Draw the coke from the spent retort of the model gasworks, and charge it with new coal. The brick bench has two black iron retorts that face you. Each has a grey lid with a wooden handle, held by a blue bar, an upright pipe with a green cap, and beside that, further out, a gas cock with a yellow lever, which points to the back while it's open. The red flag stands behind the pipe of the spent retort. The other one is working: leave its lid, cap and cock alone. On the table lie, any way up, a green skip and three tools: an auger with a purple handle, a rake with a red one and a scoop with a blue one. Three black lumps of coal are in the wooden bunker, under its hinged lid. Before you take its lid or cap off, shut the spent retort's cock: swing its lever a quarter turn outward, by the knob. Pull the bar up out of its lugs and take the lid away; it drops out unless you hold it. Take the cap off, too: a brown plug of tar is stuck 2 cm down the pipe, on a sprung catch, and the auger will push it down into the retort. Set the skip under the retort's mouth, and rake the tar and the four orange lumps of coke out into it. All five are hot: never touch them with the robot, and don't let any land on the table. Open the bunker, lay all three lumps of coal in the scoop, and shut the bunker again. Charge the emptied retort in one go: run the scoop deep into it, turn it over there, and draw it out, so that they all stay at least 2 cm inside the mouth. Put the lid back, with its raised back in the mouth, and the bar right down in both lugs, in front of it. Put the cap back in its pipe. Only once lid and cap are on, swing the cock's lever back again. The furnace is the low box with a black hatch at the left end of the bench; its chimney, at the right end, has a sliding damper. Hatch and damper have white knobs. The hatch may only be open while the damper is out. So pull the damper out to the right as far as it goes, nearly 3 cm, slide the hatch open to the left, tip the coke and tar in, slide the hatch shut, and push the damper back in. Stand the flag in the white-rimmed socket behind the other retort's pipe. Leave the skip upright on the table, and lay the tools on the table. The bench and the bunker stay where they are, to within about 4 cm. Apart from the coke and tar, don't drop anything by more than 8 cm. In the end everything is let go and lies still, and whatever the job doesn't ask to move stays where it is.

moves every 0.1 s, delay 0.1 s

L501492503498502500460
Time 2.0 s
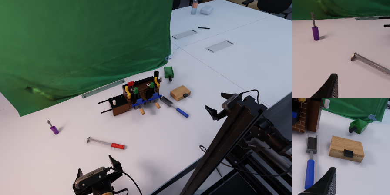C547 R583641378453524585581474553100 L456645306455528585589502546100

L503484506496503499460
L504474511494506499460
L505468515492507499465
L506461526489510499478
L506454535486513499492
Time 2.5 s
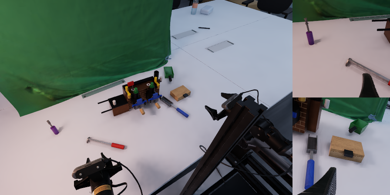C547 R583641378453524585581474553100 L457638308460532586591503542039

L506455546485515499500
L506459551486516499500
L506470550488515498500
L507478546490513498500
L507484542491511497500
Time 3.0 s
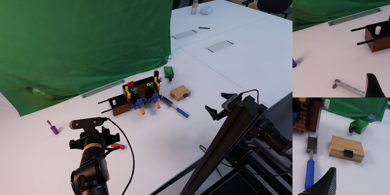C547 R583641378453524585581474553100 L459619328478550584597509520031

L506490529494508498500
L506494529494508499500
L508495534494510498500
L509493542493511498500
L508495530495508498500
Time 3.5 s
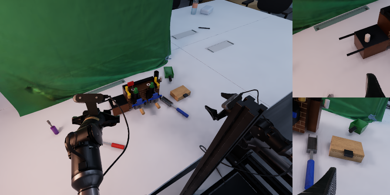C547 R583641378453524585581474553100 L460615342489558580599509507031

L509498531495508498500
L510501534495509498500
L511501542494511498500
L510501530496509498500
L511504530496509498500
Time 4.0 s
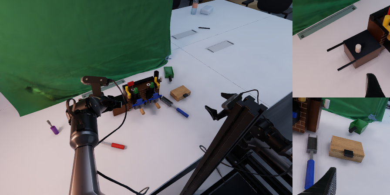C547 R583641378453524585581474553100 L462615357499565576600507495031

L513506533495510498500
L515508540494511498500
L513507528496509498500
L514509528496509498500
L516511531496510498500
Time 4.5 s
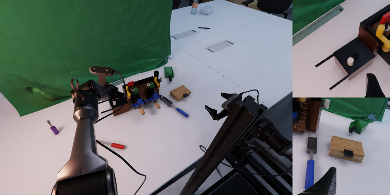C547 R583641378453524585581474553100 L466618370509570571598505483031

L517513535496511498500
L515511526497508498500
L514510520497507498500
L513509518498507499500
L513508517498507499500
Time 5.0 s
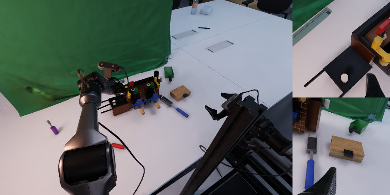C547 R583641378453524585581474553100 L470623381517573566596503472031

L512508514498506498500
L511507512498505498500
L510505509499504498500
L510504508499504498500
L509503508499504499500
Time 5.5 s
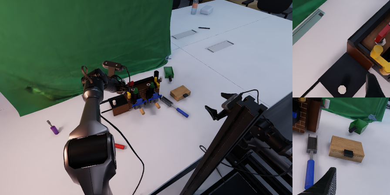C547 R583641378453524585581474553100 L472627386521574564594502467031

L509503508499504499500
L509504508499503498500
L508502505499503498500
L507501503
L506499501
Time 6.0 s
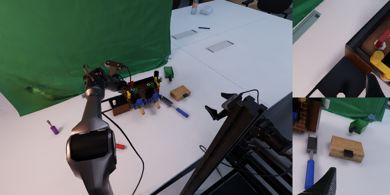C547 R583641378453524585581474553100 L474629389523575562593501464031

L505499501
L505499500
L505499501
L505499501
L505499500
L505500500
L505500500
L505500500
L505500500
L505499500
L504500500
L503500500
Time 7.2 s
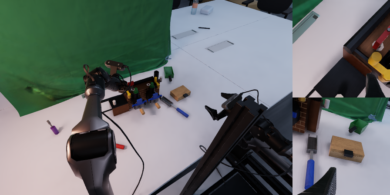C547 R583641378453524585581474553100 L474628389524575562593500463031

L502500501
L502500501
L502500501
L502499500
L502499500
L502499500
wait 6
L501506507
L503512514
L502511512
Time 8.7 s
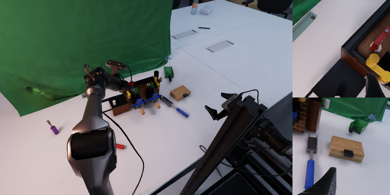C547 R583641378453524585581474553100 L475629390525575561593500462031

L502511513501498500500
L501509514
L501508515502498500500
L500506511
L499505509
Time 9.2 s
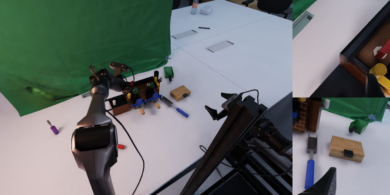C547 R583641378453524585581474553100 L477634394526575560592499462031

L499504508
L500504509
L500505509
L500505509
L499505509
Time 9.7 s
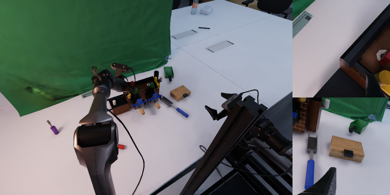C547 R583641378453524585581474553100 L478637396526576560592499462031

L499503507
L498500505
L498498504
L498498503
L498499503
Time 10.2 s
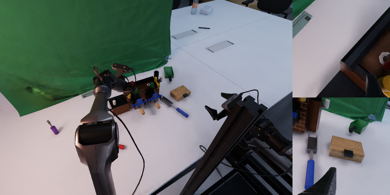C547 R583641378453524585581474553100 L478638397526576560592499462031

L498499503
L498499503
L498499503
L498499503
L498499503
L498499502
L498499501
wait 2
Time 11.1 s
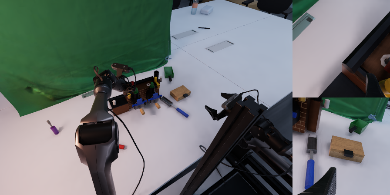C547 R583641378453524585581474553100 L478638398525575561593499463031

L499500500501500500495
L499500500500500500495
L499501500500500500490
L499501499500500500490
L499501499500500500490
L499501499500500500491
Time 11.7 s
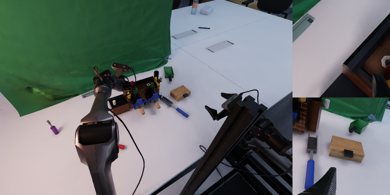C547 R583641378453524585581474553100 L478638399525574562593500463016

L500501499500500500493
L500501498500500500494
L500501498500500500495
L500502498499500500495
L495502494499500500505
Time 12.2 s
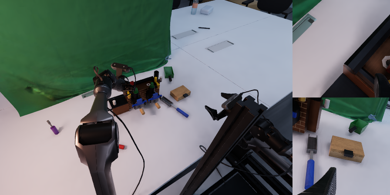C547 R583641378453524585581474553100 L478638399525574562593500463014

L490502490
L488502485
L489503481
L493503479
L497503480
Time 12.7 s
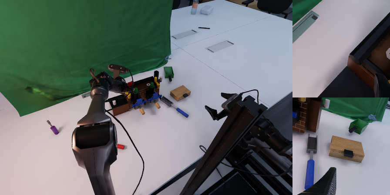C547 R583641378453524585581474553100 L475638396524574563593500464014

L499503482
L500502487
L502502488
L503502488
L504503487
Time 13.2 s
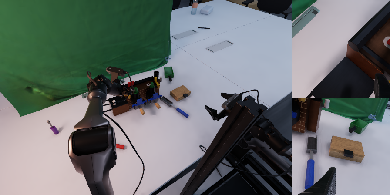C547 R583641378453524585581474553100 L474638391524574563594500465014

L505503486
L505503488
L504502491
L503502493
L503502494
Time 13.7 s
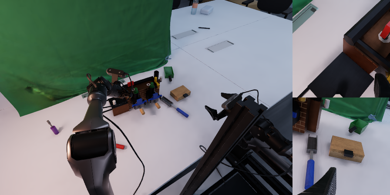C547 R583641378453524585581474553100 L474638389524574563594500465014

L503502494
L503502495
L503502495
L503502494
L503502494
L503502495
L503502495
L503502495
L503502495
L503502494
L503502495
L502502496
L502502495
L502502495
L502502495
L502502496
L502502496
L502502496
L502502496
L502502496
L502502496
L502502496
L502502496499502500517
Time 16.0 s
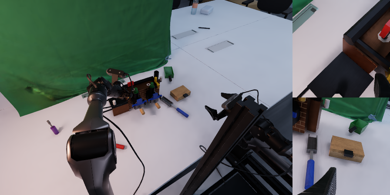C547 R583641378453524585581474553100 L474638389524574563594500465014

L502501497499501500517
L501500498499501500510
L499496502
L498495503
L498495503
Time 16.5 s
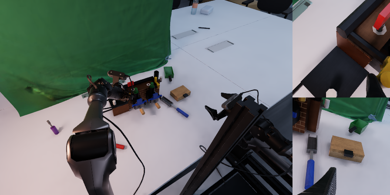C547 R583641378453524585581474553100 L476640386526576560593498463030

L495486498
L491477492
L489470487
L489466485
L485477487501500505500
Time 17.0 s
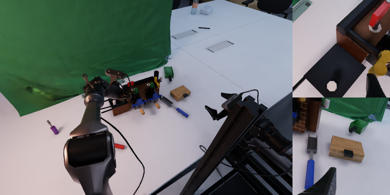C547 R583641378453524585581474553100 L474635383527576560592498462030

L479489489499501509500
L471507492496502515500
L465518494494504519500
L472515498496503515500
L470519498495504516500
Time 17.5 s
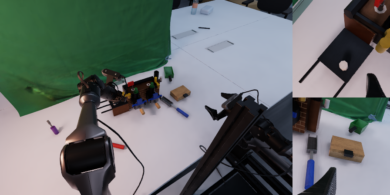C547 R583641378453524585581474553100 L469634378520581556591506458030

L467524497493505518500
L473519498494504514500
L470521496493505515500
L466522494492506517500
L460525492491507520500
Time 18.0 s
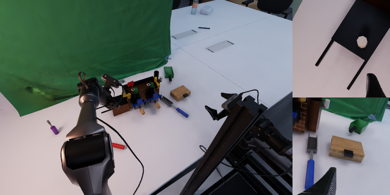C547 R583641378453524585581474553100 L459642374506588546584520450030

L458526490489508521500
L458526489488508521500
L459525489488509521500
L459523488487509520500
L458521488487510520500
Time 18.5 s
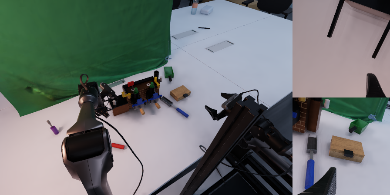C547 R583641378453524585581474553100 L445652369487594533569532435030

L458519488487510519500
L459517487487511519500
L460515487486511519500
L460514488486511518500
L460512489485511518500
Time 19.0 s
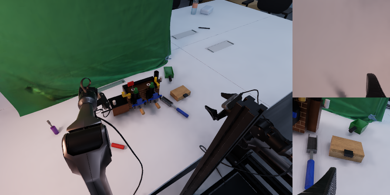C547 R583641378453524585581474553100 L431659364468593520549534420030

L461511488485511518500
L462509489485512517500
L462508489484512517500
L463507490484512517500
L465506491484512516500
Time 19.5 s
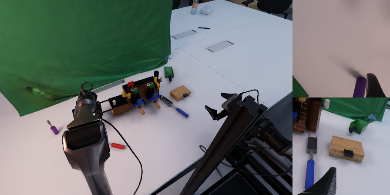C547 R583641378453524585581474553100 L417662359450586509528526408030

L474504494489508511500
L476502495490507510500
L478502496490507510500
L478502496489507510500
L482503497492506508500
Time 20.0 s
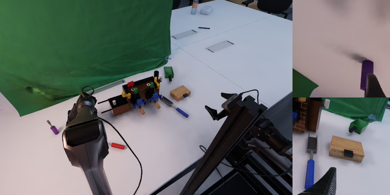C547 R583641378453524585581474553100 L409663356439579503514515402030

L484502498493505506500
L485501498493505506500
L485501499493505506500
L485501499493505507500
L485501499493505507500
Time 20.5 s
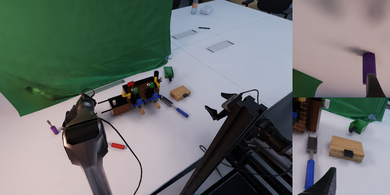C547 R583641378453524585581474553100 L405664355434575501506507400030

L486501499494504506500
L489502499496503504500
L492502499497501502500
L493502500
L494502500
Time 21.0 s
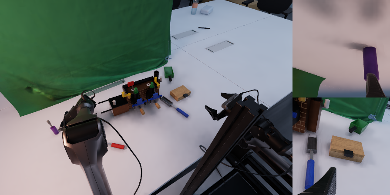C547 R583641378453524585581474553100 L402664355430572500502502400030

L494501501
L494501501
L494501501
L494501501
L494501501
L494501501
L495500502
L497498502
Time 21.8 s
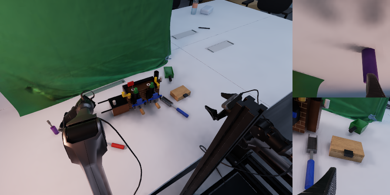C547 R583641378453524585581474553100 L401665354430572499502501400030

L498498501
L499498501
hold
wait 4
L490506502500494501511
L481514503500488500511
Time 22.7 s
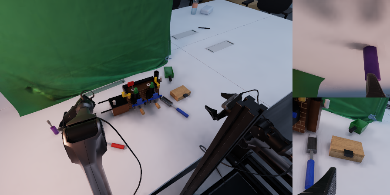C547 R583641378453524585581474553100 L400664355430571499502501400033

L477518502500486500506
L479519499500487499500
L484516499501489499500
L491511499501492499500
L494509498502495499500
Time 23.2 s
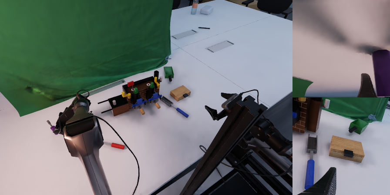C547 R583641378453524585581474553100 L391670356429570488516499401041

L495509498502497498500
L495509498502498498500
L494509499
L495509501
L495509502
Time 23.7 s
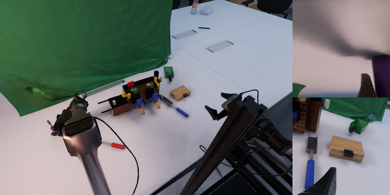C547 R583641378453524585581474553100 L389673354430570485519498402041

L495509503
L497506503
L499504503
L500502504
L500501504
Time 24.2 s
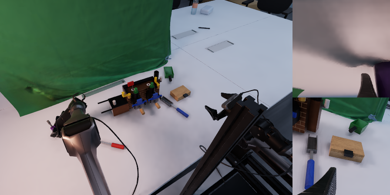C547 R583641378453524585581474553100 L387675354431570485520498402041

L500501504
L500502503
L500502503
L501502503
L501502503
L501502503
L501502503
L501502503
L501502503
L501502503
L501502502
L500502502
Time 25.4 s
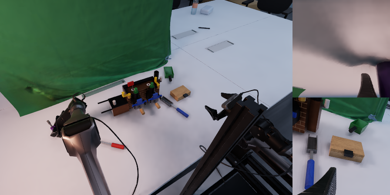C547 R583641378453524585581474553100 L387675355431571485519499402041

L501502502
L501502501
L500501501
L501501502
L501502501
L501501501
L501501501
L501502501
L501501502
L501501502
L501501501501500500460
L501502501501500500460
L501501501501500500474
L501501501501500500481
L501501501501500500481
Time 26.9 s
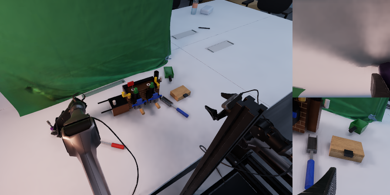C547 R583641378453524585581474553100 L387675355431571485520499402021

L501501501501500500481
L501490501
L501478501
L512473509506502500490
L523470516511503499490
L524476516511503499490
L530483521514504498490
L534486523516504498490
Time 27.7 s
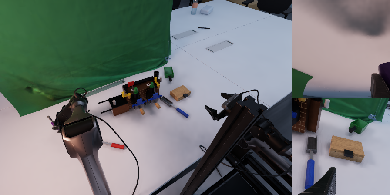C547 R583641378453524585581474553100 L391667358430571492517506402021

L535487523517504498490
L538484524519504497490
L540482523521505496490
L535483519519504497490
L536483518519504496490
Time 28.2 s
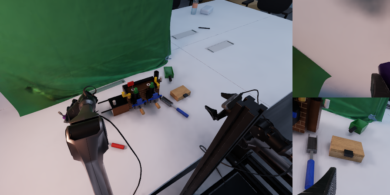C547 R583641378453524585581474553100 L405663366432573511513526404021

L538482518520504495490
L532483515517504496490
L535482515518505494490
L538482514519505493490
L533484511517504494490
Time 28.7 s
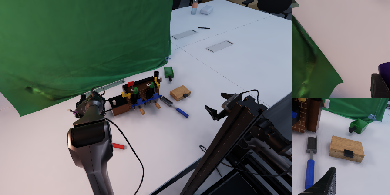C547 R583641378453524585581474553100 L418658371438572530511546412021

L535484511518504492490
L539483510519505491490
L533486509516504492490
L536486508516505490490
L540486507517505488490
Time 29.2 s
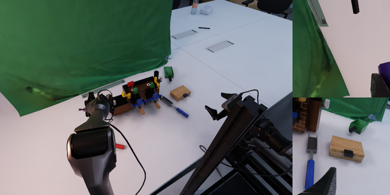C547 R583641378453524585581474553100 L431654374447570548513562423021

L534487505514504490490
L537488505514505488490
L541488503515506486490
L535490502513505488490
L538490501513505486490
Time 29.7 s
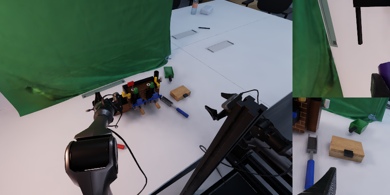C547 R583641378453524585581474553100 L444651375460568562520572434021

L542491500513506484490
L536492500510505486490
L539493498509505484490
L542494495509506482490
L536495495508505484490
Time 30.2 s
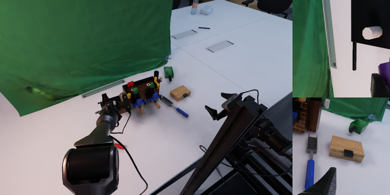C547 R583641378453524585581474553100 L457650374475565572528576441021

L539497494507505482490
L542498493507505480490
L537497494506504483490
L539499492504504481490
L542500489503505479490
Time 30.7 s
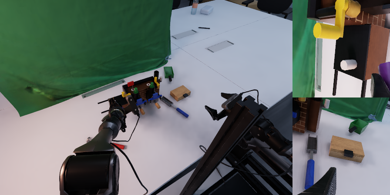C547 R583641378453524585581474553100 L471651371493564576540572443021

L535499490503504481490
L537500489501505480490
L540503487499506479490
L535502488499506483490
L537504485497506482490
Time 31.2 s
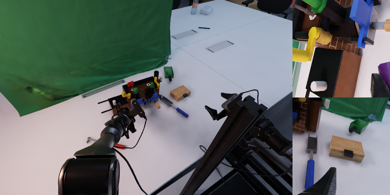C547 R583641378453524585581474553100 L484654367512564576553561441021

L539506483496506480490
L532504486496504483490
L534506484495505482490
L536510481492505481490
L530508484493504484490
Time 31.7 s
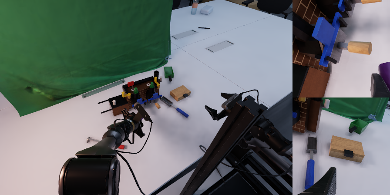C547 R583641378453524585581474553100 L495657362529564571562545435021

L531512482491504483490
L533515479489505482490
L537518475486505479490
L537518474485505480490
L528512480488504485490
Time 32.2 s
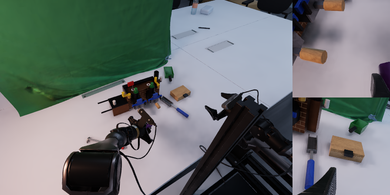C547 R583641378453524585581474553100 L506663354546565561566521428021

L522512484491503488490
L518514487492502490490
L515514488493502491490
L511512493496501493490
L508510496498501495490
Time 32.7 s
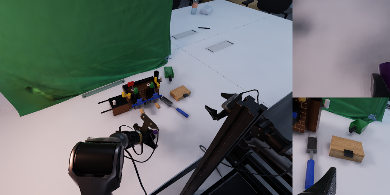C547 R583641378453524585581474553100 L513669349556565551565504424021

L506510498499500496490
L505508498500500497490
L505507498500500497490
L505506498500500497490
L505506498500500496490
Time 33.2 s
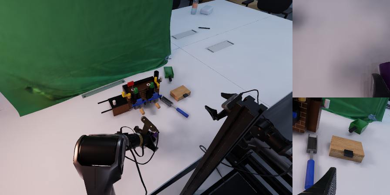C547 R583641378453524585581474553100 L513673349557565550564503423021

L505505498500499496490
L504502498500499496490
L504499499500499497490
L504498499500500497490
L504498499500500497490
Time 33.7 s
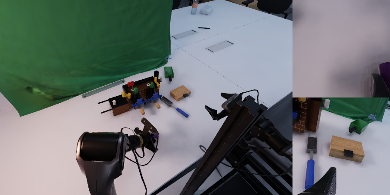C547 R583641378453524585581474553100 L513676349557565550564503424021

L504498499500500497490
L504497499500499497490
L504497499500499497490
L504498498500500497490
L504498498500500497490
L504497499500500497490
L504498498500500497490
L504498498500500497490
L504498498500500497490
L504498498500500497490
L504498498500499497490
L504498498500499497490
L504498498500500497490
L504498498499500497490
L504497498499500497490
L505498498500500497490
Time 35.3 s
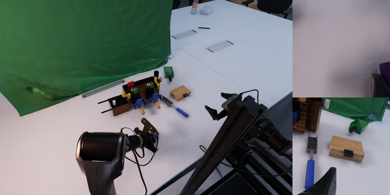C547 R583641378453524585581474553100 L513676349557565550565503424021

L504497499500500497490
L504498498
L504498498
L504497498
L504497498
L504498498500500497522
L504498498500500497522
L504497498500500497517
L504498498
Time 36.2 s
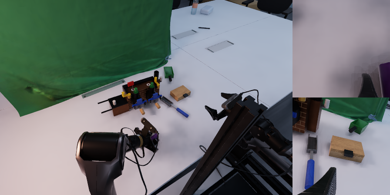C547 R583641378453524585581474553100 L513676349557565550565502424040

L504498498
L504498498
L504498498
L496488491
L487480485
L481471485500499499500
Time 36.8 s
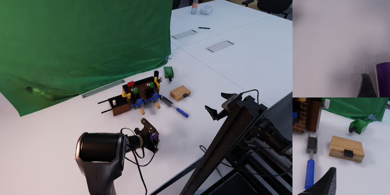C547 R583641378453524585581474553100 L513674347558564550565501424041

L481468487501499501500
L479477504503495505500
L477488521506490509500
L480495524506490509500
L476494530507488512500
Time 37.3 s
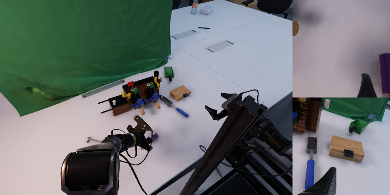C547 R583641378453524585581474553100 L506666346554565554568505426041

L474493533507486514500
L479494526505489511500
L477494525504488512500
L474494526503486514500
L471492526501485518500
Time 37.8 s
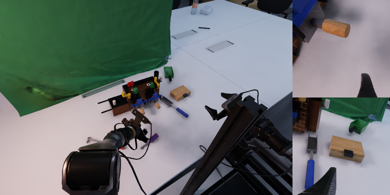C547 R583641378453524585581474553100 L496664358532567567576524440041

L471492524498484519500
L477492516493485518500
L483493510490487518500
L496495499484491515500
L506497491479494512500
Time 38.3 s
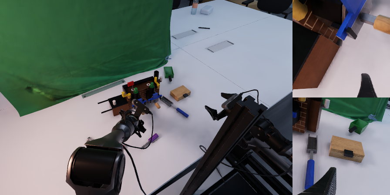C547 R583641378453524585581474553100 L488661366500575567577542452041

L517499482476499507500
L524500477475502504500
L531502473475505500500
L534502471475507498500
L533502472477507496500
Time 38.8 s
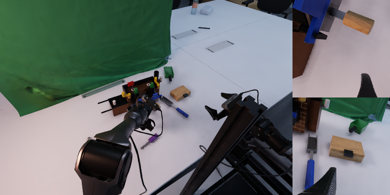C547 R583641378453524585581474553100 L496660360494591541573532439041

L530501475480507495500
L525500478484506496500
L517499485490504497500
L514499487492504497500
L513498489492504497500
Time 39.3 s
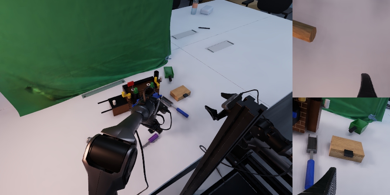C547 R583641378453524585581474553100 L506660352501598520569514429041

L513498490492504497500
L512498490493503497500
L510499491494503498500
L510499491494503498500
L510498492495503498500
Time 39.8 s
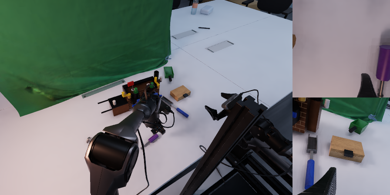C547 R583641378453524585581474553100 L510660349505599512566506425041

L510498491495503498500
L507498493496502498500
L504498495497501499500
L503499497
L502499498
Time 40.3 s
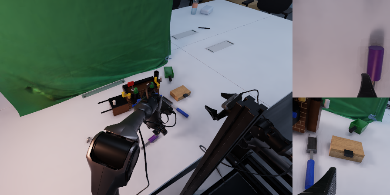C547 R583641378453524585581474553100 L512660348507599509564502423041

L502499498
L502498498
L502498498
L502499498
L502499498
L502499498
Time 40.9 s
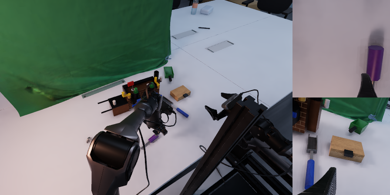C547 R583641378453524585581474553100 L512660348507599508564501423041

L502499498
L502499498
L502499498
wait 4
L501511501
L502522503
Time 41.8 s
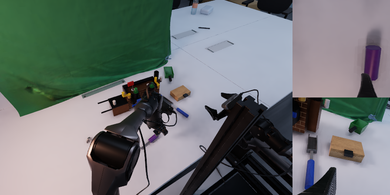C547 R583641378453524585581474553100 L512660347508599507564500423041

L502529503
L503528504
L503523503501501500500
L502514503
L501512502
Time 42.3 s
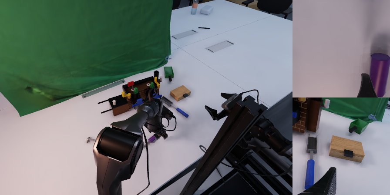C547 R583641378453524585581474553100 L513669348507600505564500423041

L501511502
L501512502
L501512501
L501512501
L501511501
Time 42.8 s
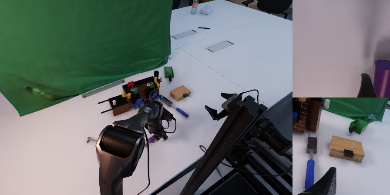C547 R583641378453524585581474553100 L514673348507600506564500423041

L501510501
L500507501
L500504501
L500503501
L500503500
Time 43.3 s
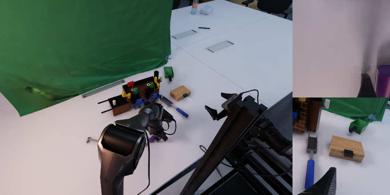C547 R583641378453524585581474553100 L514675348507600506564500423041

L500502501
L500502501
L500502500
L500502500
hold
L499502500
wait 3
R500500500500500500460 L500501501501501499460
R500500500500500500460 L500500501501501499460
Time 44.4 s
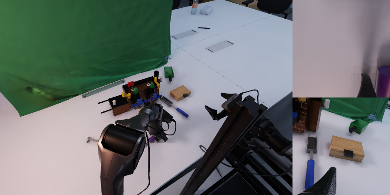C547 R583641378453524585581474553093 L514676348507600506563500423034

R500500500500500500460 L499500501500500500474
R500500500500500500466 L499500500500500500480
R500500500500500500479 L499499501500499500481
R500500500500500500493 L499500500500499500480
L499500500
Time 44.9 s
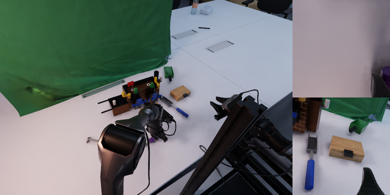C547 R583641378453524585581474553033 L514676348508600506562500422021

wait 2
R495493500498498500500 L499492500
R489486500497495500500 L499485500
R480476502495492499500 L499479500
R473469503493490499500 L499474501
R476472504495491499500 L499477501
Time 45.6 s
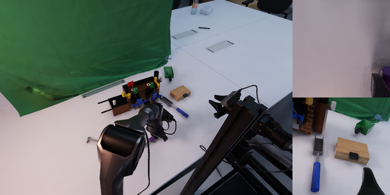C547 R579637378448529581577476558032 L514673348508600506562500422021

R473473506495491500500 L499484501
R469475508494491499500 L499490501
R465473510494490499500 L499492501
R474478507496493500500 L499492501
R472482508496493500500 L499492501
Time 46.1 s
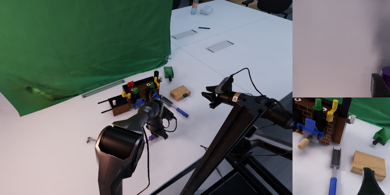C547 R568627380439537570569480570032 L514670348508600506562500422021

R467484510495492500500 L500492501
R460483512494491499500 L500492501
R470485509496493500500 L500492502
R469488509497493500500 L500492502
R464491509496492499500 L499492502
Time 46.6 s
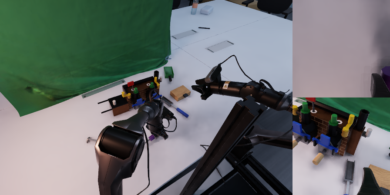C547 R555621384433542561561485578032 L514670348508600506563500422021

R458491511495491499500 L499493501
R468492508497494500500 L499493501
R467495507497494499500 L499493501
R463499507496494499500 L499493501
R457499510496493499500 L499493501
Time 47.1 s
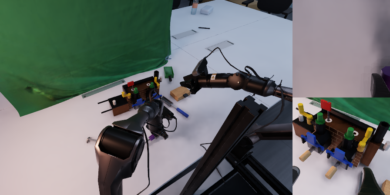C547 R541619387428547551553489584032 L514670348508600506563500422021

R468499507497495500500 L499494501
R467501506497495500500 L500496501
R463502505497494500500 L500498501
R456504506496493499500
R467503505497495499500
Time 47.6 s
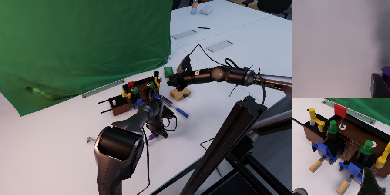C547 R527622390425552541545494589032 L514669348508599506563500422021

R468505503498495500500
R464509501497495499500
R460511501497494499500
R468508502497496500500
R473507501498496500500
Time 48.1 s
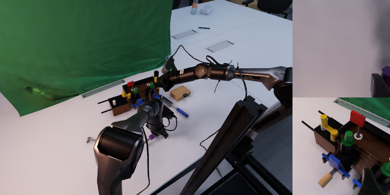C547 R514625391424556534539497592032 L514668348508599506563500422021

R476506500498497500500
R478506499499497500500
R481506499499497500500
R484505500
R486503500
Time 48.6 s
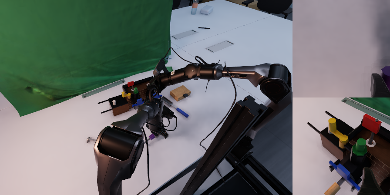C547 R504629391423558528535500594032 L514668349508599506563500422021

R487502500500499500500
R488501500499498500500
R489501500
R490503499
R492503498
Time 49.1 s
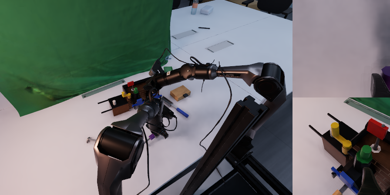C547 R501630391423557527534501594032 L514668349508599506563500422021

R494502498
R496500499
R497499499
R497498499
R497499499
R497499499
R497499499
R497499499
R497498499
R497499500
R497499500
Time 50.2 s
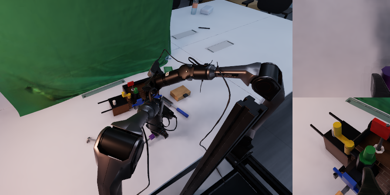C547 R499631391423558526533501594032 L514668348508599506563500422021

R498500500
R498499499
R498499499
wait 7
R492506502
R483511504
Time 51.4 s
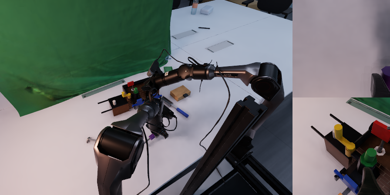C547 R498631391423558526533501595032 L514668348508599506563500422021

R486509504
R486508505
R486506506
R485505506
R490504504
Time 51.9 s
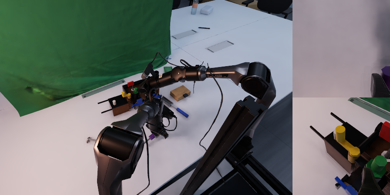C547 R493636391423559525532501595032 L514668348508599506563500422021

R492502504
R493502504
R492502505
R492503504
R492502504
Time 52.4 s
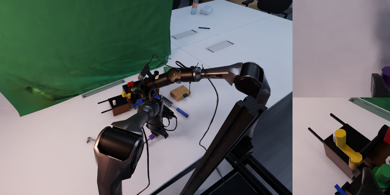C547 R489639393423559525532501595032 L514668348508599506563500422021

R492502504501501502500
R494501504
R497499503
R499498503
R499497502
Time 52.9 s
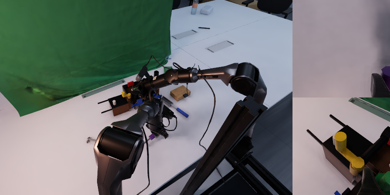C547 R487640393423558525532502595032 L514668348508599506563500422021

R499497502
R500497502
R500498502
R500498502
R500498502
R500498502
R500498502
R500498502
R500498502
R500498502
R500498502
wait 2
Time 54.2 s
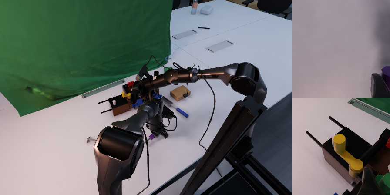C547 R486640394423558526532501595032 L514668348508599506563500422020

hold
R500500500500500500468
R500500500500500500468
R500500501500500500483
R501500500500500500488
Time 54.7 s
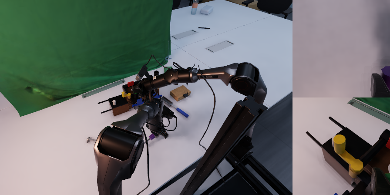C547 R486640394422558526532501595013 L514668348508599506563500422020

R501500500500500500487
R501500501500500500488
R501495501 L486495496500496498490
R501491501 L473491491499491495490
R501488500 L468490489499489495490
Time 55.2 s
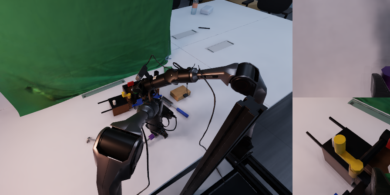C547 R486639394422558526532501595013 L512667348508599507565500424020

R501485500 L467493484499489495490
R501482500 L467495480499490497490
R502482499 L468496479499491497490
R507479496502503505490 L465497486499493501490
R513476493503507510490 L461497492498495505490
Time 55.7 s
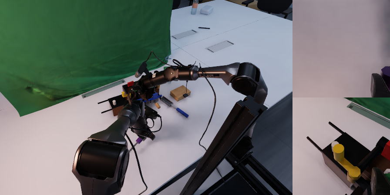C547 R486635394422557527533501594013 L497664342511599507576496435020

R513478492503508511490 L466499496498496507490
R517484493503510512490 L469495507498495506490
R522489494502511512490 L472490520500493504490
R524492495502512511490 L475488527500491502490
R530500496503513510490 L475489529500489500490
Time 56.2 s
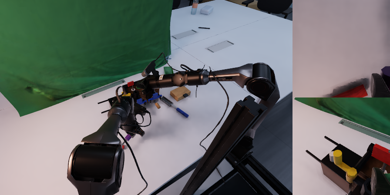C547 R492628392419544539544502590013 L485660346505599509581501441020

R536507497504515509490 L475489528499487499490
R536510498504514507490 L478490525499488498490
R537514499504513504490 L488489521504492498490
R537517500503513503490 L499488518509496497490
R538520501504512501490 L506487518513497497490
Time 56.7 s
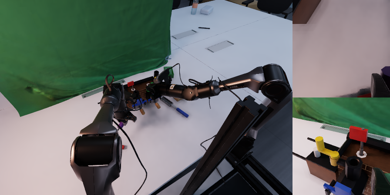C547 R503632390423535554558502581013 L476654356503599512588503453020

R527513501503508501490 L510478524519497496490
R515505500501504501490 L512472527523497496490
R506499499 L514468529524497496490
R503498499 L515466529525497495490
R503499499 L515465528525497494490
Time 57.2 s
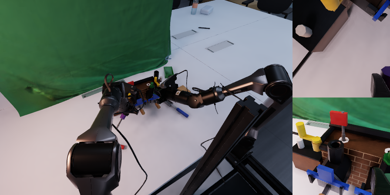C547 R512637391429533563566500575013 L479646365505594534590510458020

R503499499 L514464528525497494490
R503499499 L514463527525496493490
R503499499 L514462527525496493490
R503499499 L513461526526496492490
R503499499 L512460525526496492490
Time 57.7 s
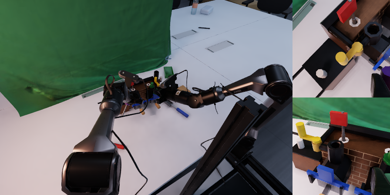C547 R512637391429533563566500575013 L484631376509575566593518467020

R502500499 L511461524525495491490
L510461523525495491490
L509463521525494490490
L508465520525494490490
L506468519525493489490
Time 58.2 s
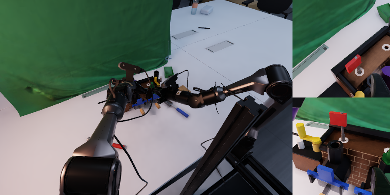C547 R513636391429533563567501575013 L488617385511549587596517478020

L505471519525493489490
L502480518524492488490
L500488518522491488490
L498502515520490489490
L496510512517490490490
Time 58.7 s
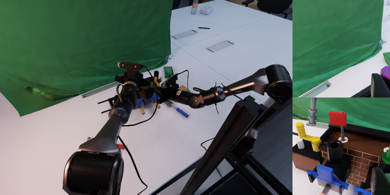C547 R513636391429533563567501575013 L490608392506518598599509492020

L495512508514491492490
L495509505510494494490
L496507503506496497490
L497507502504498498490
L499509501503498499490
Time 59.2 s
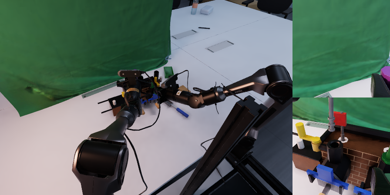C547 R513636391429533563567501575013 L489611395499504600600501501020

L499511501
L500512500
L499510500
L500507500
L500504501
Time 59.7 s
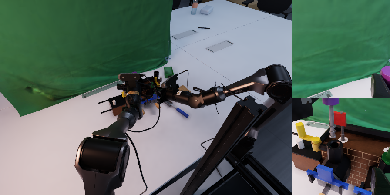C547 R513636391429533563567501575013 L489615395497503600600499503020

L500502501
L500502501
hold
hold
hold
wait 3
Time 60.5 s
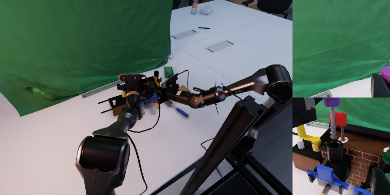C547 R513636391429533563567501575013 L488615395497502600600500503020

hold
hold
hold
hold
L501504500
L501507501
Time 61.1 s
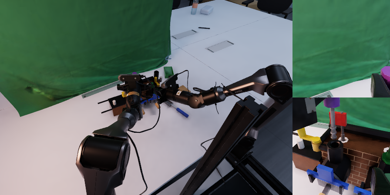C547 R513636391429533563567501575013 L488615395497501600600500503020

L501510501
L501510500
L500510499
L501510499
L500510498
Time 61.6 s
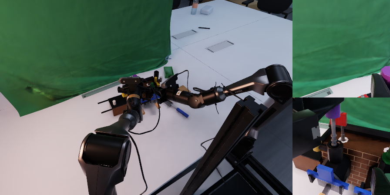C547 R513636391429533563567501575013 L489620395497502600600500503020

L500510498
L500509499
L500511500
L500512500
L500512500
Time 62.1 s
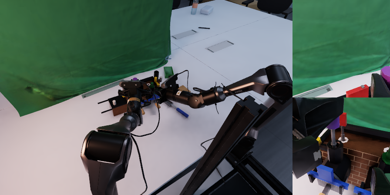C547 R513636391429533563567501575013 L489624395497501600600500503021

L500511500
L500513500
L500510500
L500510500
L499509500
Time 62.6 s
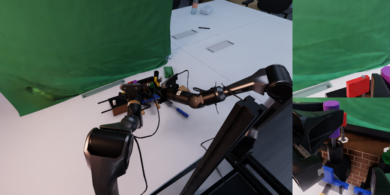C547 R513636391429533563567501575013 L489627395497501600600500503021

L499508500
L499507500
L499508500
L499508500
L499505500
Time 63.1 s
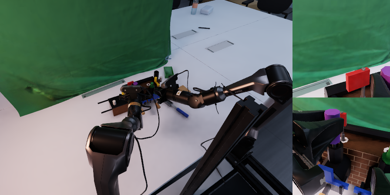C547 R513636391429533563567501575013 L489630395497501600600500503021

L499503500
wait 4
L499491500
L499481501
L499473501
L499465501
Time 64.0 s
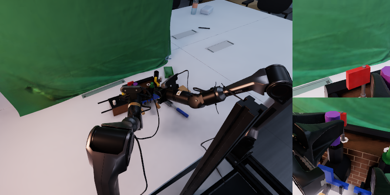C547 R513636391429533563567501575013 L489630395497502600600500503021

L499462501
L498463501
L498464497499500499490
L498464494498501499490
L498476479491503501490
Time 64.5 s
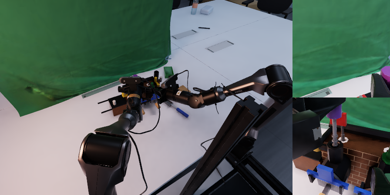C547 R513636391429533563567501575013 L489619396498502600600500502021

L496488467484505503490
L496496472487504503490
L495511473485504503490
L495522472482504504490
L497519476485504504490
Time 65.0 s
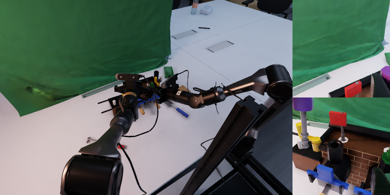C547 R513636391429533563567501575013 L489614387503517599600502496021

L497521475485504504490
L496525473484504504490
L496524475485503503490
R488491499499496501490 L496524475485502503490
R475482499498492501490 L496523475486502503490
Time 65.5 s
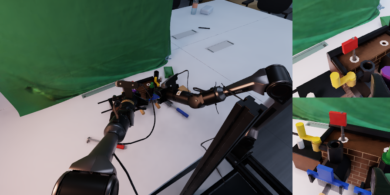C547 R513636391429533563566501575013 L488626375508541591599506489021

R465475498497489501490 L495524474486502503490
R471480500497491500490 L496518480489501502490
R470486501497489497490 L496520477488502502490
R466489502496487494490 L495523473486502503490
R465489502496486492490 L495525471485503504490
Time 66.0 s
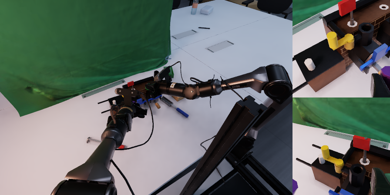C547 R501627389421533551555504583013 L487636366508557582599507485021

R469496504496487490490 L495527468483502503490
R474504506496487487490 L494527466483502503490
R478509507496488486490 L494525466484501502490
R484516508496490486490 L494525465484501502490
R488521510496491485490 L494524463483502502490
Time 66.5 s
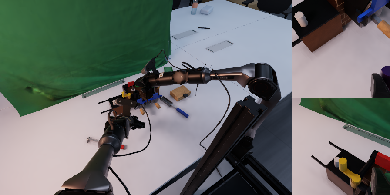C547 R489625391418545534540502592013 L485648354508574567598507481021

R491523510496492486490 L493523463483502502490
R495522508497495490490 L493522461483502503490
R498521505499497494490 L494521459483502503490
R499519503 L494520460483501502490
R499513503 L493518458482501502490
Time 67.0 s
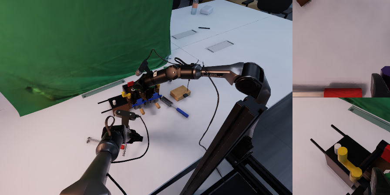C547 R487632393422557526532500595013 L482657339507587548597506477021

R500510504 L493517456482501502490
R500507504 L494516456483501502490
R501505504 L494514454483501502490
R501506504 L493512453482501502490
R501506504 L493510454482500502490
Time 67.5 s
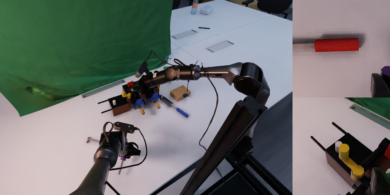C547 R486634392422557525531500595013 L480664323504596527597503475021

R501505504 L496507466487500501490
R501505504 L497508471490500501490
R501505504 L497510475491500500490
R501505504 L497510475491500500490
R501505504 L498511482493500500490
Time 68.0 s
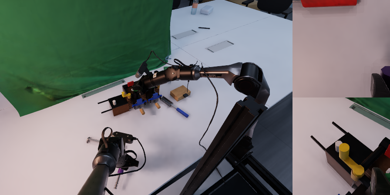C547 R486634392422558525531500595013 L478668312503599513597501474021

R500505504 L499512488495501500490
R500504504 L499512493
R500504503 L499511496
R500503503 L500510497
R500503503 L500510497
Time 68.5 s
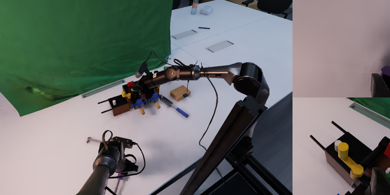C547 R486635393422558525531500595013 L478672309502600509597500474021

R500503503 L500510497
R500503503 L500509497
R500503503 L500506497
R500503503 L500503497
R500502502 L500502497
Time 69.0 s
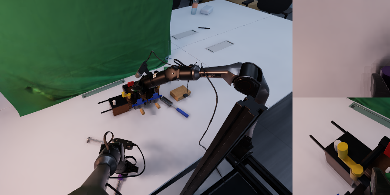C547 R486635393423558525531500595013 L478675309502600509597500474021

L500502496
L500501496
L500501496
L500501496
L500501496
L500501496
L500501497
L501501497
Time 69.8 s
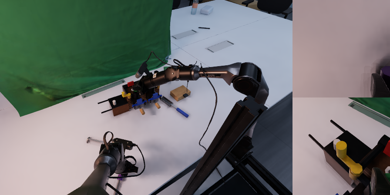C547 R487635393423558526532500595013 L477675309502600509597500474021

L501501497
L500501498
L500501498
L500501498
L501501497
L501501497
L501501497
L500500498
L500500498
hold
L501500499500500500522
L501500499500500500522
L500500499500499500517
hold
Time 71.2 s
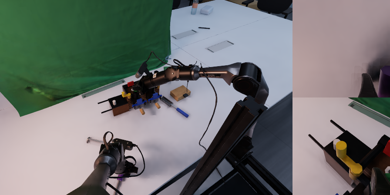C547 R487635393423558526532501595013 L477676309502600509596500474040

hold
hold
hold
L500486498
L500471497
L499460497
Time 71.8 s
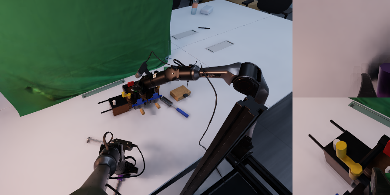C547 R487635393423558526532501595013 L477674308502600508597500474041

L499455499
L499469499
L500483500
L500493500
L499496502
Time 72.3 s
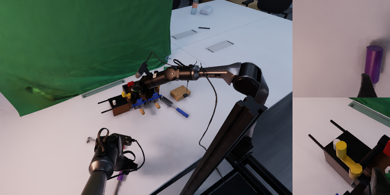C547 R487635393423558526532501595013 L478663306503600507597499474041

L499496504
L499496504
L499496504
L499496504
L499496504
L499496503
L499497502
hold
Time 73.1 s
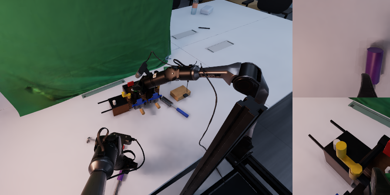C547 R487635393423558526532501595013 L477662307503600508597500474041

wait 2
R500502501
R499504501
R499506501
R500507500
R501508500
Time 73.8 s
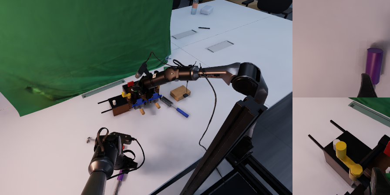C547 R486636394423558525532501595013 L477661307503600509597500474041

R503509499
R504512499
R505513498
R504513498
R504513499
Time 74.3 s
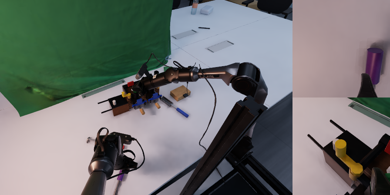C547 R486637394422557526532501595013 L477661307503600509597500474041

R503513499
R503513499
R503511498
R502510497
R502510497
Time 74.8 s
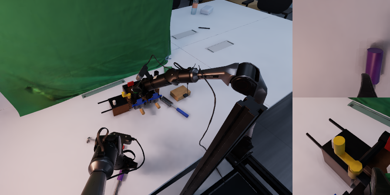C547 R486639394422556526532501595013 L477661307503600509597500474041

R503510497
R502510497
R502510497
R502510497
R502510497
R502510497
R502508498
R502507498
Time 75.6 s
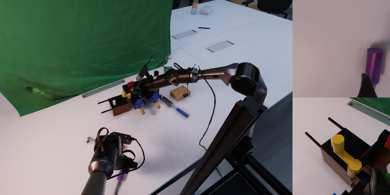C547 R487640394422556526532501595013 L477661307503600509597500474041

R502507498
R502507497
R502507497
R502507497499500498519 L500500500500501500509
R502507497499500498519 L500500500500500500509
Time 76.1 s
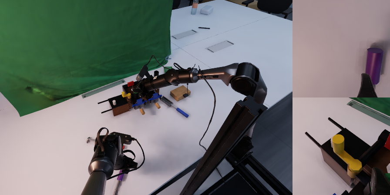C547 R487640394422556526532501595013 L477661307502600509597500474041

R502506497499500498514 L500500500500500500505
R501503498
hold
hold
R500500498
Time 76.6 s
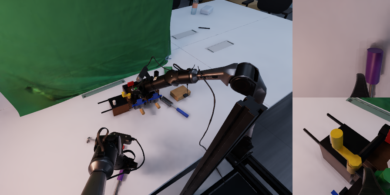C547 R487642394423558527533501594031 L477661307502600509597500474050

R511491495
R522482491
R526473487501498500500
R525466485502497500500
R518473480506492497500
R513481475510487494500
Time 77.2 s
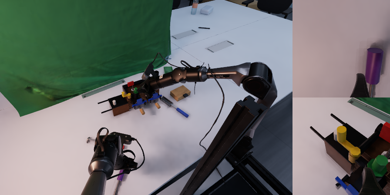C547 R494634390423558526531499595031 L477661307502600509597500474050

R510490471514483491500
R508493468515482490500
R509495469516482489500
R510496471516482489500
R511499474516483489500
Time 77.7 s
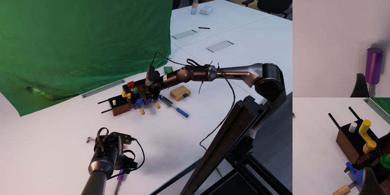C547 R497630381424562521510479597031 L477661307502600509597500474050

R512500476517483488500
R513502478517483488500
R513503480517484488500
R513504482517484488500
R514505484517485487500
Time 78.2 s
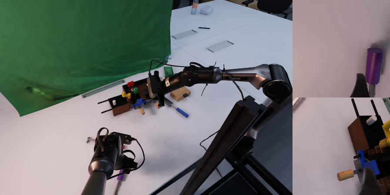C547 R501631373429568519486460591031 L477661307502600509597500474050

R514506487518485487500
R514507489517486487500
R511504493512490491500
R510504494511491492500
R509503495511492492500
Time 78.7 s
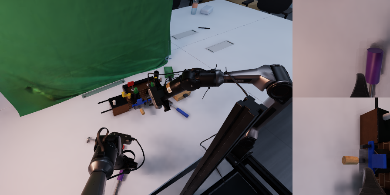C547 R505635369437575522461446574031 L477661307502600509597500474050

R509504495511492491500
R510504496512492491500
R510505497512491491500
R509506498512491490500
R507504499508494493500
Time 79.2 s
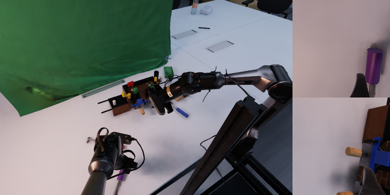C547 R507637368442577526448441562031 L477661307502600509597500474050

R506502499505497496500
R504501499502499498500
R504501499
R503500499
R503500499
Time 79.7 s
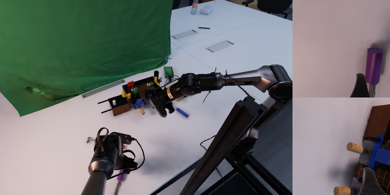C547 R508637368445578528442439555031 L477661307502600509597500474050

R503500498
R503500499
R503500499
R503500499
R503500499
R503500499
R503500499
R502499499
R502499499
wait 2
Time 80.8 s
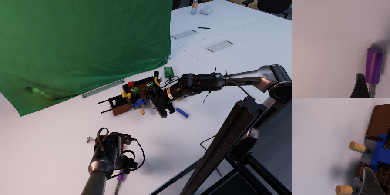C547 R509638368446579528441440554031 L477661307502600509597500474050

R500498500
R500498500
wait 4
R502502500506496496500
R504507500511492491500
R505510502515490488500
R505513503517488486500
R504516504518488485500
R503517504518488484500
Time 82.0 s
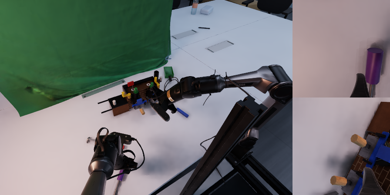C547 R510638368450579534432439540031 L477661307502600509597500474050

R502517504518488484500
R501517505518488484500
R500516505519489484500
R499516505519489484500
R498515504517490485500 L498490511504499502500
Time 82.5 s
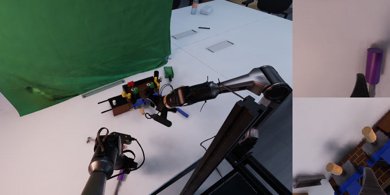C547 R511643369459578548415449510031 L477661307502600509597500474050

R498513504515491487500 L495480522508497505500
R498512504513492488500 L493473529510496506500
R497511504513492489500 L494471531511494506500
R496511503513492489500 L495471532511494505500
R495511503513492489500 L496472532511493505500
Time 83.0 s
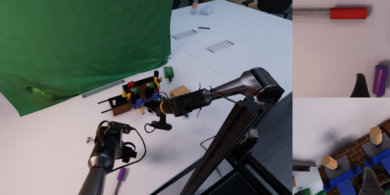C547 R509647370463573557409461491031 L475652317496598521597509479050

R495512502513492489500 L498474533510492504500
R494512502513492489500 L500475534509491503500
R494511501513492489500 L501476535509490502500
R493511501513492489500 L503479537509490500500
R492511501513492489500 L505481538508489499500
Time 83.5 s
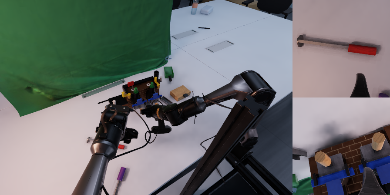C547 R506650370465568565406475475031 L474640331488593535598516493050

R492510500513492490500 L507483539508489499500
R490509499514492490500 L510486541508488498500
R489509499514492490500 L512490542507488497500
R489510499514492490500 L513493543507488497500
R492506500509495493500 L516497543507488497500
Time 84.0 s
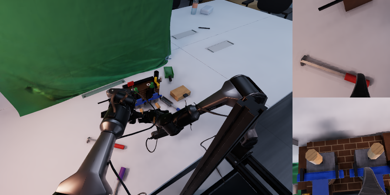C547 R503654369465561571408493461031 L477633347483589542598514511050

R495503501506497496500 L518501544507488496500
R497500502503499498500 L520503543506488496500
R498500502 L523506542506489496500
R499501502 L525508541506489496500
R499501502 L524510537505490496500
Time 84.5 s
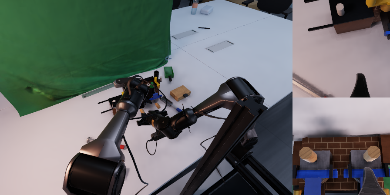C547 R502655369464558573410498457031 L483633362479587545596509527050

R499501502 L518508526504493497500
R499501502 L516508520504495498500
R499501502 L516507518503496499500
L517506518503496499500
L515506516503497499500
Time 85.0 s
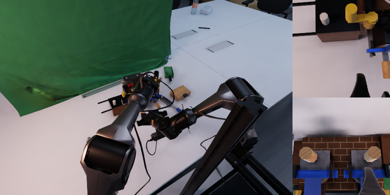C547 R502656369465558573410499457031 L490636373477585547592503539050

L512506512502497499500
L510506509
L509506508501498500500
L509506508
L509506508501498500500
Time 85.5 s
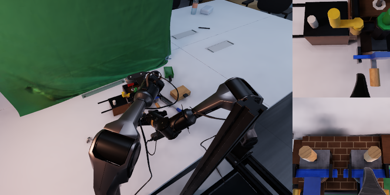C547 R502656369465558574410500457031 L494637377476584549590501543050

L508506507
L506505504
L504504502
L503503502
L503504501
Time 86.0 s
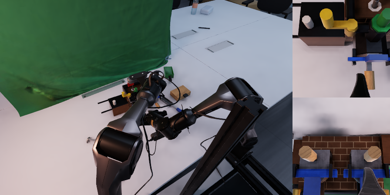C547 R502656369465558574410500457031 L496637379476584549590500544050

L503504501
L503504501
L503504501
L503504501
L503504501
L503504501
L503503501
L502502501
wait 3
R498505506500500500505 L497507506
R495511513500500500505 L495513512
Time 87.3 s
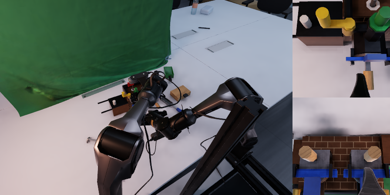C547 R502656369465558574410500457032 L496638379475584549590501544050

R493515516 L493517516
R492515516 L493516516
R492512512 L493513514
R494507507 L495507511
R495506505 L497505509
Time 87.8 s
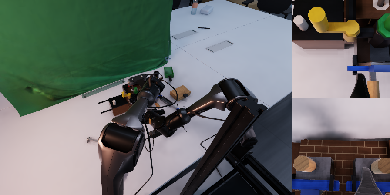C547 R500660375466557575410502457035 L494645383475584547589502545050

R495505505 L497505508
R495506505 L497505508
R494506505 L497506508
R495506506 L497506508
R495507506 L497506508
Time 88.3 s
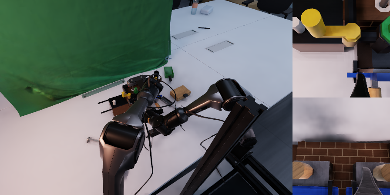C547 R499662377466557575410502457035 L494648385475584548589501545050

R496505504 L497504507
R497503501 L498501505
R498502499 L498499504
R498502499 L498498504
R498501499 L498498504
R498501499 L499498503
R498502499 L499499503
R498502499 L499499503
R498501499 L499499503
R499501499 L499499503
R499502499 L499499503
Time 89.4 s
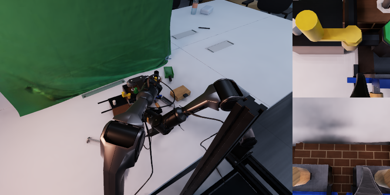C547 R498663379465557575410501457035 L493650386475584548590501545050

R499501499 L499499502
R499502499 L499499502
R499502499 L499499502
R499502499 L499499502
R499502499 L499499502
R499502499 L499499502
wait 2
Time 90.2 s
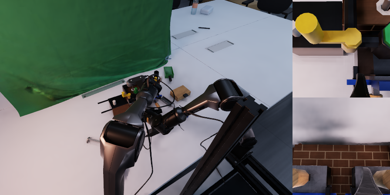C547 R497664379465557574410500457035 L493649387475584548590501545050

hold
hold
hold
R500500500500499500464 L500500500500500500460
R500500500500499500464 L499500500500499500460
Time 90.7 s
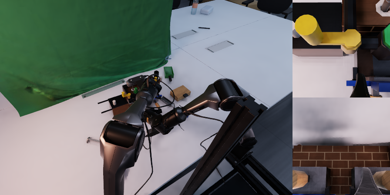C547 R497664379464558574410500457028 L493649387475584549590500544043

R501500500500500500479 L500500500500499500465
R501500500500500500484 L500500500500500500476
R501500500500500500484 L500500499500500500476
R501500500500500500484 L500500499500500500476
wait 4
L500493499
L500486499
L499480499
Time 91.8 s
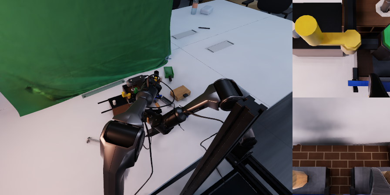C547 R497664379464557574410500456017 L493649387475584549590500544025

L500475499
L500479499
L500484499
L500488500
L500490500
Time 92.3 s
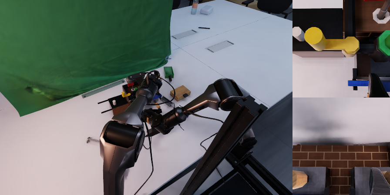C547 R497664379464557574410500456017 L493645387475584548590502544025

L501490500
L500491500
L500491500
L500491500
L500491500
L500491500
L500492500
L500494500
L500498499
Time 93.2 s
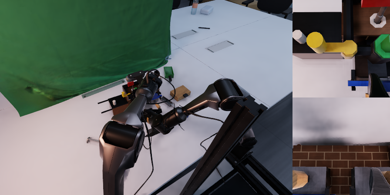C547 R497664379464558574410500456017 L493643388476584549590500544025

L500501498
L500502498
L500502498
L500503498
L500503498
L500503498
L500502498
L500502498
L500502498
L500502498
L500502498
L500502499
R503500494 L500502499
R505500489 L500502499
R507500486 L500502499
R508500484 L500502499
R508497484 L500502499
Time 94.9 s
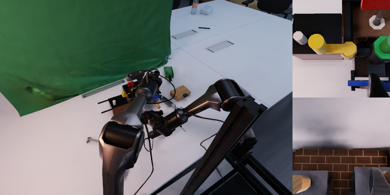C547 R499665376464559573410500456017 L493642388475583549590500544025

R508494485 L500502499
R511486489498505507490 L500496499
R514479494494509512490 L500490499
R515476498492511515490 L489488489498497504490
R514478499492511514490 L479489479496495507490
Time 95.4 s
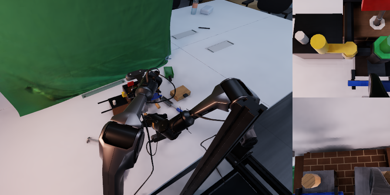C547 R503662371464560572408492461017 L492641387475584548589501545025

R512482499493510512490 L474491474494494509490
R512484499494509511490 L468492473495493510490
R512485499494508511490 L464493473495491510490
R512485498493508512490 L461492472496491509490
R508488498495506509490 L470494480498493507490
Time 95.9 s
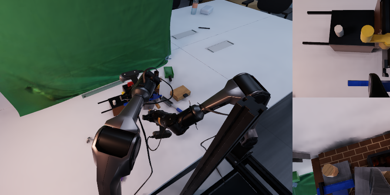C547 R509656371464561570407473475017 L483636377463584541585513551026

R507489498495506509490 L468496484500492505490
R508489497494507509490 L464498487501491503490
R510487497492508511490 L458499486502490503490
R507490497494505508490 L468499491502492502490
R507491497495505508490 L468503499504492500490
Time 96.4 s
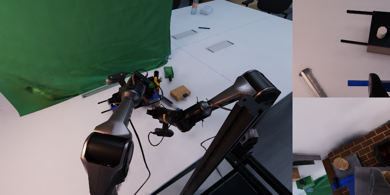C547 R513652370463563569409460488017 L468634370455582535577517561026

R508491497494506509490 L466507505506491498490
R510489496492507511490 L460510507507489497490
R507491496494505509490 L470508505506491498490
R507492496494505509490 L472512507505491498490
R508492496493506509490 L470518509504490497490
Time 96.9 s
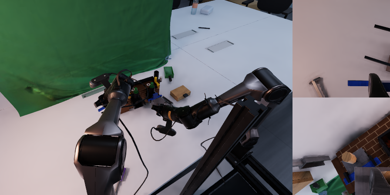C547 R517649370463564567413451499017 L455635370452581534569511572026

R509491495492507511490 L464523512504489496490
R506493496494505508490 L473520509503491497490
R506494496494505508490 L474520509503491497490
R508493495493506509490 L472521510503490497490
R510492495491507511490 L466525511503488496490
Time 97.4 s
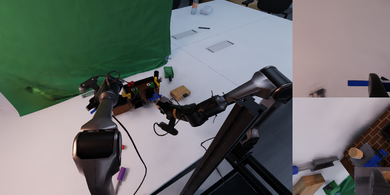C547 R522647369462566565419442511017 L443641372450581530559506581026

R506494496494505509490 L474520508503490497490
R506495496494505508490 L475522505502490497490
R507495495493506509490 L473524504502489498490
R509493495491507510490 L467528504501488497490
R506494495493505508490 L475522503501491498490
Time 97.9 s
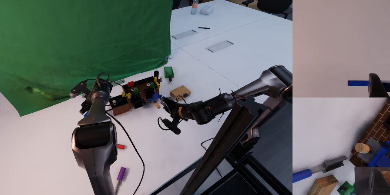C547 R527646368461567562429435526017 L429649373449582524544501590025

R505495495494505508490 L476522501500491498490
R505496496494505508490 L478521501501491499490
R505497496494505508490 L478522501500491499490
R504497496494504507490 L480521499500492499490
R503497496495503506490 L483517500500494499490
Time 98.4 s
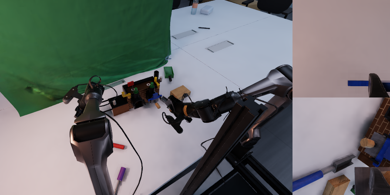C547 R531645367460569560438431537017 L419657373448584516531501595025

R502496497496502505490 L487514500500495499490
R503496497496503505490 L492513502
R503497496495503506490 L496514502
R504497497495504506490 L498515502
R504497496495504506490 L499515502
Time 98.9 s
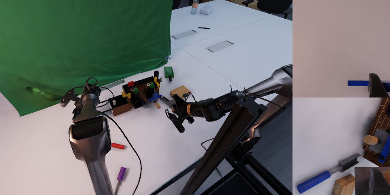C547 R533644367459570559444430544017 L416661372448584513526501597025

R504497496495504506490 L499516501
R503497497495504506490 L499516500
R501497497497502504490 L498513500
R499497497498500503490 L498510500
R497498498 L498508500
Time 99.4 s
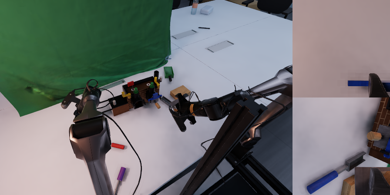C547 R535644366459571557451430551017 L416664373448584514525500597025

R497498498 L498508500
R497498498 L498508500
R497497498 L499507499
R497497499 L499505499
R497497499 L499505500
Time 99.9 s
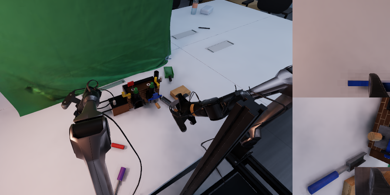C547 R536644366458571557451430551017 L416665373448584514525500597025

R497497499 L499504500
R496497498 L499504500
R496497498 L499504500
R497497499 L499504500
R497497499 L499504500
R497497499 L499504500
R497497499 L499504500
R497497499 L499503500
R497497499
R497497499
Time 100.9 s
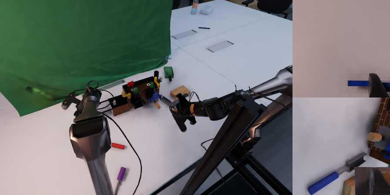C547 R535644366458571556451430551017 L415666373448584513526501597026

R498498499
R498498499
R498498500
R498498500
R498498500
R498498500
R499498500
R506498498496505505490 L500506500
R512499496491509509490 L500511500
R518501494487513512490 L500510500
R521505493485514511490 L500507499
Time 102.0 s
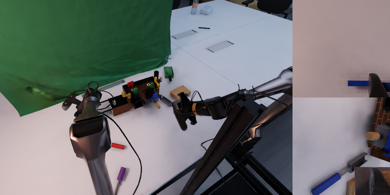C547 R537643365456571555459429558017 L415667373448584513526501597026

R521506493484514511490 L500502499
R520507492484514511490
R520508492484514511490
R519509492484514511490
R519511492484514511490
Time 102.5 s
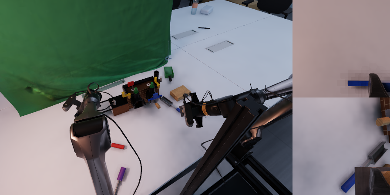C547 R544644362454574549482438576017 L415669373448584513526501597026

R518511492484514510490
R518512491483514510490
R518513491483515509490
R517514490483515509490
R517514490483515508490
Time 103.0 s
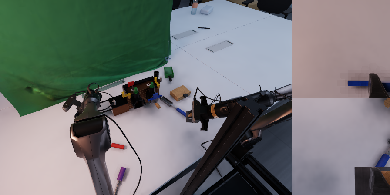C547 R553648359451577541511458590017 L415669372448584513525501597026

R517515490483515508490
R516516490483515508490
R516517490483515507490
R515517489483515506490
R515518489483516506490
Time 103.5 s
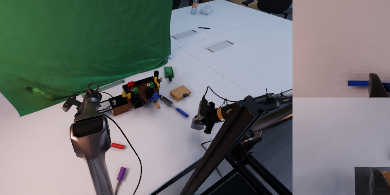C547 R559653356451580535533480592017 L415669372448584513525501597026

R515518489482516506490
R510520492488511503490
R505520494494505501490
R501516498
R500514499
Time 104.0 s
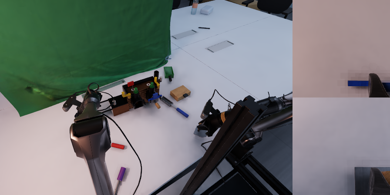C547 R564660352450582529552502586017 L415669372448584513525501597026

R500513500
R500513500
R500511500
R500511500
R501512500
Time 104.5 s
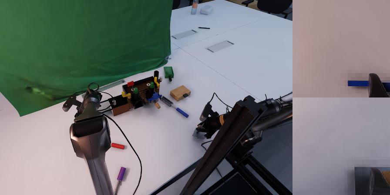C547 R563663352449581528552502586017 L415669372448584513525501597026

R501512500
R501509501
R501506500
R501504500
R502505501
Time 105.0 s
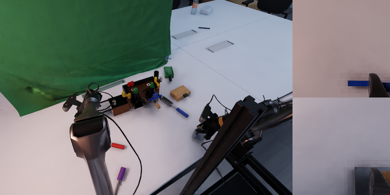C547 R563665352449581528551503586017 L415669372448584513525501597026

R502505501
R502504500
R502504501
R502504501
R503504501
R502504501
R503504501
R503504501
R502504501
R503504501
R502504501
R502504501
R503504501
R502504501
R502504501
R502504501
R502504501
R502504501
R502504501
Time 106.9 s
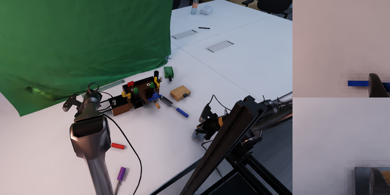C547 R563665352449581528551502586017 L415669372448584513525501597026

R502503501
hold
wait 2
L501502501
L501503501500500501490
L500505501
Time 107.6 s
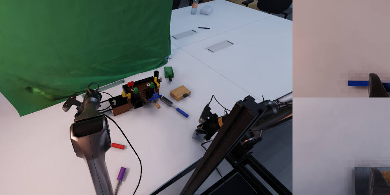C547 R564666352450582528551501586017 L415669372448584513525501597026

L500507500
L501508500
L501509500
L501510500
L501511500
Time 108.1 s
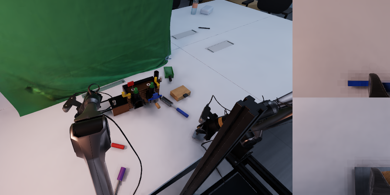C547 R564666352450582528551501586017 L415669372447583514525500597026

L501510500
L501509500
L501509500
L501508500
L501508500
L501508500
L501508500
L501508500
L501508500
L501508500
L501507500
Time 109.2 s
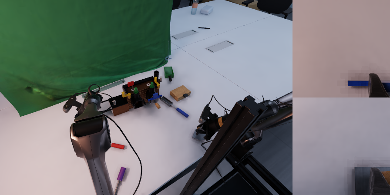C547 R564666352450582528551501586017 L415670372446583514525500597026

L500500500500500500490
hold
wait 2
R500500500500500500520 L500501500500500500520
R500500500500500500520 L500501500500500500520
R500500500500500500515 L500501500500500500516
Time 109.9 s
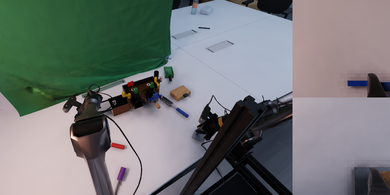C547 R564666352450582528551501586027 L414670372446583514525500597035

hold
hold
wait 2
R506488496 L507489497
R513476492 L515477495
R517466492 L519466494
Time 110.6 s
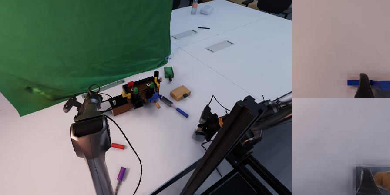C547 R564665351450582528549500587035 L415670372446583514526500597044

R518461493498503500500 L520457493
R516466499496508498500 L514469494
R513470503494512497500 L508481496
R506467506491515499500 L504490498
R500461508490516500500 L503493499
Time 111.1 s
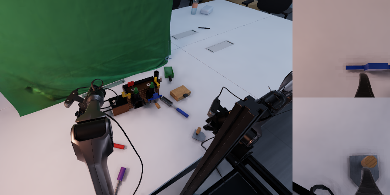C547 R569651350453583529555502584035 L420660371445583514526500597044

R497467506492513500500 L503493500
R494469511495512500500 L502493500
R493470517497513500500 L502494500
R492469520498514500500 L502494500
R490472525499514499500 L502494500
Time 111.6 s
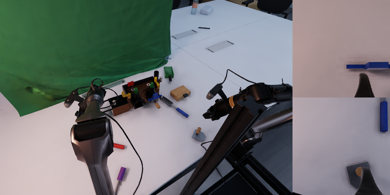C547 R567637355458585532571509569035 L420660371446583514526500597044

R490475529500515498500 L502494500
R491479529500514497500 L502494500
R489482531501513499500 L502494500
R488484534501513499500 L501495500
R486485537502512500500 L501497500
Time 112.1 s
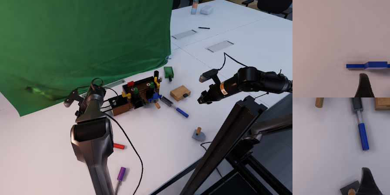C547 R563629368469586541585505553035 L420659371446583514525500597044

R488488524501507501500
R488490526501507501500
R487492531502508501500
R485491538503509501500
R488493527502506501500
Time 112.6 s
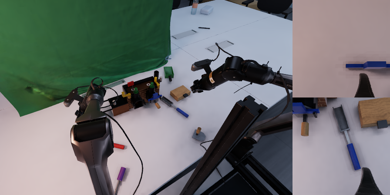C547 R558626382478586547591502540035 L421658371446583514526500597044

R490495529502506501500
R490495534503507501500
R488496542503508500500
R491496530503505501500
R492498530502505501500
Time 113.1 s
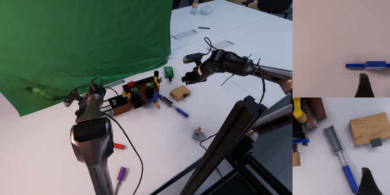C547 R554627394484585550595499531035 L421658371446583514526500597044

R491500534502505501500
R489502541502506500500
R492500529502504501500
R493502529502504501500
R492504533502505501500
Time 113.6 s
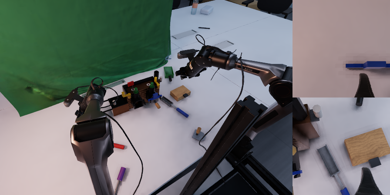C547 R551630408490585551597497523035 L421658371446583514526500597044

R491507540502506501500
R493504528502504501500
R493506528502504502500
R492508532502504502500
R491511539501505502500
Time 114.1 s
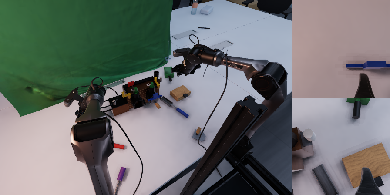C547 R549635419494585552598496518035 L421658371446583514526500597044

R491515539501505502500
R491517538501505502500
R491518537501505503500
R491519536500505503500
R491520535500505504500
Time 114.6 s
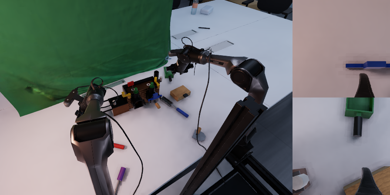C547 R546646436498586551599495512035 L421658371446583514526500597044

R491518531500504504500
R492512522500503504500
R492509517500503504500
R492507515501503504500
R493506514501503504500
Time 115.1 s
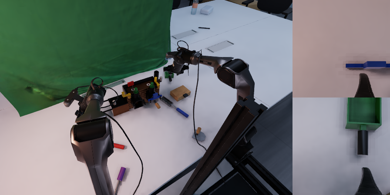C547 R545655446500587550600496508035 L421658371446583514526500597044

R494505512501502504500
R495502510501502504500
R494500508501502504500
R494499508501502504500
R494499508500502504500
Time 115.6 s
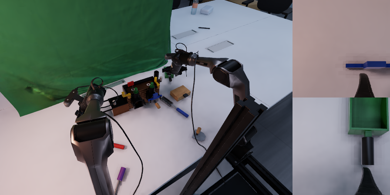C547 R543660450499587549600497506035 L421658371446583514526500597044

R495499508500502504500
R495499506501502503500
R496496504501501503500
R496494503501501503500
R496492502
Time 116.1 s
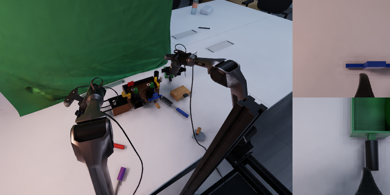C547 R543662452499588548600498505035 L421658371446583514526500597044

R496492502501501503500
R496493502
R497493502
R497493502
R497493502
R497493501
R497493501
R497493501
R497493501
R497493501
R497493502
R498494501
R499495501
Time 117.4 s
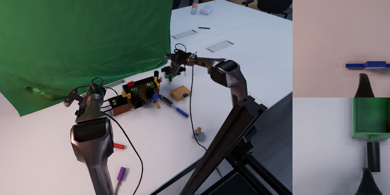C547 R542662452498587549600500504035 L421658371446583514526500597044

R499496500
R500496500
R500496500
R499496500
R500496500
R499496500
R499496500
R500496500
R500496501
R500506505501501500500
R501516509501502500500
R501515508
R502518510
R502517510
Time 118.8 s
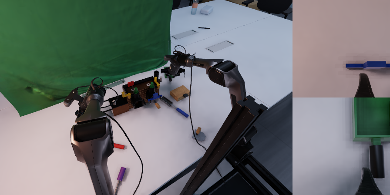C547 R542666454498587549600501503035 L421658371446583514526500597044

R502516510501501499500
R501511508
R500508507
R500507507
R500507507
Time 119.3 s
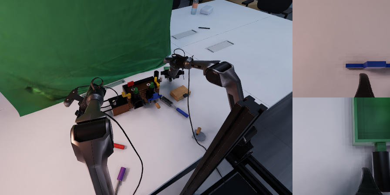C547 R542671456499587549600500502035 L421658371446583514526500597044

R501507507
R501507507
R501507507
R501506506
R500504505
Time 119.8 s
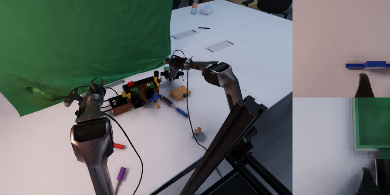C547 R542674458499587549600500502035 L421658371446583514526500597044

R500501503
R500500503
R501499502
R501499502
R501499502
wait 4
R501500501500500500464
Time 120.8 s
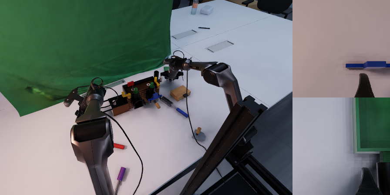C547 R542675459499587549600500502035 L421658371446583514526500597044

R500500501500500500464
R500500500500500500479
R500500500500500500483
R500500500500500500483
R500500500500500500483
R500488500
R500476499
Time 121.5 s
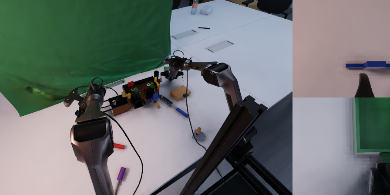C547 R543675459499587549600500502018 L421658371446583514526500597044

R516469496500503505490
R532464493501506510490
R537465485502507512490
R534469479503506512490
R526473474503505512490
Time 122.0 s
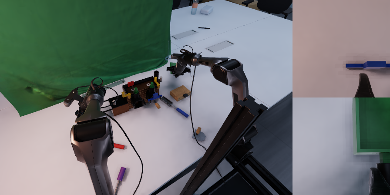C547 R551666458496587549600507496018 L421658371446583514526500597044

R514480480502502509490
R507481476502500507490
R502481469502499506490
R501480461502498506490
R499483470502498505490
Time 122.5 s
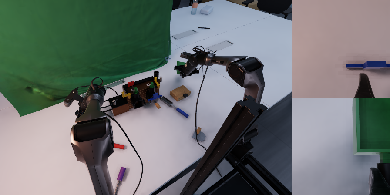C547 R559657447489585552598518491018 L421658371446583514526500597044

R493485468501497504490
R489487464500495503490
R487487457500493503490
R489490466500495503490
R489492465499494502490
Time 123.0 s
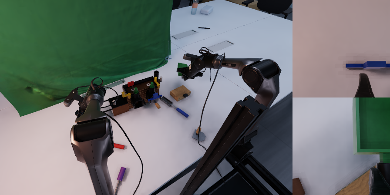C547 R558652433483584552598522496018 L421658371446583514526500597044

R487492461499493501490
R486492455499491500490
R489495464498493500490
R491496463498493499490
R491497460498491498490
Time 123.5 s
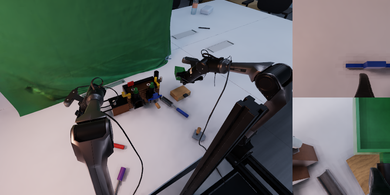C547 R553648420478584549597523505018 L421658371446583514526500597044

R489497453498490497490
R492498463498492497490
R493499463498491496490
R494499460498490495490
R493499454498488495490
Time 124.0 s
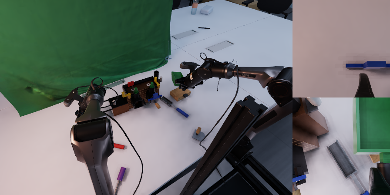C547 R549647405475586545597520516018 L421658371446583514525500597044

R496499464499491496490
R497499464499491495490
R496500460500489494490
R496500454500487492490
R498500464500490494490
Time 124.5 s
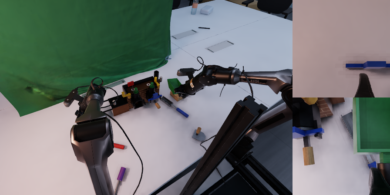C547 R546646389474588540594514531018 L421658371446583514525500597044

R498499465501491493490
R495499462502490492490
R494498457503488491490
R497498470503491494490
R490497474504493496490
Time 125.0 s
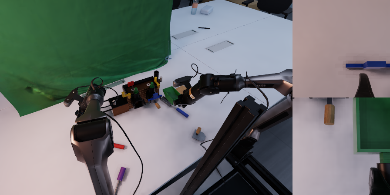C547 R543646375476589538589505545018 L421658371446583514525500597044

R482497473505494497490
R475498468506494496490
R481500477505496496490
R479506481504499497490
R475510483504501499490
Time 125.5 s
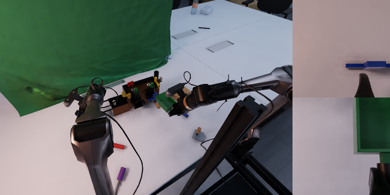C547 R534645363475588541584498554018 L421658371446583514525500597044

R469514480504502500490
R477510485503501500490
R477514488502502500490
R474519489501503501490
R469524487500504502490
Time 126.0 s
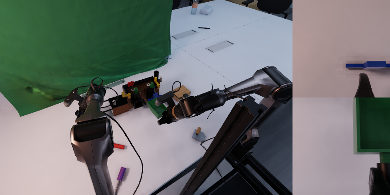C547 R524651357477587545585496552018 L421658371446583514525500597044

R477518490500503502490
R479519491499503502490
R480521493499503502490
R480522494499503502490
R483520494499503501490
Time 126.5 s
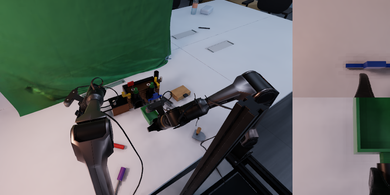C547 R514660354478587545588498547018 L421658371446583514525500597044

R489512495
R493510496
R495510497
R495511497500500501490
R496510497
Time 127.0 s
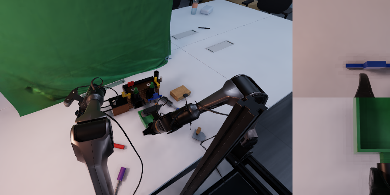C547 R510667353479587545590499544018 L421658371446583514525500597044

R497509498
R498509498
R499510499500501499490
R500509499
R500506499
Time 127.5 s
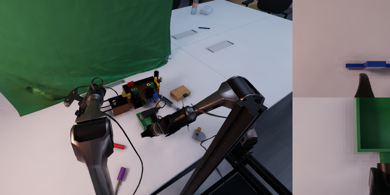C547 R508670353478587544590501544018 L421658371446583514525500597044

R500502499
hold
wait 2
R497500507
R494501515
R491501520
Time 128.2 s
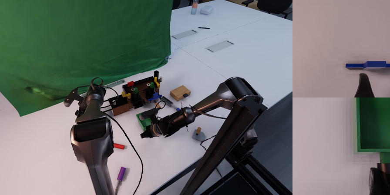C547 R508671353478587543590501543018 L421658371446583514525500597044

R490501523
R490501523
R490502522
R494501515
R494501512
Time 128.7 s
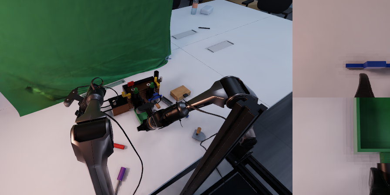C547 R504672362479587545590500543018 L421658371446583514525500597044

R495501510
R495501510
R496501509
R497503507
R497505506
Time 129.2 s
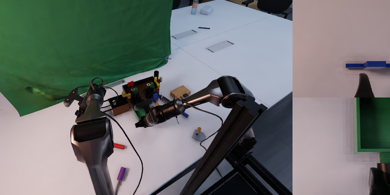C547 R501672367479587545590500543018 L421658371446583514525500597044

R497506506
R497506505
R498503504
R499502502
R500500501
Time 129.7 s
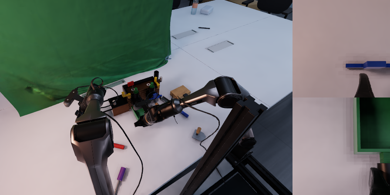C547 R500674369479587544590500543018 L421658371446583514525500597044

hold
hold
R500500500500499501519
R500500500500499501519
R501500500500500500515
R503500500
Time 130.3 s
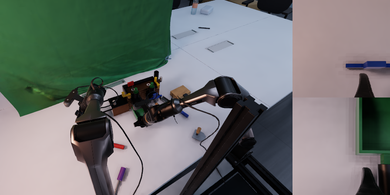C547 R500674369477587544590501544034 L421658371446583514525500597044

R503501500
R503501500
R503501500
R506489494
R509477489
R511466486
R511461484
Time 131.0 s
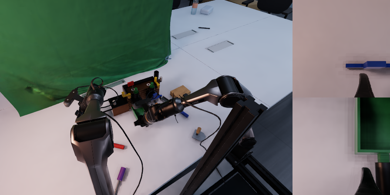C547 R500670368477587544590502543035 L421658371446583514525500597044

R502467480499493500500
R494475476498485501500
R488483473498480501500
R484486471498477502500
R481488470499476503500
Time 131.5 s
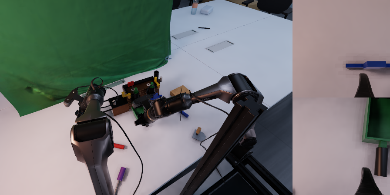C547 R500660362472587541585502553035 L421658371446583514525500597044

R480489469499476503500
R480492468500476503500
R480494468501476503500
R480497467501476503500
R480500467502476502500
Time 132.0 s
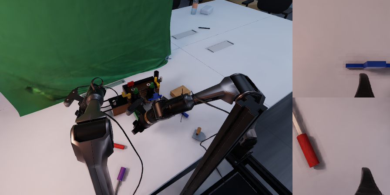C547 R491657350457586528560504580035 L421658371446583514525500597044

R481506468502477501500
R484510471502480500500
R487510475501483500500
R489509479501486500500
R491508482501489500500
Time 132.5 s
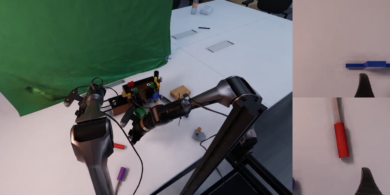C547 R485659341450585517536502593035 L421658371446583514525500597044

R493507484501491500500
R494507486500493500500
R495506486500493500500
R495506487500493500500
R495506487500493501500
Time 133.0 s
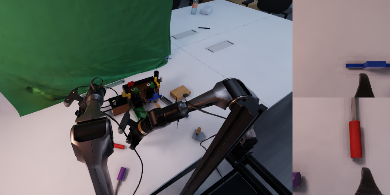C547 R483662338449585514527500596035 L421658371446583514525500597044

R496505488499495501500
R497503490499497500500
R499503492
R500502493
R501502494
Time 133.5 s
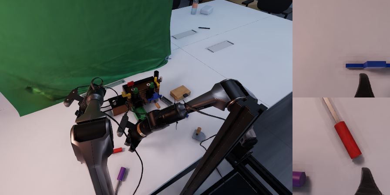C547 R481663335447584512522500598035 L421658371446583514525500597044

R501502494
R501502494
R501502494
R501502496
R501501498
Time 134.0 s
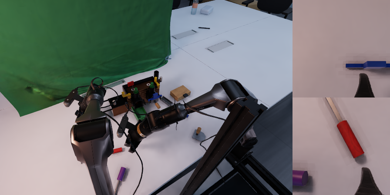C547 R481663334448584511521501598035 L421658371446583514525500597044

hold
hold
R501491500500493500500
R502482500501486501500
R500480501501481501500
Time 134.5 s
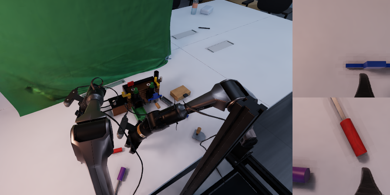C547 R482663333448585508516500599035 L421658371446583514525500597044

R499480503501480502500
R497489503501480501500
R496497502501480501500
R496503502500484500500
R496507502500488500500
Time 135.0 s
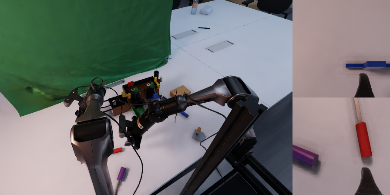C547 R480658332446584493487500599035 L421658371446583514525500597044

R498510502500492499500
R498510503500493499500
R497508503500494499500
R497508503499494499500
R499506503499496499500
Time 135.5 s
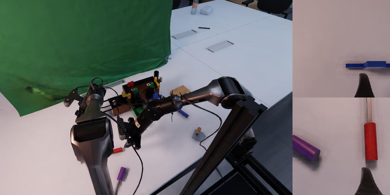C547 R479662332448584486474500597035 L421658371446583514525500597044

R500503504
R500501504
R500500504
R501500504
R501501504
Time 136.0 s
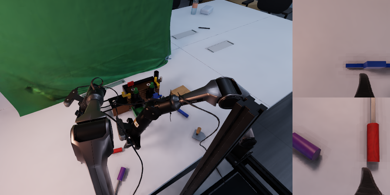C547 R479663332449585484471501596035 L421658371446583514525500597044

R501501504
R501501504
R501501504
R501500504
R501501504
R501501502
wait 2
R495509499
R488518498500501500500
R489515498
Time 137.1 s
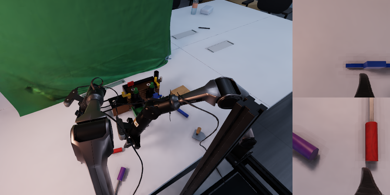C547 R478665333450585484471501596035 L421658371446583514525500597044

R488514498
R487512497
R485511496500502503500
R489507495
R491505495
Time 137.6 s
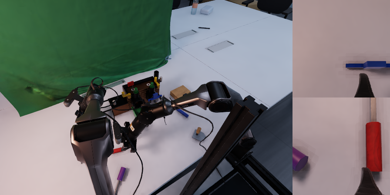C547 R474672333450586485473501596035 L421658371446583514525500597044

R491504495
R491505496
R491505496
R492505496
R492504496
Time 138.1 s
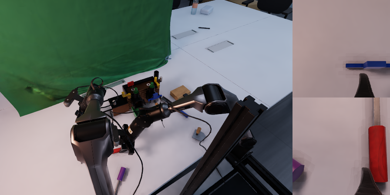C547 R472675332450585485473501596035 L421658371446583514525500597044

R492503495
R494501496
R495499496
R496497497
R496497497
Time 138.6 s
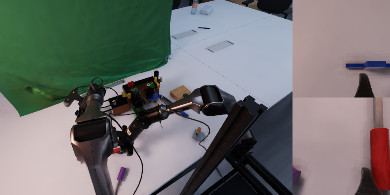C547 R471677332450585485473501596035 L421658371446583514525500597044

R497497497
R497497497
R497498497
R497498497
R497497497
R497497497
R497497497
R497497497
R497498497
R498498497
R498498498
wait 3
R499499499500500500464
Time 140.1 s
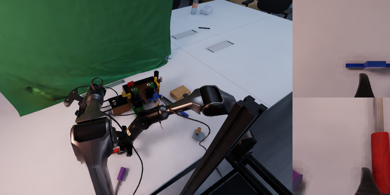C547 R470677331449585485474501596035 L421658371446583514525500597044

R499499499500500500464
R500500500500500500479
R501501500500500500483
R501500500501500500483
R501500500501500500483
R501488500
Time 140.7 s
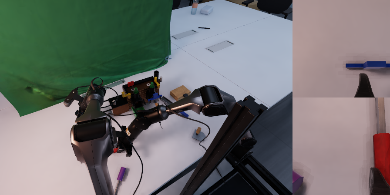C547 R470677331449585485474502597017 L421658371446583514525500597044

R501476500
R505464505498505501490
R507454510496509502490
R506461510496509502490
R513465512495513501490 L500496504501507502500
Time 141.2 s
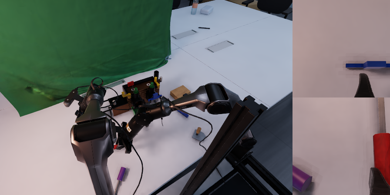C547 R470667331447584486480504598017 L421658371446583514525500597044

R518466515493517500490 L500493508503515504500
R517474514494515499490 L500493507503514504500
R520475512493516498490 L499492509503517505500
R526476510492518497490 L500491509503520507500
R532477507490521495490 L502490510504523508500
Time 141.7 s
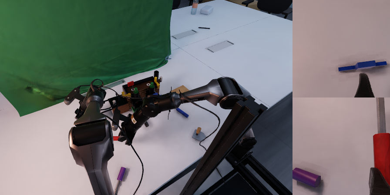C547 R475655334444582489500513599017 L422656373447581525541498591044

R534477505490522495490 L504489510504524509500
R536483503491523494490 L507490510504525509500
R537488499491522493490 L510490509504525509500
R538493498492522492490 L513491508504525509500
R538496498493522492490 L515492507504525508500
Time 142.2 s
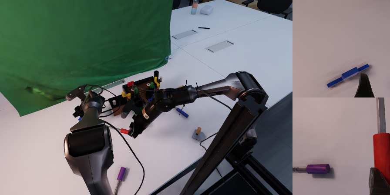C547 R487646335447585495533525591017 L425653376451574546568499573044

R539499499495523491490 L517494505504525508500
R538502501496524491490 L519494504504525509500
R538505503498524491490 L522496502504525509500
R537507506500524491490 L524496502505525509500
R535509509503524491490 L527497500505525508500
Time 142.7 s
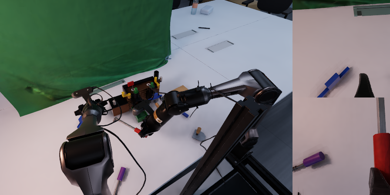C547 R499646334455589504560527575017 L432651377462567563587503549044

R533510512506524492490 L529498498505525507500
R529512516510523492490 L531499496505525507500
R526514520512522493490 L533500494505525507500
R518517527517518492490 L536501491505525507500
R511522531520515490490 L537501490506525506500
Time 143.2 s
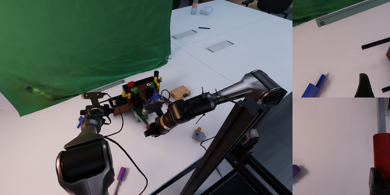C547 R510649338469592525585515551017 L446651375482560578598512514044

R508518524515509491490 L539501487507524505500
R506509516509505495490 L540501485507525504500
R504500508505502498490 L541501483507525504500
R503498506503501498490 L542501481507524503500
R503499505503501498490 L531500486506517502500
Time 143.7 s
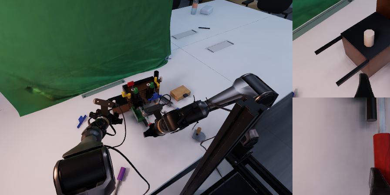C547 R511655343478589539590503544017 L459651370503554584597517485044

R503499505503500498490 L530500485506516501500
R504500505503500498490 L529500483506516501500
R504500505503500498490 L530500482506516500500
R504500505503500498490 L526499484506514500500
R504500505503500498490 L522499486505511500500
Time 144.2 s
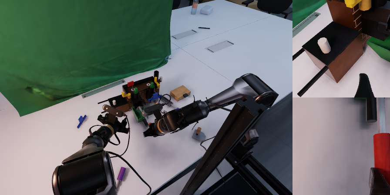C547 R511655343477589539590503544017 L472652363522548585591521464044

R504500505503500498490 L518498488504509499500
R504500505502500498490 L514498490503507499500
R504501504 L512499491503506499500
R504501503 L511499492503505499500
R503501503 L510499492503505499500
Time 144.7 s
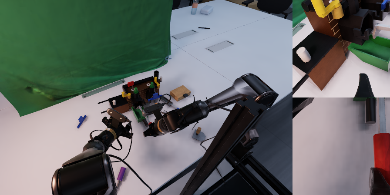C547 R511654344478589540590503544017 L479652358533544584586523454044

R503501503 L509499493502505499500
R503501503 L509499493502505498500
R503501503 L507499495502504499500
R503501503 L505499496501502499500
R503501502 L504499497
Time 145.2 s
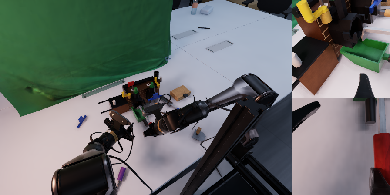C547 R511654344478589540590503544017 L482652356537542583584524451044

R503501502 L503500498
R502501501 L502501498
R502501501 L502501498
R502501501 L502501498
R502501502 L502501498
R502501502 L502501498
R501500501 L502500498
L501500499
hold
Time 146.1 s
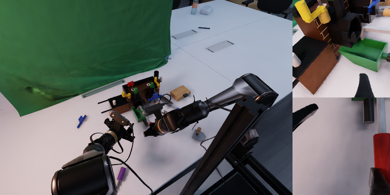C547 R512655344478589541590502544017 L482652356537542583583524451044

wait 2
R501500504
R500499507
R500499507
R499499508
R497499508501501500490
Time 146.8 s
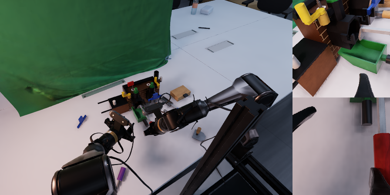C547 R512655345479589541590501544018 L482651356538541583583524450044

R497499508
R495499508
R494498508
R493498507
R493498507
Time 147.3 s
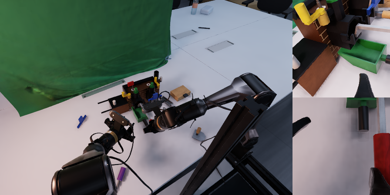C547 R512655348481589542590499543018 L482651356538541583583524450044

R493498508
R493498507
R492498507
R491499507
R491499506
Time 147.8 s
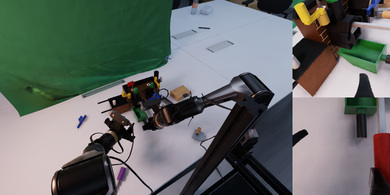C547 R511655352481588543590498543018 L482651356538541583583524450044

R491499506
R491498507
R492499507499500503490
R492499507498500503490
R492499507
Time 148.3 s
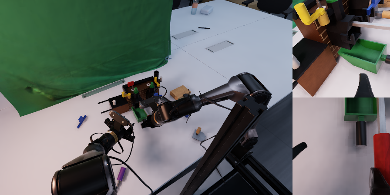C547 R510655354482588543590498543018 L482651356538541583583524450044

R492499506
R492499506
R491499506
R492499505
R492499505
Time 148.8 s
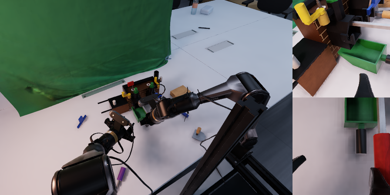C547 R508655358481588543590498543018 L482651356538541583583524450044

R491499506
R491499506
R492499506
R492499506
R492499505
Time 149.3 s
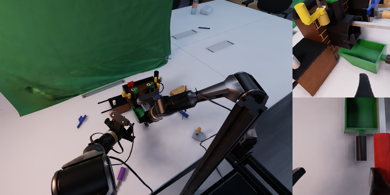C547 R507655360481588543590498544018 L482651356538541583583524450044

R491499506
R491498507
R491498506
R491498506
R491499506
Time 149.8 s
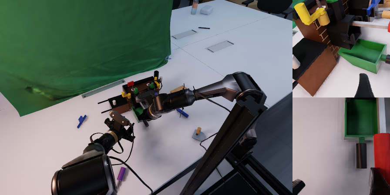C547 R505655363481589543590498543018 L482651356538541583583524450044

R492499506
R492498506
R491498507
R491498506
R491499506
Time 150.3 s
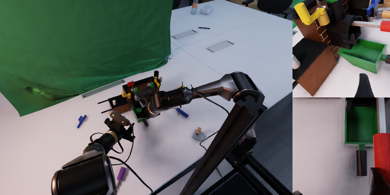C547 R504655366481589542590498543018 L482651356538541583583524450044

R491498507
R492498506
R491498506
R491498507
R491498507
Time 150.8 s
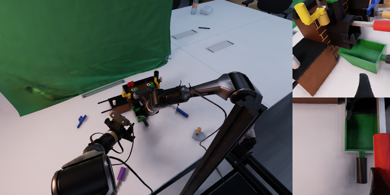C547 R503655369482589542590498543018 L482651356538541583583524450044

R491498507
R491498507
R492498506
R493498504
R494498502
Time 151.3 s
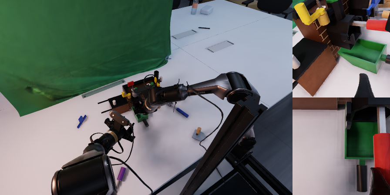C547 R501655371482589542590498543018 L482651356538541583583524450044

R494498501
R494498500
R494498500500500503490
R494498500
R494498500499500503490
R494498500
R494498500
R494498500500500503490
R494498500499500503490
R494498500499501503490
R494498500
R494498500499500503490
R494497500
R494497500500500503490
R494497500500500503490
R494497500499500503490
R494497500499500503490
R494497500500500503490
R494497500500500503490
R494497500499501503490
R494497500499500503490
R494497500
R495497500
R494501501495500501490
R494505501491500499490
R497504496492500499490
R500502491494501500490
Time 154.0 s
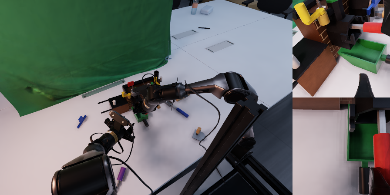C547 R500656372482591538590499544018 L482651356538541583583524450044

R502500486497501501490
R504499483
R506500479
R507500478
R507500479
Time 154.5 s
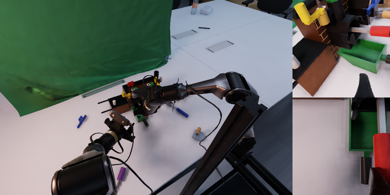C547 R501656368483592536590500544018 L482651356538541583583524450044

R508500479
R508500479
R508500480
R508499480
R509499480
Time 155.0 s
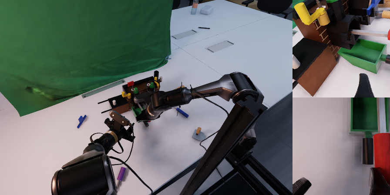C547 R504656361483592536590500544018 L482651356538541583583524450044

R509499480
R509499481
R506499487
R506499488
R506499488
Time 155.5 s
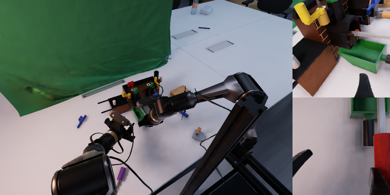C547 R507657355483592535590500544018 L482651356538541583583524450044

R506499487
R504499490
R504499491
R505498491
R505498489
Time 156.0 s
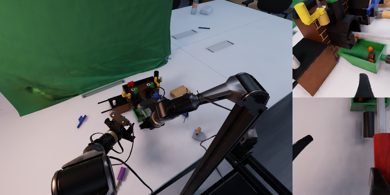C547 R508657352482592536590500544018 L482651356538541583583524450044

R505499489
R504499492
R503498495
R502497497
R501497497
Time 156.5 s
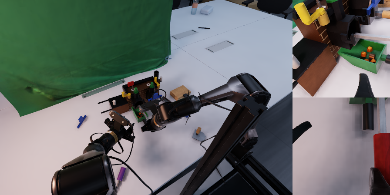C547 R510657349483592536590500544018 L482651356538541583583524450044

R500497497
R500497497
R500497497
R500497497
R500497497
R500498498
R501498499
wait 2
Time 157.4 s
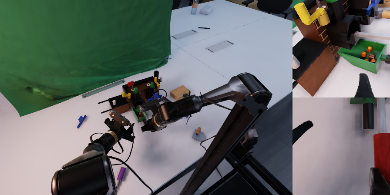C547 R510656349482592535590501543018 L482651356538541583583524450044

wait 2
R506502489
R511502479502500501490
R510492487503501505490
R507480500504502508490
R504469513505503511490
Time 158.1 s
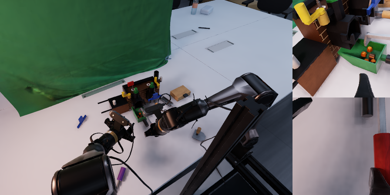C547 R513655344480591537590502543018 L482651356538541583583524450044

R503464520505504513490
R506458527506505515490
R509452532506506517490
R514448538507508520490
R517446541508509521490
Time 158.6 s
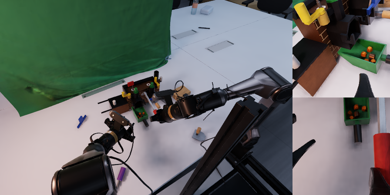C547 R516638352465582544591518538018 L482651356538541583583524450044

R522448543509510521490
R523449543509510521490
R527453544510511520490
R529457545511511519490
R528467543511511515490
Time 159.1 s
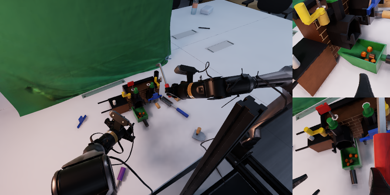C547 R526619368453566558588538528018 L482651356538541583583524450044

R526475539510510511490
R524481536510510509490
R514488524507506506490
R512496526506507502490
R513502531506509499490
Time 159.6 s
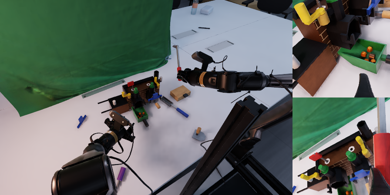C547 R538609383454550573585549520018 L482651356538541583583524450044

R517506538507511498490
R511505528506508498490
R505513526503507495490
R503521529501507491490
R504528534500509489490
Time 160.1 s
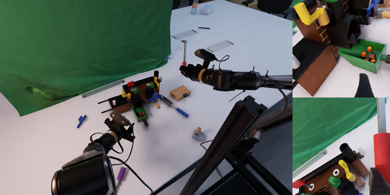C547 R545611396467546582588547510018 L482651356538541583583524450044

R502521525500506491490
R501523524499505491490
R501527526498505490490
R502533531496507488490
R500524523497505491490
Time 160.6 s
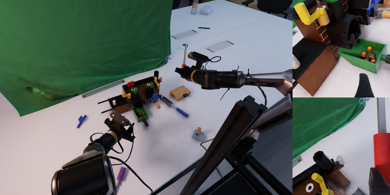C547 R547622407483551584594535498018 L482651356538541583583524450044

R500523523497504491490
R500525526495504491490
R501531530494506490490
R500524522495504493490
R500525522494504493490
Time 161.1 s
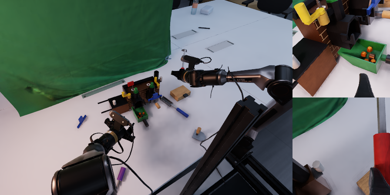C547 R549633415496558582597522489018 L482651356538541583583524450044

R502528525493505493490
R502534529491506492490
R501526521493504494490
R501526521493503494490
R501528525492504495490
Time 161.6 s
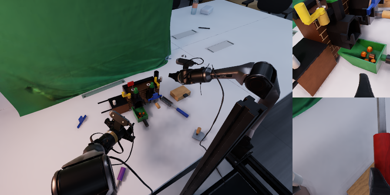C547 R551645424509565575597509480018 L482651356538541583583524450044

R502533529491505494490
R501526522493504496490
R501526523492503496490
R500528527491504497490
R500524524492503497490
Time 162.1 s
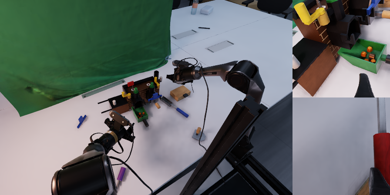C547 R551656433519572567596500473018 L482651356538541583583524450044

R499525526491503498490
R498525530490503499490
R492521537490502501490
R489517539490501503490
R487513536492499504490
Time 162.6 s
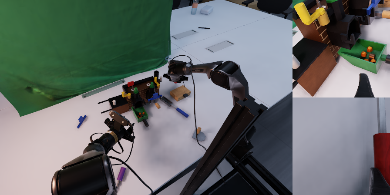C547 R549666445521580556595496470018 L482651356538541583583524450044

R486508531494498505490
R486506525496497505490
R487504521497497505490
R493508514498498503490
R498511509
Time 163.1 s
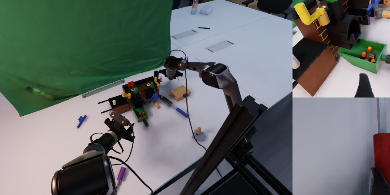C547 R543669455514585551596500473018 L482651356538541583583524450044

R501513506
R501512505
R501511505
R501511505
R501513505
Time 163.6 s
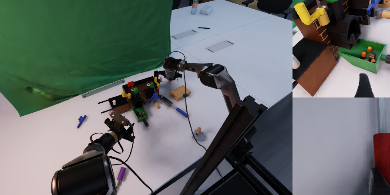C547 R542673455515586550596499473018 L482651356538541583583524450044

R502512505
R502509505
R502506505
R502504505
R502504505
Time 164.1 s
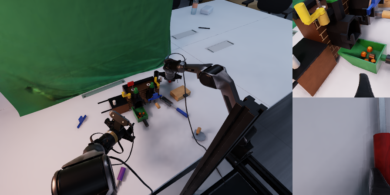C547 R542675455514586550596499473018 L482651356538541583583524450044

R502503504
R501502503
hold
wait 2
R500500501500500501519
R500500501500499501519
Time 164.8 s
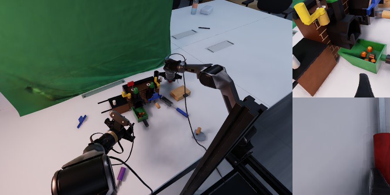C547 R543676456514585550596500473018 L482651356538541583583524450044

R500500501500499500515
hold
hold
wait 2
R498489492
R497477485
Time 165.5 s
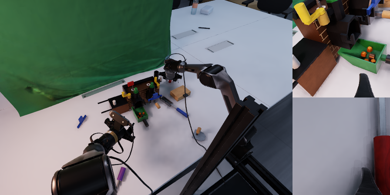C547 R543676457514585551596500473035 L482651356538541583583524450044

R496465481
R494457479
R498449477498493502500
R503442476496487504500
R505439473496481505500
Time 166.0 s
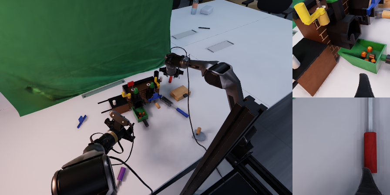C547 R542661451511585551597501478035 L482651356538541583583524450044

R508442472497479505500
R508450471497478504500
R507456471498477503500
R504462472499476503500
R503466472499476503500
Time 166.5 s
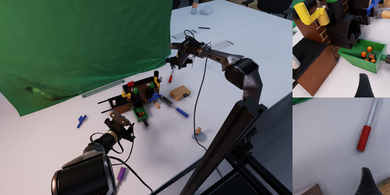C547 R545638441490587548599507507035 L482651356538541583583524450044

R501472473500476503500
R500474474501476503500
R498478476502476503500
R496480477503476503500
R494484478503476503500
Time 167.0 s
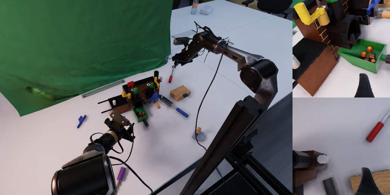C547 R546628433473586544592510537035 L482651356538541583583524450044

R493486479503476503500
R492489481504477503500
R491491482504477503500
R490494484505477504500
R489496486505476504500
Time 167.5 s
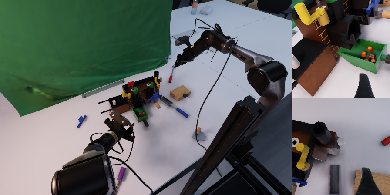C547 R544624426458583537575510565035 L482651356538541583583524450044

R488499489506476505500
R487501491506476506500
R487506494506477506500
R486510497506477507500
R485520502505477507500
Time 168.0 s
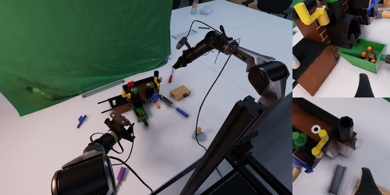C547 R540624423441576526546506588035 L482651356538541583583524450044

R485524504505478508500
R489518503503485506500
R491516502502489506500
R493514502501492505500
R494514503501493505500
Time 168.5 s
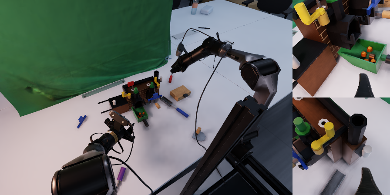C547 R537632425431571517525502597035 L482651356538541583583524450044

R495513503500494505500
R495510502500496504500
R496508502500497504500
R496507502500497504500
R496507502499497504500
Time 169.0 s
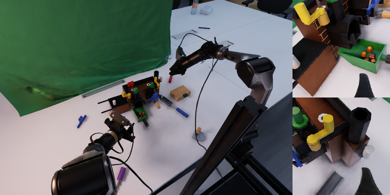C547 R535637427427567512517500599035 L482651356538541583583524450044

R496508502499497504500
R497505501499498503500
R497502500
R497500498
R497499498
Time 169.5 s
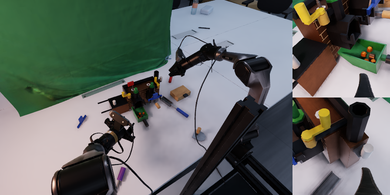C547 R535640428426566511514499599035 L482651356538541583583524450044

R497499498
R498499498
R497499498
R497499498
R497499498
R497499498
R497499498
R498499498
R499500498
hold
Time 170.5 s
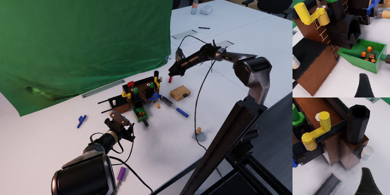C547 R534640428425565511515500599035 L482651356538541583583524450044

hold
hold
R492506499500500500490
R484511499500500500490
R486510501500500500495
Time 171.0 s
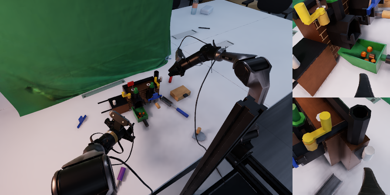C547 R534640428424565510514501599029 L482651356538541583583524450044

R484511501
R484510502
R484509503
R487505503
R489503504
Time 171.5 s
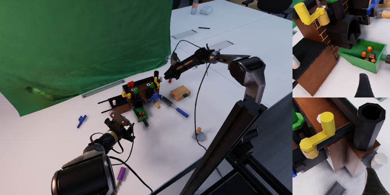C547 R528646427425565508513503599027 L482651356538541583583524450044

R490502504
R489502504
R489501504
R489501505503500501500
R489500505503500501500
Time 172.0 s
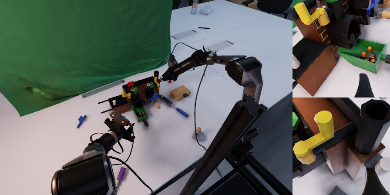C547 R526649427425565508514504599027 L482651356538541583583524450044

R491499505503500501500
R493497504503500500500
R495495504
R495494504
R496495504
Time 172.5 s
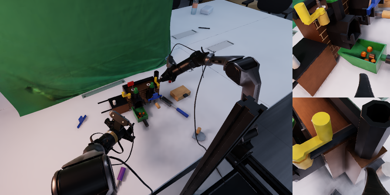C547 R524650428425565508514503599027 L482651356538541583583524450044

R496496503
R497496503
R497496503
R497496503
R497496503
R497496503
R497497502
R498498501
hold
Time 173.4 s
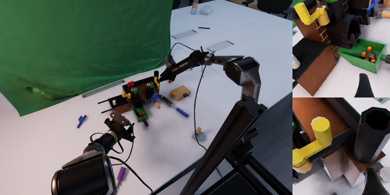C547 R523649428424565509513502599027 L482651356538541583583524450044

hold
R500499501500501500495
R500499501500501500495
R500499501500500500490
R500499500501500500490
R500499500501500500491
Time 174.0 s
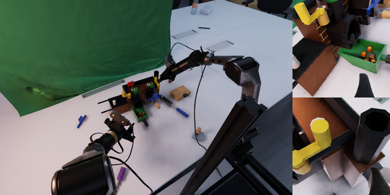C547 R523649429425565510514502599017 L482651356538541583583524450044

R500500500500500500492
R500500499500500500495
R500500499500500500495
R506500502500500500505
R511500505
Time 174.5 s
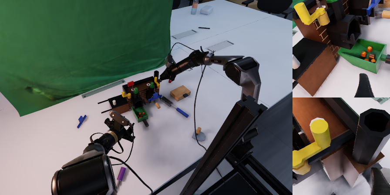C547 R523649429425565510514501599016 L482651356538541583583524450044

R510500504
R513500506
R515500507
R515500507
R512500506
R511500505
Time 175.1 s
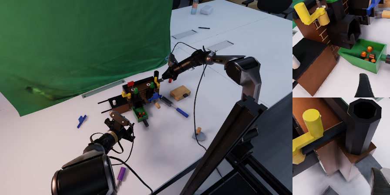C547 R526649430425565510514501599016 L482651356538541583583524450044

R512500506
R513500506
R513500506
R511500505
R508500504
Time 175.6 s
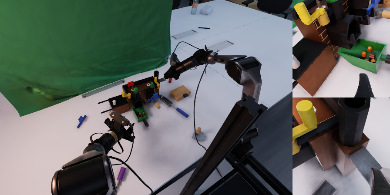C547 R529649432425565510514501599016 L482651356538541583583524450044

R507500503
R507500503
R507500503
R507500503
R507500503
R507500503
R506500503
R506500503
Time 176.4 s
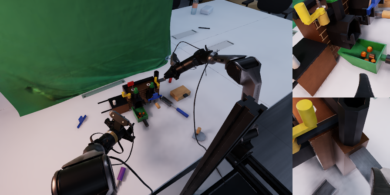C547 R529649432424565509513501599016 L482651356538541583583524450044

R506500503 L490495510501495502494
R506500503 L479489520502490503494
R506500503 L473486525502487505500
R506500503 L469484528502485505500
R506500503 L468483529501483504500
R506500503 L471485525501485503500
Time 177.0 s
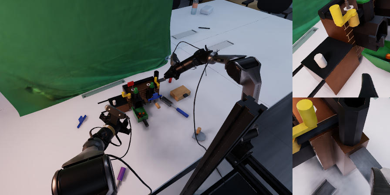C547 R529649432424565509513501599016 L475648362526541587587528460039

R506500503 L470485525499483502500
R506500503 L469485526498481501500
R506500503 L475488520498485500500
R506500503 L476490519497484498500
R506500503 L476492519495483496500
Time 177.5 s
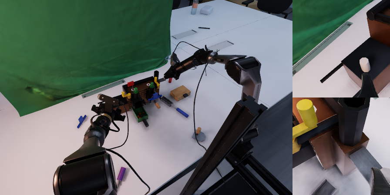C547 R529649432424565509513501599016 L462642373503543590594530483039

R506500503 L478494520493481494500
R506500503 L481497519491480492500
R506500503 L489504515489482489500
R506500503 L495508513487484488500
R506500503 L503513510486487486500
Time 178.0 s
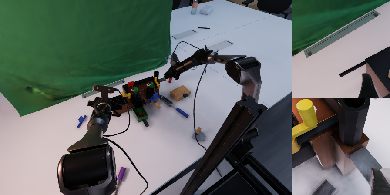C547 R529649432424565509513502599016 L455641380486552584597522503039

R506500503 L509516508486489485500
R506500503 L517519506485491484500
R506500503 L522520505485493484500
R506500503 L517512503489496489500
R506500503 L510510507494498494500
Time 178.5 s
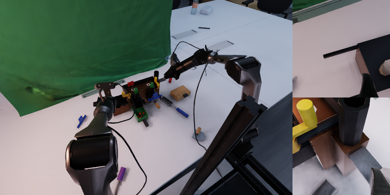C547 R529649432424565509513502599016 L458649383485571569599505516039

R506500503 L504509511
R506500503 L502509513
R506500503 L502505510
R506500503 L502501510
R506500503 L501499511
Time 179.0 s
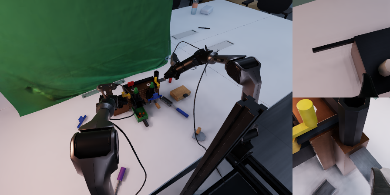C547 R529649432424565509513502599016 L460655386488576564598501519039

R506500503 L501499512
R506500503 L501499511
R506500503 L501499511
R506500503 L501499511
R506500503 L501498510
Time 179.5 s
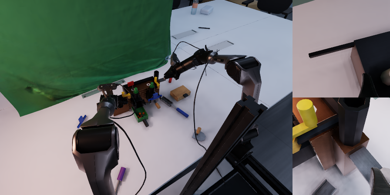C547 R529649432424565509513502599016 L459657388488576563598500518039

R506500503 L502496507
R506500503 L502494506
R506500503 L502493505503501501500
R506500503 L502493505503501501500
R506500503 L502494505
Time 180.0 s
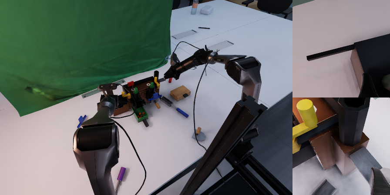C547 R529649432424565509513502599016 L459658390488576564598500519039

R506500503 L502494504
R506500503 L502495503
R506500503 L502495503
R506500503 L502495503
R506500503 L502495503
R506500503 L502495503
R506500503 L502495503
R506500503 L501496502
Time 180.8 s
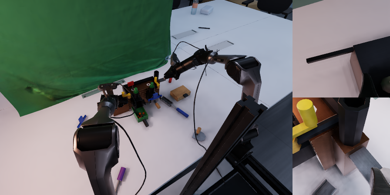C547 R529649432424565509513502599016 L459658390488575565598500518039

R506500503 L501497502
R506500503 L500496502
R506500503 L500497502
R506500503 L500497502
R506500503 L500497501
R506500503 L500497501
R506500503 L500497501
R506500503 L500497501
R506500503 L500497501
R506500503 L500497501
R506500503 L500497501
R506500503 L500498501
R506500503
R506500503
R506500503 L500498500500500500495
R506500503 L500498500500500500495
R506500503 L500499500500500500490
R506500503 L500499500500500500490
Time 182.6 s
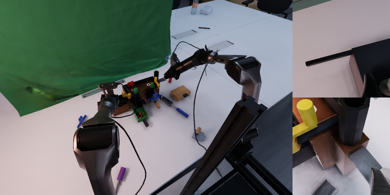C547 R529649432424565509513502599016 L460657391488575565598500518033

R506500503 L500499500500500500490
R506500503 L500500500500500500490
R506500503 L500500500500500500490
R506500503 L500500500500500500491
R506500503 L501500500500500500492
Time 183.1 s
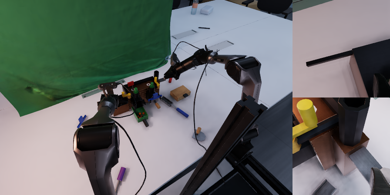C547 R529649432424565509513502599016 L459657391488575565598500518016

R506500503 L501500500500500500495
R506500503 L501500500500500500495
R506500503 L494500496500500500505
R506500503 L487499493
R506500503 L480499490
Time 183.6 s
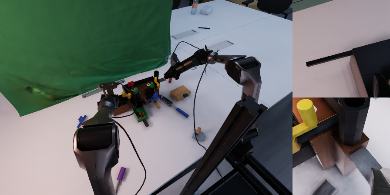C547 R529649432424565509513501599016 L459657391488575565598500518016

R506500503 L477499487
R506500503 L476499487
R506500503 L476499487499500501500
R506500503 L476499487
R506500503 L476499487
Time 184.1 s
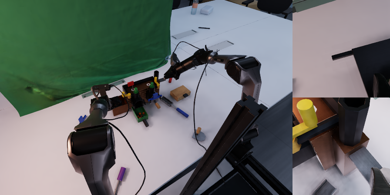C547 R529649432424565509513501599016 L452657387488575565599500517016

R506500503 L476499487
R506500503 L478499488
R506500503 L481499490
R506500503 L487499492
R506500503 L489499494
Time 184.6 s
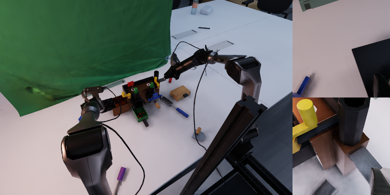C547 R529649432424565509513501599016 L444657383488575565599501517016

R506500503 L490499494
R506500503 L489499493
R506500503 L488499493
R506500503 L488499493
R506500503 L490499494
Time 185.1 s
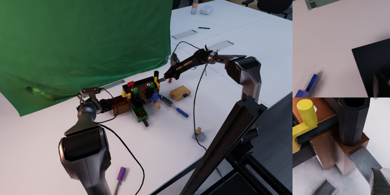C547 R529649432424565509513501599016 L441657382489575565599501517016

R506500503 L493499495
R506500503 L496499497
R506500503 L496499497
R506500503 L496499497
R506500503 L496499497
R506500503 L496499497
R506500503 L496499497
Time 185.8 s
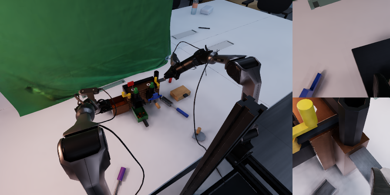C547 R529649432424565509513501599016 L440657381489575565599501516016

R506500503 L497499497
R506500503 L497499497
R506500503 L497499497
R506500503 L497499497
R506500503 L497499497
R506500503 L497499497
R506500503 L497499497
R506500503 L497499498500499500523
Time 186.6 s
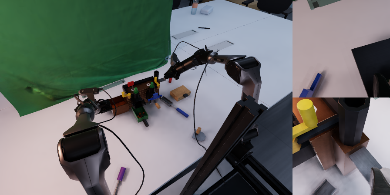C547 R529649432424565509513501599016 L440657381489575565599501516016

R506500503 L497499498500499500523
R506500503 L499500499500499500513
R506500503 L504502501
R506500503 L506503501
R506500503 L506503501
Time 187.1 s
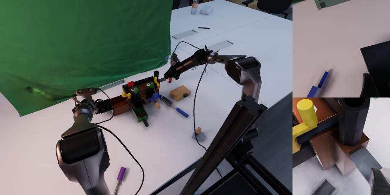C547 R529649432424565509513501599016 L438656380487574565598501518038

R506500503 L509495496
R506500503 L512486491
R506500503 L512480486
R506500503 L512478484
R506500503 L521483485497502497500
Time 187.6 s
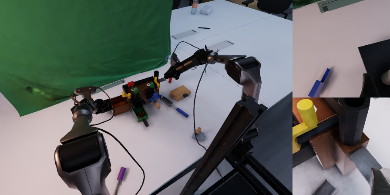C547 R529649432424565509513501599016 L439650377486573567598502519038

R506500503 L528488487496502495500
R506500503 L539497492494502493500
R506500503 L548505496493502492500
R506500503 L551509499492501492500
R506500503 L551511497492500493500
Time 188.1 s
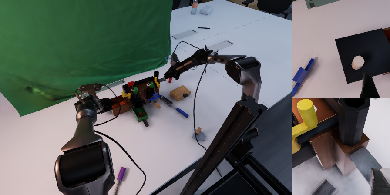C547 R529649432424565509513501599016 L449645373491576564598496518038

R506500503 L550511495492499493500
R506500503 L549510495492499494500
R506500503 L548512492491498495500
R506500503 L548513491491497496500
R506500503 L547513490491496497500
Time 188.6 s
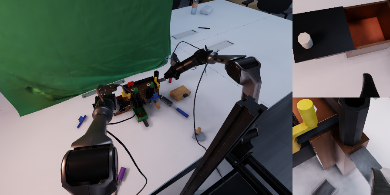C547 R529649432424565509513501599016 L468647372496582556597490521038

R506500503 L545515489491495498500
R506500503 L545516488491494500500
R506500503 L542518488491494501500
R506500503 L542520488492492503500
R506500503 L539520489494492504500
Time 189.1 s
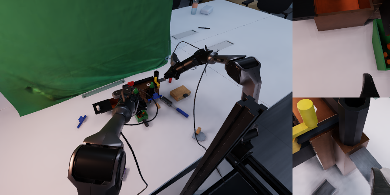C547 R529649432424565509513501599016 L485651367494587548595491529038

R506500503 L535518491495492504500
R506500503 L524514494497494504500
R506500503 L520513495498495504500
R506500503 L518512496499496504500
R506500503 L518512496499496504500
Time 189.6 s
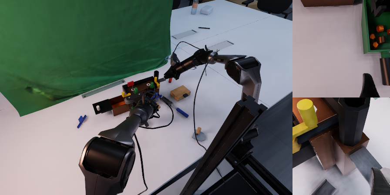C547 R529649432424565509513501599016 L496656364486589544592495538038

R506500503 L516511496499497504500
R506500503 L514510496499497504500
R506500503 L512509497499498504500
R506500503 L511508498499498504500
R506500503 L511508498499498504500
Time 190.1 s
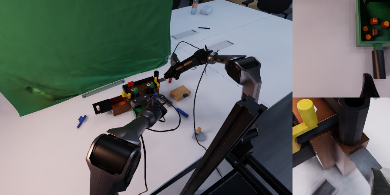C547 R529649432424565509513501599016 L501658363482588545591497542038

R506500503 L512508498499498504500
R506500503 L509507498499499504500
R506500503 L507506498499500503500
R506500503 L504505499
R506500503 L504505499
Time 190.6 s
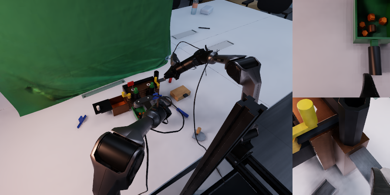C547 R529649432424565509513501599016 L503659363480587544590498544038

R506500503 L504505499
R506500503 L504505499
R506500503 L504505499
R506500503 L504505499
R506500503 L504505499
R506500503 L504505499
R506500503 L503504499
R506500503 L501502499
R506500503
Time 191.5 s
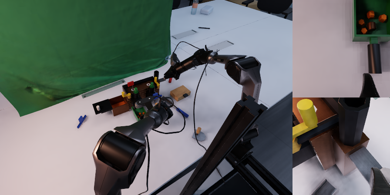C547 R529649432424565509513501599016 L504660362479587544590500543038

R506500503
R506500503
R506500503 L498510505
R506500503 L496519511500501500500
R506500503 L496516510
R506500503 L496516511501502499500
R506500503 L496516511
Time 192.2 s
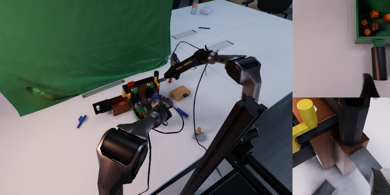C547 R529649432424565509513501599016 L503664364478587543590502543038

R506500503 L496518510
R506500503 L497514507
R506500503 L497512505500501500500
R506500503 L497511505
R506500503 L497511505500502499500
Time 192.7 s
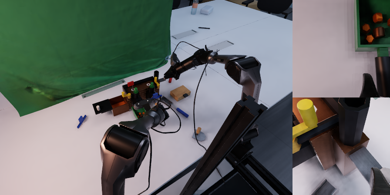C547 R529649432424565509513501599016 L501669367478587544591502542038

R506500503 L498510505
R506500503 L498510505
R506500503 L498510505
R506500503 L498509504
R506500503 L499506503
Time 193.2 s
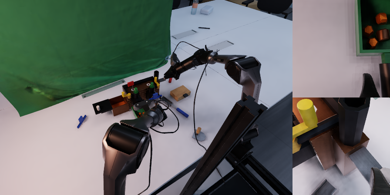C547 R529649432424565509513501599016 L500673369479587544591502541038

R506500503 L499503503
R506500503 L499502502
R506500503 L500502502
R506500503 L500501501
R506500503
R506500503
R506500503
R506500503
R506500503
R506500503
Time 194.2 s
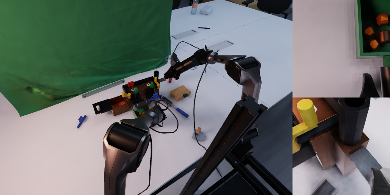C547 R529649432424565509513501599016 L500674370479587544591501541038

R506500503
R506500503
R506500503
R506500503
R506500503 L500500500501500500462
R506500503 L500500500501500500462
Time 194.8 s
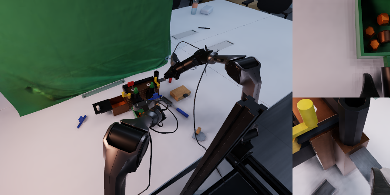C547 R529649432424565509513501599016 L500674370479587544591501541030

R506500503 L500500500501500500478
R506500503 L500499500500500500484
R506500503 L500499500500500500484
R506500503 L501499500500500500484
R506500503 L502495496
R506500503 L504490492
R506500503 L508490484
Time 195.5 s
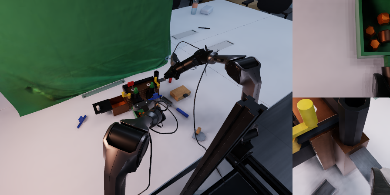C547 R529649432424565509513501599016 L500674370479587545592501540018

R506500503 L512490479
R506500503 L514491476
R506500503 L513492475
R506500503 L512492476
R506500503 L511491476
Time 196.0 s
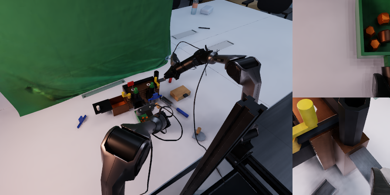C547 R529649432424565509513501599016 L505673361480588544592501540018

R506500503 L511486479502501501490
R506500503 L510480482503503501490
R506500503 L508465490505509501490
R506500503 L506452497508513502490
R506500503 L503443503509516503490
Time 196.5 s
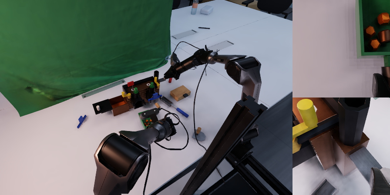C547 R529649432424565509513501599016 L509666354483586548594499534018

R506500503 L501442505509516503490
R506500503 L497442507510516504490
R506500503 L495440510510514504490
R506500503 L491440513510513505490
R506500503 L488441514510511505490
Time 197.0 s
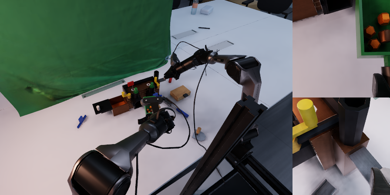C547 R529649432424565509513501599016 L509645356492579561599502511018

R506500503 L484443513510510507490
R506500503 L481444513510510508490
R506500503 L474447512507509510490
R506500503 L469450512505508511490
R506500503 L466452511503506510490
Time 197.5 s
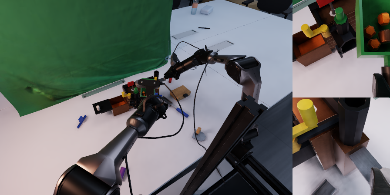C547 R529649432424565509513501599016 L501625363492571570599513498018

R506500503 L465453511503505509490
R506500503 L465455513502505505490
R506500503 L464457514501504502490
R506500503 L466463517500505500490
R506500503 L470472519500505498490
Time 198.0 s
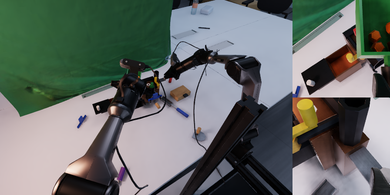C547 R529649432424565509513501599016 L485609369489569572597523492018

R506500503 L479481516500505498490
R506500503 L478488517499506497490
R506500503 L475491520499507497490
R506500503 L474505516494509499490
R506500503 L476518510490510500490
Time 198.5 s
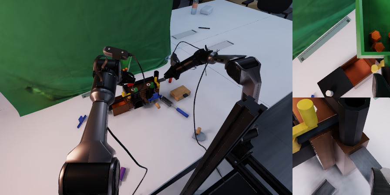C547 R529649432424565509513501599016 L472605376495571570597521486018

R506500503 L484520505490509500490
R506500503 L485522502490509501490
R506500503 L483523501491510502490
R506500503 L485518501493510502490
R506500503 L483519501493511503490
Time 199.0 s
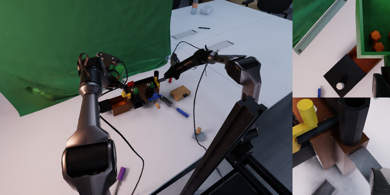C547 R529649432424565509513501599016 L462616378500582557593520471018

R506500503 L480521501493512504490
R506500503 L484517502494511503490
R506500503 L482519502495511503490
R506500503 L479520503496512503490
R506500503 L483516504497511503490
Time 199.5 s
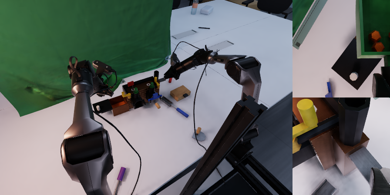C547 R529649432424565509513501599016 L453626377502588547588521457018

R506500503 L481518505498511502490
R506500503 L481520506499511502490
R506500503 L484517506500511501490
R506500503 L488517506500509499490
R506500503 L493514506501507498490
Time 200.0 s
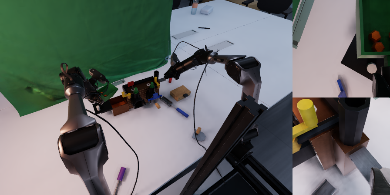C547 R529649432424565509513501599016 L443639377505591540578521441018

R506500503 L497512505501506497490
R506500503 L499509505502505497490
R506500503 L501504505502504497490
R506500503 L502504504501503497490
R506500503 L503504504501502497490
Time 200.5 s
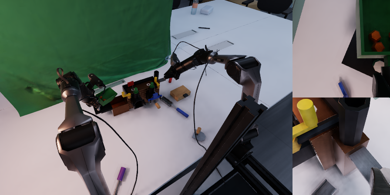C547 R529649432424565509513501599016 L440645377510592538574519436018

R506500503 L504504503501502496490
R506500503 L504503502501502496490
R506500503 L504504502500502496490
R506500503 L505505501500502496490
R506500503 L505502501500501496490
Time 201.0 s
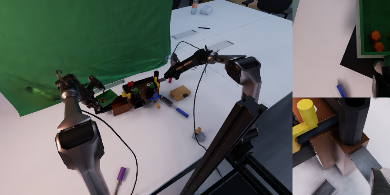C547 R529649432424565509513501599016 L440647377512592537573516434018

R506500503 L506499501501501497490
R506500503 L506497502501500497490
R506500503 L505497502
R506500503 L505496502
R506500503 L505496502
R506500503 L505496502
R506500503 L505496502
R506500503 L505496502
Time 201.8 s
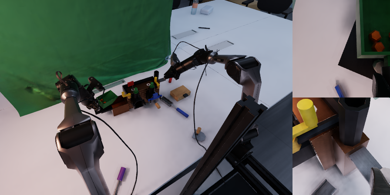C547 R529649432424565509513501599016 L440649377514592536573515434018

R506500503 L505496502
R506500503 L503497501
R506500503 L501497501
R506500503 L501497501
R506500503 L501497501
R506500503 L501498501
R506500503 L501498501
R506500503 L501498501
R506500503 L501497501
R506500503 L501497501
R506500503 L500498501
R506500503 L500498501
R506500503 L501498501
R506500503 L500498501
R506500503 L500498501
R506500503 L500498501
R506500503 L497497502501503505490
R506500503 L493497503502506510490
R506500503 L492494505503508516490
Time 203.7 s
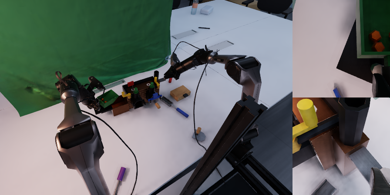C547 R529649432424565509513501599016 L441649377515592536573515433018

R506500503 L492491508504509519490
R506500503 L494488509504510520490
R506500503 L495486509505511521490
R506500503 L495486509505511521490
R506500503 L495486510505511520490
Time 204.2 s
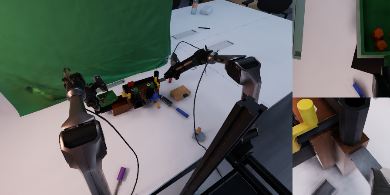C547 R529649432424565509513501599016 L439647380500592538558531425018

R506500503 L496486510506512520490
R506500503 L497486511506512520490
R506500503 L498486511506512520490
R506500503 L499486511506513519490
R506500503 L500485511507513519490
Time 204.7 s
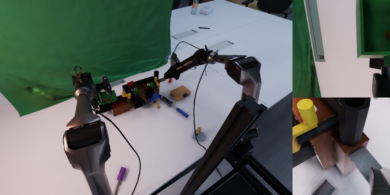C547 R529649432424565509513501599016 L438645383485588544535547419018

R506500503 L501484512507514519490
R506500503 L501483512508514518490
R506500503 L501483511509514518490
R506500503 L503482510509514518490
R506500503 L505482511509514518490
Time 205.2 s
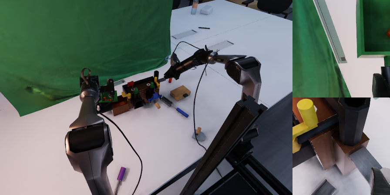C547 R529649432424565509513501599016 L439642387477581554509557419018

R506500503 L505481510510514518490
R506500503 L506482510511515517490
R506500503 L506482509512515517490
R506500503 L508482508512515516490
R506500503 L509482508512515516490
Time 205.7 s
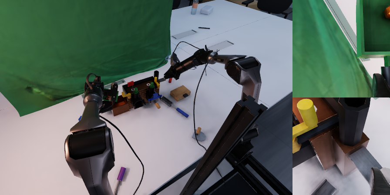C547 R529649432424565509513501599016 L441640389473570567483565426018

R506500503 L509482507513515516490
R506500503 L510483506514515515490
R506500503 L510483504515515514490
R506500503 L509484502516515514490
R506500503 L508484501517515514490
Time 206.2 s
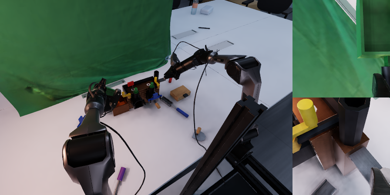C547 R529649432424565509513501599016 L444638390476556579460568439018

R506500503 L507485499518514512490
R506500503 L509486498518514511490
R506500503 L509487496519513511490
R506500503 L509487496519513511490
R506500503 L508486495518511510490
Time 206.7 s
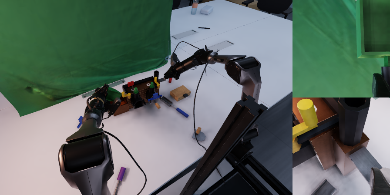C547 R529649432424565509513501599016 L446637389485534593439571464018

R506500503 L508487494517510508490
R506500503 L509492494514509508490
R506500503 L508495496510507505490
R506500503 L507497499506504503490
R506500503 L505497500503503502490
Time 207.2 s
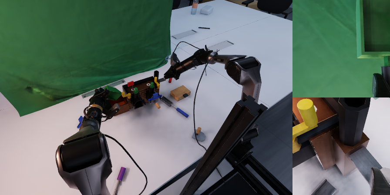C547 R529649432424565509513501599016 L447634387492516598431570483018

R506500503 L505498500502502501490
R506500503 L504498500
R506500503 L504498500
R506500503 L504498500
R506500503 L504498500
R506500503 L504498500
R506500503 L503498500
R506500503 L503498500
R506500503 L503498500
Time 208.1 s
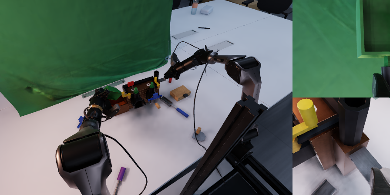C547 R529649432424565509513501599016 L447634387492515599430569484018

R506500503 L503499500
R506500503 L503499500
R506500503 L503498500
R506500503 L502499500
R506500503 L502499500
R506500503 L503498500
R506500503 L503499501
R506500503 L503499500
R506500503 L502499500
R506500503 L502498500
R506500503 L503498500
R506500503 L503499500
R506500503 L503499500
R506500503 L495494494501497494490
R506500503 L487490487500493487490
R506500503 L482487481500489482490
R506500503 L479485478501487479490
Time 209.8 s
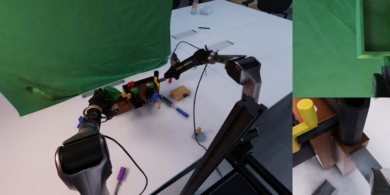C547 R529649432424565509513501599016 L446633385489517598436574481018

R506500503 L481487477501486479490
R506500503 L482490476501487478490
R506500503 L483493475501487478490
R506500503 L484494475502487478490
R506500503 L486496475502487478490
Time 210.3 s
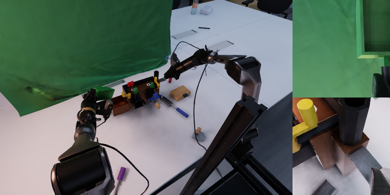C547 R529649432424565509513501599016 L438630376476522595464588470018

R506500503 L487497475502487478490
R506500503 L488499475502487478490
R506500503 L489500475502486479490
R506500503 L491502475503486479490
R506500503 L491503475503487478490
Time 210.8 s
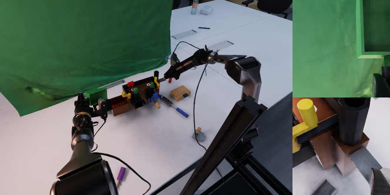C547 R529649432424565509513501599016 L433630367466529590493594467018

R506500503 L492505475503487478490
R506500503 L494506475503487478490
R506500503 L496508476502487480490
R506500503 L496509475502487479490
R506500503 L497510475503486479490
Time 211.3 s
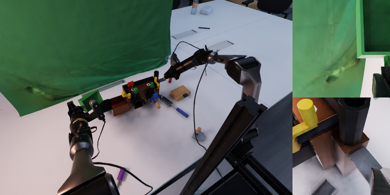C547 R529649432424565509513501599016 L429633356458539582530591472018

R506500503 L498511476503486479490
R506500503 L499512477502486480490
R506500503 L499513477503486479490
R506500503 L501514477503485479490
R506500503 L502515477503485479490
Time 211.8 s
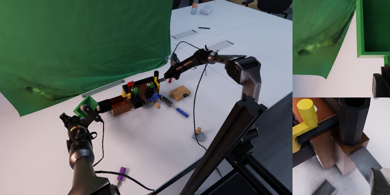C547 R529649432424565509513501599016 L428638347455549575556580481018

R506500503 L503515477502485479490
R506500503 L504516477502485480490
R506500503 L505517478502485480490
R506500503 L505518478502485480490
R506500503 L506518479502485480490
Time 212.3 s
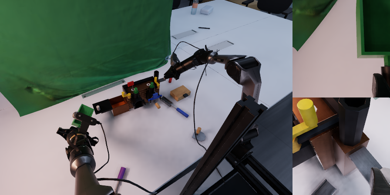C547 R529649432424565509513501599016 L430646337456562565580559498018

R506500503 L508518479502485480490
R506500503 L509518479501485480490
R506500503 L510518479501484480490
R506500503 L511519480500484481490
R506500503 L512519480500484481490
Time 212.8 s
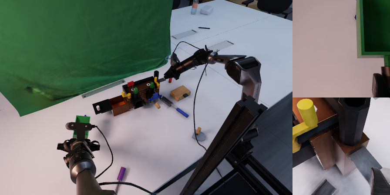C547 R529649432424565509513501599016 L432653330461572557591538515018

R506500503 L512519480499484482490
R506500503 L513519479498484482490
R506500503 L514519480498484481490
R506500503 L514520480498484482490
R506500503 L513521484498486485490
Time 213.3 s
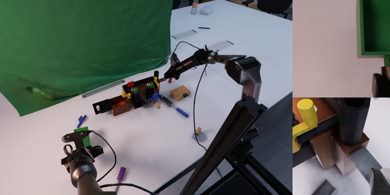C547 R529649432424565509513501599016 L438662321470584546592512538018

R506500503 L511521488498489488490
R506500503 L507516492498493492490
R506500503 L504516495499496495490
R506500503 L501515497
R506500503 L500514499
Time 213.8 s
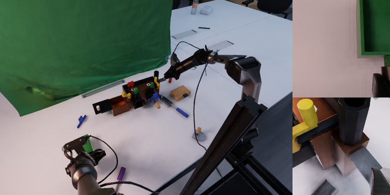C547 R529649432424565509513501599016 L441668317477588542587500549018

R506500503 L499511500
R506500503 L498510500
R506500503 L498510499
R506500503 L499511499
R506500503 L499510499
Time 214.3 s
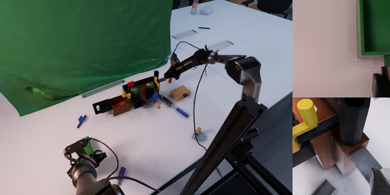C547 R529649432424565509513501599016 L441672317477588542587499549018

R506500503 L499507499
R506500503 L499504499
R506500503 L499502499
R506500503 L500502498
R506500503 L500503498
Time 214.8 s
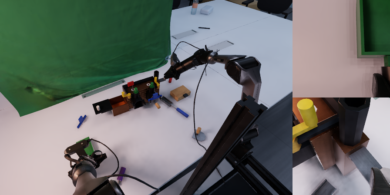C547 R529649432424565509513501599016 L441674317477588542587499550018

R506500503 L500503498
R506500503 L499502499
R506500503 L499502499
R506500503 L499502499
R506500503 L499502499
R506500503 L499502499
R506500503 L499502499
R506500503 L500502499
R506500503 L500502499
R506500503 L500502499
R506500503 L501502499
R506500503 L501501499
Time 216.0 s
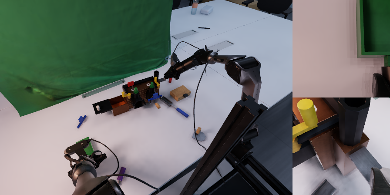C547 R529649432424565509513501599016 L441674317476588542587500550018

R506500503 L501501499
R506500503 L501501499
R506500503 L501501499
R506500503 L501502499
R506500503 L502502498
R506500503 L501501499
R506500503 L501501499
R506500503 L501501499
R506500503 L501501499499501500520
R506500503 L501501499499501500520
R506500503 L501501499499500500515
R506500503 L502501499
R506500503
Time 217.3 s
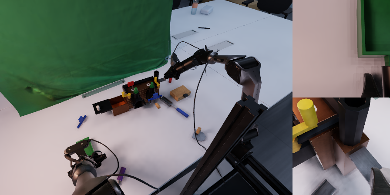C547 R529649432424565509513501599016 L441674317476588542587500550036

R506500503
R506500503
R506500503 L505488495
R506500503 L508476489
R506500503 L509466486
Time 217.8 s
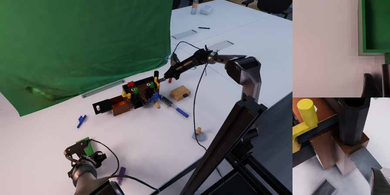C547 R529649432424565509513501599016 L441672316476588541587501550036

R506500503 L508462486
R506500503 L501467503500503500500
R506500503 L495473520501506500500
R506500503 L491477531501508500500
R506500503 L492481537501509500500
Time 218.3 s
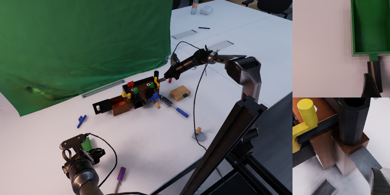C547 R529649432424565509513501599016 L442659317476587543589501546036

R506500503 L495484540501509499500
R506500503 L496485540502509499500
R506500503 L497486541502509499500
R506500503 L498487542502510499500
R506500503 L498488543501510499500
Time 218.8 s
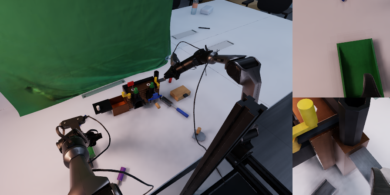C547 R529649432424565509513501599016 L438653333481586547594501535036

R506500503 L500489543501510499500
R506500503 L502491544502510499500
R506500503 L503492543502510499500
R506500503 L505493543502510500500
R506500503 L506494544502510500500
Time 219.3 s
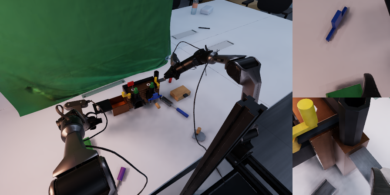C547 R529649432424565509513501599016 L437650350487585551597501523036

R506500503 L507495544502510499500
R506500503 L508496543502510499500
R506500503 L510497542502510499500
R506500503 L511498538502510499500
R506500503 L509499527501507499500
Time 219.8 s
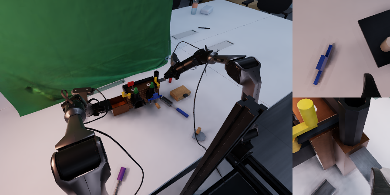C547 R529649432424565509513501599016 L438649370494584555600502509036

R506500503 L507504519501504499500
R506500503 L505508515
R506500503 L504510513
R506500503 L502505511
R506500503 L501502510
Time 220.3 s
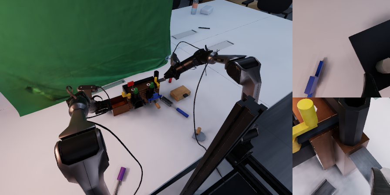C547 R529649432424565509513501599016 L440653376497584554600501504036

R506500503 L501501510
R506500503 L501502511
R506500503 L502502510
R506500503 L502502510
R506500503 L501501510
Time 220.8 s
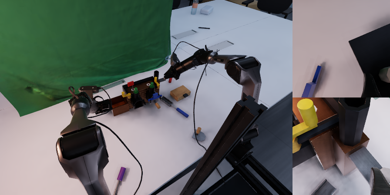C547 R529649432424565509513501599016 L440657379497584554600501504036

R506500503 L501500509
R506500503 L501497507
R506500503 L501496505
R506500503 L501495504
R506500503 L501495504
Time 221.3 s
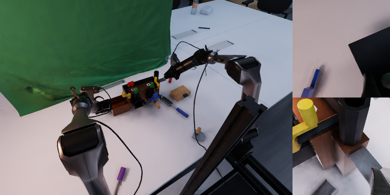C547 R529649432424565509513501599016 L440658380497584554600501504036

R506500503 L501495504
R506500503 L501495504
R506500503 L501495504
R506500503 L501495504
R506500503 L501495504
R506500503 L501496503
R506500503 L501497502
R506500503 L500498501
R506500503
R506500503
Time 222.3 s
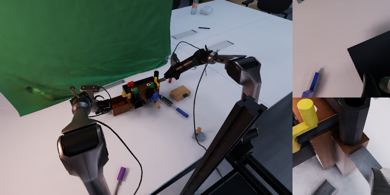C547 R529649432424565509512501599016 L441657381497583555600500504036

R506500503 L500499500500500500495
R506500503 L500499500500500500495
R506500503 L500499500500500500490
R506500503 L500499500500500500490
R506500503 L500500500500500500490
R506500503 L500500500500500500490
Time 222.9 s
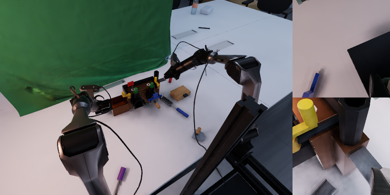C547 R529649432424565509512501599016 L441657381497583556600501504022

R506500503 L500500500500500500490
R506500503 L500500500500500500492
R506500503 L500500499500500500495
R506500503 L500500499500500500495
R506500503 L507500503500500500505
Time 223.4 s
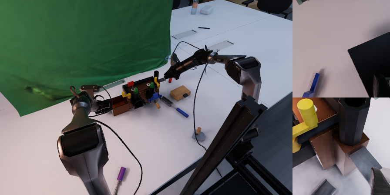C547 R529649432424565509512501599016 L441657381497583556600501504016

R506500503 L515501507
R506500503 L521500510
R506500503 L523501511
R506500503 L523501511
R506500503 L523501511
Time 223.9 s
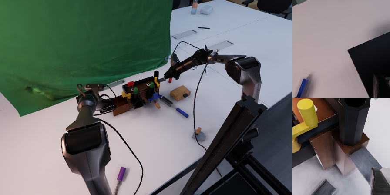C547 R529649432424565509512501599016 L445657384497583556600501504016

R506500503 L523501511
R506500503 L523500511500501500500
R506500503 L515500507
R506500503 L514501506
R506500503 L514501506
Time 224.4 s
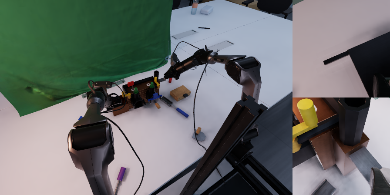C547 R529649432424565509512501599016 L454657388497583556600500504016

R506500503 L515500507
R506500503 L511501505
R506500503 L510501504
R506500503 L509501504
R506500503 L510501504
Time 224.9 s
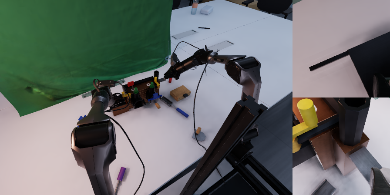C547 R529649432424565509512501599016 L458657390497583556600500504016

R506500503 L510500504
R506500503 L510501504
R506500503 L508501503
R506500503 L508500503
R506500503 L507501503
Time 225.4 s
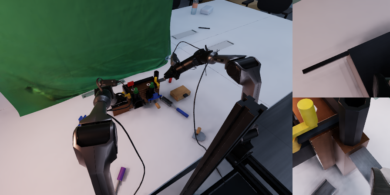C547 R529649432424565509512501599016 L460657391497583556600501504016

R506500503 L507501503
R506500503 L507500503
R506500503 L508500503
R506500503 L507501503
R506500503 L507501503
R506500503 L507500503
R506500503 L508500503
R506500503 L507501503
R506500503 L507501503
R506500503 L508500503
R506500503 L507500503
R506500503 L507501503
R506500503 L507501503
R506500503 L508500503
R506500503 L508500503
R506500503 L507500503
R506500503 L507501503
R506500503 L507500503
R506500503 L507500503
R506500503 L508501503
R506500503 L507501503
R506500503 L507500503
R506500503 L508500503
R506500503 L507501503500501499523
R506500503 L507501503500501499523
R506500503 L506501502500501500513
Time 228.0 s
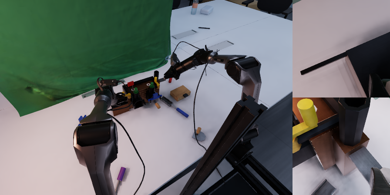C547 R529649432424565509512501599016 L460657391497583555600501504025

R506500503 L505501501
R506500503 L505501501
R506500503 L505501501
R498500499 L503494495
R490500495 L502486489
R485500493 L502481485
R481500490 L502478484
R480500489 L501482485
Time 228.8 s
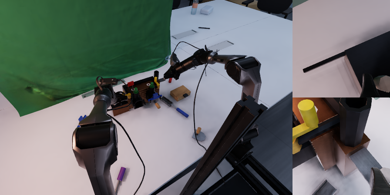C547 R528649431424565509512501599016 L461653390497583556600501504037

R484500491 L500490488
R486500492 L500493489
R486500493 L499494489
R486500492 L499492489
R486500492 L499492489
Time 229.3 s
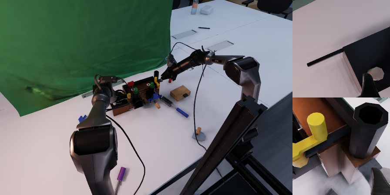C547 R524649429424565509512501599016 L461648387497583556600501503037

R486500492 L498492490
R486500493 L498492490
R488500493 L498494491
R488500493 L498496493
R488500493 L498498494
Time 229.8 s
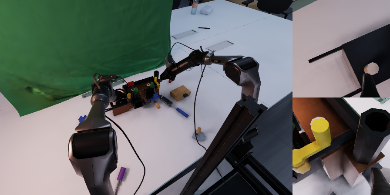C547 R523649429425565509513501599016 L462646386498583556600501503037

R488500493 L498498494
R488500493 L498498494
R488500493 L498499495
R488500493 L498499495
R488500493 L498499495
R488500493 L497499495
R488500493 L497499494
R488500493 L498499495
R488500493 L498500496
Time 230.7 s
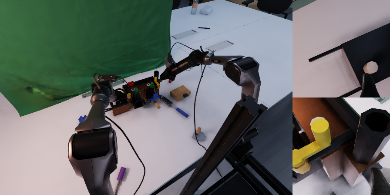C547 R523649429425565509513501599016 L462645385498583556600501503037

R488500493 L498500496
R488500493 L498500496
R488500493 L498500496
R488500493 L498500496
R488500493 L498500496
R488500493 L499500497
R488500493 L499500498
R488500493
R488500493
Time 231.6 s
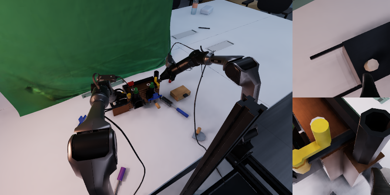C547 R523649429425565509513501599016 L461645384498583556600500503037

R488500493500501501514
R488500493500501501510
R489500493499500501505
R490500492
R490499492
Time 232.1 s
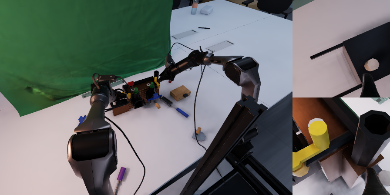C547 R522649429425565511514500599026 L461645384498583556600500503037

R491499493
R494489494
R498478495
R504470495
R510465493
R512469482498502498500
R512474471495505494500
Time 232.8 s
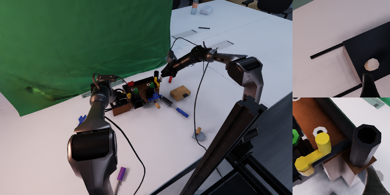C547 R525641429425565510515501599026 L461645384498583556600500503037

R510483460492510491500
R509493452489513488500
R504499462492509491500
R505506466492511491500
R509510467492514489500
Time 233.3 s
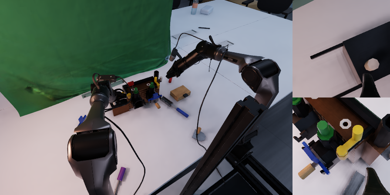C547 R531635415436576512528508596026 L461645384498583556600500503037

R512516466491518488500
R514520467492518487500
R515526471493519487500
R515529475494519487500
R514532479495518488500
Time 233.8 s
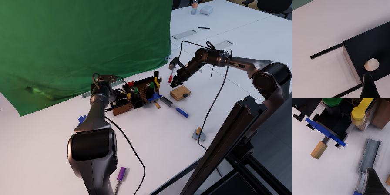C547 R538643403455588515551511585026 L461645384498583556600500503037

R512531482497515489500
R509526486498512491500
R505521489499509493500
R503518491500507494500
R501517491500505495500
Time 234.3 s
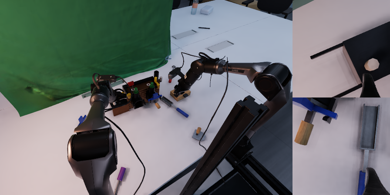C547 R544653398473595518569506573026 L461645384498583556600500503037

R501516492500504496500
R500515493500503497500
R499513493500502497500
R499513493499501497500
R499513493499501497500
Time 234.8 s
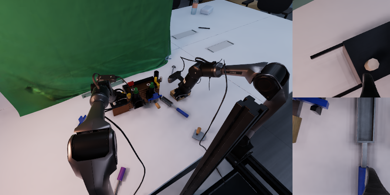C547 R545657397479596519573502568026 L461645384498583556600500503037

R499513493499501498500
R498510493
R497507494
R496505495
R495504495
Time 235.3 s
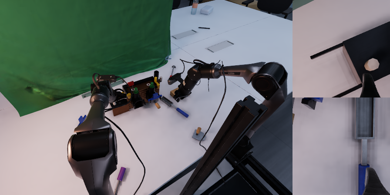C547 R546660396483597518575501566026 L461645384498583556600500503037

R496503496
R497503496
R497503497
R497503497
R498503497
R498502497
R498502497
R497502497
R498502497
R498502497
R497502497
R497502497
R498502497
R498502497
R497502497
R498502497
R498502497
R498502497
R498502497
R497502497
R498502498
R498501499
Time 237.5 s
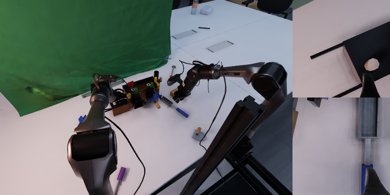C547 R546661395482597518575501567026 L461645384498583555600500503037

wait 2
R497512501
R494522503
R495519502
R495518503
R495517503
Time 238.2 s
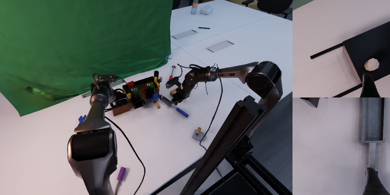C547 R544666396483597518574501567026 L461645384498583555600500503037

R495518503
R497513502
R497510502
R497509502
R497510501
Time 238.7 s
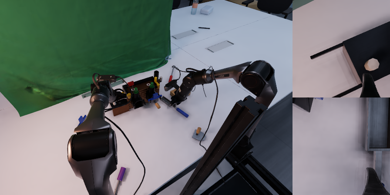C547 R543672397482597518574501567026 L461645384498583555600500503037

R497510501
R498510501
R498509501
R498508501
R498505500
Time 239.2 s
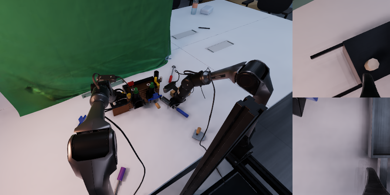C547 R542675397482597518574501567026 L461645384498583555600500503037

R499502500
hold
hold
R500501499500499500474
R500501499500499500474
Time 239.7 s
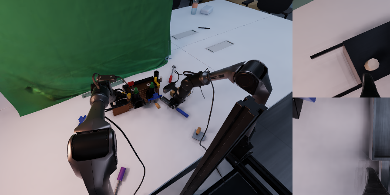C547 R542677398482597518574501567019 L461645384498583555600500503037

R500501499500500500488
R500501499500500500493
R500501499500500500493
R500501499500500500493
R500489499
R500477499
R507474495502495496493
R511472495505491493493
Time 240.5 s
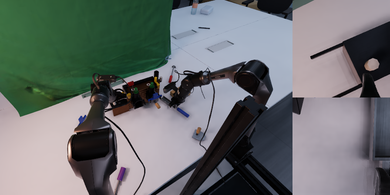C547 R543675397484597517574500567008 L461645384498583555600500503037

R515475494508486490493
R520479494509484487493
R523481494510483486493
R525482494511482485493
R524481496511482486493
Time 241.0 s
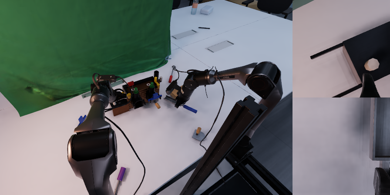C547 R550667394495597525559483579008 L461645384498583555600500503037

R523479497512482486493
R521478499512482487493
R520476500513482487493
R517475501513481488493
R515474502514481489493
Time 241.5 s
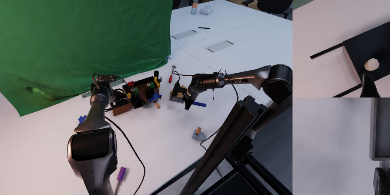C547 R558660393504592540531461587008 L461645384498583555600500503037

R511474502514481490493
R509474502514481490493
R506474501514480491493
R503474500514480492493
R499474499513479493493
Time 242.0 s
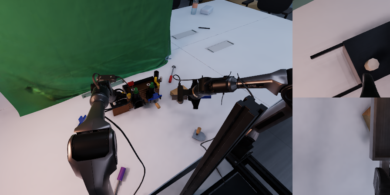C547 R561653393502584555504445584008 L461645384498583555600500503037

R496475498513479493493
R493477496512479493493
R490478495512479494493
R487479493511479495493
R485481492511478495493
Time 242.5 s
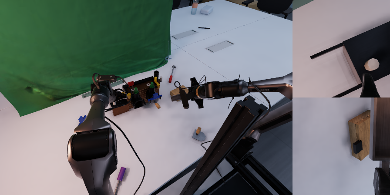C547 R558644392489574567471433569008 L461645384498583555600500503037

R482483490510478495493
R478484488510477495493
R475485486509477495493
R475487485509477495493
R474488484509477494493
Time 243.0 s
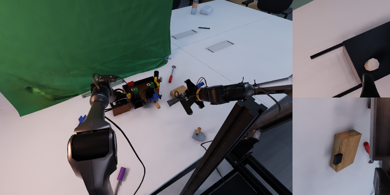C547 R550640387474567569446430547008 L461645384498583555600500503037

R473489483509477494493
R472491481510477494493
R470493480510478494493
R469496479510478493493
R470497479510478492493
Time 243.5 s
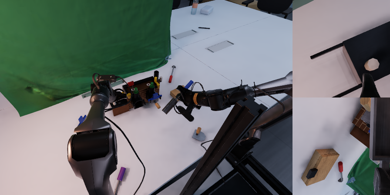C547 R539638379458563566428433518008 L461645384498583555600500503037

R472497480509480493493 L510495490498501499500
R473496480509482494493 L520489480495503499500
R476495483508485496493 L523487477494503498500
R478496484508487496493 L527485474493504498500
R479496485508487496493 L528486471493504498500
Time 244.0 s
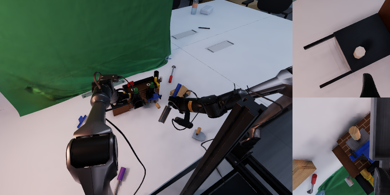C547 R530640371449562560419442491008 L466641379500585552600499501037

R478497484508487496493 L529485468493504499500
R478497483508487496493 L530485467493504499500
R479498482508487496493 L529485467494504499500
R479498481509486496493 L528486467494504499500
R485496487506491498493 L519491477496503499500
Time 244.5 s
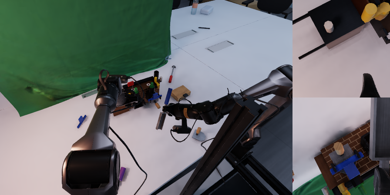C547 R523642365444561556418450472008 L476635367504589545600498495037

R485497487506491498493 L520491478497503498500
R484498486507490497493 L524489476498504498500
R481499482509488496493 L530486472498504497500
R485497487507491498493 L522490480498503498500
R485497486507491499493 L525490486500504497500
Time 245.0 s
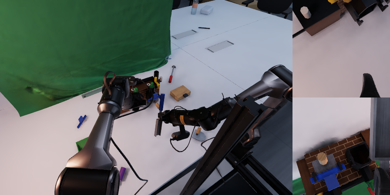C547 R517645357440561552421460454008 L487628356509590542599495489037

R484498484508490498493 L531489489503505495500
R483500482508489497493 L536486489504506494500
R486498487506492499493 L528489493504504495500
R491495493504496500493 L525489500504503494500
R494492498502498502493 L523489505504502494500
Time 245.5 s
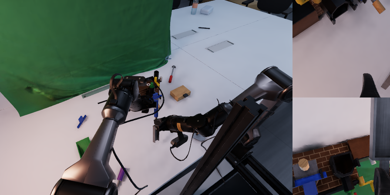C547 R513648351436560548426469441008 L497624352515589544598492481037

R495492500 L522489507504502494500
R496492501 L520488509504502495500
R496492501 L518489509503502495500
R497492501 L516492508503501496500
R497492501 L515495507502501496500
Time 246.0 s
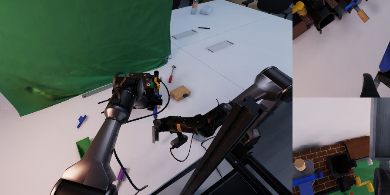C547 R513648351435559548427469440008 L503619353520586547597489478037

R497492502 L514496507501501496500
R497492501 L513496508501501496500
R497492501 L514496508502501496500
R497492501 L511498507501501497500
R497493501 L509499506
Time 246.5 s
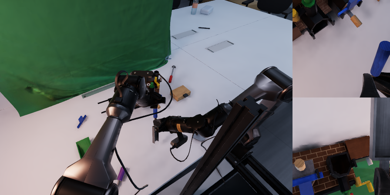C547 R513648351435559548427469440008 L506618354523585548596487476037

R497492501 L507499505
R497493501 L507500505
R497493501 L507500505
R497493501 L507500505
R497493501 L507500504
R497493501 L507500504
R497493502 L507501504
R497493501 L506501504
R498495502 L506501504
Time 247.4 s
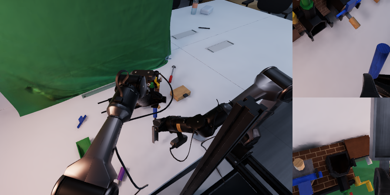C547 R512647350435559548427468440008 L506617354524584549596487476037

R499495502 L506501504
R499496502 L506501504
R499496502 L506501504
R499496502 L505500504
R499496502 L504499503
R499496502 L502499502
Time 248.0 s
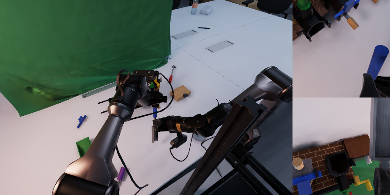C547 R512647350435559548427468439008 L507618355525584548596486476037

R499496502 L501499501
R500496502
R500496502
R500496502
R499496502
R500496502
R500496502
R500496502
R500497502
R500497502
R500497502
R500497502
R500497502
R500497501
R500497501
R500497501
R500498501
R500498501
R500498501
L503506506
L505512511
L504510509
L504511508
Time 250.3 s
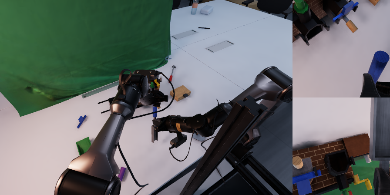C547 R512646351435558548427468439008 L509619357525584549596485476037

L503512507
L503514507
L502512504
L501511502
L501510502
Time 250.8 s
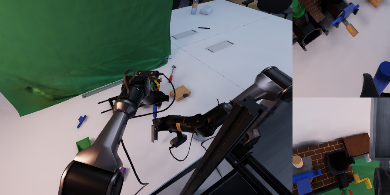C547 R512646351434558548427468439008 L510623360525583549596485476037

L501511503
L502511503
L502511502
L501510501
L500507500
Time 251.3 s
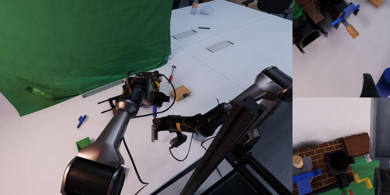C547 R512646351434558548427468440008 L511625362525583549596485476037

L500505499
L499504498
L499504498
L499504498
L499504498
L499503498
L499504498
L499504498
L499504498
L499504498
L499504498
L499503498
hold
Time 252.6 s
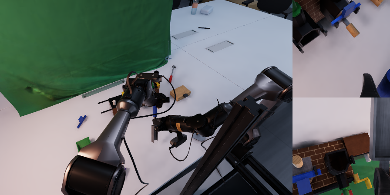C547 R512646351434558548427468440008 L511627362525584549596485476037

hold
hold
hold
L500499500501500500463
L500499500501500500463
L500499500501500500478
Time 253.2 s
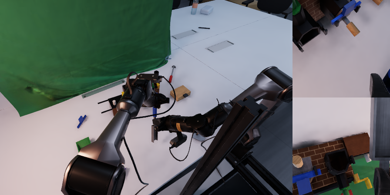C547 R512646351434558548427468439008 L511627362525584548596485476020

L499499500501500500484
L499499500501500500484
L499499500501500501484
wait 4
R500500499500500500519
R500500499500500500519
R500500500500500500514
R501502500 L499497501
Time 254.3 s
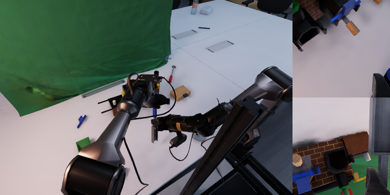C547 R511645351434558548427468440025 L511628361525584548596486476018

R501503500 L499496501
R501503500 L499496501
R501503500 L499496501
R510495493 L499496501
R519487486 L499497501
R526482482 L499497501
R530483481 L499497501
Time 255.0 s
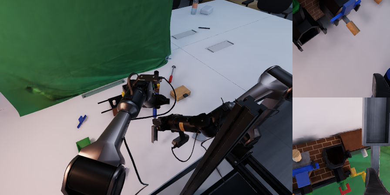C547 R514641348433556548428466439025 L511628361525584548596486476018

R523492488500501497500 L499497501
R514500495500501496500 L499497501
R507505499500500497500 L497492492503505505490
R504505499 L495487483505511510490
R503504498 L493486476506516515490
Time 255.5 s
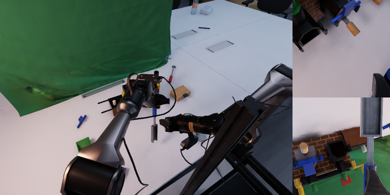C547 R520637345434557549427467440025 L511626361524583550596488474018

R503505498 L492490471505518518490
R503505498 L490495471504518520490
R503505499 L489498472503517520490
R503505499 L487500473503517521490
R503505499 L486501474502517521490
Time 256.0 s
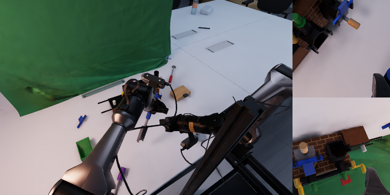C547 R520636344434557549427467440025 L508620351517583553587513452018

R510502511494503500500 L485503475502517521490
R518499524488507503500 L485504477502517521490
R515500521489506502500 L489505483500511515490
R516501521488506504500 L488506485500511516490
R519502524486507506500 L487507484500512518490
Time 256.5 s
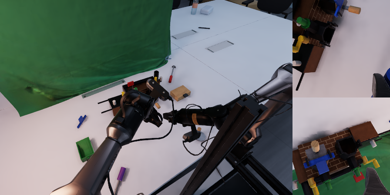C547 R524635350435559548425459448025 L503619344509583555571534438018

R522502527483509508500 L484509482500515521490
R523503527482509509500 L482509482500516522490
R522505526483510510500 L482510483500516523490
R521506525484511511500 L482510485499516523490
R519508525484512512500 L482511487499516523490
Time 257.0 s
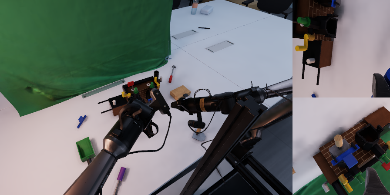C547 R534634364435561546425441472025 L497621337499582557545551427018

R517509526485512512500 L481511488499516524490
R515512527486513512500 L482512489498515524490
R514513528487514512500 L482512489498515524490
R513515528488515511500 L483511491497514523490
R511514527491514510500 L485510493497513521490
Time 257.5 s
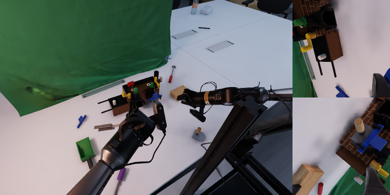C547 R542638376436560548431428497025 L492624334489580559516560421018

R509513522492512508500 L487509494497510518490
R507512518493509506500 L489508495498508515490
R505512514494507505500 L490507496498506512490
R504512512495506504500 L491506496498505511490
R503510510496505503500 L493505496497505510490
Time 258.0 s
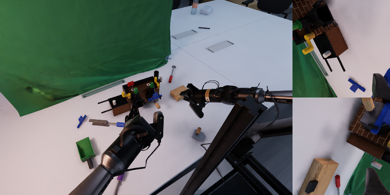C547 R547642385439558554440422515025 L488626332482578560493560420018

R502509508496504502500 L493505497497504509490
R502508507497503502500 L493505497497503508490
R502509507497503502500 L493506496498503508490
R502509507497503502500 L493506496498503508490
R501508506497503502500 L493505496498502507490
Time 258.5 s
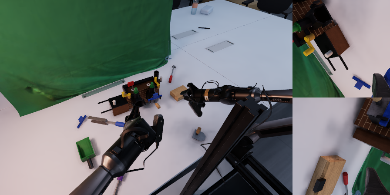C547 R549645389441559556442421522025 L487627332480577561484558420018

R500506503497502502500 L494504497498502506490
R499505501498501502500 L495504497498501505490
R499505500 L495504497498501504490
R499504500 L495504497498500504490
R499504500 L495503498498500504490
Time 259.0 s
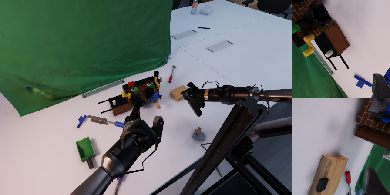C547 R549645390442559556444421524025 L487627332479576561481558421018

R499504500 L496503498498500504490
R499504500 L496503498498500504490
R499504500 L495503498498500504490
R499504500 L495503498498500504490
R499504500 L495503498498500504490
R499503500 L495503498498500504490
R499503500 L495503498498500504490
R499503500 L495504498498500504490
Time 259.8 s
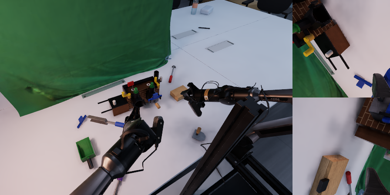C547 R549646390442559556444421525025 L487627332479576561481558421018

R499503500 L496503498498500503490
R499503500 L498503499
R499503500 L498503499
R499502500 L498503499
L498503499
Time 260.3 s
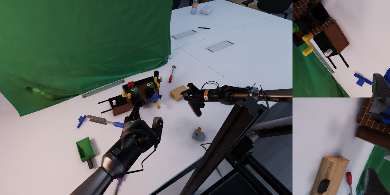C547 R549646390442559556444421525025 L486627331478576560480557420018

L498503499
L498503499
L499503499
L499502499
hold
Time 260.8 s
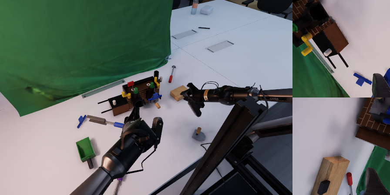C547 R549646390441559556444421525025 L486628331477577560479557420018

R508508511497506501500 L497503500499504506490
R515515523495511503500 L495506500498507512490
R515516524495512503500 L494506500498508513490
R517517524494513504500 L495505500498509514490
R520519525494514504500 L495506501498510515490
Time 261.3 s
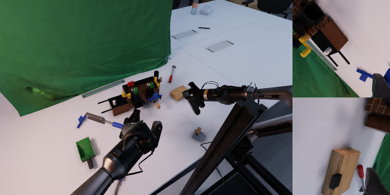C547 R554651396447561559449421535025 L484629331473575560469553421018

R519518523494513504500 L496505501498510514490
R521520522494513503500 L496506501498510514490
R523521522494514503500 L497506502497510515490
R523521521495514502500 L497505502497510514490
R515513513497509502500 L497506503497511516490
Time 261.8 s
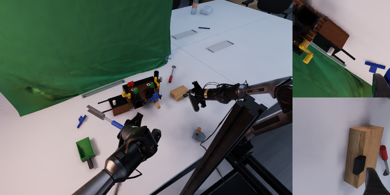C547 R563660406457565563460424551025 L482631331468571562449543425018

R507505506499504501500 L497507503496513519490
R501500502 L498508505496514521490
L499508505495515522490
L500507506495515521490
L500507506495515521490
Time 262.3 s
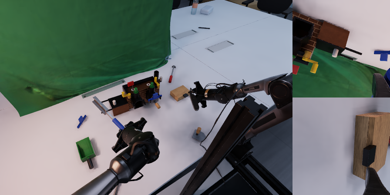C547 R566662408460565564465424555025 L480634332462566565428523435018

L501507507495515521490
L503507507495515521490
L505508508494515521490
L506508509494515521490
L507508509494515521490
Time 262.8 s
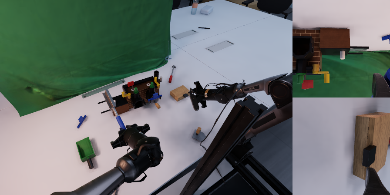C547 R565662408460565564465424555025 L480637334457560568414495450018

L508508509494515521490
L510508509494515521490
L510509509494515521490
L511509510494515520490
L511509510494515520490
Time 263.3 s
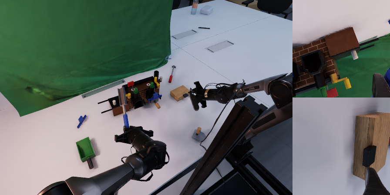C547 R565663408460565564465424555025 L482640337455553572411466470018

L513510510493515520490
L514511510493515521490
L515512510493515521490
L515512510493515521490
L516513510493514520490
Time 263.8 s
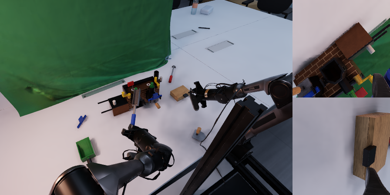C547 R565663408460565564465424555025 L487644341456548576421440492018

L516513510493514520490
L516514509494513519490
L515512508495512517490
L513510507496510514490
L511508506497508511490
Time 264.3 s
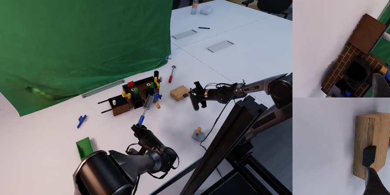C547 R565662408460565564465424555025 L492650345459544579439422512018

L509507504497506509490
L509506504498505507490
L508505504498505506490
L509505504499505506490
L509504505499505506490
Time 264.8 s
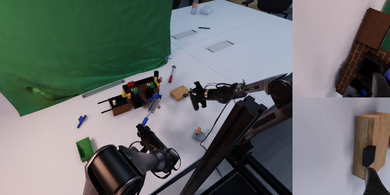C547 R565662408460565564465424555025 L495653346460544581450416521018

L507502504500503504490
L505500503
L503499502
L503498501
L502498501
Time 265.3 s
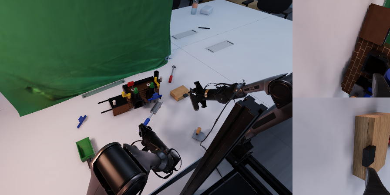C547 R565662408460565564465424555025 L496654347461543581455414524018

L502498501
L502498501
L502498501
L502498501
L502498501
L501498501
hold
L499498500
L499498500
L499498500
L499498500
L498499500
hold
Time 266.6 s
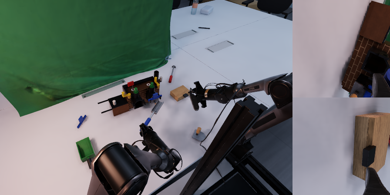C547 R565662408460565564465424555025 L497654347462543582455414524018

hold
hold
R497507506499500500510
R493513513498499500510
R494510511499499500505
R493508512
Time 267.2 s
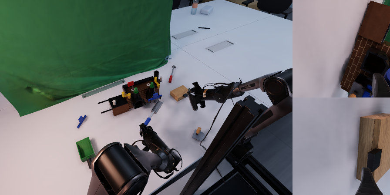C547 R564665410460567562464426557035 L497654348462542582455414523018

R493508513500500500500
R493508513
R495505510
R496504508500500501500
R495504507
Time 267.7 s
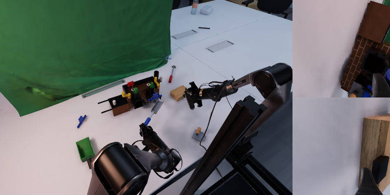C547 R562669414461568561463427557035 L497654348461542582455414523018

R495504507
R495504506
R495504507
R495504507
R496502506
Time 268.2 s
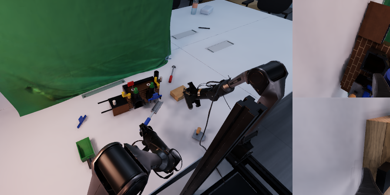C547 R561672416461569561462428558035 L497654347461542582455414523018

R497500503
R498499502
R498498501
R498498501
R498498501
R498498501
R498498501
R498498501
R498498501
R498498501
R498499501
R499499500
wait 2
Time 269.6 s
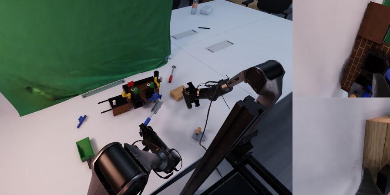C547 R560672417460569561463427558035 L497654347461542582455414523018

hold
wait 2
R499489501500501499500
R498478502500502497500
R497470505499503496500
R496467507499503496500
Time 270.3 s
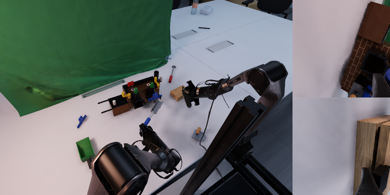C547 R560670418461569561463427558035 L497654347461542582455414523018

R494467510498502497500
R494468511497502497500
R492471514496501497500
R490473517495500497500
R488478519494499497500
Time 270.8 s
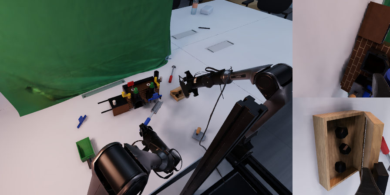C547 R557658423467572561461430561035 L497654347461542582455414523018

R487484520492499497500
R493494513493500498500
R493498512494500498500
R494500513495500498500
R494499515495500498500
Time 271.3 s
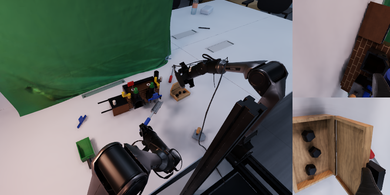C547 R550650431467576556458435564035 L497654347461542582455414523018

R498501509496500499500
R499502507497500499500
R499503507497500499500
R499503508497500499500
R500503508497501499500
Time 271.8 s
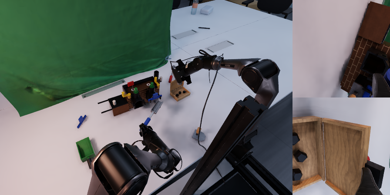C547 R547650435467578553457437565035 L497654347461542582455414523018

R500503507497501499500
R500503507497501499500
R500503506497501499500
R502502504
R504502502
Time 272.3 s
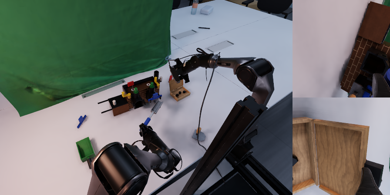C547 R545651438467579552457438566035 L497654347461542582455414523018

R504502500
R504502500
R505501500
R505502500
R504502500
R504502500
R505501500
R505501500
R504501500
R504502500
R505501500
R505501500
R504502500
R504502500
R505501500
R505501500
R504502500
R504502500
R505501500
R505501500
R504502500
R504502500
R505501500
R508493494497500499488
R512484488496500498488
R515476484496500498494
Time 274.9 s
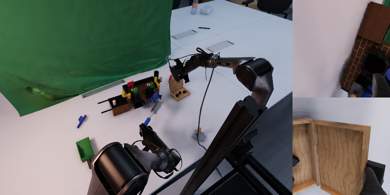C547 R546651437467580550456440567027 L497654347461542582455414523018

R515469483497500500500
R515476487495507504500
R514484490492513507500
R513492492490518510500
R513495492488519511500
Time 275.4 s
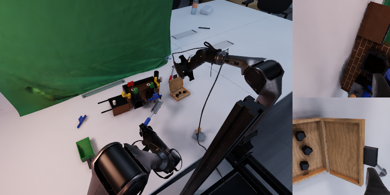C547 R550643432468582547460443572024 L497654347461542582455414523018

R512498492488520511500
R512501491487520510500
R512505490486520510500
R513508489485520509500
R512511489485520509500
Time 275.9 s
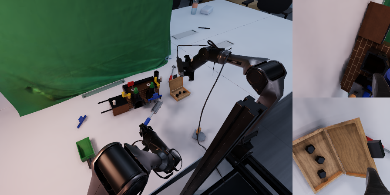C547 R553643430468584543492452588024 L497654347461542582455414523018

R512512489484519508500
R511515489484519507500
R511517489483519507500
R511522488482520506500
R511524488482520505500
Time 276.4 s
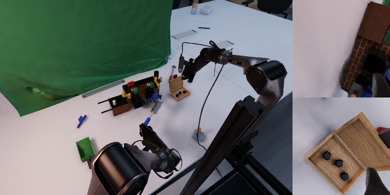C547 R555647427468588536520469593024 L497654347461542582455414523018

R510525488482518504500
R509523489484516503500
R508520490486514502500
R508517491488511501500
R507515492489509501500
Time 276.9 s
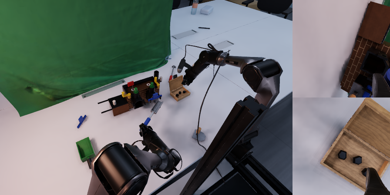C547 R557654424470592526541488590024 L497654347461542582455414523018

R507514492490508501500
R507513492491508501500
R507512492491508500500
R507511492492507500500
R506509493493504500500
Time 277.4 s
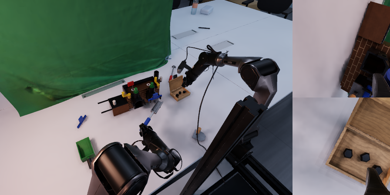C547 R558658423470593521550497586024 L497654347461542582455414523018

R506506494495502500500
R505505495496502499500
R505504495497501499500
R505504495497501499500
R505504495497501499500
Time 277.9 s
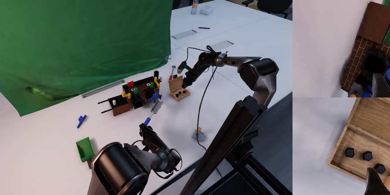C547 R558659423470593519553499585024 L497654347461542582455414523018

R505504495497501499500
R505504495497501499500
R505504495497501499500
R505504495497501499500
R504503496
R503502497
R502501499
hold
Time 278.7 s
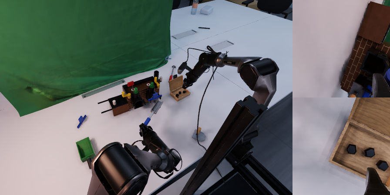C547 R559660422471594518553501585024 L497654347461542582455414523018

hold
R498507501
R495514502
R492518503
R489519505
R490512504
R491511504
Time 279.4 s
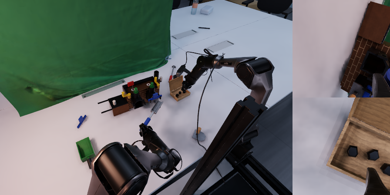C547 R558666422472595516554501584024 L497654347461542582455414523018

R491511504
R491512504
R493508503
R493506503
R493506503
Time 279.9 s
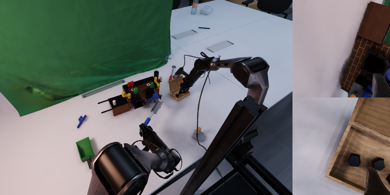C547 R556670423472595516554502584024 L497654347461542582455414523018

R493507503
R493507503
R493508503
R494505502
R495502501
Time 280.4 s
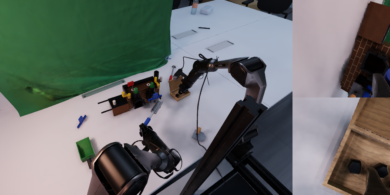C547 R555673424472595516555502584024 L497654347461542582455414523018

R495500501
R495500501
R495499501
R496499501
R496499501
R496500501
R496499501
R496499501
R496499501
R496500501
R496500501
R496500501
R497500501
R497500501
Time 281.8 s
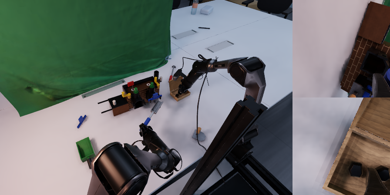C547 R555674424472595517555501584024 L497654347461542582455414523018

R497499501
R497499501
R497499501
R497499501
R497499501
R498499501
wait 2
R499500501500499500495
R499500500500499500495
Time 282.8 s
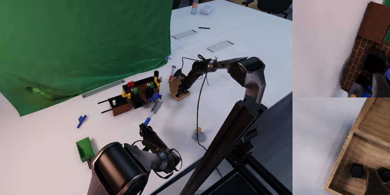C547 R554674424472594517554501584024 L497654347461542582455414523018

R499500501500500500492
R499499501500500500492
R499499501500500500493
R499499501500500500494
R500499501500500500495
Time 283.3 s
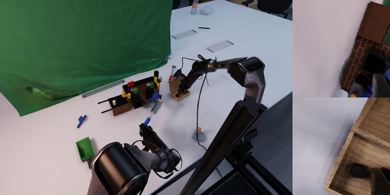C547 R554674424472594517553501584015 L497654347461542582455414523018

R500499501500500500495
R500487500500500500506
R500476500
R502466498
R505460497
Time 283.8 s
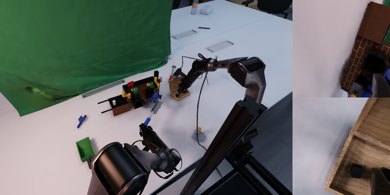C547 R554671424471594517554501584015 L497654347461542582455414523018

R491457487503499501500
R476456478504498502500
R464457468505497503500
R459458462505497503500
R465464463504498503500
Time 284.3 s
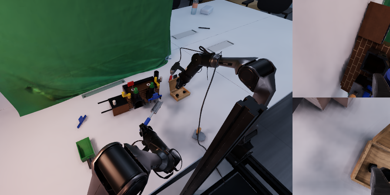C547 R545656416468593519551500586015 L497654347461542582455414523018

R472470466503499502500
R477474470502499502500
R486481480
R486482478502499502500
R484481474
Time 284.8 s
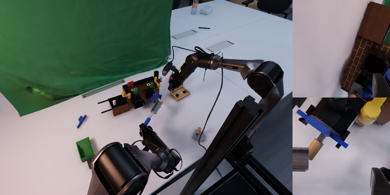C547 R534647403465592520548499588015 L497654347461542582455414523018

R481480468502499502500
R487485476
R488486476501500501500
R487487471500499501500
R485486467
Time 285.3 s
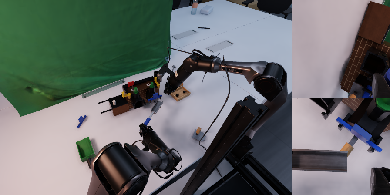C547 R527643393463591520546499589015 L497654347461542582455414523018

R489487475
R492489479500500501500
R494491482
R495492482
R496493485
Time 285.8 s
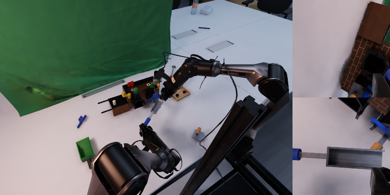C547 R522641381463591518544501590015 L497654347461542582455414523018

R497493488
R499494491501500500500
R500495493
R500495493
R500494493
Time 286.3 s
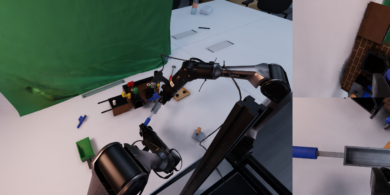C547 R519640375463591517544501590015 L497654347461542582455414523018

R500494493
R501494496500501500500
R502495499
R502494501
R501494502
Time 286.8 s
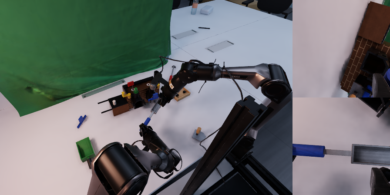C547 R518640373463591517544501590015 L497654347461542582455414523018

R501494502
R501494502
R502494502
R501494502
R501495502
R501495502
R502495501
R502496501
R501496501
R501497502
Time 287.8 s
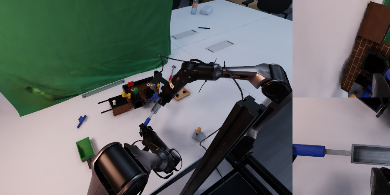C547 R518640373463591517544501590015 L497654347461542582455414523018

R501497502
R501497501
R501497501
R501497502
R501497502
R501497501
R501497501
R501497501
R501497502
R501497502
R501497501
R501497501
R498504504
R494510506
R492514508
R491518508
R493518507
R497514506
R498512505
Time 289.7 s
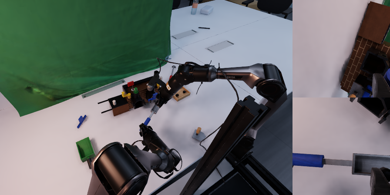C547 R515643374462591517544501590015 L497654347461542582455414523018

R498511505
R497513505
R497513506
R498514506
R499511505
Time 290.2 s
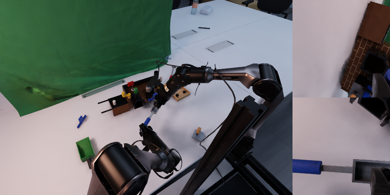C547 R514646375462591517544501590015 L497654347461542582455414523018

R500509504
R501506503
R501506502
R501506502
R501506502
R501506502
R502506502
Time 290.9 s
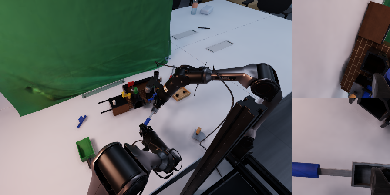C547 R513647376462591518544501590015 L497654347461542582455414523018

R502504502
R501503502
hold
hold
R500501501500500500514
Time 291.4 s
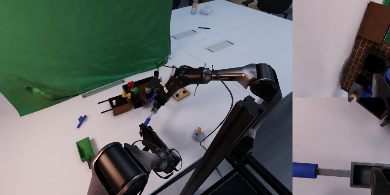C547 R514648376463591518544501590015 L497654347461542582455414523018

R500501501500500500509
hold
hold
hold
hold
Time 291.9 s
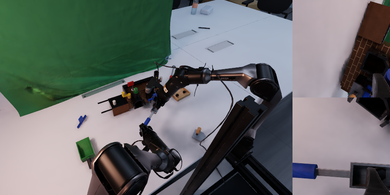C547 R514649376462591518544501590024 L497654347461542582455414523018

hold
R503488499
R505475498
R512470507501502501500
R517466517502505502500
R522476527502507503500
R524485533501509503500
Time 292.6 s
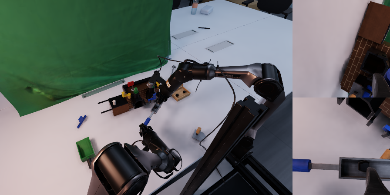C547 R517642380463591520547500588024 L497654347461542582455414523018

R524491535501509502500
R517495523501506501500
R518498521501506501500
R521500524501507501500
R525501531501509502500
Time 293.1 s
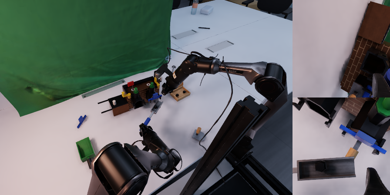C547 R526641392465590524557500582024 L497654347461542582455414523018

R518498521501506502500
R518500520501506501500
R522503522501507501500
R528506527500509500500
R519503519500506500500
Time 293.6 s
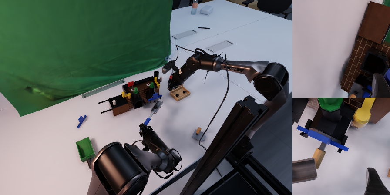C547 R535644403468590528566500576024 L497654347461542582455414523018

R520506518500506500500
R523511519499507499500
R529516523498509498500
R520511516499506499500
R521512515498506499500
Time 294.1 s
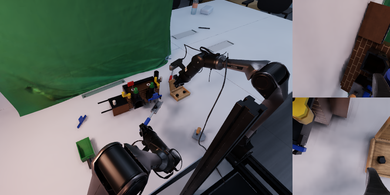C547 R544647411472591531573499569024 L497654347461542582455414523018

R524515516498507499500
R528518517497508498500
R521514513498506499500
R517512509498505499500
R515511508498504499500
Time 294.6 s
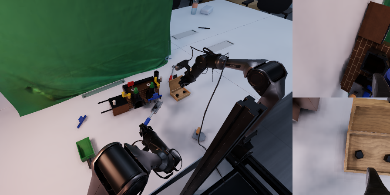C547 R555654418478593530580500561024 L497654347461542582455414523018

R515511507498504499500
R513510505498503499500
R510508504498503500500
R508506503
R507505503499502500500
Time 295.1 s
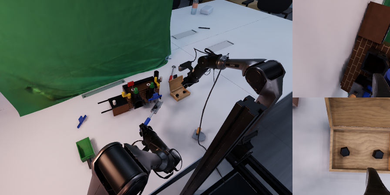C547 R561658420480594529583500557024 L497654347461542582455414523018

R507505503
R506505503499502499500
R506505503
R504503501
R502501501
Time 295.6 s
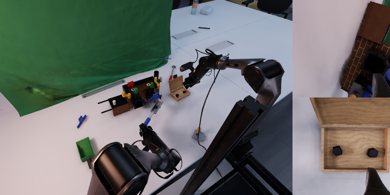C547 R563660422481594528584500555024 L497654347461542582455414523018

hold
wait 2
R499507502
R496513505
R494518507
R493519507
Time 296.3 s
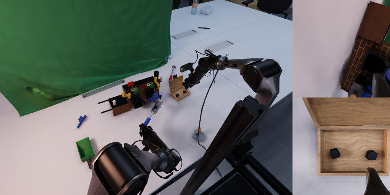C547 R563663423482594528584500554024 L497654347461542582455414523018

R494513504
R495511503
R495511502
R494512502
R494508500
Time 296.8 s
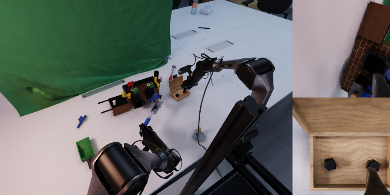C547 R563669426482594528584500554024 L497654347461542582455414523018

R494507500
R494506500
R495508501
R494508501
R494508500
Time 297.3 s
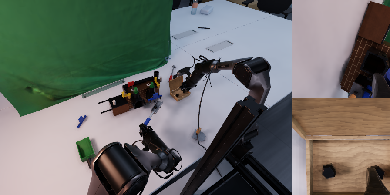C547 R562672427482594528585500553024 L497654347461542582455414523018

R495505499
R496503499
R496501498
R497500498
R497500498
R496500498
R497500498
R497500498
R497500498
R496500498
R496500498
R497500498
R497500499
R498500499
R498500499
R497500499
R498500499
R498500499
R497500499
R497500499
R498500499
R498499499
R498499499
R498499499
R498499499
R498500499
R498500499
R498500499
R498499499
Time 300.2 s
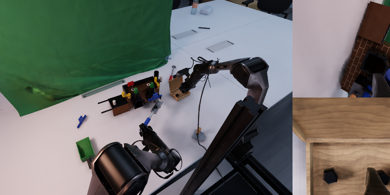C547 R561674427482594528584500554024 L497654347461542582455414523018

R498499499
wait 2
R499500500500500500495
R500500500500500500495
R500500500500500500492
R500500500500501500492
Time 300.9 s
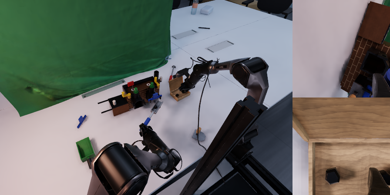C547 R561674427482594528584500554018 L497654347461542582455414523018

R500500500500500500493
R500500500500500500494
R500500500500500500495
R500500500500501500495
R501488500500501500506
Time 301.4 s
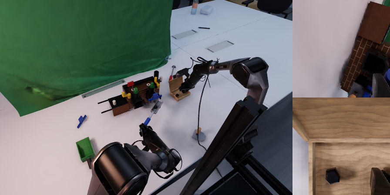C547 R561674427482594528584500554015 L497654347461542582455414523018

R501477499
R502468497
R502461498
R489457491503496501500
R475456484504492502500
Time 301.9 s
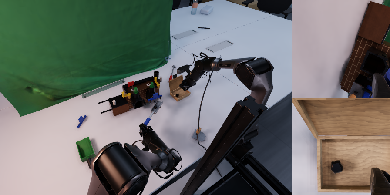C547 R560666425481594527584501554015 L497654347461542582455414523018

R462456476506489503500
R457456471506487504500
R462462471506488503500
R468468472505490503500
R472472474504491502500
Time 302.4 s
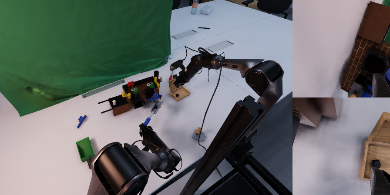C547 R545651414472592529574501567015 L497654347461542582455414523018

R483479484503494501500
R483481482502494501500
R481481477502493501500
R476478472502491502500
R483481481502494502500
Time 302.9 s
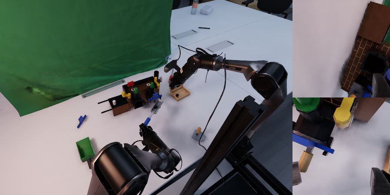C547 R536645404467590527566501575015 L497654347461542582455414523018

R484483479502494501500
R483484474501493501500
R479484468501491500500
R486486478501494501500
R487488476501493500500
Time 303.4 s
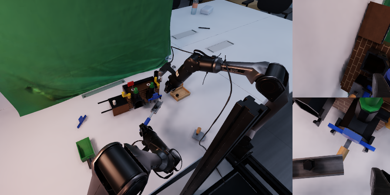C547 R527641393464590523556501583015 L497654347461542582455414523018

R486489472501492499500
R483490466501491499500
R488490476501494500500
R490496483501496500500
R490501486500496499500
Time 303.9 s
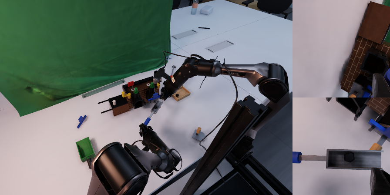C547 R521640381463591518547501588015 L497654347461542582455414523018

R492501491501497499500
R492506498
R493510504
R492511506
R494508505
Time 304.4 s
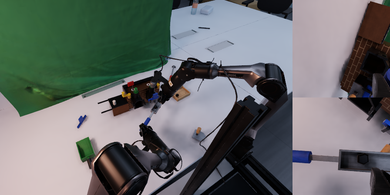C547 R519642378463591517544501590015 L497654347461542582455414523018

R496507504
R497507504
R497508504
R497509504
R497509504
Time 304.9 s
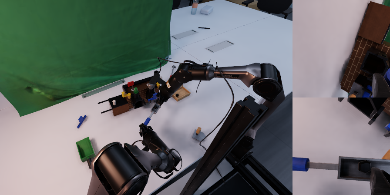C547 R517645379462591517544501590015 L497654347461542582455414523018

R497508504
R498505503
R499503503
R500501503
R500501502
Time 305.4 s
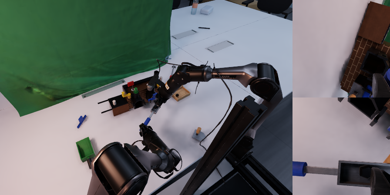C547 R515648379462591517544501590015 L497654347461542582455414523018

R500501502
R500501502
R500501502
R500501502
R500501502
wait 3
R501500500500500501514
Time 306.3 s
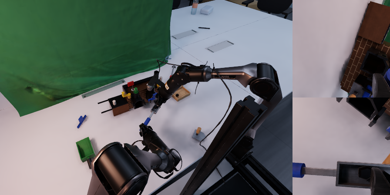C547 R515648380463591518544500590015 L497654347461542582455414523018

R500500500500500501509
hold
hold
R500498501
hold
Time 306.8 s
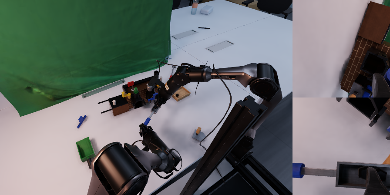C547 R515649380462591518544500590024 L497654347461542582455414523018

hold
R502486499
R504474498
R511468505500503501500
R516466513501506502500
R522477525501509503500
R525488533501512503500
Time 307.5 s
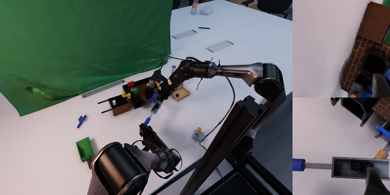C547 R518641382462591520547500588024 L497654347461542582455414523018

R525494535501513502500
R526502533500513501500
R527506533500513501500
R527507532500512501500
R528510530500512501500
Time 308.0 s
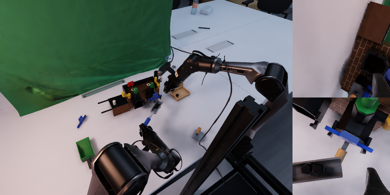C547 R529642396466590527562500579024 L497654347461542582455414523018

R528513529499512500500
R527515527498511499500
R528519525497511498500
R528523523496511498500
R527524521496510498500
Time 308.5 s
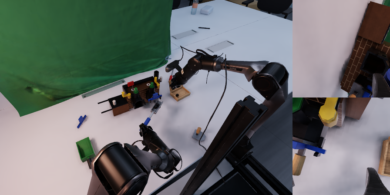C547 R540648407472591531574500567024 L497654347461542582455414523018

R519517515498507498500
R515515511498506498500
R514513509498505499500
R515513509497505499500
R514512508497505499500
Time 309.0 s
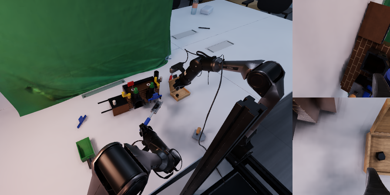C547 R547654412477593530580500560024 L497654347461542582455414523018

R511511506498504499500
R508509504498503499500
R507508504498503499500
R508507504498503499500
R508507504498503499500
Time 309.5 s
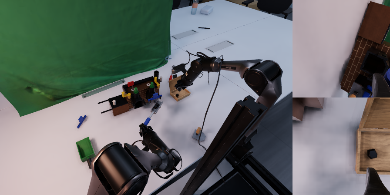C547 R551658415480594529583500556024 L497654347461542582455414523018

R507507504
R505505502
R504503501
R503502501
R502501501
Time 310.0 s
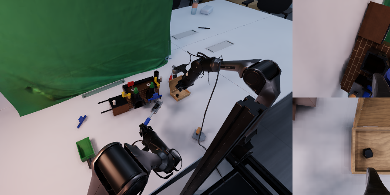C547 R553660416482594528584500555024 L497654347461542582455414523018

R502501501
R502501501
R502501501
R502501501
R501501500
R501501500
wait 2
R498507502
R496514504
R494519506
R493520506
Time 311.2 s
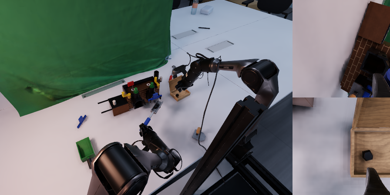C547 R553662417482594528584500555024 L497654347461542582455414523018

R494513504
R495512503
R495512503
R495512503
R497508501
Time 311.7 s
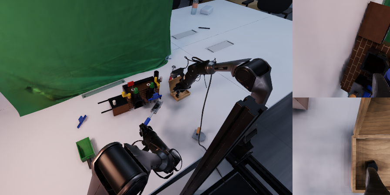C547 R551668419482594528584500554024 L497654347461542582455414523018

R497507500
R497507501
R496508501
R496509501
R496508501
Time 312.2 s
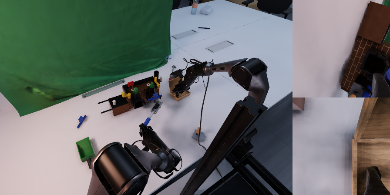C547 R551672420482594528584500554024 L497654347461542582455414523018

R497505500
R498505499
R498505498
R499505497
R499505497
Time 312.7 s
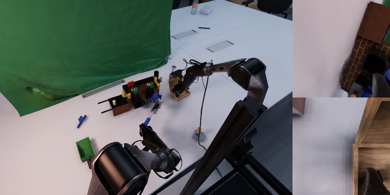C547 R550673421481594528584500554024 L497654347461542582455414523018

R499502498
R498501498
R498501498
R498501498
R498501498
R498500498
R498500498
R498500498
R498500498
R498500498
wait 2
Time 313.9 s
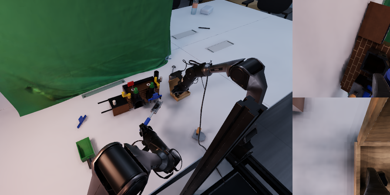C547 R550674420482594528584500554024 L497654347461542582455414523018

hold
hold
R501500500500500500495
R500500500500500500495
R500500500500500500492
R500500501500500500492
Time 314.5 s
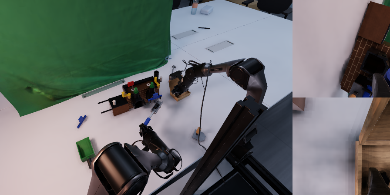C547 R550674420482594527584501554020 L497654347461542582455414523018

R500499501500500500493
R500499501500500500494
R500500501500500500495
R500500501500500500495
R501487500500500500506
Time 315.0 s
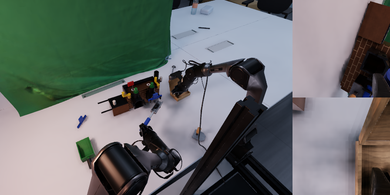C547 R550674420482594527584501554014 L497654347461542582455414523018

R501475500
R502466498
R502458498
R491462491502496502500
R480468483502492502500
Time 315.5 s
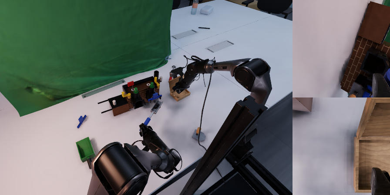C547 R550666419482595526584501554014 L497654347461542582455414523018

R471472478503489502500
R477478483502491501500
R478478482502490501500
R477476479502489502500
R474473475503488502500
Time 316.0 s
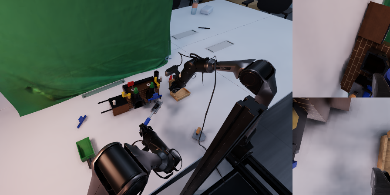C547 R541658410477594525576501565014 L497654347461542582455414523018

R479477480503490502500
R480477479503490502500
R480476476502489502500
R478473471503487502500
R483477477503489502500
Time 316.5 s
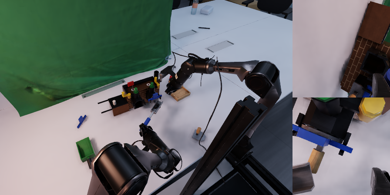C547 R532651400472593523566501575014 L497654347461542582455414523018

R484476476502489502500
R484475473502488502500
R482473467502487503500
R486477475502490503500
R487482477502491502500
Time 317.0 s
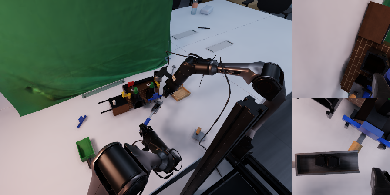C547 R526645390467592520554501584014 L497654347461542582455414523018

R487486478502491502500
R489488483502492502500
R491496493502496502500
R492502501502498502500
R492505504
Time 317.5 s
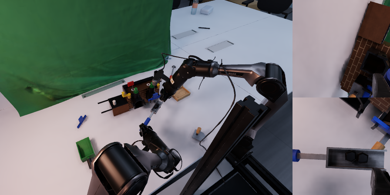C547 R521643381464592517545501589014 L497654347461542582455414523018

R494506504
R496508503
R496507503
R495508503
R495508503
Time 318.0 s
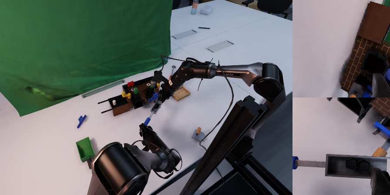C547 R519645382463591518545501589014 L497654347461542582455414523018

R495508503
R496507503
R497504502
R498502501
R498501501
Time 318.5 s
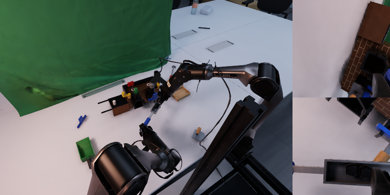C547 R518648383463591518545501589014 L497654347461542582455414523018

hold
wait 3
R500500501500499500514
R500499501500499500510
R500499501500500500505
hold
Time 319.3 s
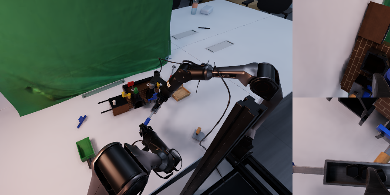C547 R517648383462591518544501590024 L497654347461542582455414523018

hold
hold
R502486500
R505473499
R507468502499504502500
R508466505499508504500
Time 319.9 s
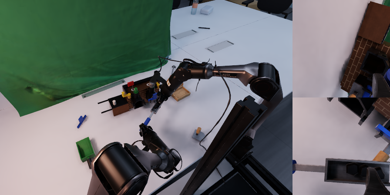C547 R518645383463591517544501590024 L497654347461542582455414523018

R508474513497515507500
R508480519495520508500
R509484522494523509500
R508485523495523510500
R507485524495523511500
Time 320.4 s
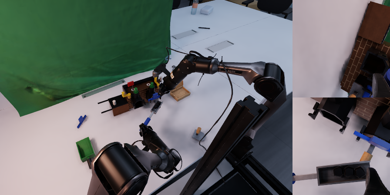C547 R521639388461590521562508578024 L497654347461542582455414523018

R506485524495523512500
R507486524495523512500
R508487524495523512500
R509488525495523512500
R509489525495524512500
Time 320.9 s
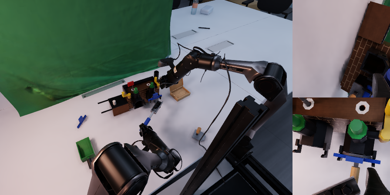C547 R523637398458587527581522554024 L497654347461542582455414523018

R510491524494524512500
R511493524494523511500
R513495524494523511500
R513497523494523511500
R514499523493523510500
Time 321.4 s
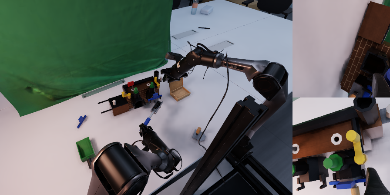C547 R527635407456583535590537523024 L497654347461542582455414523018

R514500523493523510500
R515503524493522510500
R515504524493522510500
R516506524493522510500
R516506523492523510500
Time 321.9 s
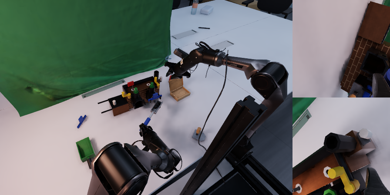C547 R533635417458581541586550491024 L497654347461542582455414523018

R517507523492523510500
R518508523492523510500
R519509523493523510500
R519510522493522510500
R519511520493521509500
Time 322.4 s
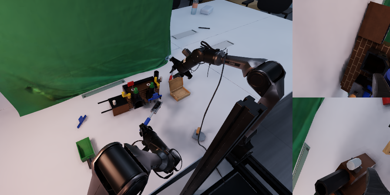C547 R538638425461580545573557463024 L497654347461542582455414523018

R517510518494519508500
R515508515495516507500
R510505509497510505500
R509504507497508504500
R508504507497507504500
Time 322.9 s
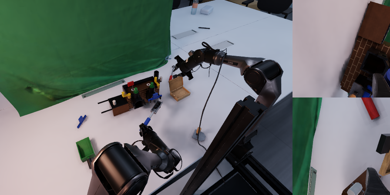C547 R544641432464580548556560442024 L497654347461542582455414523018

R509505507497508504500
R508505507498508503500
R508504507498508503500
R508504507498508503500
R509504506498506502500
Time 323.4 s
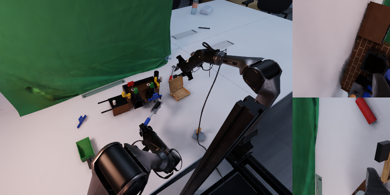C547 R546643434465580549546560435024 L497654347461542582455414523018

R507503505499504501500
R505502503
R503501502
R503500501
R503501501
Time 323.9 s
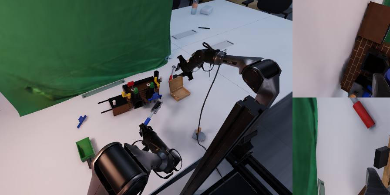C547 R547644435466580549543560433024 L497654347461542582455414523018

R503500501
R503500502
R503501501
R503501501
R503500501
R503500501
R503501501
R503500501
R503501501
R503501501
R503501501
R503500501
R503500501
R503500501
R503501501
R503500501
R503500501
R503500501
R503500501
R503500501
R502500501
R498508505501500500520
R494516509502500500520
R494523509502500500509
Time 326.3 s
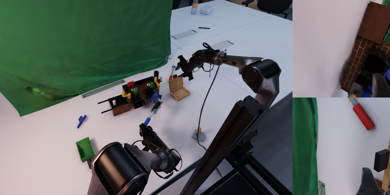C547 R548644436466580550542560432034 L497654347461542582455414523018

R495526505501500499500
R499523498
R502519493501501499500
R505508485504501500500
R508498479507501501500
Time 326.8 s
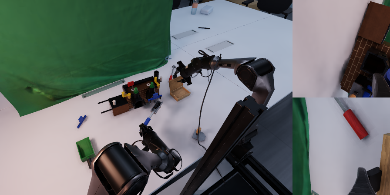C547 R549654437468579552541561433043 L497654347461542582455414523018

R513497472507501501500
R515500469506501501500
R514507470505500501500
R513511472505499501500
R509514478505498503500
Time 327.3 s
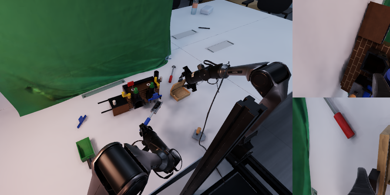C547 R555654428468574560538567437043 L497654347461542582455414523018

R506515483506498504500
R503517488505498504500
R501515491504497504500
R500513495503497503500
R499509497501498502500
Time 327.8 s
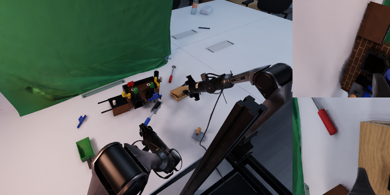C547 R559663420464569563537572442043 L497654347461542582455414523018

R499509498501498502500
R500508499
R500509500500499502500
R500509500
R499509500499498501500
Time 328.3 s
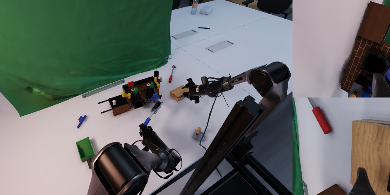C547 R559667419462568563536574443043 L497654347461542582455414523018

R499509499
R499508499500498502500
R499505499
R500503500
R500501500
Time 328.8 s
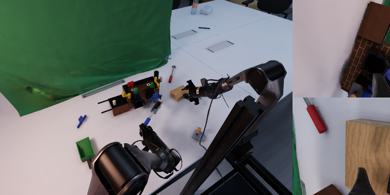C547 R559670419459567562536574443043 L497654347461542582455414523018

hold
hold
hold
R504493493 L497499496500494494490
R508486485501500500500 L493499493500489488490
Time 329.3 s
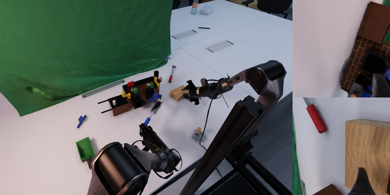C547 R559670419459567562536574443043 L497654347461543582455414523018

R512479480502501500500 L493496490501485482490
R515477478 L494493490502483479490
R504475484507495498500 L497491490503484477490
R493473491511489496500 L499489491503485477490
R485472494514484494500 L501490490502485476490
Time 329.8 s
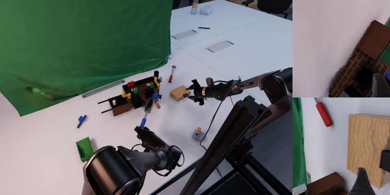C547 R562661413457564564536577447043 L494653343456551574434426511018

R480471494516482493500 L504491489501486476490
R478471494517481493500 L506491487500486476490
R476469494517480493500 L507490486499486476490
R476470494517480493500 L506483486499484478490
R475471493517480493500 L503478485500482480490
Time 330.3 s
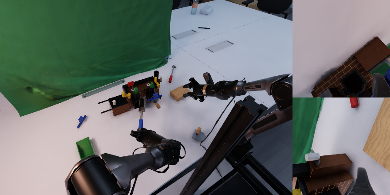C547 R557654410449557564551580469043 L494650339457562566416446496018

R475473492517481493500 L510479494501482481490
R475475491517480493500 L518484503502483480490
R477478491516481493500 L528498513503486481490
R478481491515482493500 L532512519502488482490
R482484493512486494500 L528516517501491487490
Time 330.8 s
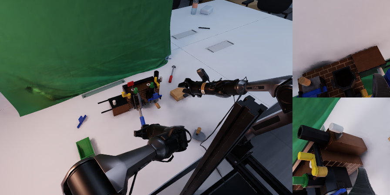C547 R548647406438551559565576503043 L501644338460572557408471472018

R482486493512486494500 L527524511498492487490
R480487492513484493500 L526531506495492488490
R483488493511487495500 L521527503496494490490
R482491492511485494500 L521528502495494490490
R480495491511483492500 L522531502495494489490
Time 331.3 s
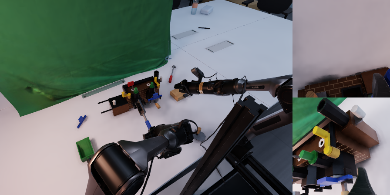C547 R543644403432550554569569523043 L508653341462579548410480461018

R478499489512481490500 L519523503496496491490
R477503488512480489500 L513513502498498493490
R478507487512479489500 L509503503500500496490
R478510487511479489500 L507500504501500496490
R479512487510480489500 L507500504501500497490
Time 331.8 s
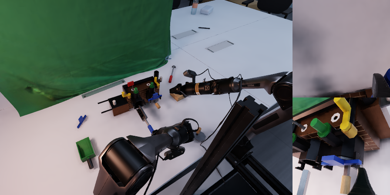C547 R535647398426553542568554550043 L512661340464583542411484457018

R482512488508482490500 L506500503501500497490
R485510491507485492500 L506500503501501497490
R488508493506488494500 L506500503501501497490
R489506495505490496500 L506500503501501497490
R490504496504492497500 L506500502500501497490
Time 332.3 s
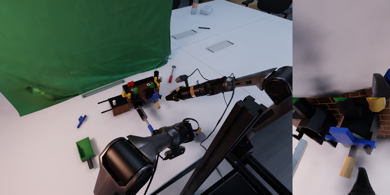C547 R531654393426560530561541568043 L512661341464583542412484456018

R491503496504493497500 L506500503501501497490
R492503497503493497500 L506500503501501497490
R492503497503493497500 L506500503501501497490
R492503497503493498500 L506500503501501497490
R493500498503495499500 L506500503500501497490
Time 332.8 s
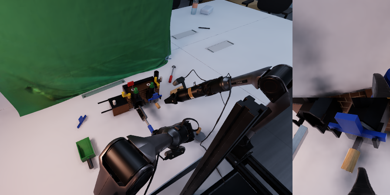C547 R529657391427563524556537574043 L512661341465584542412485456018

R493497500502497500500 L505500502
R494496501 L504500501
R495496501 L503500501
R495496501 L503500501
R495496501 L503500501
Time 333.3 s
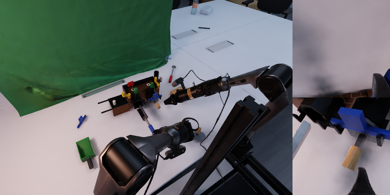C547 R529658391427564523555536576043 L513661341466584542411486456018

R495496501 L503500501
R495496501 L503500501
R495495501 L502500501
R495495501 L502500501
R495496501
R495495501
R495495501
R495495501
R495495501
R495495501
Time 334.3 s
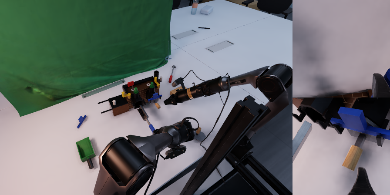C547 R529658391427564523555536576043 L513661341467584542411487456018

R496497501
R498498501
hold
R499499501
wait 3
R499499502
R499499502
hold
hold
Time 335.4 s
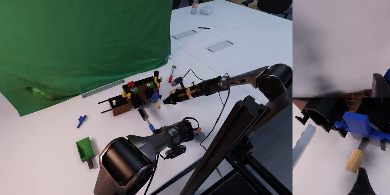C547 R527657391426563523554536576043 L513661341467584542411487456018

hold
L499501502501500500490
L498503505502501500490
L498503505
L496502506
L494501507
L494501507
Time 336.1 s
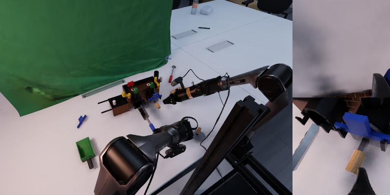C547 R527657391426563523554535577043 L513662343468584543411489457018

L495500508
L495499509
L496498509501501502490
L496498509
L496498510
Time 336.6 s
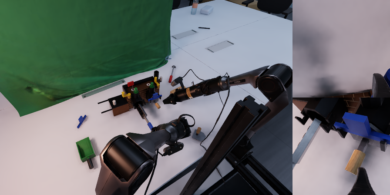C547 R527657391426563523554535577043 L512662345467585542411488456018

L495498509
L495498509
L495498509
L496498509
L496498509
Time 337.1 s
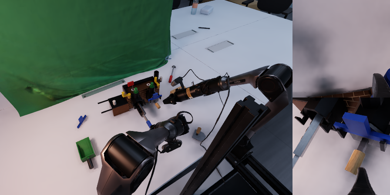C547 R527657391426563523554535577043 L510662348467584542411487456018

L496498510
L496498509
L496498509
L496498509
L497498509
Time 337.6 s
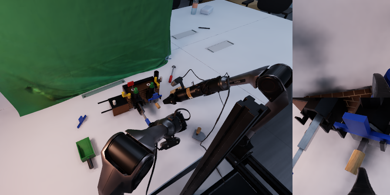C547 R527657391426563523554535577043 L509662351467584542411487456018

L497498509
L496498510
L496498509
L496497509
L497497509
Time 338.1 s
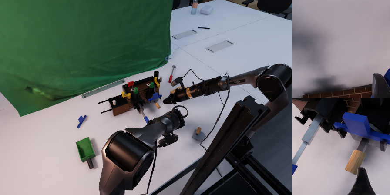C547 R527657391426563523554535577043 L507662354467584542411487456018

L497497508
L497498509
L496498509
L497498509
L497498508
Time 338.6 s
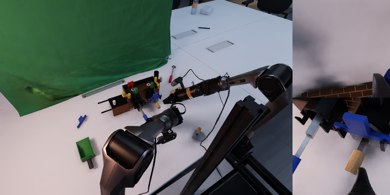C547 R527657391426563523554535577043 L506662357467584543411487456018

L497498509
L497498508
L497498508
L497498508
L497498507
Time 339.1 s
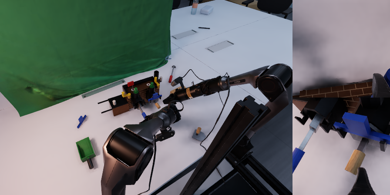C547 R527657391426563523554535577043 L504662360466584543411487456018

L497498508
L497499508502501499490
L498499507
L498499508
L497499508501501499490
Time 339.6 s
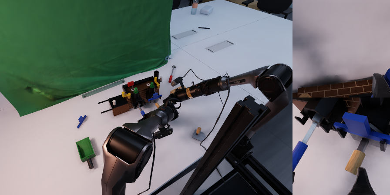C547 R527657391426563523554535577043 L503661363467584543411488456018

L497498508
L497498508502501498490
L497498508
L498499508
L498498508502501498490
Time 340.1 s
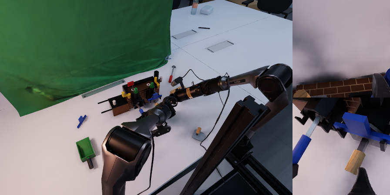C547 R527657391426563523554535577043 L501661365468584544411489456018

L498498508502501498490
L498498508
L499498505
L501498503
L501499502
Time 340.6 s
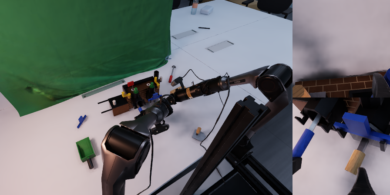C547 R527657391426563523554535577043 L499661368469584545410491456018

L502498501
L502498501
L502498501
L502498501
L502498501
L502498501
L501498501
hold
L501498501503501493490
L502498501506501486490
L503498501508501481490
L501498501509500480490
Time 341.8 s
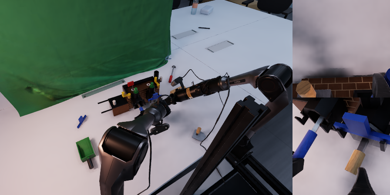C547 R527657391426563523554535577043 L501662368478584549409500458018

L502498501510500480490
L502497501511499479490
L504497500512499479490
L504497500512499479490
L504497501512500479490
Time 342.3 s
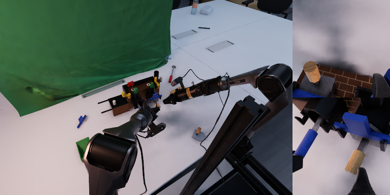C547 R527657391426563523554535577043 L501662369498581559413527459018

L503497502511501479490
L504496501511501479490
L504494500511501479490
L504493499510502478490
L503494499510502478490
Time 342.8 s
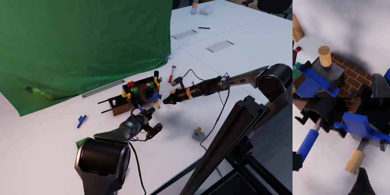C547 R527657391426563523554535577043 L502662370518569570426556464018

L504493498510503478490
L504493499510503479490
L503494499509503478490
L502494498509503478490
L503495498510503478490
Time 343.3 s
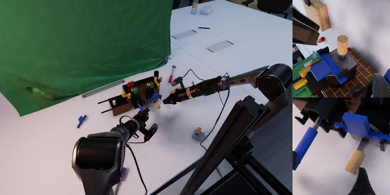C547 R527657391426563523554535577043 L502660370537551577445579474018

L503496497510502478490
L503496498510501478490
L502494499511499478490
L501494499508499485490
L500495499505499492490
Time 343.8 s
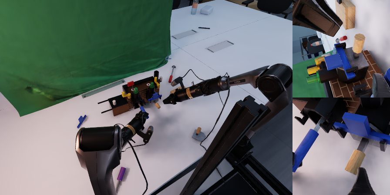C547 R527657391426563523554535577043 L503660370551527582473595486018

L499496499503499497490
L499498499
L499499499
L499499498
L499499498
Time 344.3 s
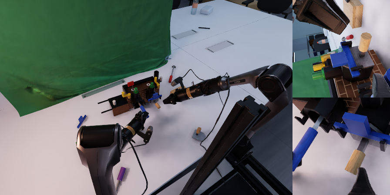C547 R527657391426563523554535577043 L503659370552523583476596489018

L499499498
L499499498
L499499498
L499499498
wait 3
L504500492500500499490
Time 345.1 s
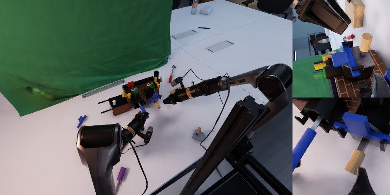C547 R527657391426563523554535577043 L503658369552521583477597490018

L508500484500501498490
L510499479
L513496477500501499490
L514494476
L514493476499501500490
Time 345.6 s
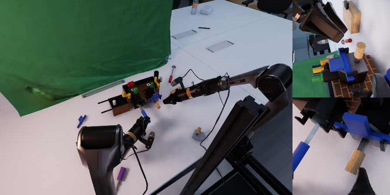C547 R527657391426563523554535577043 L505660363552522583479597488018

L514493477
L513494477
L513495476499501501490
L512495476
L511495477500501501490
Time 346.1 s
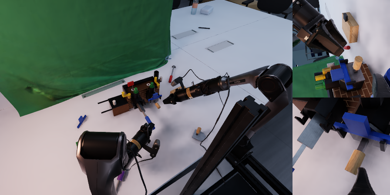C547 R527657391426563523554535577043 L510659352552524582478597486018

L510497480500501502490
L508496484
L506496490
L505496492500502501490
L505495492
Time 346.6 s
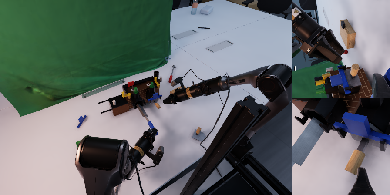C547 R527657391426563523554535577043 L513659346552526581477596485018

L506496490
L506499489
L506500490
L505499491
L504497494
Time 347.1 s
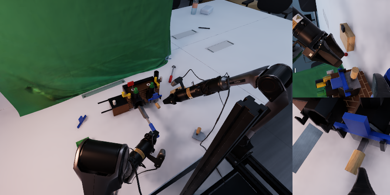C547 R527657391426563523554535577043 L514658342553526581476596484018

L503496497
L502496498
L502496499
L503496499
L503495499
L503496499
L502496499
L502496499
L502496499
L502496499
L502496499
L502496499
L502497499
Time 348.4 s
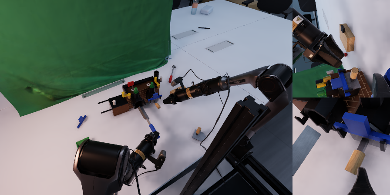C547 R527657391426563523554535577043 L515658341553526581476596485018

L502499499
L502500499
L502500499
L502500499
L502500499
L502500499
L502500499
L502500499
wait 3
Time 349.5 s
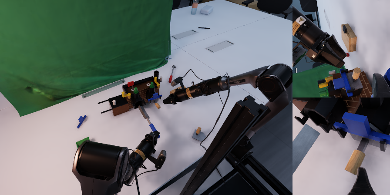C547 R527657391426563523554535577043 L515657341553525581476596485018

hold
L488505503498496503490
L476509507496491505490
L464513509494486506490
L457516510493483506490
L464513508494485504490
L456515508492481503490
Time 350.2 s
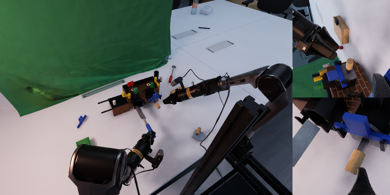C547 R527657391426563523554535577043 L509660343546531583470594482018

L449516507491478503490
L458509507495482502490
L460508504495484503490
L460509501494485504490
L455511498492483504490
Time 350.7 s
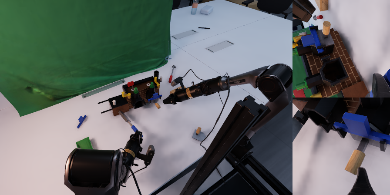C547 R527657391426563523554535577043 L493664345525540588472590467018

L451512496492481504490
L465509496494486502490
L467507495494487502490
L464505493494486502490
L456503491493483503490
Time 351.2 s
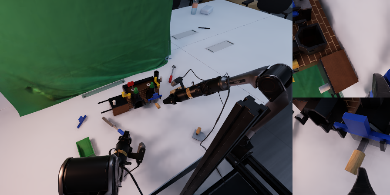C547 R527657391426563523554535577043 L479667344506548588475586455018

L452501490493482503490
L453495490495482502490
L454488492497483502490
L468490496498489502490
L468479500501491504490
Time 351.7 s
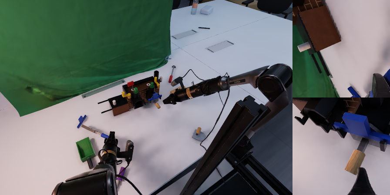C547 R527657391426563523554535577043 L461665340484554583483581444018

L464466502503492507490
L462451507505494511490
L465442511505497514490
L468439514505499517490
L469437515504500518490
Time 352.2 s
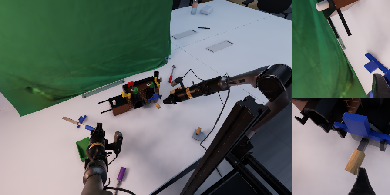C547 R527657391426563523554535577043 L448649342471546584477582448018

L466439517502500518490
L463441519500499519490
L461455518498497515490
L460469517496495511490
L459482517495493507490
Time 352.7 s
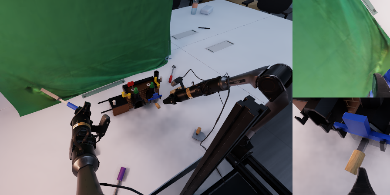C547 R527657391426563523554535577043 L434624351461534586456575451018

L470492512495494504490
L468500512494494501490
L463507513493493500490
L456511515492491498490
L467509510494493499490
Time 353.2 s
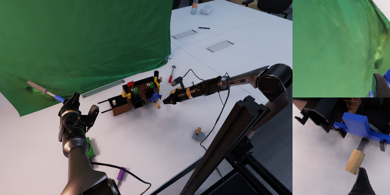C547 R527657391426563523554535577043 L422622357453538580456569442018

L468514507494493497490
L466520507493492496490
L461525508492491494490
L470520505493493496490
L472523503494494495490
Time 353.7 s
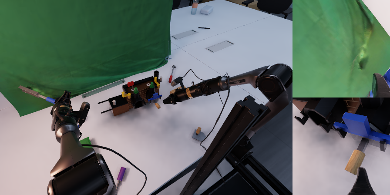C547 R527657391426563523554535577043 L409629361448546572464564432018

L471527503494493493490
L467533503493492492490
L475526501494493494490
L477528499494494494490
L476531499494493493490
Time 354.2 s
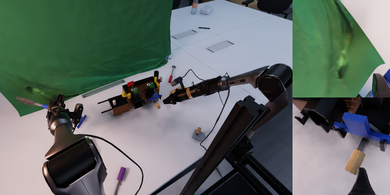C547 R527657391426563523554535577043 L400639362446555564474561425018

L472536499494492492490
L479529498495493493490
L481530496495493493490
L480533495495493492490
L477538494495492491490
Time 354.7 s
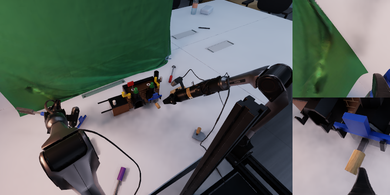C547 R527657391426563523554535577043 L393652362447565554484555418018

L482531494496493493490
L487530494496494494490
L489527495497495495490
L488526495497495495490
L489523494497496496490
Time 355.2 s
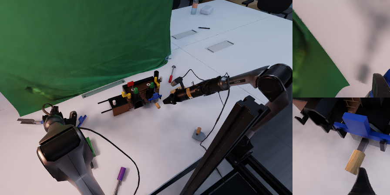C547 R527657391426563523554535577043 L388664361450572547495552415018

L491520495498497497490
L494517497499498498490
L495514498
L495512499
L495512499
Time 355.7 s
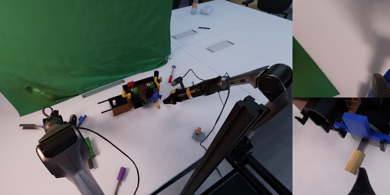C547 R527657391426563523554535577043 L387671360451575544498550413018

L496514498
L497515497
L498516496
L499515495499498498490
L499514494499497498490
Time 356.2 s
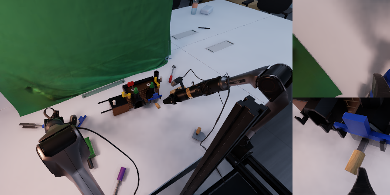C547 R527657391426563523554535577043 L386672361450573546496551414018

L500514494499497497490
L500513494498497497490
L500513494498498497490
L500512494498498497490
L500512494498498497490
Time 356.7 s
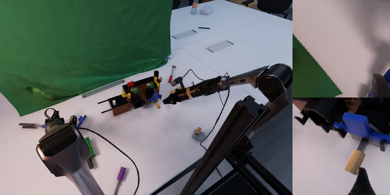C547 R527657391426563523554535577043 L385672361449573546496551414018

L500512494498497497490
L500512494499497497490
L500512494499497496490
L500513494498497497490
L500512494498498497490
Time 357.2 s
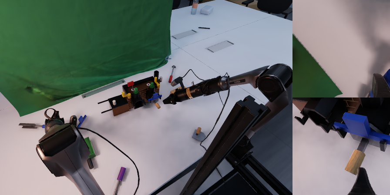C547 R527657391426563523554535577043 L385672361449573546495552414018

L500512494499497496490
L500512494498497497490
L500512494499497497490
L500512494499496496490
L500512494498497497490
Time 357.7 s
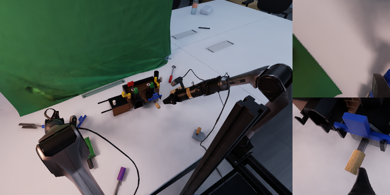C547 R527657391426563523554535577043 L385672361449572546496552415018

L500512494498498497490
L499512494498497497490
L500512494498498497490
L500512494498497497490
L500512494498497497490
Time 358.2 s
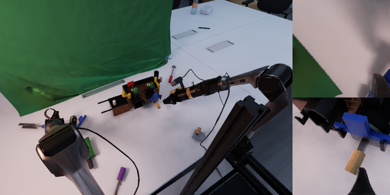C547 R527657391426563523554535577043 L385672361449572546495552414018

L500512494498497497490
L500512494498497497490
L500512494498497497490
R500500500500500500492 L500512494498497496520
R500500500500500500492 L500512494498498497520
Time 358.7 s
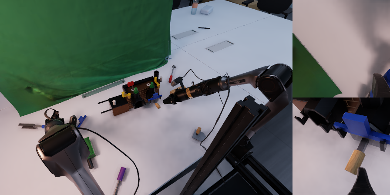C547 R527657391426563523554535577041 L385672361449572546496552415019

L500512494498498497516
L500512494498497497500
L500512494498497497500
L500512494498497497500
L500512494498498497500
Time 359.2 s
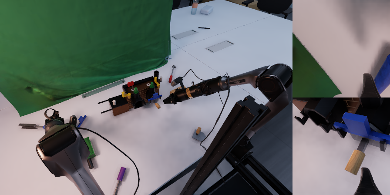C547 R527657391426563523554535577036 L385672361449572546497552415037

R502488499508503499500 L507502488497498497500
R503477498515506498500 L513491482497498497500
R512468491519510495500 L516480479498498497500
R522466485519513493500 L516472480499498498500
R531477478513511490500 L515477488502494495500
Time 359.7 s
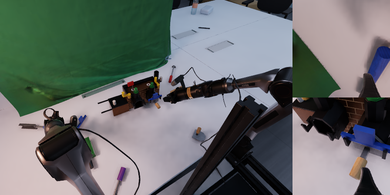C547 R528649389429560537558521579036 L389667357449573546496552414037

R537487475507509489500 L513484493504490493500
R540496471502507488500 L513489498506488491500
R529501478500504491500 L509496497504490492500
R528505479498502491500 L508497497504490493500
R529508476497500490500 L508495497505489492500
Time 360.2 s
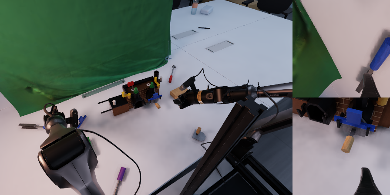C547 R539643380442564550568505573036 L393658357449572547507558419037

R534510470495499489500 L510491498507487491500
R526509478496499491500 L508495497505490493500
R526511478495497491500 L507495497505490493500
R528513474494496490500 L508495497505489493500
R532515469493494488500 L509494497506488491500
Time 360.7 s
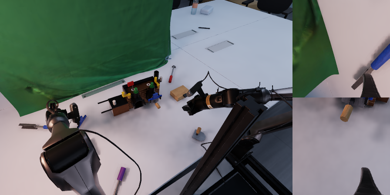C547 R549645370449574545567501574036 L396653358448571548521565427037

R525513477495496491500 L507497497504490493500
R526513477494495491500 L507496497505490493500
R528514474493494490500 L508495498506488492500
R530515471492492489500 L508493498507487491500
R532516470492491488500 L509493498508485490500
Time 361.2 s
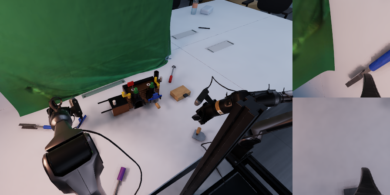C547 R560649359456583533560500580036 L400649359448571548536569437037

R534516470491489488500 L510491499510483489500
R526513478494492491500 L507493499508486492500
R516509488497495494500 L507492499508485491500
R508505495499499497500 L508492499509484490500
R505503499 L510491499511481488500
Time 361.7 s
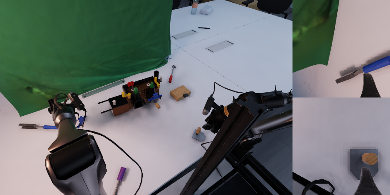C547 R569652350463590522551500586036 L404646360447570547554571454037

R504503500 L510491499512480488500
R503503501 L509493499512480488500
R502502501 L509494499511479488500
R503502501 L508496500511479488500
R503502501 L508496500511479488500
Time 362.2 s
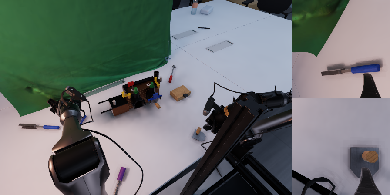C547 R569653349463591521551500586036 L408642361446571546572567482037

R503502501 L507498500511479488500
R502503501 L507498499511478488500
R503503501 L507500500511478489500
R503502501 L507501500511478489500
R502502500 L506503501511478489500
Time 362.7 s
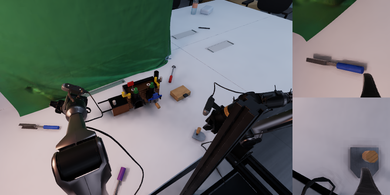C547 R569653349463591521551500586036 L413641363445572543582555513037

R502503500 L505505501510478489500
R503502501 L505509501509477489500
R503502501 L505512501509477489500
R503503501 L505515501508477490500
R503503501 L505516502508477490500
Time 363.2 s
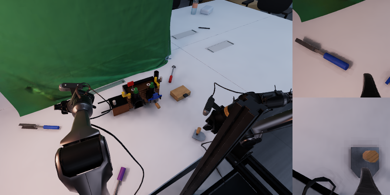C547 R569653349463591521551501586036 L416641364444573539581539544037

R503502502 L504517502508476491500
R503502502 L504517502508476491500
R503502501 L504519502508476492500
R502502501 L504520502508476493500
R503502501 L504522502508475494500
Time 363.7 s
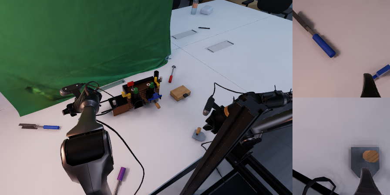C547 R569653349463591521551501586036 L420645367442575533568522570037

R503502502 L504522502508475494500
R502502502 L504523502508476495500
R502502501 L503522501506478496500
R502502501 L502519500504481498500
R502502501 L500516499503485499500
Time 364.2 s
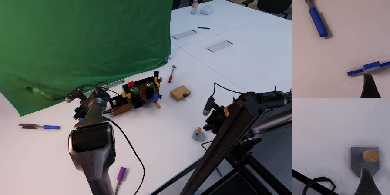C547 R569653349463591521551501586036 L423653370439575526546507589037

R503502502 L499514498502487500500
R503502502 L499513497501489500500
R502502501 L499513497501489500500
R502502501 L499512497501490500500
R502502501 L499512497501490500500
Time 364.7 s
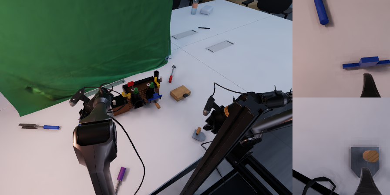C547 R569653349463591521551501586036 L424656371438575522533500594037

R503502502 L498510496500492501500
R503502502 L497507495498494501500
R502502501 L496505495497496501500
R502502501 L495505495497497501500
R502502501 L496505495497497501500
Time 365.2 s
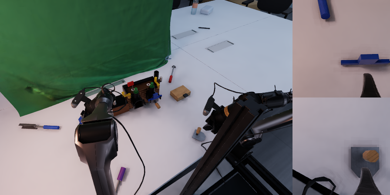C547 R569653349463591521551501586036 L425658371437575520528498596037

R503502502 L496506495497497501500
R503502502 L496506495497497501500
R502502501 L496506495497497501500
R502502501 L496505495497497501500
R502502501 L496505495497497501500
R503502502 L497504495498497501500
R502502502 L497503496498498501500
R502502501 L497503496
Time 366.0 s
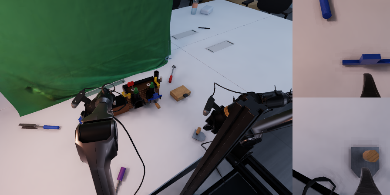C547 R569653349463591521551501586036 L425658371437575519527499596037

R502502501 L497503496
R502502501 L497503496
R503502502 L497503496
R503502502 L498503497
R502502501 L498502498
R502502501
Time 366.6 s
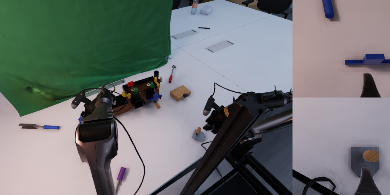C547 R569653349463591521551501586036 L424659370436575517527500596037

R502502501
R503502502
R503502502
R502502501
R502502501
R502502501
R500510502 L493506502500498500513
R497517503500500501500 L486513504500497500513
R494522503 L482518505500497499507
R493523503 L481519506
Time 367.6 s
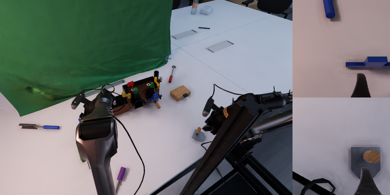C547 R569655349463591521551501586036 L422662370435575515524502597049

R495517502 L487513506
R495515503 L490511507
R495514503 L491510507
R495514503 L491510507
R497512503 L493509506
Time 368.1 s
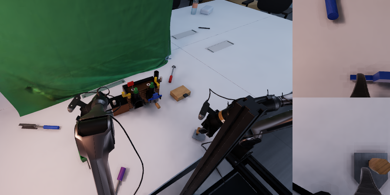C547 R566661350463590520551502586036 L416668371436575513522502598050

R497511504 L495505505
R498511504 L498501505
R497511504 L500499505
R498511504 L501499505
R498511504 L501500504
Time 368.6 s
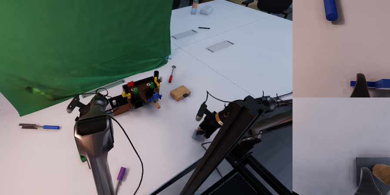C547 R565664350463591520551502586036 L414670372436575513522502598050

R499508503 L501500504
R500506503 L501500504
R501504502 L501500504
R501504502 L501500504
R502504502 L501500504
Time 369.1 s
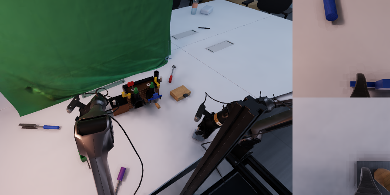C547 R564666351462590520551502586036 L414670372436575513522502598050

R502503502 L501500503
R502503502
R502503501
R501503501
R502503501
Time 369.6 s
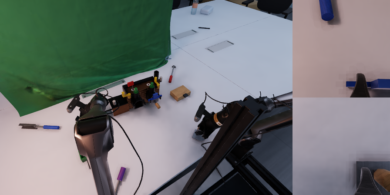C547 R564666351462590520551502586036 L415670373436575515523501597050

R502503501
R502503501
R502503501
R502503502
R502503502
R501503501
R501502501
R501502501
R501502501
R501502501
R501502501
R501502501
R501502501
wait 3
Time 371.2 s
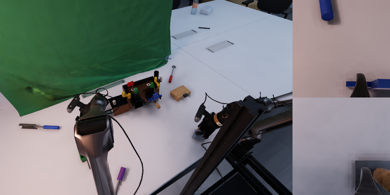C547 R564667351463590521551501586036 L415670373436575515523501597050

hold
R500500500501500500464 L500500500500500501460
R500500500501500500464 L500500500500500501460
R500500500500500500479 L500500499500500500465
R500500499500500500484 L500501499500499500476
R500500499500500500484 L501501499500500500476
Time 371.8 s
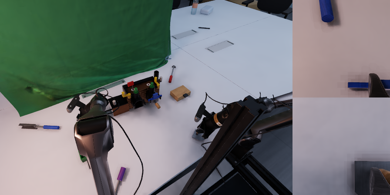C547 R564667352463590522551500586017 L414670373436575515523500597026

R500500498500500500484 L501501499500500500476
R500493499 L501493499
R500486499 L501486499
R500479499 L501479499
R498474498 L501473499
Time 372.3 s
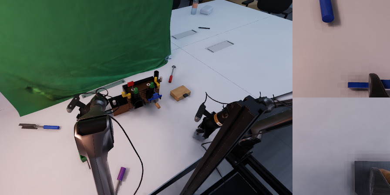C547 R565667352464591522552499586017 L414669373435575515523501597026

R495478502504494498490 L501477499
R494485506508488494490 L501484499
R491489510512484492490 L501491499
R490491513514482490490 L501493499
R489490514515482490490 L501493500
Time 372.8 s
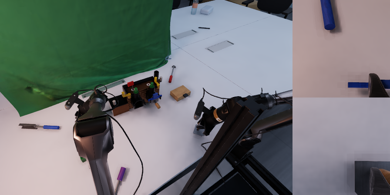C547 R564661355467591526542489590017 L414664373435575515524501597026

R488489514515482490490 L501493500
R487489514515482490490 L501493500
R486488514515482490490 L501493500
R486487513515482490490 L501493500
R485486513515482491490 L500493500
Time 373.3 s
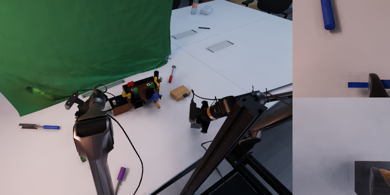C547 R559658360473589537515466593017 L414664373435575515523501597026

R484486513515482491490 L500495500
R483485513515482491490 L500497500
R482485513516483490490
R482485512516483490490
R481484512516483490490
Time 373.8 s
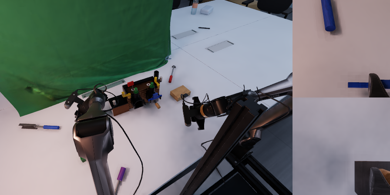C547 R553655366474584547487449585017 L414663373435575515523501597026

R481483512516483490490
R481484511515484491490
R483485509514487492490
R485486507512489493490
R490489505508493496490
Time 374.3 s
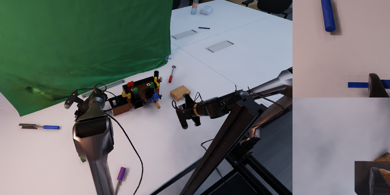C547 R546652370474578557462437568017 L414662373435575515523500597026

R492490504506495497490
R492490503506495497490
R490490503507495496490
R490489504507494496490
R490489504507494496490
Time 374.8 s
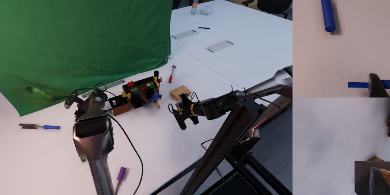C547 R543650371473575560452435559017 L414662373435575515523500597026

R493490503506496497490
R495492502504498499490
R497493502503499500490
R498493501
R498493501
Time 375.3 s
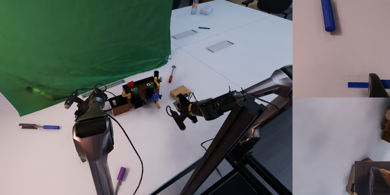C547 R541649372473573562447434554017 L414662373435575515523500597026

R498493500
R498493500
R498493500
R499494501
R499493501
R499494501
R499494500
R499495500
R499495501
R499495501
R499495501
R499495501
R499495501
R499495501
R499495501
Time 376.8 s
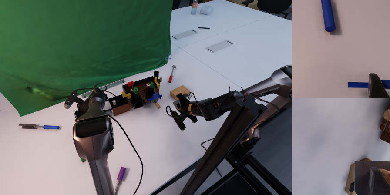C547 R541649372472573563447434553017 L414662373435575515523500597026

R499497500
R500498500
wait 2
R493496502505496497490
R485494504510491493490
R479493505514487489490
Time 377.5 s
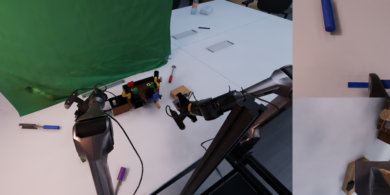C547 R540647373472571565445433550017 L414662373435575515523500597026

R477494505515485487490
R476496504515485487490
R476498503515486487490
R476500502515487486490
R475501501515487486490
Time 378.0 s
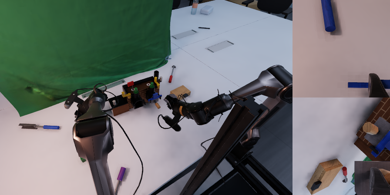C547 R530646374469562572426437523017 L414662373435575515523500597026

R478502501513488487490 L511491496497503502490
R480503500512490488490 L522482492494506504490
R483504500510491490490 L530476489492508506490
R484505499510492490490 L534476488492509506490
R484507499510492490490 L534476487492510507490
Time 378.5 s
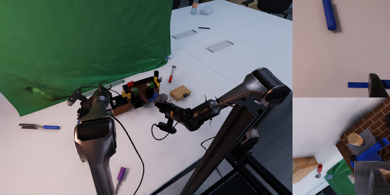C547 R521647374467555577414448500017 L421656371434574515528505596026

R484507499510492490490 L532477487492510507490
R484509499510492489490 L533478487493511507490
R484510498510492489490 L534479488493511507490
R484510498510492489490 L533481488494511507490
R485512498510492489490 L535483490495512506490
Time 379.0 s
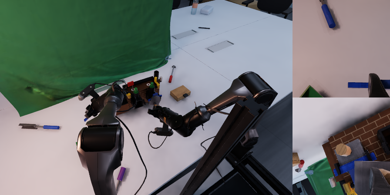C547 R514651373465550579409462483017 L436646366431570519540515590026

R485513497510492489490 L537485491497513505490
R486514497510493489490 L538486492497513504490
R486515497509493489490 L540489495498514503490
R486517497509493489490 L541492498499515502490
R487517497509493489490 L541495500500515501490
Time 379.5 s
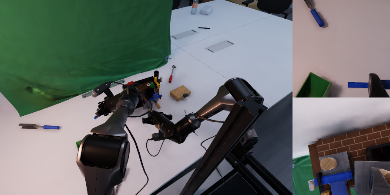C547 R508657372463546580407478470017 L450639363432568528553519582026

R489518496509493489490 L541498505500516499490
R490518496509493490490 L542500510501516497490
R491517497509494491490 L542502513501516496490
R494510499506497494490 L544504517501516494490
R498503501504499497490 L544505521502515493490
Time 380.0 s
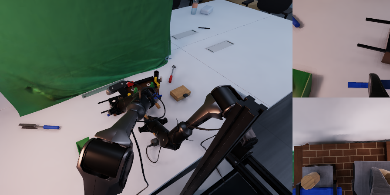C547 R502666370461543581409497458017 L468637365442569542570517569026

R500499501 L544505524502515492490
R502498502 L542507528501514493490
R502498501 L538509530500513493490
R502498501 L534510528500512494490
R502498502 L528509523500510495490
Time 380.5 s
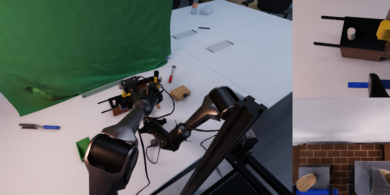C547 R502667370460543581410499457017 L482637374457573553582507557026

R502499502 L522509520500509497490
R502499502 L518508519500507497490
R502499502 L516507517501506498490
R502499502 L513507515501505498490
R502499502 L511507513500505498490
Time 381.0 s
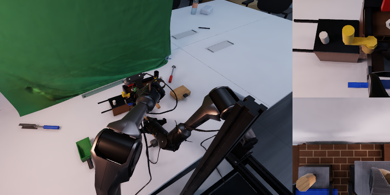C547 R502667370460543581410499457017 L489638381465575556587503550026

R502499501 L510507513500504498490
L509507512500504498490
L509507512500504499490
L508506511500503499490
L506506509
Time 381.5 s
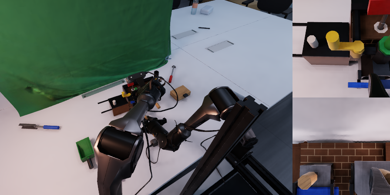C547 R502666370461542582410499457017 L491638384469575558589501546026

L505506506
L504506505
L503506504
L503507504
L503507504
L503507504
L503507504
L503507504
L503505503
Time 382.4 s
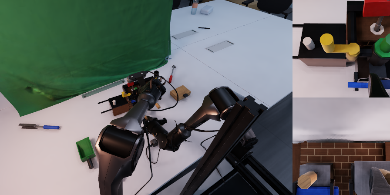C547 R502666370461542582410499457017 L492639386469575558589501546026

L502503502
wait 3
R499502503
R498503505
R497504506500500499490
R496504507
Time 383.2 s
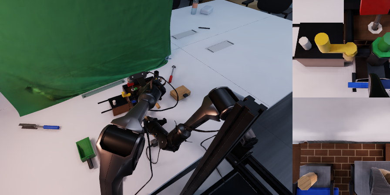C547 R502667370461542582410500457017 L493640386470575558589501545026

R494503508
R494502507
R493502508
R492501508
R492501508
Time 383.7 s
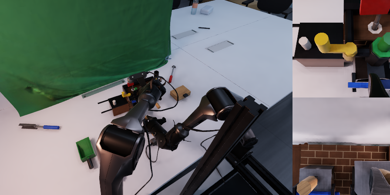C547 R501668372462541583410502457017 L493640386470575559589501545026

R492500508
R492500508
R493501508
R494498507
R494496505
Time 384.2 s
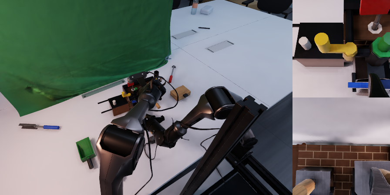C547 R500668375462541583409502458017 L493640386470575558589501545026

R495493503
R495490501
R496490501
R496488501498499502490
R497487501
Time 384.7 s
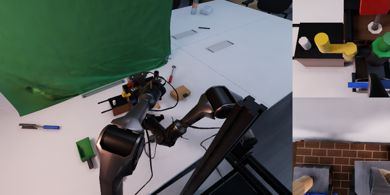C547 R499667376462542582410503456017 L493640386470575558589501545026

R497488501
R498488501
R498488501
R497488501
R497491501
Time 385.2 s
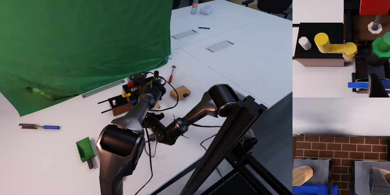C547 R499664376461542582410503456017 L493640386470575558589501545026

R497493501
R497494501
R497495501
R497495501
R497495501
R497495501
R497495501
R498495501
R499497501
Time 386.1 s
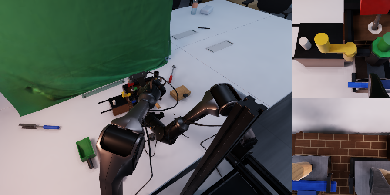C547 R499662376461542582410502456017 L493640386470575558589501545026

hold
hold
hold
R499501502503500502490
R498502503507500503490
R498503504508500504490
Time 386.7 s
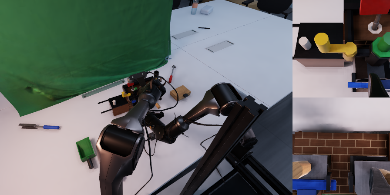C547 R499662376460542582410501456017 L493640386470575558589501545026

R499505505509500503490
R499505505507500501490
R499505505505499499490
R499507503503499499490
R500509503
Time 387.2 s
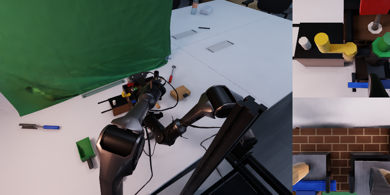C547 R498662378459534585410499457017 L493640386470575558589501545026

R500510502500499498490
R500510502499499496490
R500507502496499494490
R500506503493499493490
R499503504494499495490
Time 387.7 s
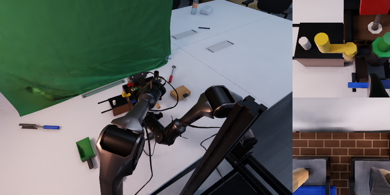C547 R497664378459537584410500456017 L493640386470575558589501545026

R498501506495499497490
R497502508498499498490
R495502510
R496503509
R496503508
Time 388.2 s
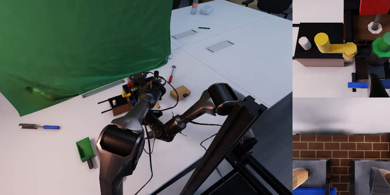C547 R497663379460542582410500456017 L493640386470575558589501545026

R497503508
R497503508
R496503508
R496503508
R496503508
R497503508
R497503508 L500503500
R496503508 L500506500
R497503508 L500509499
R497503508 L499510499
R496503508 L498510500
R497503508 L498509501
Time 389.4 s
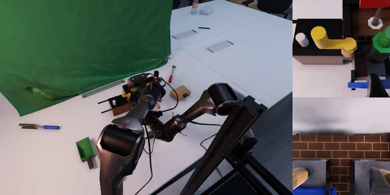C547 R497663379460542582410500456017 L493643386471576558589500545026

R497503508 L498509501
R497503508 L497509501
R496503508 L497509502
R496503508 L496509503
R497503508 L495510503
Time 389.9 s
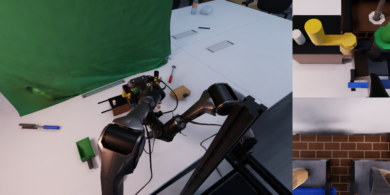C547 R497663379460542582410500456017 L494646386471576559590500544026

R497503508 L495510502
R496503508 L495510501
R496503508 L496510500
R497503508 L495509499
R497503508 L495510499
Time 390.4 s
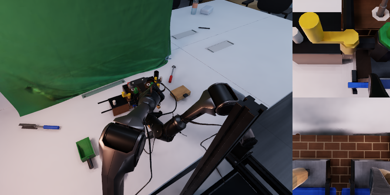C547 R497663379460542582410500456017 L493649387471576559590500544026

R497503508 L497512497
R497503508 L498514495
R496503508 L498513495
R496503508 L498513495
R497503508 L497513496
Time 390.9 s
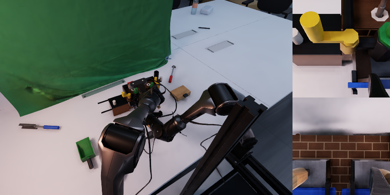C547 R497663379460542582410500456017 L493649387471574561590499544026

R497503508 L497514496
R497503508 L497514496
R497503508 L497514496
R497503508 L497513496
R496503508 L498513496
R497503508 L497514496
R497503508 L497513496
R497503508500500499520 L497513496497500500526
R497503508500500499520 L497513496497500500526
R497503508500499499515 L497513496497500501520
R498505502 L498508497
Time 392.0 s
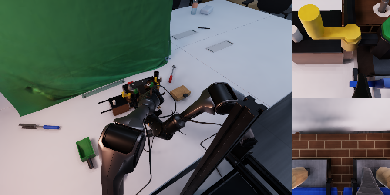C547 R497663380461542582410499457034 L493650387471574560590500543048

R498506499500498498500 L498505497
R499506499 L498504497
R499505499 L498504497
R503501491 L501496491
R507498484 L504489486
R509496481 L505483484
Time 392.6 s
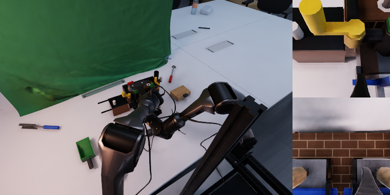C547 R496662381460542582410499457035 L493651386471575559590501543050

R509499485 L504485487
R509500488501500497500 L501486489
R510500490501500497500 L500488490
R510500489501500497500 L500487490
R509500490501500497500 L501487491
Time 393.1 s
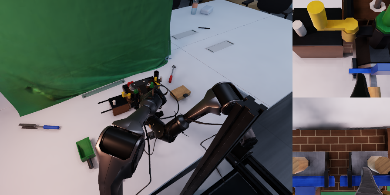C547 R498660375460542581410498456035 L495647382471575560590500543050

R509501491501500497500 L501487492
R509501491501500497500 L501487493
R509501491 L501486493
R508502492 L501486494
R507503494 L500489495
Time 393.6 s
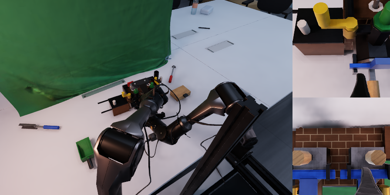C547 R500658372460542581410498456035 L495644380471575559590501543050

R506504497 L500491496
R505504498 L500493497
R505504498 L500493497
R505504498 L499493498
R505504498 L499493498
R505504498 L499493498
R505504498 L499494498
R504503499 L499494498
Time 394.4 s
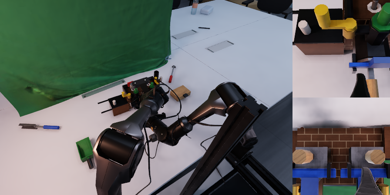C547 R500658371460542581410499456035 L496643380471575559590501543050

R502502499 L499494498
L500495498
L500495498
L500496498
L500496498
L500496498
L500496499
L500496499
L500497499
L500497499
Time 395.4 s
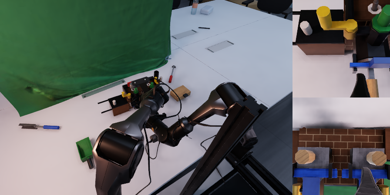C547 R501658371461542582410501456035 L496642380471575559590501544050

L500497499
L500497499
L500497499
L500497499
L500498499
L500498499
L500498499
hold
L490489495497505499480
L480480491493511498480
L474477490492516497490
L474477490492519497500
L480481493495522498500
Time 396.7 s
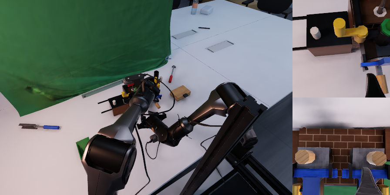C547 R501658371461542582410501456035 L489636376479580556594501533031

L485484496497524498500
L487487500500524498500
L488488503502524498500
L488490507504523498500
L487491510506523499500
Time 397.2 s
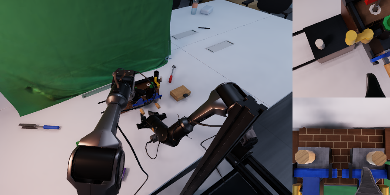C547 R501658371461542582410501456035 L483631374498584554600499505031

L485494513508522500500
L482497516510522500500
L478504519511520500500
L476510521511518500500
L482509517508512500500
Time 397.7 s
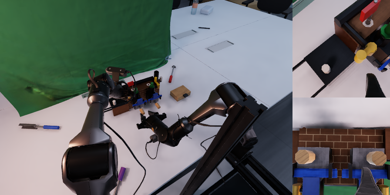C547 R501658371461542582410501456035 L476629378520578559595498470031

L492512516505506500500
L499513516
L502514516
L502510513
L502509512
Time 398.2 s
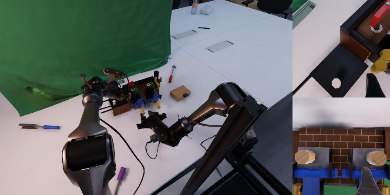C547 R501658371461542582410501456035 L473634383525575561593500462031

L502508511
L502509511
L502509511
L502509511
L502509511
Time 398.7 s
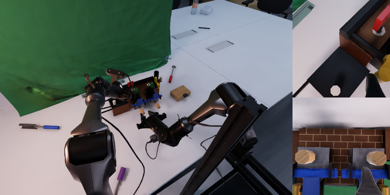C547 R501658371461542582410501456035 L474636386525575561593500462031

L501507509
L500505507
L499503505
L499503505
L499503504
L499502504
L499503504
L499503504
L499503504
L499503504
L499503504
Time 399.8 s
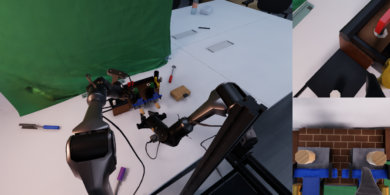C547 R501658371461542582410501456035 L475638387525575561593500462030

L499503504
L500502502
hold
hold
hold
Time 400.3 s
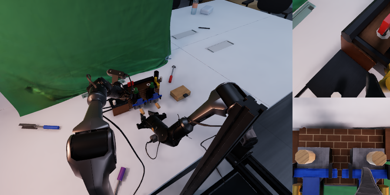C547 R501658371461542582410501456035 L475639388525575562593500463030

L500500501500500500495
L500500501500500500495
L500500501500500500490
L500500500500500500490
L500500500500500500490
L500500500500500500491
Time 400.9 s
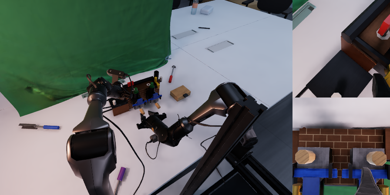C547 R501658371461542582410501456035 L475638388525574562593500463018

L501500499500500500493
L501500499500500500494
L501500499500500500495
L501500499500500500495
L500500505500501500505
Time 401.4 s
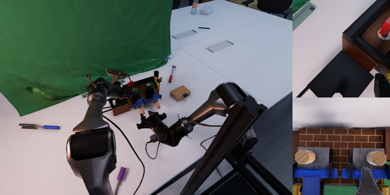C547 R501658371461542582410501456035 L474638388524574562593500463014

L498500512
L500500517
L503500518
L506500516
L508500512
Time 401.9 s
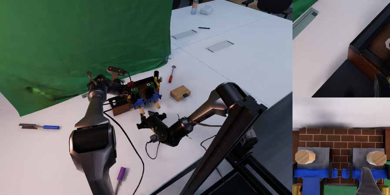C547 R501658371461542582410501456035 L474638394525574563593501463014

L508500509
L506500505
L506500504
L507500503
L508500503
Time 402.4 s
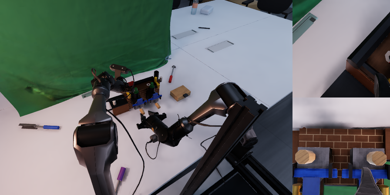C547 R501658371461542582410501456035 L477638398525574563593501463014

L508500503
L507500502
L505500501
L505500501
L504500501
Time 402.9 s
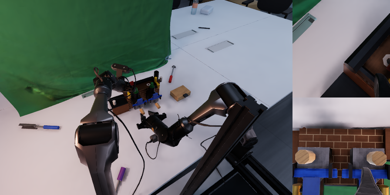C547 R501658371461542582410501456035 L478638398524574563593501463014

L504500501
L504500501
L504500501
L504500501
L504500501
L504500501500500500517
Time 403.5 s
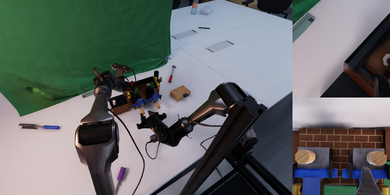C547 R501658371461542582410501456035 L478638398524575562593501463014

L504500501500500500517
L502500500500500500510
L496501500
L496501499
L496501499
L492493493
L488485486
L486477480
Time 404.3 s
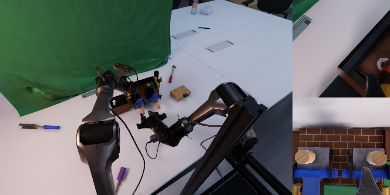C547 R501658371461542582410501456035 L480638399525574562593500462030

L485471476
L488470476499496501500
L491471477497492501500
L495475480496485502500
L499476483496480502500
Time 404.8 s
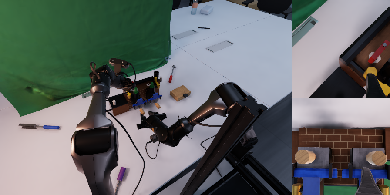C547 R501658371461542582410501456035 L478627392522575563594500467030

L499479488498477502500
L496481490499475502500
L494485493501475501500
L494488495502474501500
L493491498504474501500
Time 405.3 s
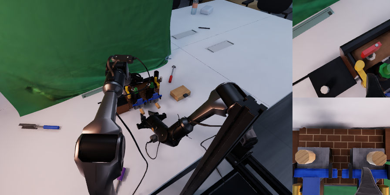C547 R501658371461542582410501456035 L481621390504577564600501492030

L494494501505474501500
L496499504507475501500
L497504506507476502500
L495506505504483502500
L494509504503487502500
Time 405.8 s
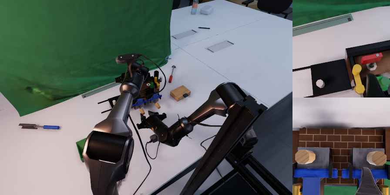C547 R501658371461542582410501456035 L485619391480571568596500527030

L494508503503490502500
L495507502503491502500
L495509502502492503500
L495509502502493503500
L494509502502493503500
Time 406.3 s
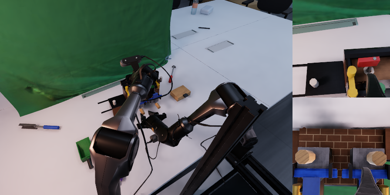C547 R501658371461542582410501456035 L487622393473567569593499538030

L494509502502493503500
L492507500501494503500
L491506499500496502500
L489504498499497503500
L488504497498497503500
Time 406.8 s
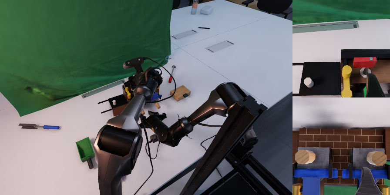C547 R501658371461542582410501456035 L489623395469564570591497542030

L488504497498498503500
L489503497498498503500
L489503498498498503500
L489503498498498503500
L489503498498498503500
L489502497499498502500
L489501497499498502500
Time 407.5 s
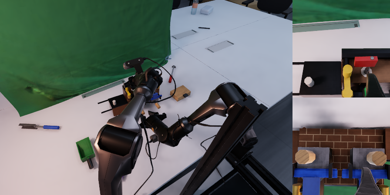C547 R501658371461542582410501456035 L488624395468565569590498543030

L490501498499498502500
L489501498499498502500
L489501498499498502500
L490501498499498502500
L490501498499498502500
L490501498499498502500
L490500498
L490500498
L491500498
L492500499
L492500499
L493500499
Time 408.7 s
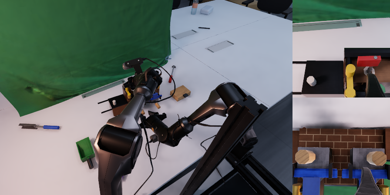C547 R501658371461542582410501456035 L488624394468565569590499544030

L493500499
L493500499
L493500499
L488505506500499502517
L485510513500499501517
L488509512500500501508
L492509515
L495507516
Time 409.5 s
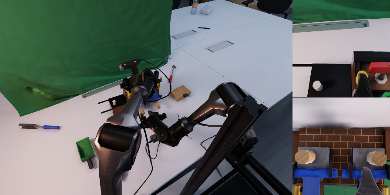C547 R501658371461542582410501456035 L483628397465566567589501546046

L496506516
L498504512
L499503510
L500503510
L500503510
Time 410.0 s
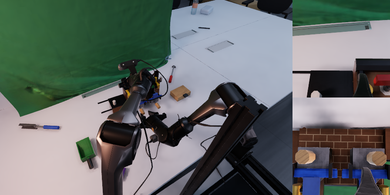C547 R501658371461542582410501456035 L481630401465565567589502545046

L499504510
L499504509
L499504509
L501502508
L502500506
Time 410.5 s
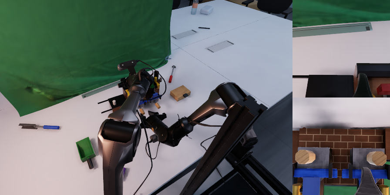C547 R501658371461542582410501456035 L479633403465565567589502545046

L503499504
L503499503
L503499503
L502499503
L502499503
L502499503
L502499503
L503499503
L503499503
L503499502
L503498502
L503499502
L503499502
L503499503
L503499502
L503499502
L503499502
L503499503
L503499502
L502499502
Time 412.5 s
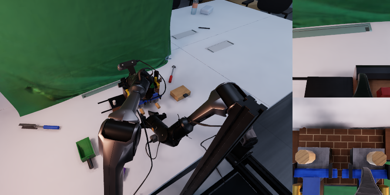C547 R501658371461542582410501456035 L479633404465565568589502545046

L502499502
L502499502
L502499502
L502499502
L502499502
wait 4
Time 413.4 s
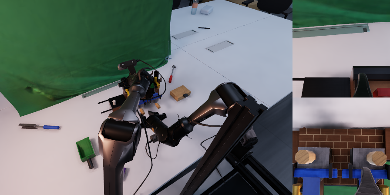C547 R501658371461542582410501456035 L480633405466565568590500544046

hold
L499500500500500500460
L499500500500500500460
L500500500500500500469
L500500499500500500470
L500500499500500500470
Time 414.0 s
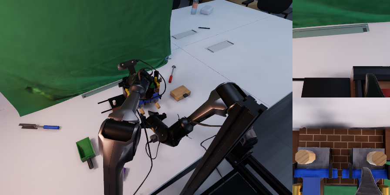C547 R501658371461542582410501456035 L480633405466565568590500544031

L500500499500500500470
L500493499
L500486499
L499480499
L499477498
L513468506503505499490
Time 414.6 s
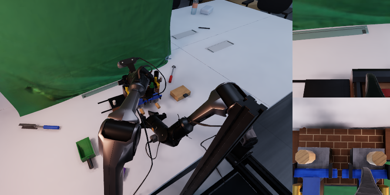C547 R501658371461542582410501456035 L480629405467565569590500544031

L526461513505511499490
L536469517503515500490
L542484518501518501490
L539496515498516502490
L533509512496514502490
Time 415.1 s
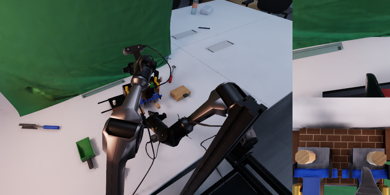C547 R501658371461542582410501456035 L489617411478560577595496530031

L527514508496511502490
L522516505496509502490
L519514504497507501490
L516509504498506501490
L513505503499505501490
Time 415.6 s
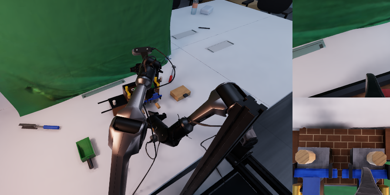C547 R501658371461542582410501456035 L499622416488564576599500515031

L509505501500503500490
L506506500
L505507500
L505506499
L504505499
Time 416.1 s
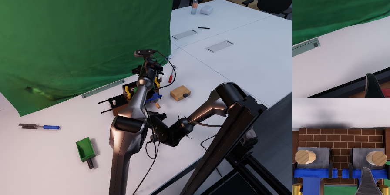C547 R501658371461542582410501456035 L502627417491565575599500511031

L503502499
L502497499
L502494499
L502494498
L502494498
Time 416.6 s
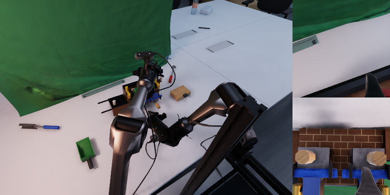C547 R501658371461542582410501456035 L502629417491565575599500511031

L502494498
L502494498
L502494498
L502494499
L502495499
L500496500
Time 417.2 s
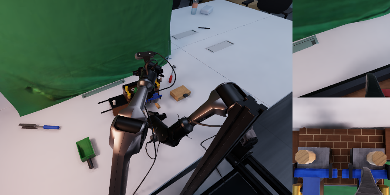C547 R501658371461542582410501456035 L502629416492565576599500511031

L500497500
L500497500
L500497500
L500497500
L500497500
L499497500
L500497500
L500497500
L499497500
L499497500
L500497500
L500497500
L500497500
L499497500
L500497500
L500497500
L499497500
L499497500
L499498500
L499497500
L499497500
L499498500
L499498500
L500498500
L500498500
L500500500
L500503500
L500505499
L501506498
L501507498
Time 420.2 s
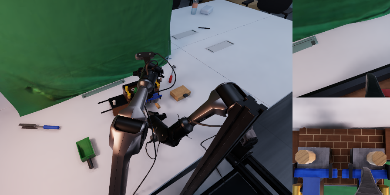C547 R501658371461542582410501456035 L502629416492564576599500511031

L501508498
L501511498
L501513497
L501515498
L501518499497500501490
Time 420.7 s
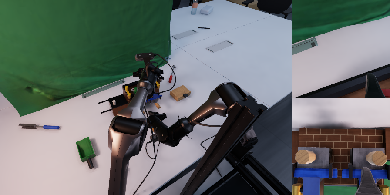C547 R501658371461542582410501456035 L502629416492562578599499511031

L501520499496500501490
L501522499496500501490
L500522499496500501490
L500521498495500501490
L500521498495500501490
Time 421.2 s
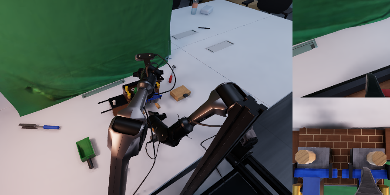C547 R501658371461542582410501456035 L502629416492561579599499511031

L500521498495500501490
L500522498495500501490
L500521498495499500490
L500521498494499500490
L500521498494499500490
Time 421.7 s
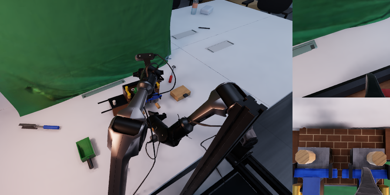C547 R501658371461542582410501456035 L503629416492560579599499510031

L500521498494499501490
L500521498495499501490
L500521498494499500490
L500522498494499500490
L500521498495500501490
L500521498494500501490
L500522498494500501490
L500521498494499501490
L500521498495499501490
L500521498494499501490
L500521498494500501490
L500522498494500501490
L500521498494500501490
L500521498494499501490
L500521498494499501490
L500521498495499501490
L500521498494500501490
L500523497494500501490
L500525497494500501490
L500527496494500501490
L500529495494499501490
L500529495494499501490
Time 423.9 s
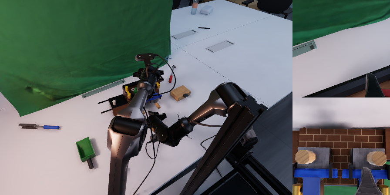C547 R501658371461542582410501456035 L503629416493560580599499510031

L500529496493499501490
L500529496493499501490
L500529496493499501490
L500529496493499501490
L500529496492499501490
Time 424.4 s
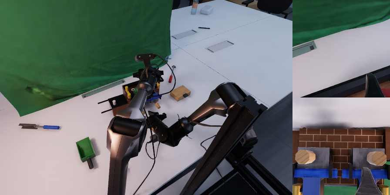C547 R501658371461542582410501456035 L503629416493559580599498510031

L500529496492500501490
L500529496492500502490
L500528497492499502490
L500528497492499502490
L500528496492499501490
L500529496492499501490
L500528496492499501490
L500528496492499501490
L500529496492499501490
L500528496493499502490
L500528497493499502490
L500529496492500501490
L500529496492500501490
L500529496492500501490
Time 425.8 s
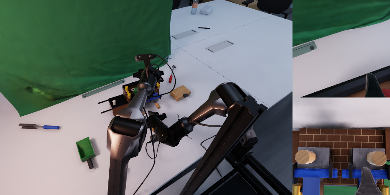C547 R501658371461542582410501456035 L503629416492559581599498510031

L500529497492499501490
L499529497492499501490
L499528496492499501490
L499528496492499501490
L500529497492499501490
L499523497492499501490
L499518498492499501490
L499514498493499501490
L499509499493499501490
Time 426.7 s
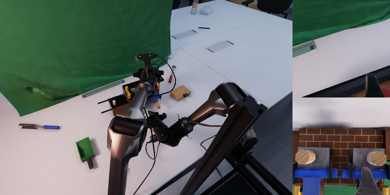C547 R501658371461542582410501456035 L503629416492560580599499510031

L499505500494499501490
L499501500495500501490
L499496500496500500490
L499494501497500500490
hold
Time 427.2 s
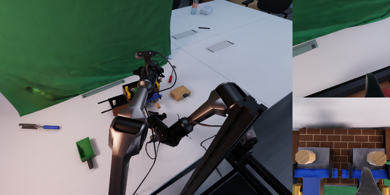C547 R501658371461542582410501456035 L503626416492562578599500511031

L499505500497500500490
L499509500497500500490
L499510500497499500490
L499510500497499500490
L499509500497499500490
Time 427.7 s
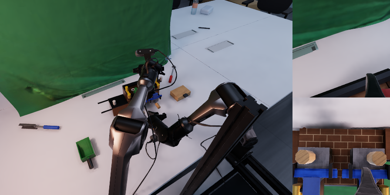C547 R501658371461542582410501456035 L503624416492562578599500511031

L499509500497500500490
L499508500
L499508500
L499508500
L499508500
L499508500
L499508500
L499508500
L498507500
L498505500
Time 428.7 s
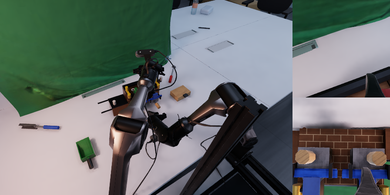C547 R501658371461542582410501456035 L503625416492563577599500510031

L498502500
hold
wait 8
L500502500
L500505500
L500507500
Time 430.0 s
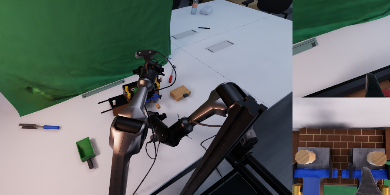C547 R501658371461542582410501456035 L502627416492564576599500511031

L500507500
L501505501
L501504500
L500506498
L500508497
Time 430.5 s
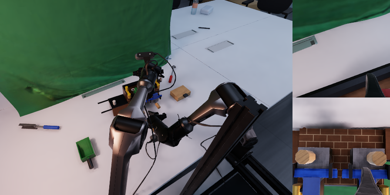C547 R501658371461542582410501456035 L503629416492564576599499510031

L501511497
L501513498
L501514498
L501516498
L501519498
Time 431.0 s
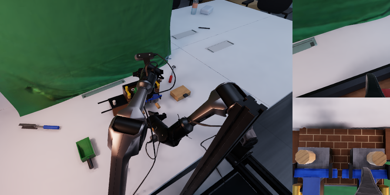C547 R501658371461542582410501456035 L502629416493563578599498511031

L501521499497500501490
L501520499497500501490
L501520498496500501490
L501520498496500501490
L501521498496499501490
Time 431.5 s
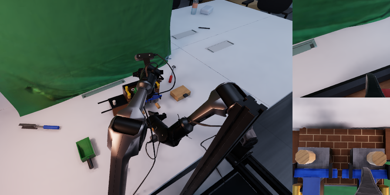C547 R501658371461542582410501456035 L502629416493561579599498510031

L501520498496499501490
L501520498496500501490
L501520498495500502490
L501520498495500502490
L501520497495500502490
L501520497495500502490
L502520497495500502490
L501520498495500502490
L501520498495500502490
L501520497495500502490
L501520497495500502490
L501520498495500502490
L501520498495500502490
L501520497495500502490
L501520497495500502490
L501520497495500502490
L501520498495500502490
L501520498495500502490
L501519498496500502490
L501519498496500502490
L501519497496500501490
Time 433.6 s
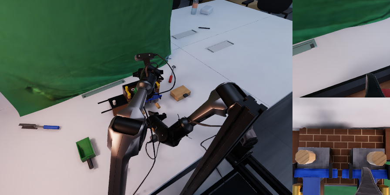C547 R501658371461542582410501456035 L502629416492561579599498511031

L501514498496500501490
L501509499495500501490
L500504499495500501490
L500499499496500501490
L500494499497500501490
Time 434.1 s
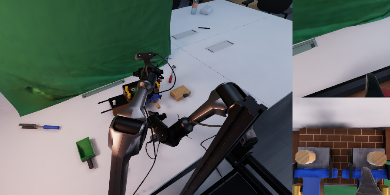C547 R501658371461542582410501456035 L502629417492562578599499511031

L500489499
L500490500
L501490500
L501491500
L501492501
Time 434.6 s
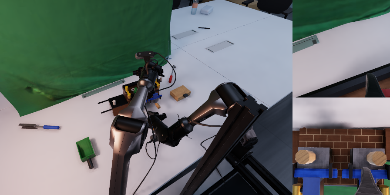C547 R501658371461542582410501456035 L502629416491566575599501511031

L501492501
L501492501
L501491501
L501491501
L501491501
L501491501
L501491501
L501491500
L501491500
L501492500
L501492501
L501492500
L501492500
L501492500
L501492500
L501492500
L501492500
L501492500
L501493500
L501493500
L501494500
R508494510500501502500 L501493500
R515488520499502503500 L501493501
R523484527497504505500 L501494500
R527482531495505506500 L501494500
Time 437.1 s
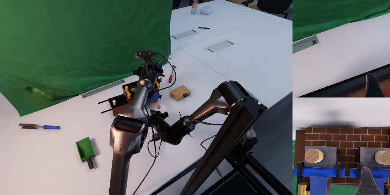C547 R504657374462543582409501458035 L502628416491565575599501511031

R521486523495504505500 L501495500
R523491521493505506500 L501495500
R527494521490507507500 L501495500
R524496517491506506500 L501495500
R528499516488508508500 L501495500
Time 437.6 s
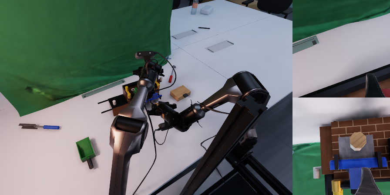C547 R515653384466547582406492466035 L502628416491565575599501511031

R532502516485510509500 L501495500
R534504514482512511500 L501496500
R533506511481513512500 L501497500
R528507506481512513500 L501498501
R525508503481512514500
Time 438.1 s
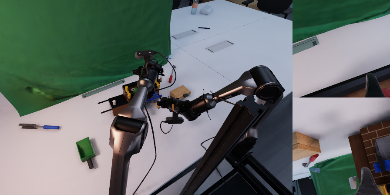C547 R527654390471558577404478481035 L502627416491565575599501511031

R520507500481512515500 L501498501
R517507497481512516500
R513506496482512516500
R510505495482511517500
R506503494483511518500
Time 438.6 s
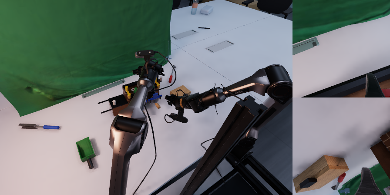C547 R537658390473571565410458508035 L502627416491565576599500511031

R504502493483511518500
R501500493484511519500
R498498494484511519500
R496496495485511520500
R494494495486511521500
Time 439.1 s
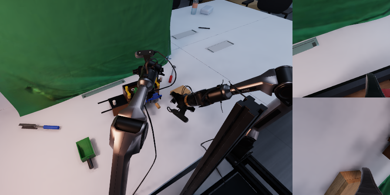C547 R540659388467577554424444533035 L502627416491565576599500511031

R492492497487511521500
R491491498487511522500
R489488499487511522500
R488487500487511523500
R487484503488511523500
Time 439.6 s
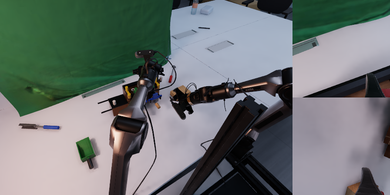C547 R538658387455577546446436554035 L502627416492564576599500511031

R487483505490511523500
R487481507491511523500
R486479509491511524500
R486478511492512524500
R487476513492512524500
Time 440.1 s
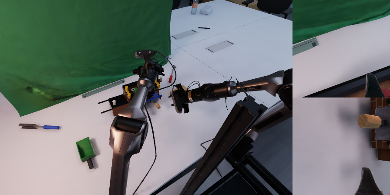C547 R535655389444570544470434569035 L502627416492564576599500511031

R488476516492512524500
R489476518493513525500
R489476521493513525500
R490478523494513524500
R493480526494513523500
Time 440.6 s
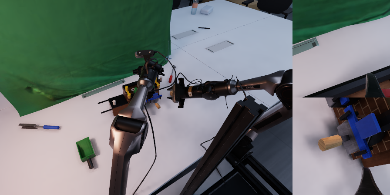C547 R530647395433556548506439579035 L502627416492564576599500511031

R493479528495514523500
R494479531495515524500
R495479534496515524500
R496481538497515524500
R497483537498514522500
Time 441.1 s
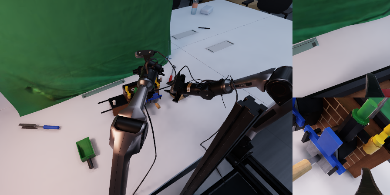C547 R528644403430545556533450580035 L502627416492564576599500511031

R498485530499511518500
R498488526500509515500
R498490523500508512500
R498492521501507511500
R499492518501506510500
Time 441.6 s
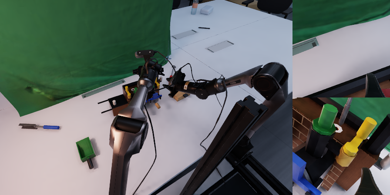C547 R528644413431535564552462577035 L502627416492564576599500511031

R499491517502505509500
R499490516502505508500
R499490516502505508500
R499491516502505508500
R499490514502504507500
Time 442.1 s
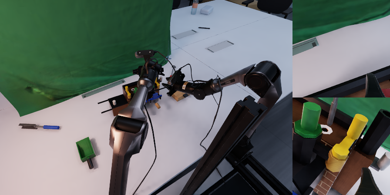C547 R527646417433532567559467574035 L502627416492564576599500511031

R499488511502503506500
R500487509503502505500
R500487508503502505500
R500488507503502505500
R499488507503501504500
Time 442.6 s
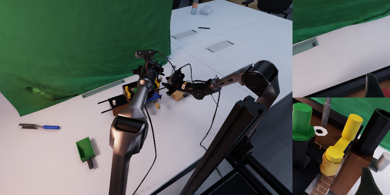C547 R527646419434531568561469573035 L502627416492564576599500511031

R499489507503501504500
R500489506503501504500
R500489506503502504500
R499488506503501504500
R499489506503501504500
R499489506503501504500
R499489506503501504500
R499489506503501504500
R499489506503501504500
R499489506503501504500
R499489506503501504500
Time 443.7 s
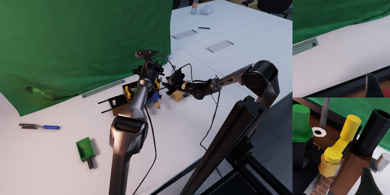C547 R527646419434531568561470573035 L502627416492564576599500511031

R500490505503501503500
R500493504
R500497502
R500498501
R500498501
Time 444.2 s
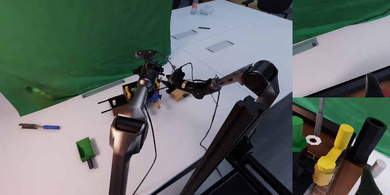C547 R527644420433527570563470572035 L502627416492564576599500511031

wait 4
L499502499
L498504499
L497507499
L496506498
L496504497
L495505497
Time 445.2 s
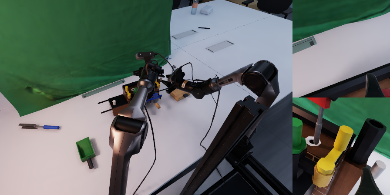C547 R527643420433527570563470572035 L503629416493564576600500509031

L495507496
L495509496
L495511496
L495513496
L495516497497498501490
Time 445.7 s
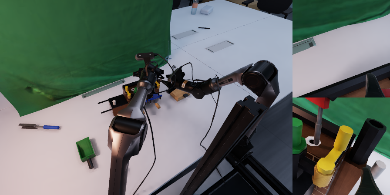C547 R527643420433527570563470572035 L503629416493562578600499509031

L495518497497498501490
L495520497497499501490
L495522497496499502490
L495522497495499502490
L495522497495498502490
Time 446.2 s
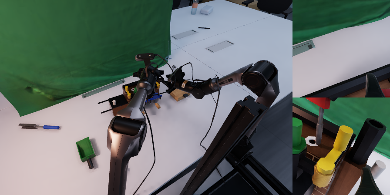C547 R527643421433527570563470572035 L503629416494561579600498509031

L494521497495498502490
L495521496494498502490
L495522496494498502490
L495522496494498502490
L494521496494498502490
L495522496494498502490
L495521496494498502490
L495521496494498502490
L495522496494498502490
L495522496494498502490
L495521496494498502490
L494521496494499502490
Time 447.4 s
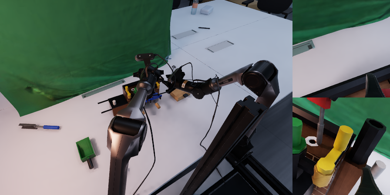C547 R527643421433527570563470572035 L503629416494560580600497510031

L495522496494499502490
L495522496494498502490
L495522496494498502490
L495521496494498502490
L495522496494499502490
L495522496494499502490
L494521496494498502490
L494521496494498502490
L494521496494498502490
L494521496494499502490
L494521496494499502490
L494516497494498502490
L494511497494498502490
L494506497494498502490
L494501498494498502490
L494497498495499502490
L495492499497499501490
L495495498
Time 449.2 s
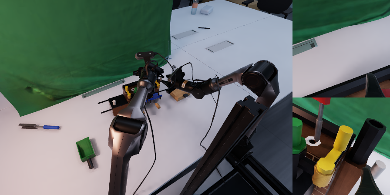C547 R527643421433527570563470572035 L503628416492563577599500510031

L495500498
L495504498
L495504498
L495504499
L495504499
L495504499
L495504498
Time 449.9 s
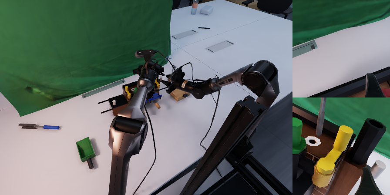C547 R527643421433527570563470572035 L503626416493563577600500510031

L495504498
L495504498
L495504498
L495505498
L495504498
L496504499
L496504499
L496503499
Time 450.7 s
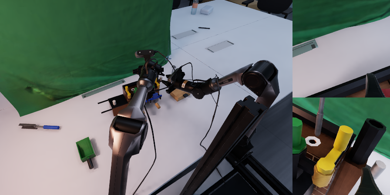C547 R527643421433527570563470572035 L503626416492563577599500510031

L496503499
L496503499
L496503499
L496503499
L496503499
L496503499
L497503500
L498502500
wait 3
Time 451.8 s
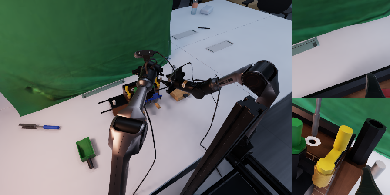C547 R527643421433527570563470572035 L502627416492564576599500511031

hold
L499502501498500501490
L498504502496500501490
L498506502495500502490
L498507502494500502490
L499508501496500501490
L500508500
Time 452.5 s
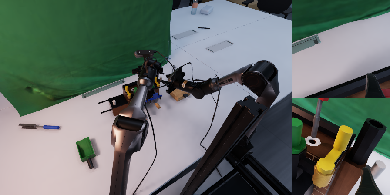C547 R527643421433527570563470572035 L501628417490568573599502511031

L500508499
L500508498
L500508498
L499507496
L500506496
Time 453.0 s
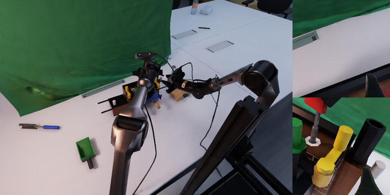C547 R527643421433527570563470572035 L502632417491569572599502510031

L500505496
L500507496
L500508496
L500510497
L500511497
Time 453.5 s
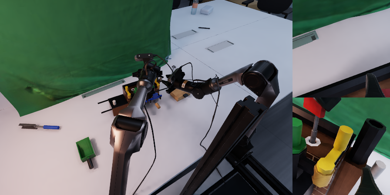C547 R527643421433527570563470572035 L501632417491568573599501511031

L500511497
L500511497
L500511498498500502490
L500511498497500502490
L500511498497500502490
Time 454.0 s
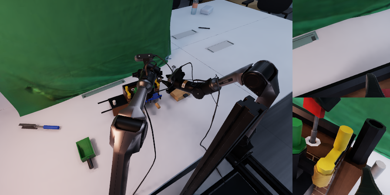C547 R527643421433527570563470572035 L501632417491567574599501511031

L500510498498500502490
L500511497497500502490
L500511498497500502490
L500510498498500502490
L499510498498500502490
L500511498497500502490
L500510498497500502490
L499510497497500502490
L499510498497500502490
L499510498
L499510498
L500510498
L499510498
L499510498
L499510498
L500510498
L499510498
L499510498
L499510498
L499510498
L499510498498500501516
L499510498498500501516
L499509498498500501513
L500503499
L500497500
L500496500
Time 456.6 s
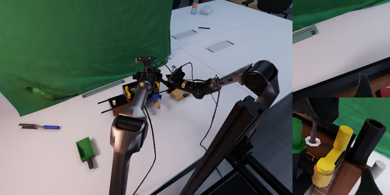C547 R527643421433527570563470572035 L501636416491569571599502511045

L501486491
L502477481
L503465476
L505454476503500500500
L504463485503500500500
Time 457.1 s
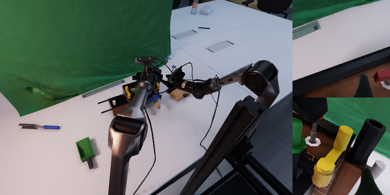C547 R527643421433527570563470572035 L502633411490571570599503511045

L502477492
L501485497
L501487499503501500500
L501487499503501500500
L501487499503501500500
L501487499503500500500
L501487499503500499500
L501487499504501499500
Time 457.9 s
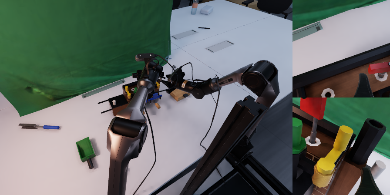C547 R527643421433527570563470572035 L502628408490571570599504511045

L502486500504501500500
L502486500504501500500
L502486501504501499500
L502486501504501499500
L502486501504501500500
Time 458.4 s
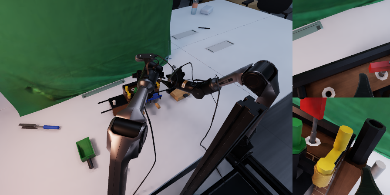C547 R527643421433527570563470572035 L502629408489571569599504511045

L502486501504501499500
L502486500504501499500
L502486501504501499500
L502486501504501499500
L502486501504500499500
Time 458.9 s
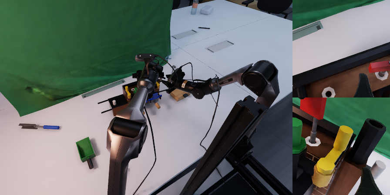C547 R527643421433527570563470572035 L502629408489571569599504511045

L502486501504500499500
L502486500504501499500
L502486500504501499500
L502486500504501500500
L502487500504501500500
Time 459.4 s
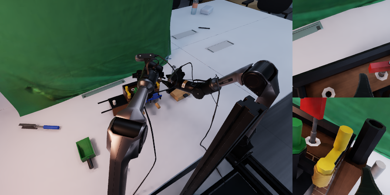C547 R527643421433527570563470572035 L502628408489571569599504511045

L502486500504501499500
L502487500504501499500
L502486500504501500500
L502487501504501500500
L502486501504501499500
L502486501504501499500
L502486501504501500500
L502486501504501499500
L502486501504501499500
L502486501504501499500
L502486501504501499500
done
